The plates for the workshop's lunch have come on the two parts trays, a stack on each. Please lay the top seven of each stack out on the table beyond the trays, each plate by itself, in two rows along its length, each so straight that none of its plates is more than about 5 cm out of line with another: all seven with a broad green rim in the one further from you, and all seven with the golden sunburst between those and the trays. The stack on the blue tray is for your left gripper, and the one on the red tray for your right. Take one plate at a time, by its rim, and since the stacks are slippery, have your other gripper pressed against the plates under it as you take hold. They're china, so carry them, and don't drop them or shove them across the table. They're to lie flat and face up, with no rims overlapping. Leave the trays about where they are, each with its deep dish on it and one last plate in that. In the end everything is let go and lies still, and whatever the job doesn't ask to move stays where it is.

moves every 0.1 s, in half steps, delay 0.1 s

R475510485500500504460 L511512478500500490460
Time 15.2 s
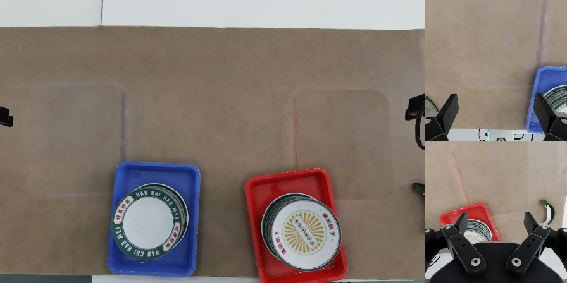C583 R605631273500600498598499482087e602580157 L387636274499600497600501501087e395579157

R449518472500498510460 L522524455501500478460
R427528459502498514460 L532536433501500470460
R437522458502498514460 L520528435503502476460
R432520446504500514460 L519526425505502474473
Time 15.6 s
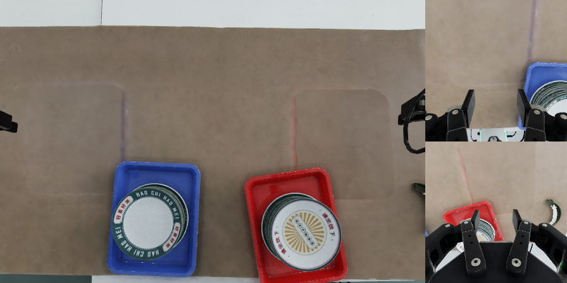C583 R599634272497600497599502484051e602580156 L390640271509600495600491502049e395579155

R428518438505500516460 L527526417507502470479
R420520433507502518464 L533530409507502466494
R436516440506502514479 L523526425507502474500
R436518438506502514493 L525528425507500474500
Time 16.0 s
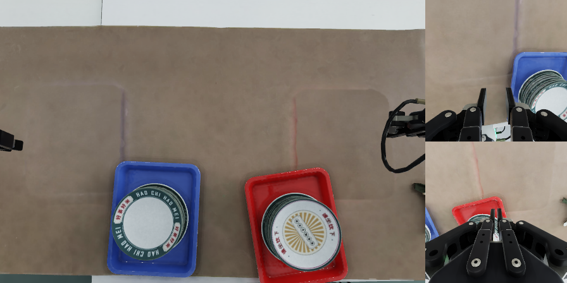C583 R589638268491600497599509486003e602579151 L394644262523597495597477502025e394578147

R432520436505502516500 L531528423509500472500
R422524435505500520500 L537534417509500468500
R438518444505502516500 L528526431509500474500
R438520442504502514500 L527526427509500474500
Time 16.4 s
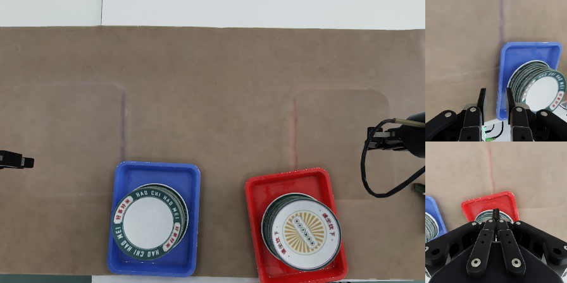C583 R579641262484599498598516487000e602578144 L398649253536593495593464502025e394577139

R432520440505502516500 L531526423509500472500
R422522437505502518500 L535532417509500466500
R440516444504502514500 L528524433509500474500
R440518442506502514500 L528526431509498474500
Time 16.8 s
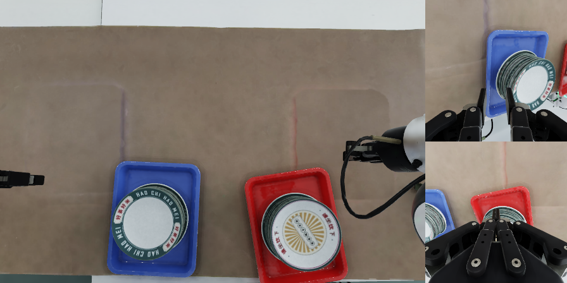C583 R569645256477597498597522488000e602577139 L402654244549587495587451501025e394577131

R434518440507502516500 L534526429509498472500
R424522437507502518500 L539530421509498466500
R442516444504502514500 L530522435509498474500
R442516442504502514500 L532524431509498472500
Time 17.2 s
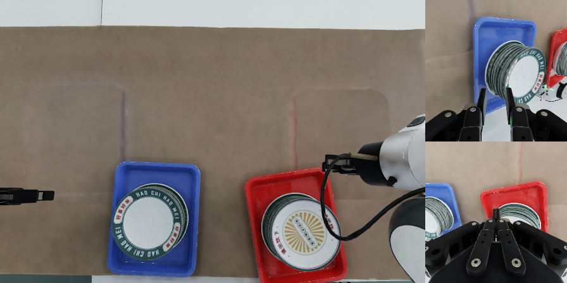C583 R559649250471596499595529490000e602577134 L406659235561579495580439502025e394578125

R436516442505502516500 L536524429511498470500
R426518439505502518500 L541528423511498466500
R444514446504502514500 L534520435509498474500
R444514444504502514500 L536522439509498476500
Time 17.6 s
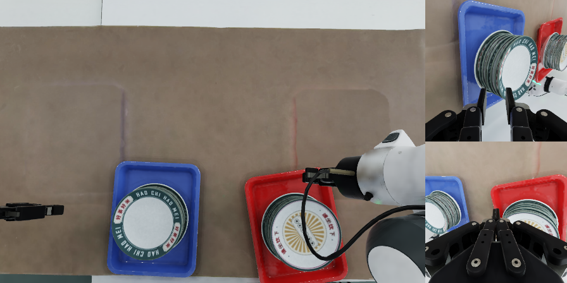C583 R549653245465594499593535491000e603578131 L410664226571570495570429502025e393579119

R440514442505504516500 L540522443509498478500
R428518438505502520500 L546528440509498476500
R446514446506502514500 L536522453509498482500
R446514446506502514500 L533520467510496488500
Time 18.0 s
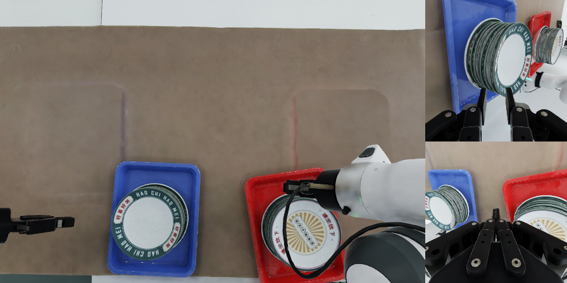C583 R539656239458591499591541492000e604578128 L414669219578562495562422501025e393580116

R442514444507502516500 L529516481510496494500
R432516438505500518500 L532516489510496498500
R450512448504500514500 L528512493508498498500
R448514448506500514500 L524504495508498500500
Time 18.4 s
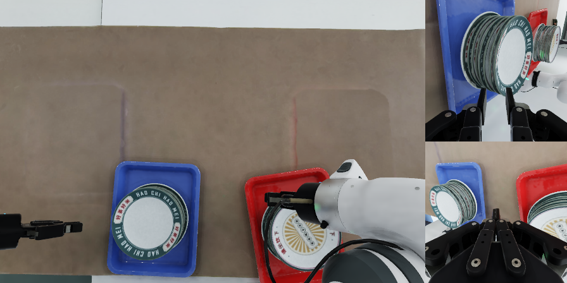C583 R529660233453588499588547492000e604578125 L417673216580559496559420502025e392581114

R444512448507500518500 L518498497508498500500
R434516442507498520500 L514494498510498500500
R454512450506498514500 L514492498508498500500
R454514450506498514500 L514492498508498500500
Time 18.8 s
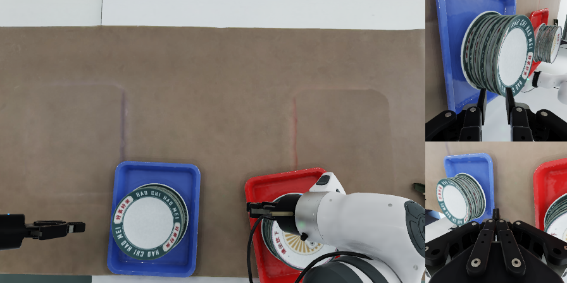C583 R519664228447585500584553493000e605578125 L418674216580559496560420502025e393581114

R448514450507498516500 L514494496508498500500
R436520446507498520500 L510494496506500500500
R454516456506498514500 L506496496
R453524460506498514500
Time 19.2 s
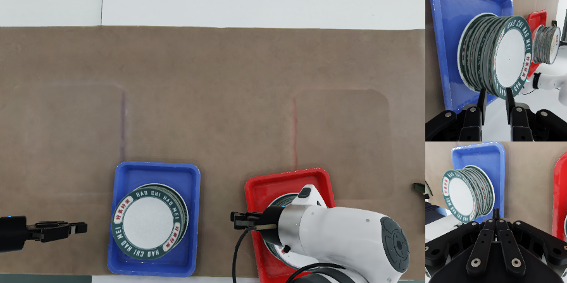C583 R510667221441580500580559495000e605578125 L420673215580559498559420499025e393582111

R449530466506498514500
R439540466507498516500 L498502504
R451538474504498512500 L498502504
R455546484502498510500 L498502504
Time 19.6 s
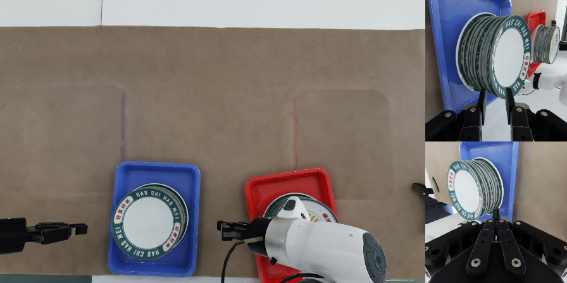C583 R501671216435576501576565497000e605578126 L420673215580560499560420498025e393582109

R462546493502498508500 L498502504
R466544497502498508500 L498502504
R470542499502498506500 L498502504
R472534499 L498502504
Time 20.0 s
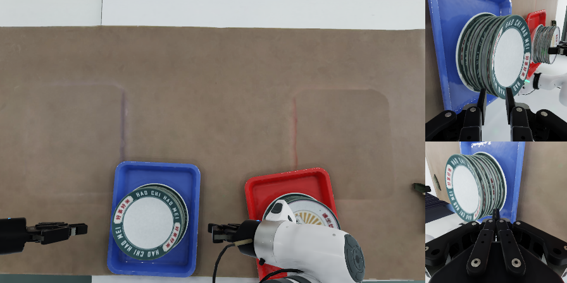C583 R496678214432573501573568498000e602578130 L420673215580560499560420498025e393582109

R478518503 L498502504
R478510505 L498502504
R476506505 L498502504
R476508507 L498502504e508496514
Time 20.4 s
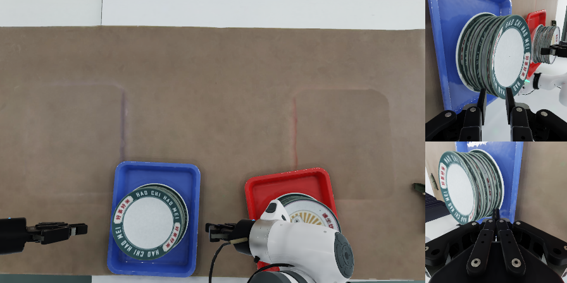C583 R495682213432573500573568498000e600577134 L420673215580560499559420499025e393582110

R476512507 L498502504e510496512
R476514507 L498500502
R476512507 L496500502
R478508507 L494498500
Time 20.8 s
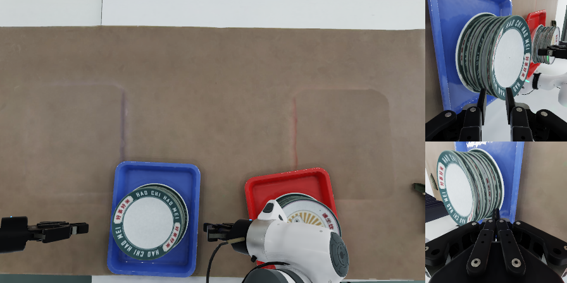C583 R493685213432573501573568498000e598577135 L421673215580559498559420499025e393582111

R482502507 L494498498
R484498507 L496498496
R486494506 L500498496
R486494506 L502498496
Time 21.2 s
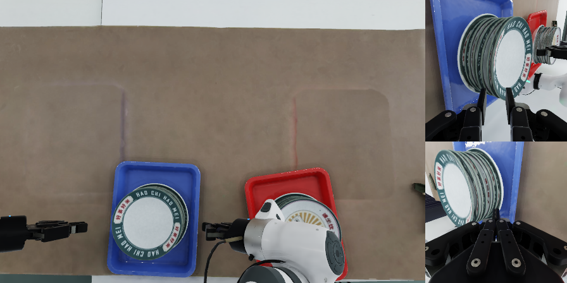C583 R493686213432573500573568498000e597577137 L420673216580560498560420499026e394582112

R486494506
R488496506
R492500504
R496500502
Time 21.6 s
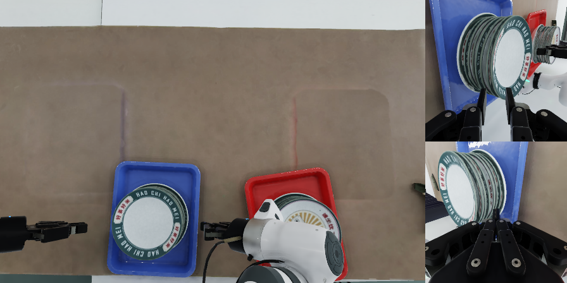C583 R491685214431572501572569499000e597577137 L420673215580559498559420499026e394582112

hold
hold
hold
hold
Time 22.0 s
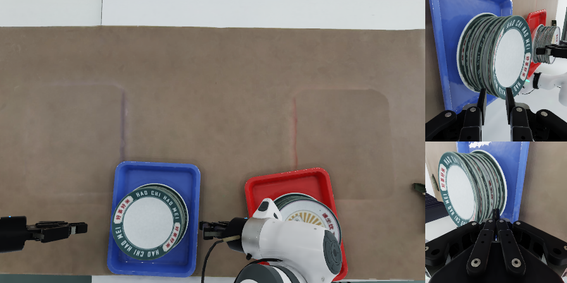C583 R491685214431572501572569499000e596577138 L420673215580559498559420499026e394582112

R490498500
R478498501 L502500500
R468498503 L504502500
R462502503 L504502500
R460504505 L504504500
R460504505 L506504500
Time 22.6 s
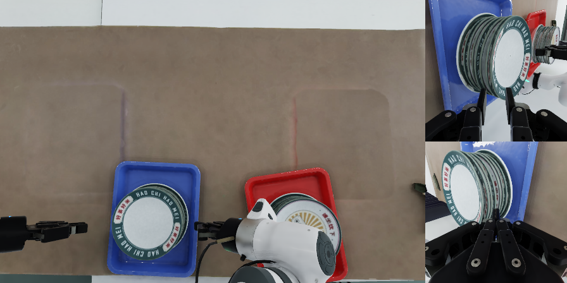C583 R487684214431572501572569500000e595578139 L420673215581559498559419499026e394582112

R466502505 L506504500
R474502505 L506506500
R482500505 L506506500
R486500502 L506508500
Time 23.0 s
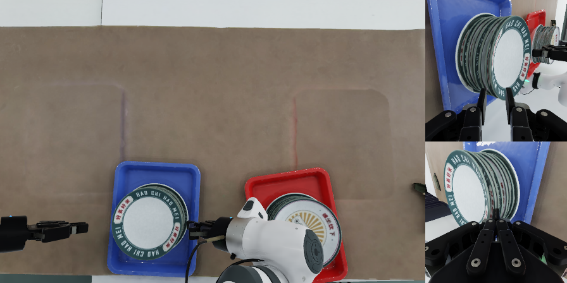C583 R482685214431572501572569501000e592578142 L420673215581559498559419499026e394581112

R486498502 L506508500
R486498500 L506510502
R486500500 L506510502
R486500500 L506510502
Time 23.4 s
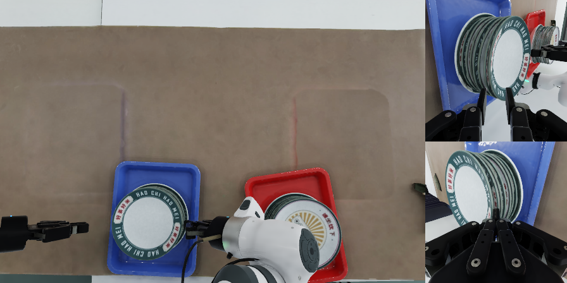C583 R480685215431572501572569501000e591578143 L421673216581559498559419499026e394581112

R486500500 L506512502
R486500500 L508512502
R486500502 L506514502
R486500502 L506512502
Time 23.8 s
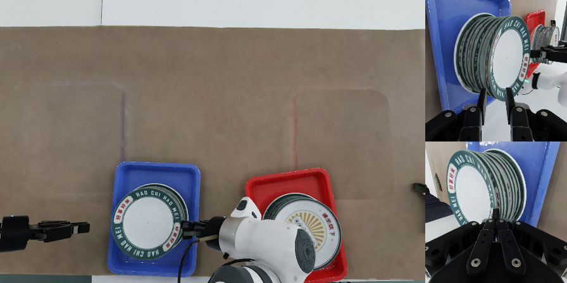C583 R478685215431572501572569501000e590578144 L421673215581559498559419499026e394581112

R486502502 L506510504
R486504500 L506508504
R488506500 L506508504
R488508500 L506510504
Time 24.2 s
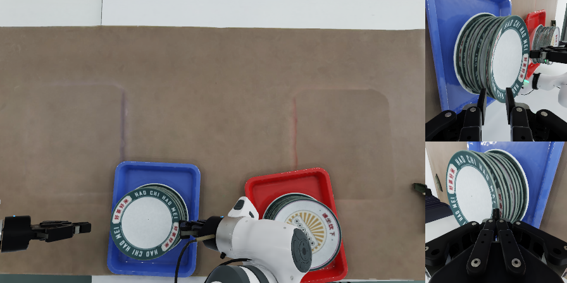C583 R477685215431572501572569501000e589579144 L422674215581559498559419499026e394581112

R488510500 L506510504
R488512500 L506510504
R488514500 L506510504
R490514500 L506508504
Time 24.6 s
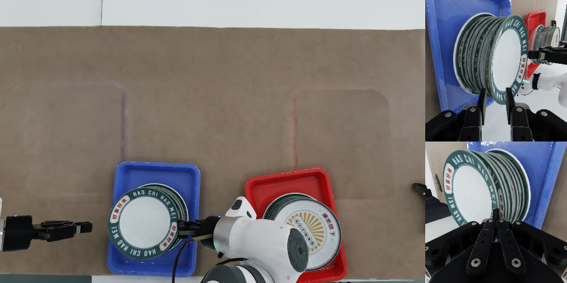C583 R476686215431572501572569500000e588579145 L422674215581559498559419499026e394581112

R490516500 L506508504e506498508
R490516500 L506508504e506498508
R492520500 L504510504
R492524500 L500510504
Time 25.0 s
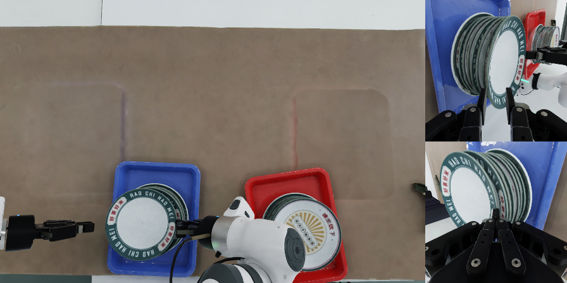C583 R475687215430572502572570499000e587579146 L424674216581559498559419499026e394581112

R494524500 L496510504
R494524500 L496510504
R496522500 L496510504
R498518498 L496508504
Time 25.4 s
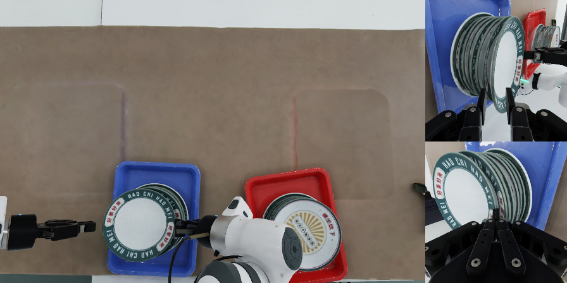C583 R474688215430572502572570499000e586580147 L424675216581559497559419499026e395581113

R498516498 L496508504
R500514498 L496508502
R500514498 L494508502
R500514498 L496506502
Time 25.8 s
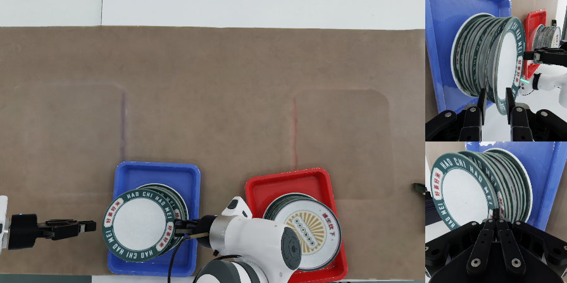C583 R474688215430572502572570499000e586580148 L424675216581559498559419499026e395581113

R500514498 L496504502
R502514498
R502514500
R502512500
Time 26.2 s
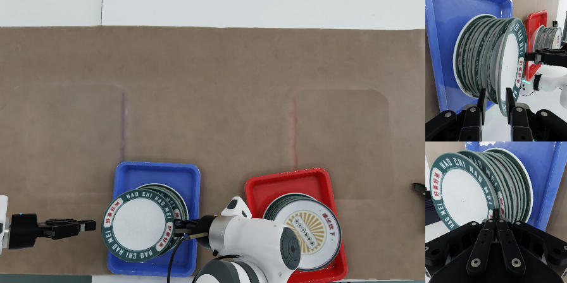C583 R473689215430572502572570499000e586580148 L424676216580559498559420499026e395581113

R502512500
R502512500
R502512500 L510498496500500504500
R502512500 L520498493500500510500
R502512500 L528504493500498508500
R502512500 L532508493500498506500
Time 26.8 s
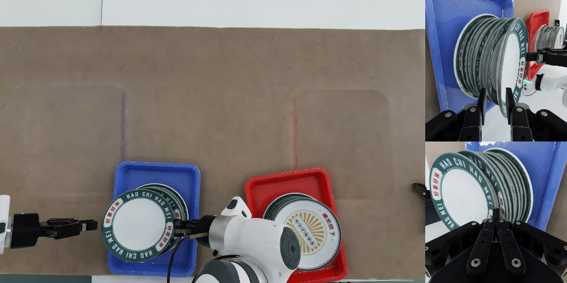C583 R473689215430572502572570499000e586580148 L425677217579561498561421498026e395581114

R502512500 L530508491
R502512500 L526504489
R502512500 L524502491
R504512500 L524500491
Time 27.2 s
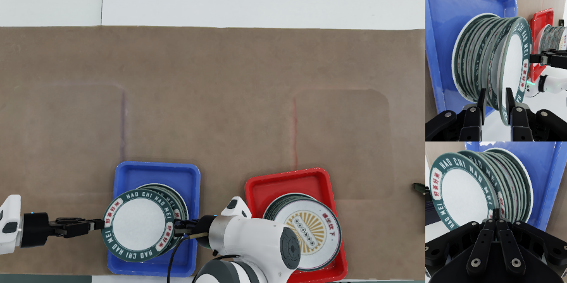C583 R473689215430572502572570499000e585580148 L428679216578562498562422498026e396581114

R504512500 L524500493
R504512500 L524498493
R504512500 L522498493
R504512500 L518496493
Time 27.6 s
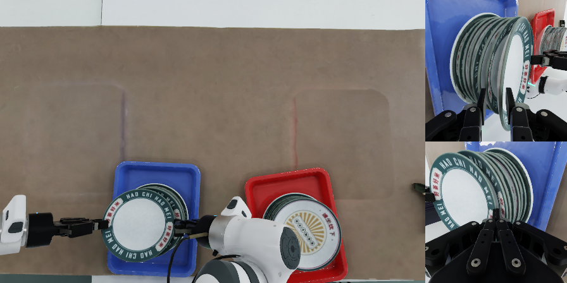C583 R473689215430572502572570499000e585580148 L430681216578562498562422499026e397581114

R504512500 L516494493
R504512500 L514492494
R504512500 L514492494
R504512500 L512492494
R504512500 L512492494
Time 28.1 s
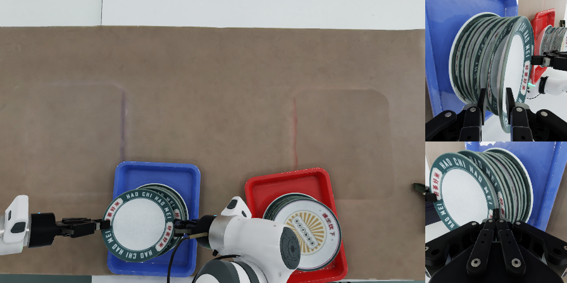C583 R473689215430572502572570499000e585580148 L431681216578562498562422499026e396581114

R504512500 L510490494
R504512500 L508490494
R504512500 L502490496
R504512500 L500490496
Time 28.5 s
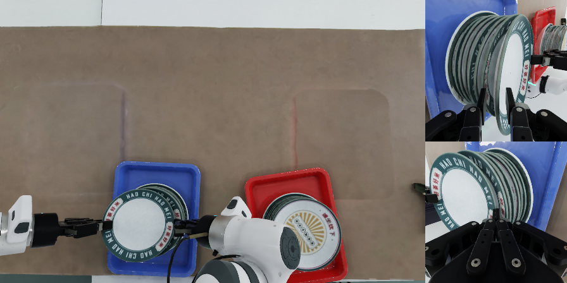C583 R473689215430572502572570499000e585580148 L432681216578563497563422498026e396581113

R504512500 L498494496
R504512500 L498498498500498500474
R504512500 L498500498498500500474
R504512500 L498502500498500502475
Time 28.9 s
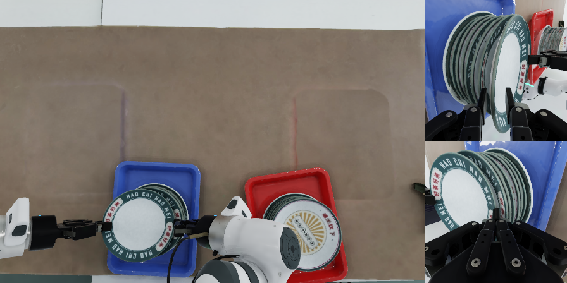C583 R473689215430572502572570499000e585580148 L432680215578562499562422499016e395582111

R502512498 L500502500498502500491
R502512498 L500502500498502502492
R502510498 L500500500498502502491
R502510498
R502510498
R502510498
R502510498
R502510498
R502510498
R502510498
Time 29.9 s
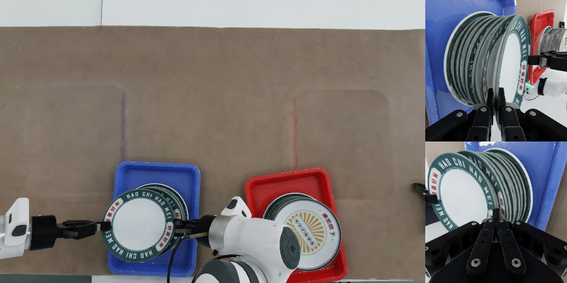C583 R473689215430572502572570499000e585580148 L432680215578563499563422500008e395582110

R502510498
R502510498
R502510498
R502510498
R502510498
R504510498 L488488500
R504510498 L476472501
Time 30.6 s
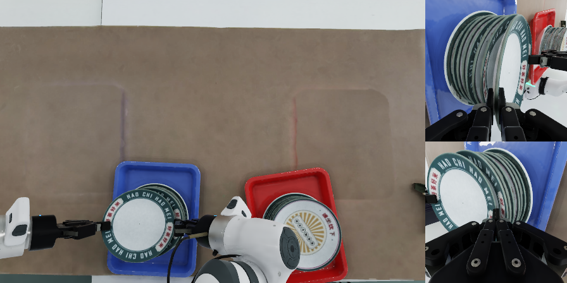C583 R473689215430572502572570499000e585580148 L432680215577563498563423499008e396582111

R504510498 L473450519
R504510500 L471432541
R502498498 L478440571504492494491
R500486498 L485458591504490494492
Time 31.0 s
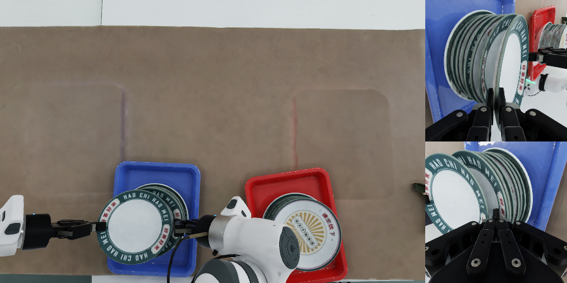C583 R473689215431572501572570499000e585580148 L430675217576564497564424498008e395582111

R500476498 L492478604502490492492
R500478498 L495492588500492492492
R502472498 L503498600500490490492
R502466500 L512498610502488488492
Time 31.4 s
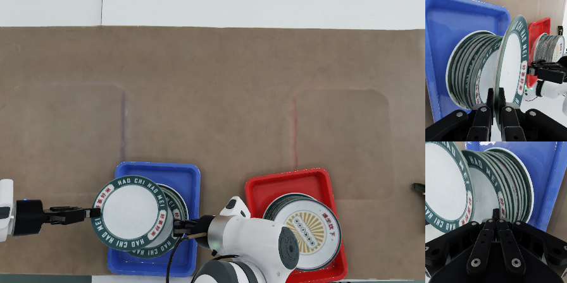C583 R473689215431572501572569499000e585580148 L429671226576565498565424500008e395580118

R502458500 L516496622504486488491
R502460498 L513496600506488490492
R508460498 L518496601506488490492
R512460496 L522496605506486490492
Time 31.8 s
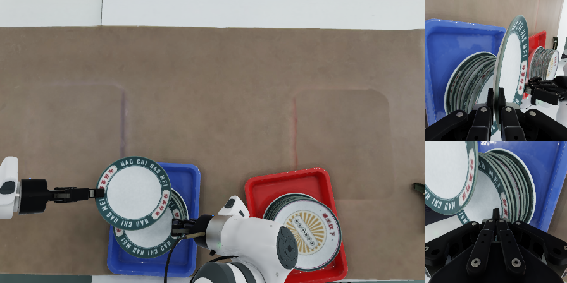C583 R472688215431572501572569499000e585580148 L431672238578563500563422503008e394578130

R516460493 L526494615508484490492
R516460493 L519494597506486492492
R522460493 L523500597506486492492
R528460493 L526504603504484490492
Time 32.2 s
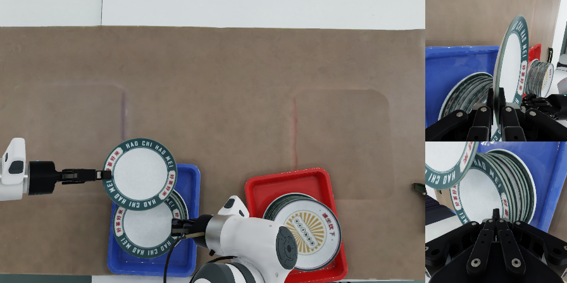C583 R472688216431573502573569499000e585580148 L435672249579561504561421504008e394577140

R532462493 L530506613504482490492
R534462493 L523506593504486492492
R538464493 L525512595504484492492
R544466490 L527516599504484492492
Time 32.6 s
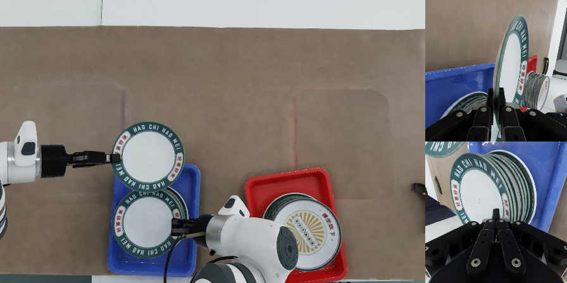C583 R472687216431572502572569499000e586580148 L439674260580560507559420506008e395578149

R548468488 L530520609504482490492
R546468488 L523516591504484492492
R548468488 L523520595504484492492
R548468488 L523522599506482492492
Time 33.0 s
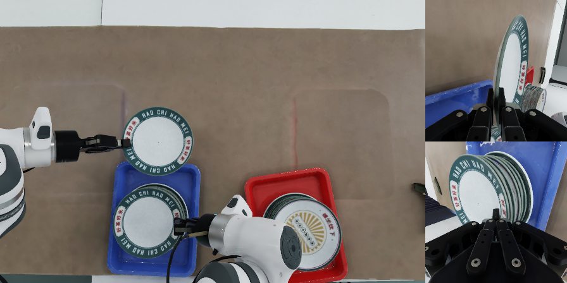C583 R474687216431573502572569498000e586579147 L445677270581558511557419509008e396580158

R550468488 L528522607506482492492
R546468486 L519518591506484492492
R546468486 L521520593506484492492
R546470486 L521522599506484492492
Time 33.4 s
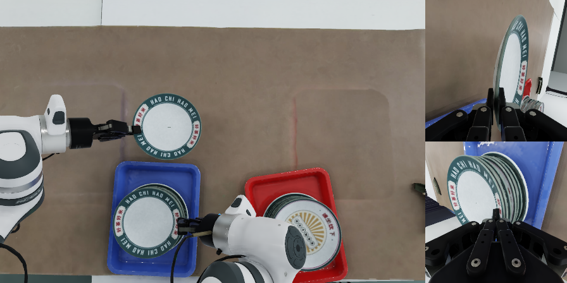C583 R476687216431573502573569498000e587579146 L450681279581556514555417511008e398583167

R548474488 L526524609506482492492
R546472488 L517520593506484494492
R542476489 L519522595506484494492
R538478489 L519524599506482492492
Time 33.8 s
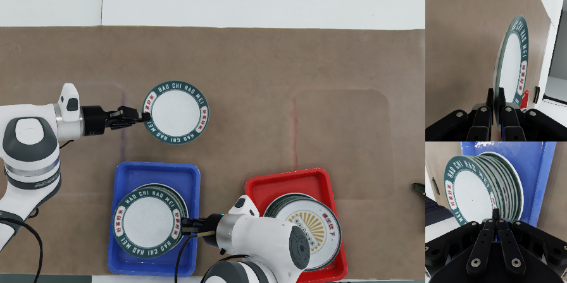C583 R478688216432573502573568498000e588579146 L456685289582555518553416513008e400587176

R534482489 L524524609506480492492
R532478489 L515520594506482494492
R528480489 L517524597504484494492
R524482491 L518524601504482492492
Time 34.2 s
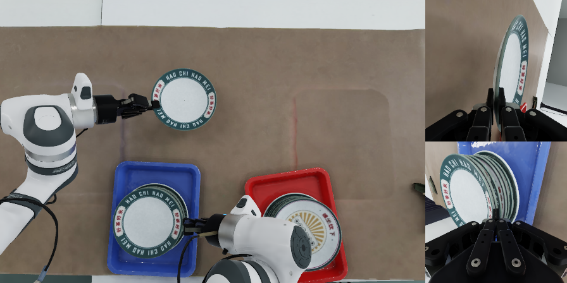C583 R480689216432574502574568499000e588579146 L461689299582553521551415514008e402591184

R522486493 L522526611504480492492
R520486493 L513520596504482492492
R520484495 L515526598504482494492
R518482495 L516528602504480492492
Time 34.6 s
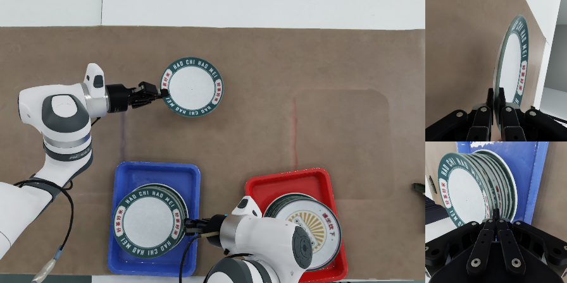C583 R480690215432573501573568499000e588579146 L466693308582552525549414515008e404598191

R518480495 L518530607504480492492
R518480497 L511524594504482492492
R518480497 L507526590504484494492
R516480495 L501524584504484496492
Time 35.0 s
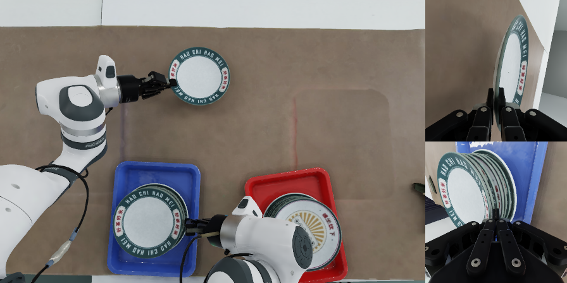C583 R480691215432573501573568499000e588579146 L472697318582550528547413517008e407605198

R516478495 L499520578502486496492
R512480494 L497516572502486496492
R508484494 L494514564502486496492
R504492494 L488510556504488496492
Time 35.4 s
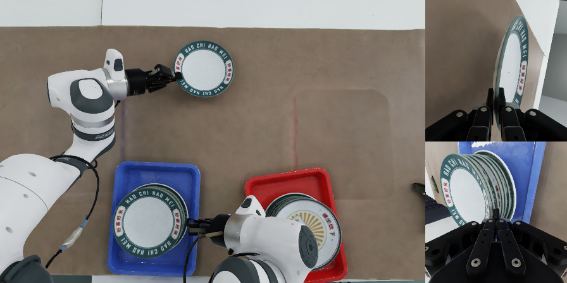C583 R482688215431572501572569499000e590579144 L475700324582549529546413518008e409610202

L484512549504488498492
R498504500 L479512543504488498492
R496506502 L479514541502488498492
R496506502 L481516539502490498492
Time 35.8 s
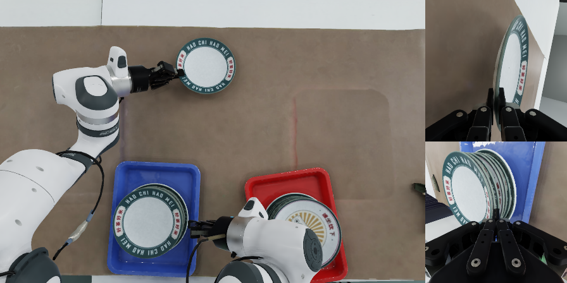C583 R483687214431572501572569499000e591578143 L476702327582549530546413518008e409614205

R496506502 L481516541502490496492
R496506502 L479512539502490498492
R496506502 L479508535502490498492
R496506502 L479502533502490498492
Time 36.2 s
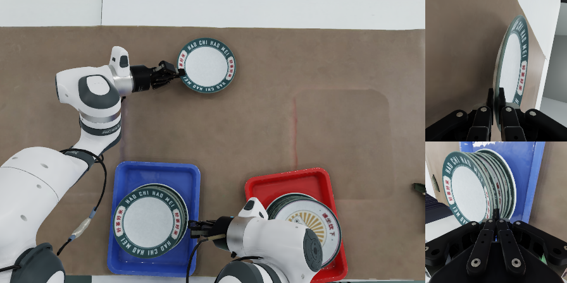C583 R483687214431572501572569499000e591578143 L477705328582549530546413518008e410616206

R496506502 L477500529502490498492
R496506502 L477498529502490498492
R496506502 L475500529502490498492
R496504502 L477500525502490498492
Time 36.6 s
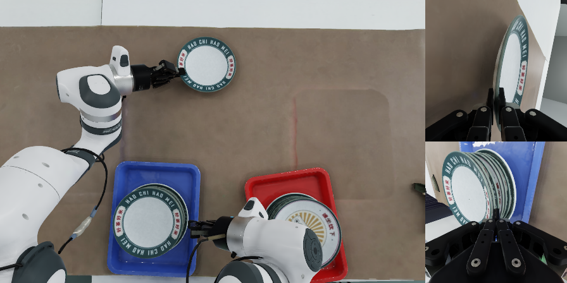C583 R483687214431572501572569499000e591578143 L476705329581549531546413518008e410616206

R494502502 L483500519502494496492
R494500502 L488500510
R494498502 L494500504
R494496504
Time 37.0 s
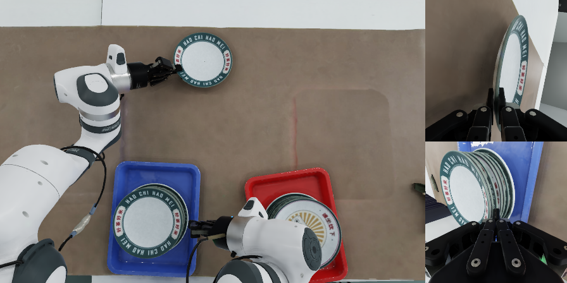C583 R483688214431572501572569499000e591578143 L474705332581548534544412520008e410617207

R494496504 L502496498
R494498502 L504496496
R496500502 L504496496
L504498496
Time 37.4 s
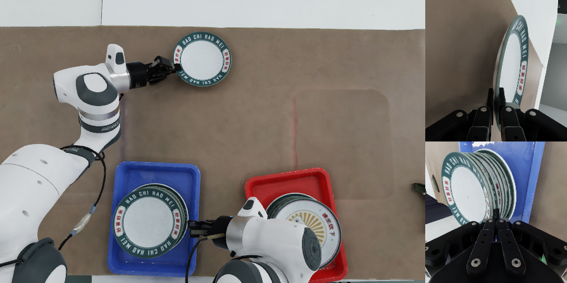C583 R483688215431572501572569498000e591578143 L473705333581548534544412520008e409618207

L504498496
L502498496
hold
hold
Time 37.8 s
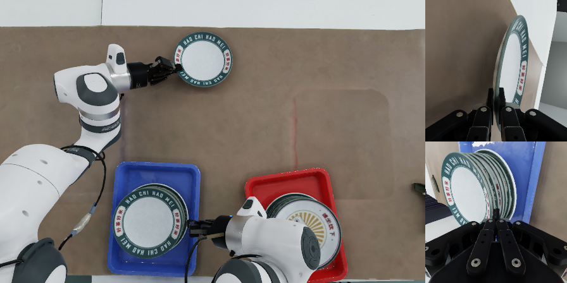C583 R482688215431572501572569498000e591578143 L474705332581548534544412519008e409618207

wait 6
R498500498 L498512498
R496502498 L496522498
R494504498 L496524498
R492504498 L496526498
R492506500 L500520500
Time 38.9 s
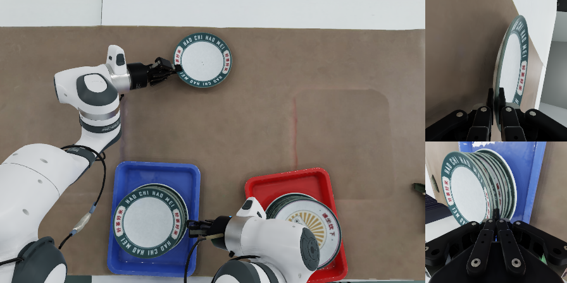C583 R482688214431572501572569499000e590578143 L474706332581547534544412519008e409618207

R490506500 L502514502
R488504502 L502512502500498500514
R488502502 L504510504500498500507
R488502502 L502512504500498502517
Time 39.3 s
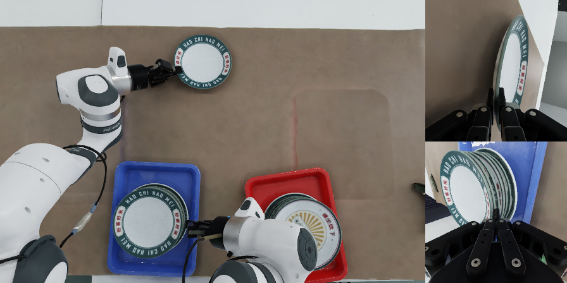C583 R481689214431573501573569499000e590579144 L474708332582547534543412519012e409619208

R488502502 L502516504500500502507
R488502500 L494512502500500502508
R486500500 L486508500
R486500500 L472500493
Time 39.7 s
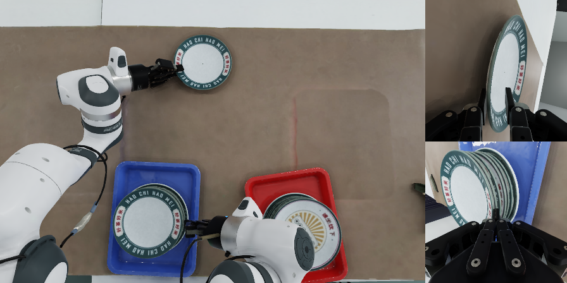C583 R480689214431573501573569499000e589579145 L474708332582547534543412519024e409619208

R486500502 L459492485
R488500502 L455472480
R488500502 L455454472
R488500502 L456446443498502506500
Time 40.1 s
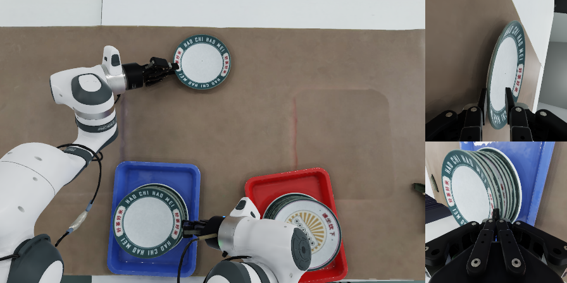C583 R479689214431573501573569499000e588579145 L470706333582545534542411518024e407617207

R488500502 L455448420498504508500
R490500500 L459466411496504510500
R490502500 L454482398494506510500
R490502500 L452492390494508510500
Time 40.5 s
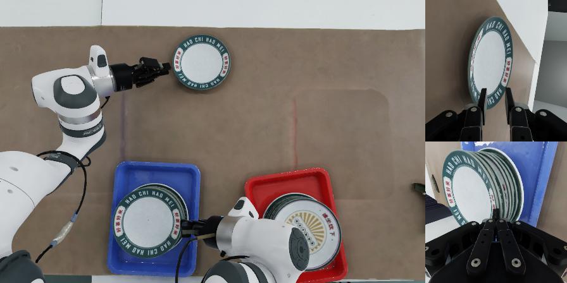C583 R478689215431573501573569499000e588579146 L465696327583544534541410517024e404609202

R488504500 L448496382494510510500
R490504500 L457502403494508510500
R490504500 L455502402494510512500
R490506500 L454500398494510512500
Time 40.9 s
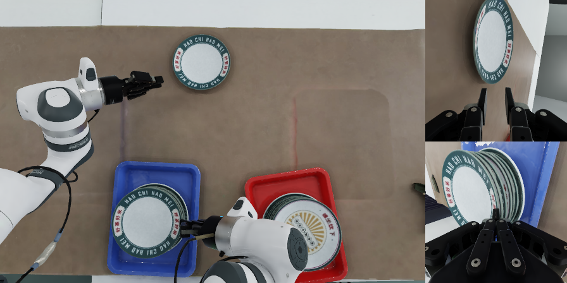C583 R477689215431573501573569499000e587579146 L461693316584545531542411515024e402601195

R490506500 L452500388494512512500
R490506500 L457502405494510512500
R492508498 L455500402496510512500
R492508498 L452498398496510512500
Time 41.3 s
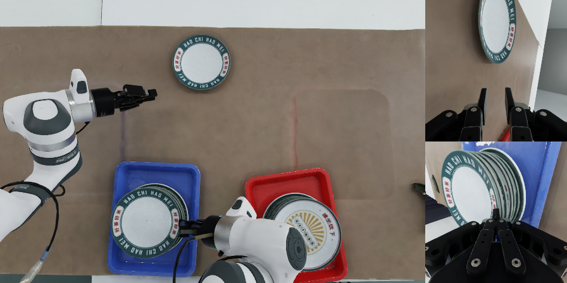C583 R476689215431573501573569499000e587579147 L457691305584547528545412514024e400595188

R492510498 L450498388496512512500
R492510498 L457500405494510510500
R492510500 L455498404494510510500
R492510500 L452496400494510512500
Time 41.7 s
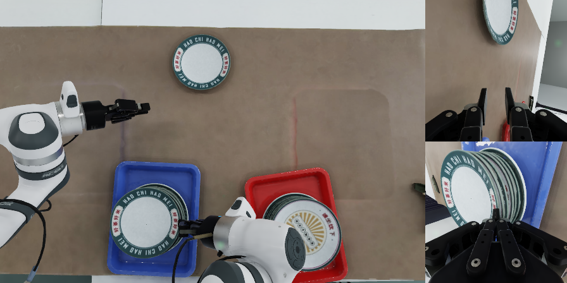C583 R476689215431572502572569499000e587579147 L452690295584548524546412512024e399590181

R492512500 L448496390496510512500
R492512498 L457498409496508510500
R492512498 L455496404496508510500
R494512498 L454496398496510510500
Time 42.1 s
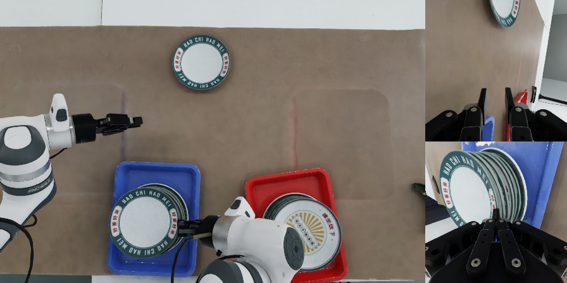C583 R475689215431572502572569499000e586579147 L448688284585549520548413510024e397585174

R494512498 L450494390496512512500
R494512498 L457496409496508510500
R494514498 L455492406496508510500
R494514500 L454492400496510510500
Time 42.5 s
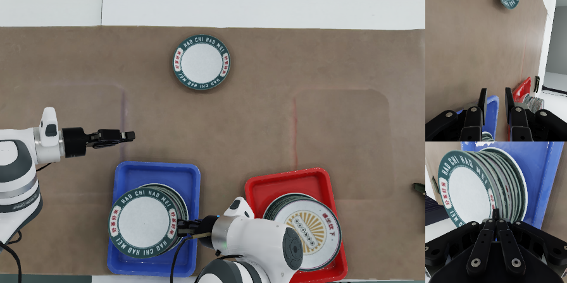C583 R475690215431572502572569498000e586580148 L443686274584551516550414508024e396582166

R494514500 L450492390496510510500
R496514500 L457496411496508510500
R498514500 L457494407496508510500
R498516500 L457492401496508510500
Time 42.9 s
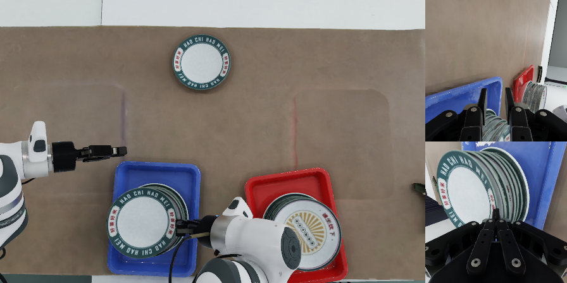C583 R474690215431572502572569498000e585580148 L439684263584552513552415506024e395580157

R498516498 L452492392496510510500
R498516498 L459494411496508508500
R500518498 L457492407498508508500
R500520500 L455492404498508508500
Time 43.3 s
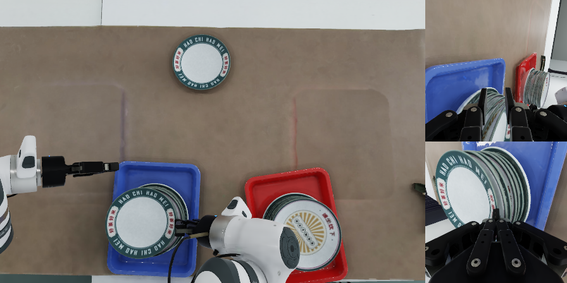C583 R473690215430572502572570498000e585580149 L434682252584554508554416504024e394578149

R502522500 L452490394498510510500
R502522500 L459492411498506508500
R504524500 L459490409498506508500
R506524500 L459490403498508510500
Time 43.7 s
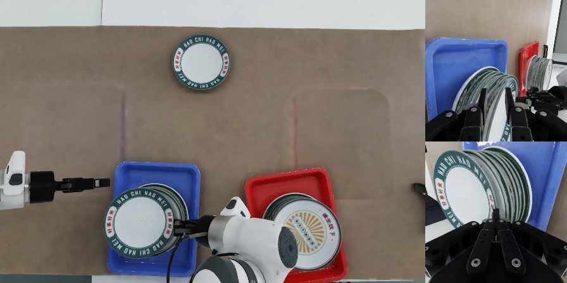C583 R473691215430572501571570498000e584580149 L430680242584555505555416502024e394577140

R506526500 L454492394496508510500
R508526500 L461494413498506508500
R508526500 L465494417498504508500
R510524500 L471496423498504508500
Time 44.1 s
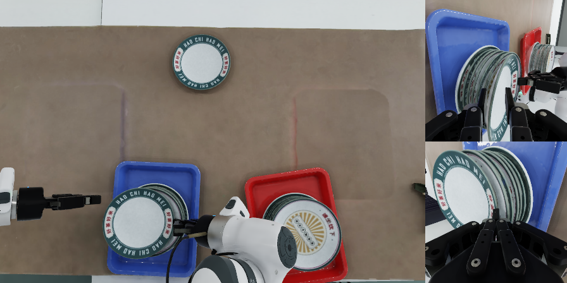C583 R472691215430571502571570498000e584580150 L425678231583556501556417500024e394577131

R510524500 L473498425498504508500
R510524500 L474500431498502508500
R510524500 L476500437498502508500
R510524500 L478502449496500508500
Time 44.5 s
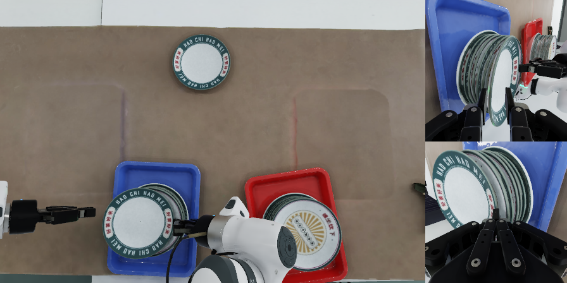C583 R472691215430571502571570498000e584580150 L423677224582557499557418498024e395578124

R510524500 L489506458496500506500
R510524500 L495512464496498506500
R510524500 L501514468496498506500
R510524500 L503516468496498506500
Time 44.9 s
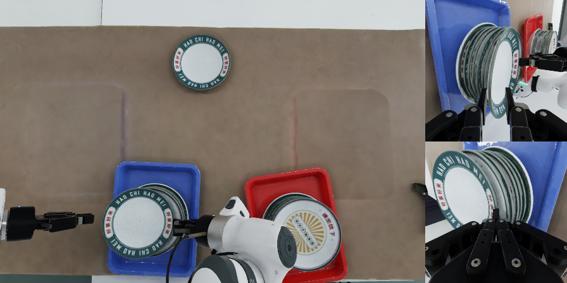C583 R472691215430571502571570498000e584580150 L422677220582557499557418498024e396579120

R510524500 L507514472498498508500
R510524500 L505514476498498508500
R510524500 L503510480498498508500
R510524500 L499510484498496508500
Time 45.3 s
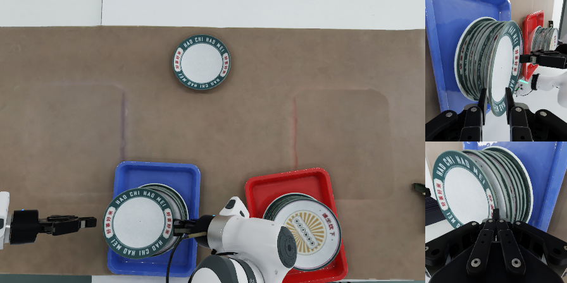C583 R472691215430571502571570498000e584580150 L424678218583556498556417498024e396579119

R510524500 L498508486498496508500
R510524500 L498508488498496508500
R510524500 L498508488498496508500
R510524500 L498508488498496508500
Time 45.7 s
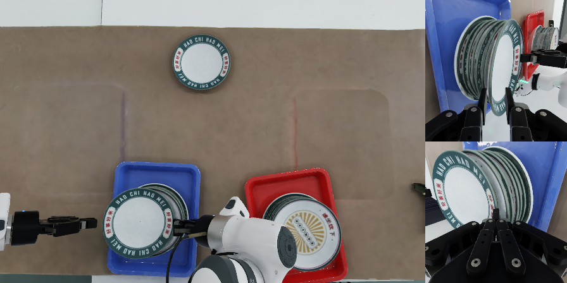C583 R472691215430571502571570498000e584580150 L424678217582557498557418498024e397580118

R510524500 L500504490498498506500
R510524500 L500502492
R510524500
R510524500
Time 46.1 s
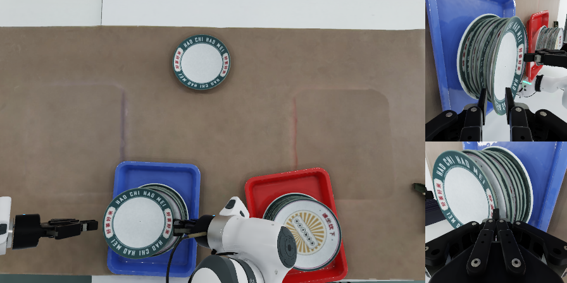C583 R472691215430571502571570498000e584580150 L424679216581559499559419499024e397580115

R510524500 L496500502
R510524500 L498500504
R510524500 L498502504
R510524500
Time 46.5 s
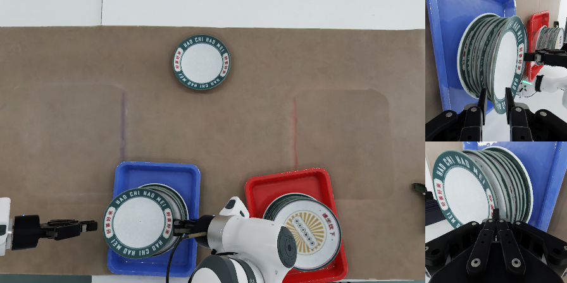C583 R472691215430571502571570498000e584580150 L424679216580559499559420499024e396581114

R510524500
R510524500
R510524500
R510524500
R510524500
R510524500
R510524500
R510524500
R510524500
R510524500 L498498504
R510524500 L500498504
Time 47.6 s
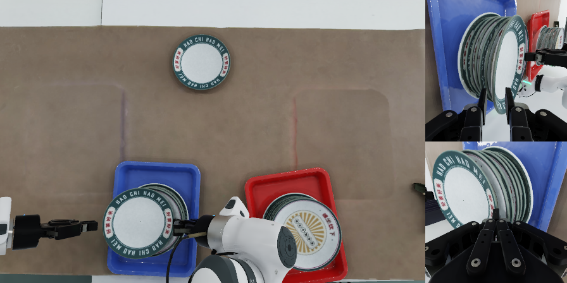C583 R472691215430571502571570498000e584580150 L424679216581559499559419499024e396581115

R510524500
R510524500
R510524500
R510524500
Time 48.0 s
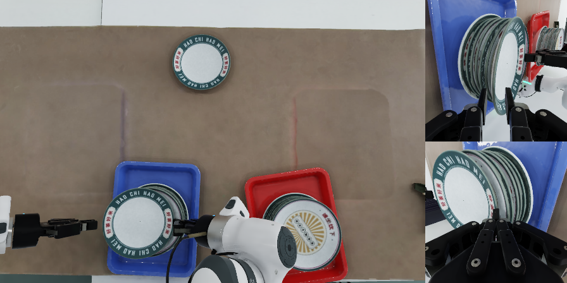C583 R472691215430571502571570498000e584580150 L424679216580559499559420499024e396580115

R510524500
R510524500 L506504498
R510524500 L510510496500500502500
R510524500 L518516495
R510524500 L524522497
R510524500 L528526497
R510524500 L528524497
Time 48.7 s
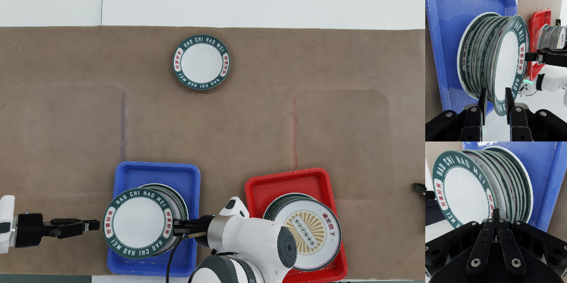C583 R472691215430571502571570498000e584580150 L425680216580560497560420498024e396580116

R510524500 L528522499
R510524500 L526520499
R510524500 L522518499
R510524500 L520516499
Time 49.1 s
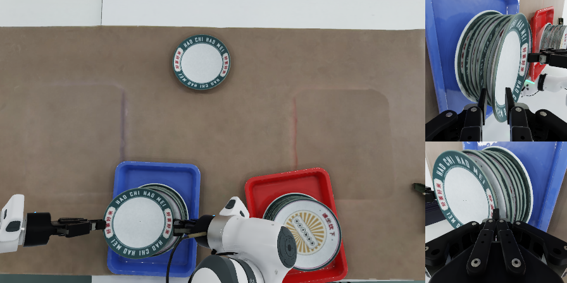C583 R472691215430571502571570498000e584580150 L428682216579561496561420499024e396580117

R510524500 L518516499
R510524500 L514514500
R510524500 L512512500
R510524500 L510510500
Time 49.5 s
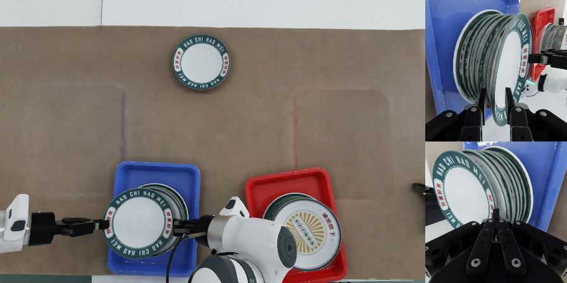C583 R472691215430571502571570498000e584580150 L429683216579561496561420499024e396580117

R510524500 L510508500
R510524500 L508508498
R510524500 L504504498
R510524500
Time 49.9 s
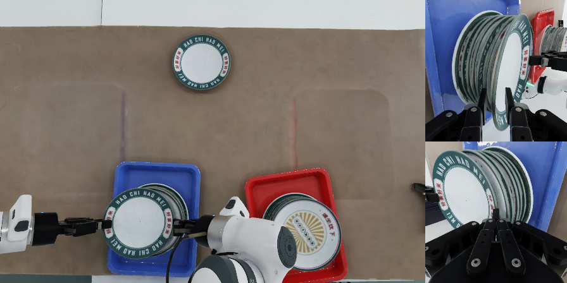C583 R472691215430571502571570498000e584580150 L431685216580560498560420500024e396580117

R510524500
R510524500 L498496500
R510524500 L498496498
R510524500 L498496498
R510524500 L498496498502500500476
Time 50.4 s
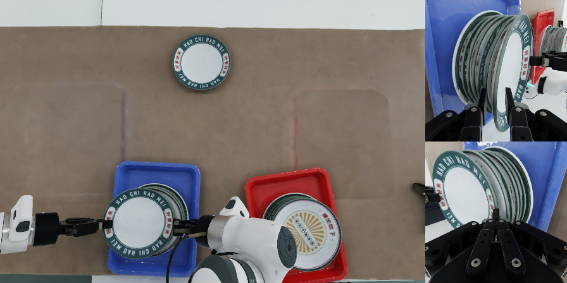C583 R472691215430571502571570498000e584580150 L431685216580560498560420499024e396580117

R510524500 L498496498502500500476
R510524500 L498496498500500500476
R510524500 L498496498500500500492
R510524500 L500496498500500500492
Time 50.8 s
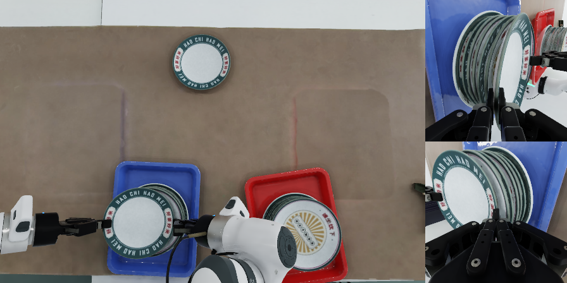C583 R472691215430571502571570498000e584580150 L431685216580560498560420499008e396580117

R510524500 L500496498500500500492
R510524500 L500496498
R510524500 L500496498
R510524500 L500496498
R510524500 L500496498
R510524500 L500496498
R510524500 L500496498
R510524500 L500496498
R510524500 L500496498
R510524500
R510524500
R510524500
R510524500
R510524500
R510524500
R510524500 L488482500
R510524500 L476466501
R510524500 L473448517
R512522500 L471432539
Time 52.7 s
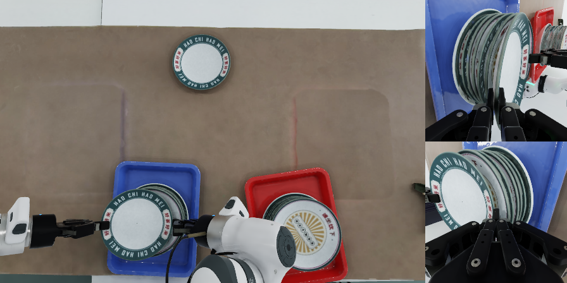C583 R472692215430571501571570498000e584580150 L429683215580560498560420498008e396580116

R508508500 L480446569500496500492
R506492502 L485468591498494500492
R502478502 L488492604496492500492
R502478502 L493510588494494498492
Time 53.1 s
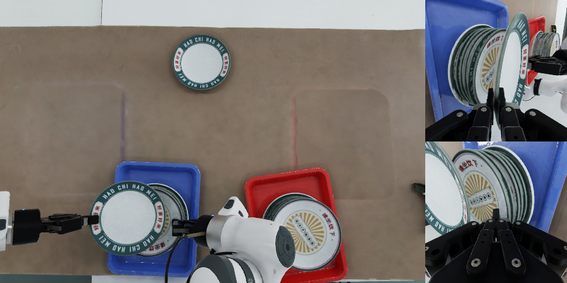C583 R471691215430571501571570498000e583581150 L426674221580560501560420497008e397580115

R504474502 L496520602492492496492
R504470500 L498526616494490494492
R506466500 L501526630494488494492
R508466500 L504526612496490496492
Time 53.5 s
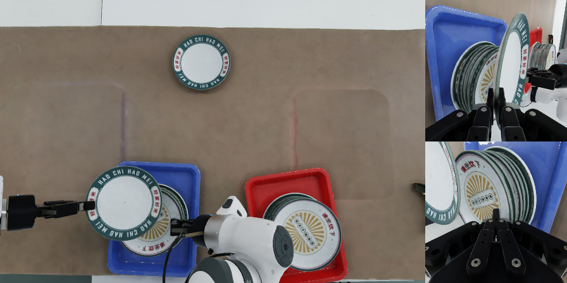C583 R471690215431572501572569498000e583581150 L425672231581559504559419500008e396579123

R512466498 L504530614496490496492
R516466495 L504530618496490496492
R520466495 L504530628498488496492
R522466495 L506532610496490496492
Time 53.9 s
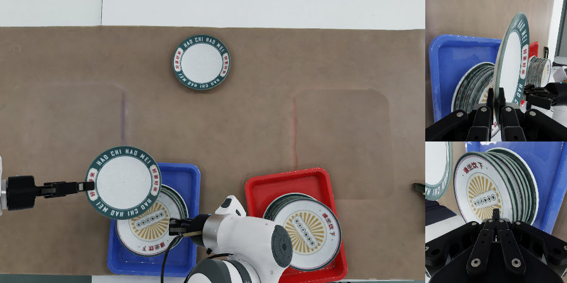C583 R470690215431572501572569498000e583581150 L424672243581557508557418503008e394577134

R528468495 L506540614496490496492
R534468495 L506548618496488496492
R540470495 L504554628496486496492
R540472493 L506552608496490498492
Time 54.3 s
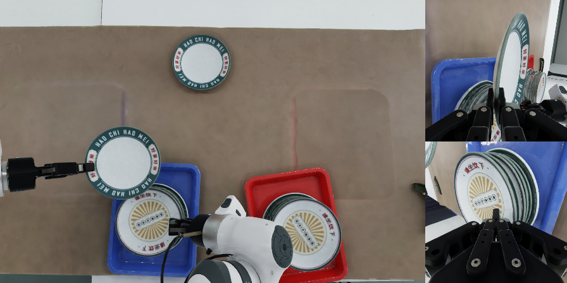C583 R470689216431572501572569498000e584580150 L423672255582555513555417506008e393577143

R546474492 L506560610496490498492
R550474490 L506564616496488498492
R554474488 L506566624498486498492
R552474488 L508564606498490498492
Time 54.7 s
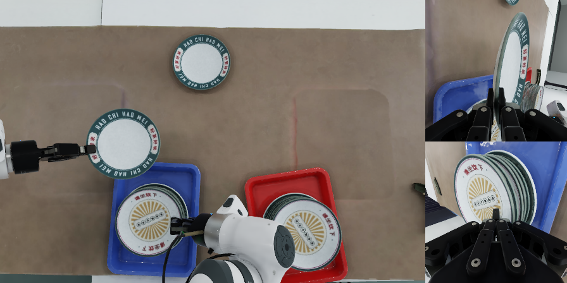C583 R471689216431572502572569498000e584580149 L423674266582554517553416509008e393579153

R552474488 L510568608498490498492
R554474488 L508572612498488498492
R554474488 L508574624498486498492
R550474488 L508570604498490500492
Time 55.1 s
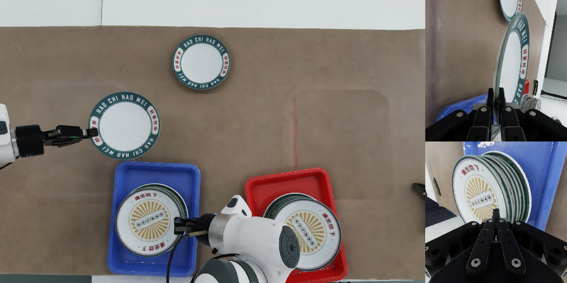C583 R474689216431573502572569497000e585580148 L422677278583552522551415512008e392581163

R550476486 L510574606498490500492
R552478486 L510576612498488498492
R554480486 L508580622498486498492
R550478488 L510576602496490498492
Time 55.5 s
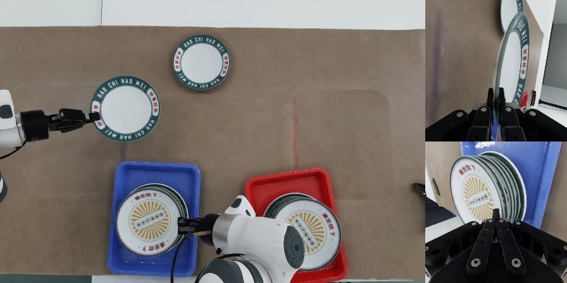C583 R476689216431573502573569497000e586579147 L422680289582551526549414513008e392585172

R546480488 L510580606496488500492
R542484489 L510582610496488498492
R540488489 L510584620496484498492
R538486489 L513580600496488498492
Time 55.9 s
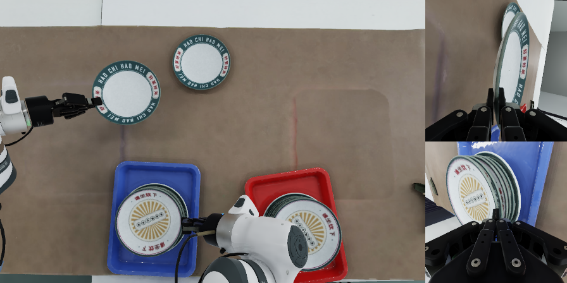C583 R478690216432573502573568498000e587579147 L421683301582549530547413515008e391589180

R534488489 L514586604494488498492
R530490491 L514590606494486498492
R526494491 L512592614496484498492
R526492493 L511590598496486498492
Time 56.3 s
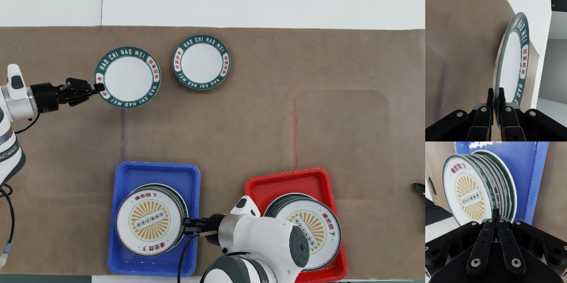C583 R479692215432573502573568498000e587579147 L421687312581548534545412517008e391595188

R524490493 L513592590494490500492
R522488495 L513592580494492500492
R522486495 L511588576494494500492
R522486495 L512586570496494500492
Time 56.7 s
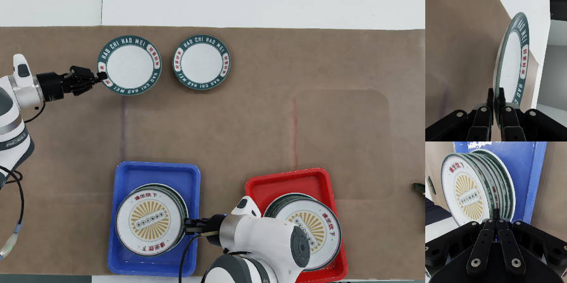C583 R480692215432573502573568498000e587579147 L421691321580547537543412518008e391601195

R522486495 L512584562496494500492
R520486495 L514580550496494500492
R518484495 L513580542494494500492
R512484496 L515580535494494500492
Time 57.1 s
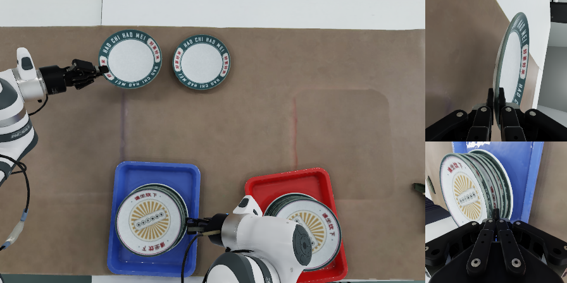C583 R481693215432573501573568498000e588579147 L421693327580547537543412518008e391605199

R508486494 L515582533494494500492
R504492494 L515584533496494500492
L513586534496494500492
L513582532496496500492
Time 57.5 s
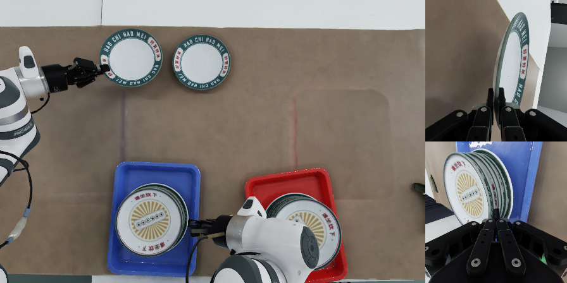C583 R483690215431572501572569499000e590579144 L421695328580547538543412519008e390607201

R496506502 L513578528
R494504502 L513572524
R494504502 L515570521
R494504502 L515568520
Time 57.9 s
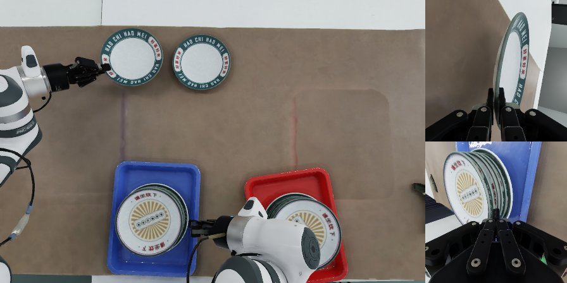C583 R483690214431572501572569499000e590578144 L421697329580547538543412519008e390609202

R494504502 L515568520496496500492
R494504502 L513566516496496502492
R494504502 L508560510
R494504502 L504548504
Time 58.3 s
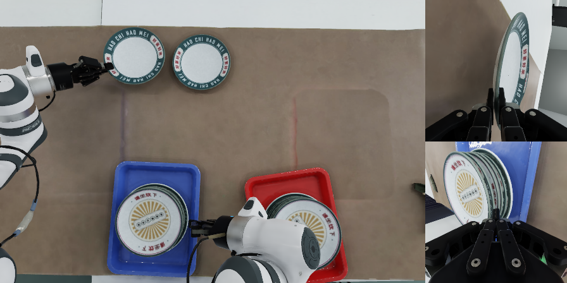C583 R483690214431572501572569499000e590578144 L422701332579547539543412520008e391611204

R494504502 L500528500
R494504502 L496508498
R494504502 L496496496
R494504502 L496490496
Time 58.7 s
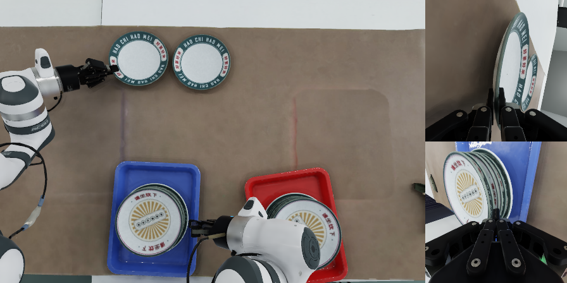C583 R483690214431572501572569499000e590578144 L423706332579548538543412522008e391614206

R494502502 L496492494
R494500502 L496494492
R496500502 L498494492
L500494492
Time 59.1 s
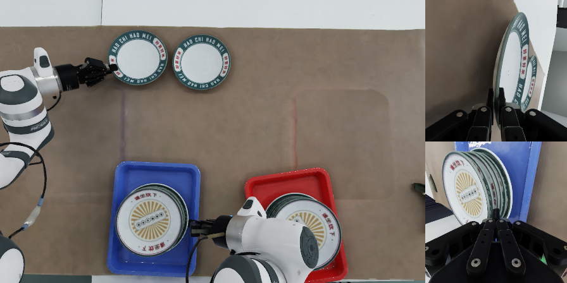C583 R483691214431572501572569499000e590579145 L422706333579548538543412522008e391614206

L500494490
L502496490
L502498490
L502500490
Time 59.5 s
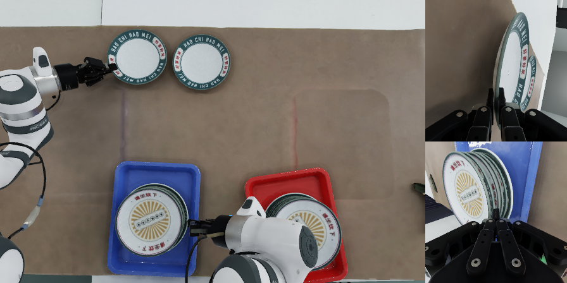C583 R482691214431572501572569499000e589579145 L422705333579548539543412521008e391614206

L502502490
L500500492
L500500496
hold
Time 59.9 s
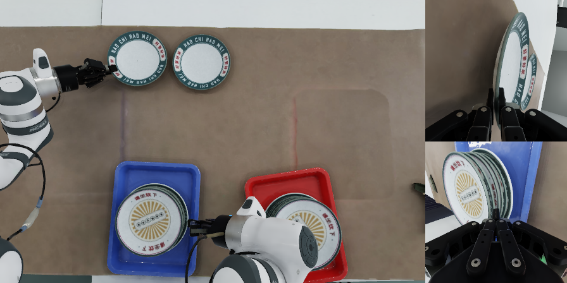C583 R482691215431572501572569499000e589579145 L422705332579548538543412521008e391613206

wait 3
R498500500 L504512500
R494500500 L506524500
R492502500 L506526500
R490502500 L506526504
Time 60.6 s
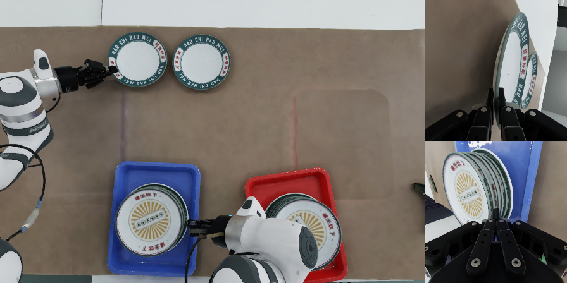C583 R482691214431572501572569499000e589579145 L422706331579548538544413521008e391613205

R488502500 L506522508
R488502502 L506518510
R488502502 L508518512500500498514
R488502504 L508518514500500498507
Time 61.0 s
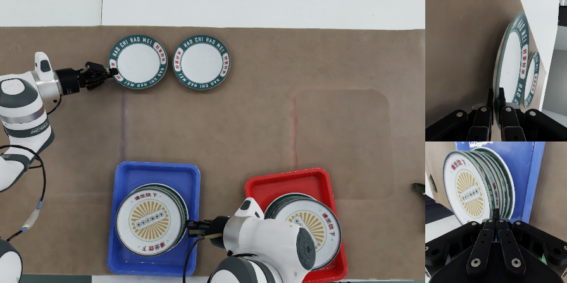C583 R481691214431572501572569499000e589579145 L422707330579549538544413521008e391613205

R486502504 L508520514500500498517
R486502504 L506522514500500500507
R486502502 L500518512500500500508
R486502502 L492516508
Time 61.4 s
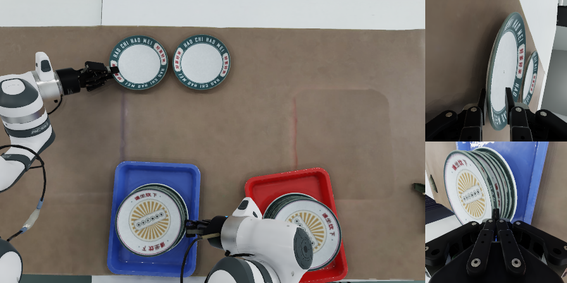C583 R480691214431572501572569499000e588579146 L423707330579548538543412521024e391613205

R486502502 L478506501
R486502504 L464498493
R486502504 L458478487
R488502504 L459458481
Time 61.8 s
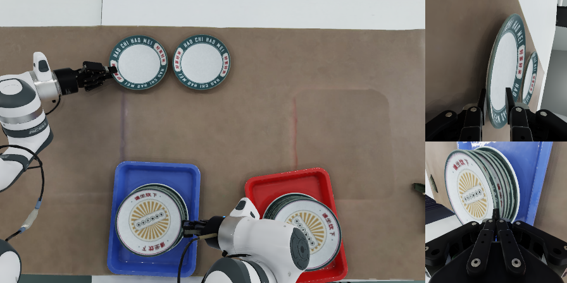C583 R478691214431572501572569499000e587579146 L421706330579547538542412521025e391612205

R488502504 L470454453
R488502504 L481456427498506504500
R488504502 L491474418496506506500
R488504502 L495488404494510508500
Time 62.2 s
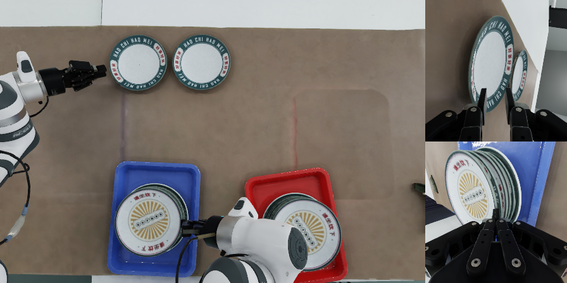C583 R478691214431572501572569499000e587579147 L417697326580545539541411519025e389607200

R488504502 L496498396494512510500
R488506502 L496502388494514510500
R490506502 L495508412494512510500
R490506502 L495506410494512508500
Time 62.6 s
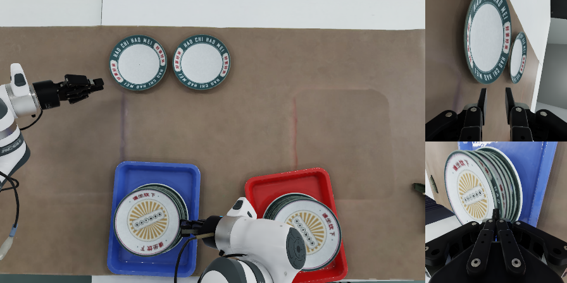C583 R477691214431572501572569499000e586579147 L417693314581546535543411518025e390599193

R490508502 L495506408496514510500
R490508502 L494504398496514510500
R490508502 L493506418496512508500
R490510502 L493502414496512508500
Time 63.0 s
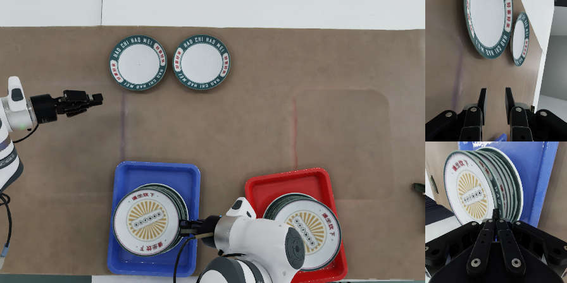C583 R476691214431572502572569498000e586580148 L418692302582548531545412516025e390593186

R490510502 L493500410496514510500
R490512500 L493500400496514510500
R492510500 L491502420496512510500
R492512500 L489500416496512510500
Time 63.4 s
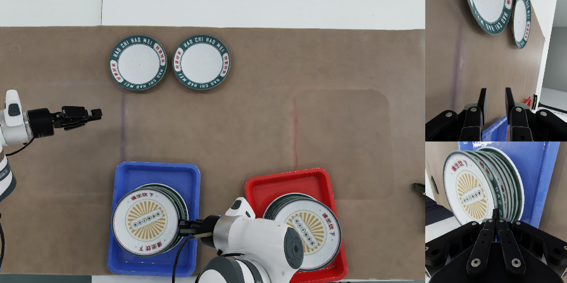C583 R476692214431572502572569498000e586580148 L418690290583549526547413514025e390588179

R492512502 L491498412496512510500
R490514502 L491498402496514510500
R492514502 L489500422496510508500
R492514500 L489498418498512508500
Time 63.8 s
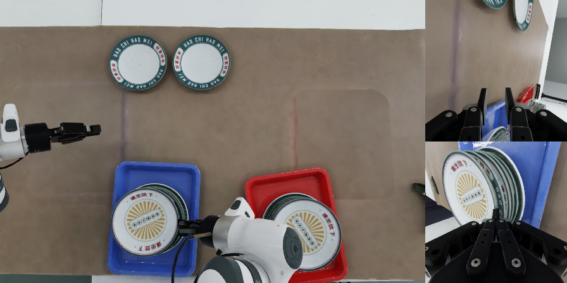C583 R475692214431572502572569498000e585580148 L419689278584551521549414512025e391584171

R492516500 L489496412498512510500
R492516500 L489496402496514510500
R492516500 L487496424498510510500
R494518502 L487492422498510510500
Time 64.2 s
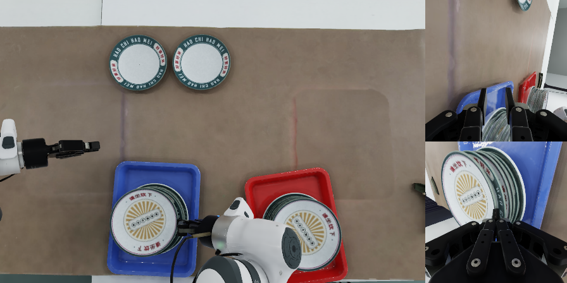C583 R475692214431572502572569497000e585580149 L419687266584551517551414510025e391581163

R494518502 L487492416498512510500
R494520502 L487492404498514510500
R494518502 L485494426498510510500
R494520500 L483492423498510510500
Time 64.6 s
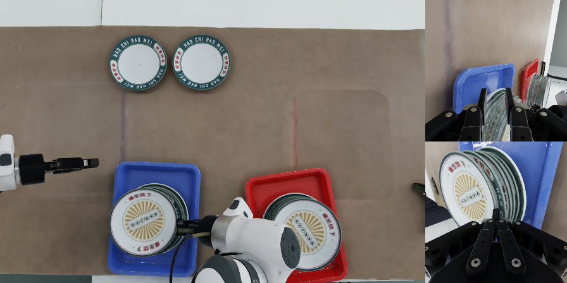C583 R475692215431572502572569497000e585580149 L420685255584553512552415507025e392579154

R494522500 L485492418498512512500
R494524500 L485490406498514512500
R494524500 L484492429498510510500
R494522502 L483490427500508510500
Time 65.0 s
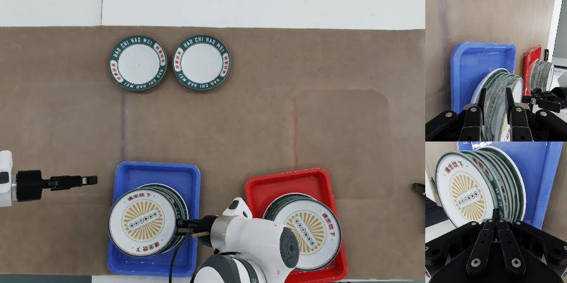C583 R474693214431572502572569496000e584580150 L420684243584554507554416504025e392578144

R494524502 L483488421498510510500
R496526500 L483488409498512512500
R496526500 L482490431498508510500
R498526500 L486490434500506510500
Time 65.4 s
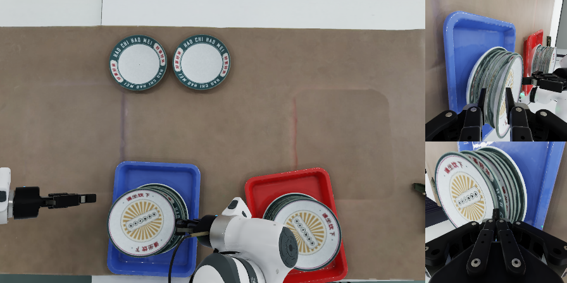C583 R474693215430572502572570497000e584580150 L421682231584555502555416501025e393577135

R498526500 L488492440498504510500
R498526500 L488494442498504512500
R498526500 L486496448498502512500
R498526500 L485494459498502512500
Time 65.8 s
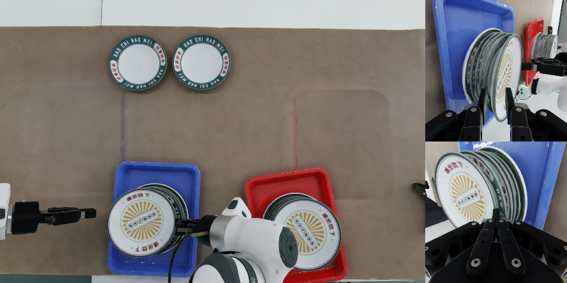C583 R474693215430572502572570497000e584580150 L422681222583555499555417498025e395578126

R498526500 L483496471496500510500
R498526500 L487500482496498510500
R500526500 L490504490496498510500
R500526500 L494506494494498510500
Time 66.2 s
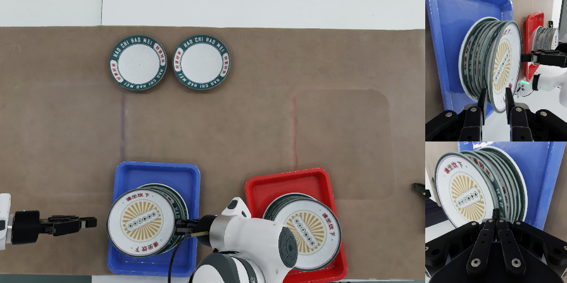C583 R473693215430572502572570497000e583580150 L423680217583555499555417497025e396579120

R500526500 L496506496494498510500
R500526500 L500508498496496510500
R500526500 L502506500496496510500
R500526500 L498504504496496510500
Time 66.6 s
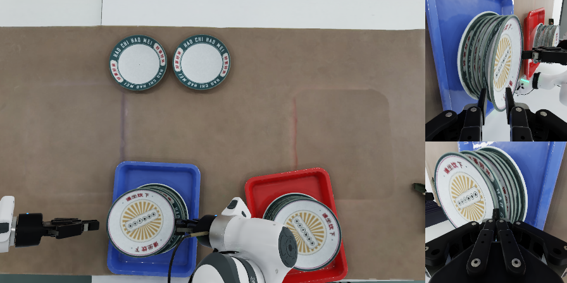C583 R473693215430572502572570497000e583581150 L424682215583555497555417497025e396579119

R500526500 L494500510498494510500
R500524500 L492498514498494510500
R502524500 L490498514498494510500
R504524500 L490498514498494510500
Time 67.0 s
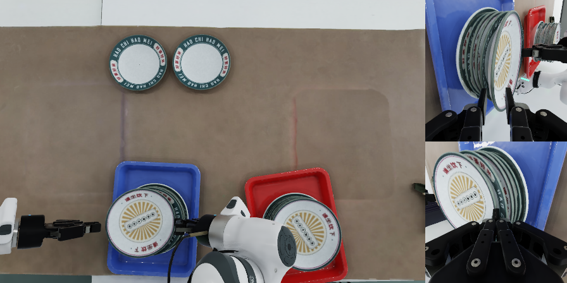C583 R473694215430571502571570498000e583581151 L425682214583555497555417497025e396579119

R506522498 L490500514498494510500
R506522498 L492498512498496510500
R506522498 L494498508498498508500
R506522498 L496498504
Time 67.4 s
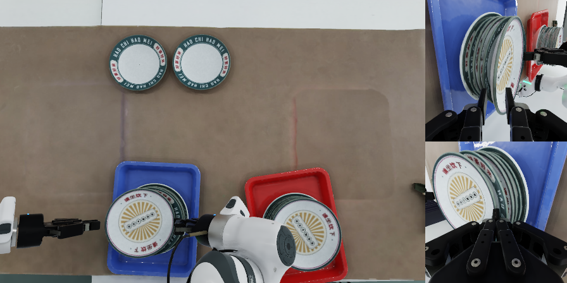C583 R473694215430571502571570498000e583581151 L424682216582558499558418498025e397580118

R506522498
R506522498
R506522498
R506522498
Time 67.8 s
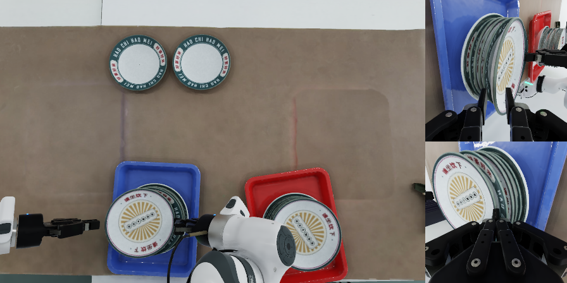C583 R473694215430571502571570498000e583581151 L424682216580559499559420499025e397580117

R506522498
R506522498
R506522498
R506522498
R506522498
R506522498
R506522498 L506508498
R506522498 L512512498
R506522498 L520520497
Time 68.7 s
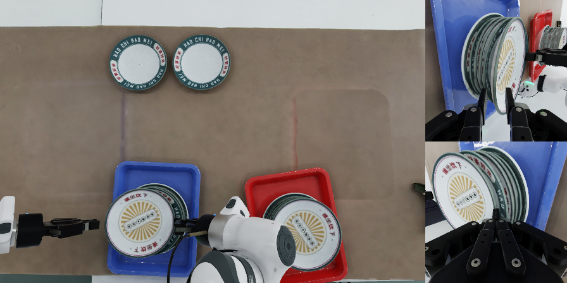C583 R473694215430571502571570498000e583581151 L424681216580560498560420498025e397580117

R506522498 L526524497
R506522498 L528528499
R506522498 L528528501
R506522498 L528526503
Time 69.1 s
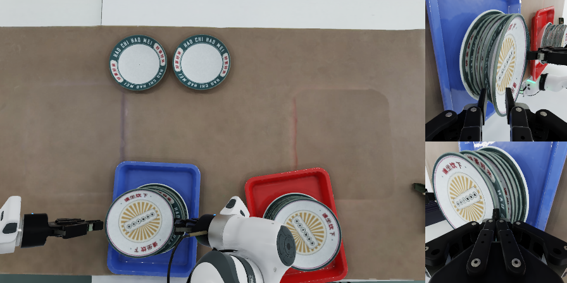C583 R473694215430571502571570498000e583581151 L426683215579561497561420498025e396580117

R506522498 L526526503
R506522498 L524524503
R506522498 L522522503
R506522498 L520520503
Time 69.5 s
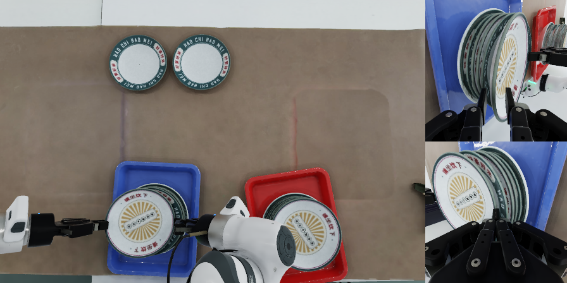C583 R473694215430571502571570498000e583581151 L429685215579561497561421498025e396580117

R506522498 L516518503
R506522498 L514516504
R506522498 L512514504
R506522498 L512514504
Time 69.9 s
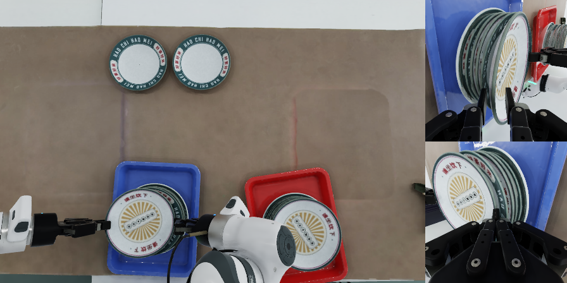C583 R473694215430571502571570498000e583581151 L430685215579561497561421498025e396580118

R506522498 L512514504
R506522498 L512514504
R506522498 L508514502
R506522498 L504510502
R506522498 L500506502
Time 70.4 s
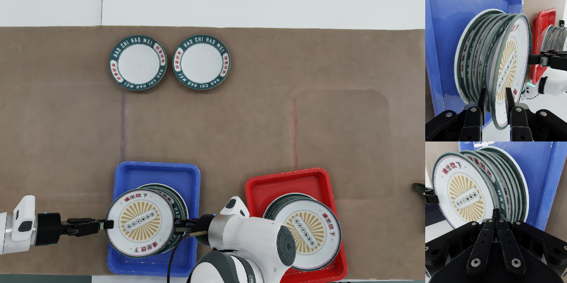C583 R473694215430571502571570498000e583581151 L431687215580560498560420500025e396579118

R506522498
R506522498
R506522498 L498498500502500502475
R506522498 L498496500500500502475
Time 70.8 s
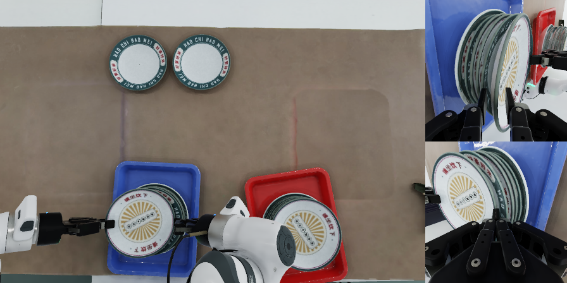C583 R473694215430571502571570498000e583581151 L431688215580559498559420499024e396579119

R506522498 L498496500500498502476
R506522498 L498496500500500500491
R506522498 L498494500500500500491
R506522498 L498494500500500500491
R506522498 L498494500
R506522498 L498494500
R506522498 L498494500
R506522498 L498494500
R506522498 L498494500
R506522498 L498494500
R506522498 L498494500
R508522498 L500494500
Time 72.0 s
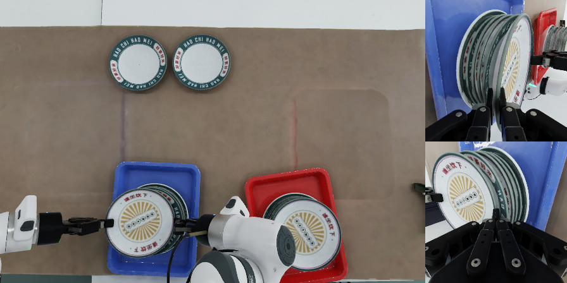C583 R472694215430571502571570498000e583581151 L431688216580560498560420499009e396579119

R508522498 L500494500
R508522498 L500494498
R508522498 L500494498
R508522498 L500494498
R508522498 L500494498
R508522498 L500494498
R508522498 L500496498
R510522498 L502496498
R510520498 L502496498
R510520498 L502496498
R510520498
R510520498
R510520498
R510520498
R510520498
R510520498 L490486500
R510520498 L478470501
R510520498 L473450515
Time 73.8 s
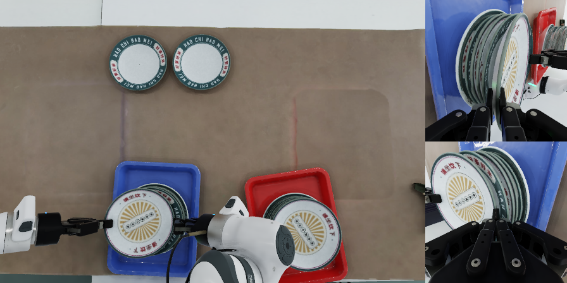C583 R472694215430571502571570498000e582581151 L430687215580560498560420499009e396580118

R510518498 L473434529
R504502498 L478452557
R500484498 L483480579500500502490
R498474498 L485504593
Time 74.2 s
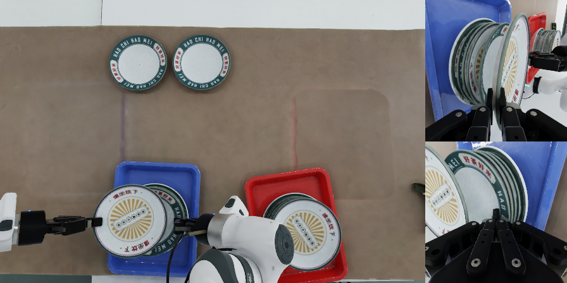C583 R472695215430572502572570498000e582581152 L427677219581559500559419498009e397580117

R498468498 L488524604496502498490
R500464498 L490536616494504494490
R504462498 L494540626492504492490
R506462498 L500542602494504492490
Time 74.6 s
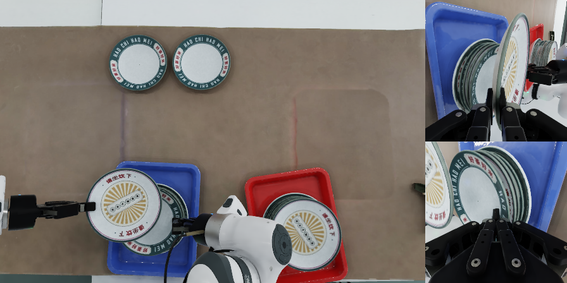C583 R471694215431572501572569499000e582581152 L424673230581559501559419499009e396578125

R508460498 L502544604496506492490
R510456498 L502542606500506492490
R514454498 L502538616502506490490
R514454498 L503538594502506492490
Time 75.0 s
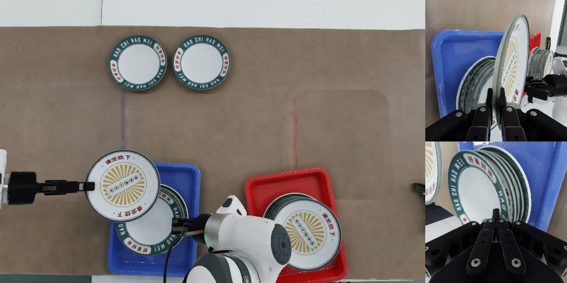C583 R471694215432573501573568499000e582581152 L423674242582557500557418501009e393577140

R520454497 L503550596502506492490
R526456497 L503562600502504492490
R532456497 L504568610502504490490
R538458497 L504586610502504490490
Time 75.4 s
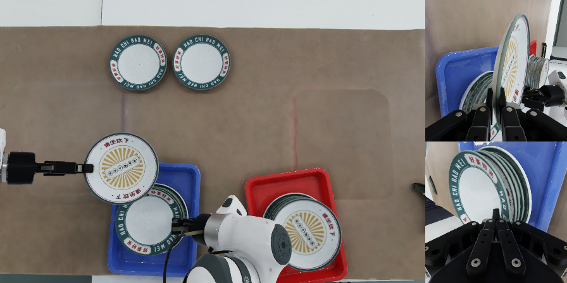C583 R471694215431573501573569499000e582581151 L422674253584555500555416501009e392579152

R544460494 L504604608502506490490
R548462492 L506618604502506490490
R544462490 L509604578502506492490
R544460488 L509604578502506494490
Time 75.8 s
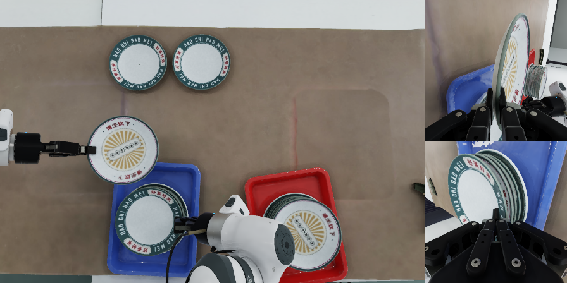C583 R473693216432573502573568498000e583581151 L421681265586552500552414501009e390582166

R546462488 L507602582502506494490
R548464490 L507602588504504492490
R544464490 L511592574504504492490
R546466490 L510596570502504494490
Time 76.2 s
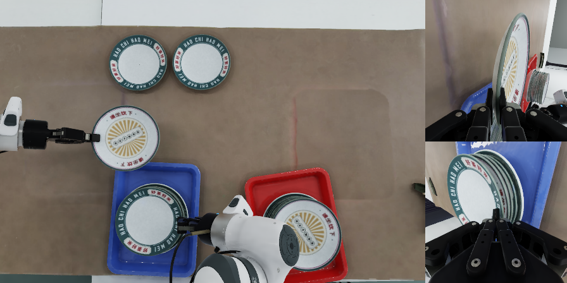C583 R475693216432573502573568498000e584580150 L420688275587550499550413501009e389588178

R546468490 L510596564502504496490
R544468488 L510592562504504496490
R542468489 L512586556504504496490
R538470489500496504500 L514586546504504496490
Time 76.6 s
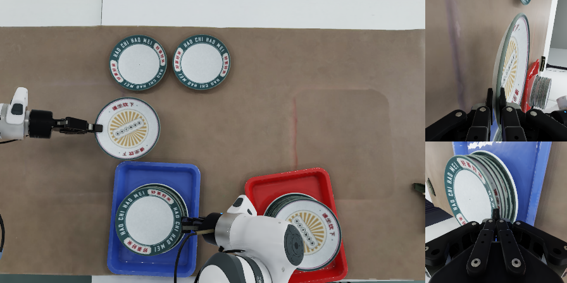C583 R478694216432574502573568497000e585580149 L419693282587549499549413501009e388593186

R534472491500496506500 L515584535502504496490
R532474491500498506500 L517584527502504496490
R530474491500498506500 L517580523504504496490
R526476491500498506500 L519574519504504496490
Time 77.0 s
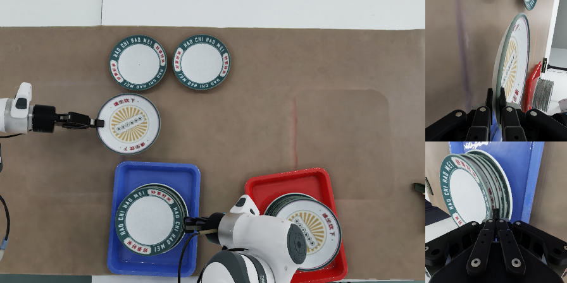C583 R480695216433574502574567498000e585580149 L418697285587550499550413501009e388596190

R522478493500498506500 L519568515504502496490
R518480495500498506500 L518564513504502496490
R516480495500498506500 L518562511504502496490
R514478498 L518562511504502496490
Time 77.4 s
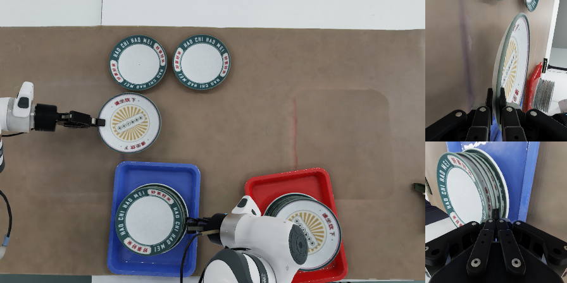C583 R481697215432574501574568498000e585580149 L418698286587549499549413501009e387598191

R514476498 L518562511504502496490
R514476498 L514560510
R514474498 L508554508
R514474498 L504540504
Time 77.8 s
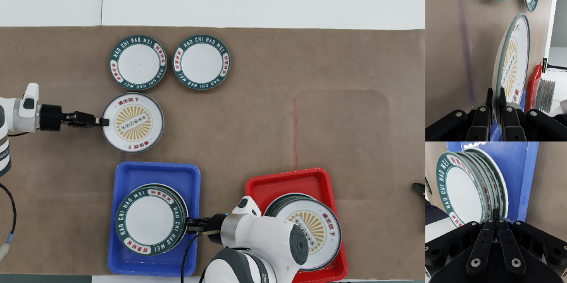C583 R481697215432573501573568498000e586580149 L420702287588547499547412499009e387599193

R512474498 L500520502
R512476498
R510478496 L500492498
R508486494 L500490496
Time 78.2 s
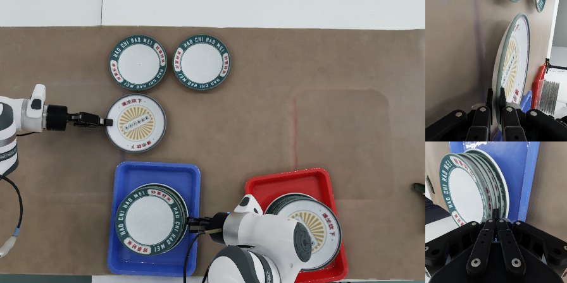C583 R482695215431572501572569498000e587580148 L420707288588547499547412499009e387602196

R506494494 L500492494
L500494492
R498504500 L500494492
R496504502 L500494492
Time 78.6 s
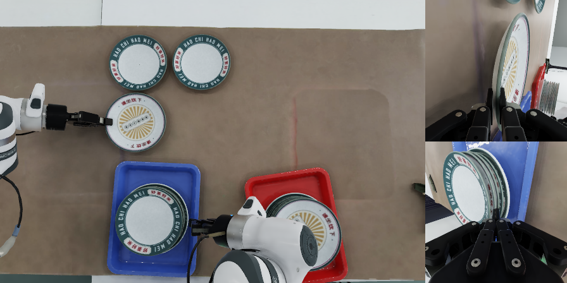C583 R483693214430572501572570499000e589579146 L420706289588547499547412499009e387602196

R494504502 L500494492
R494504502 L502496492
R494504502 L502498490
R494504502 L500500490
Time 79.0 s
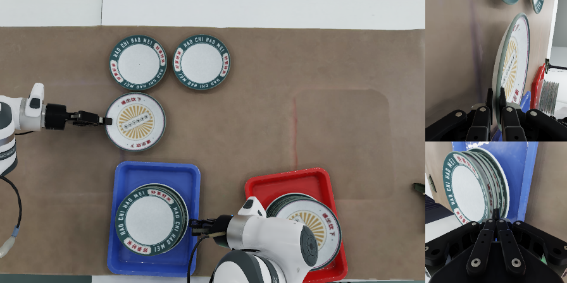C583 R483693214430572501572570499000e589579146 L421705289588547499547412498009e387602196

R494504502 L500502494
R494504502
R494504502
R494504502
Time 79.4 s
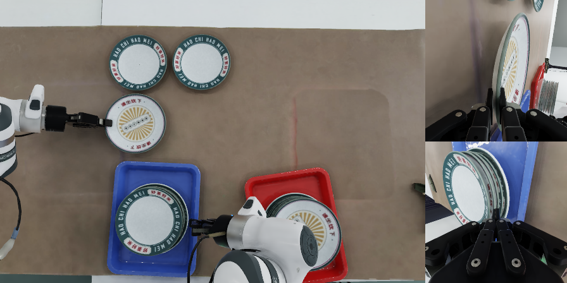C583 R483693214430572501572570499000e589579146 L421705287588547499547412499009e387601195

R494504502
R494504502
R494504502
R494502502
R494502502
R496500502
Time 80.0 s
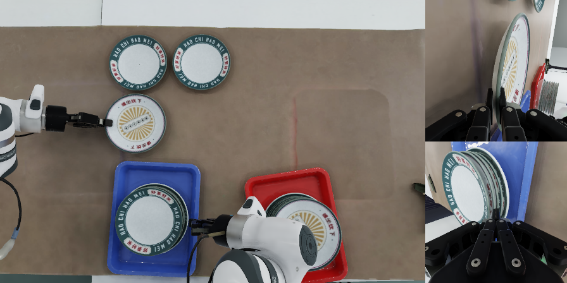C583 R483694214430572501572570499000e588579146 L421706287588548499548412500009e387601195

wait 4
R498500500 L498510500
R494502500 L498520498
R492502500 L498522498
R488504500 L498524498
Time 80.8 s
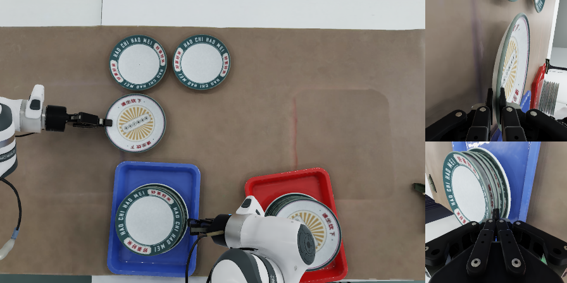C583 R482694214430572500572570499000e588579147 L420706288588548499548412500009e387601195

R488504502 L500524498
R488504504 L502522500
R488504504 L502524500500502498514
R488504504 L502524500500502498505
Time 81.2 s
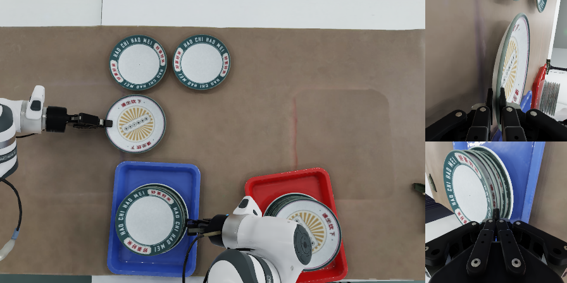C583 R480694214430572500572570499000e587579148 L420707287588548499548412500009e387601195

R488504504 L504524502500502498515
R486502502 L504526502500502498506
R486502502 L496522502500502498508
R486502502 L490518502
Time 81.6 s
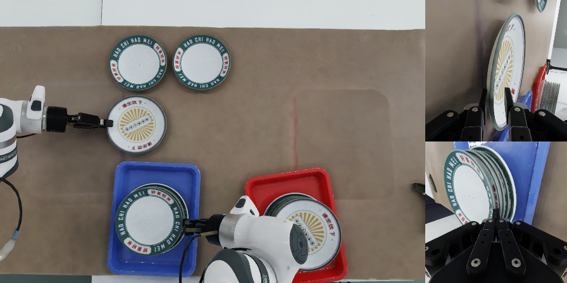C583 R478694214430572500572570499000e586580148 L421707287588548499548412500023e387601195

R488502504 L472508503
R488502504 L458500501
R488504504 L454480500
R488506502 L456462498
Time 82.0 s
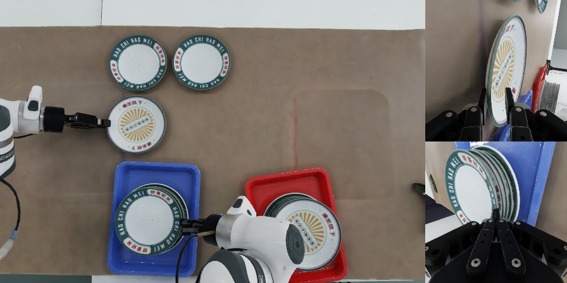C583 R477694214430572500572570499000e585580149 L418706287588548500548412501024e387601195

R488508502 L467452469
R488512502 L476452441500506502500
R490512500 L486466436
R492514500 L495476416498504504500
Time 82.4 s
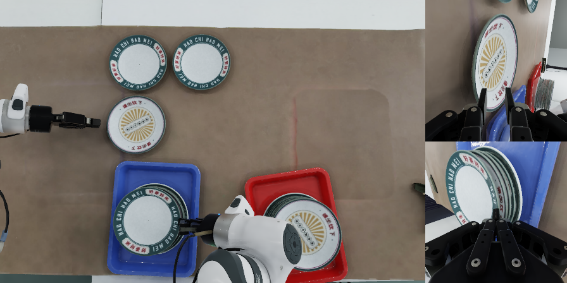C583 R475694215430572501572570499000e584580150 L414699286588547500547412499024e386598192

R492514500 L501484402498502506500
R494516500 L502490390498502506500
R494518500 L502490386500502508500
R494520500 L502490384502502510500
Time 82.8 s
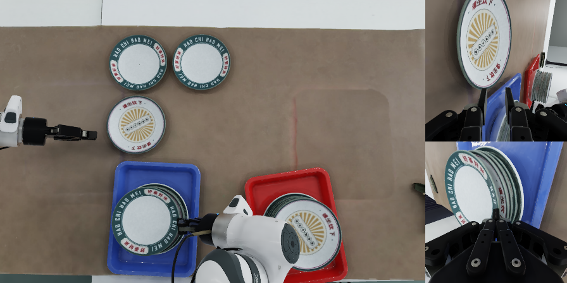C583 R475694215430572501572570499000e584580150 L414694274588548498548412501024e387591183

R494520498 L504492386502502510500
R492522498 L504492384504502512500
R492522498 L504492384504502512500
R492524498 L504492386506504512500
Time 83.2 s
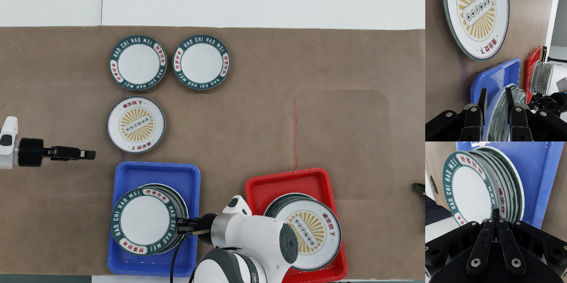C583 R474695215430572501572570498000e583581151 L415690260586550498550414502024e389584170

R494524498 L504490388506504512500
R494526500 L504490390506504512500
R496526500 L504488392504502512500
R496526500 L504488392504502512500
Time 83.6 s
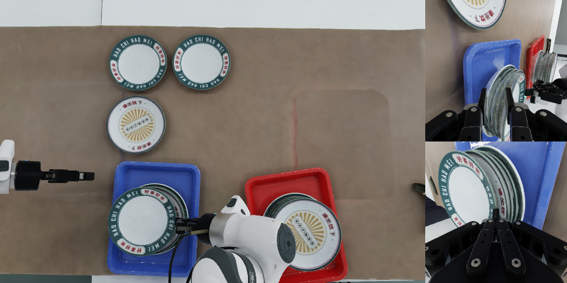C583 R473696215430572501572570497000e582581152 L416688245585553498553415501024e390579155

R498528500 L504486390504502512500
R498528500 L502486394502500512500
R500526500 L497490422502500510500
R500522498 L498492430502498510500
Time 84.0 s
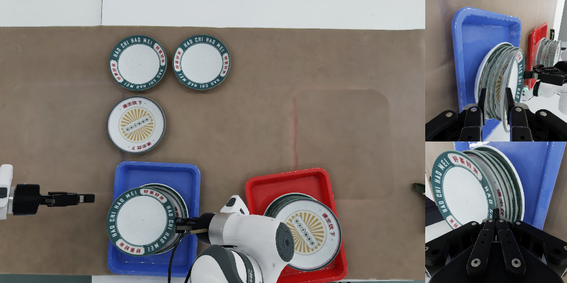C583 R473697215430571501571570497000e581581153 L419685231583555497555417500024e392577140

R500520498 L498496438502498508500
R502520498 L498500442502500508500
R502520498 L496500448502500508500
R502520498 L494500454502500510500
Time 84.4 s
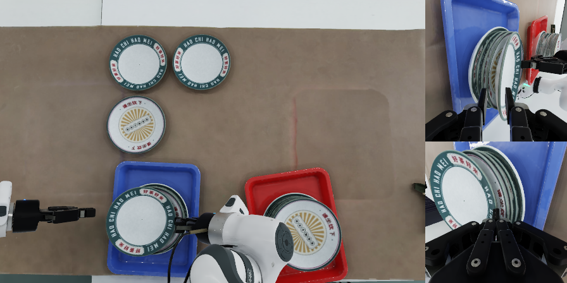C583 R472697215430571501571570497000e581582153 L420683222583556498556417499024e393578129

R502520498 L491500468502498510500
R504520498 L495504476502498508500
R504520500 L499508484500498508500
R504520500 L502514488500500508500
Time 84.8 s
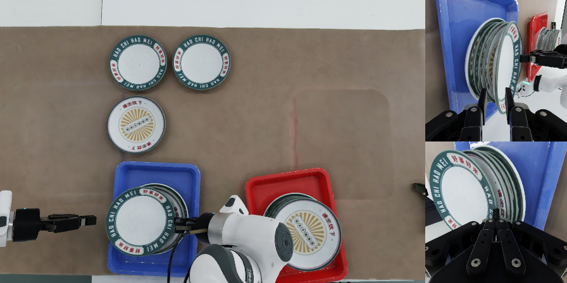C583 R472697215430571501571570497000e581582153 L421683218583556498556417499024e394579123

R504520500 L506514490500500508500
R504520498 L508514492502500508500
R504520498 L508512494502498506500
R504520498 L506506498502498506500
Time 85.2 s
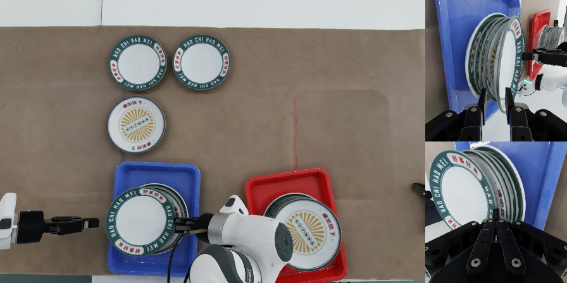C583 R472697215430571501571570498000e581582153 L423684216582557497557418500024e395579122

R504520500 L504502500502498506500
R504520500 L502500504504498504500
R504520500 L502500504504498504500
R504520498
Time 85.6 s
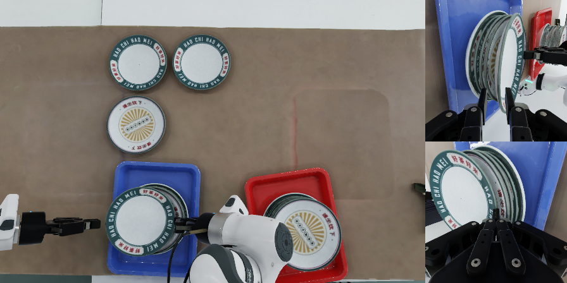C583 R472697215430571501571570498000e581582153 L423685216582558497558418500024e395579121

R504520498
R504520498
R504518500
R504520500
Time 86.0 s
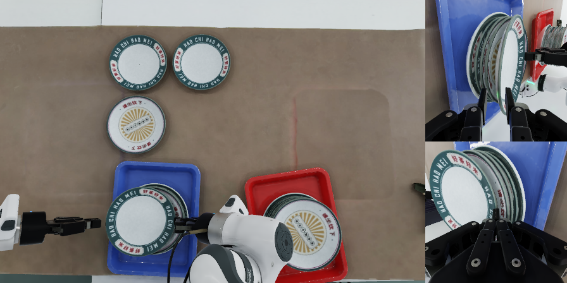C583 R472697215430571501571570498000e581582153 L423685216581559498559419499024e395579121

R504520498
R504518498
R504518500
R504520500
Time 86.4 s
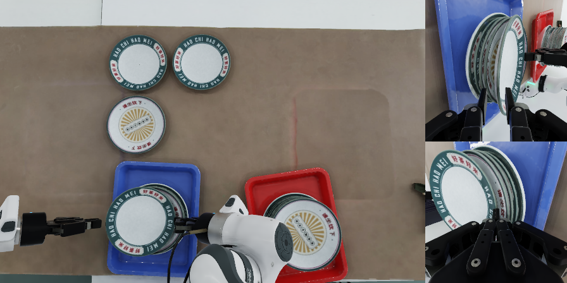C583 R472697215430571501571570498000e581582153 L424685216581559499559419498024e396579119

R504520500
R504518498
R504520498
R504518498
R504518498
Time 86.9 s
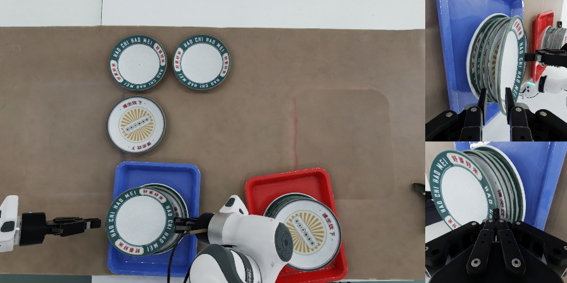C583 R472697215430571501571570498000e581582153 L423685216581559499559419499024e396579119

R504518500 L508498502498500506500
R504518498 L514496504498500510500
R504518498 L522504505500500510500
R504518498 L524506503502500508500
R504518498 L524510501
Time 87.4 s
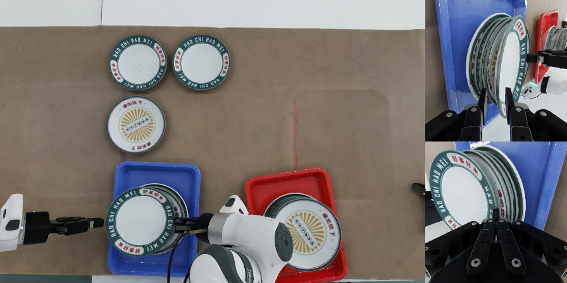C583 R472697215430571501571570498000e581582153 L425685217579562498562421500024e397579119

R504518500 L524512497
R504518498 L524512497
R504518498 L524512497
R504518498 L522510499
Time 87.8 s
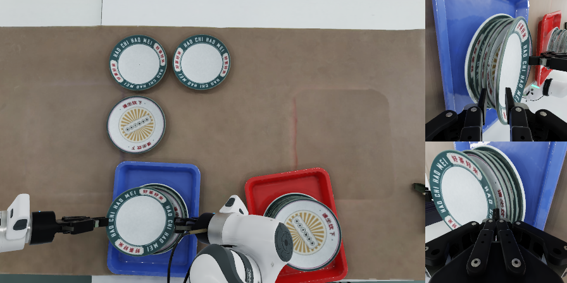C583 R472697215430571501571570498000e581582153 L428687217578563499563422500024e398579119

R504520500 L520508499
R504518500 L518508499
R504518498 L516506499
R504518498 L514504500
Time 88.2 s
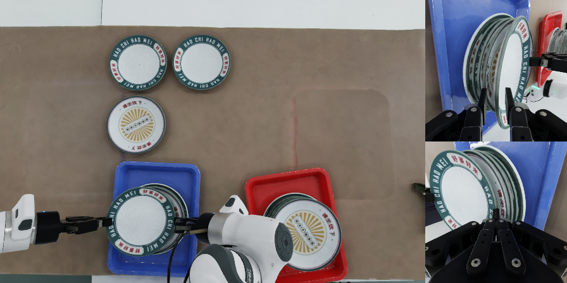C583 R472697215430571501571570498000e581582153 L429688217578563499563422500024e398579119

R504518500 L512504500
R504518500 L510502500
R504518498 L510502500
R504518498 L508502500
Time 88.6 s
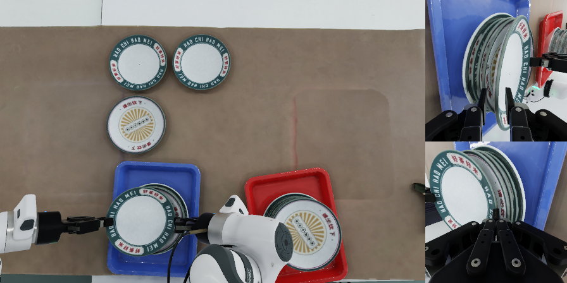C583 R472697215430571501571570498000e581582153 L430689216578563499563422500024e397579119

R504518498 L506500500
R504520498
R504518498
R504518500
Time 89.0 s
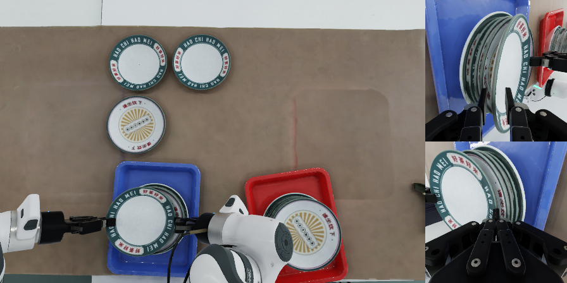C583 R472697215430571501571570498000e581582153 L431689216577563499563423499024e397579119

R504518498
R504518500 L498500500500500500476
R504518500 L500500500500502500476
R504518498 L500500500500502500476
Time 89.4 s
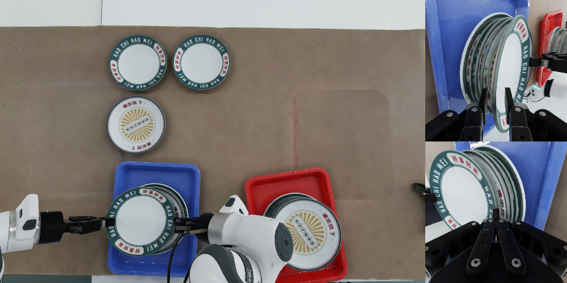C583 R472697215430571501571570498000e581582153 L431689217578563499563422499015e397579119

R504518498 L500500498500502500492
R504518498 L500500498500502500492
R504518498 L502500498500502500492
R504518498
R504518498
R504518498
R504518498
R504518498
R504518498
R504518498
R504518498
R504518498
R504518498
R504518500
R504518500
R504518500 L490486498
R504518500 L478470499
R504518500 L466448511
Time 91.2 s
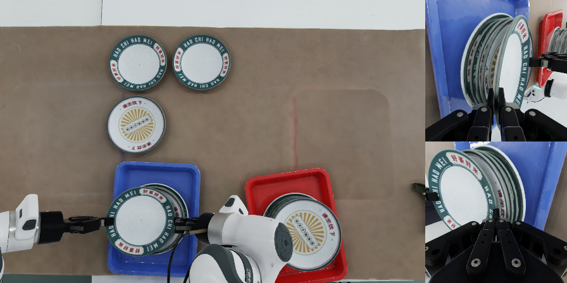C583 R472697215430571501571570498000e581582153 L431689216577563499563423499007e396579119

R506518500 L457430528
R504504500 L448434560500492496492
R502492500 L443446582498484496492
R500478500 L435468594496482498492
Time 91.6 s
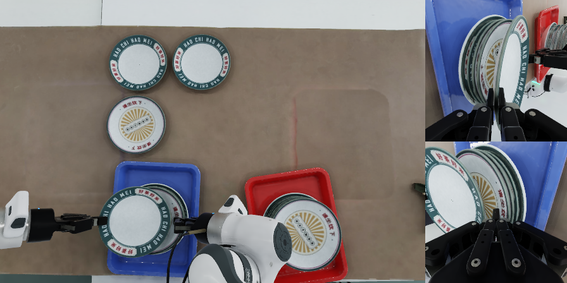C583 R472697215430571501571570498000e581582153 L428683219578563498563422495007e396579119

R500472500 L432486602494480496492
R500466502 L430498609492478494492
R502462502 L428504615492476494492
R504464500 L441504594492478494492
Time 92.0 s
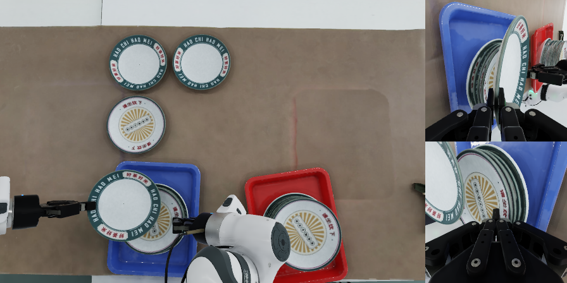C583 R471697215430572500572570498000e581582153 L421679230578563503563422498007e395578126

R510466498 L443504598496478494492
R514466498 L442502604498476492492
R518464495 L436500612500472492492
R518464495 L443500594500476494492
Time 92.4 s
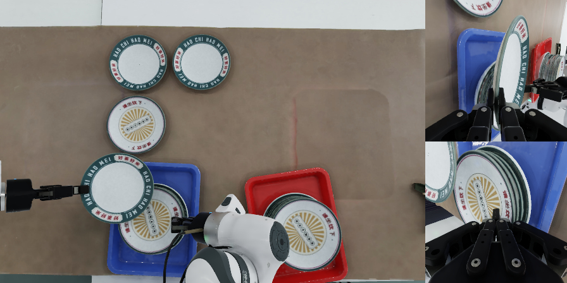C583 R470696215431572500572569498000e581582153 L416680240579561507561421503007e393577137

R524464497 L439506596500476494492
R530466495 L437510600500476492492
R536468495 L432512610500474492492
R538468495 L439512592500478494492
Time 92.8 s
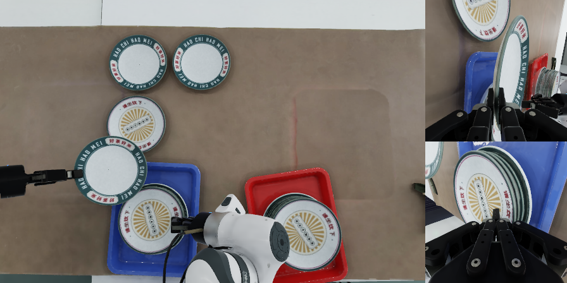C583 R470695215431572501572569498000e581582153 L411681250579560513559420507007e391578145

R544470494 L437516596500478494492
R548470492 L435518600502476494492
R552472492 L430520611502474492492
R548472490 L437516590502478494492
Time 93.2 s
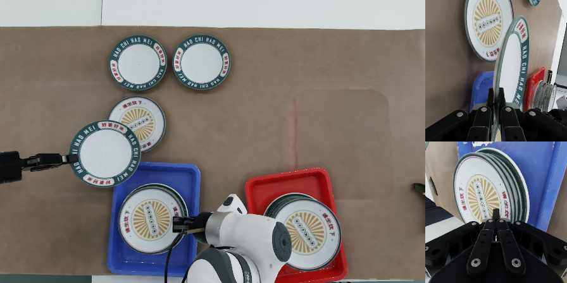C583 R472695216431572501572569498000e581581152 L406683261579558518557419512007e390579154

R548470490 L435520594502480494492
R548470490 L431520598502478494492
R550470490 L428520609504476494492
R546470490 L435518590502478494492
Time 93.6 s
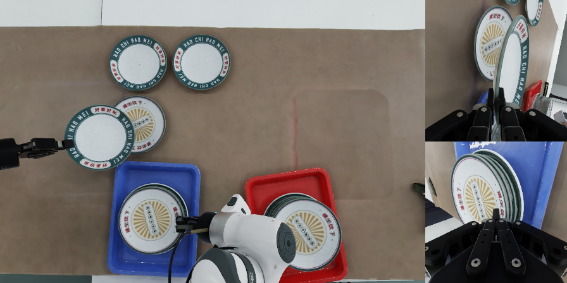C583 R474695216431573502572569497000e583581151 L401685271579556524554417515007e388581162

R548472488 L433520592502478494492
R548474488 L431522598502476494492
R550476488 L426522609502474494492
R546474488 L433518588502478494492
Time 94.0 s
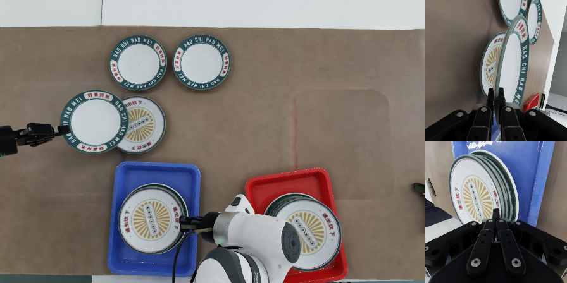C583 R476696216431573502573569497000e584581151 L397687281578555530552416518007e387584170

R542478489 L433520590502478494492
R538482489 L429522597500476494492
R536486489 L424522607500474492492
R534482491 L433518588500476494492
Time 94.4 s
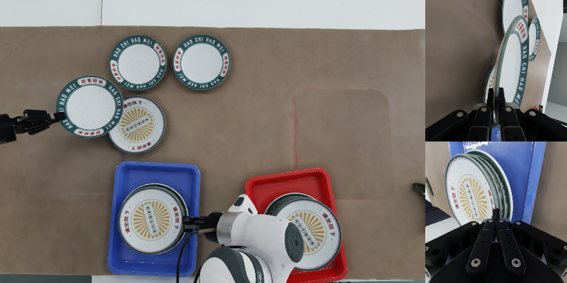C583 R479697216432573501573568498000e584580150 L392690292577553535550415520007e385588178

R530484493 L431520592498476492492
R526486493 L429522597498474492492
R522492493 L426522607498472490492
R522490495 L433518588498476492492
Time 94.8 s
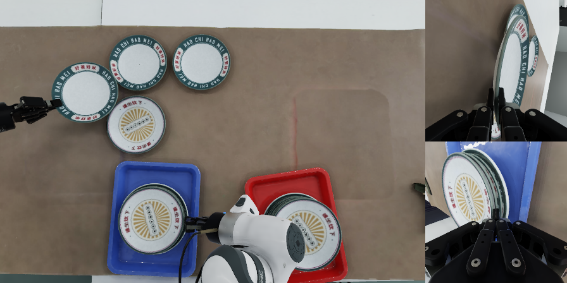C583 R480698215432573501573568498000e584580150 L387692302575552541547415522007e384593185

R520488495 L431524590498474492492
R518486497 L429528595498474490492
R518486497 L427530601498472490492
R518486497 L435526586498476490492
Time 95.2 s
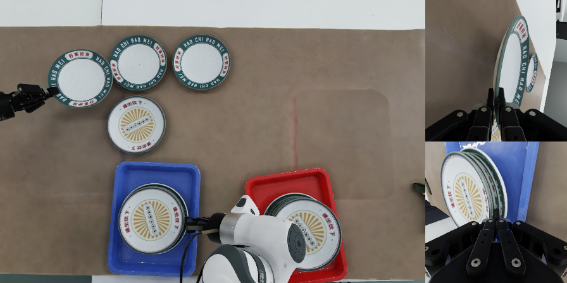C583 R480699215432573501573568498000e584580150 L382695312573551546544414525007e382598191

R518484497 L437530580498478490492
R514484498 L440528572498482492492
R512482496 L440526566498484492492
R508484494 L442524560498484492492
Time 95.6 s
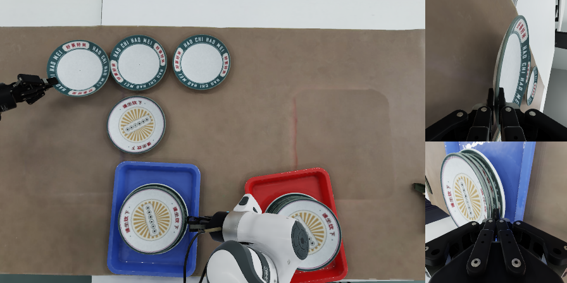C583 R481698215431572501572569498000e585580150 L379699320571550549543413526007e381604197

R504490494 L444520554498484492492
R502496496 L450514546500484492492
L451514538500486492492
R496504500 L455514534498486492492
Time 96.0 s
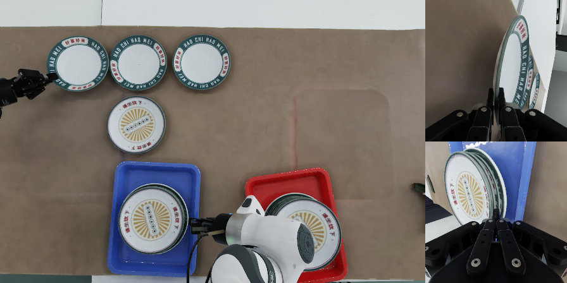C583 R483696215430572501572570499000e587579148 L377702325571550550542413527007e379609200

R496504500 L455516532498486492492
R496504500 L455518530498486492492
R496504500 L455520530498486492492
R496504500 L455516528498486492492
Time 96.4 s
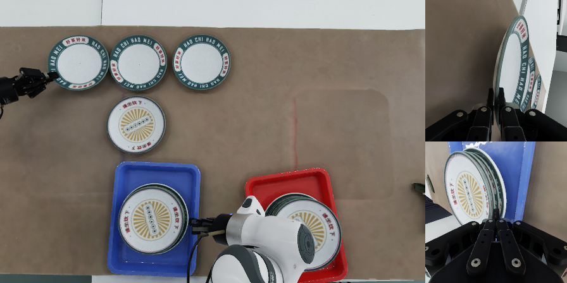C583 R483696215430572501572570499000e587579148 L377704326571550550542414527007e379610202

R496504500 L457510526500486492492
R496504500 L457506524500486492492
R496504502 L459502523500486492492
R496504502 L459502521500486492492
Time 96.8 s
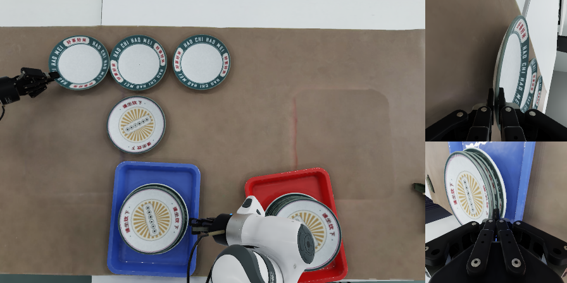C583 R483696215430572501572570499000e587579148 L376705327571550550542414527007e378612203

R496504500 L459502521500486492492
R496504502 L463504517498488494492
R496504502 L474504511498492496492
R496504502 L488504508
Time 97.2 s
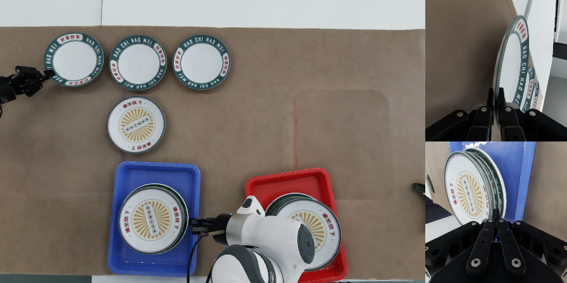C583 R483696215430572501572570499000e587579148 L372705329569548553539413529007e377613203

R496504502 L502500504
R496504502 L508498502
R494502502 L506498500
R494500502 L504498498
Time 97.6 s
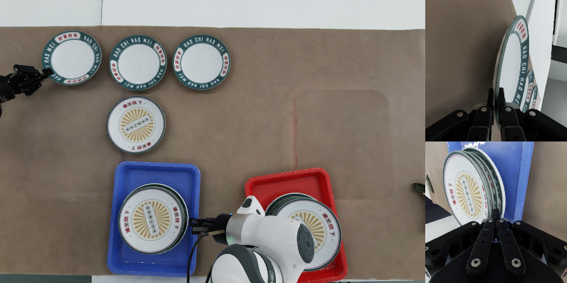C583 R483697214431572501572569498000e587580148 L371705330569548554537412530007e376614203

R494498502 L500500496
R496498504 L500500496
R498498504 L502500496
L502500496
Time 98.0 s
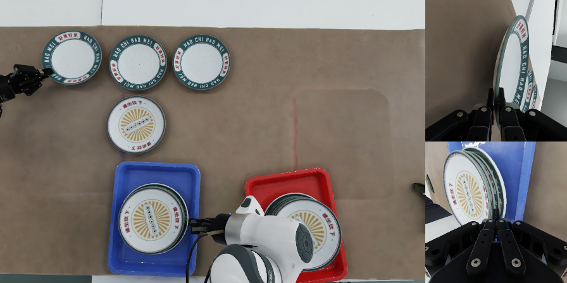C583 R482697214430572501572570498000e586580148 L371705330569548554537412530007e376614203

L502500496
L500500496
L500500496
L500500496
L500498496
L500498496
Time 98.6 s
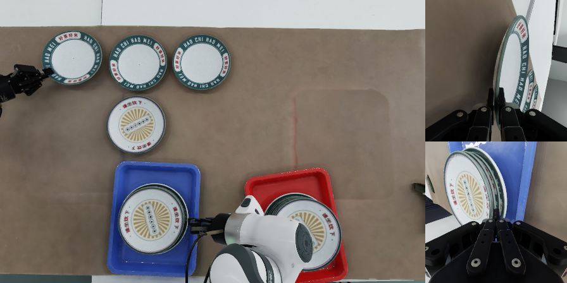C583 R482697215430572501572570498000e586580149 L371706330569548554538412530007e376614204

L502498496
L502498496
R498502500 L506506492
R496502498 L512514490
R492504498 L510516490
R490504498 L508516492
R488504498 L504512496
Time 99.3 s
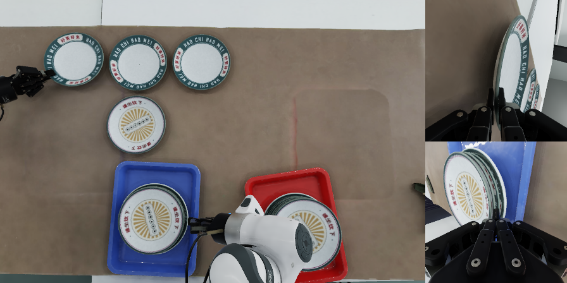C583 R482697215431572501572569498000e586580149 L372707329569549553538413531007e376614204

R488502498 L504510498
R486500498 L504514500504500500514
R486500498 L504516500504500500507
R486500498 L504518500504502500517
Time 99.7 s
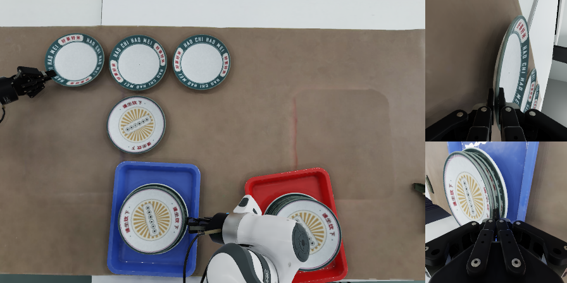C583 R481697215431572501572569498000e585580150 L372707329569548554537412531012e376614204

R488500498 L504522500504502502508
R488500498 L500518496504502502509
R488500498 L494514492
R486500498 L481506483
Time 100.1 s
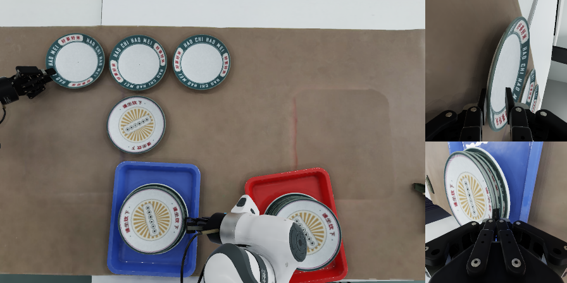C583 R479697215431572501572569498000e585580150 L372707329569548554536412532024e376614204

R486500498 L469496473
R486500498 L467474465
R488500498 L470452457
R488500498 L492444436504508502500
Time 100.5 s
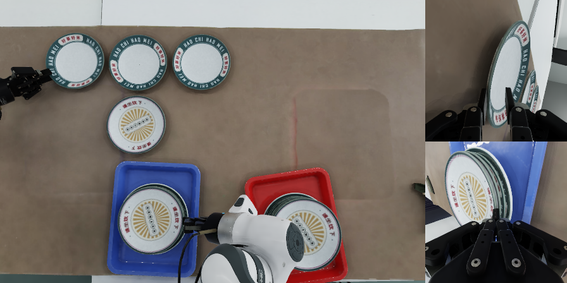C583 R478697215431572501572569498000e584580151 L369706328568548555536412532024e376613203

R488502498 L513448413502512504500
R488502498 L527466403500516504500
R488504496 L538482393498518506500
R488504496 L542494386498522506500
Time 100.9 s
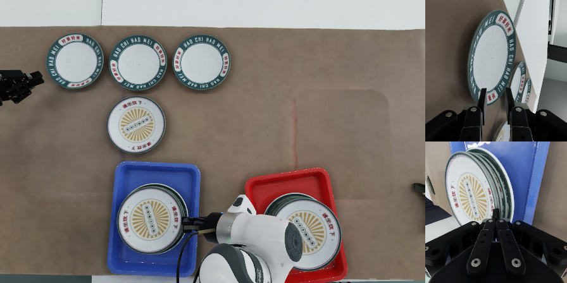C583 R477697215431572501572569498000e583581151 L369696321570547554536412530024e377605197

R488504496 L546500384498524508500
R488504496 L539504403500520508500
R488504494 L541504403500520508500
R488506494 L542504398500522508500
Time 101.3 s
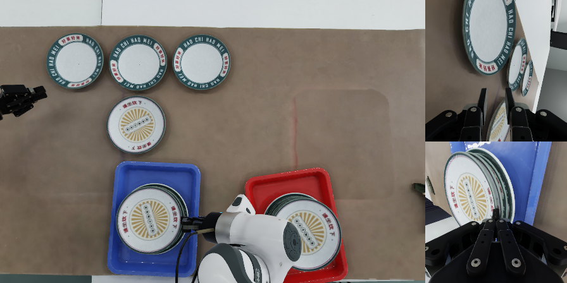C583 R477698215431572501572569498000e583581151 L374694309573548548539412528024e379598190

R490506494 L548504392500524510500
R490506494 L539504407500520508500
R490508494 L539502405500522508500
R490508494 L541502401500522508500
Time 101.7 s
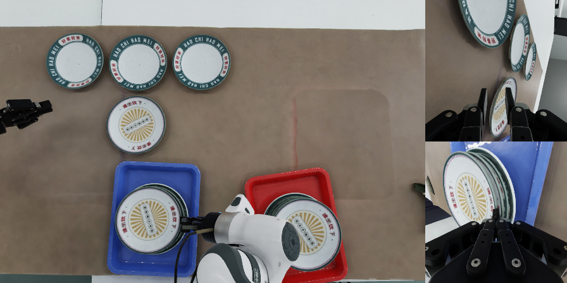C583 R476698215431572501572569499000e583581152 L380693298576549543542413526024e381593184

R490510496 L544500392500524510500
R490510496 L537502409502520508500
R490510494 L537498407502522508500
R492510494 L539498401502522508500
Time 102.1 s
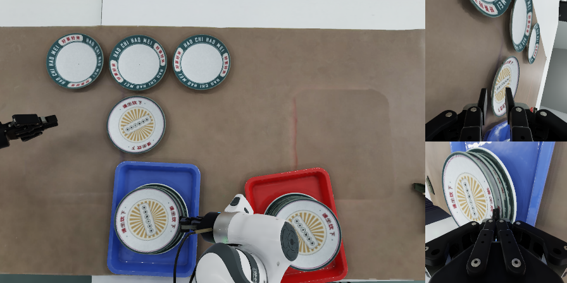C583 R476698216431572501572569499000e582581152 L386692286578551537545414523024e383588177

R492512494 L542498394502524510500
R492512494 L535500409502520508500
R492514494 L537498407502522508500
R492514494 L537496403502522508500
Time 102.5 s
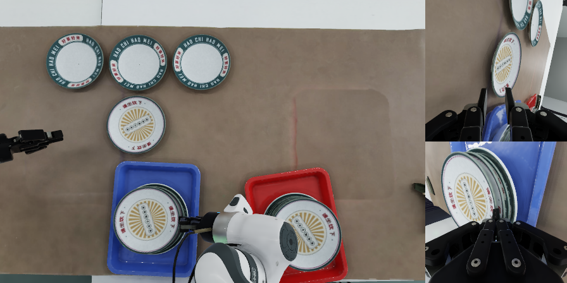C583 R475698215431572501572569498000e582581152 L391691275580552531548414520024e385585170

R492516494 L540496397502524508500
R492514494 L533496413502520508500
R492516494 L535494409502522508500
R494516494 L537494405504522508500
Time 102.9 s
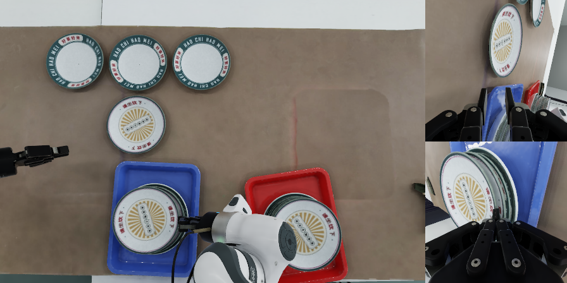C583 R475698215431572501572569498000e582581153 L397690264581553524550415517024e387582163

R494518494 L540494397504524508500
R494518494 L533496413504522508500
R494518496 L533494409504522508500
R492520496 L535494407504522510500
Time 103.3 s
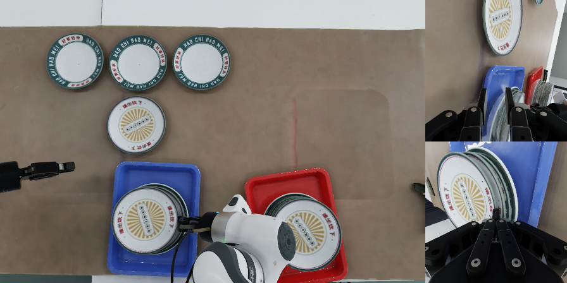C583 R474699215431572501572569497000e581582153 L402689253582554518552416513024e389579155

R492522494 L540494399502524510500
R494522494 L533494415504520508500
R496524494 L535492413504522508500
R496526494 L535492409504522508500
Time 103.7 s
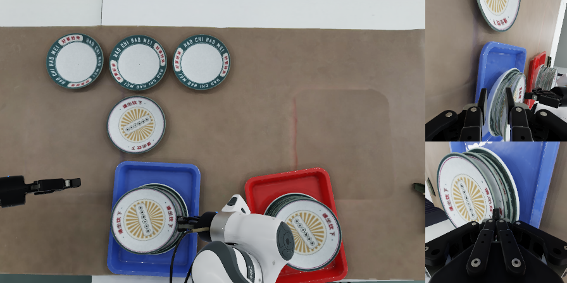C583 R474699216430572501572570497000e581582153 L408688242583555512554416510024e390578146

R498528494 L539492401504524510500
R498530494 L531494415504520510500
R498528494 L533494419504518510500
R498528494 L531494423504518508500
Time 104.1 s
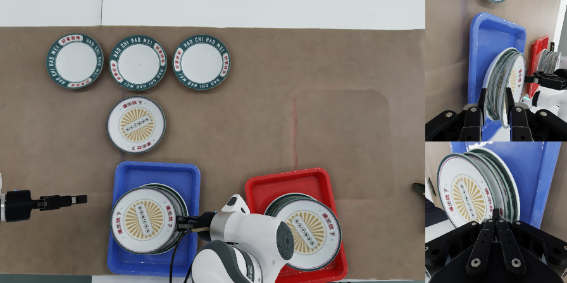C583 R473699216430571502571570497000e581582154 L413687230583556505556417506024e392577137

R500528494 L531496427502516508500
R500528494 L528498435502516508500
R500528492 L522500445502514510500
R500528492 L513500460502510510500
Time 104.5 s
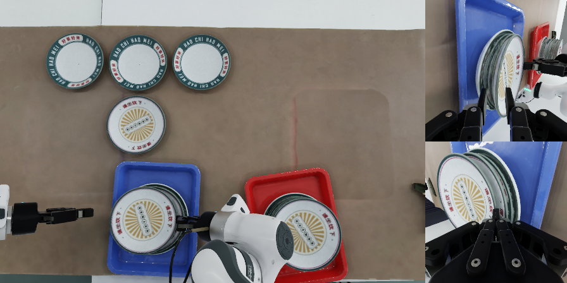C583 R473699216430571502571570497000e580582154 L418686222583556501556417502024e394578129

R500528492 L511502470502508508500
R500528492 L511506476500506508500
R500528492 L513508480500506508500
R500528492 L515510483500506508500
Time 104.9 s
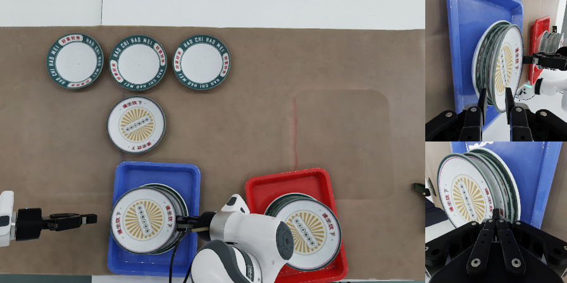C583 R473699216430571502571570497000e580582154 L421686218583556500556417501024e395578126

R500528492 L516508487502504508500
R500528492 L516508489502502508500
R500528492 L512506494502502508500
R500528492 L510504498502500508500
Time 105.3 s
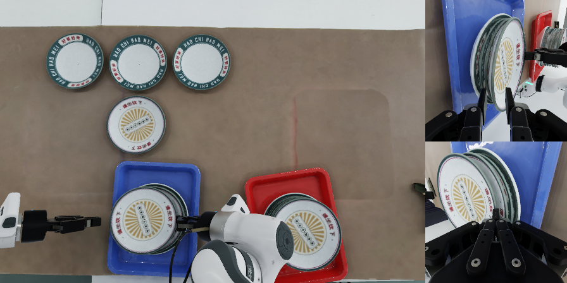C583 R473699216430571502571570497000e580582154 L423688216582556498557418500024e395578125

R500528492 L506500500502500508500
R500528492 L504500502502498506500
R500528492 L502498502504498506500
R500528492 L502500502504498506500
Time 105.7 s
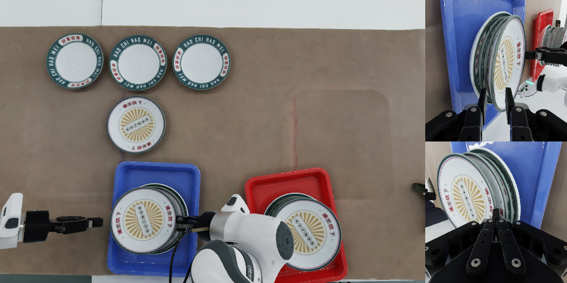C583 R473699216430571502571570497000e580582154 L423688216582557497557418500024e395578125

R500528492
R500528492
R500528492
R500528492
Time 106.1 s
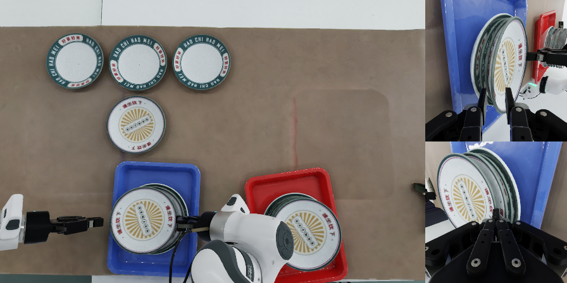C583 R473699216430571502571570497000e580582154 L424688216581559499559419499024e396579122

R500528492
R500528492
R500528492
R500528492
R500528492 L506512502498502496500
R500528492 L512522504498502490500
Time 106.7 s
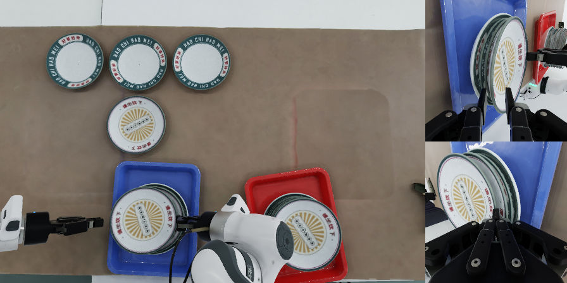C583 R473699216430571502571570497000e580582154 L424688216581559499559419499024e396579122

R500528492 L522530503498502492500
R500528492 L524534503500502494500
R500528492 L520536503
R500528492 L518532503502506498500
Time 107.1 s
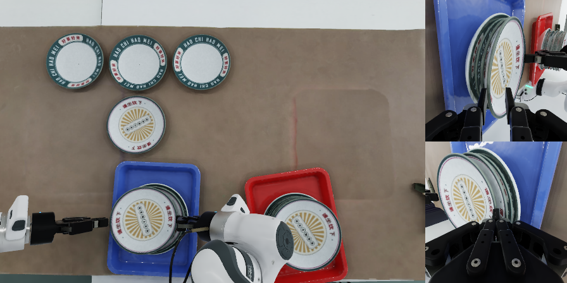C583 R473699216430571502571570497000e580582154 L427689216582557500557418501024e396579123

R500528492 L514528504502506498500
R500528492 L514526506502506498500
R500528492 L512526506502506498500
R500528492 L510526506502506498500
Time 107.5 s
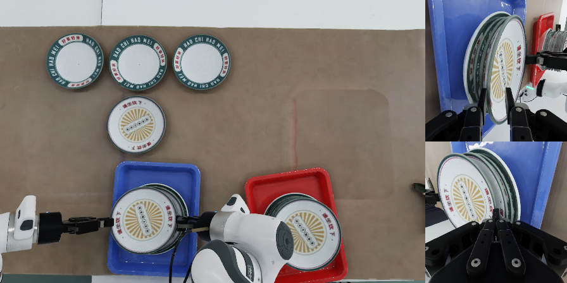C583 R473699216430571502571570497000e580582154 L430691216582557500557418502024e395578124

R500528492 L508524506502506498500
R500528492 L506522506502506498500
R500528492 L504520504502506498500
R500528492 L504518504504506498500
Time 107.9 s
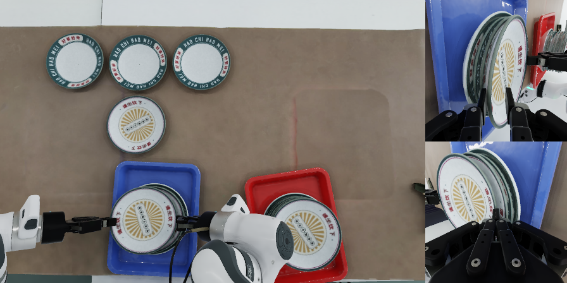C583 R473699216430571502571570497000e580582154 L431692216582557500557418502025e395578124

R500528492 L502516504504506498500
R500528492 L502516504504506498500
R500528492 L500516504502506498500
R500528492 L500514504502506498500
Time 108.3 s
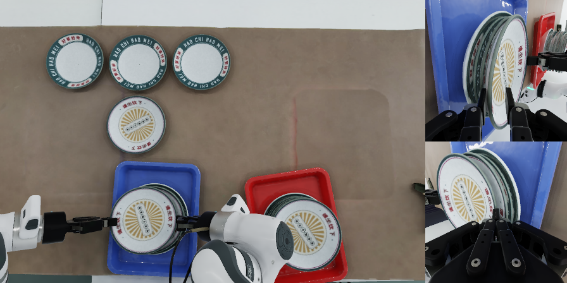C583 R473699216430571502571570497000e580582154 L431693216582557500557418501025e395578125

R500528492 L500514506502506498500
R500528492 L500510506
R500528492 L498504508
R500528492 L498498510
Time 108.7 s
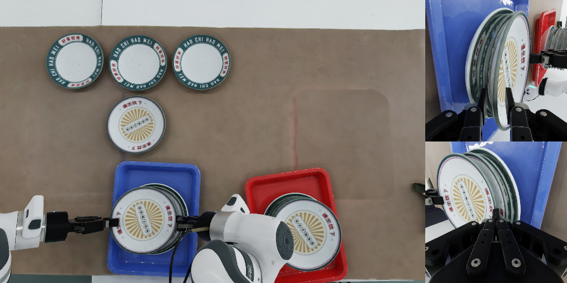C583 R473699216430571502571570497000e580582154 L432695215583556499556417499025e395578128

R500528492 L498494508500500500475
R500528492 L500494504500500500475
R500528492 L500494500500500500476
R500528492 L502496496500500500491
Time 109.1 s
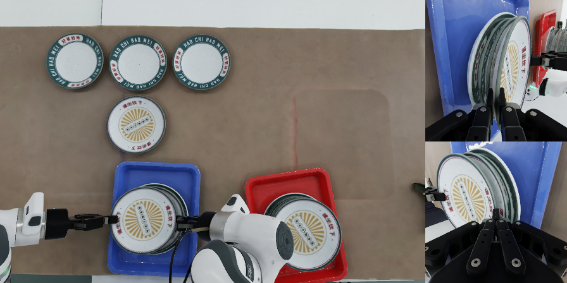C583 R473699216430571502571570497000e580582154 L431695217583556499556417499009e395578129

R500528492 L502496496500500500491
R500528492 L502496496500500500491
R500528492 L502496496
R500528492 L502496496
R500528492 L502496496
R500528492 L502496496
R500528492 L502496496
R500528492 L502496496
R500528492 L502496496
R500528492 L502496496
R500528492 L502496496
R500528492 L502496496
R500528492 L502496496
R500528492 L502496496
R500528492 L490480496
R500528492 L478464497
R500528492 L464444509
R502528496 L453426522
R506514500 L438432548
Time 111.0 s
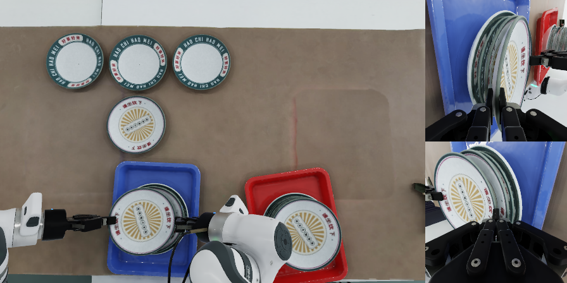C583 R472699215430571501571570497000e580582154 L430693217582558497558418498009e395578128

R504500500 L426446569500496494490
R502484498 L417474581498496496490
R504484498 L430496564494496496490
R506478498 L428514571492498496490
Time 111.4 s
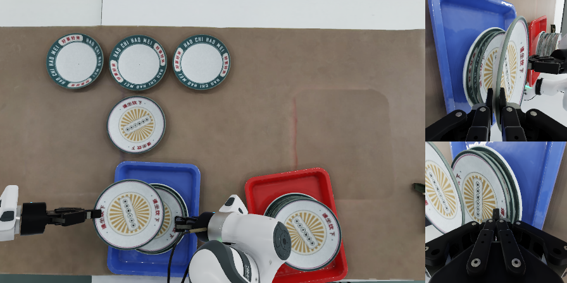C583 R472700215430571501571570498000e580582154 L423683224583556500556417496009e394578127

R506474496 L425522577492498496490
R506468496 L415522587492498496490
R506466496 L422522573494500498490
R510466496 L419526575
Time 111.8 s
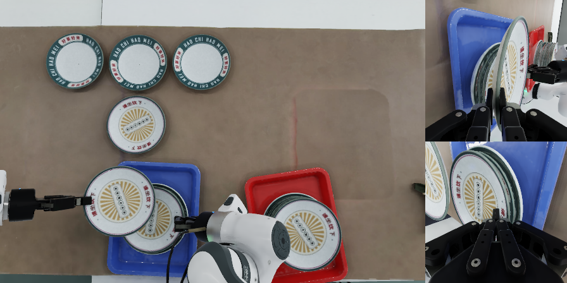C583 R472699215431572501572569498000e580582154 L417682232584555501555416499009e392577137

R514464496 L415528577498502496490
R518462493 L409526583
R518462493 L420528567
R524464493 L416536571498502496490
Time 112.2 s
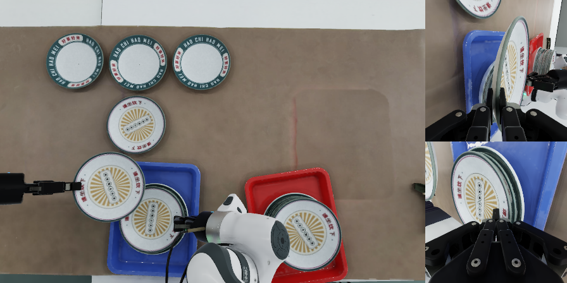C583 R472699216431572501572569498000e580582154 L410682242584554501554416500009e390578148

R530468493 L416542573
R536472491 L409544581498500496490
R536474491 L420542567
R540474489 L418546569
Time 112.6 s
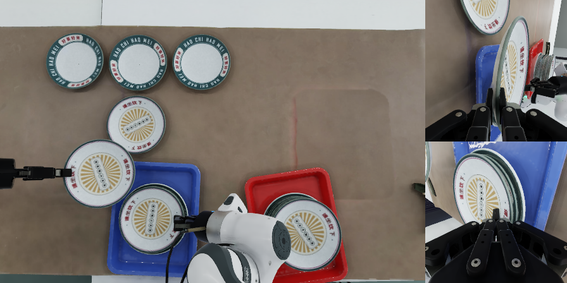C583 R472698216431572502572569498000e580582154 L402683250584554501554416501009e387580159

R542474487 L418550573500500494490
R544474486 L413550581502500494490
R541472485 L424548569502500494490
R541472485 L420550573502498494490
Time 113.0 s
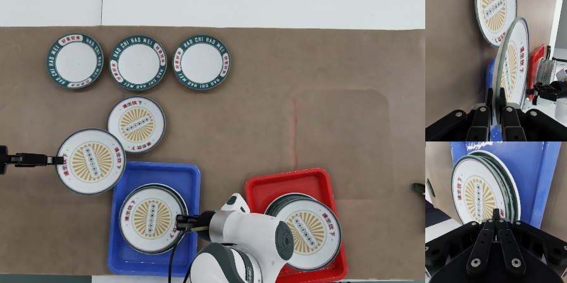C583 R474698217431573502572569497000e581582153 L395686259585553501553415501009e384584169

R541472485 L419552577502498492490
R543472484 L413554583502498492490
R539474485 L422550569502498494490
R541476485 L420558569502498494490
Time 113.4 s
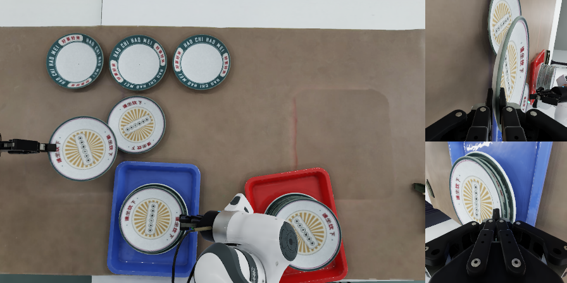C583 R476698217431573502573569496000e582581152 L388688268585552501552415502009e381590179

R541478483502494502500 L420562571502498492490
R541478483502494502500 L417564575502498492490
R537476483502494504500 L426560563502498492490
R533478485502494504500 L430564558500500494490
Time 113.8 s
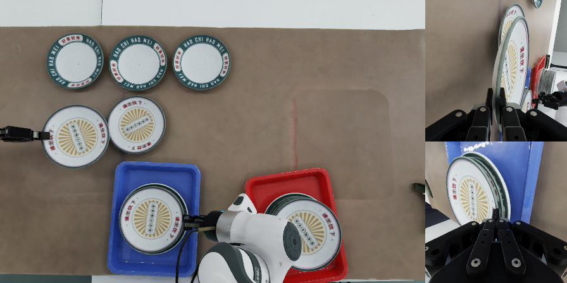C583 R478699217432573502573568497000e583581152 L380692277586551503551414502009e377596187

R531480485502494504500 L436562550
R527482485500496504500 L442560546
R525482485500496506500 L445556542
R524482487500496506500 L451554536500498494490
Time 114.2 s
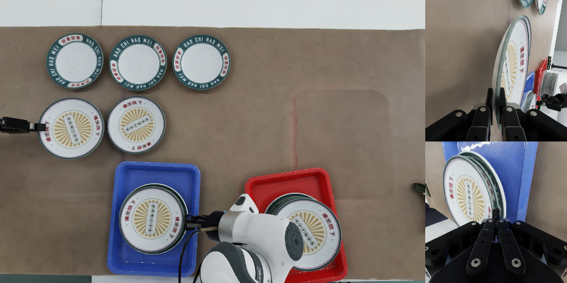C583 R480700216432574502574568497000e583581152 L375696283586551502551414501009e373603194

R522480487500496506500 L457548528498496494490
R522482489500496506500 L463548519498496494490
R520484489500496506500 L465548515498496494490
R518486489500496506500 L466550513498496494490
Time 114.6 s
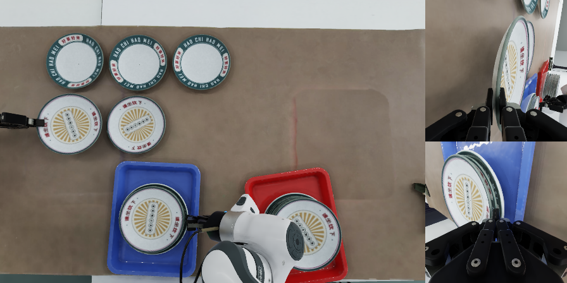C583 R480701216432574502573568497000e583581152 L372698286586551502551414500009e371607197

R516490489 L466552513498496494490
R516492491 L466554513498496494490
R514490492 L468550511498496494490
R514490492 L470546509498496494490
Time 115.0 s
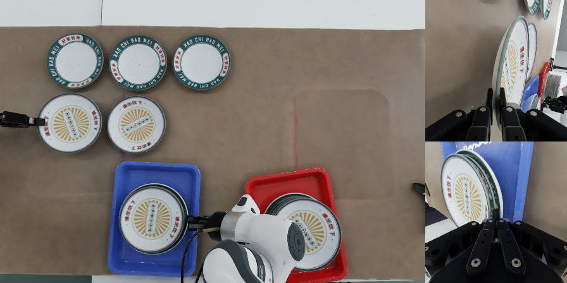C583 R481701216432573502573568498000e583581152 L372700287586551502551414500009e371609198

R514488492 L472542507498496494490
R514488492 L474538505498496494490
R514488494 L476536503498498494490
R512488494 L484530501
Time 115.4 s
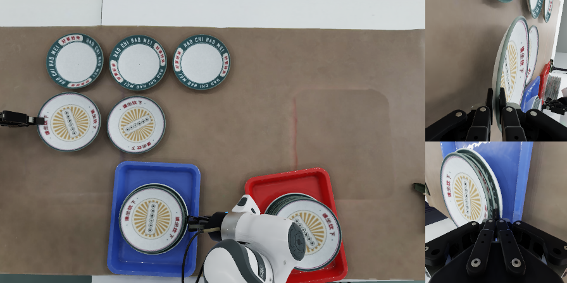C583 R481701215432573501573568498000e583581152 L369702288586550503550414501009e369611199

R512486496 L494522500
R508484496 L502512500
R506486494 L506500500
R504488494 L504494498
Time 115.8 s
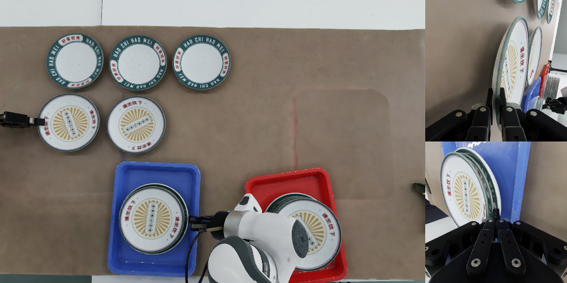C583 R482701215431572501572569498000e584581151 L368706289588548503548412503009e367615201

R502494496 L502492496
L502494494
L502496494
R496504500 L502496494
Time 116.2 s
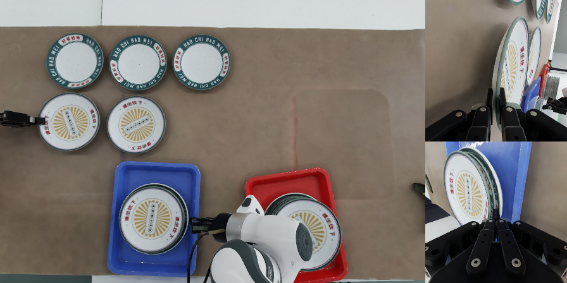C583 R483699215430572501572570499000e585580150 L368706289588548502548412502009e367615201

R496504500 L502496494
R496504500 L502496494
R496504500 L502498492
R496504500 L502500492
R496504500 L502502492
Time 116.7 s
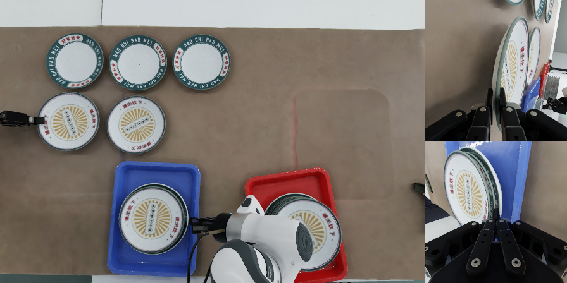C583 R483699215430572501572570499000e585580150 L368705289587548503548412501009e367615201

R496504500 L502502492
R496504500 L502502494
R496504500 L502502498
R496504500
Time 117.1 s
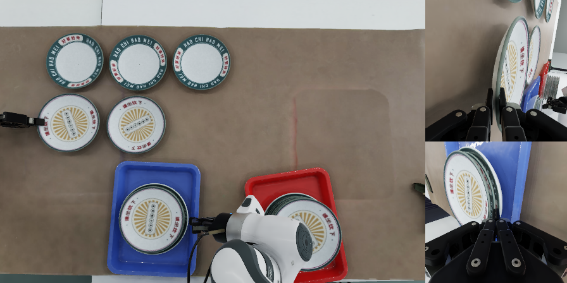C583 R483699215430572501572570499000e585580150 L368705288588548503548412502009e367614200

R496504500
R496504500
R496504500 L498504502
R498504502 L498504502
R498504502 L498504502
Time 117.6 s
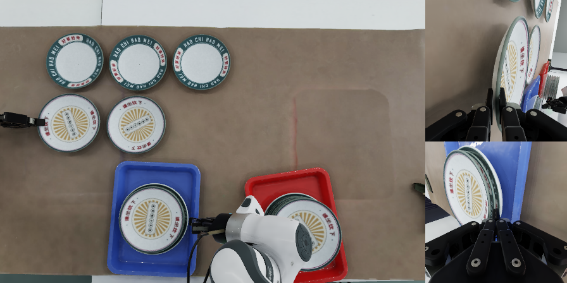C583 R483699214430572501572570499000e585580150 L368705288588548502548412502009e367614200

R498502504
R498500504
R498498504
R496498504
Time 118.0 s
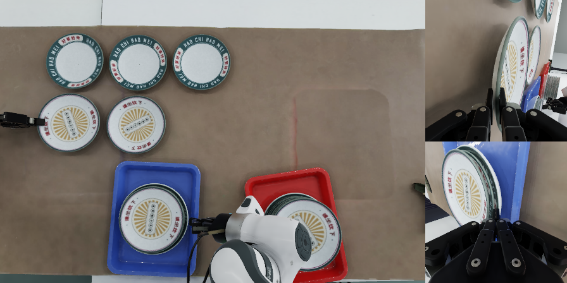C583 R483700214430572500572570499000e585580150 L368705288587549503549413502009e367614200

R496498504
R494498504 L502512498
R492502504 L504520498
R490504504 L504522498
R490504502 L502522500
R488504502 L502518502
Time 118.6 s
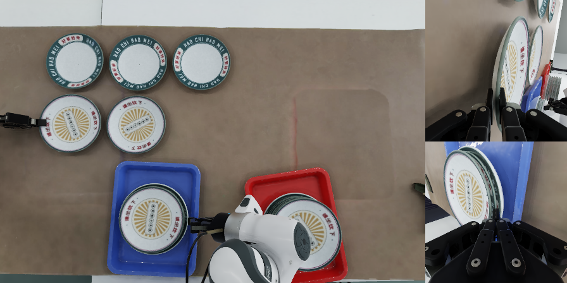C583 R482700215430572500571570499000e585580150 L369707288587549503549413502009e368614200

R488504502 L502514502
R488504502 L502514504500500500514
R488502502 L502514504500500498505
R488502502 L502514504500500498515
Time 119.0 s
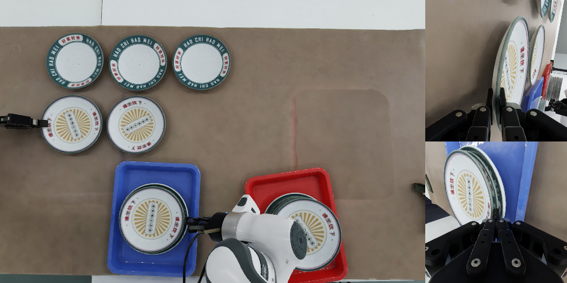C583 R480700215430572500572570499000e584581151 L369708288587549503549413502013e368614201

R488502502 L502514504500500498507
R488502502 L496512504500500498508
R488502502 L488508504
R488502502 L472498505
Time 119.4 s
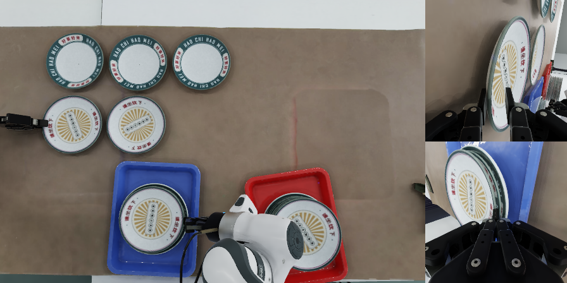C583 R478700215430571500571570499000e583581152 L369708288587549503549413502025e368614201

R488502502 L458490503
R488504502 L452466500
R488504500 L452446498
R488506500 L481444477
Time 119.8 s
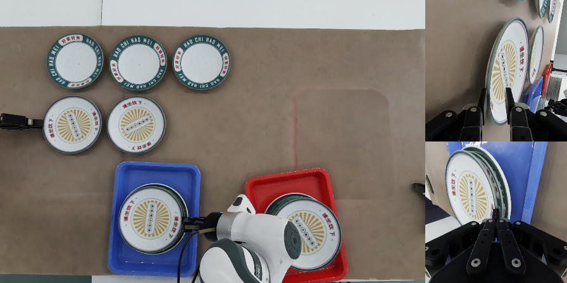C583 R477700215430571501571570499000e582581153 L366706287587549504549413502025e367614200

R488506500 L508446456498502502500
R488506500 L526460445
R490508500 L546470430
R490508500 L555482420496500504500
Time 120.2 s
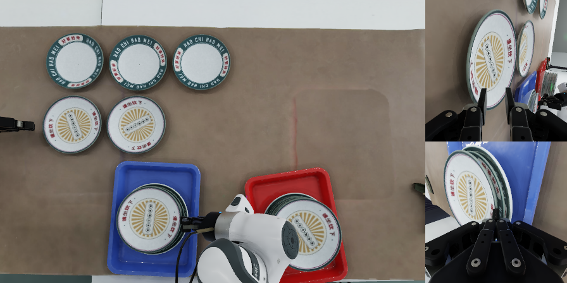C583 R476700215430572501572570499000e582582153 L366697283587549503549413501025e368608196

R492510500 L561492416498500506500
R492510500 L548498430498500506500
R492510498 L548498430500500508500
R492512498 L548498428500500508500
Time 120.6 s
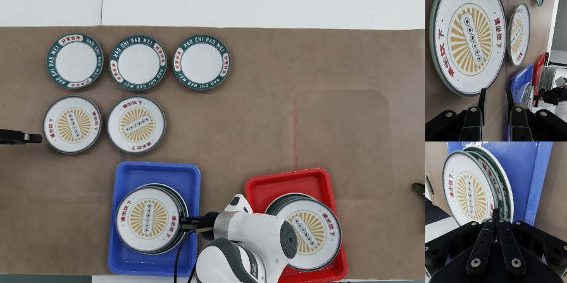C583 R475700215430571501571570498000e581582154 L374695273587549502549413501025e373599189

R492512498 L553498422500500508500
R494512500 L542498437500500506500
R494514500 L544496434500500508500
R496514500 L544496430500500508500
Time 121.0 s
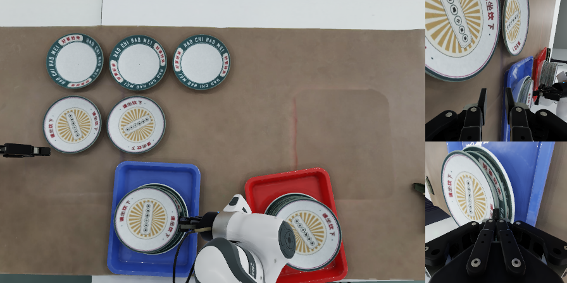C583 R475701215430571501571570498000e581582154 L382694264586550501550414501025e378592181

R496516500 L549496424500500508500
R496516498 L540496439500500508500
R496516498 L542494439502500508500
R496518498 L544492436502500510500
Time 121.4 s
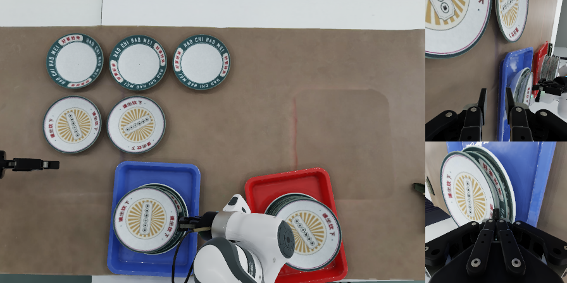C583 R474701215430571501571570497000e580582154 L389693254586552500552414501025e382586172

R496520500 L550492428502500510500
R496520500 L538492443500500508500
R498522500 L542490441500500508500
R498524500 L542490439500500508500
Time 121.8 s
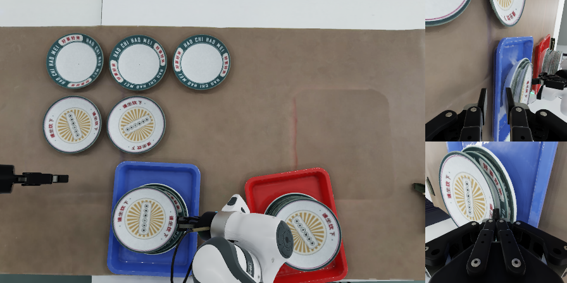C583 R474701215430571501571570497000e580582155 L397692244585553499553415500025e386581162

R498526498 L550490434500500510500
R498524498 L540490449500498510500
R498524498504498496500 L542488447500498510500
R500524498504498496500 L544484442498498510500
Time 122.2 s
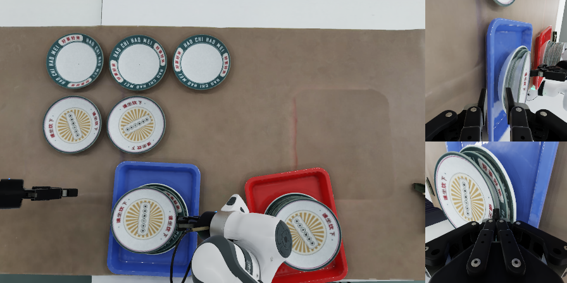C583 R473702215430571501571570496000e579583155 L404692235584554498554416498025e388579152

R500526498 L548484434498498510500
R502526498 L538484451496496510500
R502526498 L538486453498496510500
R504526498504496498500 L537486461496494510500
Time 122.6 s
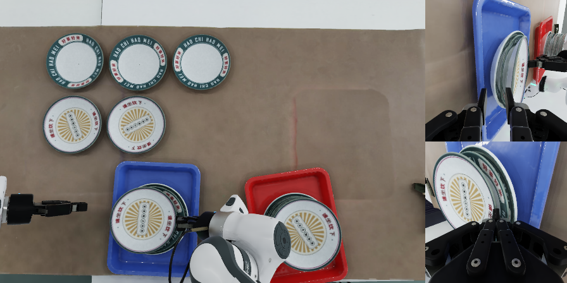C583 R473702215430571502571570496000e579583156 L412691225583555497555417497025e391577141

R504526498504496496500 L535490463496494510500
R504526498504496496500 L531490471496494510500
R506526498504496496500 L525488479498494508500
R506526498504496496500 L514486492498494508500
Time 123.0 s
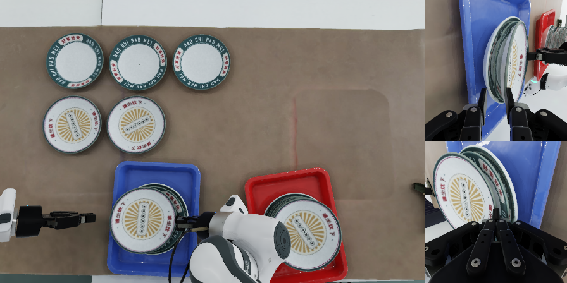C583 R472702215429571502571571496000e579583156 L418691218582557497557418497025e393577131

R506526498504496496500 L512490502498494506500
R506526498502496496500 L512492508498494506500
R506526498502496496500 L514496512496494506500
R506524498502496496500 L518496513496492504500
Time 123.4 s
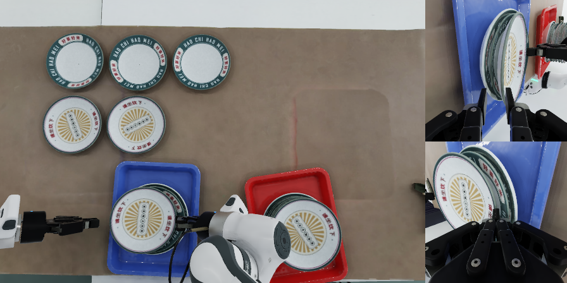C583 R472702215429571502571571496000e579583156 L420691215582558496558418496025e394578127

R506526498502496496500 L519494515498492504500
R506526498502496496500 L521492517498490502500
R506526498502496496500 L517488517498490502500
R506524498502496496500 L511486520498490502500
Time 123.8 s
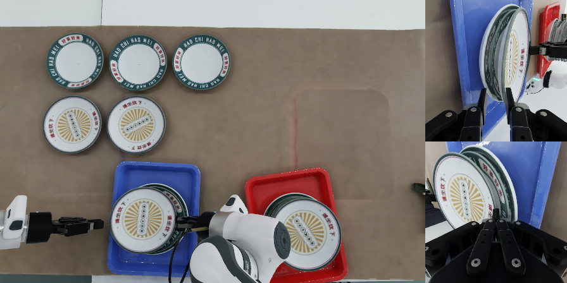C583 R472702215429571502571571496000e579583156 L422693214581558495558419496025e395578127

R506524498502496496500 L507484522500490502500
R506526498502496496500 L505482522500490502500
R506526498502496496500 L505482522500490502500
R506524498502496496500 L505482522500492502500
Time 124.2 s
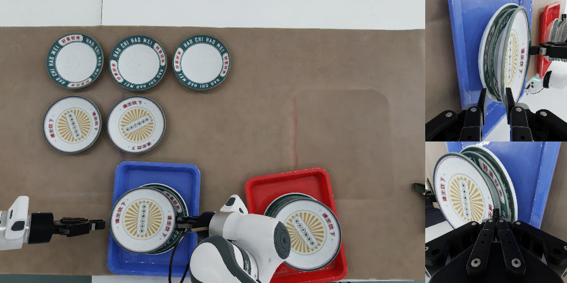C583 R472702215429571502571571496000e579583156 L423693214581558496558419497025e395578126

R506526498502496496500 L503486518498494502500
R506526498502496496500 L502490512
R506526498502496496500 L500494510
R506524498502496496500 L498498508
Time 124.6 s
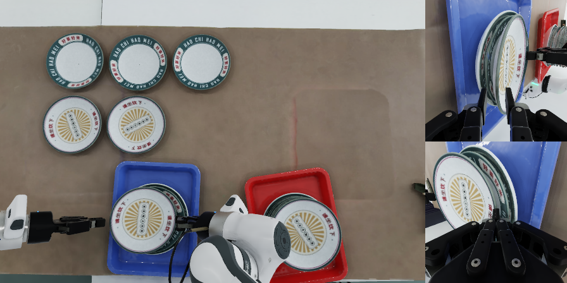C583 R472702215429571502571571496000e579583156 L424691216581559498559419499025e395578125

R506526498502496496500 L498500506
R506526498502496496500 L498500504
R506526498502496496500 L498500504
R506524498502496496500
R506524498502496496500
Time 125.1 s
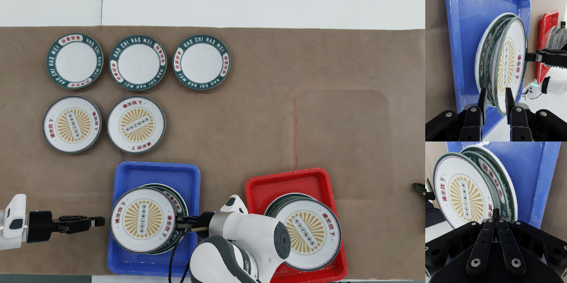C583 R472702215429571502571571496000e579583156 L424690216581559499559419499025e395578124

R506526498502496496500
R506526498502496496500
R506526498502496496500
R506524498502496496500
R506524498502496496500
R506526498502496496500
R506526498502496496500
R506524498502496496500
R506526498502496496500
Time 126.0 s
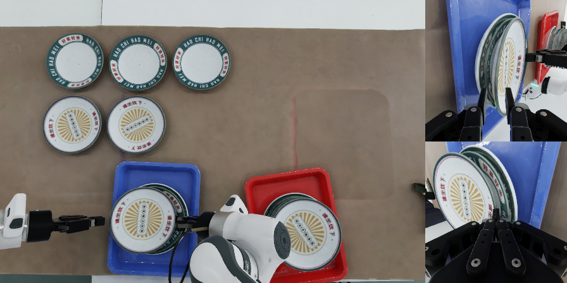C583 R472702215429571502571571496000e579583156 L424691217581559499559419499025e395578125

R506526498502496496500
R506524498502496496500
R506526498502496496500
R506526498502496496500
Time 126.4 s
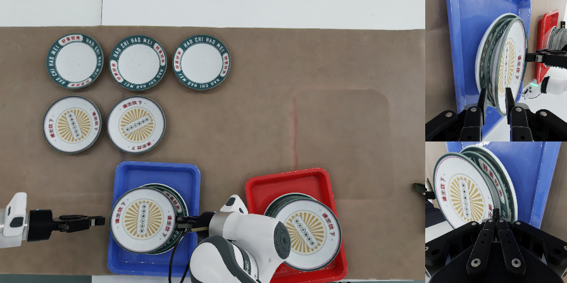C583 R472702215429571502571571496000e579583156 L424691217581559498559419500025e395578126

R506526498502496496500
R506524498502496496500 L506502496502500502500
R506526498502496496500 L512504496502500504500
R506526498502496496500 L522510495
R506526498502496496500 L526516497
R506526498502496496500 L526518499
R506524498502496496500 L522520499502494502500
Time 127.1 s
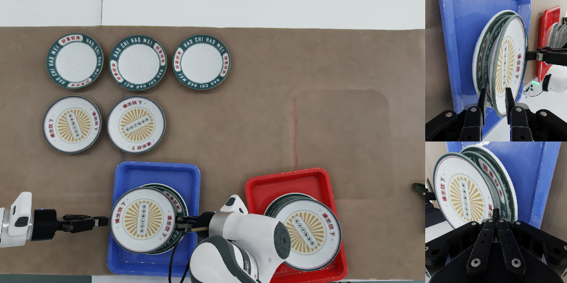C583 R472702215429571502571571496000e579583156 L426691216580560496560420498025e395578126

R506524498502496496500 L520522497502494502500
R506526498502496496500 L518522497500494502500
R506526498502496496500 L516522497502494500500
R506526498502496496500 L512520500502494500500
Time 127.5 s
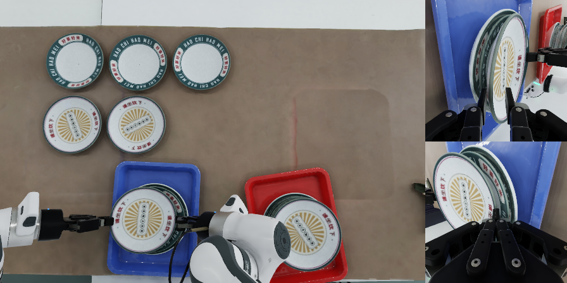C583 R472702215429571502571571496000e579583156 L429693216580560496560420498025e395578126

R506528498502496496500 L510518500502494500500
R506532498502496496500 L506516500
R506534498502496496500 L506516500
R506532498502496496500 L504514500502496502500
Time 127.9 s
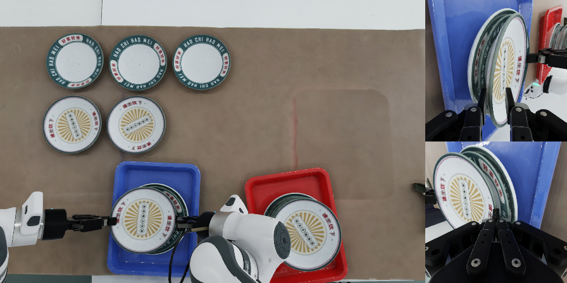C583 R472702215429571502571571496000e579583156 L430694216580560496560420499025e395578127

R506532498504496496500 L502514500504496502500
R506532498504496496500 L502512500504494502500
R506532498502496496500 L502510500504494502500
R508532498502496496500 L502508496
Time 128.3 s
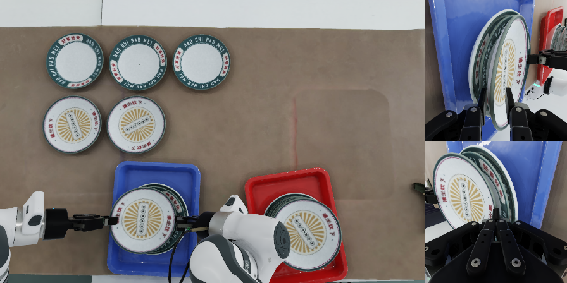C583 R472702215429571502570571496000e578583156 L431695216580560497560420500025e395578127

R508532498502496496500 L502504496
R508532498502496496500
R508532498502496494500 L500496498
R508532498502496494500 L500494498
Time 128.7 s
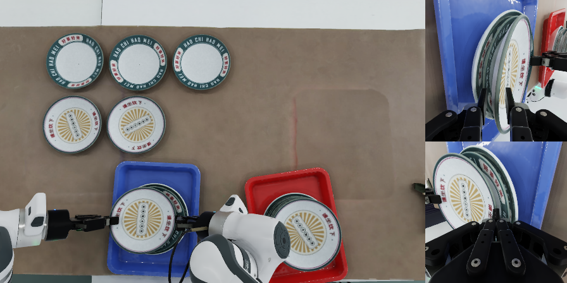C583 R472702215429570502570571496000e578583156 L431696216580561498561420500025e395578127

R508532498502496494500 L500494498502500500475
R508532498502496494500 L500494498502500500475
R508532498502496494500 L500494498502500500476
R508532498502496494500 L500494498500500500490
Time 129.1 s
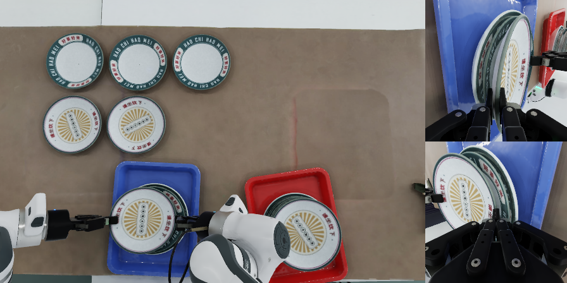C583 R472702215429570502570571496000e578583156 L431696216579561498561420499010e395578127

R508532498502496494500 L500494498500500500490
R508532498502496494500 L500494500500500498490
R510532498502496494500 L500494500
R510532498502496494500 L500494500
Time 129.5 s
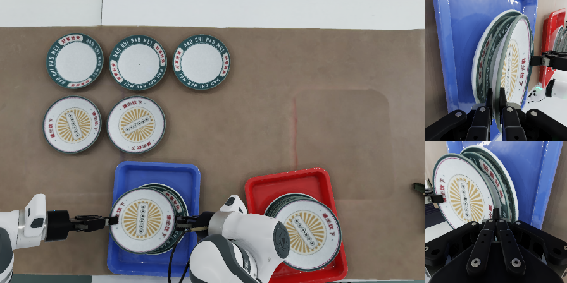C583 R472703215429570502570571496000e578583156 L431696216579561499561421499010e395578126

R510532498502496494500 L500494500
R510532498502496494500 L500494500
R510532498502496494500 L500494500
R510532498502496494500 L500494500
R510532498502496494500 L500494500
R510532498502496494500 L500496500
R510532498502496494500 L500496500
R510532498502496494500 L500496500
R510532498502496494500 L500496500
R510532498502496494500 L500496500
R510532498502496494500 L488482500
R510532496502496494500 L478468501
R510532498502496494500 L462448509
R512530498504496494500 L451430520
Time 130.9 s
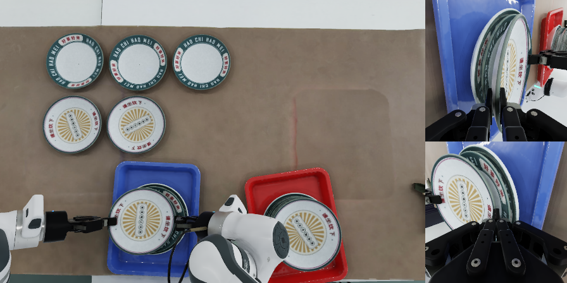C583 R472703215429570502570571496000e578583156 L430694215580560498560420499010e395578126

R508514498504496494500 L433442534
R500496498502496496500 L420468547498494506490
R496478498 L412494553496492506490
R496470498 L406512557492488504490
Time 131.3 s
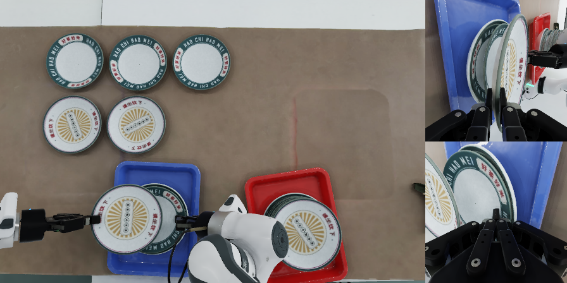C583 R472704215430571502571570498000e578584157 L422684219582558501558418496010e395579123

R498466496 L404522559490488502490
R502464496 L400532564490488502490
R504466496 L422536551490494502490
R506462496 L422538551492496502490
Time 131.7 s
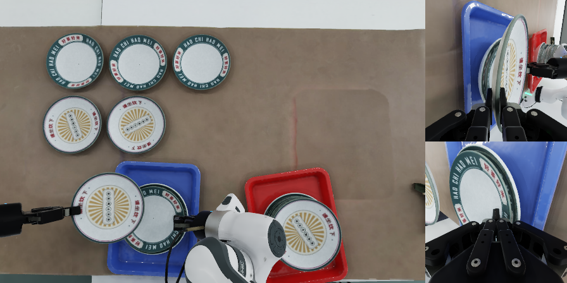C583 R471703215431572501572569498000e578584157 L410682226582557508557418501010e393578127

R510460496 L418540553492496502490
R512456496 L406538557494494502490
R512456496 L424538547494496504490
R518458495 L422542549494496502490
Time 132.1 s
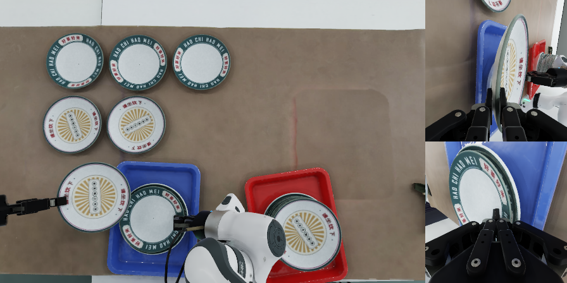C583 R471703215431573501573569498000e578584157 L400682232582555512555417505010e391577135

R526458495 L418544551494496502490
R532460495 L408546557494494502490
R532462495 L426546549494496502490
R538462493 L424548553496494500490
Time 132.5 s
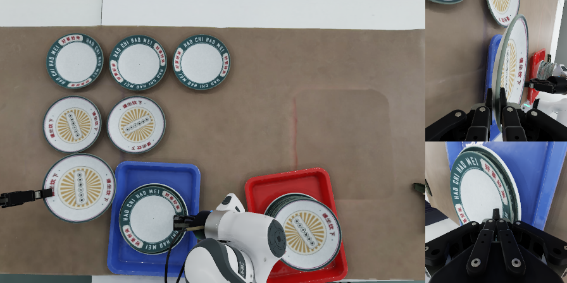C583 R471702216431573501573569498000e578583156 L390682237582555516555417507010e388578142

R542464493 L422550557496494500490
R546464490 L412550563496490498490
R542462491 L430548554496494498490
R544466490 L428550557496492498490
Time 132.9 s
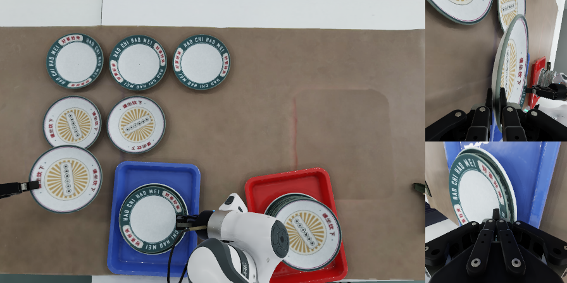C583 R473702216432573502573569497000e579583156 L380684242582555519554416510010e385579150

R546472488 L424552561498492498490
R548474488 L414552567498490498490
R544476488 L430550554498494498490
R538482489 L426554557496494498490
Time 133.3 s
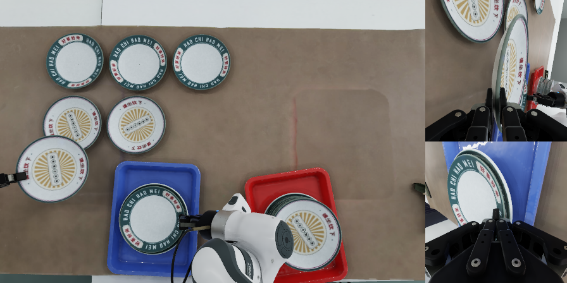C583 R475702216432573502573568497000e580582155 L370685248581553524552415513010e382581158

R534488489 L424556559496492498490
R530494489 L414558565498490496490
R528492489 L432556554498492498490
R526488489 L428558555496492498490
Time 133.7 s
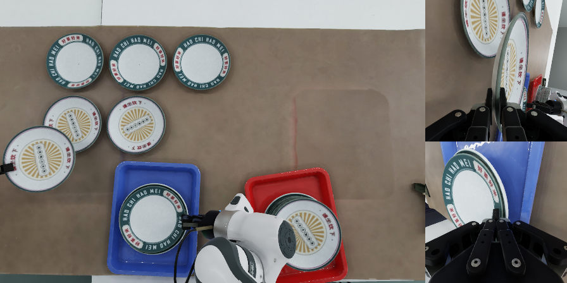C583 R477703216432573502573568497000e580582155 L360685254581552528550415515010e378584165

R524486489 L426560559496492498490
R524486491 L416560565498490496490
R524486491 L434558552496494496490
R524486491 L430562554496492496490
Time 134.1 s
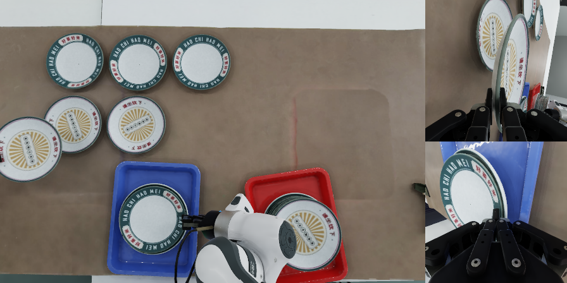C583 R477703216432573502573568498000e580582154 L350687260580551533548414516010e374588172

R522486491 L426564559494492496490
R518484491 L416564565494488496490
R510484494 L434562554494492496490
R502484496 L432568554492490494490
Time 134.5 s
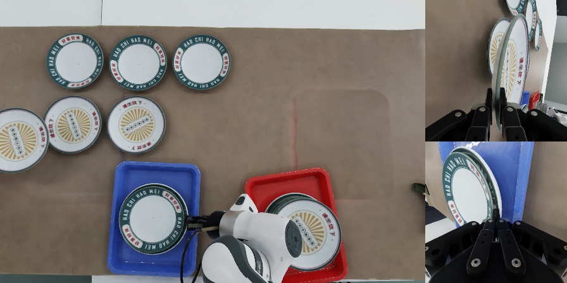C583 R480703215431573501573569498000e582582153 L340688266578550537547413517010e369593178

R494484500 L430574558492490492490
R492488502 L426578563492488492490
R492496504 L440576554492490492490
R494500502 L448580550492492494490
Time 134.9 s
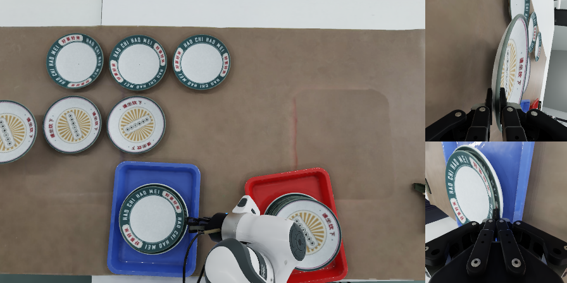C583 R480701214431572501572569499000e583581152 L330690271577549542545413519010e364598183

R494502502 L458580548492496494490
R494502502 L464576545492496494490
R494502502 L467574543492496494490
R494502502 L471572539494496494490
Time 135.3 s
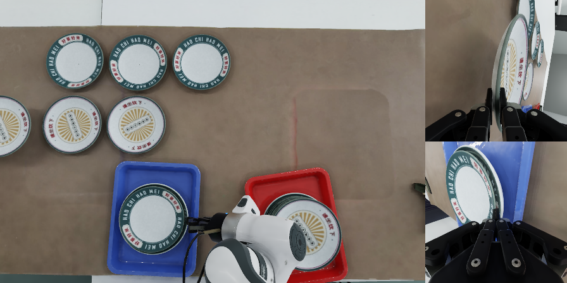C583 R480701214431572501572569499000e583581152 L324694275576549543544413520010e359604187

R494502502 L479568533494498494490
R494502502 L485568527494498492490
R494502502 L491568524494498492490
R494502502 L491572524494496492490
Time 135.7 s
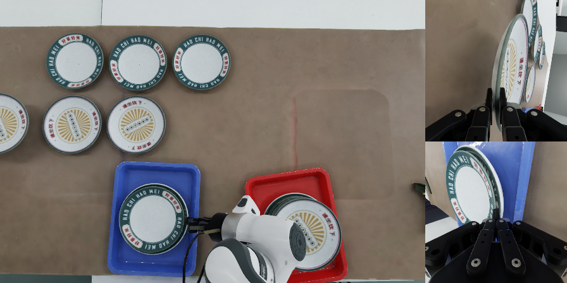C583 R480701214431572501572569499000e583581152 L321696277576549543544413520010e357607188

R494502502 L493574524494496494490
R496504502 L493574524494496494490
R496504500 L495568522494498494490
R496506500 L495564522494498494490
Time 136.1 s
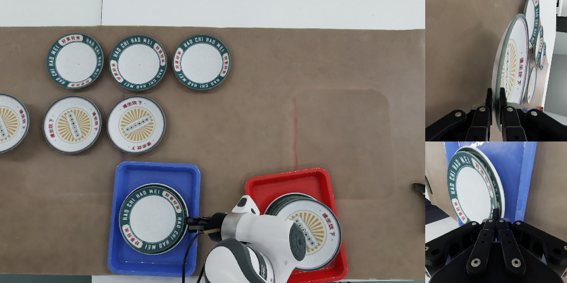C583 R480701215430572501572570499000e583581152 L320698278576549543544413521010e356609189

R496506500 L497560520494498494490
R496506500 L499558518494496494490
R498506500 L501558518494496494490
R498504500 L501558516494496494490
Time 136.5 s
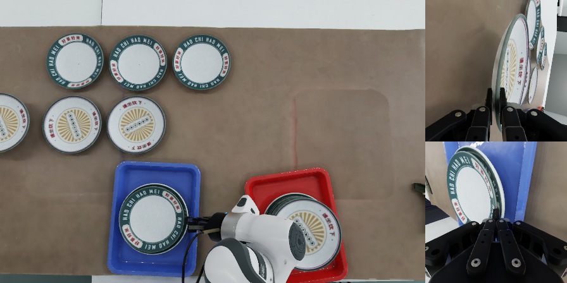C583 R480701215430572501572570498000e583581152 L320699279576549542544413521010e355611190

L499556516494496494490
L496548512496498496490
L496534506
L498516502
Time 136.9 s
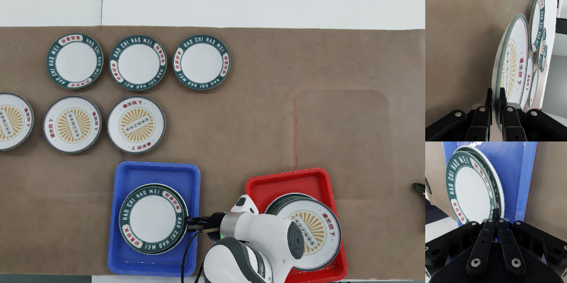C583 R480701215430572501572570498000e583581152 L320705280577547542541412523010e353614192

L498502500
L500492498
L502490498
L504492496
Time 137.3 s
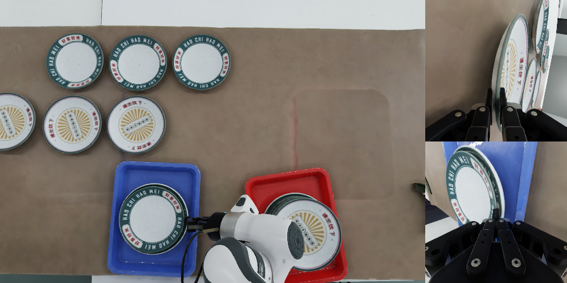C583 R480701215430572501572570498000e583581152 L319707281577547542541412523010e352616193

L504494496
L506494494
R500500500 L512496492
R498500500 L520500487
R496500500 L520504487
R494502500 L518508487
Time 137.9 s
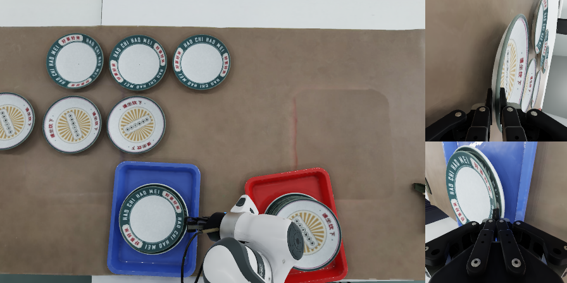C583 R479701215431572501572569498000e583581152 L319706281577547542541412523010e352616192

R494504500 L516512489
R494504502 L514514492
R494506502 L514516494500500502514
R492508502 L514518494
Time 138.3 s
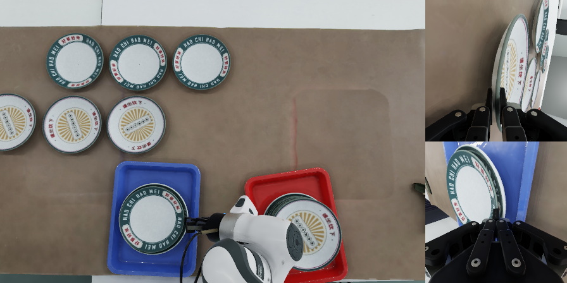C583 R479701214431572501572569498000e583581152 L320707280577547542541412524010e352616192

R492510502 L512518494500500502514
R490510502 L512520494500500502506
R490510504 L504516490
R490510504 L498512488
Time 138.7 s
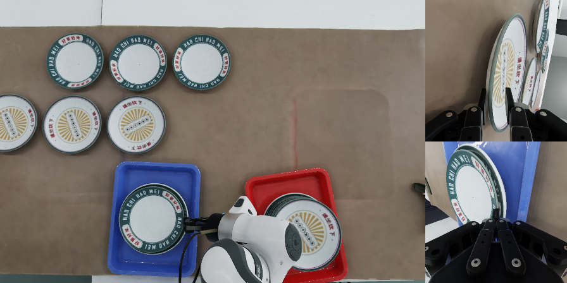C583 R478702214431572501572569498000e582581153 L320708280578547542540412524024e352616192

R492510504 L483502481
R492510504 L469494473
R492508504 L467472469
R490508504 L471454467
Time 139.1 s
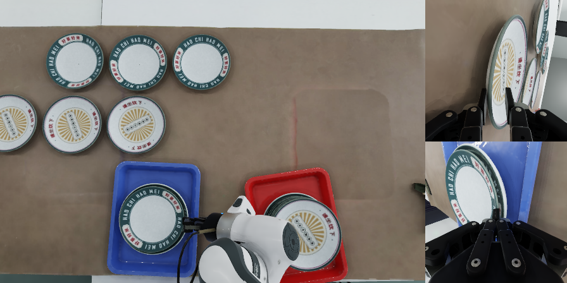C583 R477702214431572501572569497000e581582153 L318707279577547544540412524024e352615191

R490508504 L505448458500506504500
R490508502 L536452449498510504500
R492510502 L550472450494510506500
R492510502 L572490441494512506500
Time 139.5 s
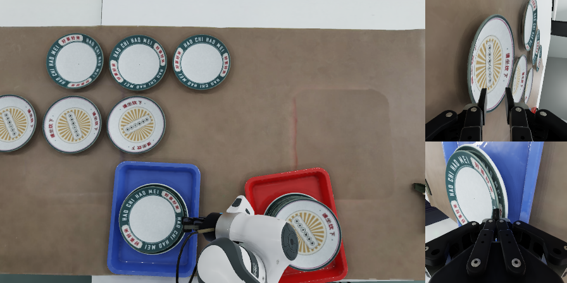C583 R477702215431572501572569497000e581582154 L316697276577546544540411522024e353611188

R492510502 L588502437494514506500
R492512502 L598510431494516508500
R492512502 L576516441496512510500
R494512502 L574518439498512512500
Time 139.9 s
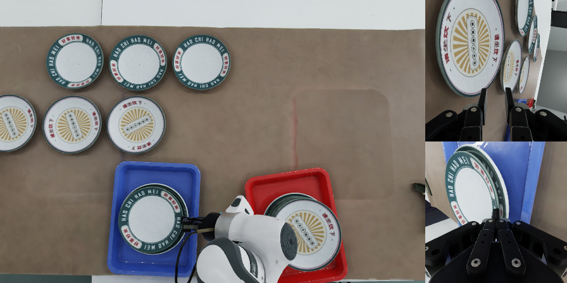C583 R476702215430572501572570497000e581582154 L327693270580546539540411522024e358603185

R494512500 L578518435498514512500
R496512500 L586520429500518512500
R496512500 L568520442500514512500
R498510500 L570518442500514512500
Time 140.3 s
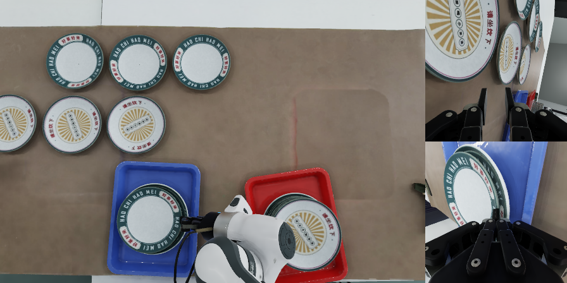C583 R476703215430572501572570497000e580582155 L337693265581547535542412520024e364597181

R498508500 L574518437500514512500
R498506500 L584516431500518512500
R500506500 L564516442500514512500
R500506500 L568514440500514512500
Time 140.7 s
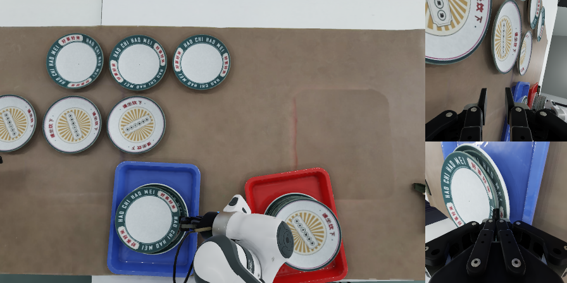C583 R475704215430572501572570498000e579583156 L347693259582548530544412519024e369592177

R500508500 L572514437502516512500
R500508500 L582514431502518512500
R500508500 L564514442502514512500
R500508500 L568512442502514512500
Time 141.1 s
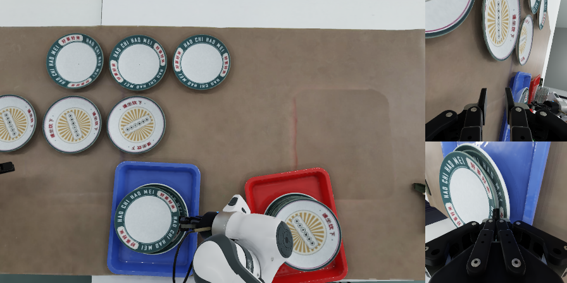C583 R475704215430572501572570498000e579583156 L357692253583549526546413517024e373588172

R500508500 L572512437502516512500
R500508500 L584512433502518512500
R502506500 L564512446502516512500
R502506500 L568512444504516512500
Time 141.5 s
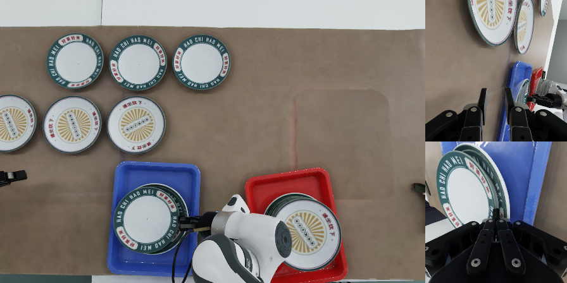C583 R474705215430572501572570498000e578583156 L367692248584551522548414515024e378584166

R502508500 L570510440504516512500
R502508500 L580512433502518512500
R502508500 L562512446502516512500
R502510500 L566510444504516512500
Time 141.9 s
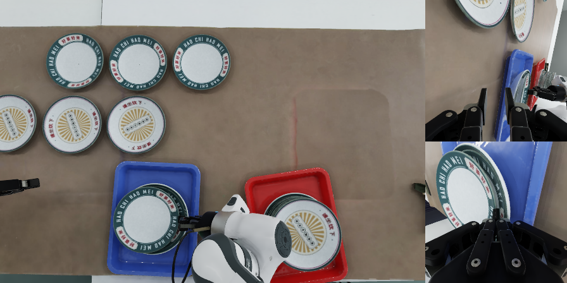C583 R474705215430572501572570498000e578583156 L378692242584552517550414513024e382581159

R502510500 L568508442504516512500
R500510500 L578508435502518512500
R502510500 L560508446502514510500
R502514500 L564506446502514510500
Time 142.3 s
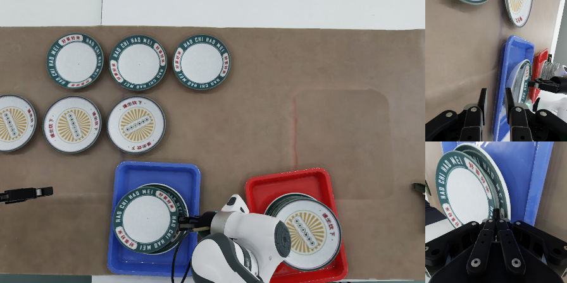C583 R474705215430571501571570498000e578583157 L388692236584553512552415509024e385579152

R502516498 L566506444502514512500
R502518498 L578506437500516512500
R502518498 L560506448500514512500
R504520498 L562504446500512512500
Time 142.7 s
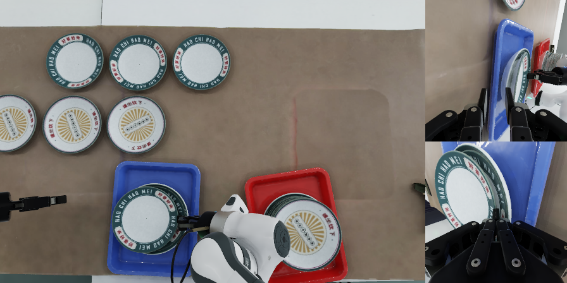C583 R473705215430571501571570498000e578584157 L398691230584554508554416505024e389578145

R504522498 L564504444500514512500
R506522498 L574504439500514512500
R506522498 L558506450500512510500
R508522498 L554506454500510510500
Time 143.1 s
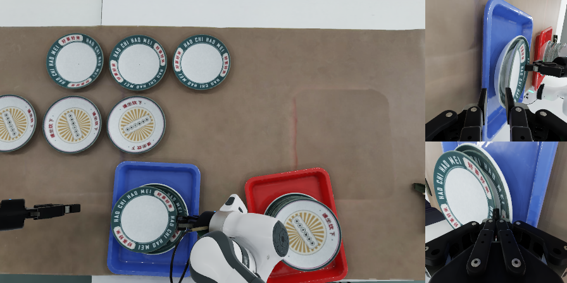C583 R472706215429571501571571498000e577584157 L408691224583555503555417503024e392577138

R510520498 L551506460500508510500
R510520498 L549508464500508508500
R510520498 L547508468502506508500
R510520498 L541506473502506506500
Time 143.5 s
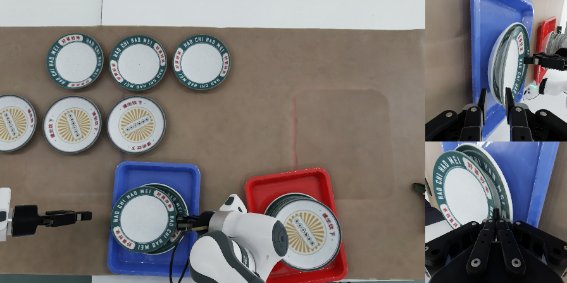C583 R472706215429571501571571498000e577584158 L415691219582557499557418501024e394577133

R510520498 L535506481504502506500
R510520498 L532506487
R510520498 L528508491
R510520498 L528508491
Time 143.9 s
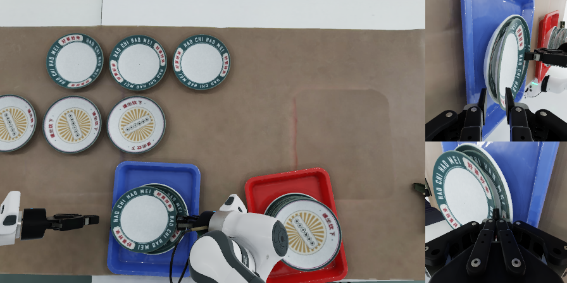C583 R472706215429571501571571498000e577584158 L419692217581558498558419500024e395578130

R510520498 L526508493
R510520498 L526508493
R510520498 L522506495
R510520498 L516504495
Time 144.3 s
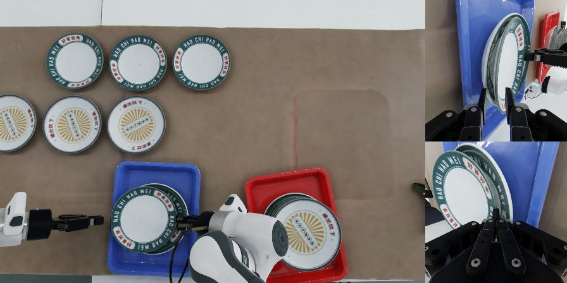C583 R472706215429571501571571498000e577584158 L422693217581558498558419500024e395578129

R510520498 L512502496
R510520498 L508500496
R510520498 L508500496
R510520498 L508500496
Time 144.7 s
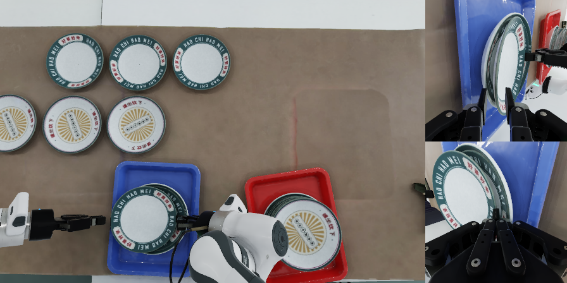C583 R472706215429571501571571498000e577584158 L423694216581559498559419500024e395578129

R510520498 L506498496
R512520498
R512520498
R512520498
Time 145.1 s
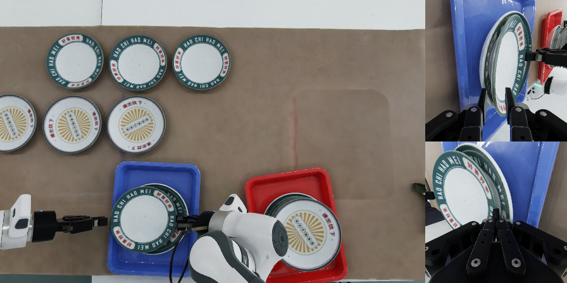C583 R472706215429571501571571498000e577584158 L424694216580560499560420499024e395578126

R512520498
R512520498
R512520498
R512520498
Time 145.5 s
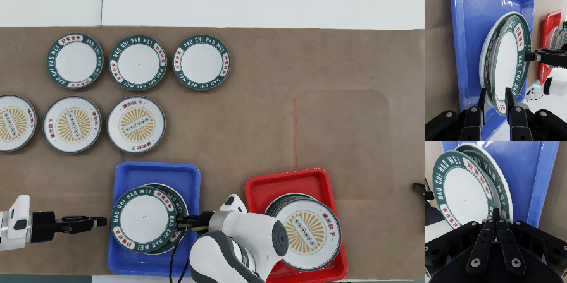C583 R472706215429571501571571498000e577584158 L424693216580559499559420499024e395578126

R512520498
R512520498
R512520498
R512520498
R512520498
R512520498
R512520498
R512520498
R512520498
R512520498
R512520498
R512520498
R512520498 L502506502
R512520498 L506510504498502502500
R512520498 L514516504
R512520498 L520520503
R512520498 L524522505
R512520498 L524522505
R512520498 L522520503
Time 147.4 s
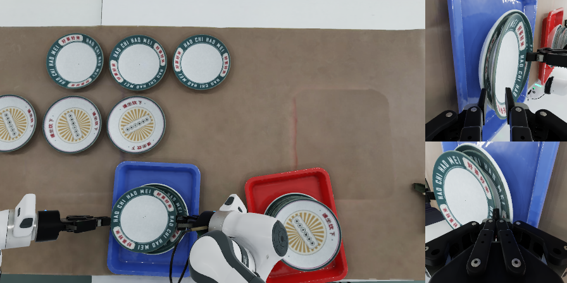C583 R472706215429571501571571498000e577584158 L426695216580560498560420499024e395578127

R512520498 L520520501
R512520498 L518518501
R512520498 L516516499
R512520498 L514514500
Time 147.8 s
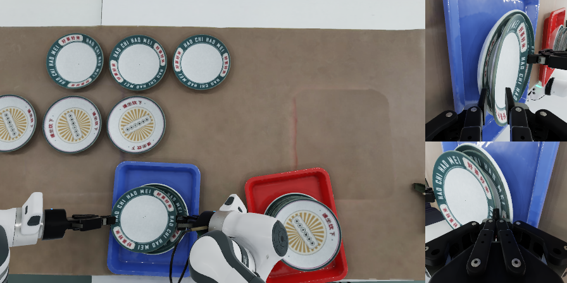C583 R472706215429571501571571498000e577584158 L429697216580560497560420500024e395578129

R512520498 L510512500
R512520498 L508512500
R512520498 L506510500
R512520498 L504510500
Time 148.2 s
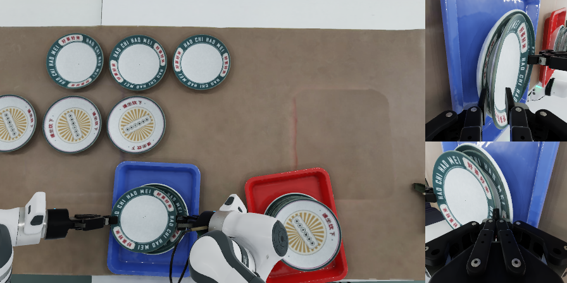C583 R472706215429571501571571498000e577584158 L430698216580560497560420500024e395578130

R512520498 L504510500
R512520498 L504510500
R512520498 L504508498
R512520498 L502506498
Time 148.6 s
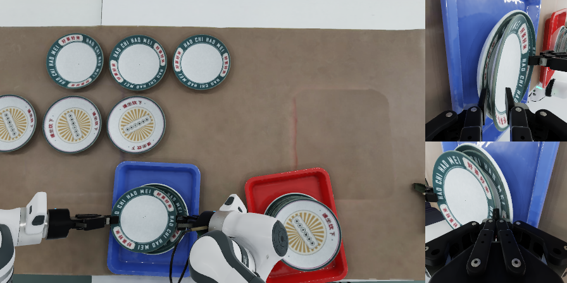C583 R472706215429571501571571498000e577584158 L430698216580560498560420500024e395577130

R512520498
R512520498
R512520498
R512520498 L498498502500498500475
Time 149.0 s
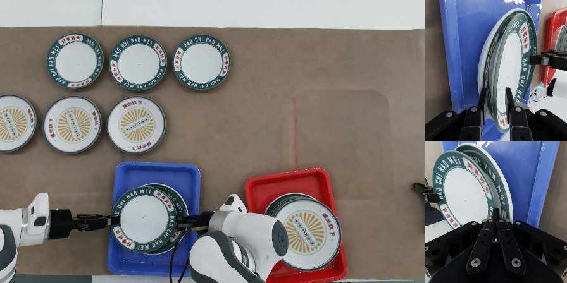C583 R472706215429571501571571498000e577584158 L431699216580560498560420499024e395577130

R512520498 L498498502500498500475
R512520498 L498498500500500500476
R512520498 L498498500500500500491
R512520498 L498498500500500500491
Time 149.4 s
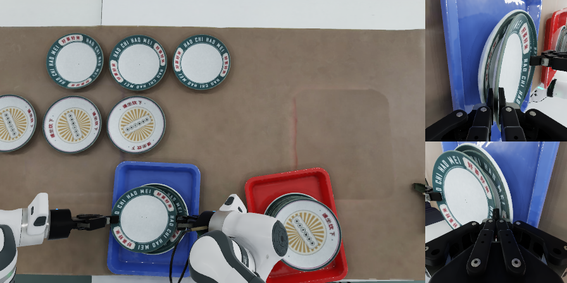C583 R472706215429571501571571498000e577584158 L431699216580560498560420499008e395577130

R512520498 L498498500500500500491
R512520498
R512520498
R512520498
R512520498
R512520498
R512520498
R512520498
R512520498
R512520498
R512520498
R512520498
R512520496
R512520496
R512520496
R512520496
R512520496
R512520496 L502498498
R514518496 L504498498
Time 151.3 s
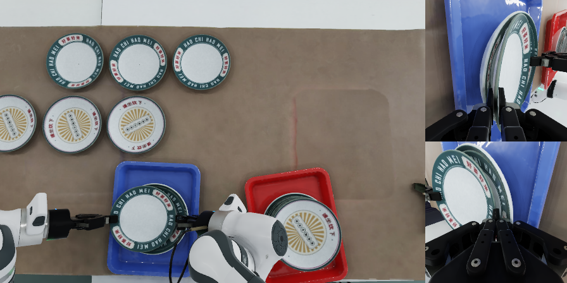C583 R472706215429571501571571498000e577584158 L430699216580560499560420499008e395577130

R514518496 L504498498
R514518496 L504498498
R514518496 L504498498
R514518496 L504498498
R514518496 L504498498
R514518496 L504498498
R514518496 L504498498
R514518496 L504498498
R514518496 L504498500
R514518496 L504498500
R514518496 L504498500
R514518496 L492482500
R514518496 L480468501
R514518496 L466446511
R514518496 L455428526
R514504496 L440436546500490498491
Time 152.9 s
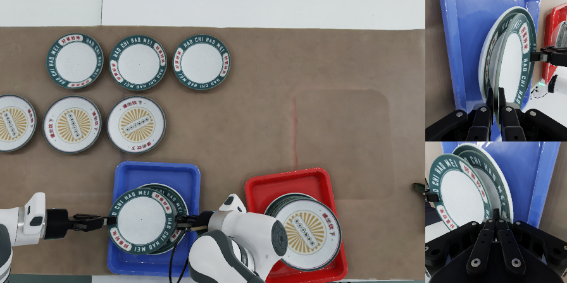C583 R472706215429571501571571498000e577584158 L429696216580560496560420497008e395578130

R514492496 L426454563500484500491
R514478496 L418476571498482500491
R520460495 L415492575496478500491
R528440495 L413504579492478498491
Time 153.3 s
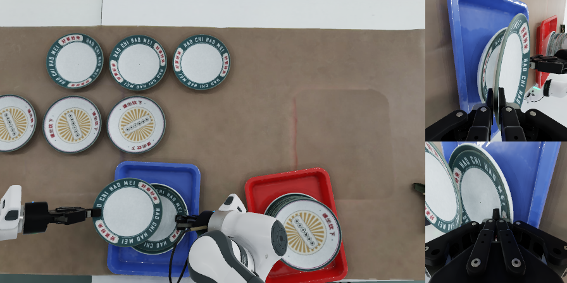C583 R472706215430571501571570499000e577584158 L421688224580560501560420496008e394578129

R534420495 L411512581492476496491
R536422495 L430516564490482496491
R558414492500500500526 L430516566492480496491
R582410487500500500526 L428514571494480496491
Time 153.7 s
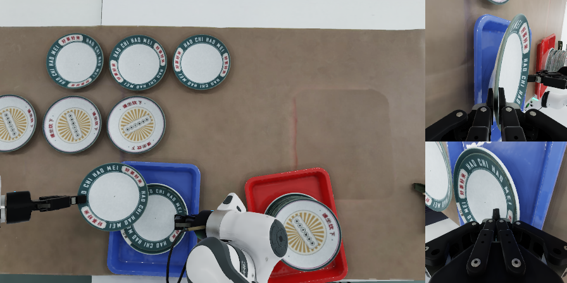C583 R472701216431572502572569499001e579583155 L411688232580560508560420501008e392577136

R600404485498500500525 L421510581496476494491
R587416481498500502512 L434508568496478494491
R571434478 L432510572496476494491
R551456476 L429512575496476492491
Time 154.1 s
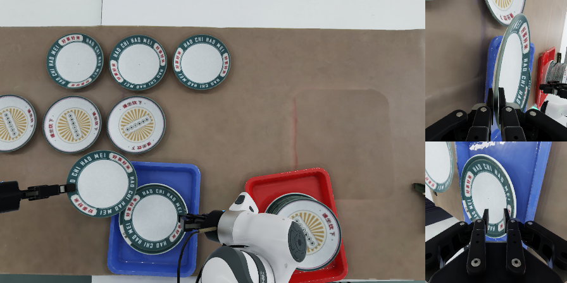C583 R479693217431572503572569500026e585580149 L402689240579560513559420506008e390578143

R539470477 L421512583498474492491
R531476481 L432512568498478494491
R529476483 L430514572498478494491
R526472489 L429516575498476492491
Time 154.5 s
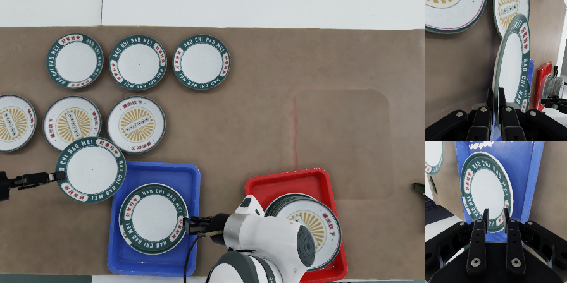C583 R482692216431572502572569499026e588579146 L395689248579559519558419510008e388578150

R520466493 L419516583498474492491
R510468498 L430516568498478494491
R502474500 L428518571498478494491
R498486500 L427516575498476492491
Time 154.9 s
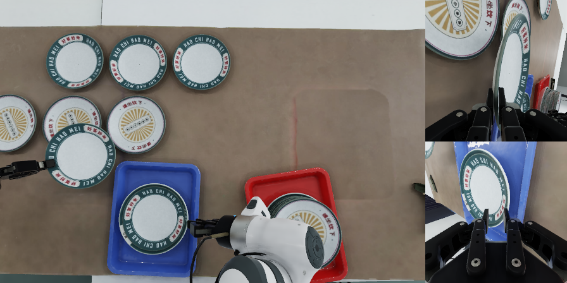C583 R485689214431572501572569498026e591578143 L387689257578558526556418514008e386580157

R496496502 L419516583498474492491
R496504504 L430516566496478492491
R494508504 L426518569496476492491
R494508504 L422518573496474492491
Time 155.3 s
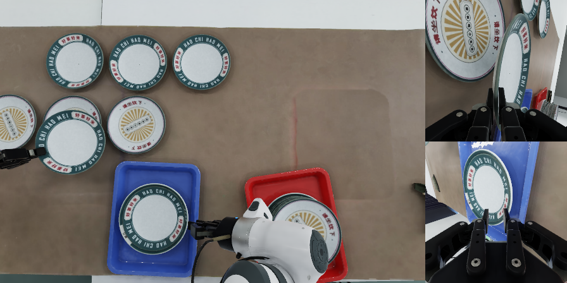C583 R485687214430572502572570499026e593578141 L379690266576556532554417517008e384582164

R494508504 L415518583498472492491
R494508504 L428518567496476494491
R494506504 L426520569496476494491
R494506504 L423520575496476492491
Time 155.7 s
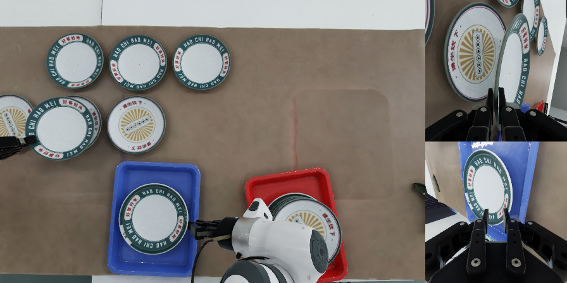C583 R485687214430572502572570499026e593578141 L371690274574555539551417521008e382585170

R494506504 L413520583498472492491
R494506504 L424520567498476494491
R494502504 L422524569498476494491
R494500504 L418524573496474492491
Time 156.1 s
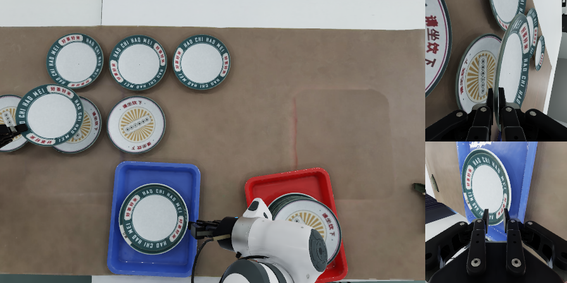C583 R486688214431572501572569498026e592578142 L364691283572554544548416524008e379588175

R494496504 L411524583498472492491
R494496504 L422524569496476494491
R496498504 L420526571498474494491
L417526575498472494491
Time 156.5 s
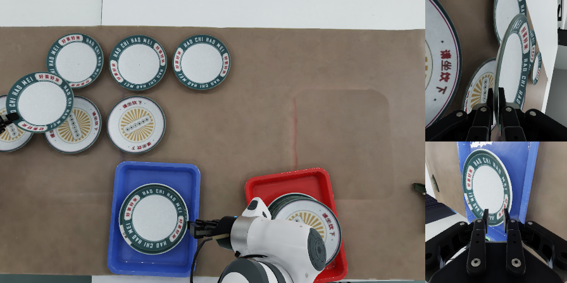C583 R485688214430572501572570499026e592578142 L357691291569552550544415528008e377592181

L409526583498470494491
L420526567498474494491
L418528571498474494491
L415528575498474494491
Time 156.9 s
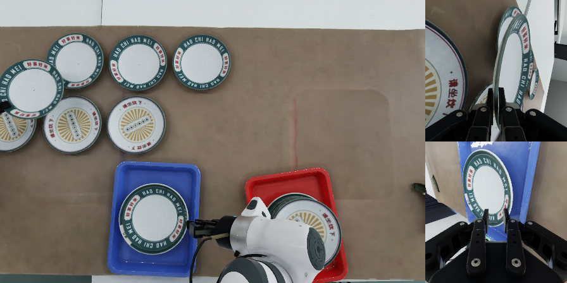C583 R485688215430572501572570498026e592578142 L349692300565551556541414531008e374596186

L407528585498470494491
L420526569498474494491
L418534571498474494491
L417540575498472492491
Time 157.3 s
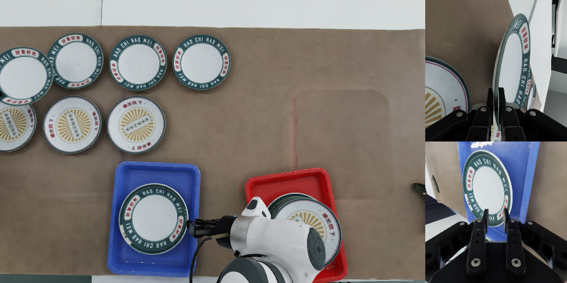C583 R485688215431572502572569498026e592578142 L342692309561551561538414534008e372601191

L411542579500470492491
L420540567500474494491
L426544561500480494491
L432546552498482494491
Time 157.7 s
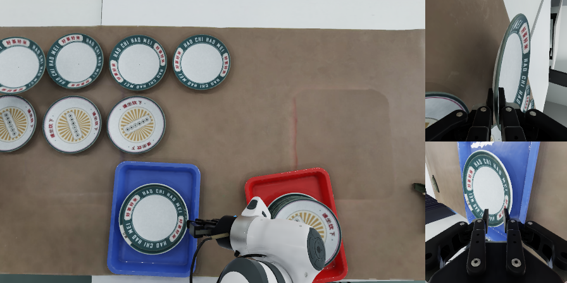C583 R485688215431572502572569499026e592578142 L335695318557550565535413536008e369607195

L434544548498484494491
L436542544500484494491
L439538540500484494491
L447534532500486494491
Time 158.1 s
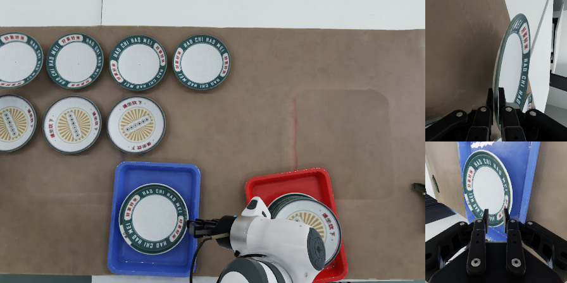C583 R485688215431572502572569499026e592578142 L331698323556550566534414537008e367613199

L451532526500486494491
L455534522500486494491
L457534520500486492491
L457538518500486492491
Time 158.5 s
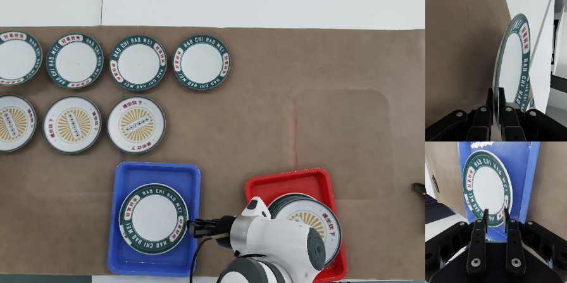C583 R485688215431572502572569499026e592578142 L329700325555551566534414538008e366616201

L457538518500488494491
L459534515500488494491
L460528513500488494491
L464522511502488494491
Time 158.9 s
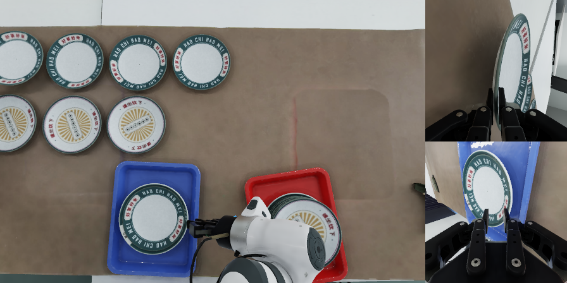C583 R485688215431572502572569499026e592578142 L328703326555551566534414538008e365618202

L464520509502486492491
L464520507502486492491
L468520505500488494491
L478516505500492496491
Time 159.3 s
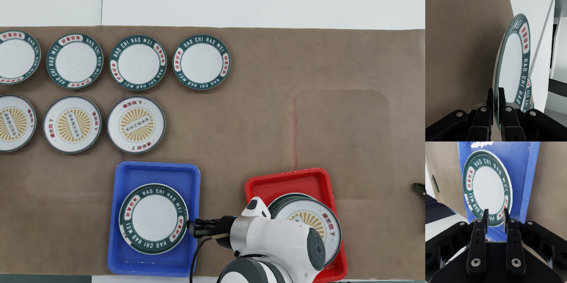C583 R485688215431572502572569499026e592578142 L326704327554549568531413538008e363620202

L490508506
L500500506
L504496504
L504494500
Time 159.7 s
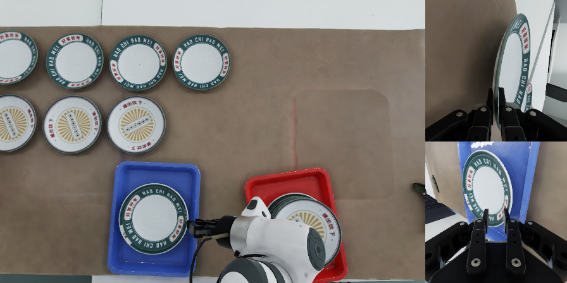C583 R485688215431572502572569499026e592578142 L323706328553548570528412539008e362622202

L502496498
L502498496
L502500496
L502500496
L502500496
L502500496
L502500496
L502500496
L502500496
L502500496
L502500496
L502500496
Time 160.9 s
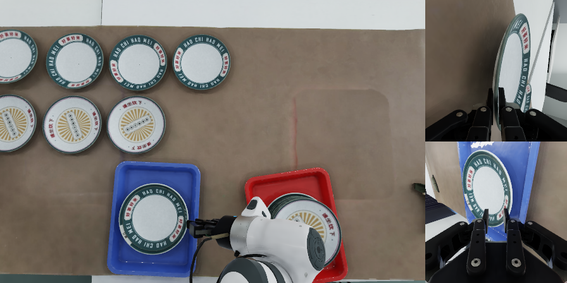C583 R485688215431572502572569499026e592578142 L323706328553548570528412539008e362622203

L504500496
L502500496
L502500496
L502498496
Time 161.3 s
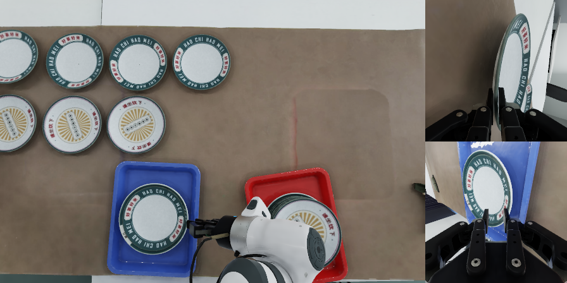C583 R485688215431572502572569499026e592578142 L323706328553548570529413539008e362622203

L502498496
L502496498
hold
hold
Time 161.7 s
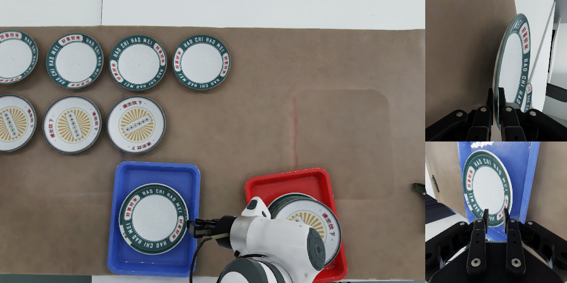C583 R485688215431572502572569499026e592578142 L323706327553548570528413539008e362621202

hold
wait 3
R528486495 L502508498
R554474490 L504514496
R580462487500500502500 L506520492
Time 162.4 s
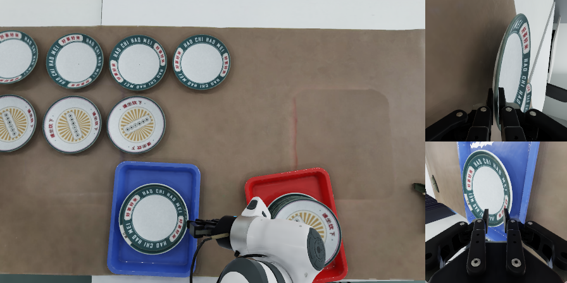C583 R485689215431572502572569499026e592578142 L324706327553549570528413540008e362621202

R580456487 L506516494
R591446481 L504512498
R599440477500496504500 L502508500
R609438472498496506500 L500506502
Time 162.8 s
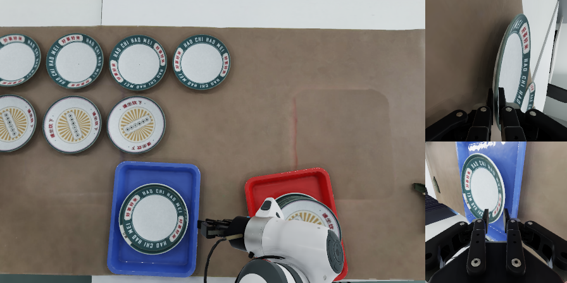C583 R493685215430571503571570498026e597578137 L324708326553549569528413541008e363621202

R591448473 L500504504
R595448471 L500504504
R597450469498498502500 L500504504
R605448470498500502500 L500506506
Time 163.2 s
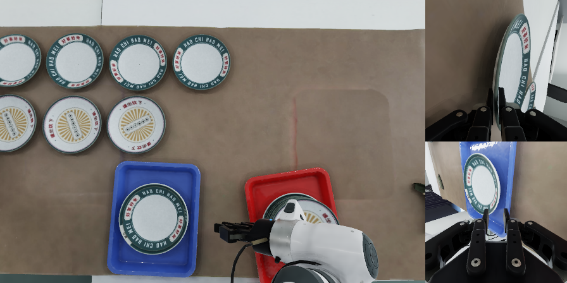C583 R504680214428569502569572499026e605578127 L324709326553549569528413541008e363621202

R589454473 L500506506
R595458471498500504500 L500506506504502502514
R599462471 L502508506502502502506
R611462470498500504500 L502508508502502502506
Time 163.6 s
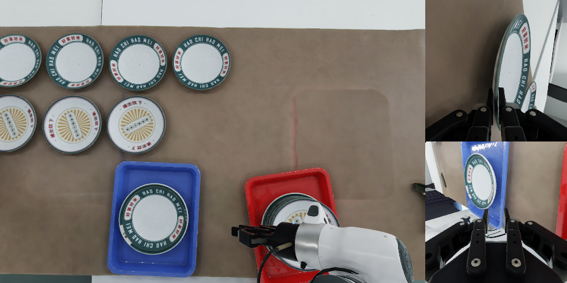C583 R515675213427568502568573499026e612580118 L324709326553549569528413540013e363621202

R593466473 L500510506
R595470473 L498510506502500500509
R599476471500500502500 L498512506500500500510
R609480472 L498514506500500500510
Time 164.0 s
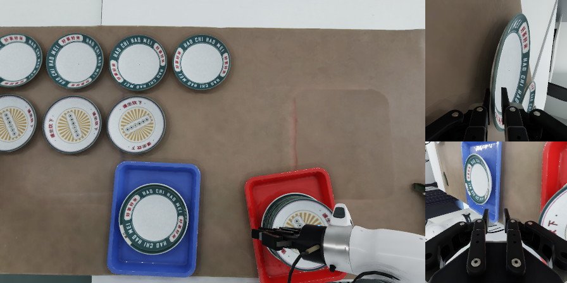C583 R527671212425567502567575499026e616583109 L325708326553549570529413539019e363621202

R591482475498500502500 L496514504
R593486475500500504500 L494512500
R597490473e499538428 L490510496
R607492474502498504500e492536430 L488508494
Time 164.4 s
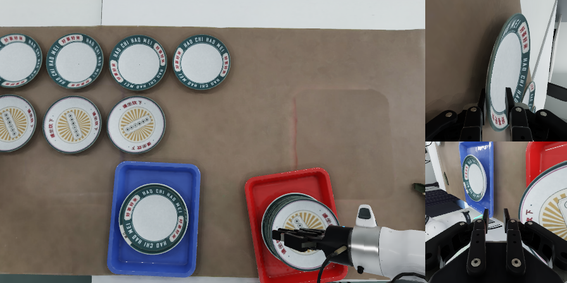C583 R539670212425566501566575498026e618586103 L325708327553549570529413539024e363621203

R589492475 L488508494
R591492475 L484502487
R593492473502498504500 L477496479
R603492472 L473492471
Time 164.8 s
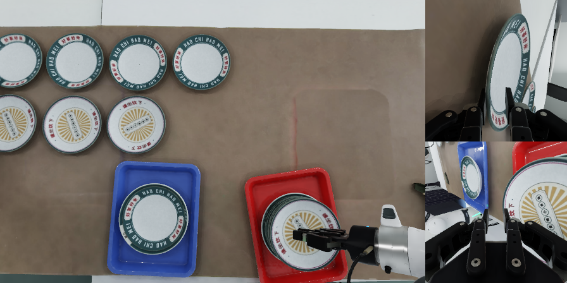C583 R551670211423564501564577498026e616588099 L325708326553549570529413539024e363621202

R585492475 L477490473
R587490475502500504500 L485478469500502500475
R591490475 L493468466498504500475
R601488476502498504500 L497460464498504500476
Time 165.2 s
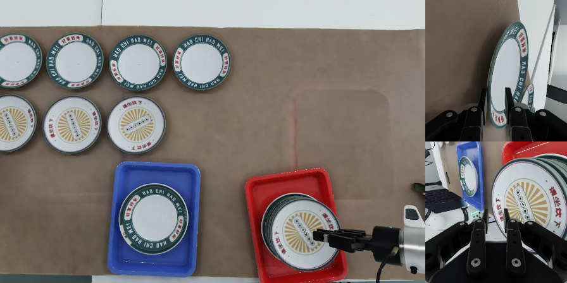C583 R563671211422562502562578498026e615589097 L321706325551548571529412539015e362620201

R583484479e481508481 L501464466498504498493
R587484481e482502491 L525464459496506500500
R593490481500498500500 L548464454496510500500
R605494482498496500500 L568462448496512500500
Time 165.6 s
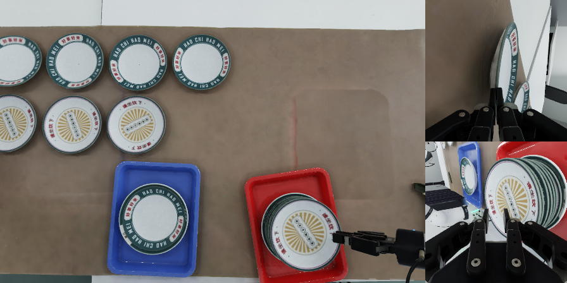C583 R574670210420560503560580499026e614589096 L321702323551548571529412539004e363616199

R590496485 L562468454496510500496
R586502487 L574472449496512502496
R586508489494496500500 L582478447494514502496
R592512487494496498500 L592482443494514504496
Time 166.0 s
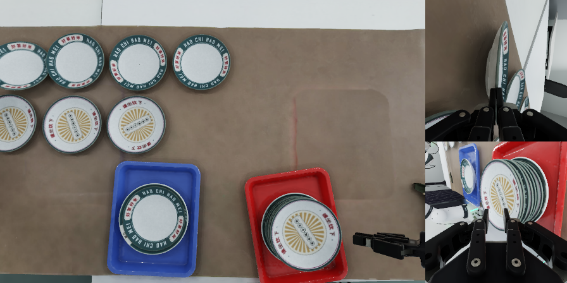C583 R585668209419559504559581500026e613589097 L329698319554548570530412537004e367609196

R582510487494496498500 L580486449494512504496
R560516486494496498500 L584490449494512504496
R537522485494496498500 L588490447492514504496
R525528483494496496500 L596492445492514504497
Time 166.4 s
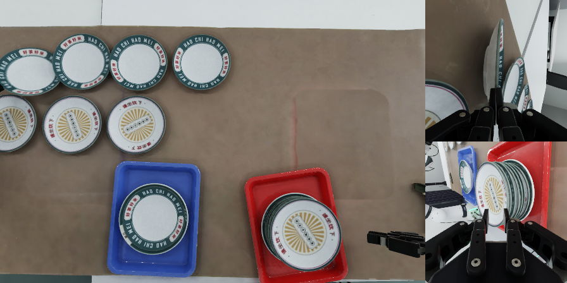C583 R593670210419558505558581500026e614587101 L341696314556549567533413536003e372603192

R521526481494496496500 L580494451494512504497
R521520483496496496500 L584494449494512506497
R521514483496496496500 L586492449494514506497
R521512485 L594492445494516506497
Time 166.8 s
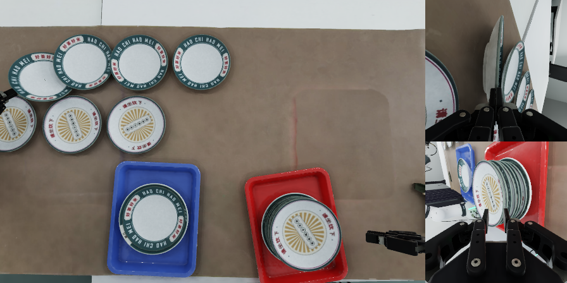C583 R594672209419558503558581500026e614586103 L352695310559550564535413536003e376597188

R521510485 L580492453494514506497
R521508485 L582492451494514506497
R518504487 L582494449494514508500
R512500490 L584496447494514508500
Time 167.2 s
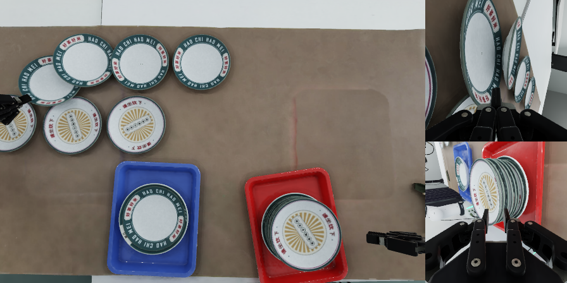C583 R595673209419559502559581499026e614586103 L365693305562551560538414534000e380593184

R506498494 L566496454494512508500
R500500500 L500500500500500500500
R500500500 L500500500500500500500
L490504504
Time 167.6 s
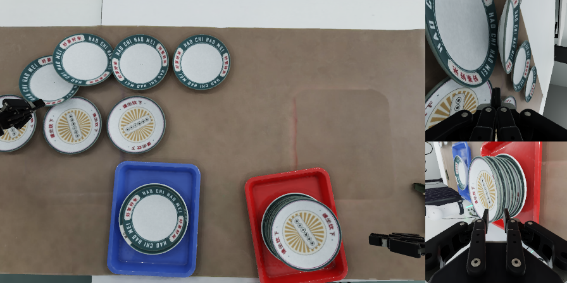C583 R596673208420559502559580499026e614585103 L374692301563552557540414533000e383590180

L494504504
L494504504
L494504504
L494504504
L491506522498504504526
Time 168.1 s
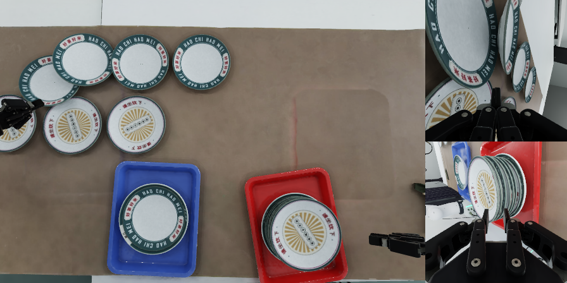C583 R596673208420559501559580499026e614585104 L374692301563552558540414533000e383590180

L489506542494508506526
L486506571490514512525
L483512593487520516512
L484518605483520517500
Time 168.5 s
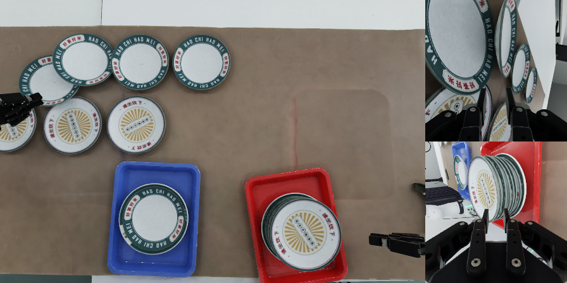C583 R596673208419559501559581499026e614585104 L373691305563554556544416531026e383591182

L486524603480518515500
L487528593480516513500
L489528572482514511500
L492530556484510509500
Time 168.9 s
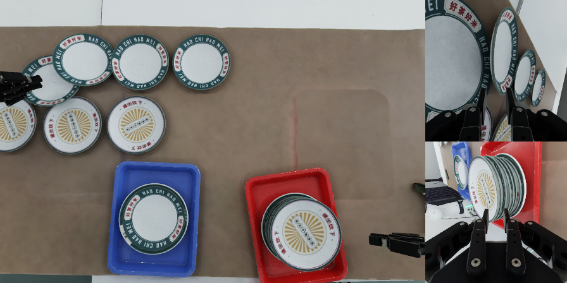C583 R596673208419559501559581499026e614585104 L373691318564560548552420531026e382598191

L494530544486508508500
L497528534486506508500
L497526528488506506500
L497522522488504506500
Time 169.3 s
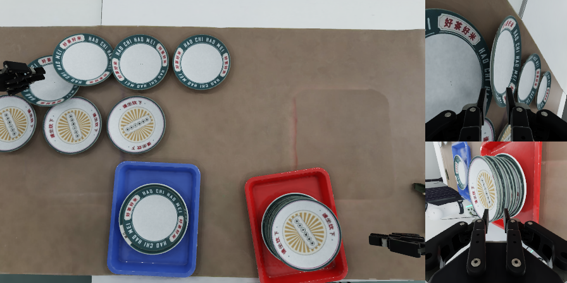C583 R596673208420559501559581499026e614585104 L373693324564563544555423531026e381604197

L497524516488504504500
L498526514488502504500
L502528512488502504500
L502528510488502504500
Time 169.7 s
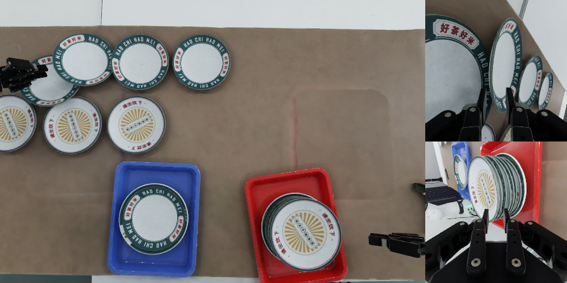C583 R596673208420559501559580499026e614585104 L374694326564564543557423530026e381606198

L498524508490500504500
L494520506490500504500
L492516506490500504500
L490516506490500504500
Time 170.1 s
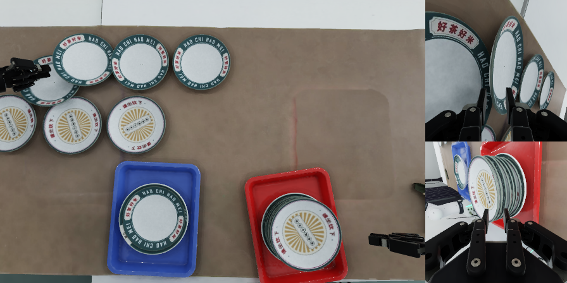C583 R596673208420559501559580499026e614585104 L375695327564564542557423530026e382607199

L490516506490500504500
L492514506492500502500
L494512504
L496506500
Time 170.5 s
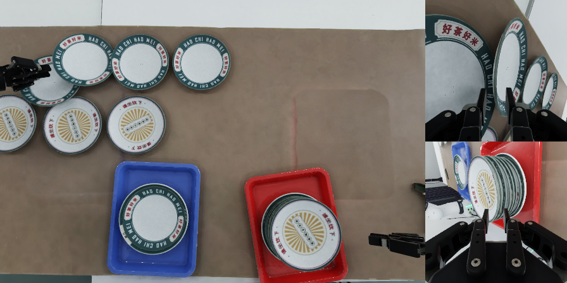C583 R596673208420559501559580499026e614585104 L374697328563566541558425533026e381608200

hold
hold
L502496498
L502496498
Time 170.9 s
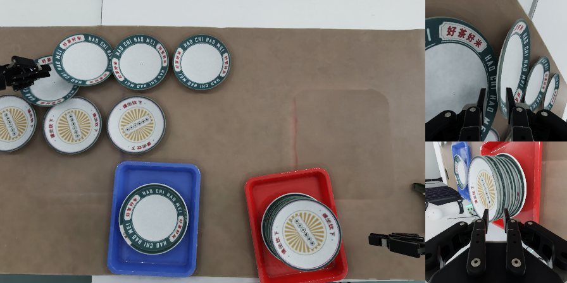C583 R596673208420559501559580499026e614585104 L374698328563567540558426533026e381609201

L502498498
L502498496
L502498496
L502498496
L502498496
L502498496
L500498496
L502498496
L502498496
L502498496
L502498496
L502498496
L502498496
L508498496
L514498496
L518502499
L518508503
L518514509
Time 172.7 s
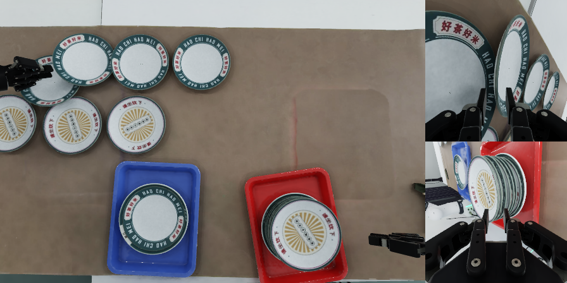C583 R596673208420559501559580499026e614585104 L376698327564567539558426533026e382609201

L516518513
L513516516
L511518520
L511518522
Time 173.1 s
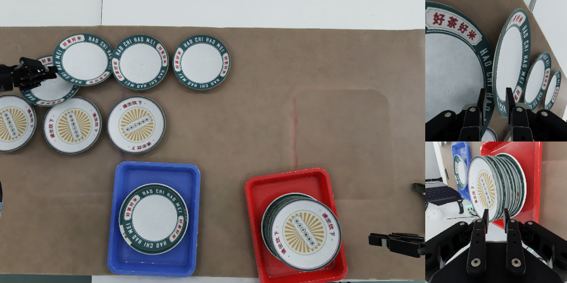C583 R596673208420559501559580499026e614585104 L378699327564567538559426533026e383609201

L511520524
L507520522
L505520522
L503520524
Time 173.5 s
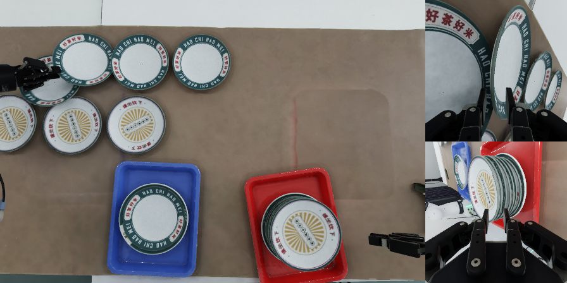C583 R596673208420559501559580499026e614585104 L380700327563568538559426533026e383609201

L501518524
L501518524
L501516524
L499514524504496498500
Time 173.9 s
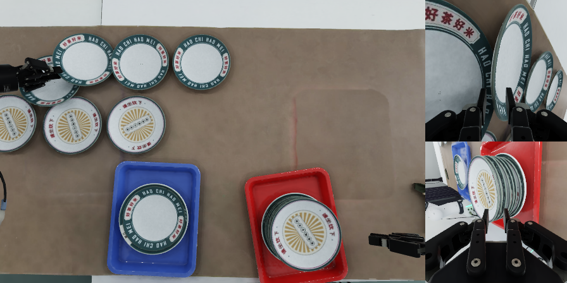C583 R596673208420559501559580499026e614585104 L381701327563568537559426533026e384609202

L499514524504496498500
L499512524504496498500
L499512522
L499506518
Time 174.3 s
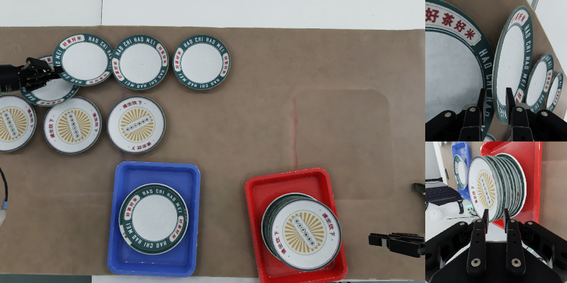C583 R596673208420559501559580499026e614585104 L381702328563567538558426534026e384610202

L496502514
L496496510
L496496506
L496496502502500500474
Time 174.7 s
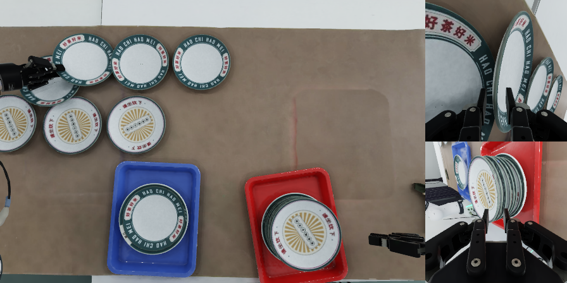C583 R596673208420559501559580499026e614585104 L381703330563567540558426534026e384611203

L498496498500500500474
L500498496500500500475
L502498496500500500491
L502498496500500500492
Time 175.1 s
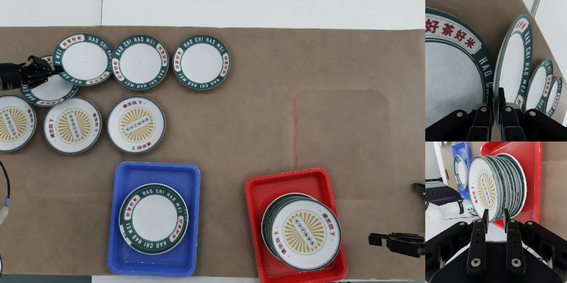C583 R596673208420559501559580499026e614585104 L380703331563567540558426534008e383611203

L502498496500500500492
L502498496
L502498496
L502498496
L502498496
L502498496
L502498496
L500498496
L500498496
L500498496
L500498496
L500498496
L500498496
L500498496
L500498496
L500498496
L500498496
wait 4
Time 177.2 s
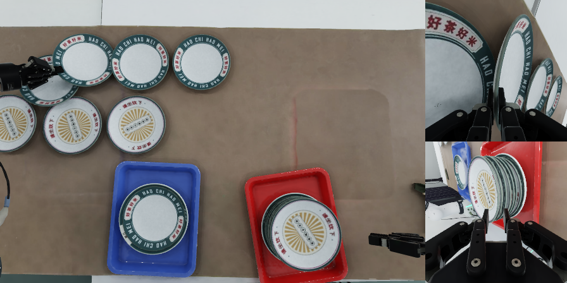C583 R596673208420559501559580499026e614585104 L380703330563567540557426534008e383611203

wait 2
L494496500
L488494498
L478490499
L472488497
L464478493
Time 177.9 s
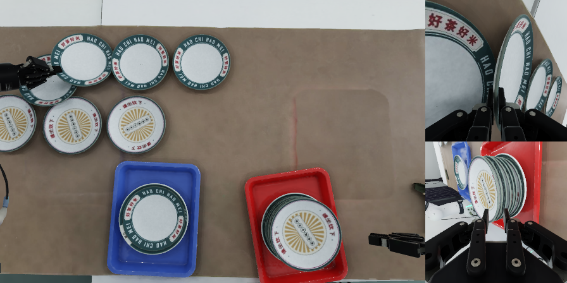C583 R596673208420559501559580499026e614585104 L379702330562567541557425534008e383611203

L460470491
L460450489500500498492
L460432489500496498492
L444436490502486496492
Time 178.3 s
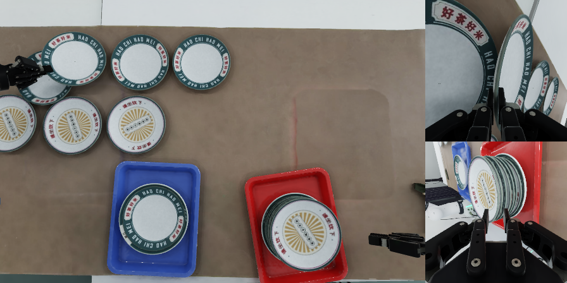C583 R596673208420559501559580499026e614585104 L373698329562566542557425534008e381609201

L428448489502480494492
L425466487500476492492
L418484493502472488492
L414496499504470488492
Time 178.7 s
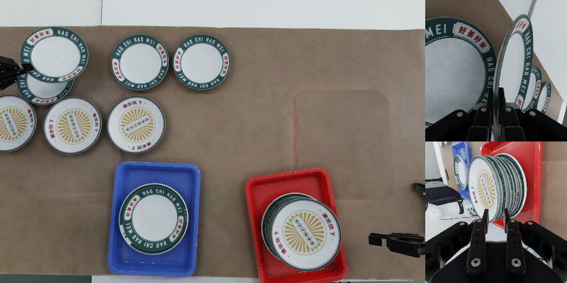C583 R596673208420559501559580499026e614585104 L363691327560564548554423535008e378606198

L408504503504468488492
L434502506504476492492
L432502508504478492492
L426502511506476492492
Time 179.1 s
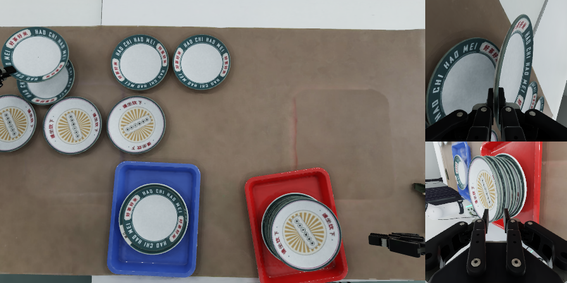C583 R596673208420559501559580499026e614585104 L351691326555561557545421541008e375605196

L412504513508472492492
L430506512506478494492
L426510513508478494492
L421512517508478492492
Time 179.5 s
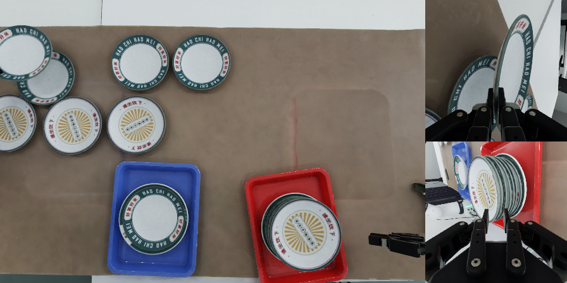C583 R596673208420559501559580499026e614585104 L340691325550558564537418544008e373605195

L407514519510474492492
L427514521506480494492
L425526519506480494492
L427532519508480494492
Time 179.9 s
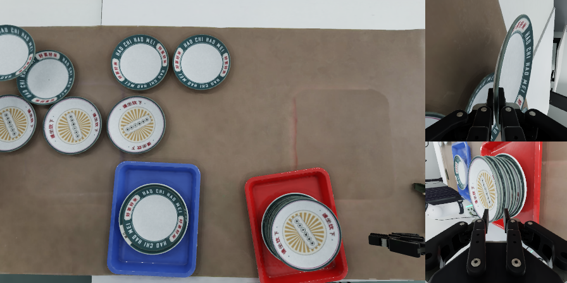C583 R596673208420559501559580499026e614585104 L329693324544554571529416546008e370606195

L425536521508478494492
L435534520508482496492
L445534520506488498492
L455528522506494498492
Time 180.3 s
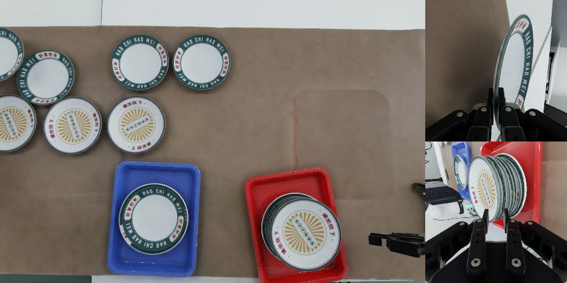C583 R596673208420559501559580499026e614585104 L320697323539552576523414547008e367608196

L461524523506496498492
L463520527
L467516529
L473512531
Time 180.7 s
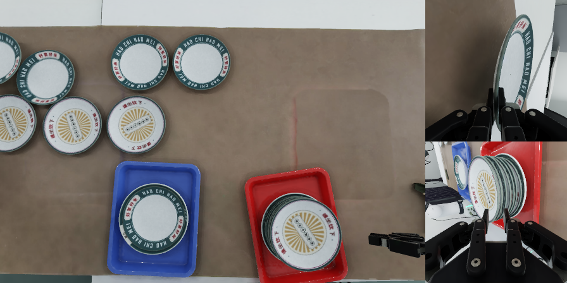C583 R596673208420559501559580499026e614585104 L316701322537552577521414547008e365610196

L479512533
L481512533
L483516531506502498492
L483516531506502498492
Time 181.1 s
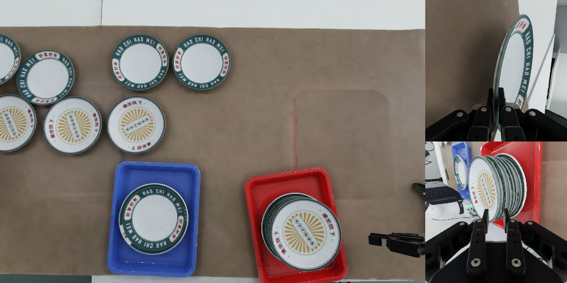C583 R596673208420559501559580499026e614585104 L315703322536552577521415547008e364612197

L483512531506502498492
L485506531506502498492
L487502530506502498492
L489498530506502498492
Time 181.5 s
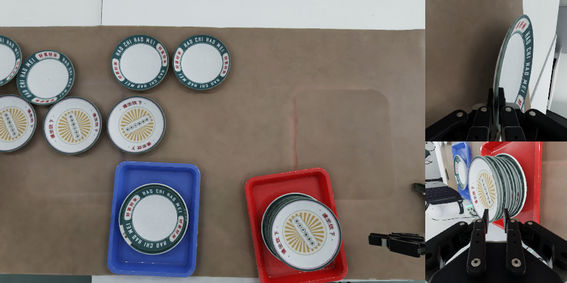C583 R596673208420559501559580499026e614585104 L314705322536552577521415548008e364613198

L489498530506502498492
L489500528506502498492
L489500526506500498492
L489496524
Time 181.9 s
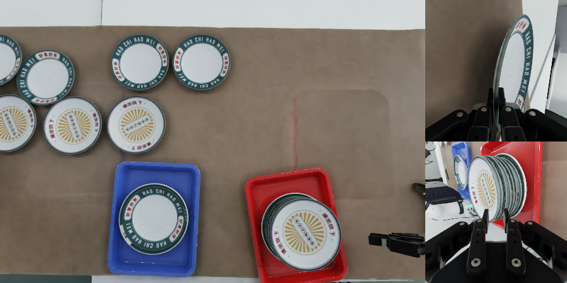C583 R596673208420559501559580499026e614585104 L314706323537551577521414547008e363614198

L493490518
L496486512
L498486504
L500490500
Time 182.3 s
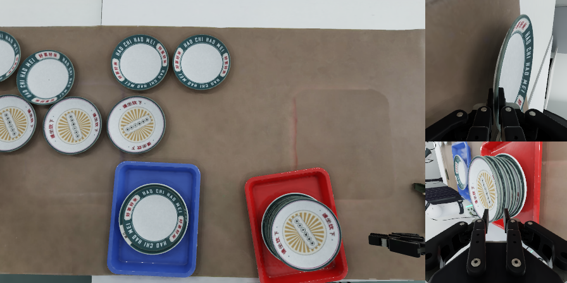C583 R596673208420559501559580499026e614585104 L312706326537550578521413545008e362617200

L502496496
L502498494
L502498494
L502498494
L504498494
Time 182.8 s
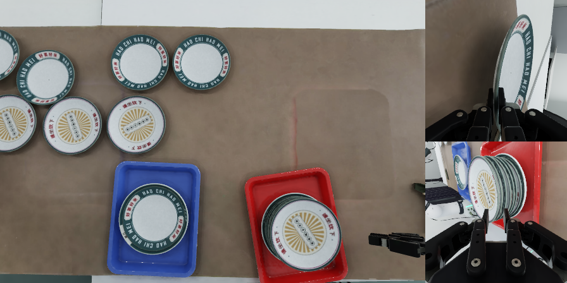C583 R596673208420559501559580499026e614585104 L312705326537549579521413545008e362617200

L504498494
L506498496
L506498496
L504500496
L504498496
L504498496
L504496496
L504496498
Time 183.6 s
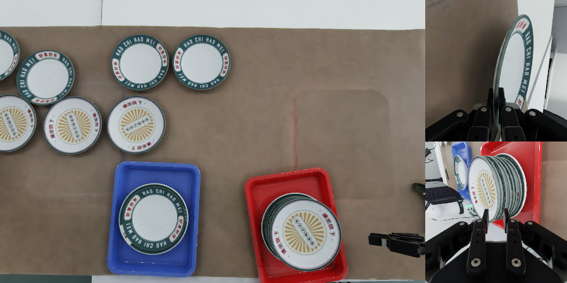C583 R596673208420559501559580499026e614585104 L312706326537550579521413545008e362617200

L504498498
hold
hold
hold
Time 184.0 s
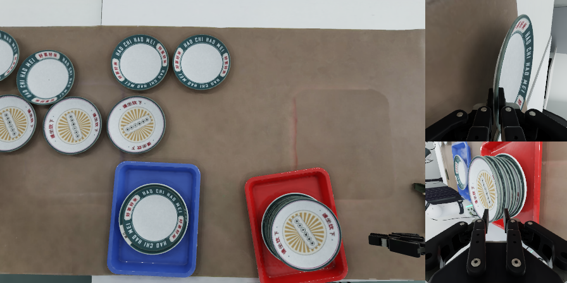C583 R596673208420559501559580499026e614585104 L312705325537550579520413545008e362616199

hold
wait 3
L488502502
L480504503
L472506503
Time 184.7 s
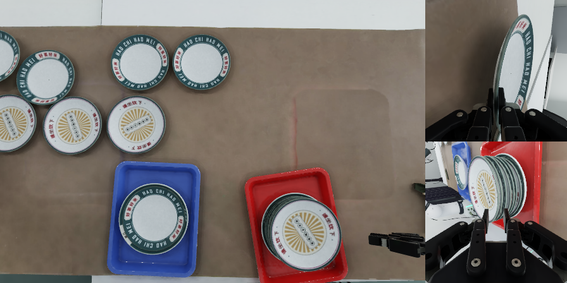C583 R596673208420559501559580499026e614585104 L312705325537550578520413545008e362616199

L466508505
L474520507
L480530511
L486534512
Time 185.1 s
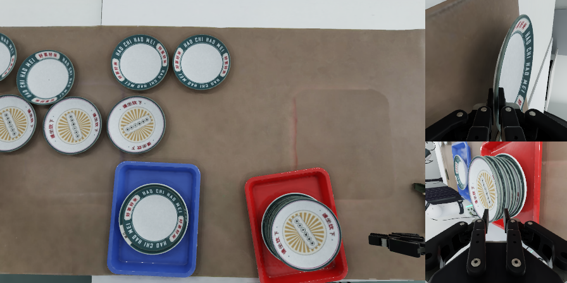C583 R596673208420559501559580499026e614585104 L310705324536550579521414546008e362616199

L486532514
L487524516
L487516518
L487512520504504500514
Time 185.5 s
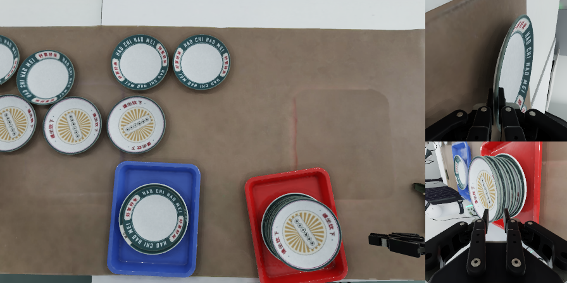C583 R596673208420559501559580499026e614585104 L310708323536551578520414547008e362617200

L487510522504504500507
L489508520504504500517
L489510518502502502507
L488508508502502502509
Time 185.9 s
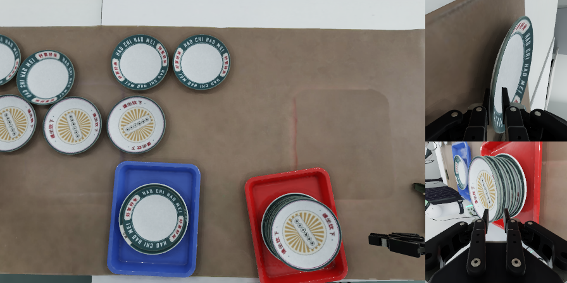C583 R596673208420559501559580499026e614585104 L310708324537550578520413546020e361619200

L486506500
L480496487
L473488473
L473472467
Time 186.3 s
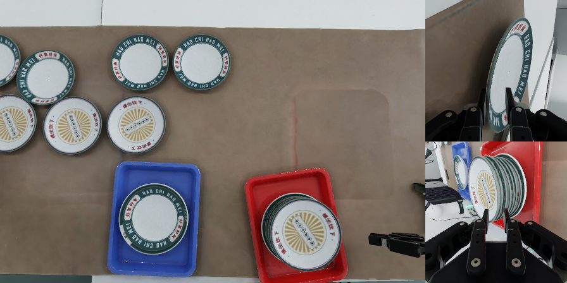C583 R596673208420559501559580499026e614585104 L309708324537550579520413546025e361618200

L477458463
L495438462498502502500
L513426460496500504500
L541438463482488507500
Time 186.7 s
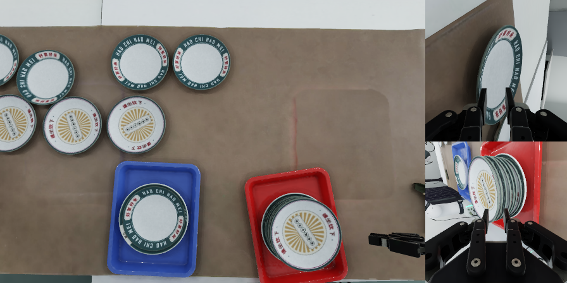C583 R596673208420559501559580499026e614585104 L304701322536548580519412543025e361615198

L561454464470478509500
L579478469462468513500
L591492473458464513500
L593504473458462511500
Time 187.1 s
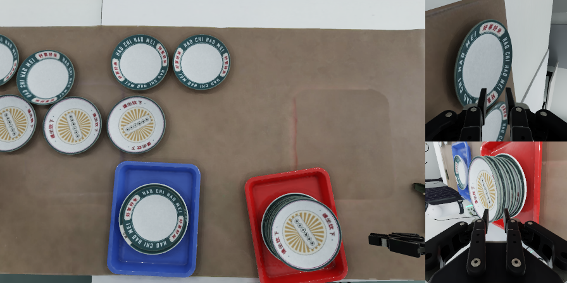C583 R596673208420559501559580499026e614585104 L310691321525556579516417554025e369605193

L587510471458460509500
L579512471462458509500
L575512473464458507500
L577510475466458507500
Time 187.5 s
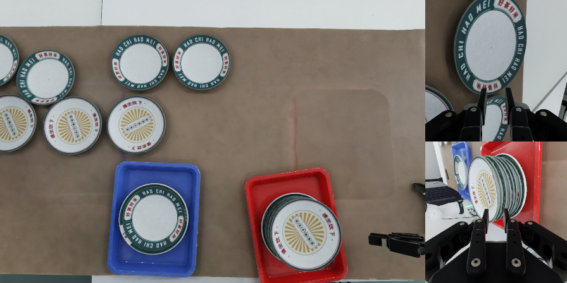C583 R596673208420559501559580499026e614585104 L325692320508571570503430571025e383598191

L579506479470456505500
L583502481474454505500
L585500483478452503500
L590500485484452505500
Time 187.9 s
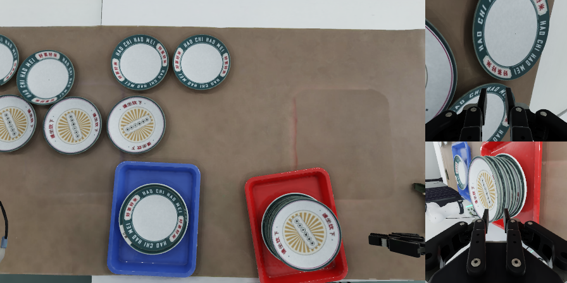C583 R596673208420559501559580499026e614585104 L338693319493581558484442580025e395596190

L588500489490452504500
L560502494494466508500
L556506498498466512500
L556508502500462514500
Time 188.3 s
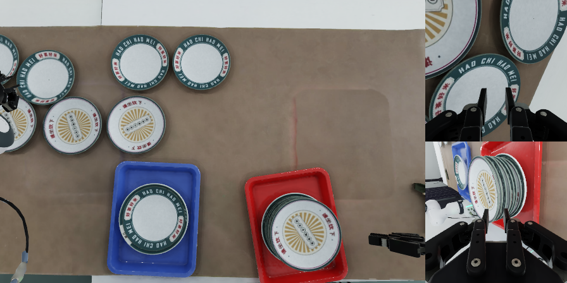C583 R596673208420559501559580499026e614585104 L352692317483585550463447577025e409595187

L540508505501470516500
L554506510503468518500
L560504512507464522500
L568502510509458526500
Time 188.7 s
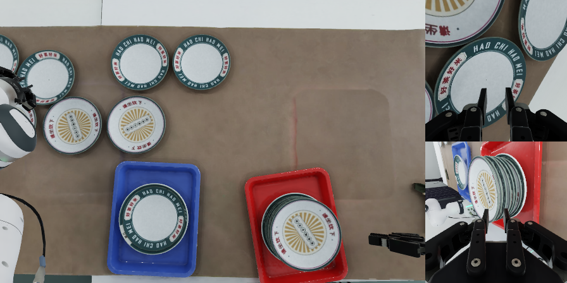C583 R596673208420559501559580499026e614585104 L362692316474584547449447568025e421599186

L576500511513456530500
L577498513515456537500
L573494515515456541500
L567490518516458545500e645658483
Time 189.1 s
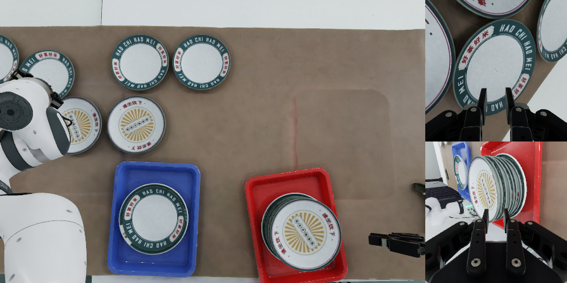C583 R596673208420559501559580499026e614585104 L375694315459581543437441551025e440609184

L565486524518458549500e630672483
L563486526518460551500
L563490526516462553500
L551506526514462556500e564708508
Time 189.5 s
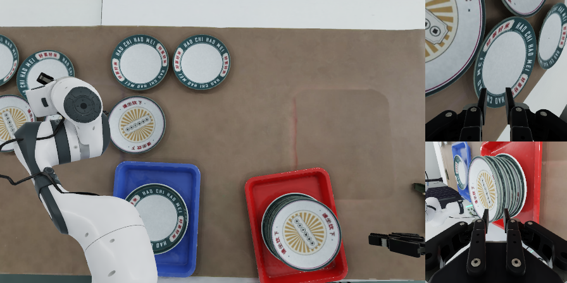C583 R596673208420559501559580499026e614585104 L386694314440571536436430531025e457627180

L541520527512464558500e539716521
L521518527510476550500
L505530530507488538500
L489538530503496528500
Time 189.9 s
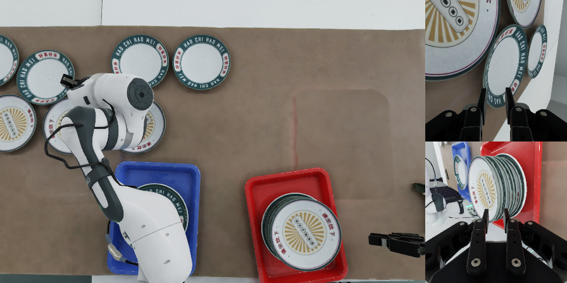C583 R596673208420559501559580499026e614585104 L393697314422557525445418516025e464648180

L479536527501498520500e487584524
L481530525500500514500
L487524524500500514500
L493522520498502512500
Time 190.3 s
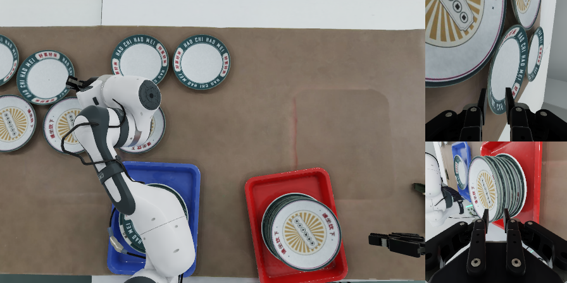C583 R596673208420559501559580499026e614585104 L391702316419553524449415513025e464658182

L497522520498502512500
L495524518498504512500
L495526518498504512500
L495524518498504512500
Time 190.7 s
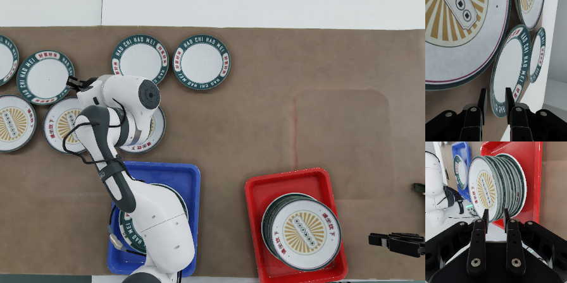C583 R596673208420559501559580499026e614585104 L390704316418553524449415512025e463661183

L497520518498504512500
L497516518498504512500
L499514518498504512500
L499512518498504512500
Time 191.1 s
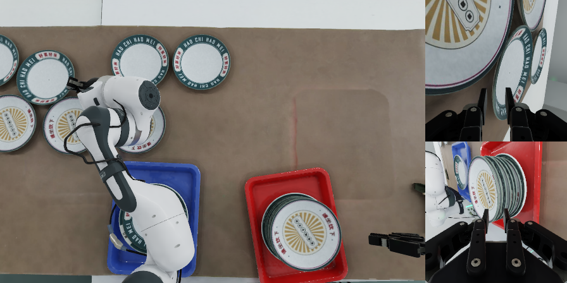C583 R596673208420559501559580499026e614585104 L389705316418552524449415512025e463662183

L499510518498504512500
L499510516498504510500
L496506512498502508500
L496500506
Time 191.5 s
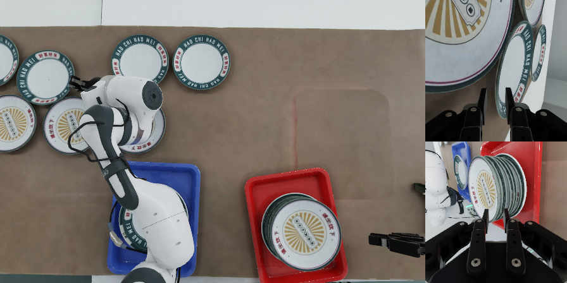C583 R596673208420559501559580499026e614585104 L389707318417550524452413514025e463665184

L500496502
L502494498
L504494496
L502496496
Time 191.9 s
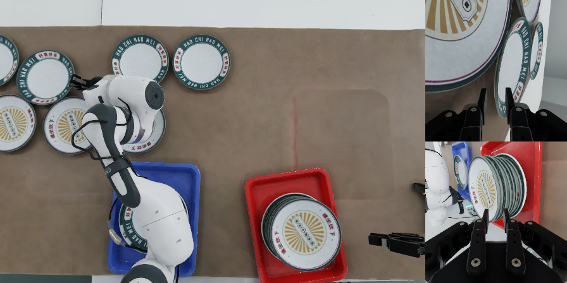C583 R596673208420559501559580499026e614585104 L389707319416548525455412514025e462667184

L502500496
L502502496
L502502496
L502502496
L502502496
L502502496
L502502496
L502502496
L502502496
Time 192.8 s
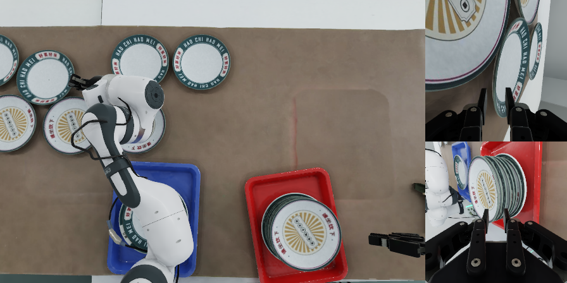C583 R596673208420559501559580499026e614585104 L389706319416548525454412514025e462667185

L502502496
hold
L498500496
L496500496
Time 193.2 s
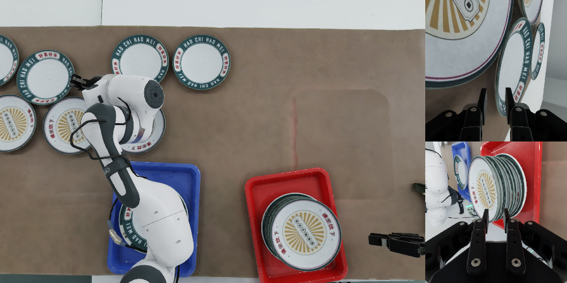C583 R596673208420559501559580499026e614585104 L390706319417549524453413514025e462666185

L496498498
L498498498
hold
hold
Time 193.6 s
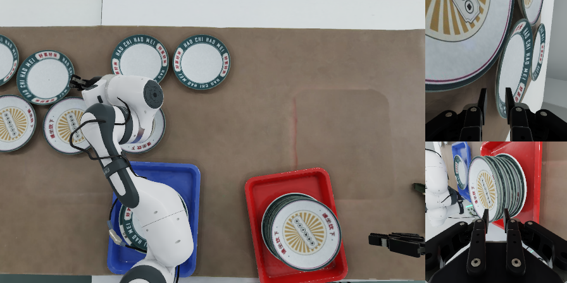C583 R596673208420559501559580499026e614585104 L389707319416549524453413514025e462666185

hold
L488502502
L478508507
L478508507
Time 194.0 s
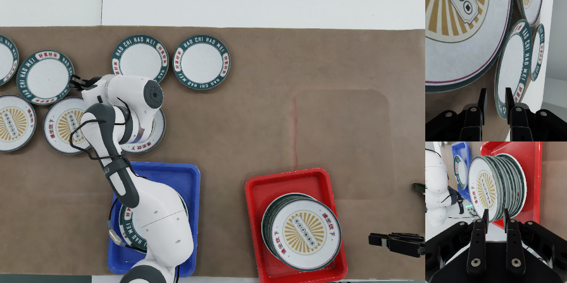C583 R596673208420559501559580499026e614585104 L389707318416549524453413514025e462666185

L476510513
L475512517
L475512519
L475512519
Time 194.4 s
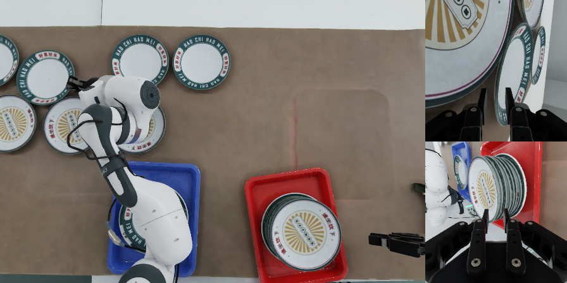C583 R596673208420559501559580499026e614585104 L386708318416549523453413514025e462666185

L475512519
L477512519
L483508519
L485508519
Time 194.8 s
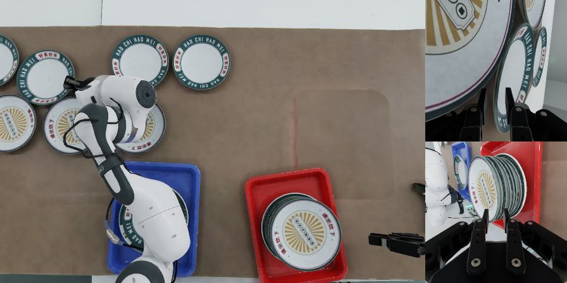C583 R596673208420559501559580499026e614585104 L383709319416549523453413514025e461666186

L487506518
L489506518
L491506516
L493506516502504502493
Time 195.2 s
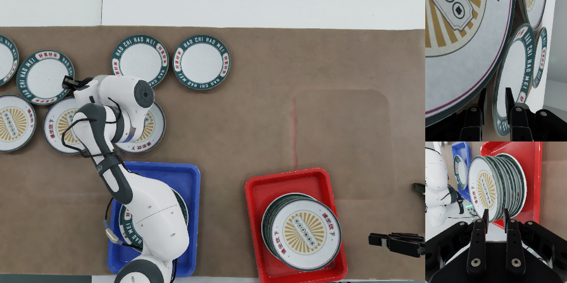C583 R596673208420559501559580499026e614585104 L382710319416549523453413514025e460666187

L493504516502504502493
L493504516502504502493
L492504514
L492504512
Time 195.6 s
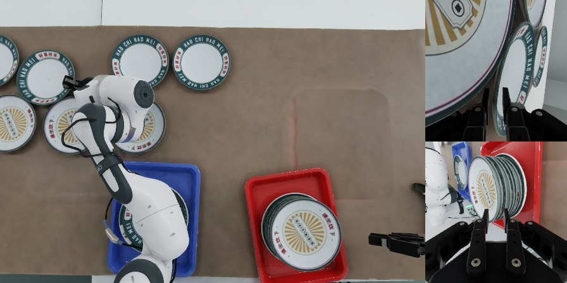C583 R596673208420559501559580499026e614585104 L382710319416549524453413514018e460666187

L494504510
L498504508
L500504508
L502504506
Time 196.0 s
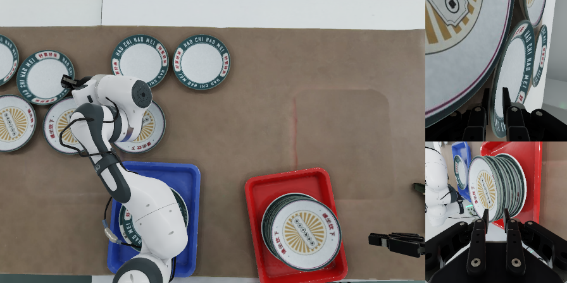C583 R596673208420559501559580499026e614585104 L381710320416549524453413513018e460666188

L502502506
L502502506498502502482
L502502504498502502482
L500502502498500502483
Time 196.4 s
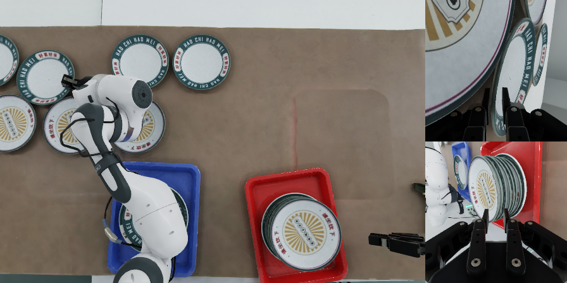C583 R596673208420559501559580499026e614585104 L381710321416549525453413513012e460667188

L500500500496500502492
L500500498498500500492
L500498496498500500492
L500498496
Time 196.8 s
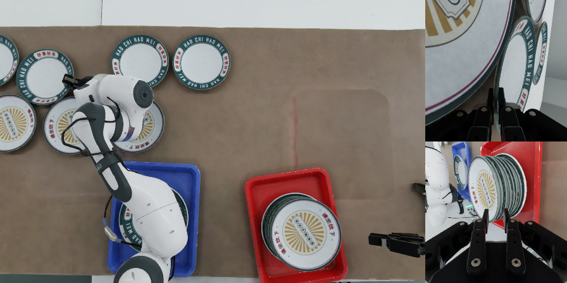C583 R596673208420559501559580499026e614585104 L381711321416548525454412513007e459668188

L500498496
L500498496
L500498496
L500498496
L500498496
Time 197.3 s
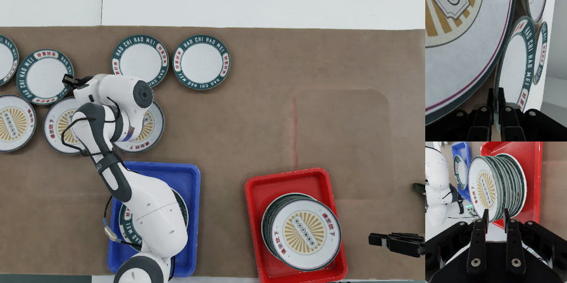C583 R596673208420559501559580499026e614585104 L381711321416548525454412514007e459668188

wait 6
L502486500
L504472502
L516460509500510500492
L527450515500520498492
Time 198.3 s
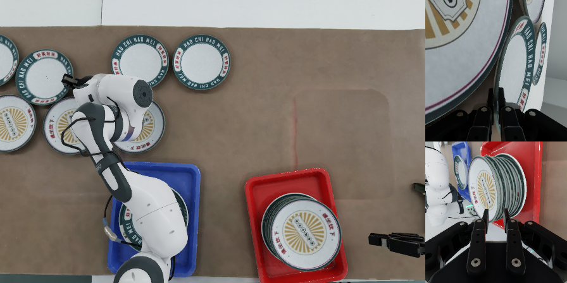C583 R596673208420559501559580499026e614585104 L381710321416548525454412514007e459668188

L541458525500534496492
L545466524500540494492
L537474515500532494492
L530486507500528492492
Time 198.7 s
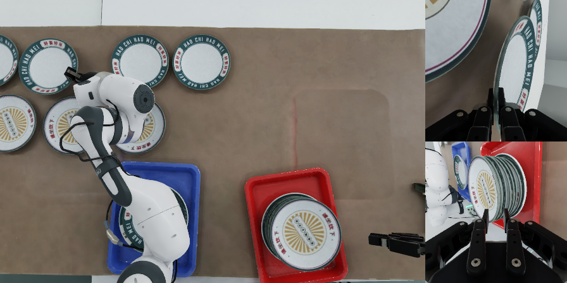C583 R596673208420559501559580499026e614585104 L386705326420547537458412522007e461667186

L526494507500524492492
L524496509502522492492
L522494507502520492492e508444492
L518492505502516492492e508444494
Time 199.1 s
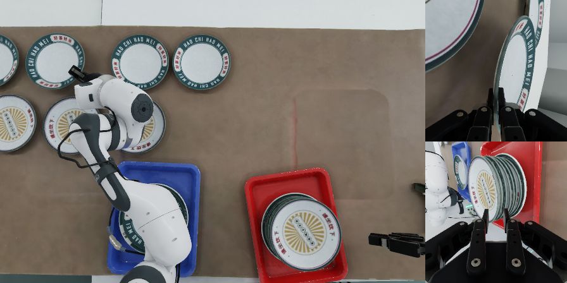C583 R596673208420559501559580499026e614585104 L390706328425548546461412527007e463665184

L516494501500510492492
L516496499500506494492
L516498503500504494492
L514496504502504496492
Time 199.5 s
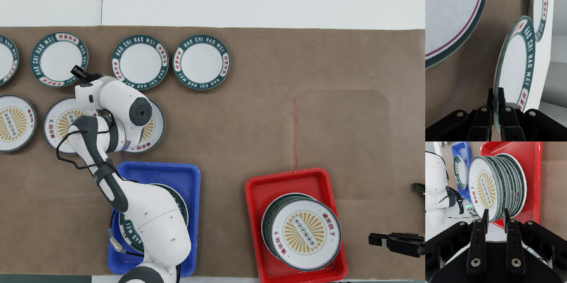C583 R596673208420559501559580499026e614585104 L391707329428549549460413529007e463663184

L512492506
L512488506
L510484506
L510484506
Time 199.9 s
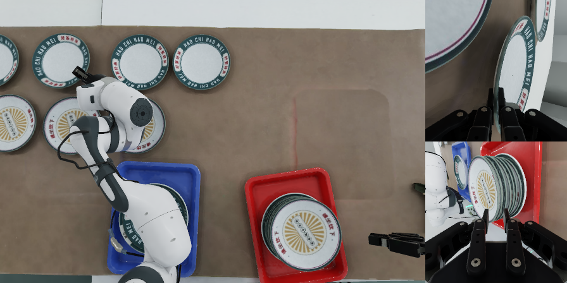C583 R596673208420559501559580499026e614585104 L392708329428550548460413530007e463663183

L510484506
L508486504
L504492500
L500496498
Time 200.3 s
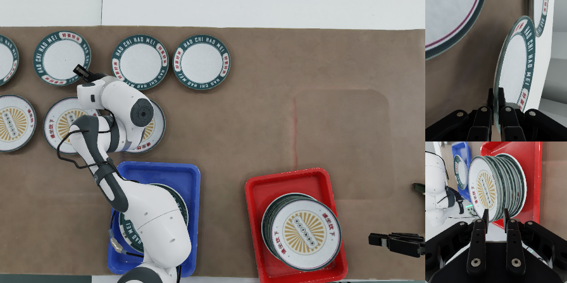C583 R596673208420559501559580499026e614585104 L393707330429549550461413530007e463662183

L496500496
L494502498
L494502500
L496500500
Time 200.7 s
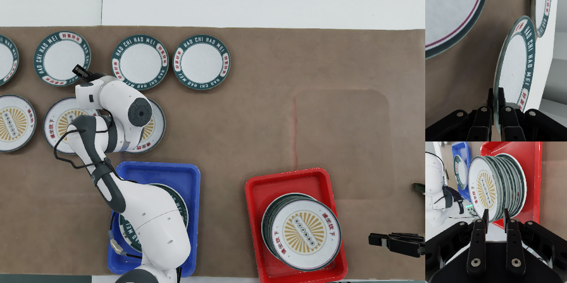C583 R596673208420559501559580499026e614585104 L393706329430551550459414530007e463659183

hold
hold
hold
hold
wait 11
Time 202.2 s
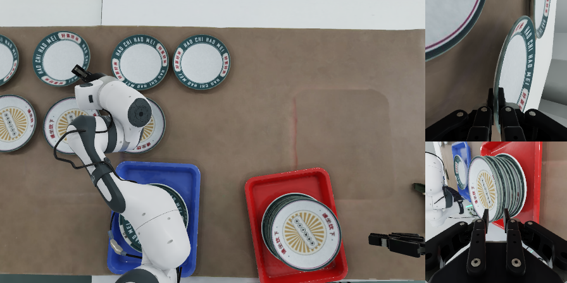C583 R596673208420559501559580499026e614585104 L393706329430550550459414529007e463659183

hold
hold
L504500502
L504500502
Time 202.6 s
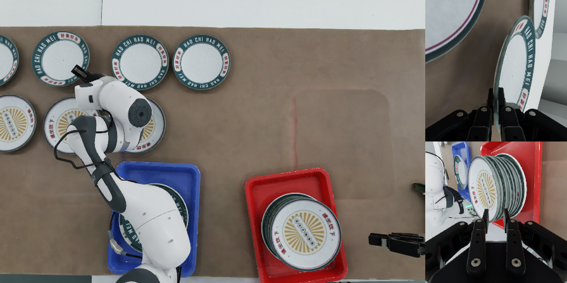C583 R596673208420559501559580499026e614585104 L393706329429550550460413529007e463660183

L504500502
L504502502
L504502502
hold
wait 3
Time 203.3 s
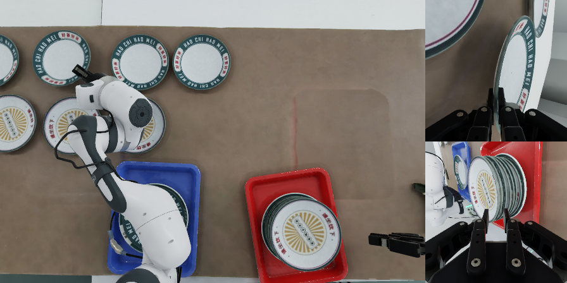C583 R596673208420559501559580499026e614585104 L393706330429550550460413529007e463660183

hold
L496516502
L494530502
L496532504
L496530504
L496520508
L494510508
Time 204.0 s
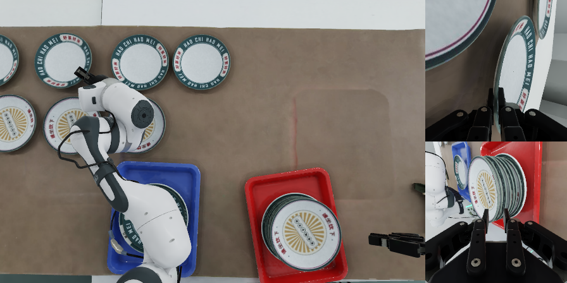C583 R596673208420559501559580499026e614585104 L393709329429549550460413529007e463662183

L494506510500502498514
L494502510500502496507
L494502510500502496517
L494504510498500496507
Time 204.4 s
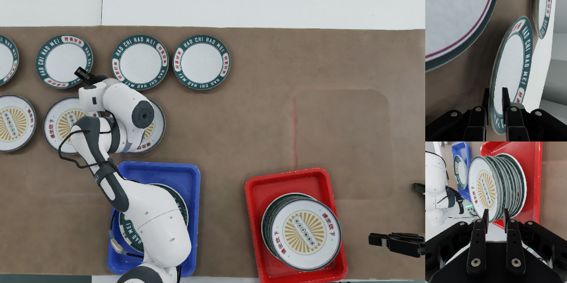C583 R596673208420559501559580499026e614585104 L393709329428548550461413528016e463662183

L500504504498500496509
L508502500
L520494489
L533488479
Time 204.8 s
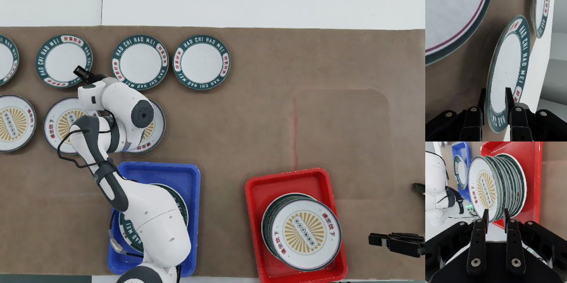C583 R596673208420559501559580499026e614585104 L393708330428548551461412528024e463662183

L533474473
L529464469496500496500
L525448463494500494500
L520438455492500494500
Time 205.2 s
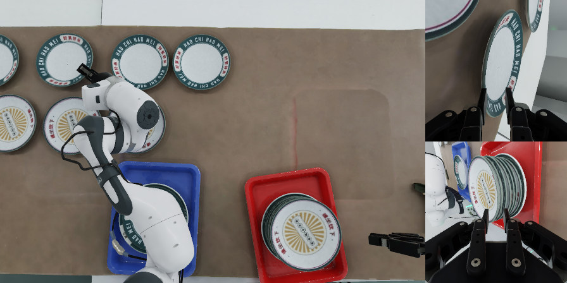C583 R596673208420559501559580499026e614585104 L398702330429546553462411527025e465661181

L534438441486514488500
L548442428479528485500
L563466418475540479500
L573492409471544475500
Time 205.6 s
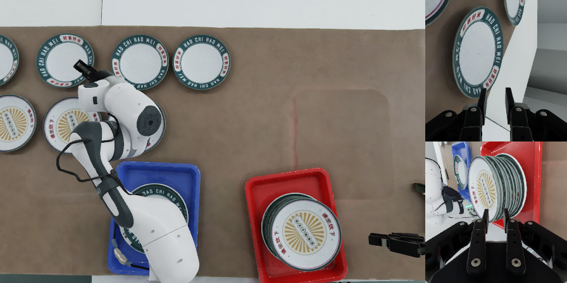C583 R596673208420559501559580499026e614585104 L403688327432544558466410528025e468655175

L563518416473538475500
L571536415471538477500
L577540419473542479500
L570540430475538481500
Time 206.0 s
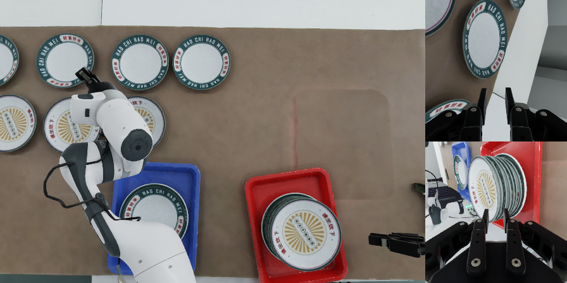C583 R596673208420559501559580499026e614585104 L412683319445552566468414540025e469638164

L575538425475540481500
L583534421475542481500
L578532427475540483500
L583532423475542483500
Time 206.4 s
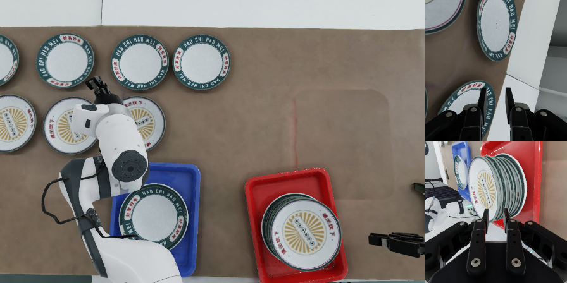C583 R596673208420559501559580499026e614585104 L421683312457557570473418550025e467625158

L589530419473546483500
L581530425477542485500
L587530421475544485500
L593528419476546487500
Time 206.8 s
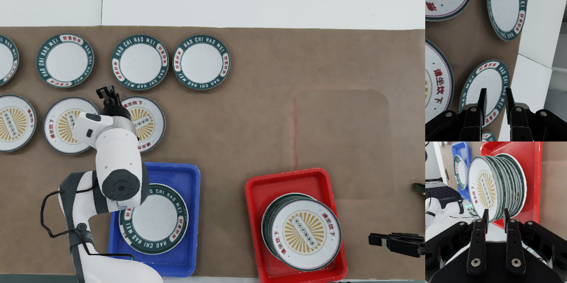C583 R596673208420559501559580499026e614585104 L430682305470562573480422559025e461612152

L585526425478544487500
L589524421478546489475e385388484
L591522417478550491475
L583520423480546491476
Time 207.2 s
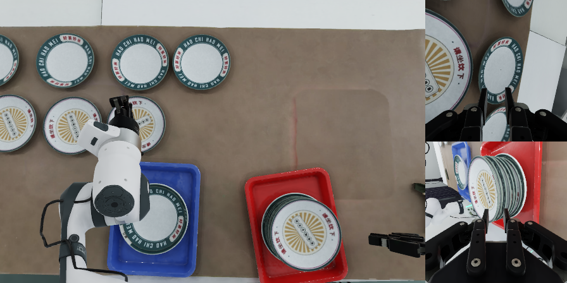C583 R596673208420559501559580499026e614585104 L441683299483567573489426566016e452601148

L589520419480548491492
L593520417480550491500
L585518423482546493500
L591518419482550493500
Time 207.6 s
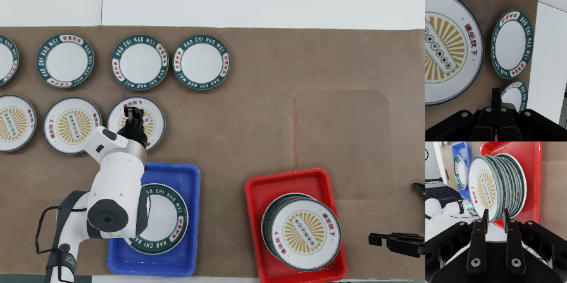C583 R596673208420559501559580499026e614585104 L451682291496571571501429571000e443593145

L593518417482552493500
L587520423484548493500
L591522421484550493500
L595526419484552493500
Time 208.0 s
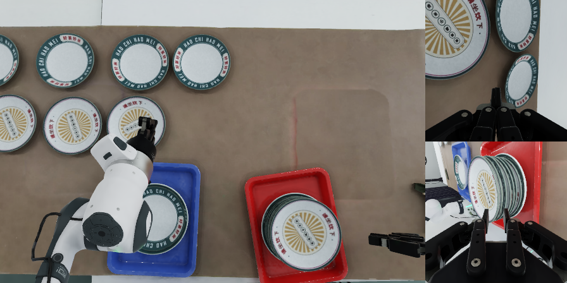C583 R596673208420559501559580499026e614585104 L461680284507573568514432572000e434587142

L587526425486548494500
L591528423486550494500
L595528421486552494500
L589530425486550494500
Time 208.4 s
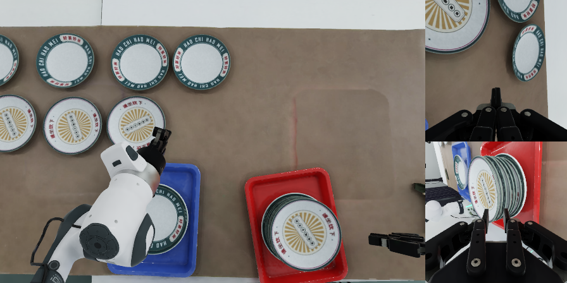C583 R596673208420559501559580499026e614585104 L471678276519575564528434570000e426583141

L593534423486552494500
L597538421486552494500
L590542427486548496500e457490538
L593542425488548496500e471494535
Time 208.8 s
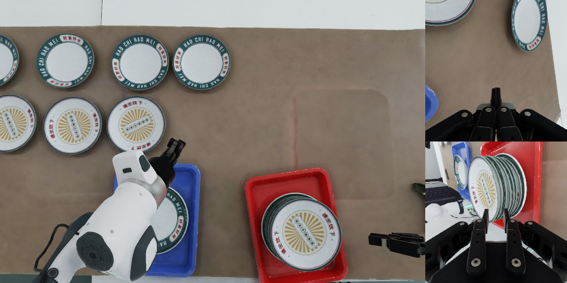C583 R596673208420559501559580499026e614585104 L481677268531576558541435564000e418581141

L598534427490550496500
L596524435490546496500
L602520432492548494500
L604520432492550494500
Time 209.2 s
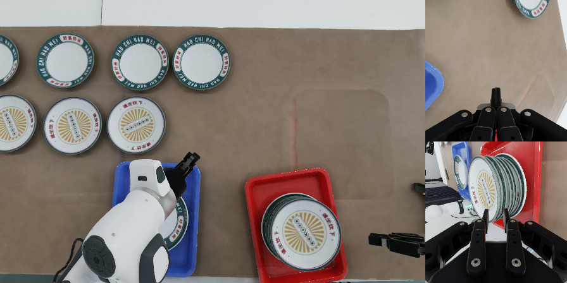C583 R596673208420559501559580499026e614585104 L490678260540577550553436556000e417580140

L596522437492546492500e491500534
L598524433492548492500e495500534
L600522430492550492500
L590516439494546492500
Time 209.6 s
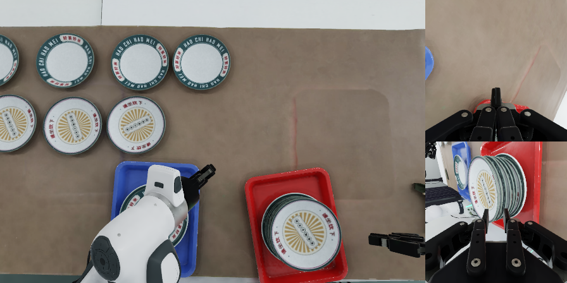C583 R596673208420559501559580499026e614585104 L501678252549577541562436545000e417580139

L584514431494546492500
L581516417494548490500e506502504
L575518415494546490500e512504494
L563518406496546490500
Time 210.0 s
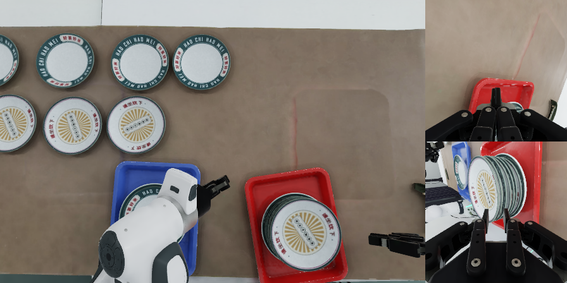C583 R596673208420559501559580499026e614585104 L510678244557577530569436534000e418580138

L547514400500546494500
L535512407502542494500e526512435
L526514397502542494500e529516419
L516520389504544496500
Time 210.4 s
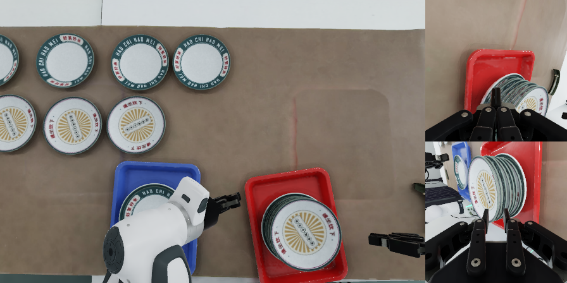C583 R596673208420559501559580499026e614585104 L517678232565574517571433521000e420581133

L507522400504540498500
L507524404504534498500e527524419
L511524412502530496500e529526425
L511526420502526498500
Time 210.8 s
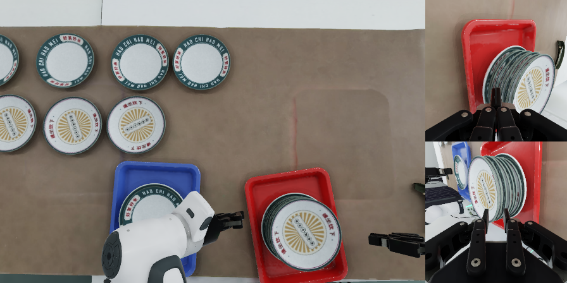C583 R596673208420559501559580499026e614585104 L519679221568573506572431508000e423583123

L508528432504522498500
L508528444502518498500e534532443
L514530451502516498500e538534451
L517532461502512498500
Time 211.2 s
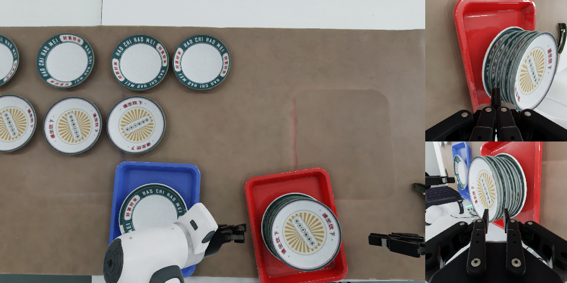C583 R596673208420559501559580499026e614585104 L521679213569572501572431502000e426586116

L515534473502508500500
L517534475502508500500e547538462
L519532477500508498500e547540466
L519530479500506498500
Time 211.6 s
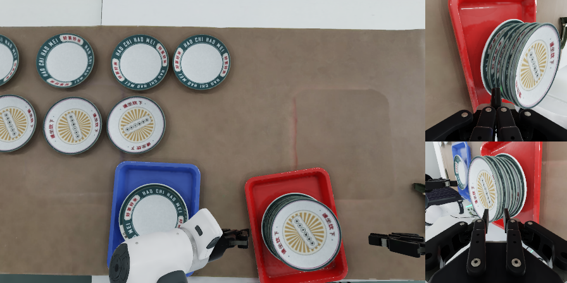C583 R596673208420559501559580499026e614585104 L522681210569572500572431501000e430590111

L516526485502506500500
L516522485502506500500
L514518486500506498500e522520489
L514514486498506496500e518514493
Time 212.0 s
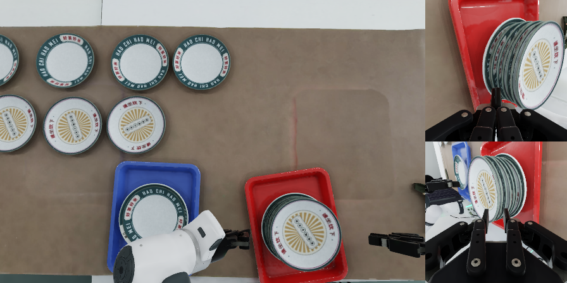C583 R596673208420559501559580499026e614585104 L523682210568573501573432500000e434594107

L514516486498506496500
L512516488498506496500
L510514490500506498500
L506508494
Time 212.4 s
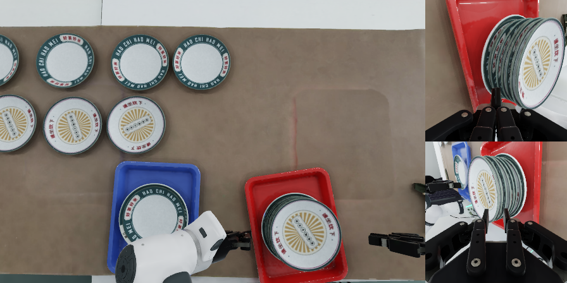C583 R596673208420559501559580499026e614585104 L524684209569572499572431500000e435595106

L504502496
hold
hold
hold
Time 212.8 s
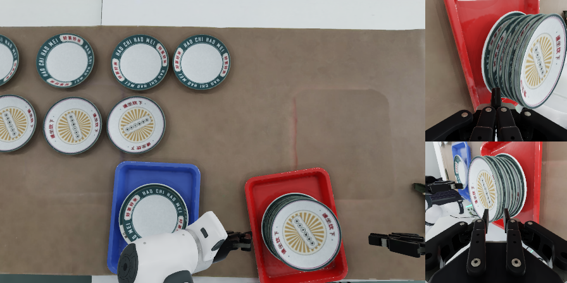C583 R596673208420559501559580499026e614585104 L525685208569572499572431499000e436596106

hold
L512500502
R498502500 L522502501
L532502503
R496502500 L538504507e530520501
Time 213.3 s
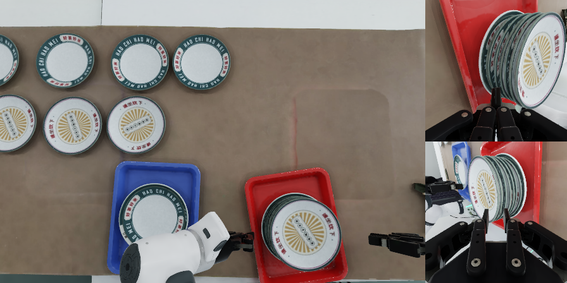C583 R596673208420559501559580499026e614585104 L526684208569572498572431498000e437596106

R496502500 L538502509e532522501
R494502500 L538502509
R494502502 L528504507
R494502502 L522504505
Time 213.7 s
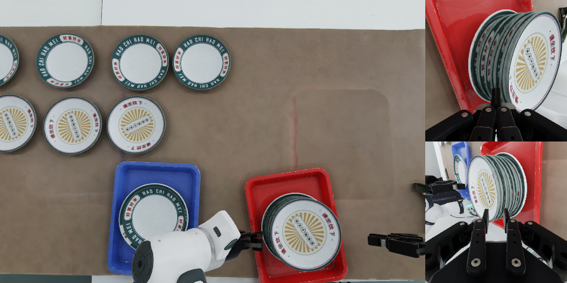C583 R596674207419559501559581499026e614585104 L532685208570571498571430496000e440598107

R494502504 L516504503496494502500
R494502504 L514502504496494502500
R492504504 L514500502496494502500
R492504504 L514498502496494502500e514516492
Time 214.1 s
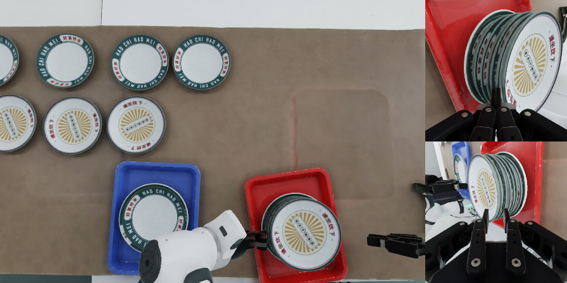C583 R595674207419559501559581499026e614585103 L534686208570572498571430495000e442599108

R492504504 L514498504496494502500e514516492
R492502506 L514500504496494502500
R490502506 L514500504496492502500
R490502506 L514500504496492502500
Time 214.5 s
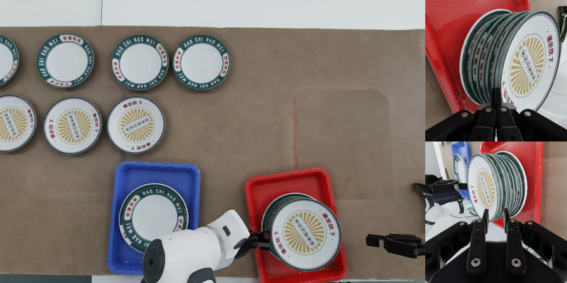C583 R595674207419559501559581499026e614585103 L536686208570571497571430496000e443600108

R490502506 L514498502496494502500
R488502506 L516498501498494502500
R488502508 L516500503496494502500
R488502508 L516502501496494502500
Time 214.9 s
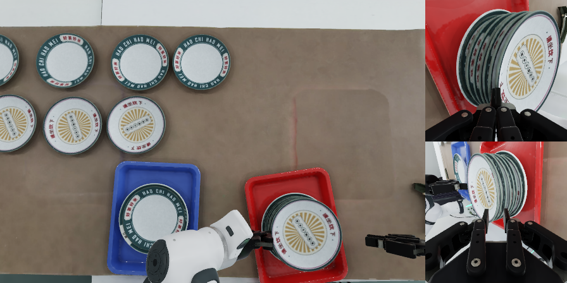C583 R595675207419559501559581499026e614586103 L538686208570572497571430496000e444601108

R488500508 L516504501496494502500
R488500508 L514506502496494502500
R488500508 L514508502496494502500
R488500508 L512510500496494502500
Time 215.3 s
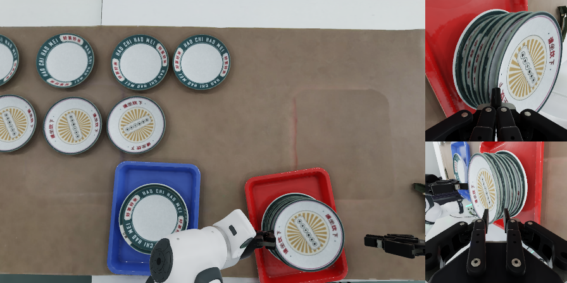C583 R594675207419559501559581499026e614586103 L539686209570571497571430496000e445602108

R486500508 L512512500498494502500
R488500506e488496504 L510514500498494502500
R490500504e488496504 L510516500498494502500
R494500502 L508518502498494504500
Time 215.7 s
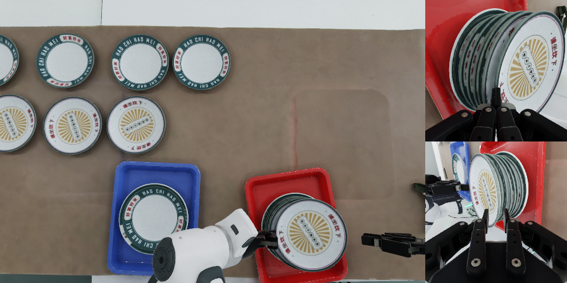C583 R593675207420560501560580500026e614586103 L541687209571571497571429496000e446602109

R498502502 L508522502498494504500
L506524502500494504500
R500502502 L504526502500494504500
R500502502 L502528502500494506500
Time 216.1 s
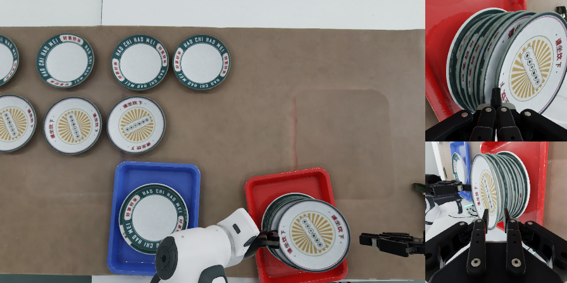C583 R592675207420560500560580500026e613585103 L542688208571570497570429497000e447603109

L498526502500496506500
L496524502500496506500
L494524502500496506500
L492524500500496508500
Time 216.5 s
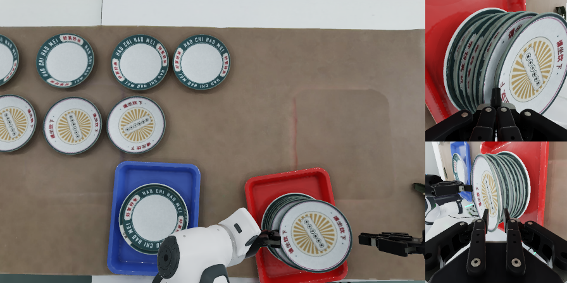C583 R591676207420560500560580500026e613585103 L543688209572570497570428497000e448603109

R504502500 L492524500500496508500
R504502500 L492524500500496508500
L492524500500496508500
L492524500500496508500
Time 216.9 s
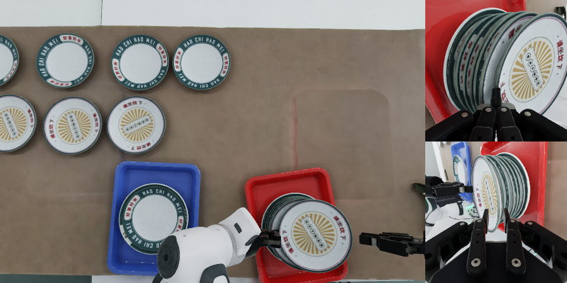C583 R592676208420560502560580499026e613585103 L543688209572570497570428498000e448603109

L492524500500496508500
L492522500500496508500
R494510498 L492522500500496508500
R486516496500500502500 L492522500500496508500
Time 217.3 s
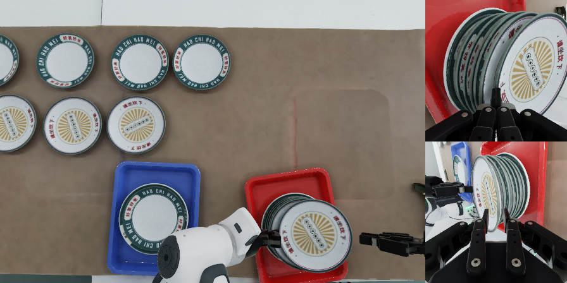C583 R592676208420559502559580499026e612585103 L543688209572570497570428498000e448603109

R478522497 L492522500500496508500
R476526499 L492522500500496508500
R476524501 L492522500500496508500
R478518503 L492522500500496508500
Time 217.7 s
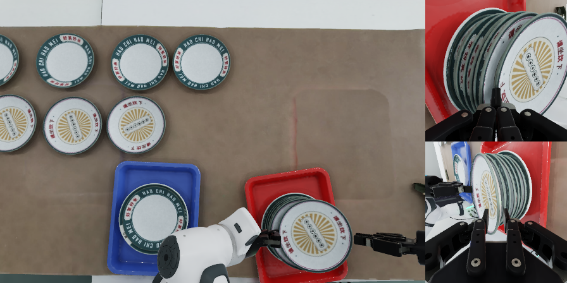C583 R589678207419558502558581499026e612585103 L543688209572570497570428498000e448603109

R480516503 L492522500500496508500
R482514505 L492522500500496508500
R482512505 L492522500500496508500
R484510505 L492522500500496508500
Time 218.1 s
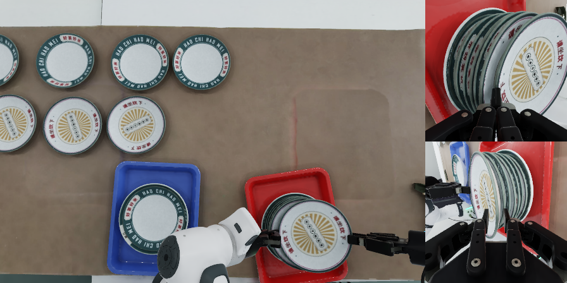C583 R586680207419559502559581498026e612585103 L543688209572570497570428498000e448603109

R484508505 L492522500500496508500
R488506506 L492522500500496508500
R488504506e502496510 L492522500500496508500
R490502506 L492522500500496508500
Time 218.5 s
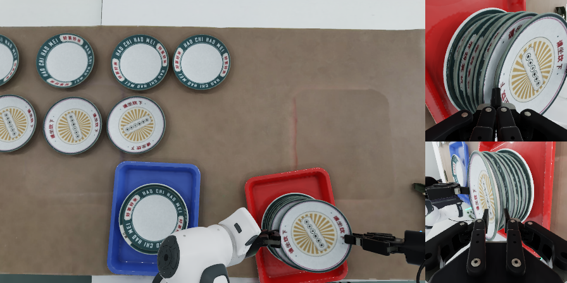C583 R585682206419559502558581498026e612585103 L543688209572570497570428498000e448603109

R492502506 L492522500500496508500
R498504504 L492522500500496508500
R500504504 L492522500500496508500
R500504504 L492522500500496508500
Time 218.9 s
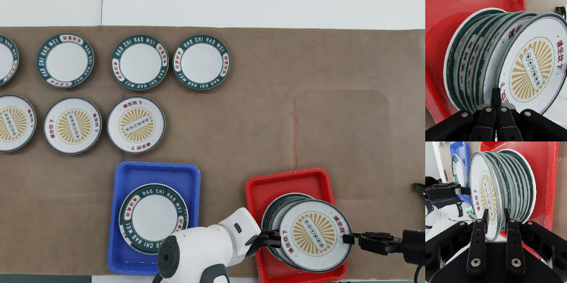C583 R584681207419559502559581499026e611585104 L543688209572570497570428498000e448603109

R498504502 L492522500500496508500
R498502502 L492522500500496508500
L492522500500496508500
L492522500500496508500
R500502502498498500474 L492522500500496508500
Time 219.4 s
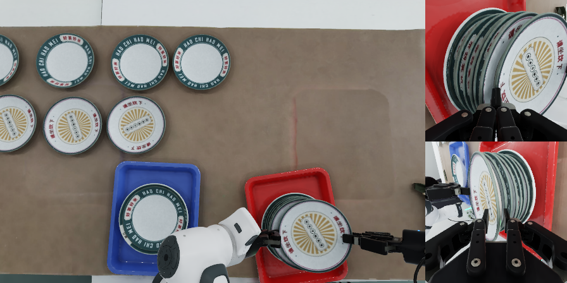C583 R584682207419559502559581499026e612585104 L543688209572570497570428498000e448603109

R500502502498500500474 L492522500500496508500
R502502502500500500475 L492522500500496508500
R502498502500500502490 L492522500500496506500
R500496500500500502490 L492522500500496506500
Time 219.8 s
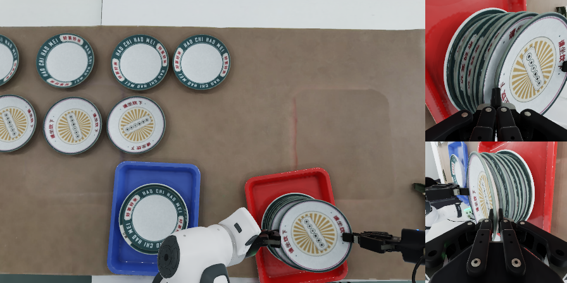C583 R584682207420559502559580499009e612585104 L543688209571570497570428498000e448603109

R500496500500500502490 L492522500500496506500
R500496500 L492522500500496506500
R500496500 L492522500500496506500
R500496500 L492522500500496506500
R500496500 L492522500500496506500
R500496500 L492522500500496508500
R500496500 L492522500500496508500
R500496500 L492522500500496508500
R500496500 L492522500500496508500
R500494500 L492522500500496508500
R500494500 L492522500500496508500
R500494500 L492522500500496508500
R500494500 L492522500500496508500
R500494500 L492522500500496508500
R500496500 L492522500500496508500
R500496500 L492522500500496508500
R500496500 L492522500500496508500
R500496500 L492522500500496508500
R510482500 L492522500500496508500
R522466499 L492522500500496508500
R526448513 L492522500500496508500
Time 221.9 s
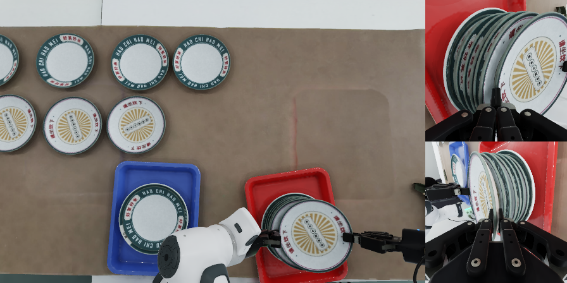C583 R584681207419558502558581499010e612585104 L543688209572570497570428497000e448603109

R531434527 L490522500500496508500
R526448553 L494510500500494508500
R517470575 L496492500500494506500
R507496592494502496490 L500478500500496506500
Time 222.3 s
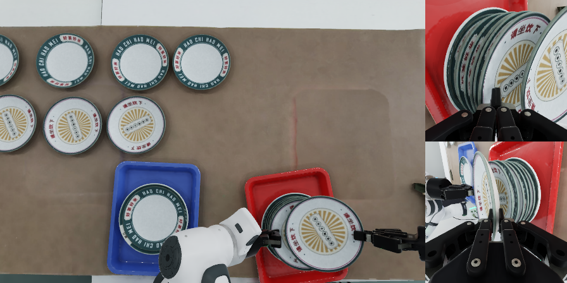C583 R587672211418557503557582502011e612584106 L543689209571570497570429498000e448604109

R497516600492502496490 L498472500500496506500
R496526608490500496490 L498466498
R496530614494500496490 L496462498
R499530586496500494490 L498466496
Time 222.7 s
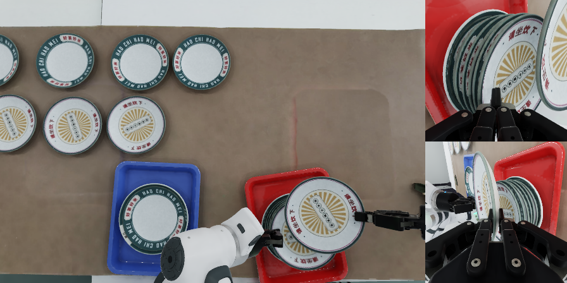C583 R586669224416555502555584501011e614581118 L544688209570572498572430498000e448604109

R491528582498502494490 L496466494
R479522581 L494468494
R467514587500502496490 L492468492
R474514567 L492472492
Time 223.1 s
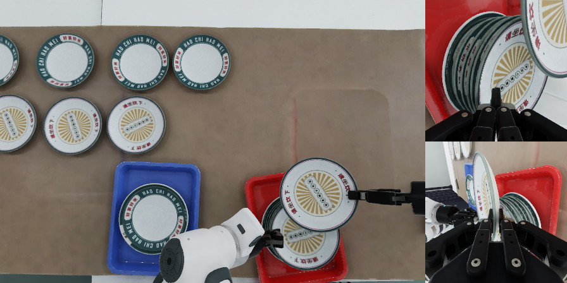C583 R583671236416554502554584500011e613578133 L543686210570572498572430498000e448603109

R464520565 L488476490
R454524566498502496490 L482480491
R442526572 L476482491
R456526556 L476484491
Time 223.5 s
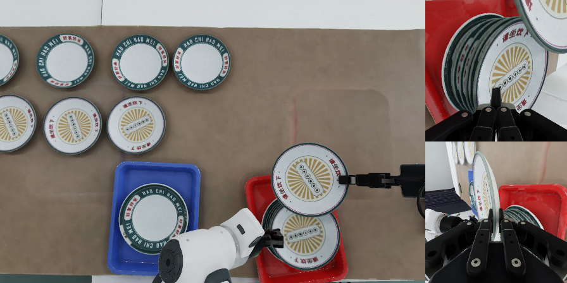C583 R577670245415553501553585500011e611578141 L543685210570572499572430498000e447603108

R450534554500500494490 L474484489
R444538554 L472486487
R434542558 L470486487
R450540546500502494490 L473486485
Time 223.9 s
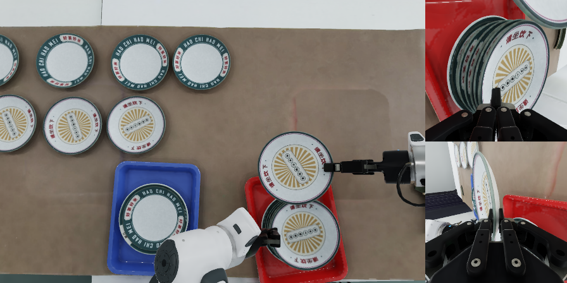C583 R569672253414552501552586500011e608578149 L541685211569572500572431498000e447603108

R445546544500502494490 L473486485
R441548542 L471486485
R432552546500504496490 L469486485
R447546536 L473486485e481492485
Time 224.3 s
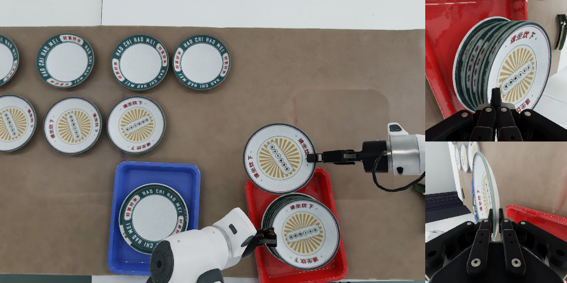C583 R560675258414551501551586500011e605580156 L539685211569572500572431499000e446603107

R443548536 L473488483e483494485
R439550540500502496490 L471490485
R430552544 L470492487
R447546536 L474492487
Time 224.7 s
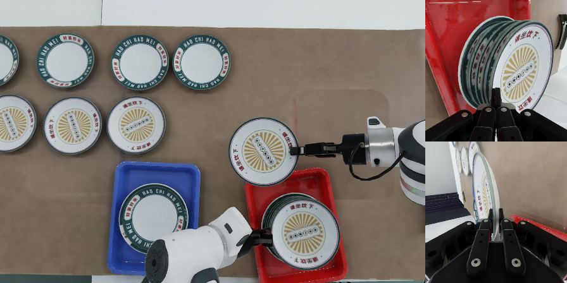C583 R550679263413549501549587500011e601581162 L536685211569572499572431500000e446603106

R443552536498502494490 L479496485
R439552540 L481498485
R432554544500502496490 L483502485e493504484
R447546534 L488500486e495506484
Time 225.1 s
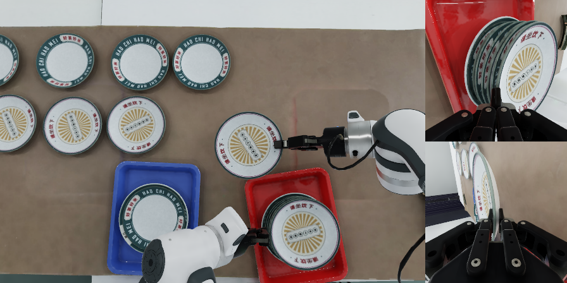C583 R541684268413549501549587499011e596584169 L534686210568573499573432500000e445603106

R443550536 L492502488
R439552538 L496502490
R430554544500504496490 L498506492502504496500
R445548534 L498502492502504494500
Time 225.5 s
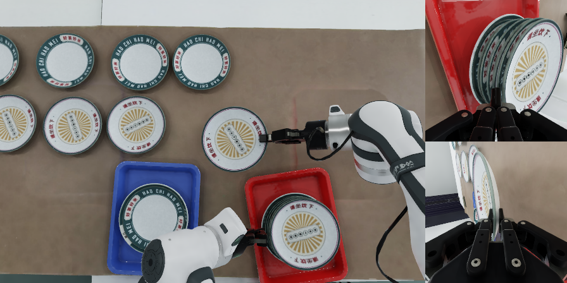C583 R531688273412548501548588500011e592588175 L534688210568574499574432500000e446604105

R441552536 L498498494502502494500
R439554538500502496490 L498492498
R435554542 L498490498
R447550536 L498490498
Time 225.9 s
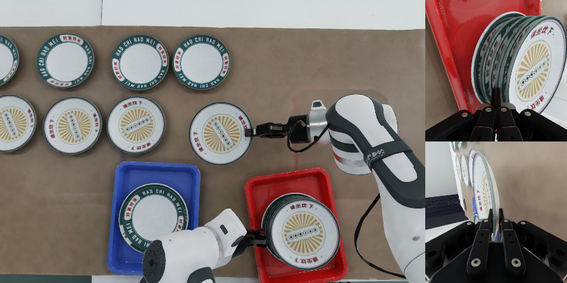C583 R522692278412547501547588500011e587592181 L534689209568574499574432499000e446605104

R451550532 L498490498
R459546529500504496490 L496490498e500504492
R463542525500504496490 L496490496e502506492
R467540523500504496490 L496492496
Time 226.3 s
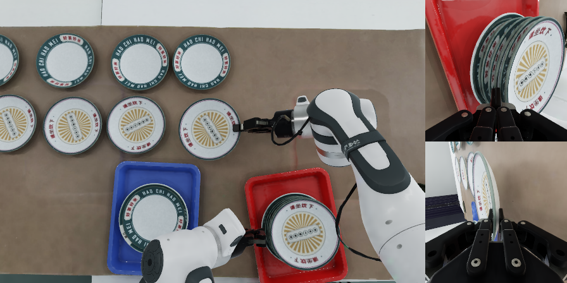C583 R514697282411546500546589500011e583596186 L534689209569572499572431499000e446605104

R473536519500504494490 L498494494
R480532515500504494490 L500498494
R486532512500504494490 L500500494
R490532510498506494490 L500500496
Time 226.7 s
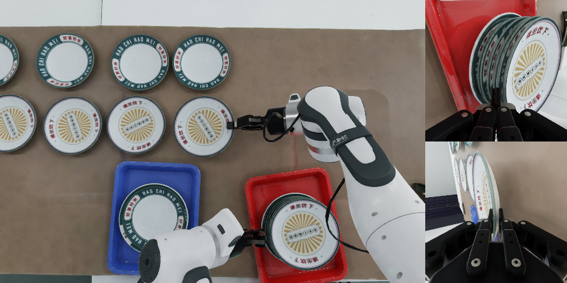C583 R511700284411546500546589501011e581599188 L533688209570572499572430498000e446605104

R490534508498506494490
R490536508498506494490
R490538506500504494490
R492534506500504494490 Le508508498
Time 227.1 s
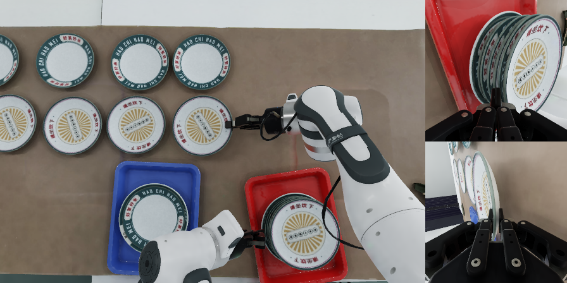C583 R510702285411546500546589500011e580600189 L533688209569572499572431498000e446606103

R494528504500504494490 Le508508498
R496522504500504496490
R498520504500504496490
R498518502500504496490
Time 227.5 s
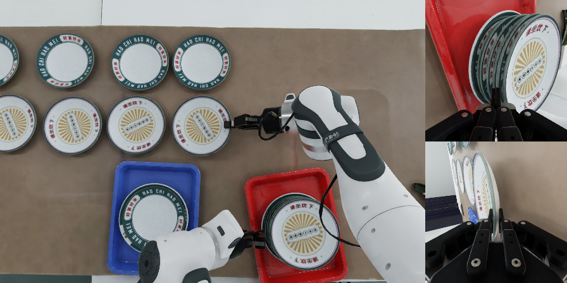C583 R509703285411546500546589500011e580601190 L533688208570572499572430498000e447606102

R498518502500504494490
R498516502500504496490
R500512500
R502506498
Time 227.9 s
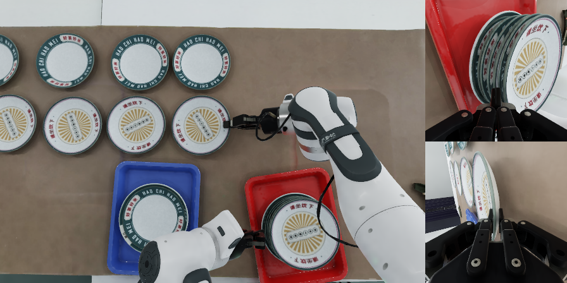C583 R508705285412548501548588500011e579602190 L533688209570572499572430498000e447607102

R506500500
R506498500
R504496500
R502496498
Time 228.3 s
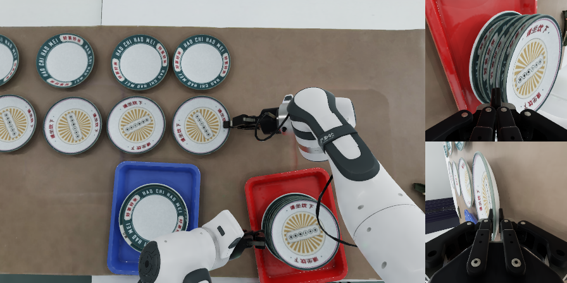C583 R509706286413548502548587500011e579602191 L533688209570572499572430499000e447607102

R500496496
R500496496
R500496496
R500496496
R500496496
R500496496
R502496496
R502496496
R502496496
R502496496
R502496496
R502496496
R498496496 L504502500
R496496498 L508502500
R496500498 L510504500
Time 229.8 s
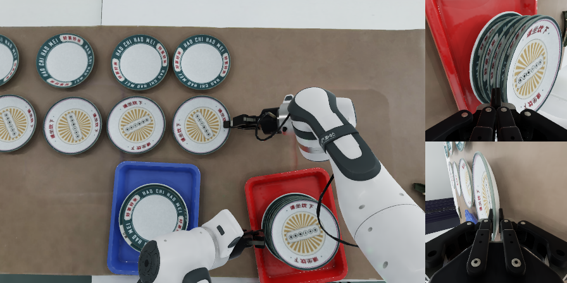C583 R509706286412548502548588500011e580602191 L533688209570572499572430499000e447607102

R496504498 L512504500
R496510498 L510504502
R496514498 L510504504
R496520500498500500514 L512504504
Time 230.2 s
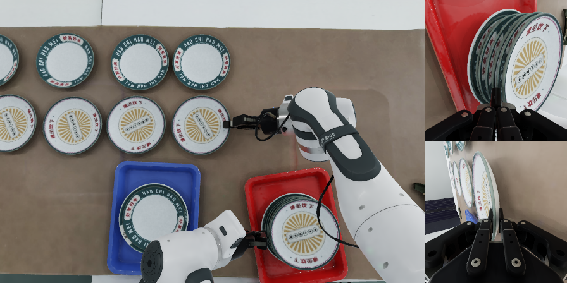C583 R508706285412548502548588499011e580602191 L534688208569572498572431498000e447607102

R494524500 L512502506
R494526502500500500514 L512502506
R496530504500500498506 L512500506
R504528504 L512500506
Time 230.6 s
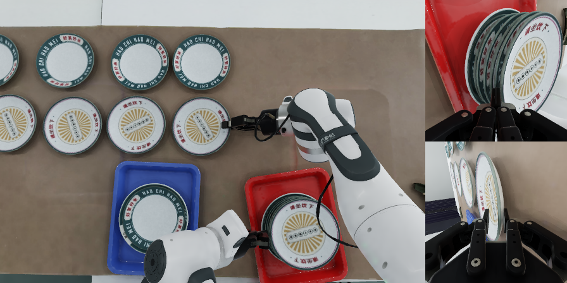C583 R508706285412547502547588498025e580602191 L536688208569572498572431498000e448607103

R512524504 L512500504
R528514503 L512502504
R544504502 L512502506
R550484498 L512502506
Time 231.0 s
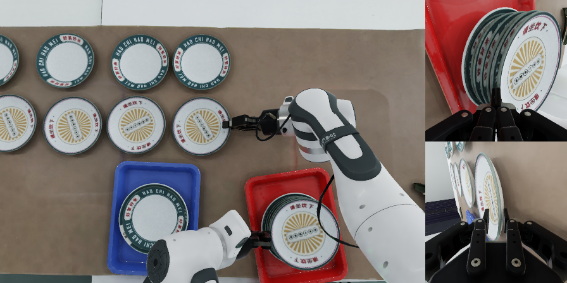C583 R509706285412547503547588498025e580601191 L537688208569572498572431498000e448608103

R552464492 L514500508
R559458470502494494500 L512500508e512512500
R566460450502494492500 L512502506e512512498
R564474442500494492500 L512502506
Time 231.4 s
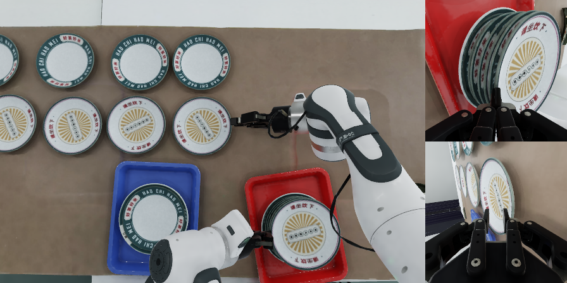C583 R515699286411545504545589499025e584598188 L538688208569572498572431498000e449608103

R570486432498496490500 L510504504
R573496423498496490500 L510504504
R579500419498494488500 L510504502
R564504434500494490500 L510504502
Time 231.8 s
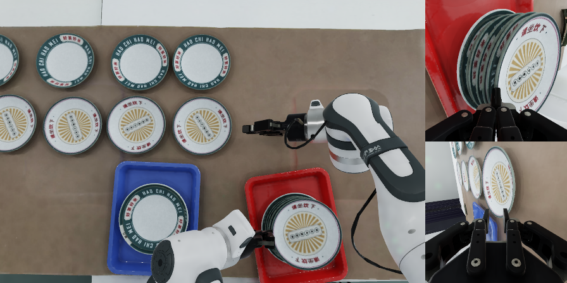C583 R524694279412547504546589498025e588592181 L539689208569572498572431498000e450609103

R564502436502494490500 L510506502
R568500432502494490500 L510508502
R575500425502494490500 L510508502
R564502440502494492500 L508508502
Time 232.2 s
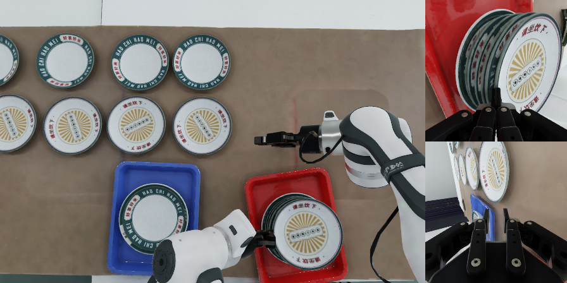C583 R532692270412548503548588497025e592587174 L540689208570572498572430498000e450609103

R566498438502496492500 L508508502
R570496436502494490500 L508510500
R578496429502494490500 L508510500
R564496444504496492500 L506510500
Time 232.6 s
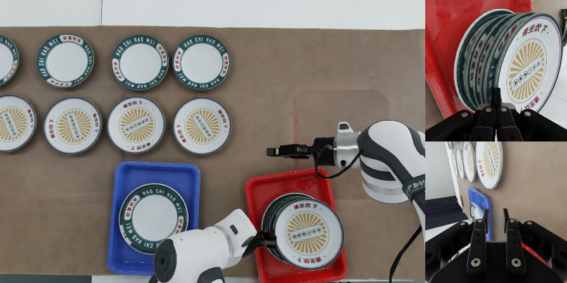C583 R540690262413550503550587497025e597583167 L540689208570572498572430499000e450609103

R566492440504496492500 L506510502
R570492436504496492500 L506512502
R578492429502494490500 L506512502
R564494446502496492500 L504512500
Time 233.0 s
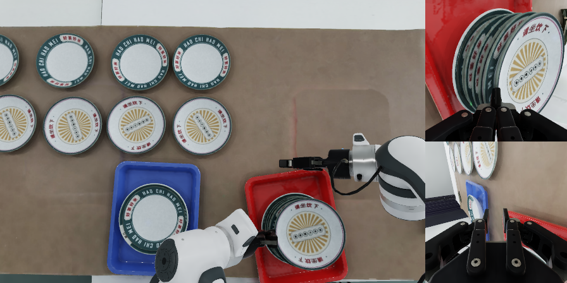C583 R548689254414551503551586497025e601580159 L541689208570571498571430499000e451610104

R568490444502496492500 L504514500
R570490440502496492500 L502514500
R578488431502496492500 L504516500
R564490446502498492500 L504514500
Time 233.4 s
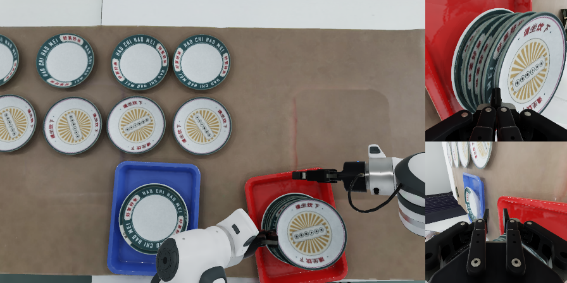C583 R556687246415552502552585498025e605579150 L541690208570571498571430499000e451610104

R566486444502500492500 L504514502
R570484440500498492500 L504514502
R578484433500498492500 L504514502
R564486450500500492500 L504512502
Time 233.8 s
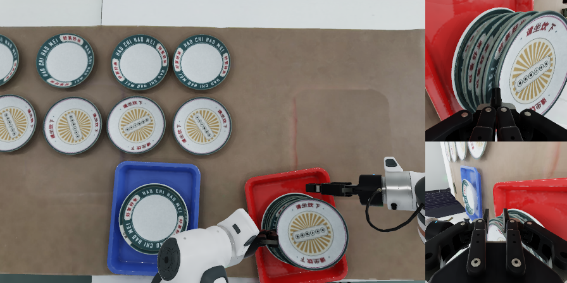C583 R564685237416554502554584500025e609578141 L542690208570571498571430499000e452610104

R568484448500502492500 L502514502
R570484444498502492500 L502518502
R578482433498500492500 L502520500
R564484448498500494500 L502518500
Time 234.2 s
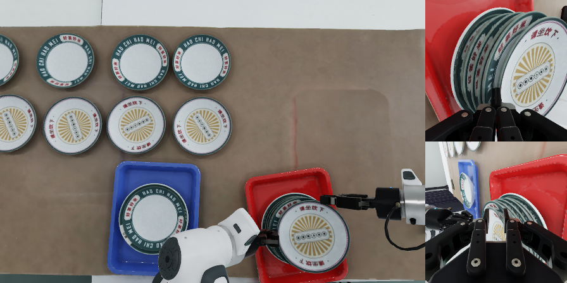C583 R573683230417555502555583500024e612578132 L542691208570571498571430499000e452611104

R566482446500502494500 L502520500
R570484440500502492500 L500522500
R576484435498502490500 L500524500
R564486448498502492500 L500524500
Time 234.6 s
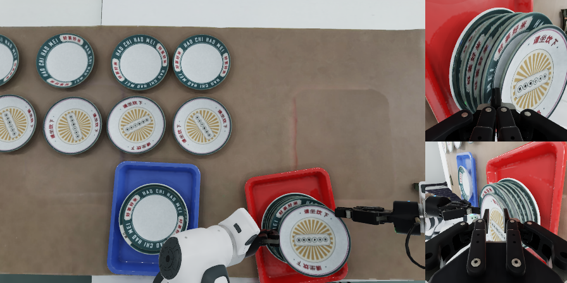C583 R581681222417556501556583500024e613579123 L543691209571571498571429500000e452611104

R558484452500502492500 L498524500
R555488456500502492500 L498524500
R553490458498502492500 L498524500
R551492462498504494500 L498524500
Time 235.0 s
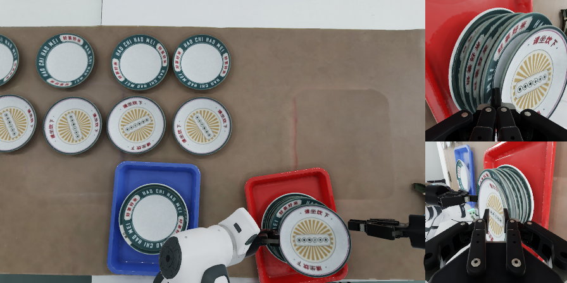C583 R587678214418557501557582500024e612581115 L543691209571571498571429500000e452611104

R547494468500504494500 L498524500
R541496475500504494500 L498524500
R535498481500502494500 L498524500
R523502483498502492500 L498524500
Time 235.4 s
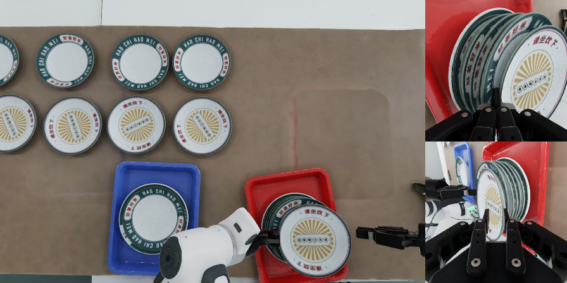C583 R591677210418557501557582500024e611582110 L543691209571571498571429500000e452611104

R518506485498502492500 L498524500
R512508486498502492500 L498524500
R510510486500502492500 L496524500
R512508488500502492500e489506480 L496524500
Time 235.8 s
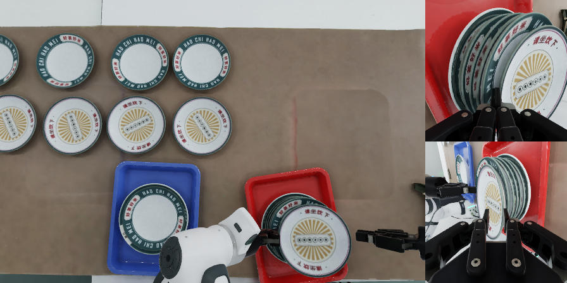C583 R590678209417556501556583500024e611583109 L543691209571571498571429500000e452611104

R516508491500504492500e489506482 L496524500
R518506495500504492500 L496524500
R520502499500504492500 L496524500
R520500501502502492500 L496524500
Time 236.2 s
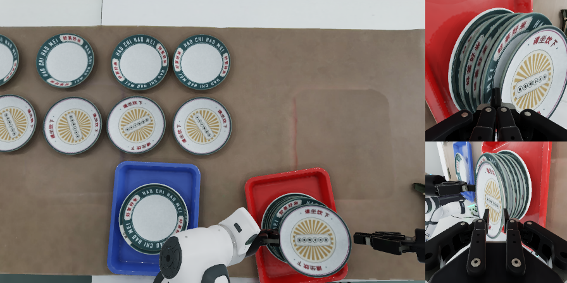C583 R590679207417556500556583499024e610583108 L543691209571571498571429500000e452611104

R520500503502502492500 L496524500
R520500503502502492500 L496524500
R518500501502502492500 L496524500
R516500503500502494500 L496524500
R510500504 L496524500
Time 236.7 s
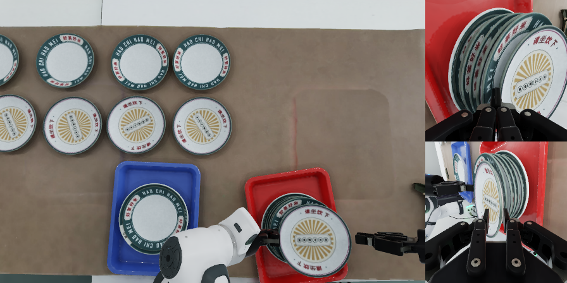C583 R591679207419558501558581500024e610583107 L543691209571571498571429500000e452611104

R506500502 L496524500
L496524500
L496524500
L496524500
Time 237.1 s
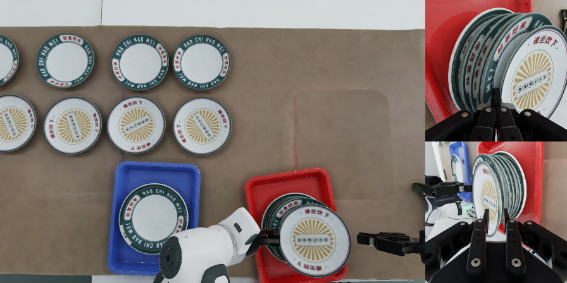C583 R592679207419559502559581499024e610584106 L543691209571571498571429500000e452611104

L496524500
R500504496496500502500 L496524500
R498506490492500502500 L496524500
R495510482490500504500 L496524500
R493512476488500506500 L496524500
R487516478490500506500 L496524500
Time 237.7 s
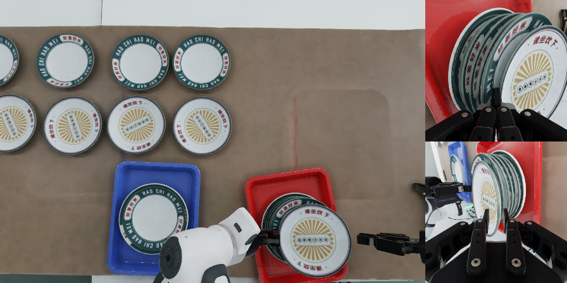C583 R592679206420560501559580497024e610584106 L543691209571571498571429500000e452611104

R483520483492500506500 L496524500
R479522485494500506500 L496524500
R476524489496500506500 L496524500
R478520493 L496524500
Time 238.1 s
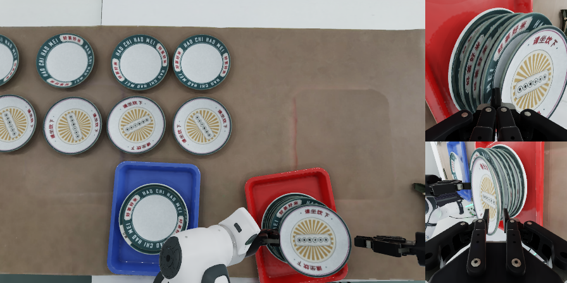C583 R590680204419559499559581494024e610584106 L543691209571571498571429500000e452611104

R476520499 L496524500
R474518501 L496524500
R470518503 L496524500
R468516505 L496524500
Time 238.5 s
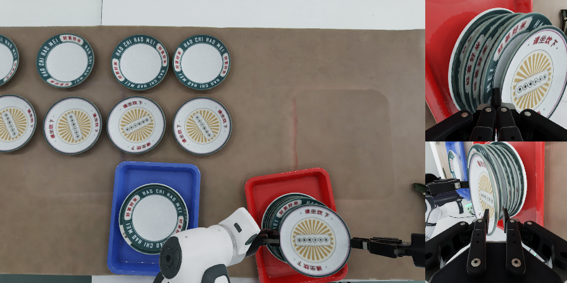C583 R589682203419559498559581493024e610584106 L543691209571571498571429500000e452611104

R468514505 L496524500
R470512507 L496524500
R472510507e495492518 L496524500
R474508507e495492518 L496524500
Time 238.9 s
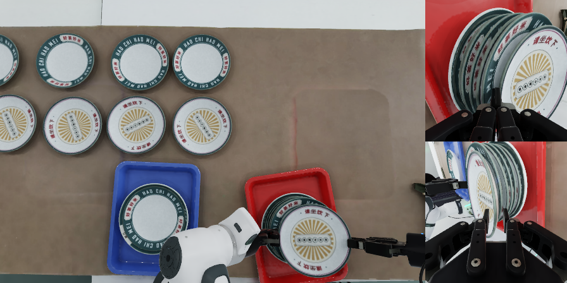C583 R588684203419559498559580493024e610584106 L543691209571571498571429500000e452611104

R478508505 L496524500
R484510505 L496524500
R488510504 L496524500
R488508504500502506500 L496524500
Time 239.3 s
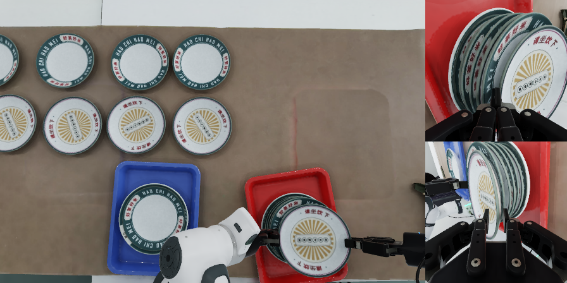C583 R586684203419559498559581494024e609583107 L543691209571571498571429500000e452611104

R492510504 L496524500
R496510502 L496524500
R500508502 L496524500
R502506502 L496524500
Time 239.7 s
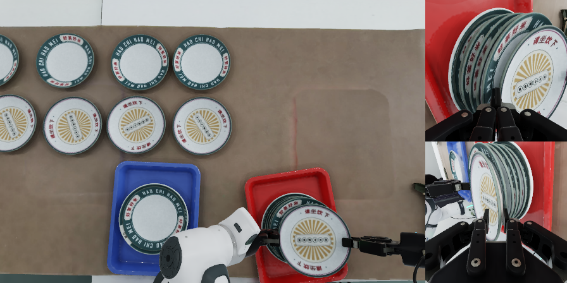C583 R585684204418557499557582493024e609583107 L543691209571571498571429500000e452611104

R502504502 L496524500
R502500502500500500475 L496524500
R502498504500500500475 L496524500
R502494504500500500476 L496524500
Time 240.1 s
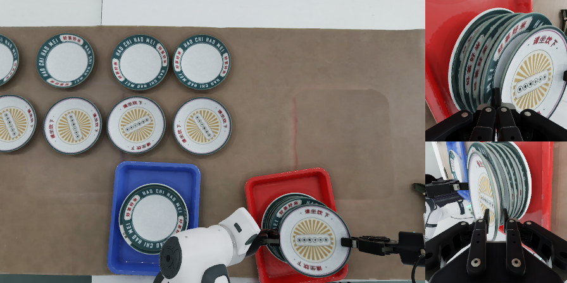C583 R585686203418557498557582493016e609583109 L543691209571571498571429500000e452611104

R502494502500500500490 L496524500
R502494502500500500490 L496524498
R502494502500500500490 L496524498
R502494502 L496524498
R502494502 L496524498
R502494502 L496524498
R500494502 L496522498
R500496500 L496522498
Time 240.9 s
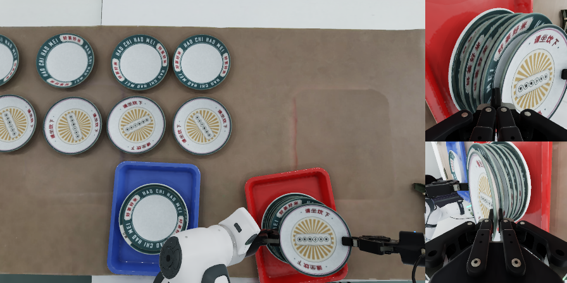C583 R585685204418557499557582494009e609582109 L543691209571571498571429500000e452611104

L496522498
L496522498
L496522498
L496522498
L496522498
L496522498
L496522498
L496522498
L496522498
L496522498
R510482498 L496522498
R522468499 L496522498
R527448515 L496522498
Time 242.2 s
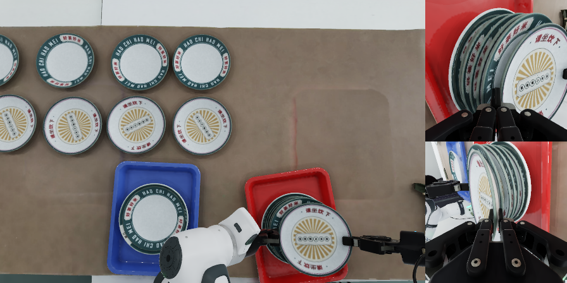C583 R585684204418557498557582493009e609582109 L543691209571571498571429500000e452611104

R529436531 L496520500
R522452555 L498506500
R515474576 L500492502
R503494592502498500490 L500480504
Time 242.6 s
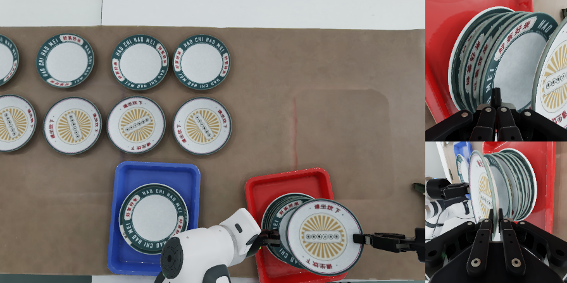C583 R588676208417556499556582493009e609582110 L543691208571571498571429499000e452611104

R495508576 L496482504
R491518586 L492480504
R491520594502498502490 L492478502
R490518608506500502490 L492474500
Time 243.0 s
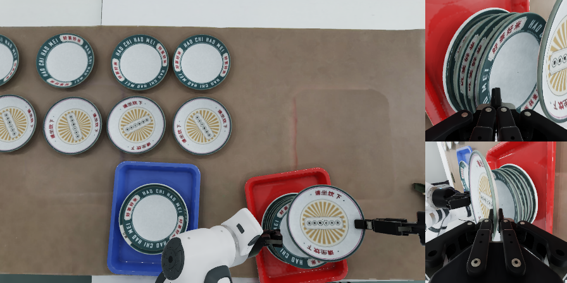C583 R588674218417556498556583492009e610580120 L544690209571570498570429499000e452611104

R493516588506500502490 L492476498
R487516591508500502490 L488480496
R481516593508500502490 L486482492
R476512603508500502490 L484484491
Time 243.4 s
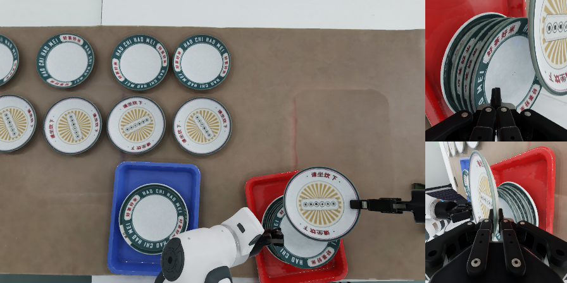C583 R586674230416554498554584492009e611578133 L544688210571571499571429499000e452611104

R481514583508498500490 L484486491
R475518585508498500490 L480488489
R469522589508498502490 L474492489
R461522597508500502490 L468494489
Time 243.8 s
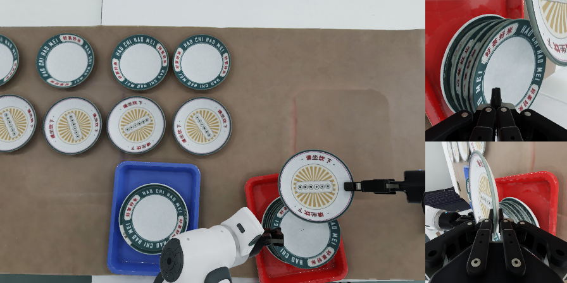C583 R583674241415553499553585493009e610578143 L544686210571571499571429499000e452611104

R471522579508498500490 L468496487
R469538577508498500490 L465496485
R469550579508500500490 L463498485
R465560585508500502490 L461498485
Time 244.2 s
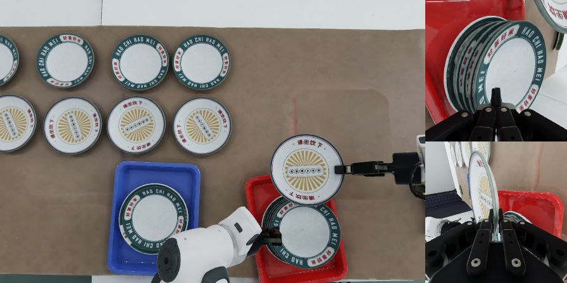C583 R578676251414551499551586494009e608579154 L543686211571571500571429499000e452610104

R472554569508500500490 L463498485
R470562569508500500490 L463498485
R468566571508500500490 L461498483
R465572575508500500490 L459500483
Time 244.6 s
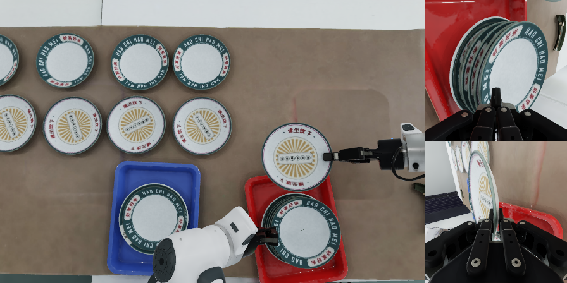C583 R573682260413549499549587495009e605582165 L540686211570571500571430500000e451610103

R474560561508500500490 L463500483
R470564565508500498490 L463502483500506504500
R468564571508500500490 L463504485500506502500
R465564575508500500490 L463504485500506502500
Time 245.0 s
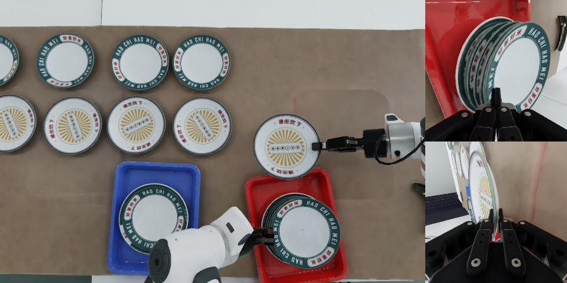C583 R569690268412548500548588496009e603587175 L538686211570571500571430501000e450610103

R470556565508500500490 L465504485502506502500
R472556561508500498490 L469506483502506502500
R476550555508502498490 L473508483502508502500
R478542551508502498490 L475510483502508502500e488494490
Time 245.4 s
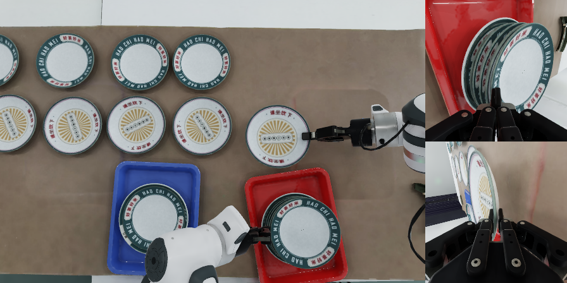C583 R564696275412547500547588497009e601592183 L536687211570572500572430502000e450610103

R482538545508502496490 L475510485502508500500e490496490
R483534541506502496490 L478510487502506500500
R487528532506502496490 L478508489504506500500
R489528526506502496490 L482508491504504500500
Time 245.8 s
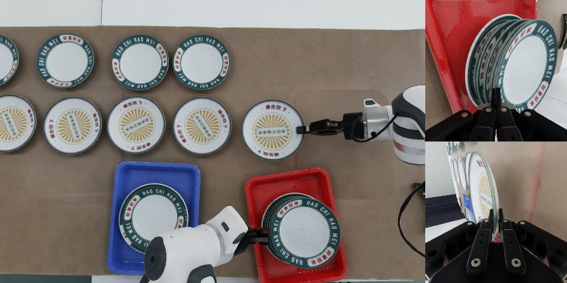C583 R562699280412547500547588497009e600595188 L535688210569572499572431501000e450610102

R491530522506502496490 L484510491504504500500
R493532520506502498490 L486512490504504500500
R493534520506502498490 L488514490504504500500
R493536520506502498490 L488514492504504498500
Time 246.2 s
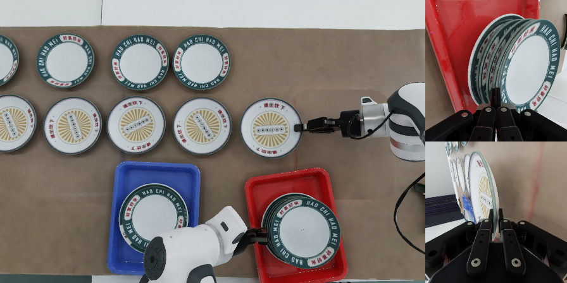C583 R561701282412547500547588497009e599597190 L535689210569572498572431501000e450610102

R493532518506502498490 L488512494504504498500
R495526516506502496490 L488508496504504498500
R494520514506502496490 L488506498504504498500
R496516512508502496490 L488504498506504498500
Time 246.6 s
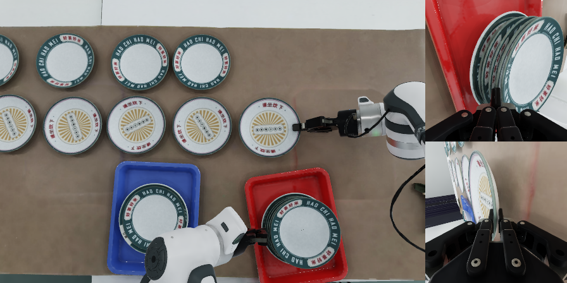C583 R561703283412547499547588497009e599598191 L535691209569573498573431501000e451611102

R496516512508502498490 L488504498506504498500
R496516510506502498490 L488504498504504498500
R496514506 L490502498
R498512504 L494500496
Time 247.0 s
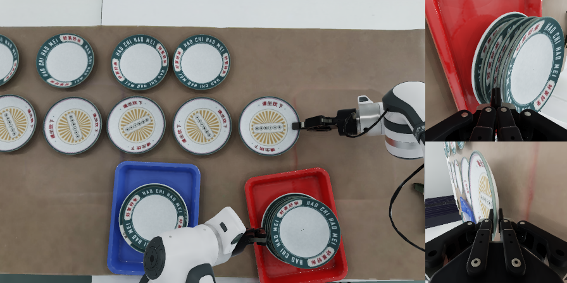C583 R561704284412547501547588498009e599599192 L534691209569572498572431500000e451611102

R498506502 L498498494
L500496494
L500496494
L500496494
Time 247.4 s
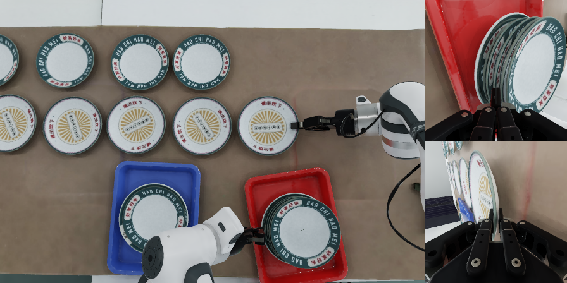C583 R560706284412548501548588499009e598599192 L533692210569572498572431499000e450611102

L500496496
L500496498
L500496500
hold
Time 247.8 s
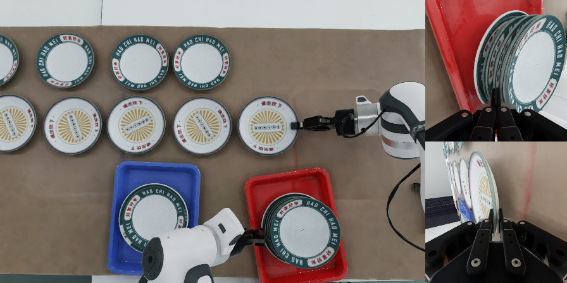C583 R560706284412548501548588499009e598599192 L533691209569572498572431498000e450610102

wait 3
R498508500 L504500498
R496518500 L508500498
R496522500 L512502498
R498524500 L514502498
R496522500 L518502499
R496518500 L520504499
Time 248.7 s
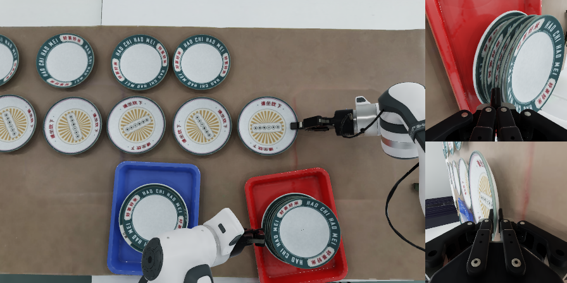C583 R560707284412547502547588499009e598600193 L534691209569572498572431499000e450610101

R496516502502500498514 L522504501
R494514502502500498505 L526502501
R494514502500500500515 L526502503
R494516500500500498507 L528502505
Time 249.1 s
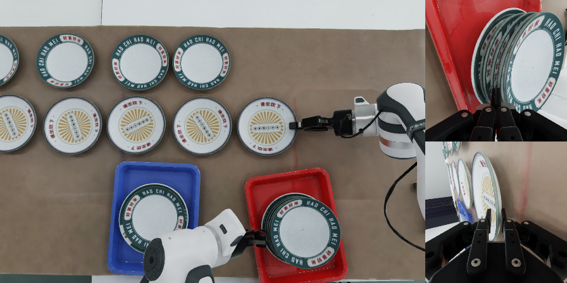C583 R560708285412547502547588499017e598600193 L535691208570572498572430498000e450611101

R504512498500500498508 L528502507
R512510498 L528502509
R528500497 L526502513
R546492496 L527504515
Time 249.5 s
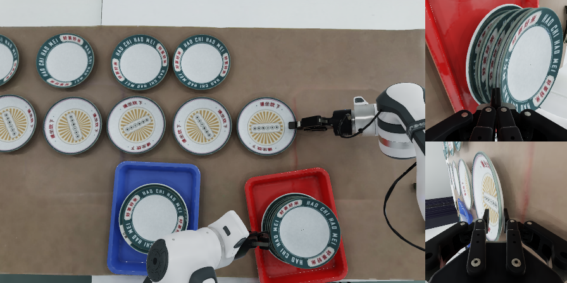C583 R559707285412547502547588499025e598600193 L537691207570571497571430497000e450611101

R554470492 L527506515
R555450484 L527508517
R552442454 L527510517
R551444426496494494500 L525510517
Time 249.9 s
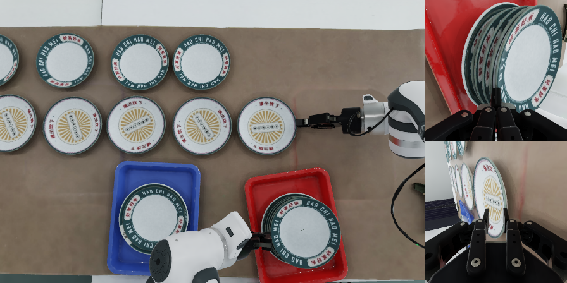C583 R565704286412547504547588500025e599599192 L538691207570571497571430497000e450611101

R545456410494496494500 L523510517500494502500
R542466390494498492500 L521510517500494502500
R540474379494498492500 L521512517500494502500
R542478372494498492500 L521512517
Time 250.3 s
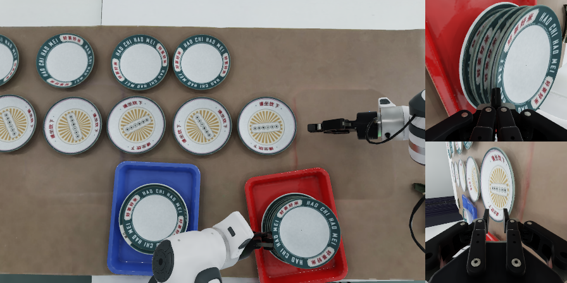C583 R571696279412548503548588501025e602593185 L539692207570571497571430497000e451611102

R534486391496500492500 L519512517
R536486391496500492500 L519514517
R536488389498498490500 L521516515
R540488381498498490500 L521518515
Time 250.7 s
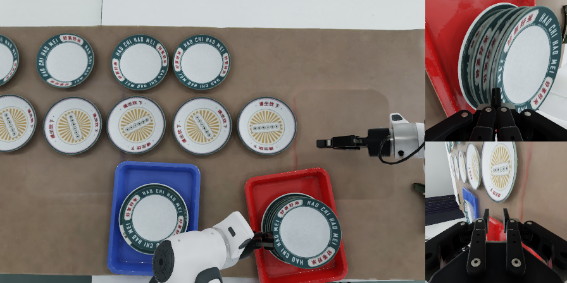C583 R575692267413549503549587499025e604587175 L540692207571571498571429497000e451611102

R536490397500498490500 L519518515498496504500
R536488395500500490500 L519520515498496506500
R538486391500498490500 L519520515498496506500
R540486381500498490500 L519522515498496506500
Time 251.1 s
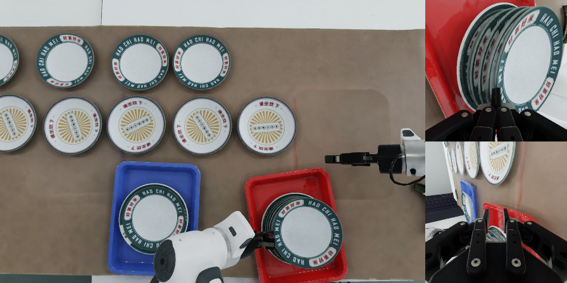C583 R579690256414551502551586499025e606583165 L540692207571570498570429497000e451611102

R534488397500500492500 L519520515498496504500
R534486395500500492500 L517522515500496504500
R536486391500500490500 L517524515500496506500
R538484385498500488500 L516528513500496506500
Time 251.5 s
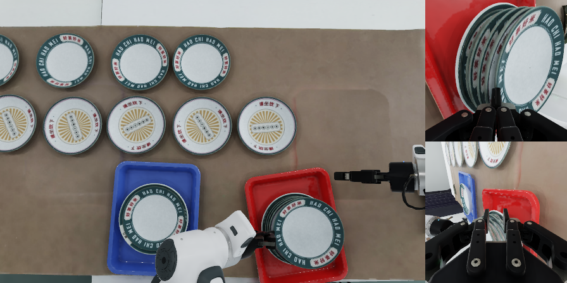C583 R584687245415552502552585500025e609579154 L541692207571570497570429498000e452612102

R533486401498502490500 L516528513500496506500
R531484399498504490500 L514530514500496506500
R532484395498502490500 L513530516500496506500
R536484387498502490500 L513532516500498506500
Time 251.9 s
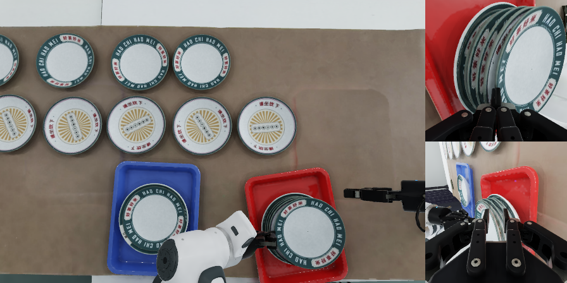C583 R588684233416554501554584500025e611578142 L542693207571570498570429498000e452612103

R531486403498502490500 L511532516500498506500
R525484403498502492500 L511532516500498508500
R519486407498502494500 L510532514500498508500
R517490411498502494500 L508532514500498508500
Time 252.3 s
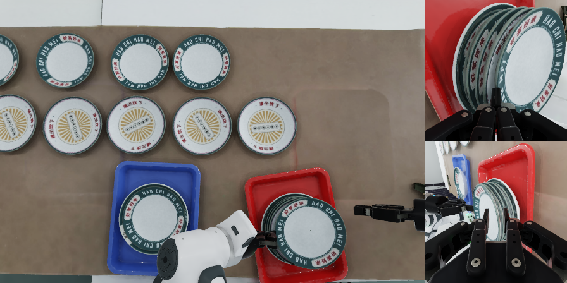C583 R593682223418557502557582500025e611578129 L542693207572570498570428498000e452612103

R515492417498502494500 L508532514500498508500
R513494425498502494500 L508532514500498508500
R510496438496502494500 L508532514500498508500
R502502448496502494500 L508532514500498508500
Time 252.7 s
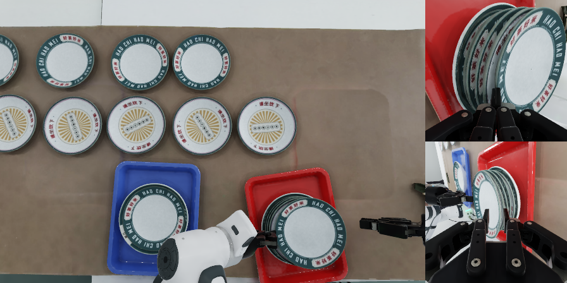C583 R595680215418557502557582501025e610580120 L542693207572570498570428498000e452612103

R494508454496500494500 L508532514500498508500
R490512456496500494500 L508532514500498508500
R489514458496500494500 L508532514500498508500
R489514460496500494500 L508532514500498508500
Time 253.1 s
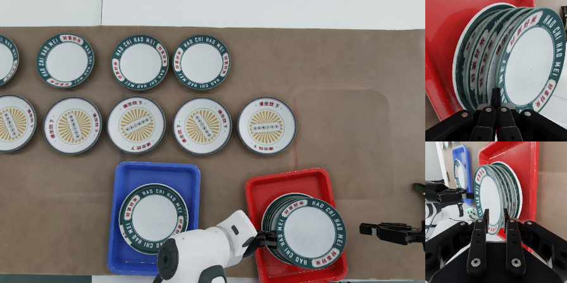C583 R594680212418557502557582500025e610580116 L542693207572570498570428498000e452612103

R491514462498502492500 L508532514500498508500
R495512468498502492500 L508532514500498508500
R497510472498502492500 L508532514500498508500
R501510474498502490500 L508532514500498508500
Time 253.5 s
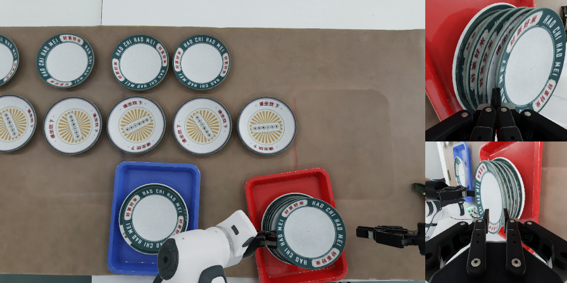C583 R592681210417556502556583500025e610581115 L542693207572570498570428498000e452612103

R503510476498502490500 L508532514500498508500
R503510478498502490500 L508532514500498508500
R503510478498502490500 L508532514500498508500
R503508480500502492500 L508532514500498508500
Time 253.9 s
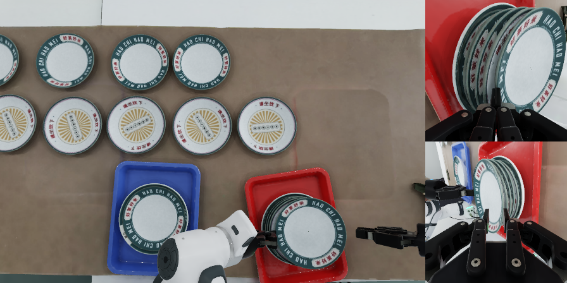C583 R592681210418557501557582499025e609581114 L542693207572570498570428498000e452612103

R502502486 L508532514500498508500
R502498492 L508532514500498508500
L508532514500498508500
L508532514500498508500
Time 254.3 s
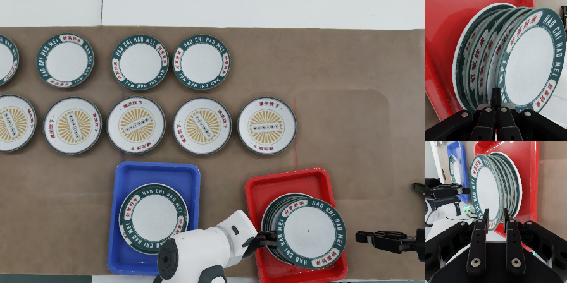C583 R592682207420559502559580499025e608582109 L542693207572570498570428498000e452612103

L508532514500498508500
R500504502 L508532514500498508500
R500504502 L508532514500498508500
R500504502 L508532514500498508500
R502504502 L508532514500498508500
R502504502 L508532514500498508500
R502504502 L508532514500498508500
R502504502 L508532514500498508500
R502504502 L508532514500498508500
R502504502 L508532514500498508500
R502504504 L508532514500498508500
R502502504 L508532514500498508500
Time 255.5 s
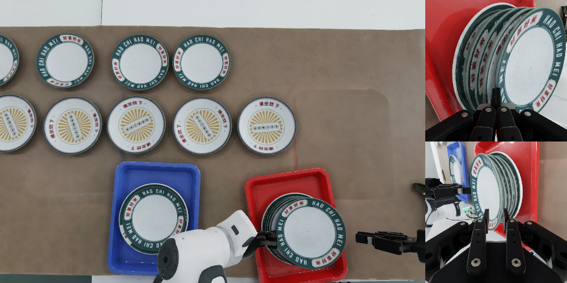C583 R592682207420560502560580499025e608583109 L542693207572570498570428498000e452612103

R502500504 L508532514500498508500
R502498504 L508532514500498508500
R502496506 L508532514500498508500
R502496506 L508532514500498508500
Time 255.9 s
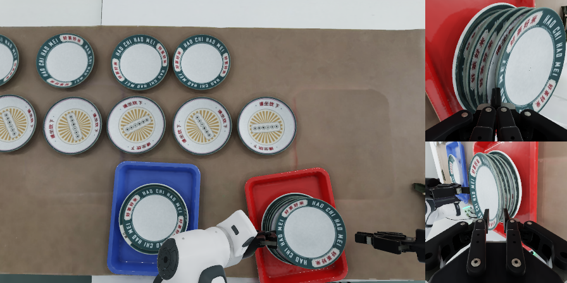C583 R592682207420560502560580498025e608582109 L542693207572570498570428498000e452612103

R500496504 L508532514500498508500
L508532514500498508500
L508532514500498508500
L508532514500498508500
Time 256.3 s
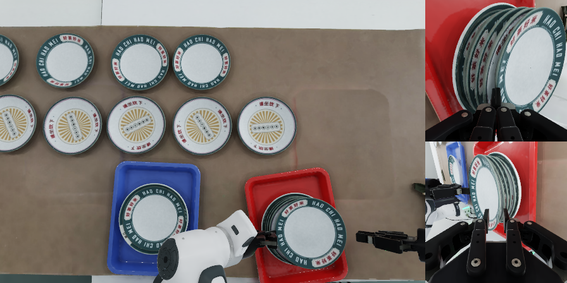C583 R593682207420560502560580499025e608582110 L542693207572570498570428498000e452612103

L508532514500498508500
R492506500500500506500 L508532514500498508500
R488514502500500510500 L508532514500498508500
R484520503498500514500 L508532514500498508500
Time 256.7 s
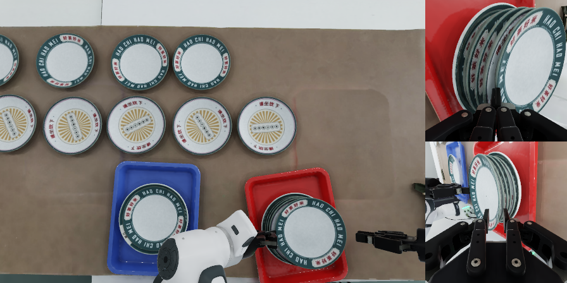C583 R593682207420560502560580500025e609582110 L542693207572570498570428498000e452612103

R480524503499502518500 L508532514500498508500
R474524503498502514500 L508532514500498508500
R472522503500502510500 L508532514500498508500
R470518503500504506500 L508532514500498508500
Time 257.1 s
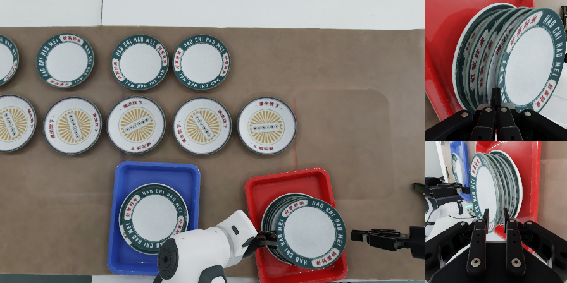C583 R591686207417555500555583500025e610581115 L542693207572570498570428498000e452612103

R472514503502504506500 L508532514500498508500
R472512499502506504500 L508532514500498508500
R472512499502506504500 L508532514500498508500
R474512499502506504500 L508532514500498508500
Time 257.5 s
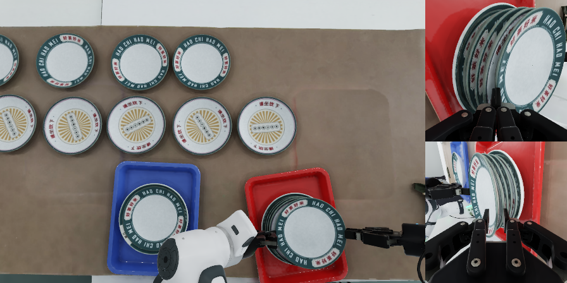C583 R588688208416554499554584499025e611580118 L542693207572570498570428498000e452612103

R476510499 L508532514500498508500
R478508499 L508532514500498508500
R482506499 L508532514500498508500
R484506499 L508532514500498508500
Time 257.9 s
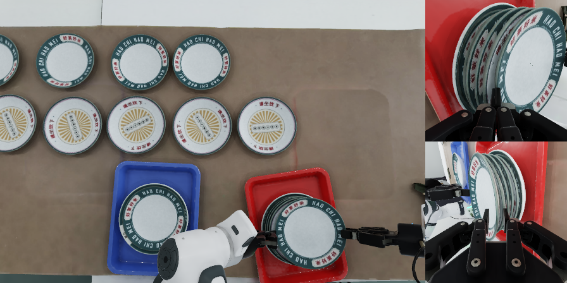C583 R586689208416554500554584499025e611580118 L542693207572570498570428498000e452612103

R486506498 L508532514500498508500
R486504498 L508532514500498508500
R486504498 L508532514500498508500
R486504498 L508532514500498508500
R488504496 L508532514500498508500
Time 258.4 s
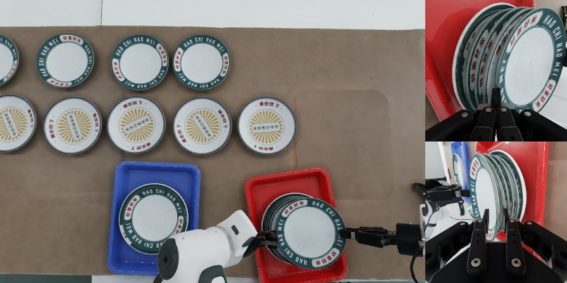C583 R585689208415553501553585499025e611580118 L542693207572570498570428498000e452612103

R492500496 L508532514500498508500
R496496498 L508532514500498508500
R498494500 L508532514500498508500
R500492500 L508532514500498508500
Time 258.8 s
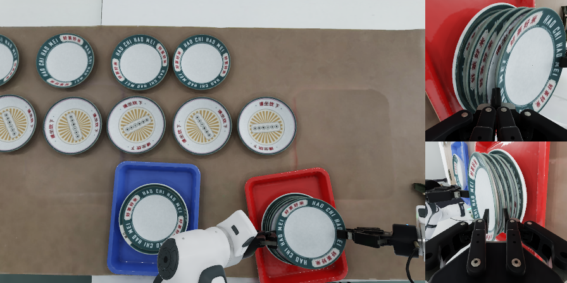C583 R584690208415553501553585498025e611580118 L542693207572570498570428498000e452612103

R500492500502500500475 L508532514500498508500
R500492500502500500475 L508532514500498508500
R500492500502500500476 L508532514500498508500
R500494498502500500492 L508532514500498508500
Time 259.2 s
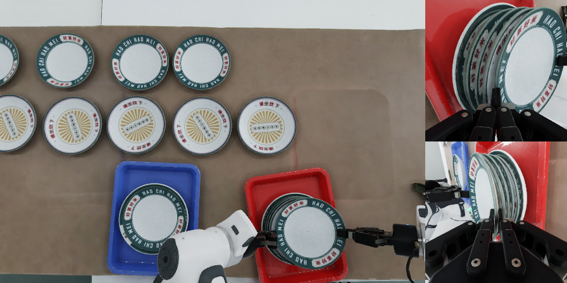C583 R584690208415553502553585499008e611580118 L542693207572570498570428498000e452612103

R500496498500500500492 L508530514500498508500
R500496498500500500492 L506530514500498508500
L506530514500498508500
L506530514500498508500
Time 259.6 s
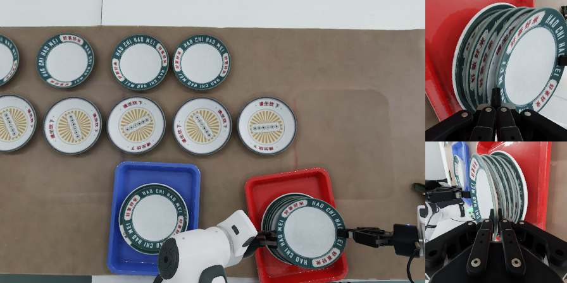C583 R584689208415553502553585499008e611580117 L542693207572570498570428498000e452612103

R500498496 L506530512500498508500
R498500494 L506530510500498508500
R498500494 L506530510500498508500
R498500494 L506530510500498508500
R498500494 L506530510500498508500
R498500494 L506530510500498508500
R498500494 L506530510500498508500
R498500494 L506530510500498508500
R498500494 L506530510500498508500
R498500494 L506530510500498508500
R510484494 L506530508500498508500
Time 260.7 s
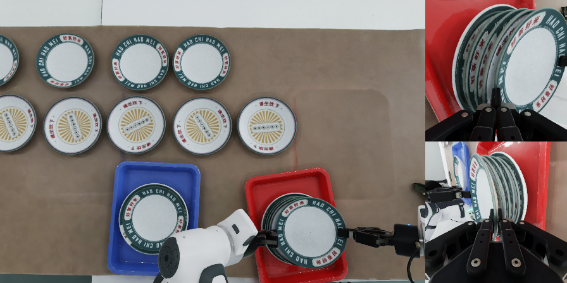C583 R584689208415553503553585499008e611580117 L542693208572570498570428498000e453612103

R522470495 L506530508500498508500
R526448511 L504528508500498508500
R529430533 L504528510500498508500
R526436569 L500512512500496508500
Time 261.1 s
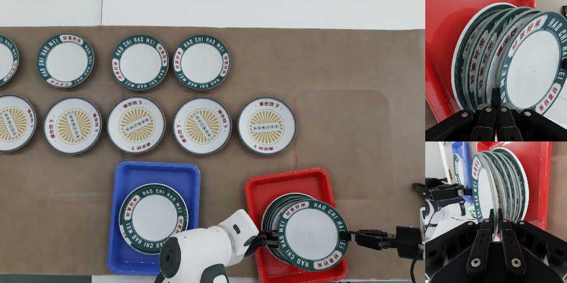C583 R585687207415553501553585498008e611581115 L543694207571570497570428498000e453612104

R519448597502504502492 L500498512500498506500
R514466618502506500492 L498486512500498506500
R510486602 L498486512500498506500
R506502610498506500492 L498484510500498508500
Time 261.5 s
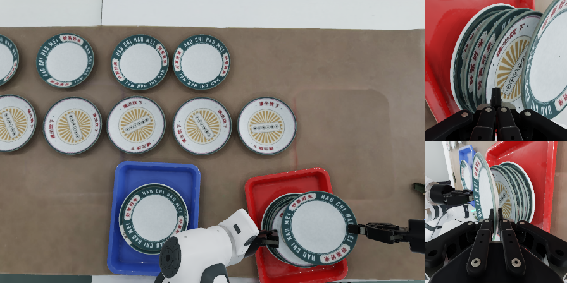C583 R587679214415553503553585499008e611581116 L543693208572570497570428498000e453612104

R506512624498508500492 L498482506500498508500
R505514640498510500492 L500476504498498508500
R508518622498508500492 L500478502498498506500
R504520624498508498492 L498482500498498506500
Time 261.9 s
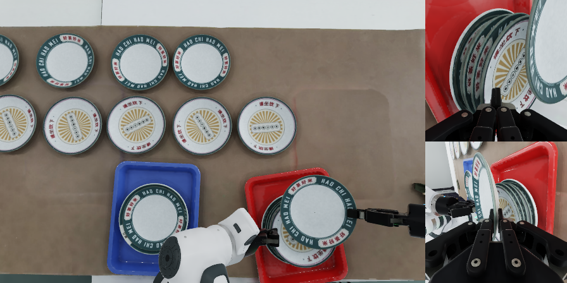C583 R586677224414551506551586497008e612579124 L543691209571570498570429497000e453612104

R501520630500508498492 L494486496498498506500
R495518640502510498492 L492486494498498506500
R498518620502508498492 L492488494498498506500
R494524622500508498492 L486490494496498506500
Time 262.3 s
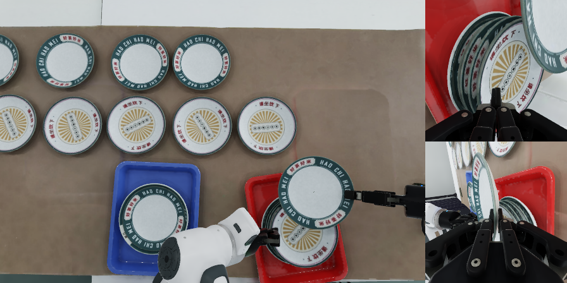C583 R584677236414551509550586495008e611578134 L543689210571570499570429497000e452611104

R490528626500508498492 L480494495496498506500
R487530639500510498492 L476496495496498506500
R490532620500508498492 L478498493496498506500
R486540623500508496492 L476500491496500506500
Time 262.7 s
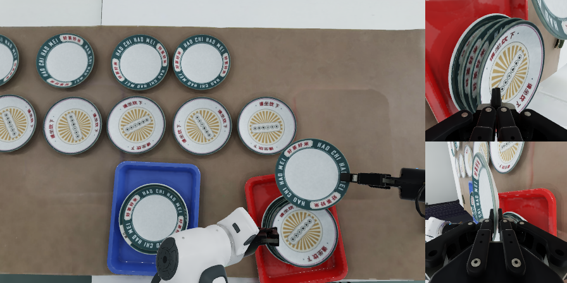C583 R582677247414550512549587494008e610578144 L542689210571570499570429498000e452611104

R484544627500508498492 L474500489496500506500
R479546637500510498492 L472498489496500506500
R484544619500508496492 L474498491
R482548621500508496492 L474498491
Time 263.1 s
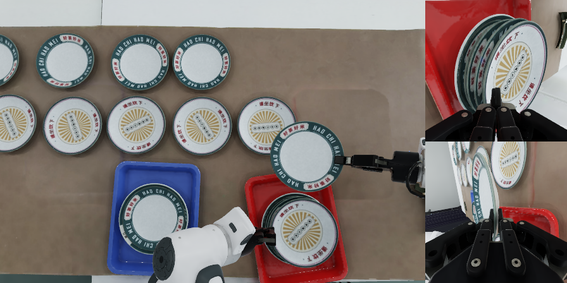C583 R580678258414549515548587492008e608579153 L540689210571571499571429498000e452611103

R478550625500508496492 L474498491
R475550635502510498492 L472498489
R480548617502508498492 L476498489
R478552619500508498492 L476500489
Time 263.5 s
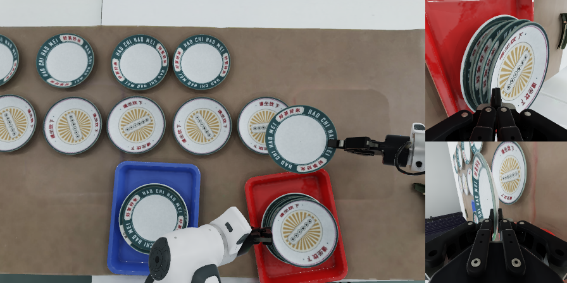C583 R577680269415549518548587490008e606581162 L538689210570571500571430499000e451611103

R476556623500510498492 L474502489
R473556635500510498492 L472502491
R476554615502508496492 L476502491
R472558617500508496492 L480504491
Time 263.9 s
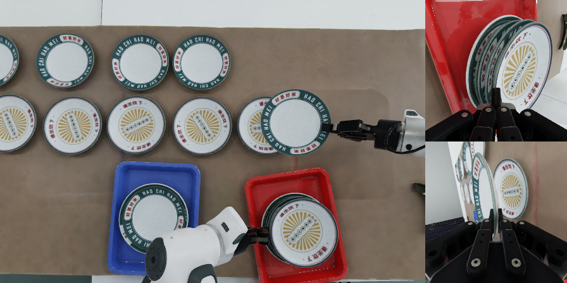C583 R574682281415548521546588488008e604584170 L536690210570571500571430500000e451611102

R470560623502508496492 L484508489
R469560631502510498492 L486510488
R472558613502508498492 L488510490
R470562615500508498492 L490512490
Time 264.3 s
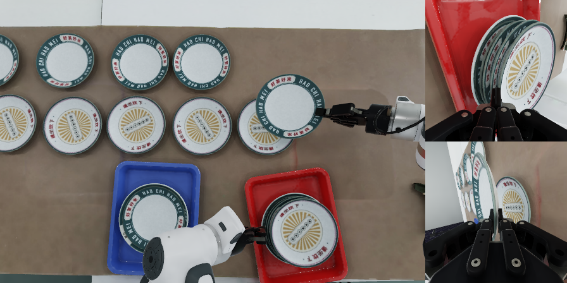C583 R571684292416548525546588486008e602588178 L534691210570572500572430500000e451611102

R468564619500508498492 L494516490
R465566631502510498492 L496518492
R468564611502508498492 L496514494
R466570613502508498492 L498508498
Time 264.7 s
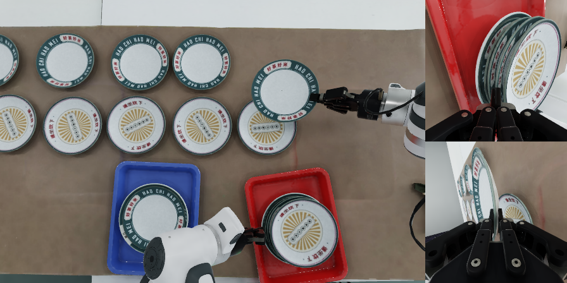C583 R568686303417548528545588484008e600593185 L534693209569572499572431500000e451611102

R466576615502508498492
R464576621502510500492
R466574607502508500492
R467578599
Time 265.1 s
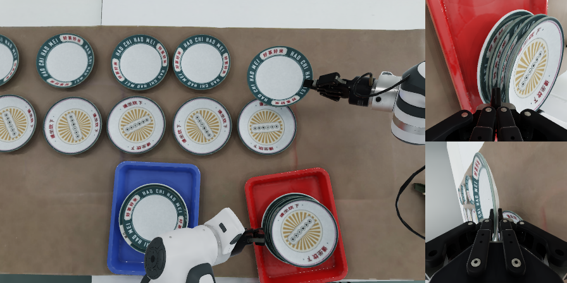C583 R565689314418547531544588483008e598599192 L534694209569573498573431500000e451611102

R471578589
R473576583
R475574577
R476570571
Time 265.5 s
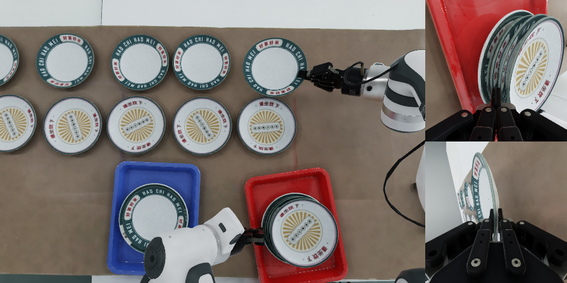C583 R563693322418548532544588482008e597605198 L533694209569573499573431499000e451611102

R478566561
R480566553
R482566547
R482568545
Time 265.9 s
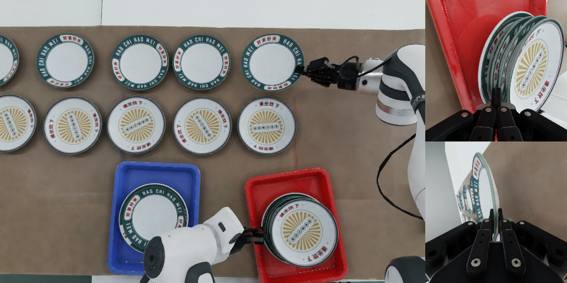C583 R562695326418548531545588482008e596609201 L533694209569573499572431499000e451611102

R481570543
R481572543
R483568541
R485562539
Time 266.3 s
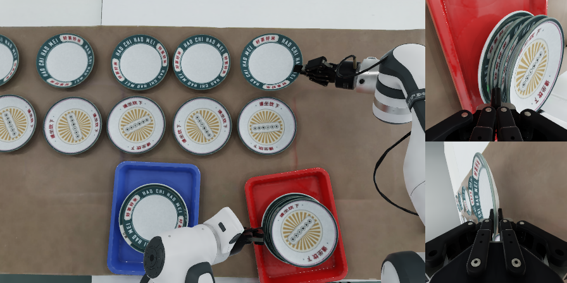C583 R562697327418548531545587482008e596610202 L533694209569572499572431499000e451611102

R485556537
R485554535
R485552533
R487554526
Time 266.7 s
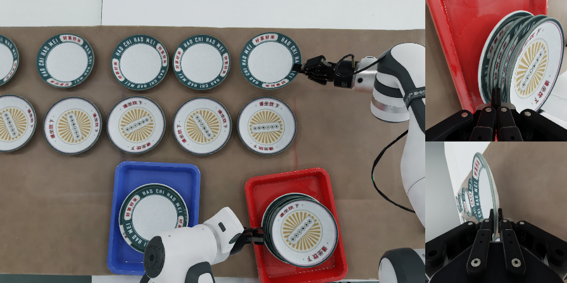C583 R561698329418548532544588482008e596612204 L533694209569572498572431499000e451611102

R491550518
R496542510
R500530504
R502514500
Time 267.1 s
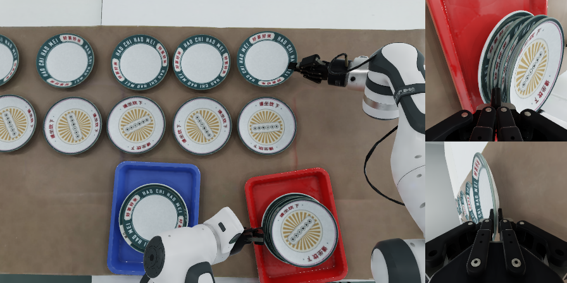C583 R560704332418547533544588482008e595616206 L533694209569572498572431499000e451611102

hold
R500492496
R500492494
R500494492
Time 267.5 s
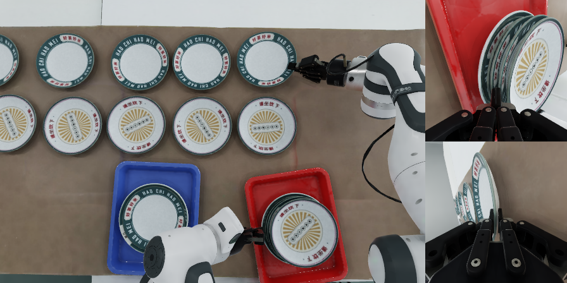C583 R560705333418548533544588483008e595618207 L533694209569572498572431499000e451611102

R500496492
R500496492
R500496492
R500496492
R500496492
R500496492
R500496492
R500498492
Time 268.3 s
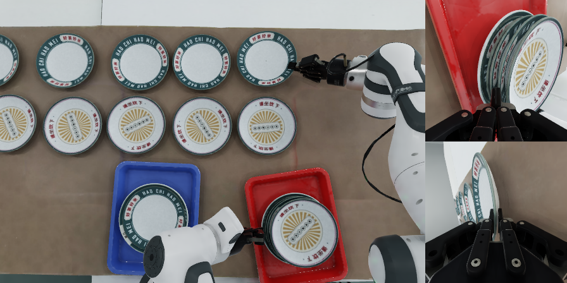C583 R560705333418547533544588483008e595618207 L534694209569572498572431499000e451611102

R500500492
R498502492
R498502494
hold
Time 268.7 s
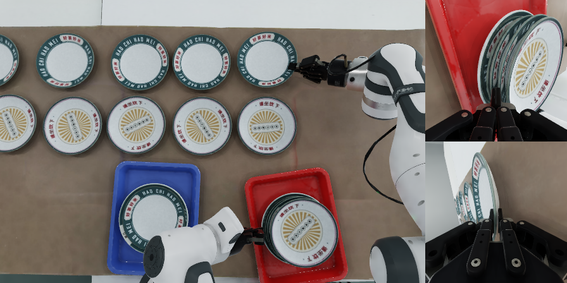C583 R560704332418547533544588482008e596617207 L534694209569572498572431499000e451611102

hold
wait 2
R496508502 L502500500
R492516502 L504500498
R492518502 L506500498
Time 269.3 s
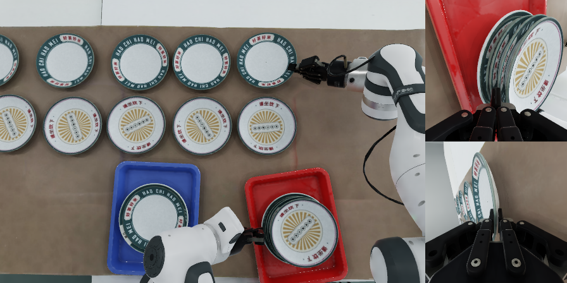C583 R560705331418547533544588482008e595617207 L534694209569572498572431499000e451611102

R494520504 L508502498
R496520506 L508502498
R498520508 L510504498
R498522510500502498514 L510504500
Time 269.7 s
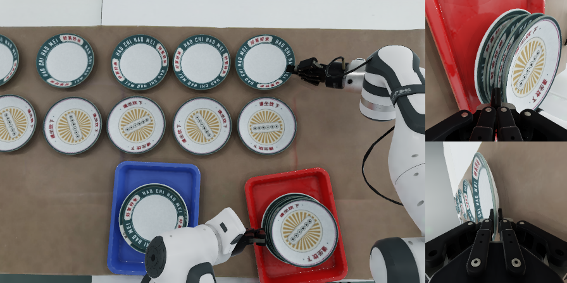C583 R559706330418547532544588483008e595617207 L535693209569572498572431498000e451611102

R498524512500502498506 L510504500
R498526514500502498516 L510504502
R498528514500504498508 L510504502
R506524512500504498508 L510504502
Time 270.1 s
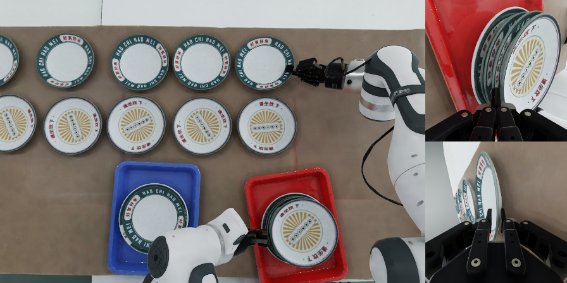C583 R558706330418547532544588483020e595617207 L536693208569572497572431498000e451611103

R512522510 L512504502
R528512503 L512506502
R544504496 L512506504
R552482490 L510506504
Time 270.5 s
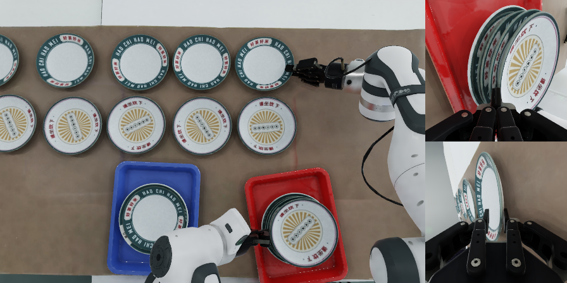C583 R559706330418547532544588482025e596617206 L537693208569572497572431497000e451611103

R551460484 L510504504
R545452458500498498500 L510504504500494500500
R542456435498496496500 L510506504500494500500
R535474427496496494500 L510506504500494500500
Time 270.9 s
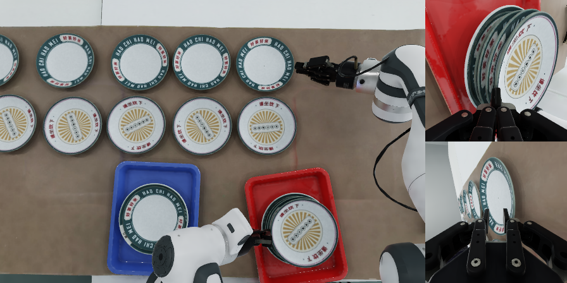C583 R565699329417545534542589483025e598612204 L538693208570572497572430496000e452611103

R535490411496494492500 L508508504500494502500
R533500403496492490500 L508508504500494502500
R534506395496490490500 L508508504500494502500
R529508419496494490500 L506508504498494502500
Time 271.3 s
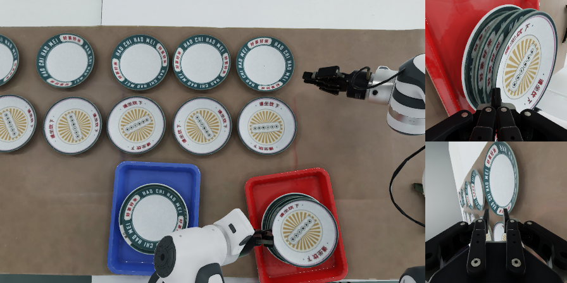C583 R568694318417546531543589485025e599604197 L539693208570571497571430496000e452611103

R531508417496494492500 L506508504498494502500
R533506413496492490500 L506508504498494502500
R537506405496490490500 L506510504498494502500
R533506425498494490500 L506510502498494502500
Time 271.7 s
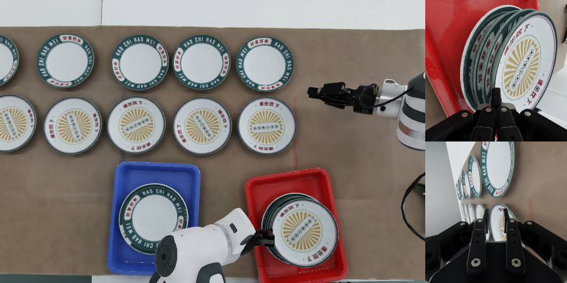C583 R570693306416547528545588486025e600597190 L540693208570571497571430496000e452611104

R533504423498494492500 L506512502498494502500
R533504417498494492500 L506512502498494502500
R537504407496492490500 L508514502498494502500
R533504427496494490500 L506514500498494502500
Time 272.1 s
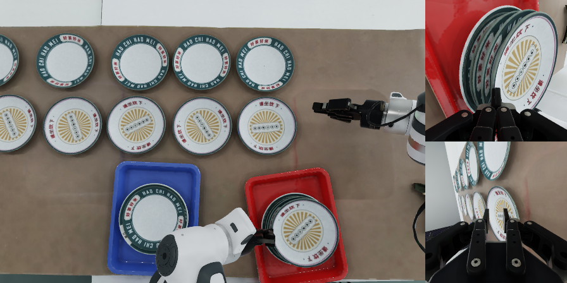C583 R573692294416548525547587487025e602592183 L540693208570571497571430496000e452611104

R535498425498494492500 L506514500498494502500
R537498421498492492500 L506516500500494502500
R541498411498492490500 L506516500500494502500
R538500431498494492500 L506516502500494504500
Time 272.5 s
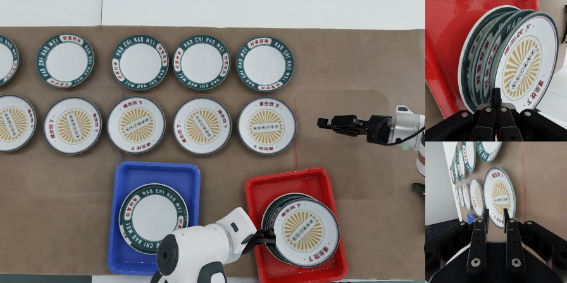C583 R576691282416550521549587489025e603587176 L541694208570571497571430497000e453611104

R538496429498496492500 L504516502500494504500
R539494423498494492500 L504518502500494504500
R545494412498492492500 L504518502498494504500
R540494433500496492500 L504518502498494504500
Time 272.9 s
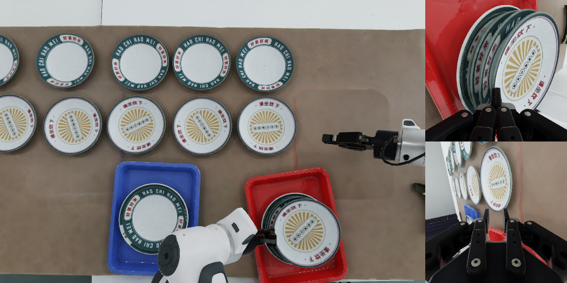C583 R578690271416552517551586490025e605584168 L541694208570571497571429496000e453612104

R542492431500496492500 L504520502498494504500
R543492424500496492500 L504520502500494504500
R547492414498494492500 L504520500500494504500
R542492435500496492500 L504520500500494504500
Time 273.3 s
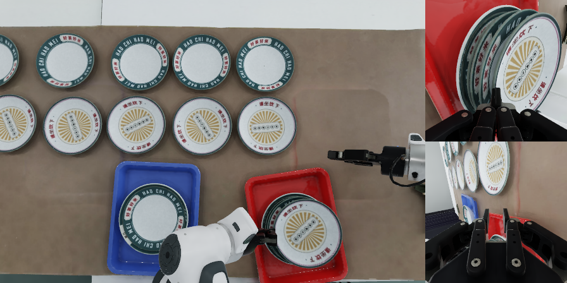C583 R581689259416553514552585492025e607581160 L542694208570571497571430497000e453612105

R544488432500496492500 L504520500500494504500
R544488428500496492500 L504520502500494504500
R547488418500494492500 L504522502500494504500
R542490437500498492500 L502522502500494504500
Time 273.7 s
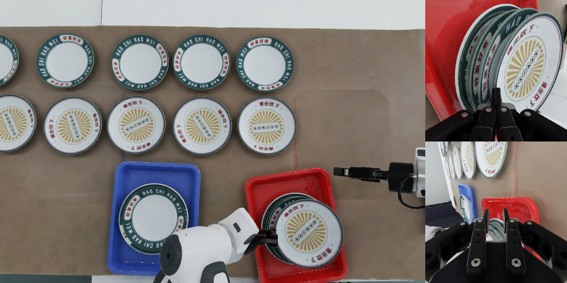C583 R584688248416554510554584494025e609579151 L542695208571571497571429497000e453612105

R544486434500498492500 L502524502500494504500
R546486428500498492500 L502524504500494504500
R549486418500496492500 L502526504500494504500
R544486438500500494500 L502526504500494504500
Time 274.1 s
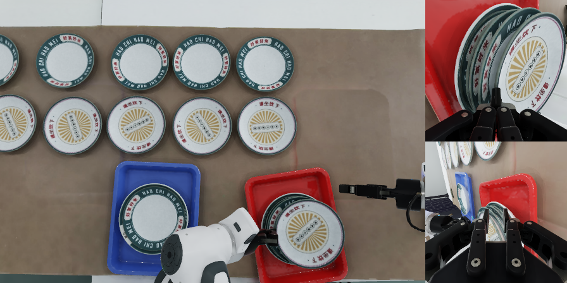C583 R586687236417555506555583496025e610578142 L543695208571571497570429497000e453612105

R544484436500500494500 L500526504500494506500
R546484430500498492500 L500528502500496506500
R549484420500498490500 L498530502502496506500
R546484440500500492500 L498530502502496506500
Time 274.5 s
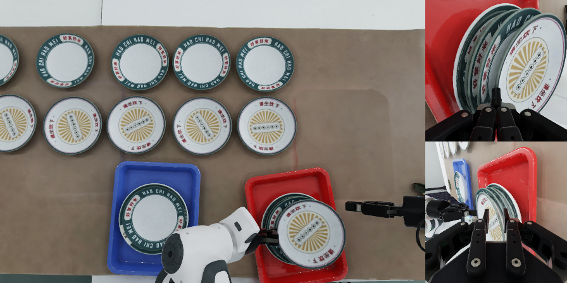C583 R589686225417556503556583499025e611578132 L543696208571570496570429498000e454612105

R542484445500502492500 L496528502502494506500
R538486449500504492500 L496526502502496506500
R536488451498504492500 L496526502502496506500
R535488457498506494500 L496526502502496506500
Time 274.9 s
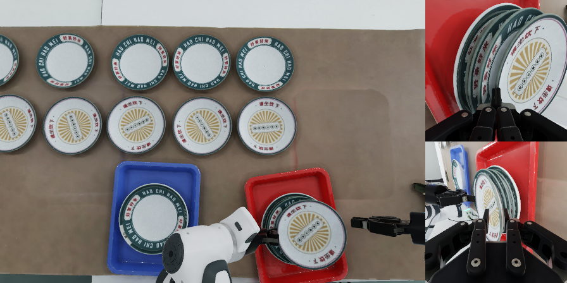C583 R591684215418557500557582501025e610579122 L544696208571570497570429498000e454612105

R535488465498506494500 L496524504502496506500
R535490477498508494500 L494520504502496506500
R528494487496508492500 L494520504502496506500
R522498493496508492500 L494520504502496506500
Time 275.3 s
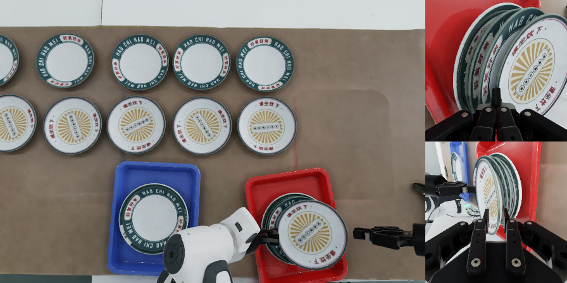C583 R592684209418557500557582503025e609580116 L544697208571570497570429498000e454612105

R516500497496508492500 L494520504502496506500
R516502499496508492500 L492520504502498506500
R514502502496510492500 L492520504500498506500
R514502504498510490500 L492520504500498506500
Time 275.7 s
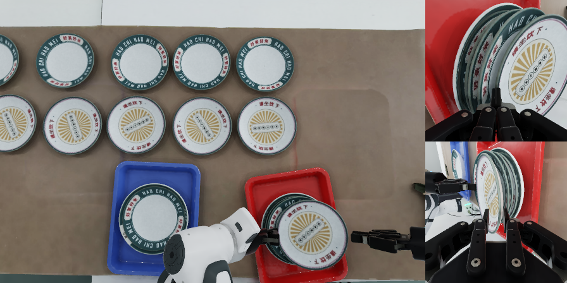C583 R590684206417556499556583502025e609581114 L544697208571570497570429498000e454612105

R518500507498510490500 L492520504500498506500
R522498513498510490500e490504486 L492520504500498506500
R527496515498510490500e490502488 L492520504500498506500
R529496517498510490500 L492520504500498506500
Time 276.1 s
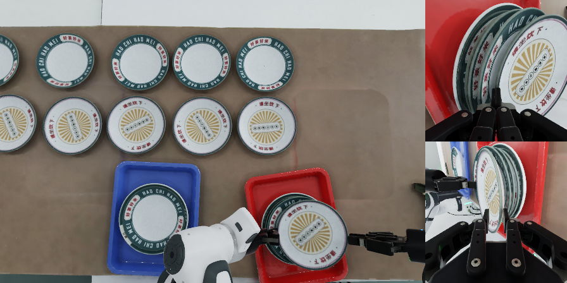C583 R589685205417556498556583502025e609581113 L544697208571570497570429498000e454612105

R529496517498512490500 L492520504500498506500
R529496517498512492500 L492520504500498506500
R527494515500510492500 L492520504500498506500
R518494511500506494500 L492520504500498506500
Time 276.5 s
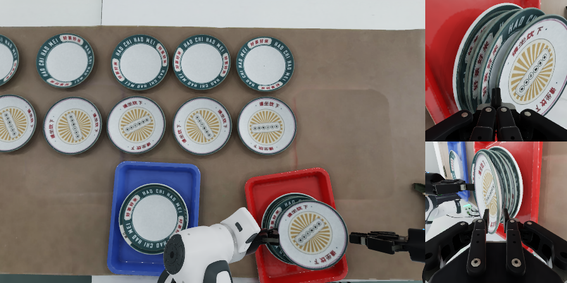C583 R591685206418557501557582500025e608581113 L544697208571570497570429498000e454612105

R512494506 L492520504500498506500
R506496504 L492520502500498506500
R504500502 L492520502500498506500
L492520502500498506500
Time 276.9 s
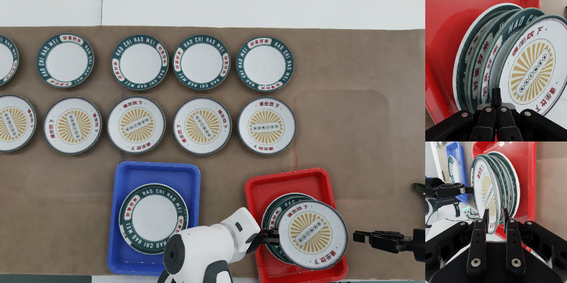C583 R592684207419559503559581499025e607582111 L544697208571570497570429498000e454612105

L492520502500498506500
L492520502500498506500
L492520502500498506500
R494506496498498498500 L492520502500498506500
R488508492 L492520502500498506500
R478514493 L492520502500498506500
R472520493 L492520502500498506500
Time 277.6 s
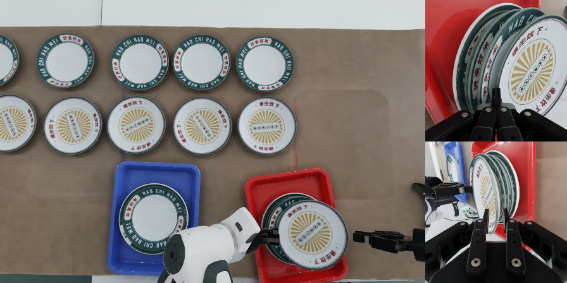C583 R592684207420560502560580499025e607582111 L544697208571570497570429498000e454612105

R470522495 L492520502500498506500
R468522495 L492520502500498506500
R468518499 L492520502500498506500
R466516501 L492520502500498506500
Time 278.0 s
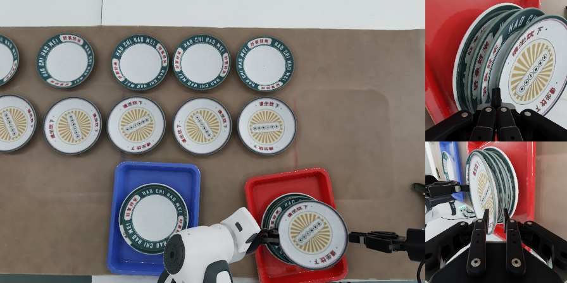C583 R590687206421562500562579499025e607581111 L544697208571570497570429498000e454612105

R466512503 L492520502500498506500
R466510505502504504500 L492520502500498506500
R468508505502504504500 L492520502500498506500
R472506505502504504500 L492518502500498506500
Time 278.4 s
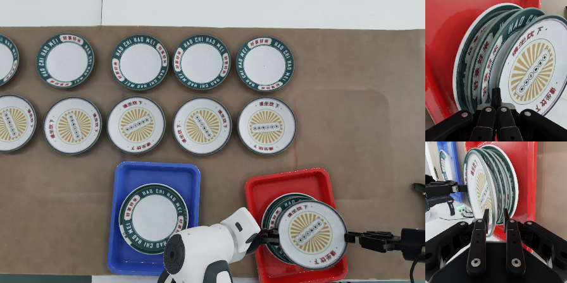C583 R589689206422562500562578499025e607581112 L544697208571570497570429498000e454612105

R474504503502504506500 L492520502500498506500
R476502503502504506500 L492520502500498506500
R476500505502504506500 L492520502500498506500
R478500505504504506500 L492520502500498506500
R478500505504504506500 L492520502500498506500
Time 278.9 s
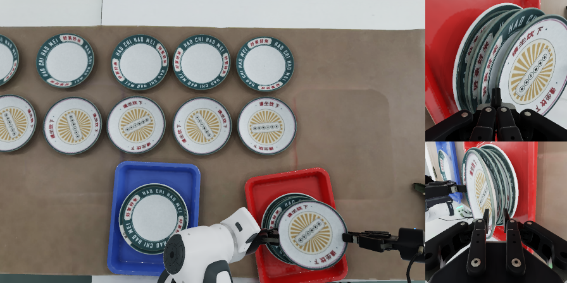C583 R588689206422563500563578499025e607581112 L544697208571570497570429498000e454612105

R482500501502502506500e496500496 L492520502500498506500
R488500500e494500496 L492520502500498506500
R494498500 L492520502500498506500
L492520502500498506500
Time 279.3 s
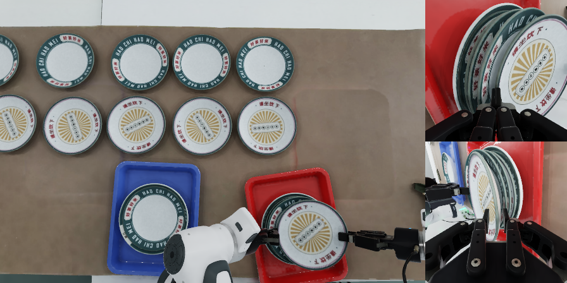C583 R585690206421561501561579498025e607581112 L544697208571570497570429498000e454612105

L492520502500498506500
R502500500502500500475 L492520502502498506500
R502500500502500500475 L492520502502498506500
R502500498502500500476 L492520502500498506500
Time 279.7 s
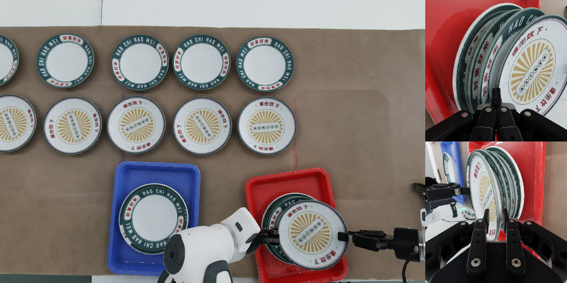C583 R585690206420561501561580499016e607581112 L544697208571570497570429498000e454612105

R502498498500500500491 L492518502502498506500
R500498496500500500491 L492518502502498506500
R500498498500500500491 L492518502502498506500
R500498498 L492518502502498506500
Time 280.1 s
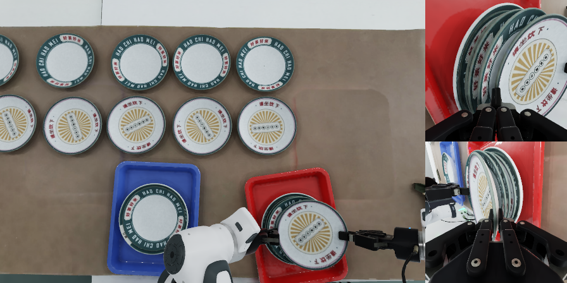C583 R585690206421561502561579499009e607581112 L544697208571570497570429498000e454612105

L492518502502498506500
L492518504502498506500
L492518504502498506500
L492518504502498506500
L492518504502498506500
L492518504502498506500
L492518504502498506500
L492518504502498506500
L492518504502498506500
L492518504502498506500
L492518504502498506500
L492518504502498506500
L492518504502498506500
L492518504502498506500
L492518504502498506500
L492518504502498506500
L492518504502498506500
L492518504502498506500
L492518504502498506500
L492518504502498506500
L492518504502498506500
R512482498 L492518504502498506500
R524466499 L492518504502498506500
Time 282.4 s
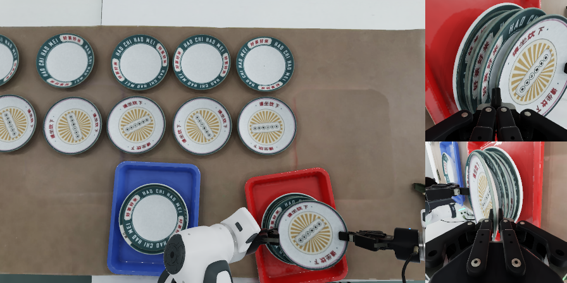C583 R585690206421561502561579499009e606581111 L544697208571570497570429498000e454613105

R533446515 L490518504502498506500
R539430537 L488518506502496506500
R540440565 L492506508502496506500
R543466587496502498490 L496492508502496506500
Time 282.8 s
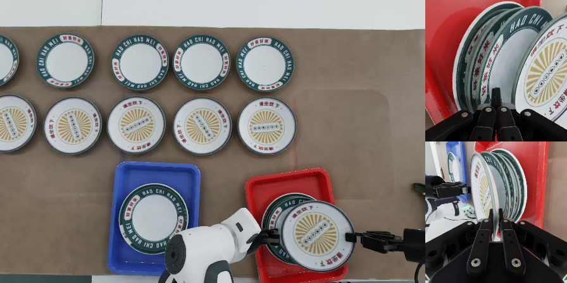C583 R588683208420559502559580501010e606582111 L544698208571570497570429498000e454613105

R544494601494504500490 L500478510
R533514587490502502490 L502476508
R531528597488500504490 L500472506
R532534605488500504490 L498470504
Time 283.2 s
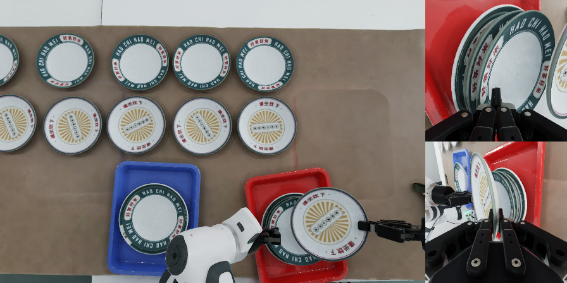C583 R592676216420559505559580502010e607580116 L545697208571571498571429498000e455614105

R536534619490498504490 L498464504
R532534603492498502490 L500464502
R534536605492498502490 L498466498
R534538609492498504490 L496468494
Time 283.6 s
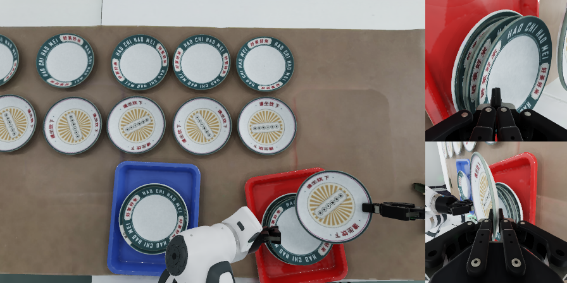C583 R595676228418557504557582501010e610578130 L544696210570571499571430498000e455614105

R534538617494498504490 L494470492
R530540601494498502490 L494470490
R530554603494498500490 L490472488
R530564605494498502490 L484476487
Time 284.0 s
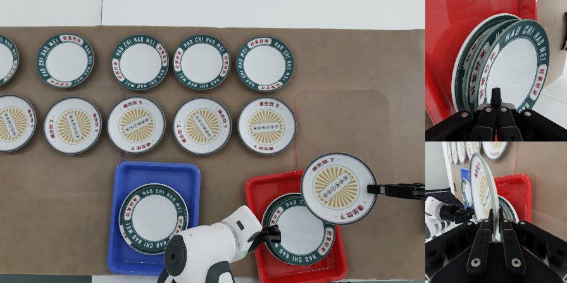C583 R599676239416554504554584501010e611578145 L544694211570571500571430498000e455614105

R530570613494498502490 L478478487
R527568595492498500490 L477480485
R527582595492496500490 L473480483
R525590595492496500490 L471482481
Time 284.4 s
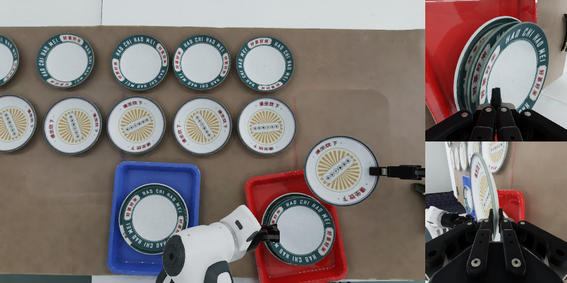C583 R602678250414551504552586501010e612581158 L543694211570572501572430498000e454613105

R528596601494496502490 L469482481
R525590585494498500490 L471482481e476478491
R527596587494498500490 L471482481e476476493
R527596589494498502490 L471482481
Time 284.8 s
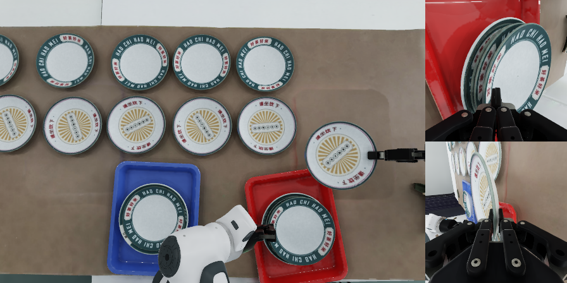C583 R605684261413550504550587501010e613586172 L541694211569572501572431499000e454613104

R527598597494498502490 L469480481496504500500
R523592581494496502490 L473480479496506498500
R519594581494496500490 L471480479496506498500
R515594576494496500490 L471482477496506498500
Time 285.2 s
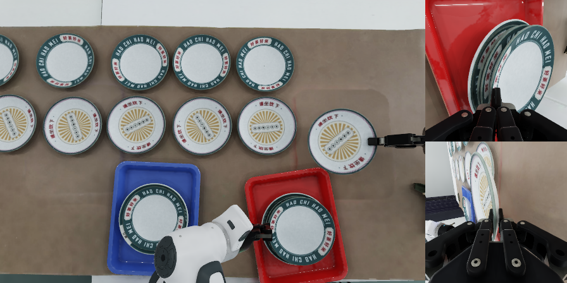C583 R609689271412548505548588501010e615593183 L538694212569573502573431500000e453613103

R513590574494496500490 L471484477496506498500
R510586566494496500490 L473484477496508498500
R508586554492496498490 L477488477496508498500
R503586542492498498490 L479490477496508496500
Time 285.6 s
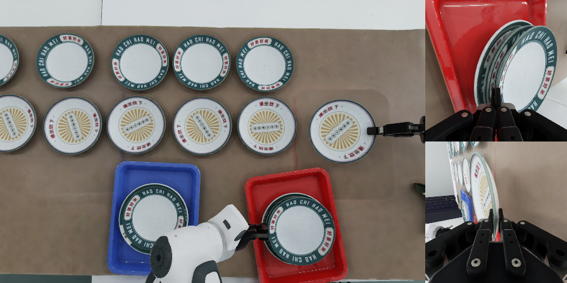C583 R611694279412547504547588502010e617599190 L536695212568573502573432500000e453613103

R499584534492498498490 L481492477496508496500
R495582530492498500490 L483492477496508496500
R493574524492498500490 L487490476496506496500
R493568520492500500490 L491494476498506496500
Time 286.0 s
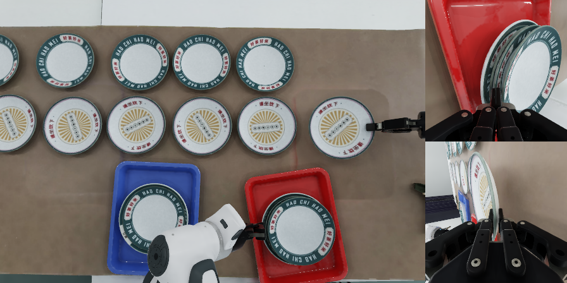C583 R612697282412547503547588502010e618603194 L534696212568573501573432500000e453613103

R493564518494500498490 L495498476498506496500
R493562516494500498490 L497502478498506494500
R493560516494500498490 L497498480498506494500
R493562516494500498490 L497492484498506494500
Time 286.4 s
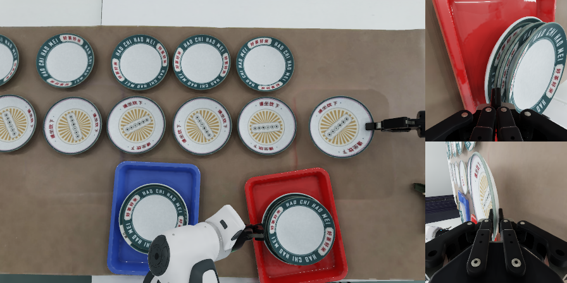C583 R613698282412547503547588502010e618604195 L534698211567574500574433500000e453613103

R492560514494500498490 L500486488498504492500
R494556510494500498490 L500484490498504492500
R498544504494500498490 L500482490498504492500
R500526500 L500482490498504492500
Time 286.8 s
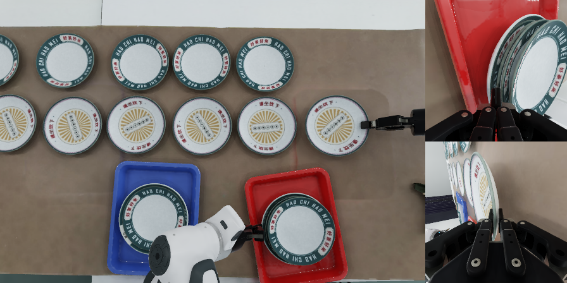C583 R611703284412547502547588500010e618607197 L533699210567574500574433499000e453613103

R502508500 L500482490498504492500
R502492498 L500484490498502494500
R500488498 L500486488496502494500
R500488496 L500488488496502496500
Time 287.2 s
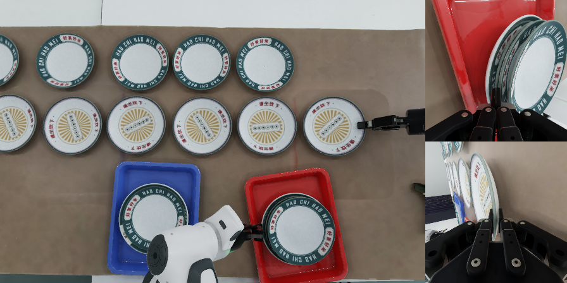C583 R612707285412548501548588499010e618609199 L533698211568573500573432498000e452612103

R500490494 L500494490
R500490492 L500498494
R500492492
R498492492
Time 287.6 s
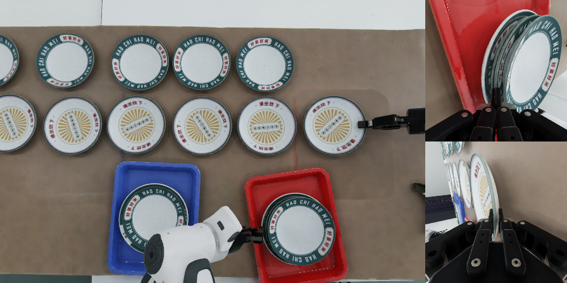C583 R612706285412548502548588500010e618609199 L534696209570571498571430499000e451610104

R498494492
R496498490
R496500490
R498502492
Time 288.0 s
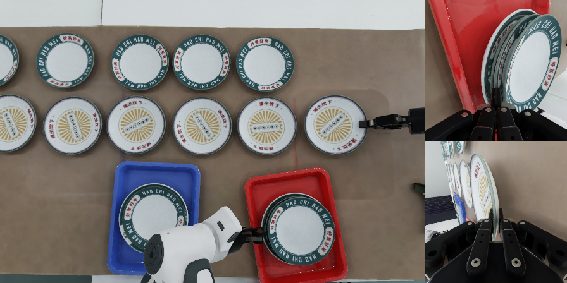C583 R612705285412548502548588499010e618608199 L534696209570571498571430499000e451609104

R498502494
hold
hold
hold
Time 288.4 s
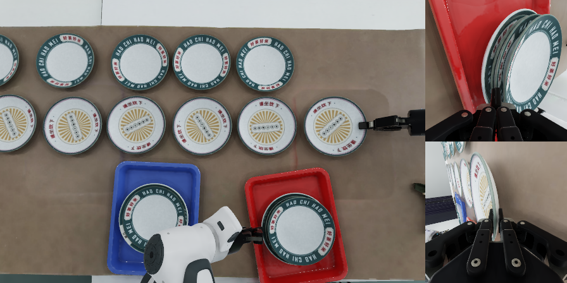C583 R612705284412547502547588498010e618608198 L533697209570571498571430499000e451609104

hold
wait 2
R496510500 L504500502
R492520500 L508500502
R494522500 L512500502
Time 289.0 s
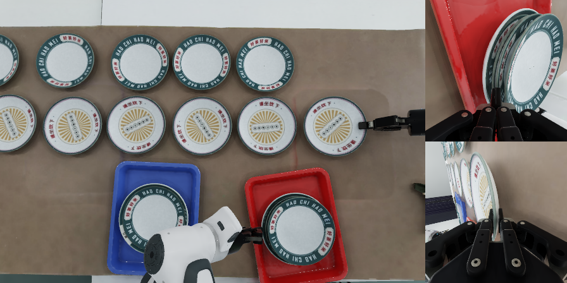C583 R611705284412547502547588498009e618608198 L533697209570572498572430499000e451609104

R496524500 L514502502
R498522502 L516502501
R500520504 L518504503
R500520506502498500514 L518504505
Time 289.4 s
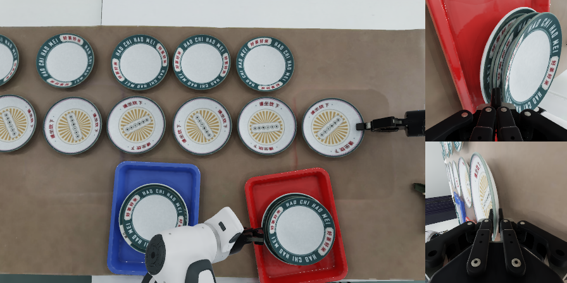C583 R610707283412548502548588498009e618608199 L534696208570572497572430498000e451609104

R498520506502498500505 L520504505
R498520506502498500515 L520504509
R498522506502498500507 L520504509
R504518506502500500508 L520506511
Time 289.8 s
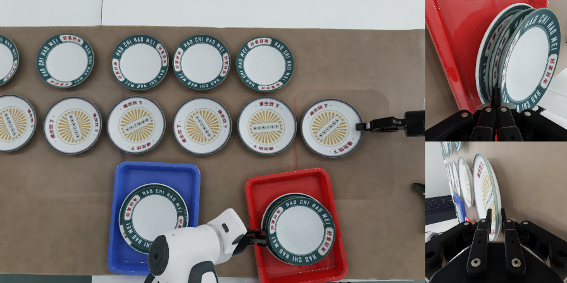C583 R610707283412548502548588498019e618608199 L536696207570571497571430497000e451610104

R512514506 L520506513
R528506507 L521508515500494502500
R546498506 L521508515500494502500
R552476502 L521508517498492502500
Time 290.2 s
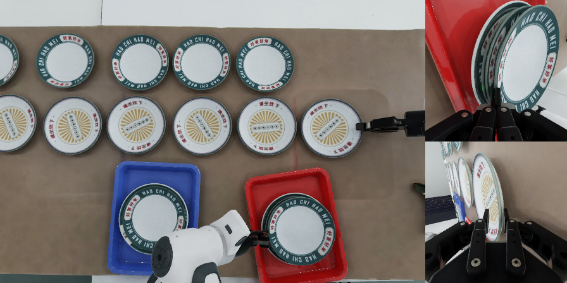C583 R611707283412548502548588498025e618608198 L537696207570572497571430496000e451610104

R552454498 L521510517498492502500
R533450473 L519512517498492502500
R516452447500496496500 L519514517498492502500
R502466436498496494500 L517514517500492502500
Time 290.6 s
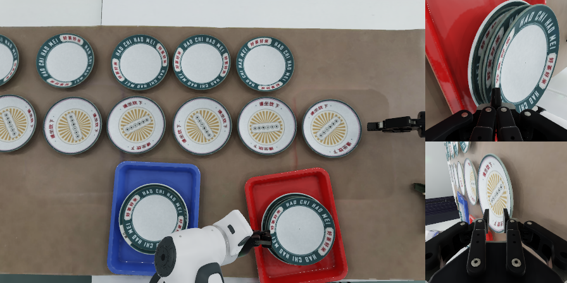C583 R616700282412547503547588499025e619605196 L539697207570572496572430496000e451610104

R489478418498498494500 L517514517500492500500
R481488407498498494500 L517514517500492500500
R477496401500500492500 L517516515498494500500
R481504421502500490500 L517514515498494500500
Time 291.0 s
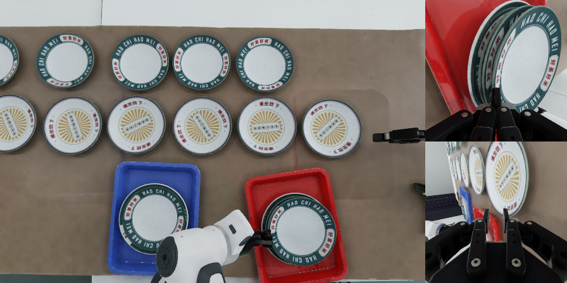C583 R615694271412547501547588499025e618598188 L539697207569572497572431496000e452610104

R481504421502500490500 L517516515498494500500
R481502417502500490500 L519516515498494500500
R481500409502500488500 L519518515498494500500
R487502426502500490500 L518518513498492500500
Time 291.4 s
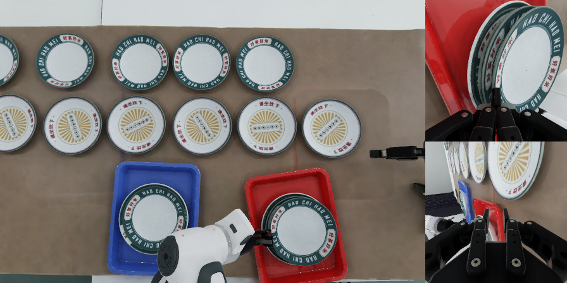C583 R611692260413549501549587498025e615590179 L540697207569572497572431496000e452610105

R487498422502500490500 L516518513498492500500
R487496420504500490500 L516520513498492500500
R487496412504500488500 L518522513498492500500
R492498430504500488500 L518522513498492500500
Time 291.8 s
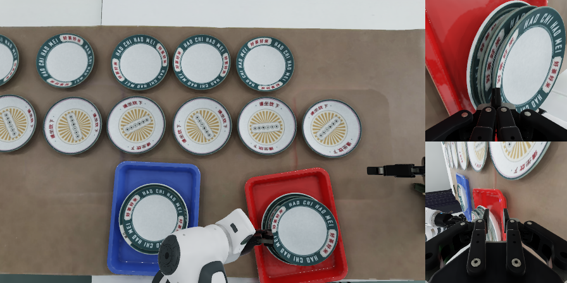C583 R607691248414551501551586498025e613585168 L540698207569572496572431496000e452611105

R489494426504500488500 L518522513500492500500
R489490424504500488500 L516524513500492500500
R487490414502500488500 L516526513500492500500
R494490434502502490500 L516524513498492500500
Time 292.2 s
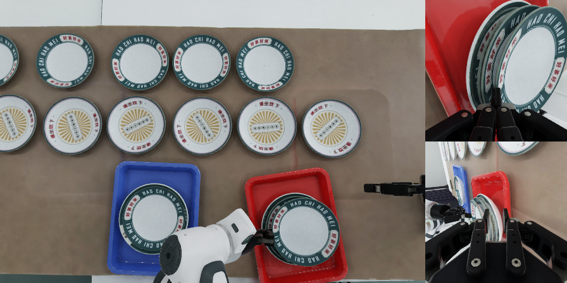C583 R604690236415553500553585499025e612580156 L541698207569572497572431496000e453611105

R492488432502504490500 L514524514498494500500
R493486428500504488500 L515524516498494500500
R491486418500504488500 L515524516500494500500
R498486436502506488500 L515522516500494500500
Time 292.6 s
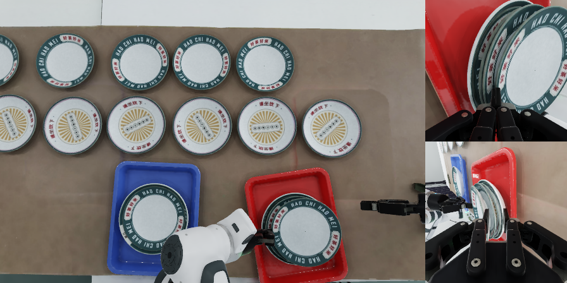C583 R600689225416554499554584500025e612578143 L541700207569572497572431496000e453611105

R498486440502508490500 L514520514500494500500
R500486446502508490500 L514520514500494500500
R502490450502508490500 L512520514500494500500
R505492458502508488500 L512520514500494500500
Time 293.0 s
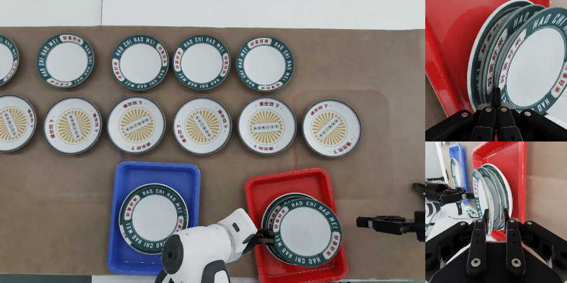C583 R596687214417555499555583500025e610578129 L541700207569572497572431496000e454612105

R507492466502506488500 L510520514500494500500
R513492480502506490500 L506518512
R512498490502506490500 L504518510
R512502498500506490500 L504518510
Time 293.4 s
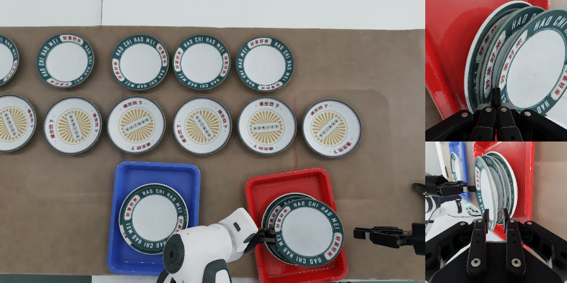C583 R593686208417556499556583501025e609579120 L542700208570572497571430497000e454613105

R510506502500506490500 L502518510
R508506504500506490500 L502518510
R506506504500508490500 L502516510
R504502506500508490500 L500516508
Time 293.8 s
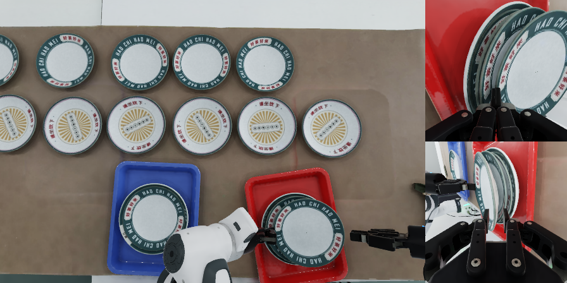C583 R591688206417556499556583501025e609580118 L543700208570571497571430497000e455613105

R508498508502508492500 L500516508
R512494512502508492500 L498516508
R517492515502508492500 L498516508
R519492517502508492500 L498516508
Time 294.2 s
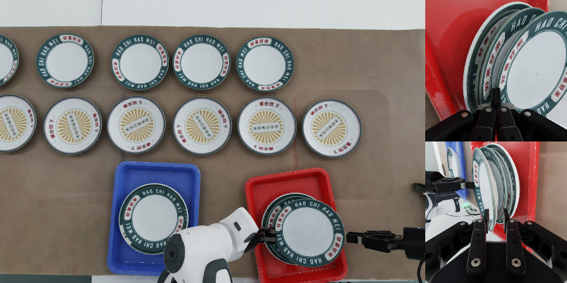C583 R590689205418557498557582501025e608580117 L543700208570571497571430497000e455613105

R521492517502508492500 L498516508
R521494517502508494500 L498516508
R518492513502508494500 L498516508
R514492510500506496500 L498516508
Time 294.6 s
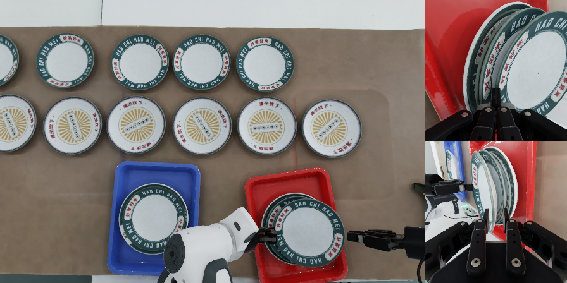C583 R591689206419558500558581500025e608580116 L543700208570571497571430497000e455613105

R510494506 L498516508
R504498502 L498516508
L498516508
L498516508
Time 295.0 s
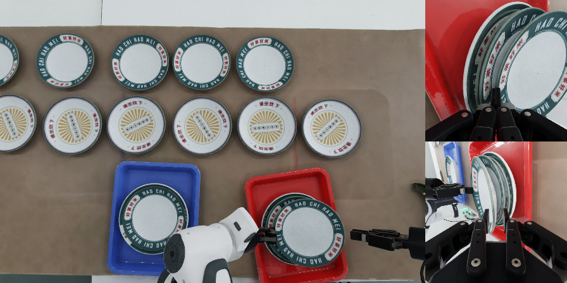C583 R592687207420559503559580499025e607581114 L543700208570571497571430497000e455613105

L498516508
L498516508
L498516508
L498516508
L498516508
L498516508
R490500494500498496500 L498516508
R480498491500498490500 L498516508
R470504491500498490500 L498516508
R468508493502500492500 L498516508
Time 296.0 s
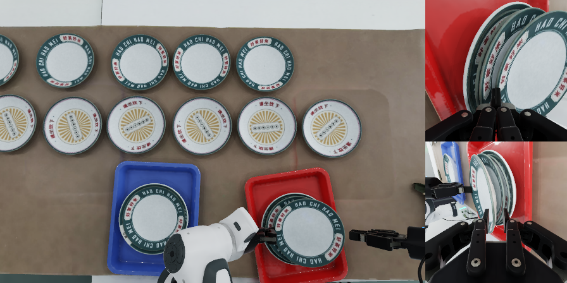C583 R591688207421561501561579498025e606581114 L543700208570571497571430497000e455613105

R468512491 L498516508
R470512493 L498516508
R468510495504504502500 L498516508
R466506499504504504500 L498516508
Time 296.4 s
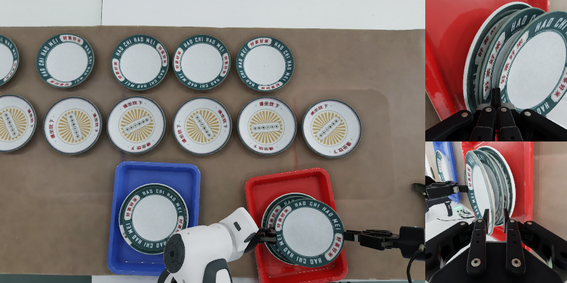C583 R589690206423564499564577498025e605581114 L543700208570571497571430497000e455613105

R466504501506504504500 L498516508
R468500503506504504500 L498516508
R470500503506504504500 L498516508
R472496505506504506500 L498516508
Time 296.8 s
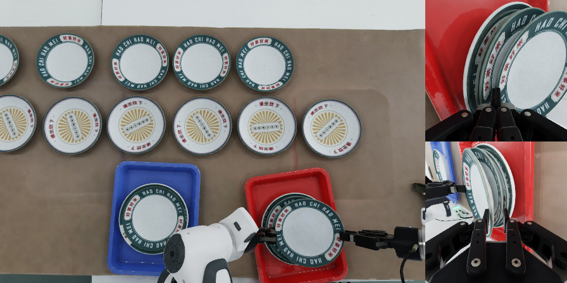C583 R587692206424565499565576498025e606581114 L543700208570571497571430497000e455613105

R474496505506504506500 L498516508
R476494505506504506500 L498516508
R478494503506504506500e493504484 L498516508
R478494503506504506500e493504484 L498516508
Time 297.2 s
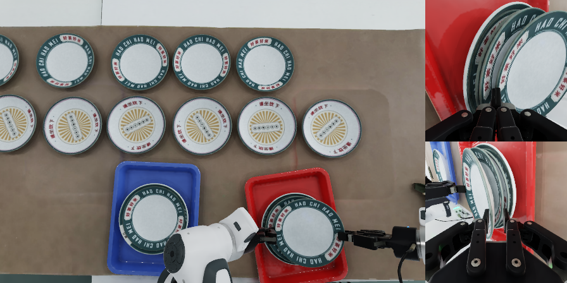C583 R586692206424565499565576498025e606581114 L543700208570571497571430497000e455613105

R480494503506504504500 L498516508
R488496500506504504500 L498516508
R492496500506502502500 L498516508
R496494500 L498516508
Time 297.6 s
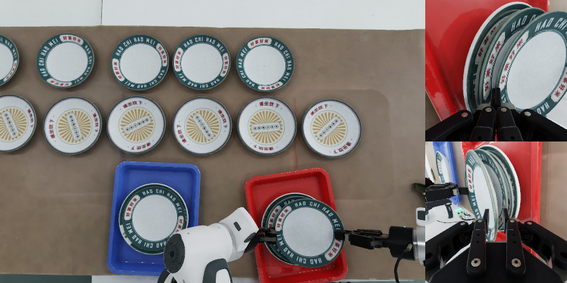C583 R584692206423563500563577498025e605581113 L543700208570571497571430497000e455613105

R500496500 L498516508
L498516508
R504500500500500500475 L498516508
R504502500498500500475 L498516508
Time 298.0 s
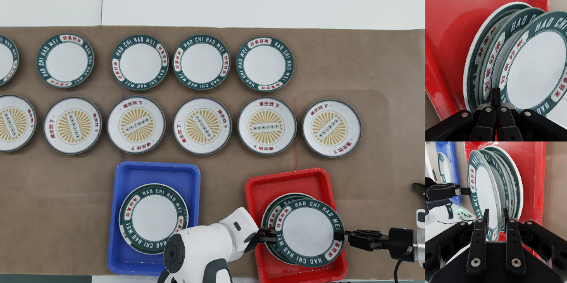C583 R583691206422563502563578499024e605582111 L543700208570571497571430497000e455613105

R504502500498500500476 L498516508
R502502500498500500492 L498516508
R500502500498500500492 L498516506
R500502500498500500492 L498516506
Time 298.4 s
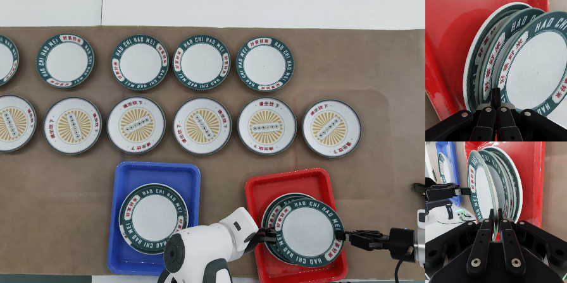C583 R584691206423563502563578499008e605582111 L543700208570571498571430497000e455613105

L498516506
L498516506
L498516506
L498516506
L498516506
L498516506
L498516506
L498516506
L498516506
L498516506
L498516506
L498516506
R512486500 L498516506
R524470499 L498516506
R531450517 L498516506
R537432537 L498514506
R536438567500500500492 L500502506
R535454585500502500492 L502488508
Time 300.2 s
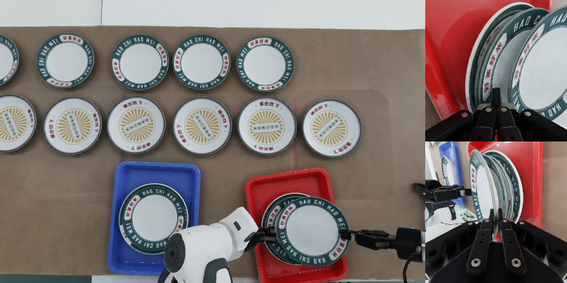C583 R586687208422562503562578498008e604581112 L543701208570572498571430497000e455614105

R533474599500502502492 L502476508
R521486583 L502476508
R517492591500502504492 L496476506
R517494599502506506492 L496472504
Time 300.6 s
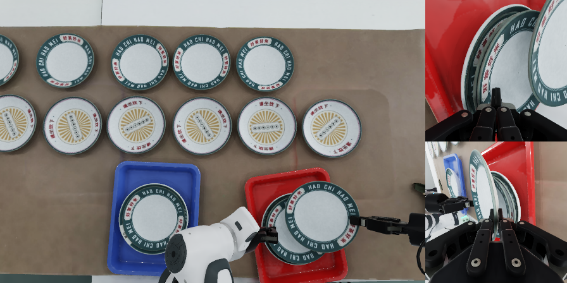C583 R590684219422563505562578495008e605579120 L543700208570571498571430498000e455614105

R520490611504508506492 L496466504
R519490593506506504492 L498466502
R521490595506506504492 L496468498
R522490601508508504492 L494470494
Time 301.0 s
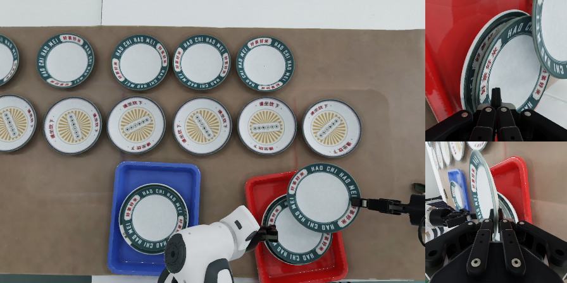C583 R592684230421561509560579491008e607578132 L543698210570572499572430498000e455614105

R522490611508510506492 L492472492
R519490593508506504492 L492472490
R519496595508506502492 L488476488
R520498601508506502492 L484478489
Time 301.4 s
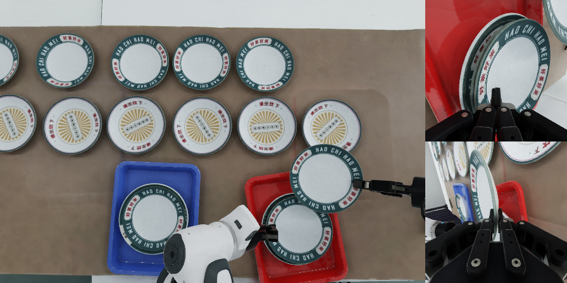C583 R595684242420559514558581487008e609578142 L543697211570572500572430498000e455613105

R522498611508510504492 L478482487
R519498593508506502492 L476482487
R519502595508506502492 L473484485
R520504601508508502492 L471484485
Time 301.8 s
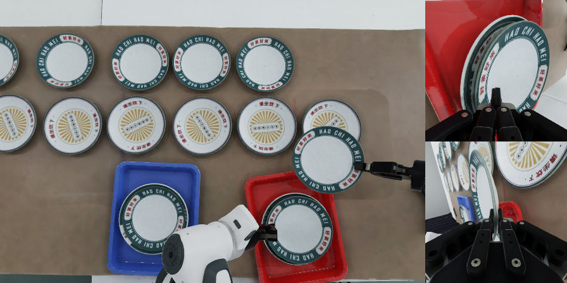C583 R597686254420557519555582484008e610579153 L542697211570572500572431498000e455613105

R520504611508510502492 L469486483
R517502593508506500492 L471486483
R517502595508506500492 L469484483e474472497
R518502601508506500492 L469484481e474470497
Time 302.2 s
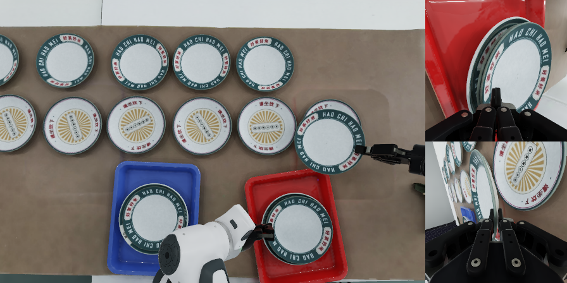C583 R599688266420555524552583482008e610582163 L540697211569572501572431499000e454613105

R518502611508508502492 L467484481496504498500
R515500596508506500492 L471484481496504498500
R513502598508506500492 L471486479496506498500
R512502602506508500492 L471488479496506498500
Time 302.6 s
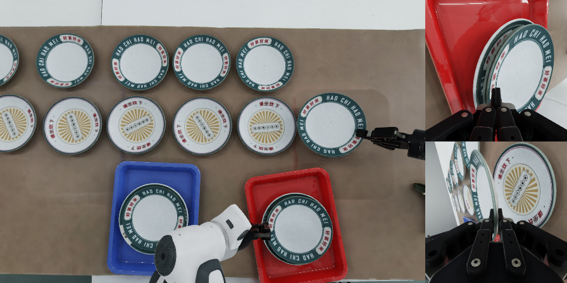C583 R602691278420553529549585480008e611586172 L538697212569573502573431499000e454613104

R512500612506510502492 L471488479496506498500
R507498594506508500492 L473488479496506496500
R509500598504508500492 L477492479496508496500
R510500604504510500492 L479496479496508496500
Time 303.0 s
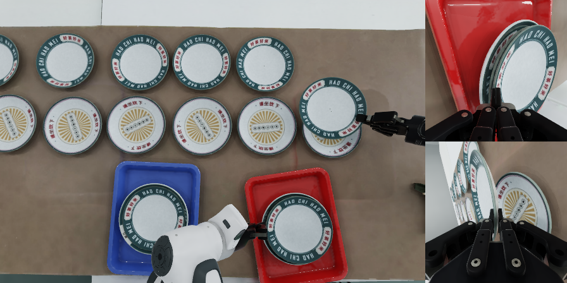C583 R604693289421551534547586479008e611590180 L536698212568573502573432500000e453613103

R512498614504512502492 L481498479496508496500
R511494598504508500492 L485496480496508496500
R511500600504508500492 L489500480496508496500
R514504604504510502492 L493502480496508494500
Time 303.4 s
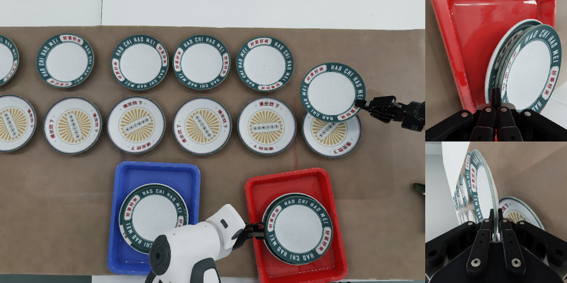C583 R606696301422550538544587477008e612596187 L534699212568574502574432500000e453613103

R514506612506512502492 L493504482496508494500
R511502596504510502492 L493502484498506494500
R511506588504506500492 L496496488498506492500
R509504580 L496490492498504492500
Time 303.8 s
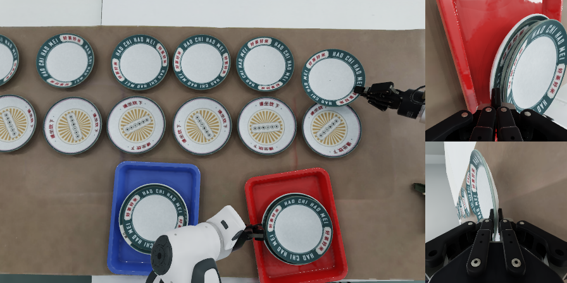C583 R607699312424549543541587474008e613602194 L534701210567574501574433499000e453613103

R509500576504504500492 L496488494498504492500
R506496570 L498486494498504492500
R506494562 L498486494498504492500
R504488550 L498486494498504492500
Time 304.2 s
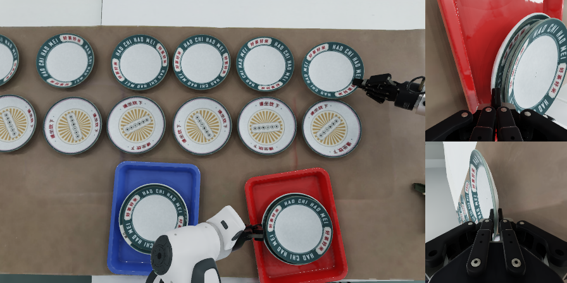C583 R609703319424548544540587473008e614608199 L534702210567574501574433499000e453613103

R502488544 L498486492496504492500
R499488538 L500486492496502494500
R497490536 L500488492496502494500
R497492534 L502492492
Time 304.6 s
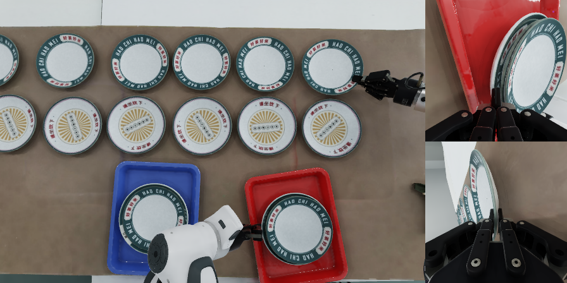C583 R610705322425548544540587473008e614611202 L533701210569573500573431498000e453612104

R497492534 L502496492
R497488532506500498492 L500500494
R497484530506500498492
R497478528506500498492 L498504498
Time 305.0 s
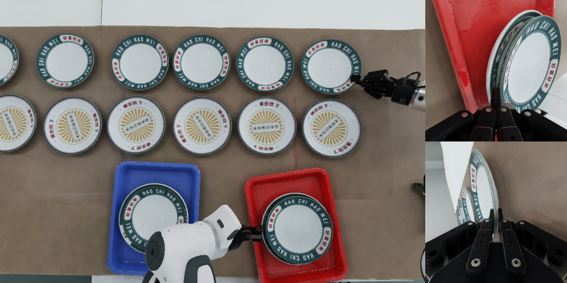C583 R610708323424548544540587473008e615613203 L534699209570571498571430499000e451609106

R497476526506500498492 L498504498
R497476524506500498492
R497476524506500498492
R495480520 L498502504
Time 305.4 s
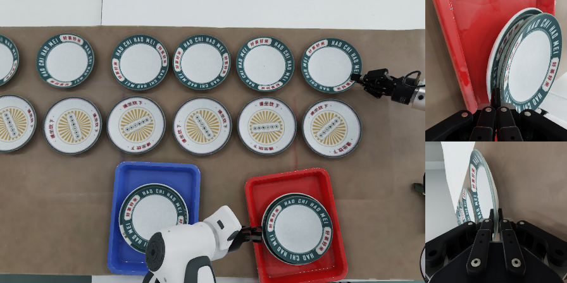C583 R610707324425548545540588474008e615613203 L534700209570571498571430499000e451609105

R496488514 L498502506
R498496506 L498502506
L498502506
L498502504
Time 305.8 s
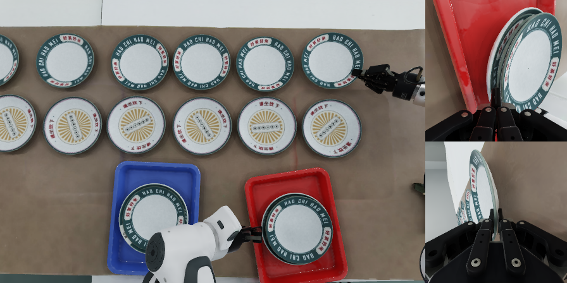C583 R609704327425548546541588476008e615613203 L534700209570571498571430499000e451609105

L498502504
L498504504
L498504504
L500504504
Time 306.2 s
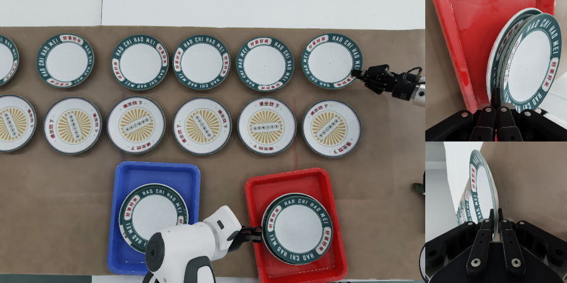C583 R609705327425548546541588475008e615614204 L534699209570571498571430499000e451609105

L500502504
L500502502
hold
hold
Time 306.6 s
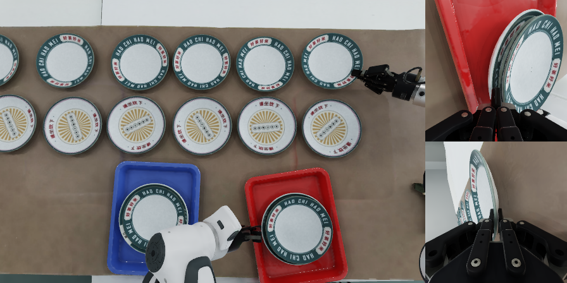C583 R609705327425548546541588475008e615614204 L533700209570572499572430498000e452610105

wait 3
R494508500 L506500500
R490516498 L508500500
R490520498 L510502500
R492522498 L514502500
R494520498 L516504499
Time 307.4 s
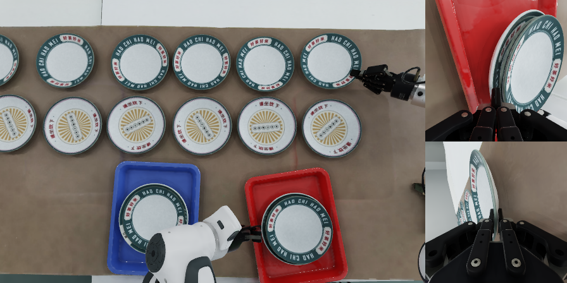C583 R609706327425548546541588475008e614614204 L533700209569572499572431498000e452610105

R496516498 L518504499
R496512500502498500514 L520504501
R496512500502498500506 L520504503
R494512502502498500516 L520504505
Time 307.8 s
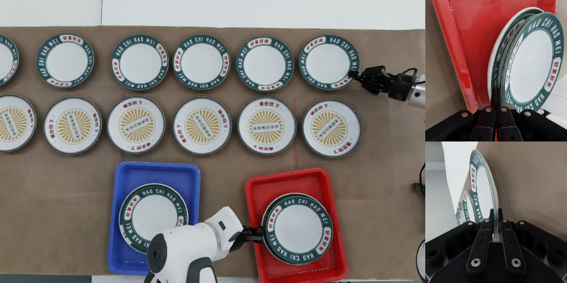C583 R608708327425548546540588474012e614615204 L534700209569572498572431497000e452610105

R494516500502498498508 L520504505
R500514496502498498509 L520504507
R506512492 L522504509
R519502483 L522504509
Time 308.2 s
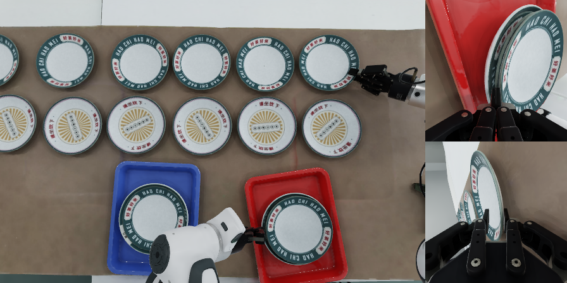C583 R608707327425547546540588474025e614615204 L535700208569572498572431497000e452610104

R533494475 L522504511
R539472469 L522504511
R539452461 L522504513
R522442435502492498500 L520506513
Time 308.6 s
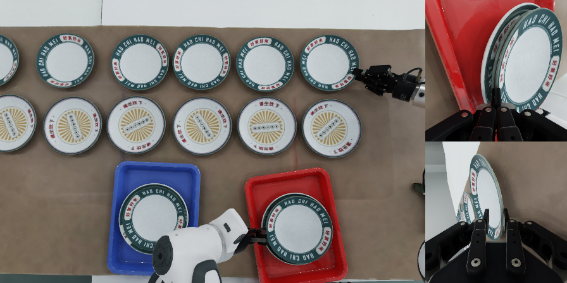C583 R612706327426548547540588474025e615614204 L537700208569572498572431497000e452611104

R507442408500488498500 L520506513
R496458394496488496500 L518506513
R488474376496486496500 L518506513
R481488365496484494500 L518506513
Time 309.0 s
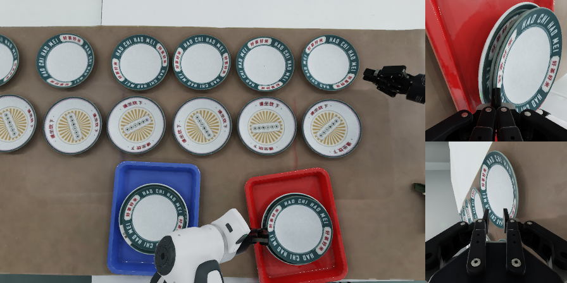C583 R615697322425547546540588476025e615608199 L538700207569572498572431497000e452611104

R479496355498480494500 L518508513
R480500377498482494500 L518508513
R480500375498482494500 L518508513
R479500371498482492500 L518510513
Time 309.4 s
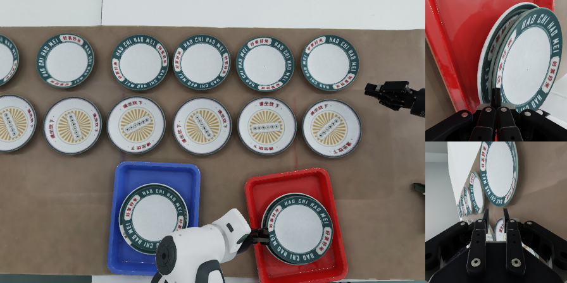C583 R613695309423548542542588477025e615600192 L538700208569572498572431497000e453611105

R477500361498480492500 L518510513
R480500381500484494500 L518510511
R478498377500482494500 L518510511
R475498371500482492500 L518512511
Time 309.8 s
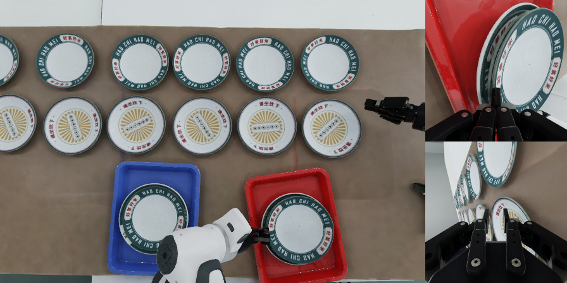C583 R612694297421549537544587479025e614595186 L539701208569572498572431497000e453611105

R473500361498480492500 L518512511
R476498381500482494500 L516512511
R476496377500482494500 L516514511
R476498373500480494500 L516514511
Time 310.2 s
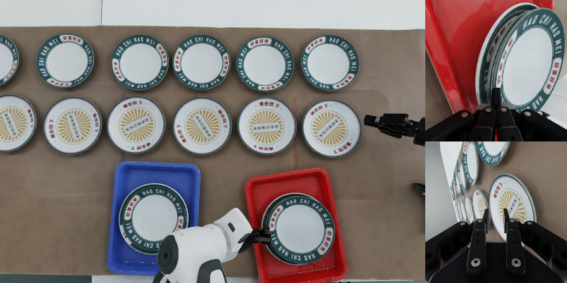C583 R610693285420551533547586481025e614590179 L539701208569572498572431497000e453612105

R473498363500478492500 L516516511
R476498381500482494500 L516514511
R476496379500482494500 L516516511
R474494373500482494500 L516516509
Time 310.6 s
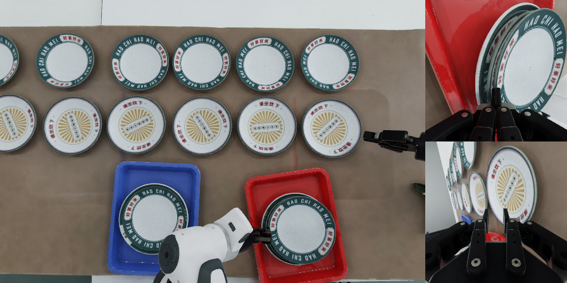C583 R608693273419552527549585483025e613586173 L540701208570572498572430497000e454612105

R473496363500480494500 L516516509
R476496381502482494500 L516516509
R474494379502482494500 L516518509
R474494375502480494500 L516520509
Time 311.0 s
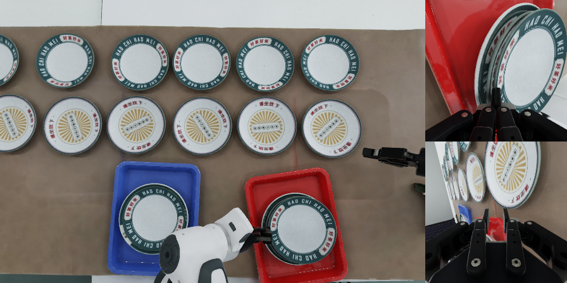C583 R606692261419554523552584485025e612583165 L540701208570572498572430497000e454612105

R473494365502478494500 L516520509
R476494383502482496500 L516520509
R476492381502482496500 L514524510
R476492375502482494500 L514526510
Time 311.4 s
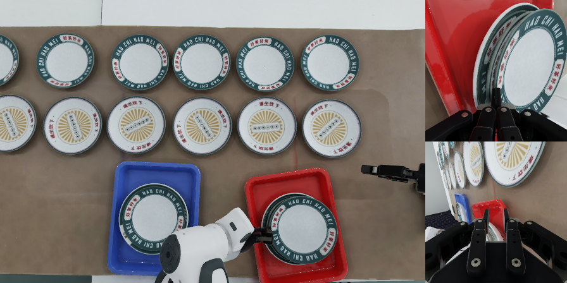C583 R604691250418555517554583488025e612580156 L541702208570571498571430497000e454612105

R475494365502480494500 L514528510
R480494383504482496500 L512528510
R480492381504482496500 L512530508
R480492375504482496500 L510532508
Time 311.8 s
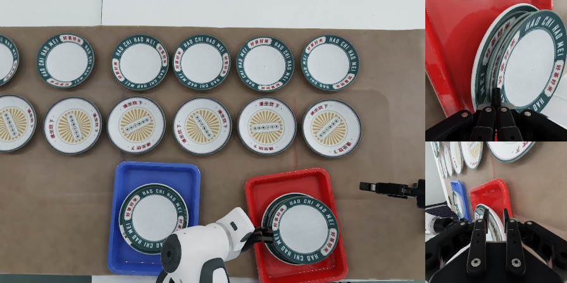C583 R602690238418557512556582490025e611578147 L541702208570571498571430497000e454613106

R479492365504480496500 L510534508
R482492385504484496500 L510534508
R480494389504486496500 L508532508
R478496395504486496500 L508530508
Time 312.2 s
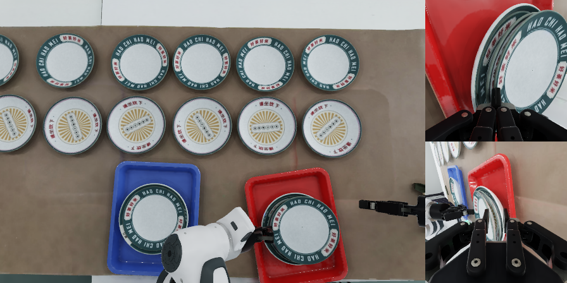C583 R600689226419558507557582493025e610578138 L541702208571571498571429498000e455613106

R478500397504486496500 L508530508
R479500405504488496500 L508530508
R481500415504490496500 L508530508
R486500428502492496500 L508530508
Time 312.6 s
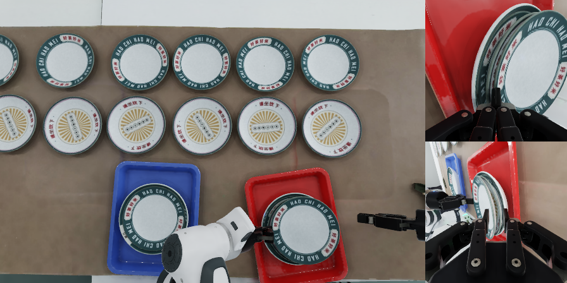C583 R598689217419558504558581496025e608578130 L542702208571571498571429498000e455613106

R482504441502492496500 L508530508
R480508447502494496500 L508528508
R478512451500494496500 L508528508
R476514453500494496500 L508528508
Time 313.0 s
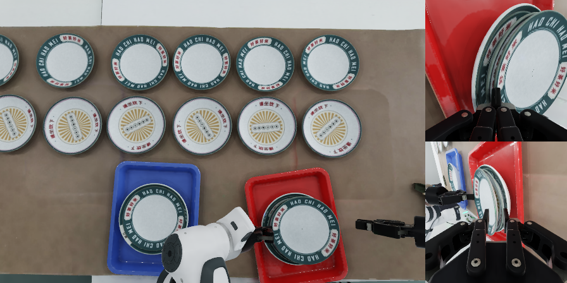C583 R596688214418557504557582497025e608578126 L542702208571571498571429498000e455613106

R476514457502494494500 L508528508
R475514459502494494500 L508528508
R479512463504496494500 L508528508
R483510467504496494500 L508528508
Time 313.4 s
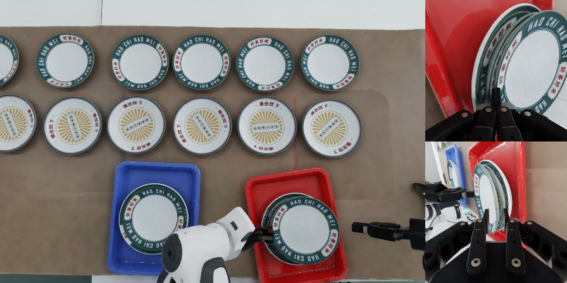C583 R594690212418557502557582497025e607578125 L542702208571571498571429498000e455613106

R487508468504496494500 L508528508
R489508470504496494500 L508528508
R491508472504496494500 L508530508
R491508472504496494500 L508528508
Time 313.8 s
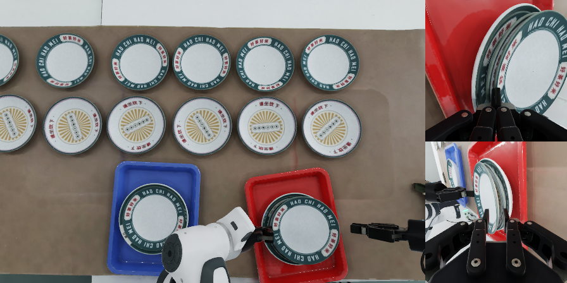C583 R593690211418557502557582497025e607579124 L542702208571571498571429498000e455613106

R491506474504496494500 L508528508
R495502478504498496500 L508528508
R502498486 L508528508
R504498494 L508530508
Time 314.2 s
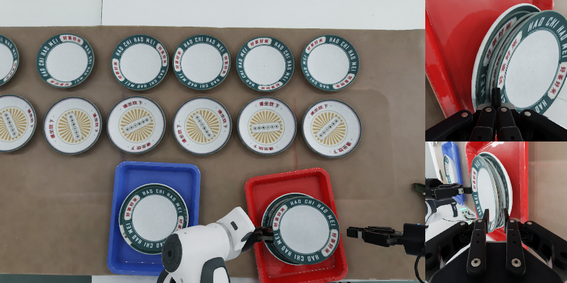C583 R591691208419559501559581499025e606579121 L542702208571571498571429498000e455613106

R506498500 L508528508
R504500502 L508530508
R502502504 L508528508
R502504502 L508528508
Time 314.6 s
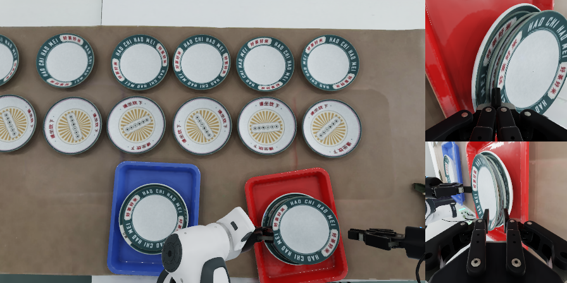C583 R592690207419559503559581500025e605580118 L542702208571571498571429498000e455613106

R502504504 L508528508
R502502504 L508528508
R502502504 L508528508
R502502504 L508528508
R502502504 L508528508
R502502504 L508528508
R502502504 L508530508
R502502504 L508530508
R502502504 L508530508
L508528508
L508528508
L508528508
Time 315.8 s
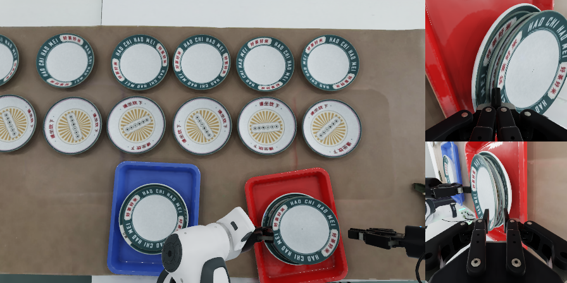C583 R592691207420559502559580499025e606579119 L542702208571571498571429498000e455613106

L508528508
R496498498 L508528508
R496496498 L508528508
R496496498 L508528508
R484504499 L508528508
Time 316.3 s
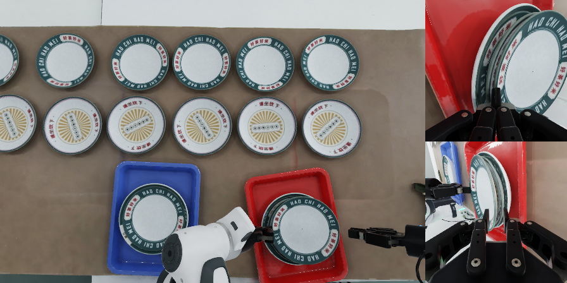C583 R592691208420559502559580499025e606579120 L542702208571571498571429498000e455613106

R472512499500500504500 L508528508
R472512499 L508528508
R466518499 L508528508
R466522499 L508528508
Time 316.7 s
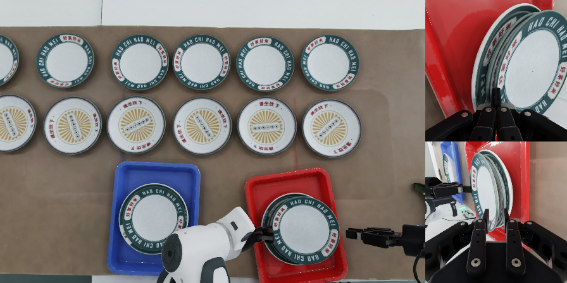C583 R591691207419559500559581499025e606579120 L542702208571571498571429498000e455613106

R466524501 L508528508
R470526503 L508528508
R472524503 L508528508
R474524503 L508528508
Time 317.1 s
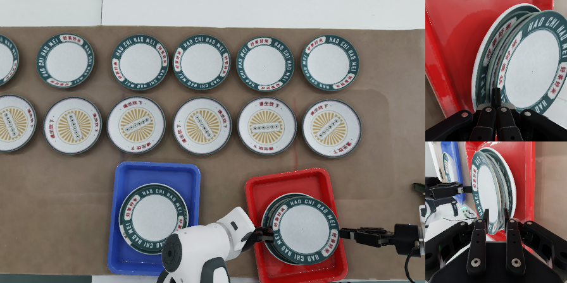C583 R587693207419558500558581498025e606579121 L542702208571571498571429498000e455613106

R476522503 L508528508
R480520503 L508530508
R482518501 L508530508
R486516502 L508528508
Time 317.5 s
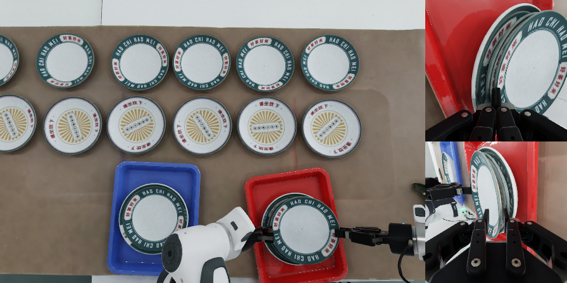C583 R585695207419558499558581498025e606579122 L542702208571571498571429498000e455613106

R488516502 L508528508
R488514502 L508528508
R490514502 L508528508
R490512500 L508530508
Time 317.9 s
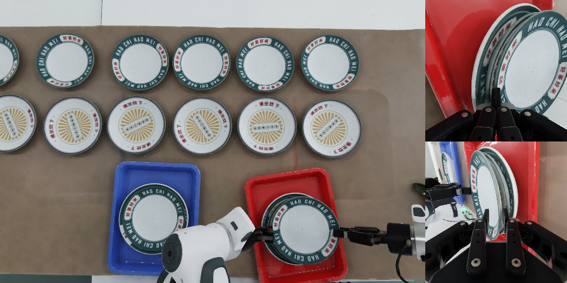C583 R584695207419558500558581498025e606579122 L542702208571571498571429498000e455613106

R492512502 L508530508
R492510500 L508528508
R494506498 L508528508
L508528508
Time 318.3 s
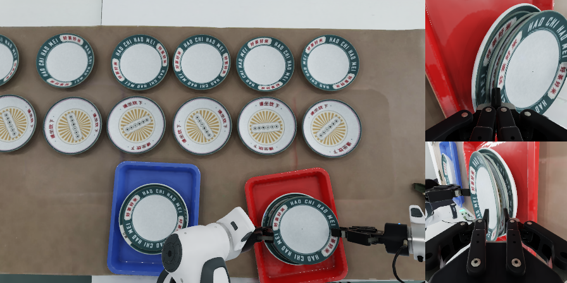C583 R583697208419558501558581498025e606579122 L542702208571571498571429498000e455613106

L508530508
L508530508
R498498500502500500475 L506530508
R498498500502500500475 L506530508
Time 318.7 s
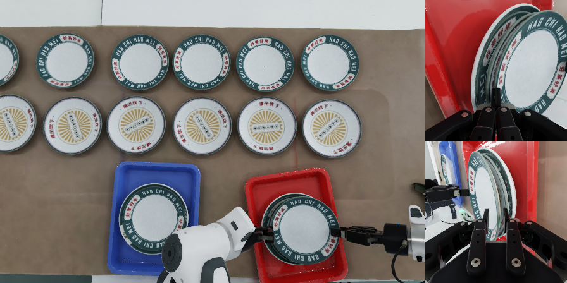C583 R583697208419558502558581499024e606579122 L542702208571571498571429498000e455613106

R498498500500500500476 L506530508
R498496498500500502491 L508530508
R498496498500500502492 L508530508
R498496498500500502492 L508530508
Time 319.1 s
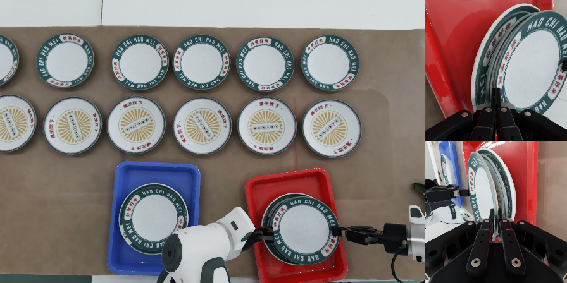C583 R583697208419558502558581499008e606579122 L542702208571571499571429498000e455613106

R498496498500500502492 L508530508
R498496498 L508530508
R498496498 L508530508
R498496498 L508530508
R498496498 L508530508
R498496498 L508530508
R498496498 L508530508
R498496498 L508530508
R498496498 L508530508
R498496500 L508530508
R498496500 L508530506
L508530506
L508530506
R510482500 L508530506
R522466499 L508528506
R537446515 L508528506
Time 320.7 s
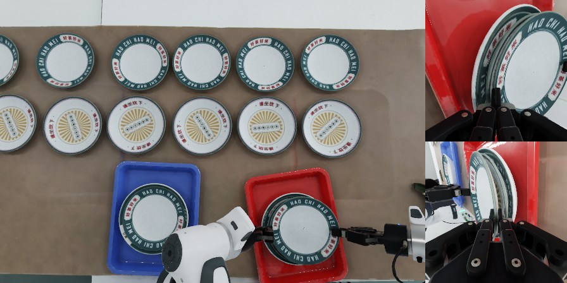C583 R583697207418557502557582499008e606579122 L542702208571571499571429498000e455613106

R549428532 L508528506
R564434556500504496492 L506514506
R575446575500510496492 L504502506
R581468585498512496492 L502486506
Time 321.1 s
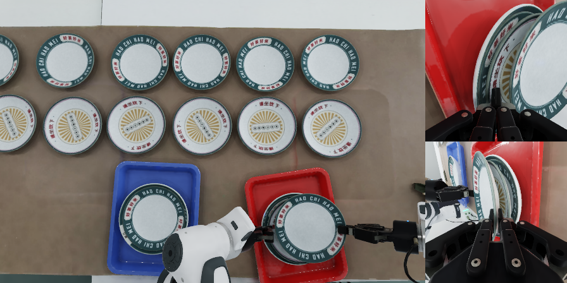C583 R586690211417556503556583500008e607579122 L542703208570571499571430498000e455613106

R570490568496510496492 L502482506
R571504572494512498492 L502478504
R571512580492514500492 L498478502
R577512593494518500492 L496476500
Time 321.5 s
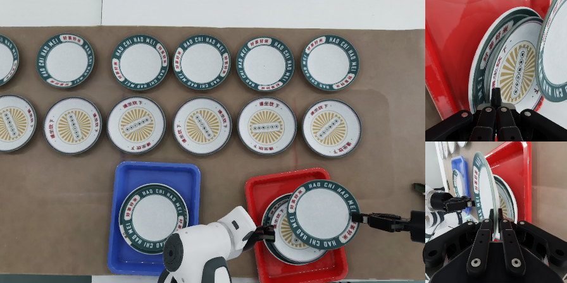C583 R593686220418556508556583499008e608578126 L542702209571571499571429498000e455613106

R569512582494514500492 L498474498
R571512584496514500492 L498474496
R573512588496514500492 L496478494
R577512593498516500492 L494478492
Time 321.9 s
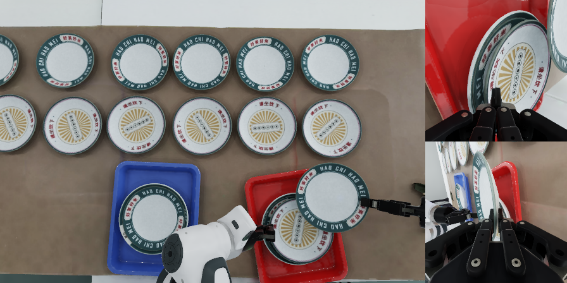C583 R600686230418555515555583493008e610578136 L542700210570571500571430498000e455613106

R567512580498512498492 L492482492
R567516580498514500492 L488484492
R569518584498514500492 L484488493
R575520593498516500492 L478490493
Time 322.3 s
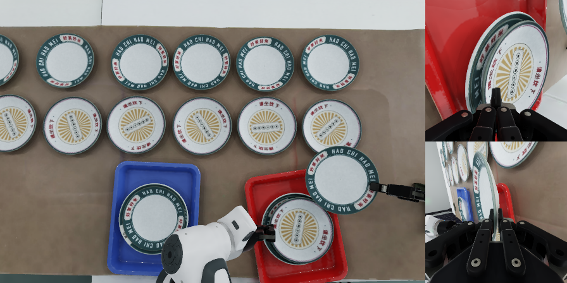C583 R607686240419554521553584489008e611578144 L542699210570571500571430497000e454613105

R567520578498512498492 L478492491
R569522582496512500492 L476492489494500502500
R569524584496514500492 L474494487494502502500
R573524592498516500492 L474494487494502502500
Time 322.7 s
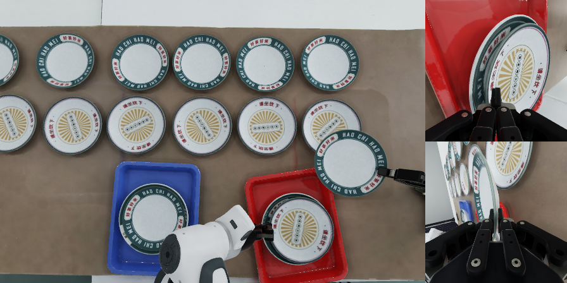C583 R613687251420553528551585485008e613580153 L540699211570572501572430498000e454613105

R567524576496514500492 L476492487494502500500
R569524580496514500492 L477494485494502500500e480474505
R571524584496516500492 L477498485494502500500
R575524591496518502492 L477500485494504500500
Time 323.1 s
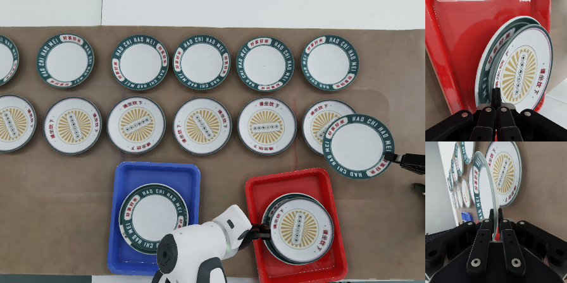C583 R620688261422552534549585483008e614582161 L538699211569572501572431498000e454613105

R567524576494514500492 L479498485496504498500
R567526578494514500492 L483500485496504498500
R569526584494516502492 L487504484496504498500
R573526594496518502492 L491506484496506498500
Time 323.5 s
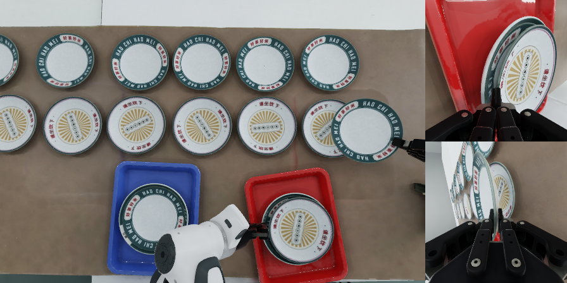C583 R626689271424551541547586479008e616585169 L537701211569573501573431499000e454613105

R565526578494514502492 L493506484496506498500
R565530580494514502492 L494502486496506496500
R565530586494516502492 L494498490498504496500
R567530596496518502492 L494496492498504496500
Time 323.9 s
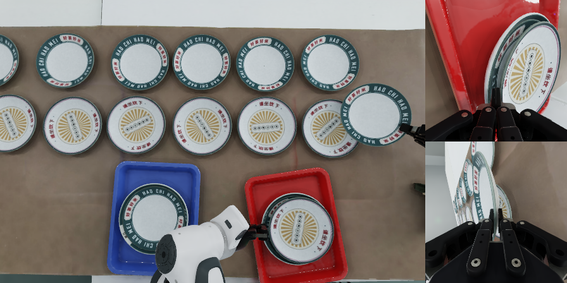C583 R633689281427550547544586476008e617589176 L537702210568573500573432499000e454613105

R559530580496514502492 L494494492498504496500
R561534582496516502492 L494494492498504496500
R563534588494518502492 L496494492498504496500
R569534598496520502492 L498492492496504496500
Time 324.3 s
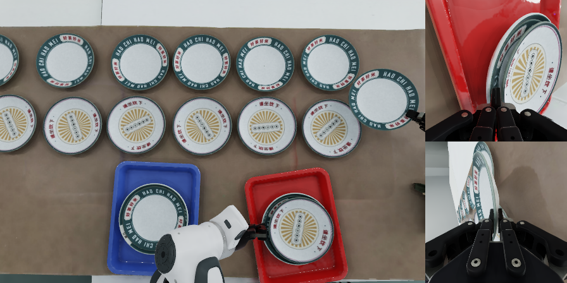C583 R639690292430549552541587473008e619593182 L536702210568573501573432499000e454613105

R561532582496516500492 L500490490496502496500
R561538584496516502492 L502490492496502496500
R563544588496518502492 L500492494
R565548596496520502492 L500494496
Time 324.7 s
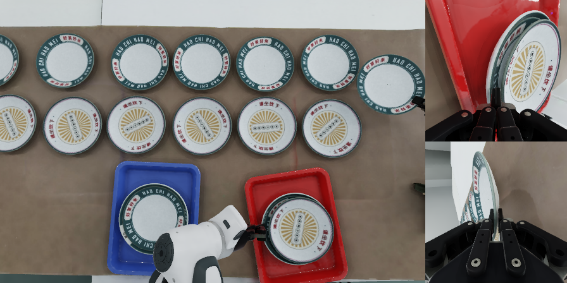C583 R645691302434548558538588471008e621598188 L536702210569572499572431499000e453611106

R559546582496516502492
R553550576496512502492
R550552566496508502492
R548550562496508502492 L498504500
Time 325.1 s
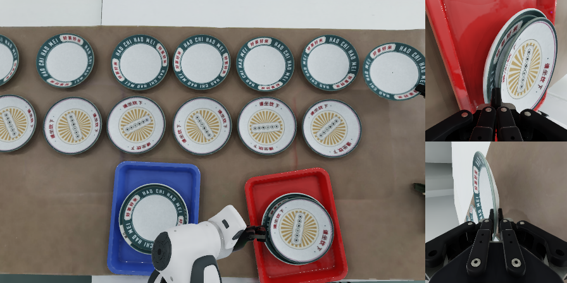C583 R650694311437547562535588468008e623604193 L536701209570571498571430499000e452609107

R546548556496508502492
R542546551496506502492
R535540541496506502492
R531538535
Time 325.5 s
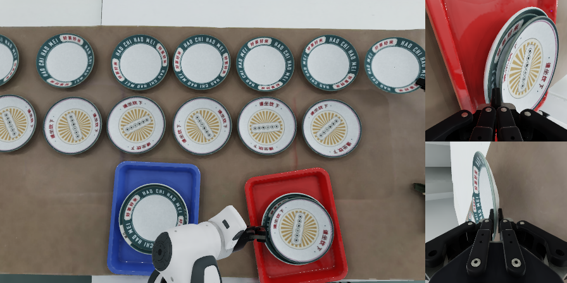C583 R654698317438548562535588467008e625609197 L536701209570572498572430499000e452609106

R529538529 L498502504
R529540525 L498502504
R527542525 L498502504
R527544525
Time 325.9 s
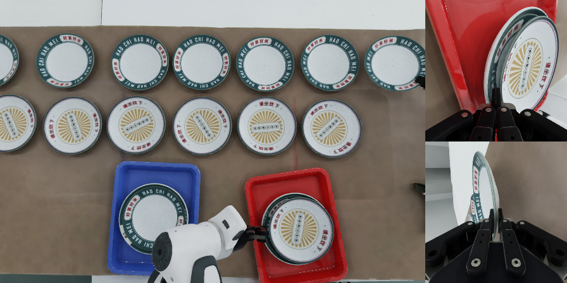C583 R655699319438548562535588467008e626612199 L536701209570572498572430499000e452609106

R525540523
R525536521
R523530519
R523526517
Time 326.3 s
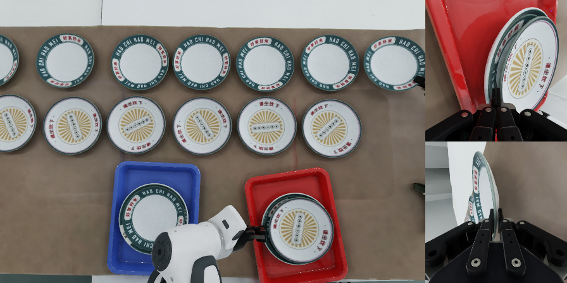C583 R655702320438548562535588466008e627613200 L536701209570572498572430499000e452609106

R523524515
R523526515
R520524513
R514520510
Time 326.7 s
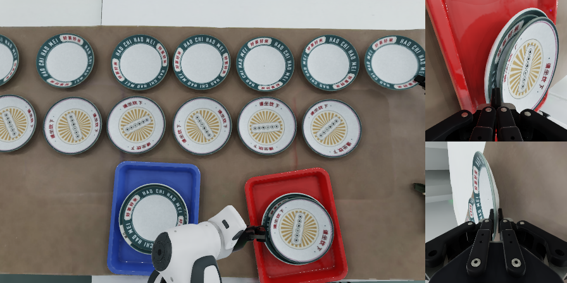C583 R657703321439548563533588466008e628615200 L536701209570572498572430499000e452609106

R506512506
R500502504
R496496502
R496492498
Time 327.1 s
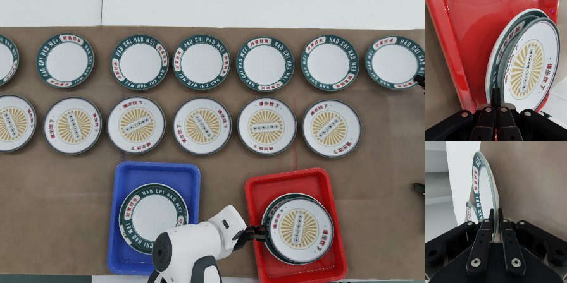C583 R659706322439548563533588465008e630618202 L536702209569572499572431498000e453610106

R496494496
R496498494
R496498494
R496498494
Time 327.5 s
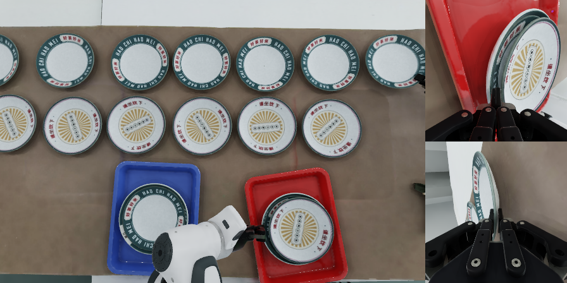C583 R659705323439548563533588465008e630618202 L536702209569572499572431498000e453610106

R496498494
R496498494
R496498494
R496498494
R496498494
R498498492
R498498492
R500500492
R500500494
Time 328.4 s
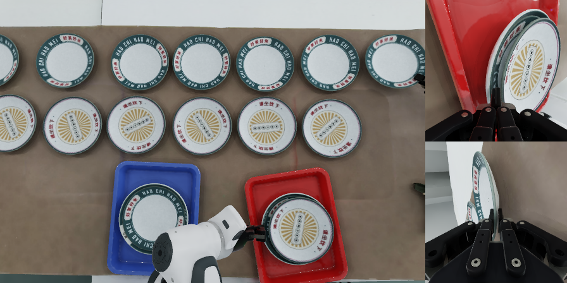C583 R658705323439548563533588465008e629617201 L536702209569572499572431499000e453610106

R500502496
hold
hold
hold
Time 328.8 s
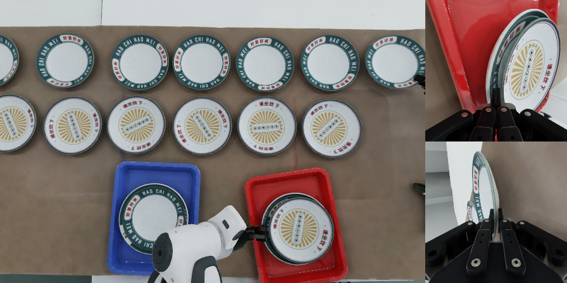C583 R658705322439548563533588465008e629617201 L536702209569572499572431499000e453610106

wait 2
R498506502 L504498498
R494510502 L506500498
R494514502 L506500496
R496516502 L508500496
R498516504 L508502498
R500516504 L508504498
R500518506504500500514 L508506500
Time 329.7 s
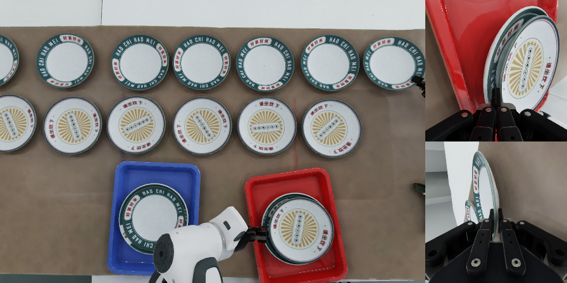C583 R657706322439549563533587464008e629617201 L537701208569572498572431499000e452610106

R500520508504498498506 L508508502
R500522510504498500516 L508510502
R500522510504500500508 L510510502
R504520506504500500508 L510510504
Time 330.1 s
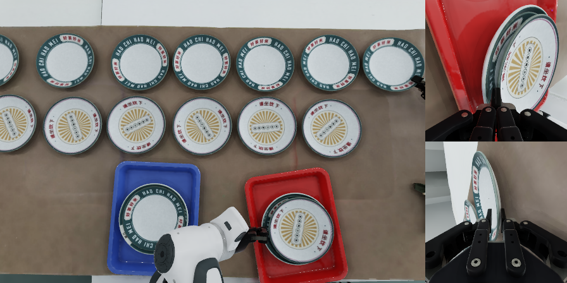C583 R657707321439549563533587464020e629617201 L537701208569572498572431498000e452610106

R510516502 L510510504
R520506489 L510512506
R531496477 L512512508
R535474469 L512512510
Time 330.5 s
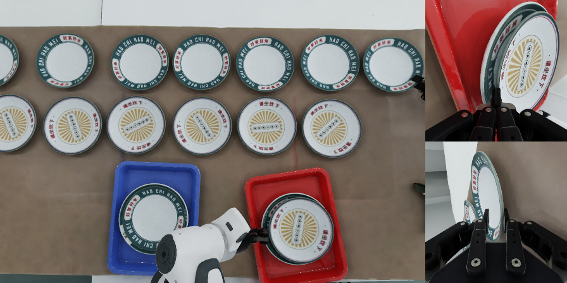C583 R658707321440549563533587464025e629616201 L538702207569572497572431498000e452610106

R531454463 L512512512
R504446446502494502500 L512512512
R482450429502490500500 L510512514
R469464425500488500500 L511512516
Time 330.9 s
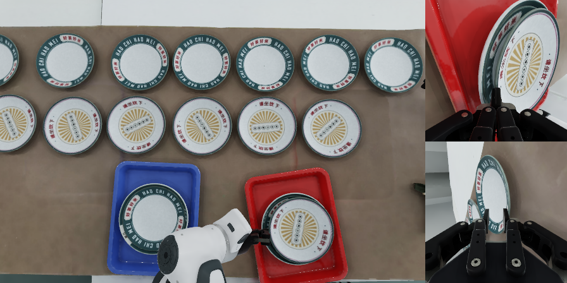C583 R662700317440549563534587465025e629612198 L539702207569572497572431498000e453611105

R457478415500486500500 L509512516
R449492412500484498500 L509514518
R445498406500480498500 L509514518
R455504426500484498500 L509514518
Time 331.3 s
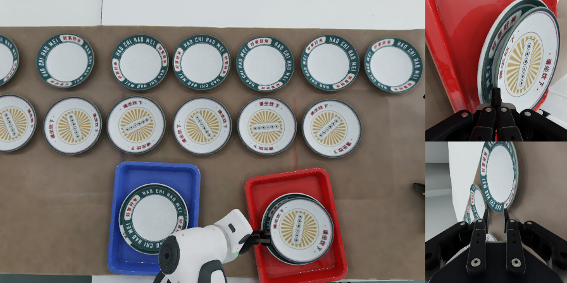C583 R657695306436549559536587467025e627604192 L539702206569572497572431498000e453611105

R455502426500484498500 L509512518
R453504424500484496500 L509512518
R449504414500480496500 L509512516
R460502431500484496500 L506508512
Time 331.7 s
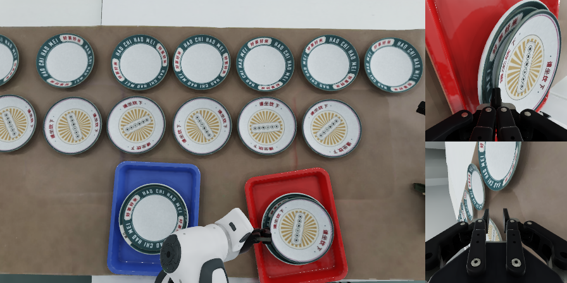C583 R650695295432550554539587469025e625598187 L540703207569572498572431499000e454612106

R459500427500484498500 L504508506
R457498423500484496500 L502508502
R453500416500482496500 L500508500
R464498433502486498500 L500508500
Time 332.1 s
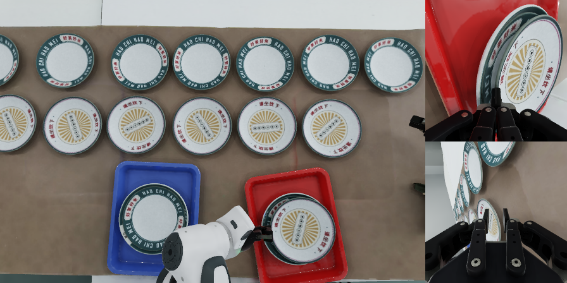C583 R643695285429552547543586471025e622594182 L541703209570572498572430499000e455612107

R462496431502484498500 L500508500
R459496425502484496500 L502510500
R455496418502482496500 L502510500
R466496433502486496500 L500508498
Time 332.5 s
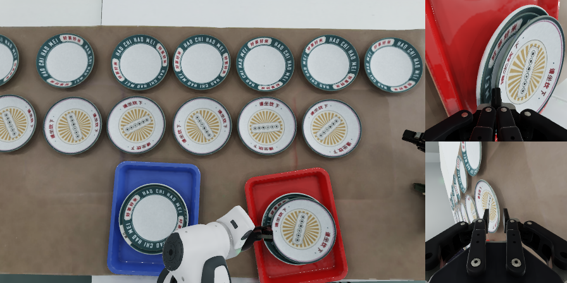C583 R637695274426552542546585475025e620590176 L541704209569572498572431499000e455613107

R464492431502486496500 L500508498
R463492427502484496500 L500506498
R459494419502482496500 L502506498
R468494437502486496500 L502504498
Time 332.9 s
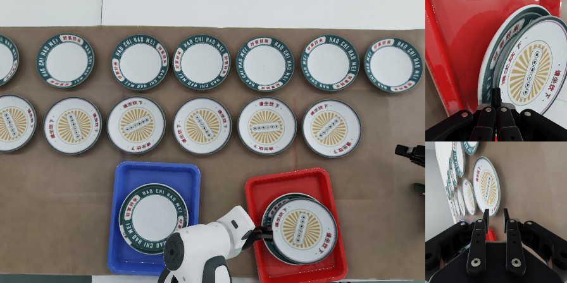C583 R630694264423553535549584478025e618586169 L541705209569572499572431499000e455613107

R466492435502486496500 L502506498
R466492431502484496500 L502506500
R461492423502482496500 L500506500
R472492439502486496500 L500506500
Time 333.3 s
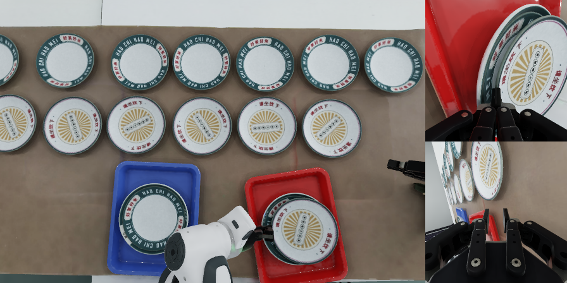C583 R624694253421554528551584481025e616583163 L542705209569572499572431499000e455613107

R470488437504488496500 L500506500
R468488431504486496500 L500508500
R463490423502484494500 L500508500
R472490441504488496500 L498508500
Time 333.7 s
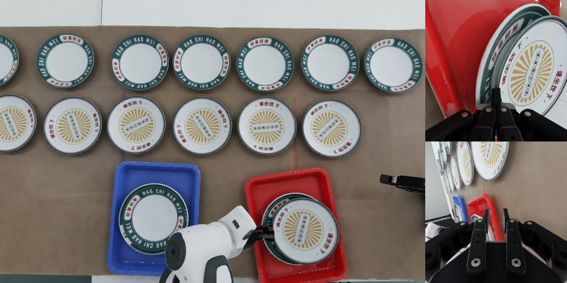C583 R617694243419555522553583485025e614581156 L542705209570572499572430499000e456613107

R472488441504488494500 L498510500
R470488435504486494500 L498512500
R465490427504484494500 L500516500
R474490445504488494500 L498516500
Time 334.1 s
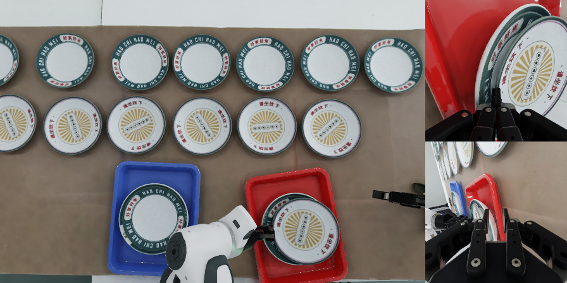C583 R611693232418556515555583488025e613579148 L543705209570572499572430500000e456614107

R472488443504488494500 L496516500
R470488439504486492500 L494518498
R466488429504484492500 L494518498
R474488447504490494500 L492518498
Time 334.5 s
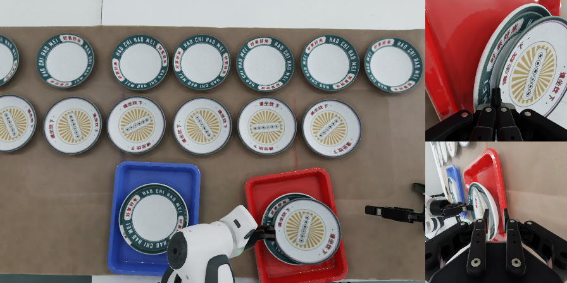C583 R605693221418557508556582493025e611578139 L543706209570571499571430500000e456614107

R472488451504492494500 L492518498
R474490457504494494500 L492518498
R477492461504494494500 L490518498
R481492467504496492500 L490518498
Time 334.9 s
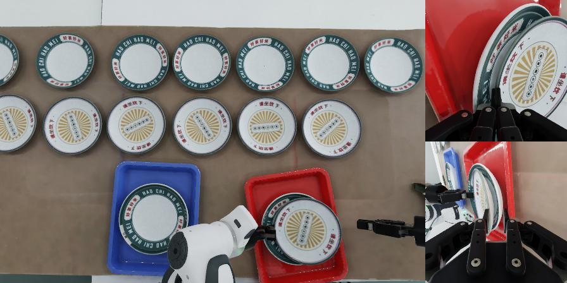C583 R598693212418557502557582497025e609578131 L544706209570571499571430500000e456614107

R489492474502498492500 L490516498
R500492488502500492500 L490516498
R502494498502504492500 L490516498
R502498504502504492500 L490516498
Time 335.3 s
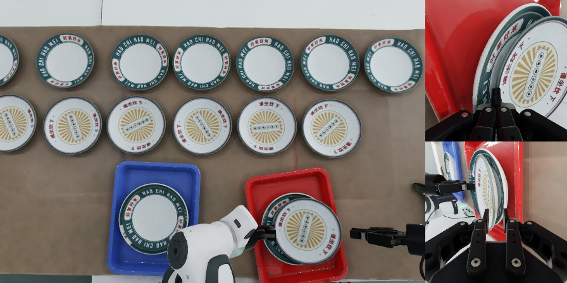C583 R594693207418557500557582500025e607578125 L544706209570571499571430500000e456614107

R500500506502506494500 L490516498
R498500508500506494500 L490516498
R498498510502506494500 L490516498
R496496512502506494500 L490516498
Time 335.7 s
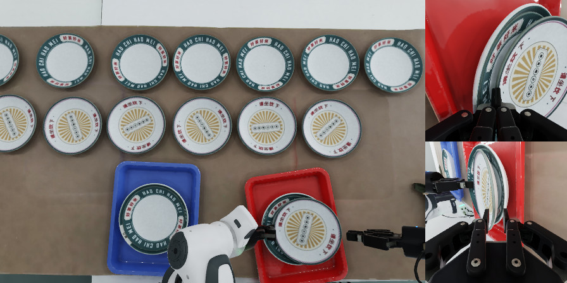C583 R592694205418557499557582500025e607579123 L544706209570571499571430500000e456614107

R499494516502508496500 L490516498
R503490518502508496500 L490516498
R505488522502508496500 L490516498
R507486524502508496500 L490516498
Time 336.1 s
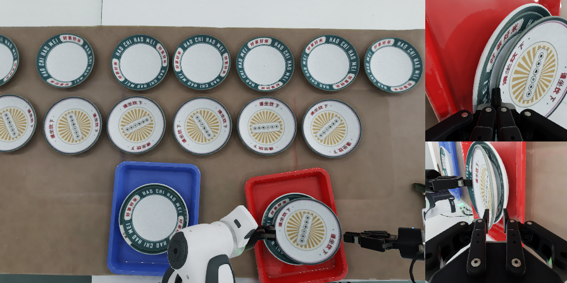C583 R591695204419558498558581500025e606579123 L544706209570571499571430500000e456614107

R507486524502508496500 L490516498
R507486524502508496500 L490516498
R507486522502508498500 L490516498
R505488516502506500500 L490516498
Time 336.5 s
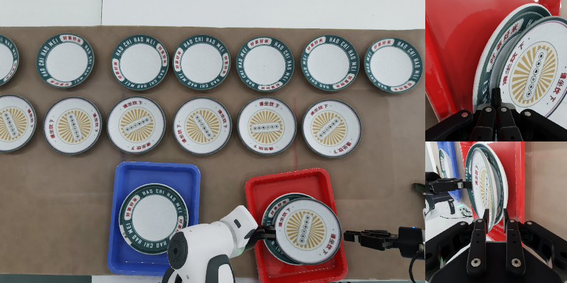C583 R591695205419559500559581499025e606579122 L544706209570571499571430500000e456614107

R504492510 L490516498
R504498506 L490516498
R506500502 L490516498
R506502502 L490516498
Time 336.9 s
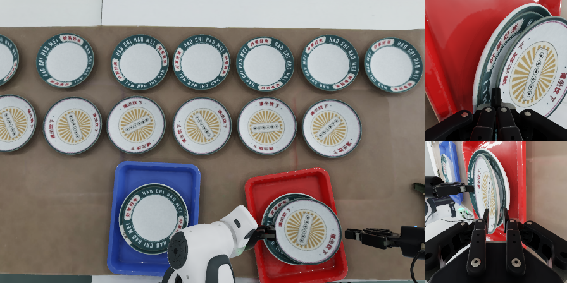C583 R591693207419559502559581499025e606579120 L544706209570571499571430500000e456614107

R506502500 L490516498
R506502500 L490516498
R504502500 L490516498
L490516498
L490516498
L490516498
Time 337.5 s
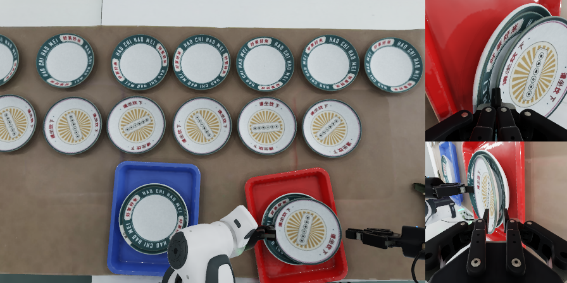C583 R592693207420559502559580499025e605579120 L544706209570571499571430500000e456614107

L490516498
R494502498500498494500 L490516498
R490500496500498490500 L490516498
R482506497500498490500 L490516498
R478512497500500492500 L490516498
R476512497502502494500 L490516498
R474514497 L490516498
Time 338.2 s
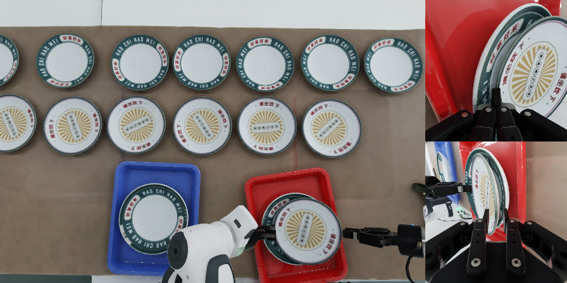C583 R590694207421562500562579499025e605579121 L544706209570571499571430500000e456614107

R474516493 L490516498
R472516493 L490516498
R472514493 L490516498
R474514495 L490516498
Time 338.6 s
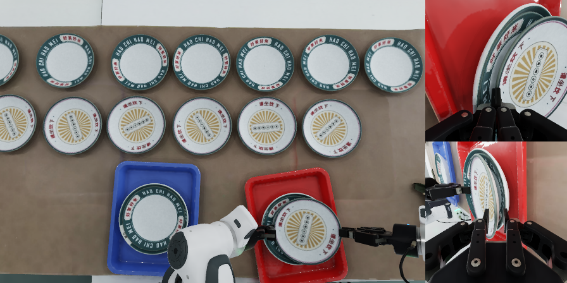C583 R588696207422562501562578498025e604579121 L544706209570571499571430500000e456614107

R476512495 L490516498
R480510495 L490516498
R482508495 L490516498
R484508495 L490516498
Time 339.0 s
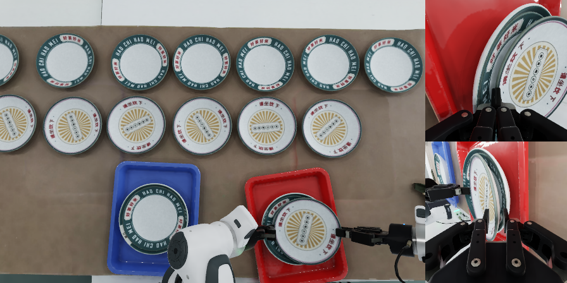C583 R587697207422562501562578498025e604579121 L544706209570571499571430500000e456614107

R486506494 L490516498
R486506494 L490516498
R486506494 L490516498
R486504492 L490516498
R490500494 L490516498
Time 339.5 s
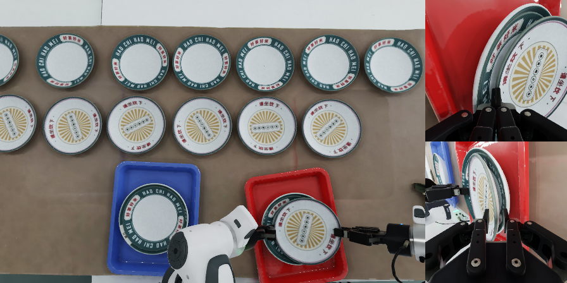C583 R586698207422563501563578498025e604579121 L544706209570571499571430500000e456614107

R496496496 L490516498
R500492498 L490516498
R502492500 L490516498
R502494500500502500475 L490516498
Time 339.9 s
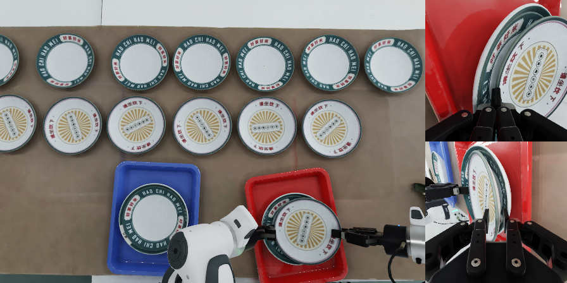C583 R584698207422563501563578499025e605579120 L544706209570571499571430500000e457614107

R502498500498500500475 L490516498
R502500500498500500476 L490516498
R500502498498498500490 L490516498
R500502498498498500490 L488516498
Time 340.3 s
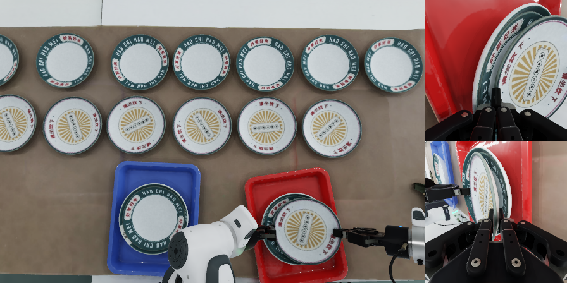C583 R585698207423563503563577499010e604580118 L544706209570571499571430500000e457614107

R500502498498498500490 L488516498
L488516498
L488516498
L488516498
L488516498
L488516498
L488516498
L488516498
L488516498
L488516498
L488516498
L488516498
L488516498
R512486498 L488516498
R524472497 L488516498
R536450511 L488516498
R549430530 L488516498
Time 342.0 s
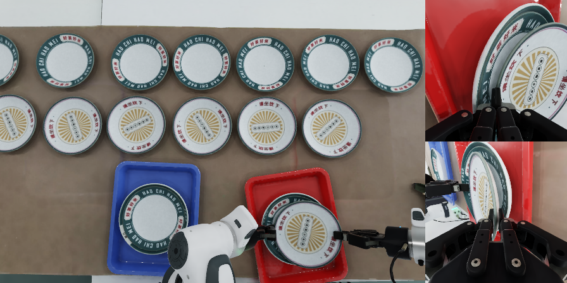C583 R585697205423564499564577499010e605580118 L544706209570571499571430500000e457614107

R564436554504508504490 L488502498
R576450569506510504490 L488488498
R585472575504512504490 L488476498
R591490579502512506490 L480456499
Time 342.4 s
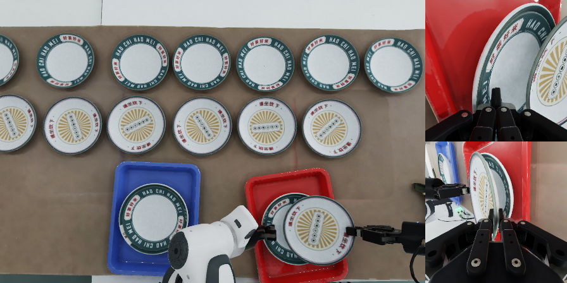C583 R592689211422563501563578499010e606579119 L544706209570571499571430500000e456614107

R593500581500510506490 L474438499
R595504585502508508490 L470422495
R572502570504506508490 L474434487
R571500572506508510490 L455434480494502500540e446444490
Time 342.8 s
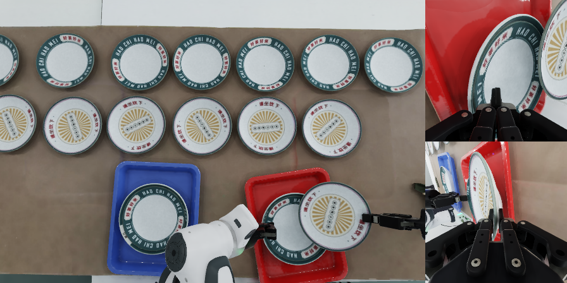C583 R603689219422563502563578495010e609578131 L542700211569572501572431497000e455613106

R569496578508510510490 L433434476492502500540e436436490
R577490585510512512490 L417426477490502498540
R563488572510510510490 L429440472488502496535
R567492574510512510490 L449462468486502494522
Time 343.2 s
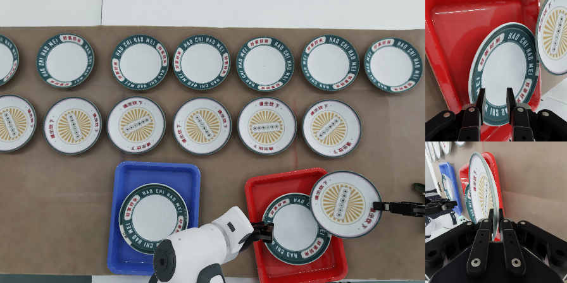C583 R611690227421561504561579493010e612578143 L536692213568573504573432495034e452611103

R571496578510512512490 L469484465484502495509
R577498585510512512490 L479494467484504497500
R567498572510510510490 L483492471486504496500
R569502576510510510490 L483490473486504496500e472464513
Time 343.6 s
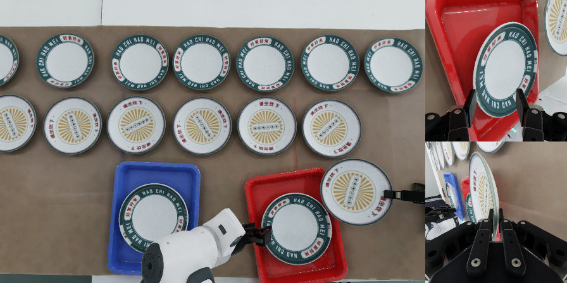C583 R619690235420559507559580491010e614580153 L533690212568573504573432496050e449609101

R571504580512512512490 L487488474486502494500e474468511
R579502585512512512490 L491488480488502494500
R568500570512510510490 L498490486490500494500
R573502572512510510490 L504492492492500496500
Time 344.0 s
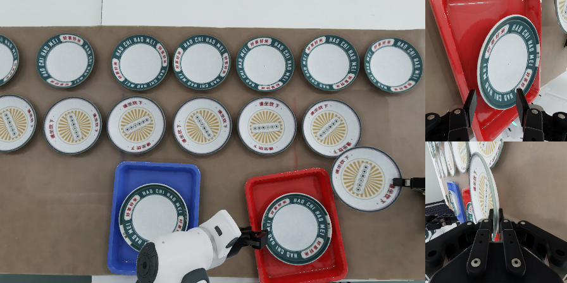C583 R627692243419557510556582489010e617583164 L531689209568573500573432497050e447607102

R573502578512510510490 L506494496
R581500585512512512490 L506496500
R567498572512510510490 L504496504
R571502574512510510490 L504498504
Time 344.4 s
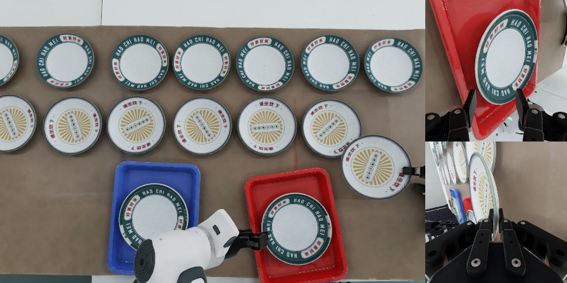C583 R635693251418556513554583487010e621588173 L531688208569572498572431500050e445604103

R573504578512510510490 L504498506e514520488
R581504585512512512490 L504500506e516522487
R568500570512510510490 L502500506
R571508572510512510490 L502500508
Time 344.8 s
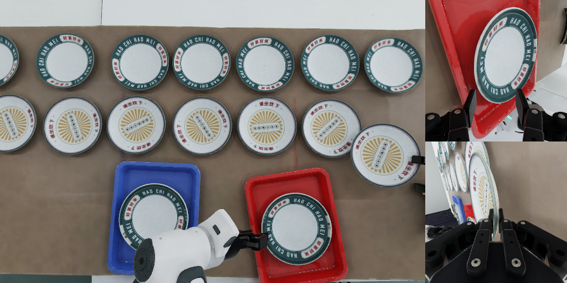C583 R643695258417554516552584486010e625594181 L531688208570572497572430500050e445604103

R571512578510512512490 L502502510
R575512583510514512490 L500502510
R565508572510512512490 L500504510
R560510566510510510490 L500504508
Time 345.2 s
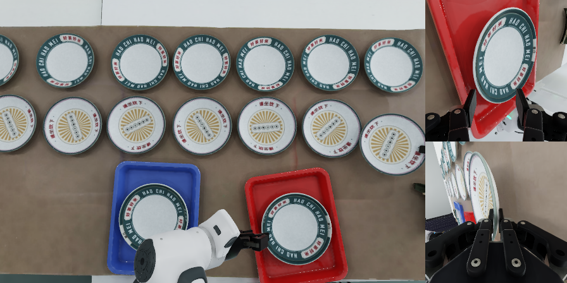C583 R651698266417552519550585485010e630601187 L531688208569572497572431499050e446605103

R552510560510508510490 L500502506e516524487
R548506556510508510490 L502500504e512518490
R544504553508508510490
R540502549510508508490
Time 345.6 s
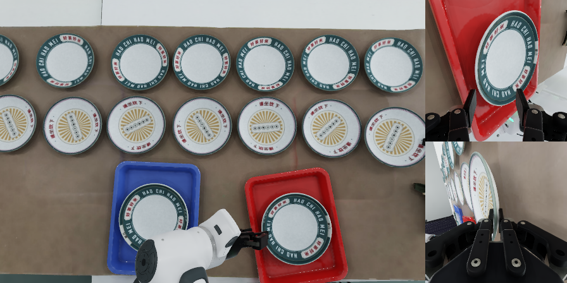C583 R657702271417552519549586485010e634608192 L531688209569573498573431499050e448608101

R533496541510508508490
R529496535510508508490 L502498498
R525494531510508510490
R525496531510508510490
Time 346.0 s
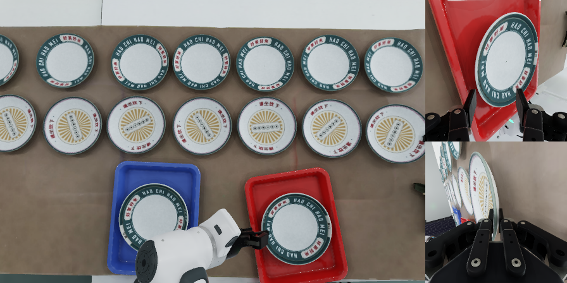C583 R659704274417552519550585485010e636612194 L531688209569573499573431499050e448609100

R525500531510508510490
R525502531510510510490 Le502506496
R523496529510510510490 Le502506496
R521490527512510508490
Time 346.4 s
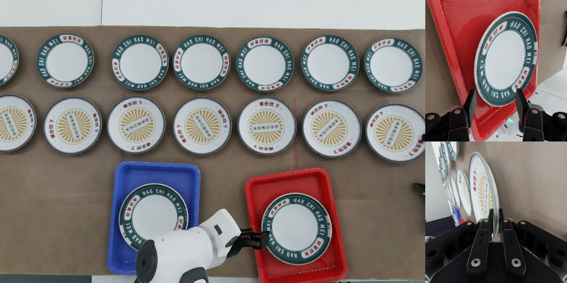C583 R660706275416552519549585484010e637614195 L531688209569572498572431499050e448609100

R521486525512508508490
R519482525512508508490
R519482525512508508490
R519484523512508508490
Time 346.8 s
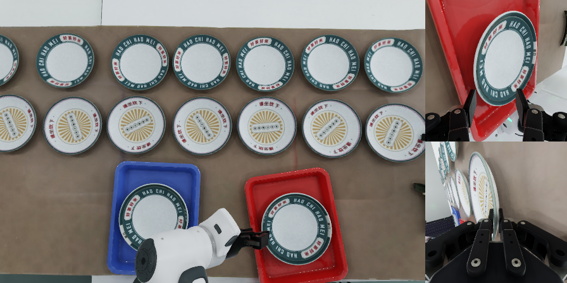C583 R660707275416551519549586485010e638615195 L531688209569572498572431499050e449609101

R519488517510508508490
R514494510506506506490
R506498506
hold
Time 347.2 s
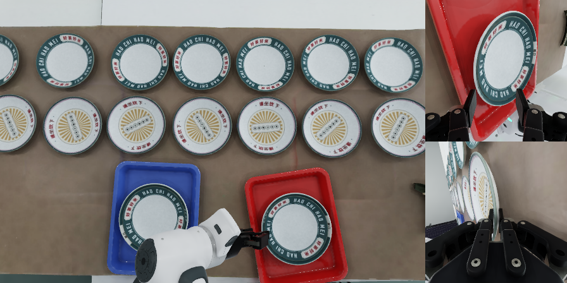C583 R663705278416548525546588486010e640616194 L531688209569572498572431499050e449610100

R492500502
R492500502
R496500500
hold
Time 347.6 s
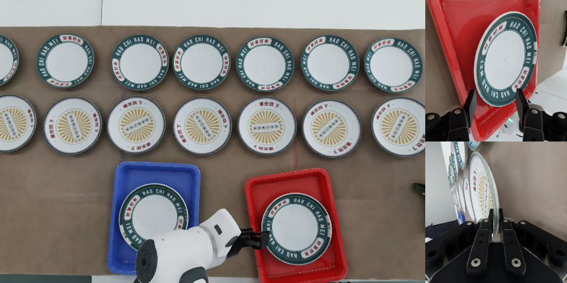C583 R663705278415547525545588487010e641616194 L531688209569572498572431499050e449610100

hold
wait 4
R500502496
hold
hold
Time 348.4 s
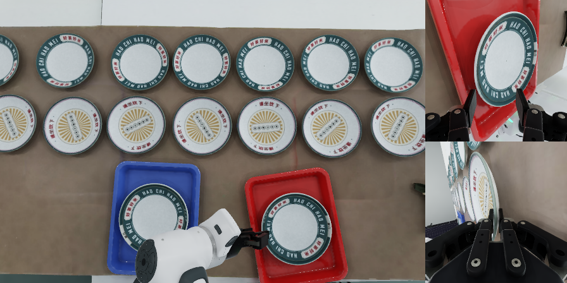C583 R663705278415547525545588487010e641616195 L531688209569572498572431499050e449610100

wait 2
R496512496
R492524494
R492528494
R494528496
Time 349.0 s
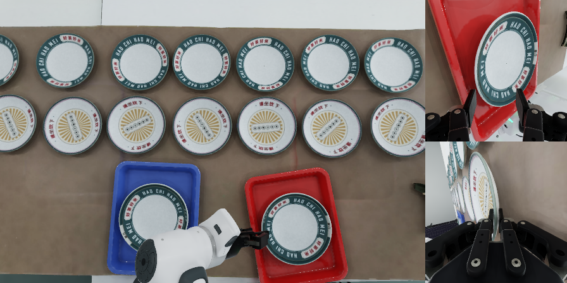C583 R662706278415547524545588486010e640616195 L531688209569572498572431499050e449610100

R496522498
R498514500
R498510502502500498514
R498508502502500498505
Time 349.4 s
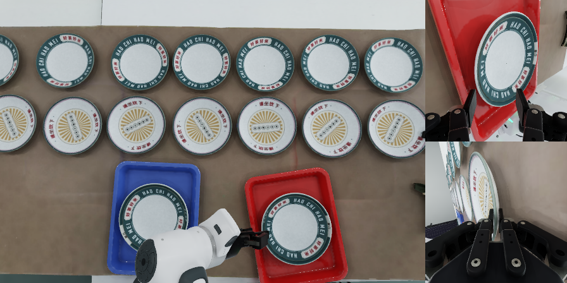C583 R662708277415547524545588486010e640617195 L531688209569572498572431499050e449610100

R496510502502500498515
R496510502502500498506
R504506500502500498507
R510502498
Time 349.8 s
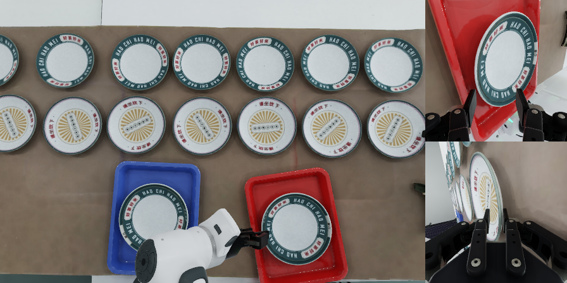C583 R661708277415547524545588487024e640617195 L531688209569572498572431499050e449610100

R526494493
R540484491
R546466488
R544450488
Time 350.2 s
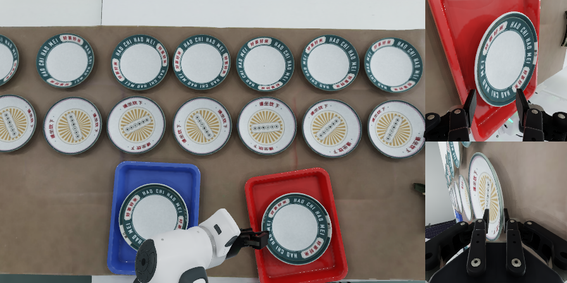C583 R663708277416548525546588487025e641617195 L531688209569572498572431499050e449610100

R540428489
R536412489
R532390489496500500525
R530376487494500500525
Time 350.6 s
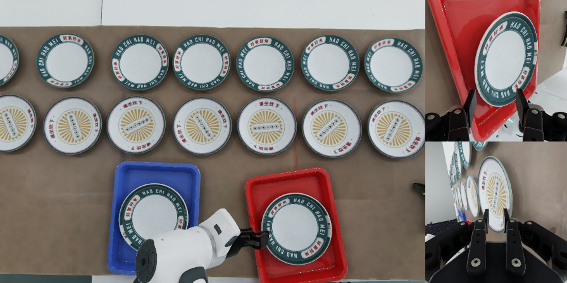C583 R668698276415547526545588489025e642615193 L531688209569572498572431499050e449610100

R524408487494500498524
R518446485494500498511
R510484486492498498500
R506504486492498498500
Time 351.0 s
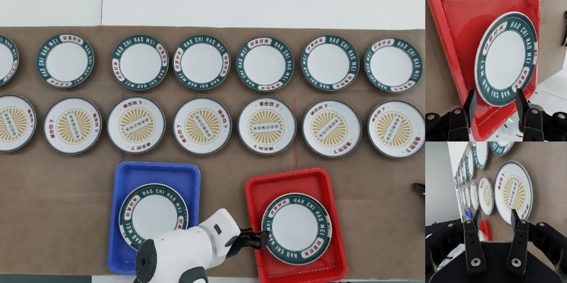C583 R671684276416546527545589490050e642611190 L531688209569572498572431499050e449610100

R506510488490498498500
R506510488492498498500
R506506492494498500500
R504502496
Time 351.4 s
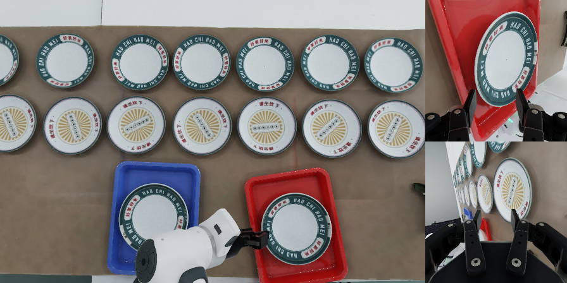C583 R671684275416547525546588488049e642611189 L531688209569572498572431499050e449610100

R504500500
R504500502
R504500504
R502502504
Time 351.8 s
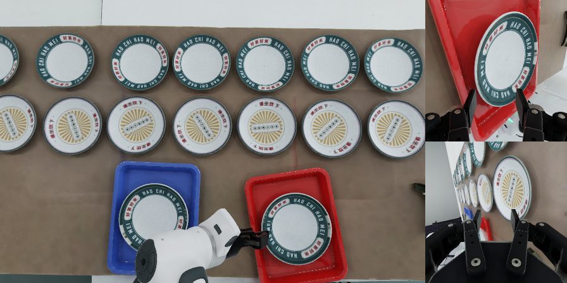C583 R671684274415547525545588487049e643611189 L531688209569572498572431499050e449610100

R502504502
R500504502
hold
hold
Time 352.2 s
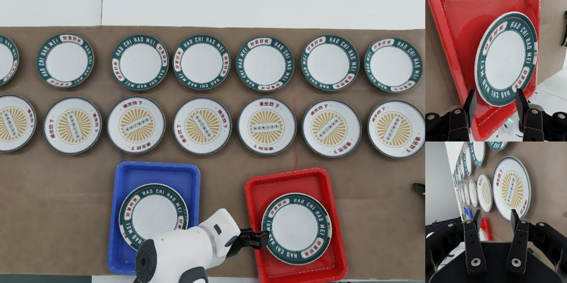C583 R672685275415547524546588487049e643612189 L531688209569572498572431499050e449610100

hold
hold
hold
hold
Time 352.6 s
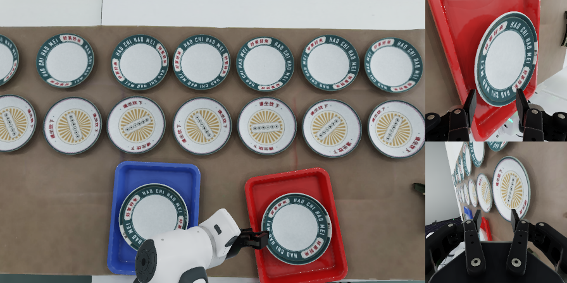C583 R672685275415547524546588487049e643612189 L531688209569572498572431499050e449610100

hold
hold
hold
hold
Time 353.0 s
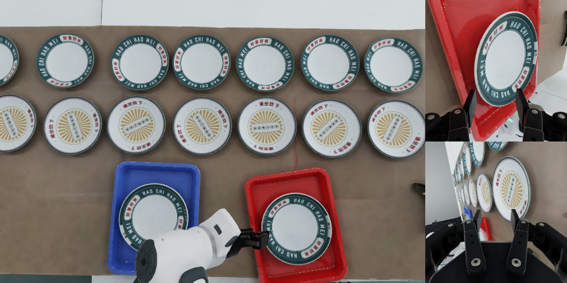C583 R672685275415547524546588487049e643612189 L531688209569572498572431499050e449610100

hold
hold
hold
hold
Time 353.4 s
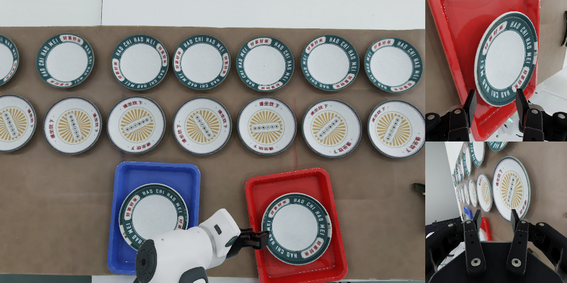C583 R672685275415547524546588487049e643612189 L531688209569572498572431499050e449610100

done
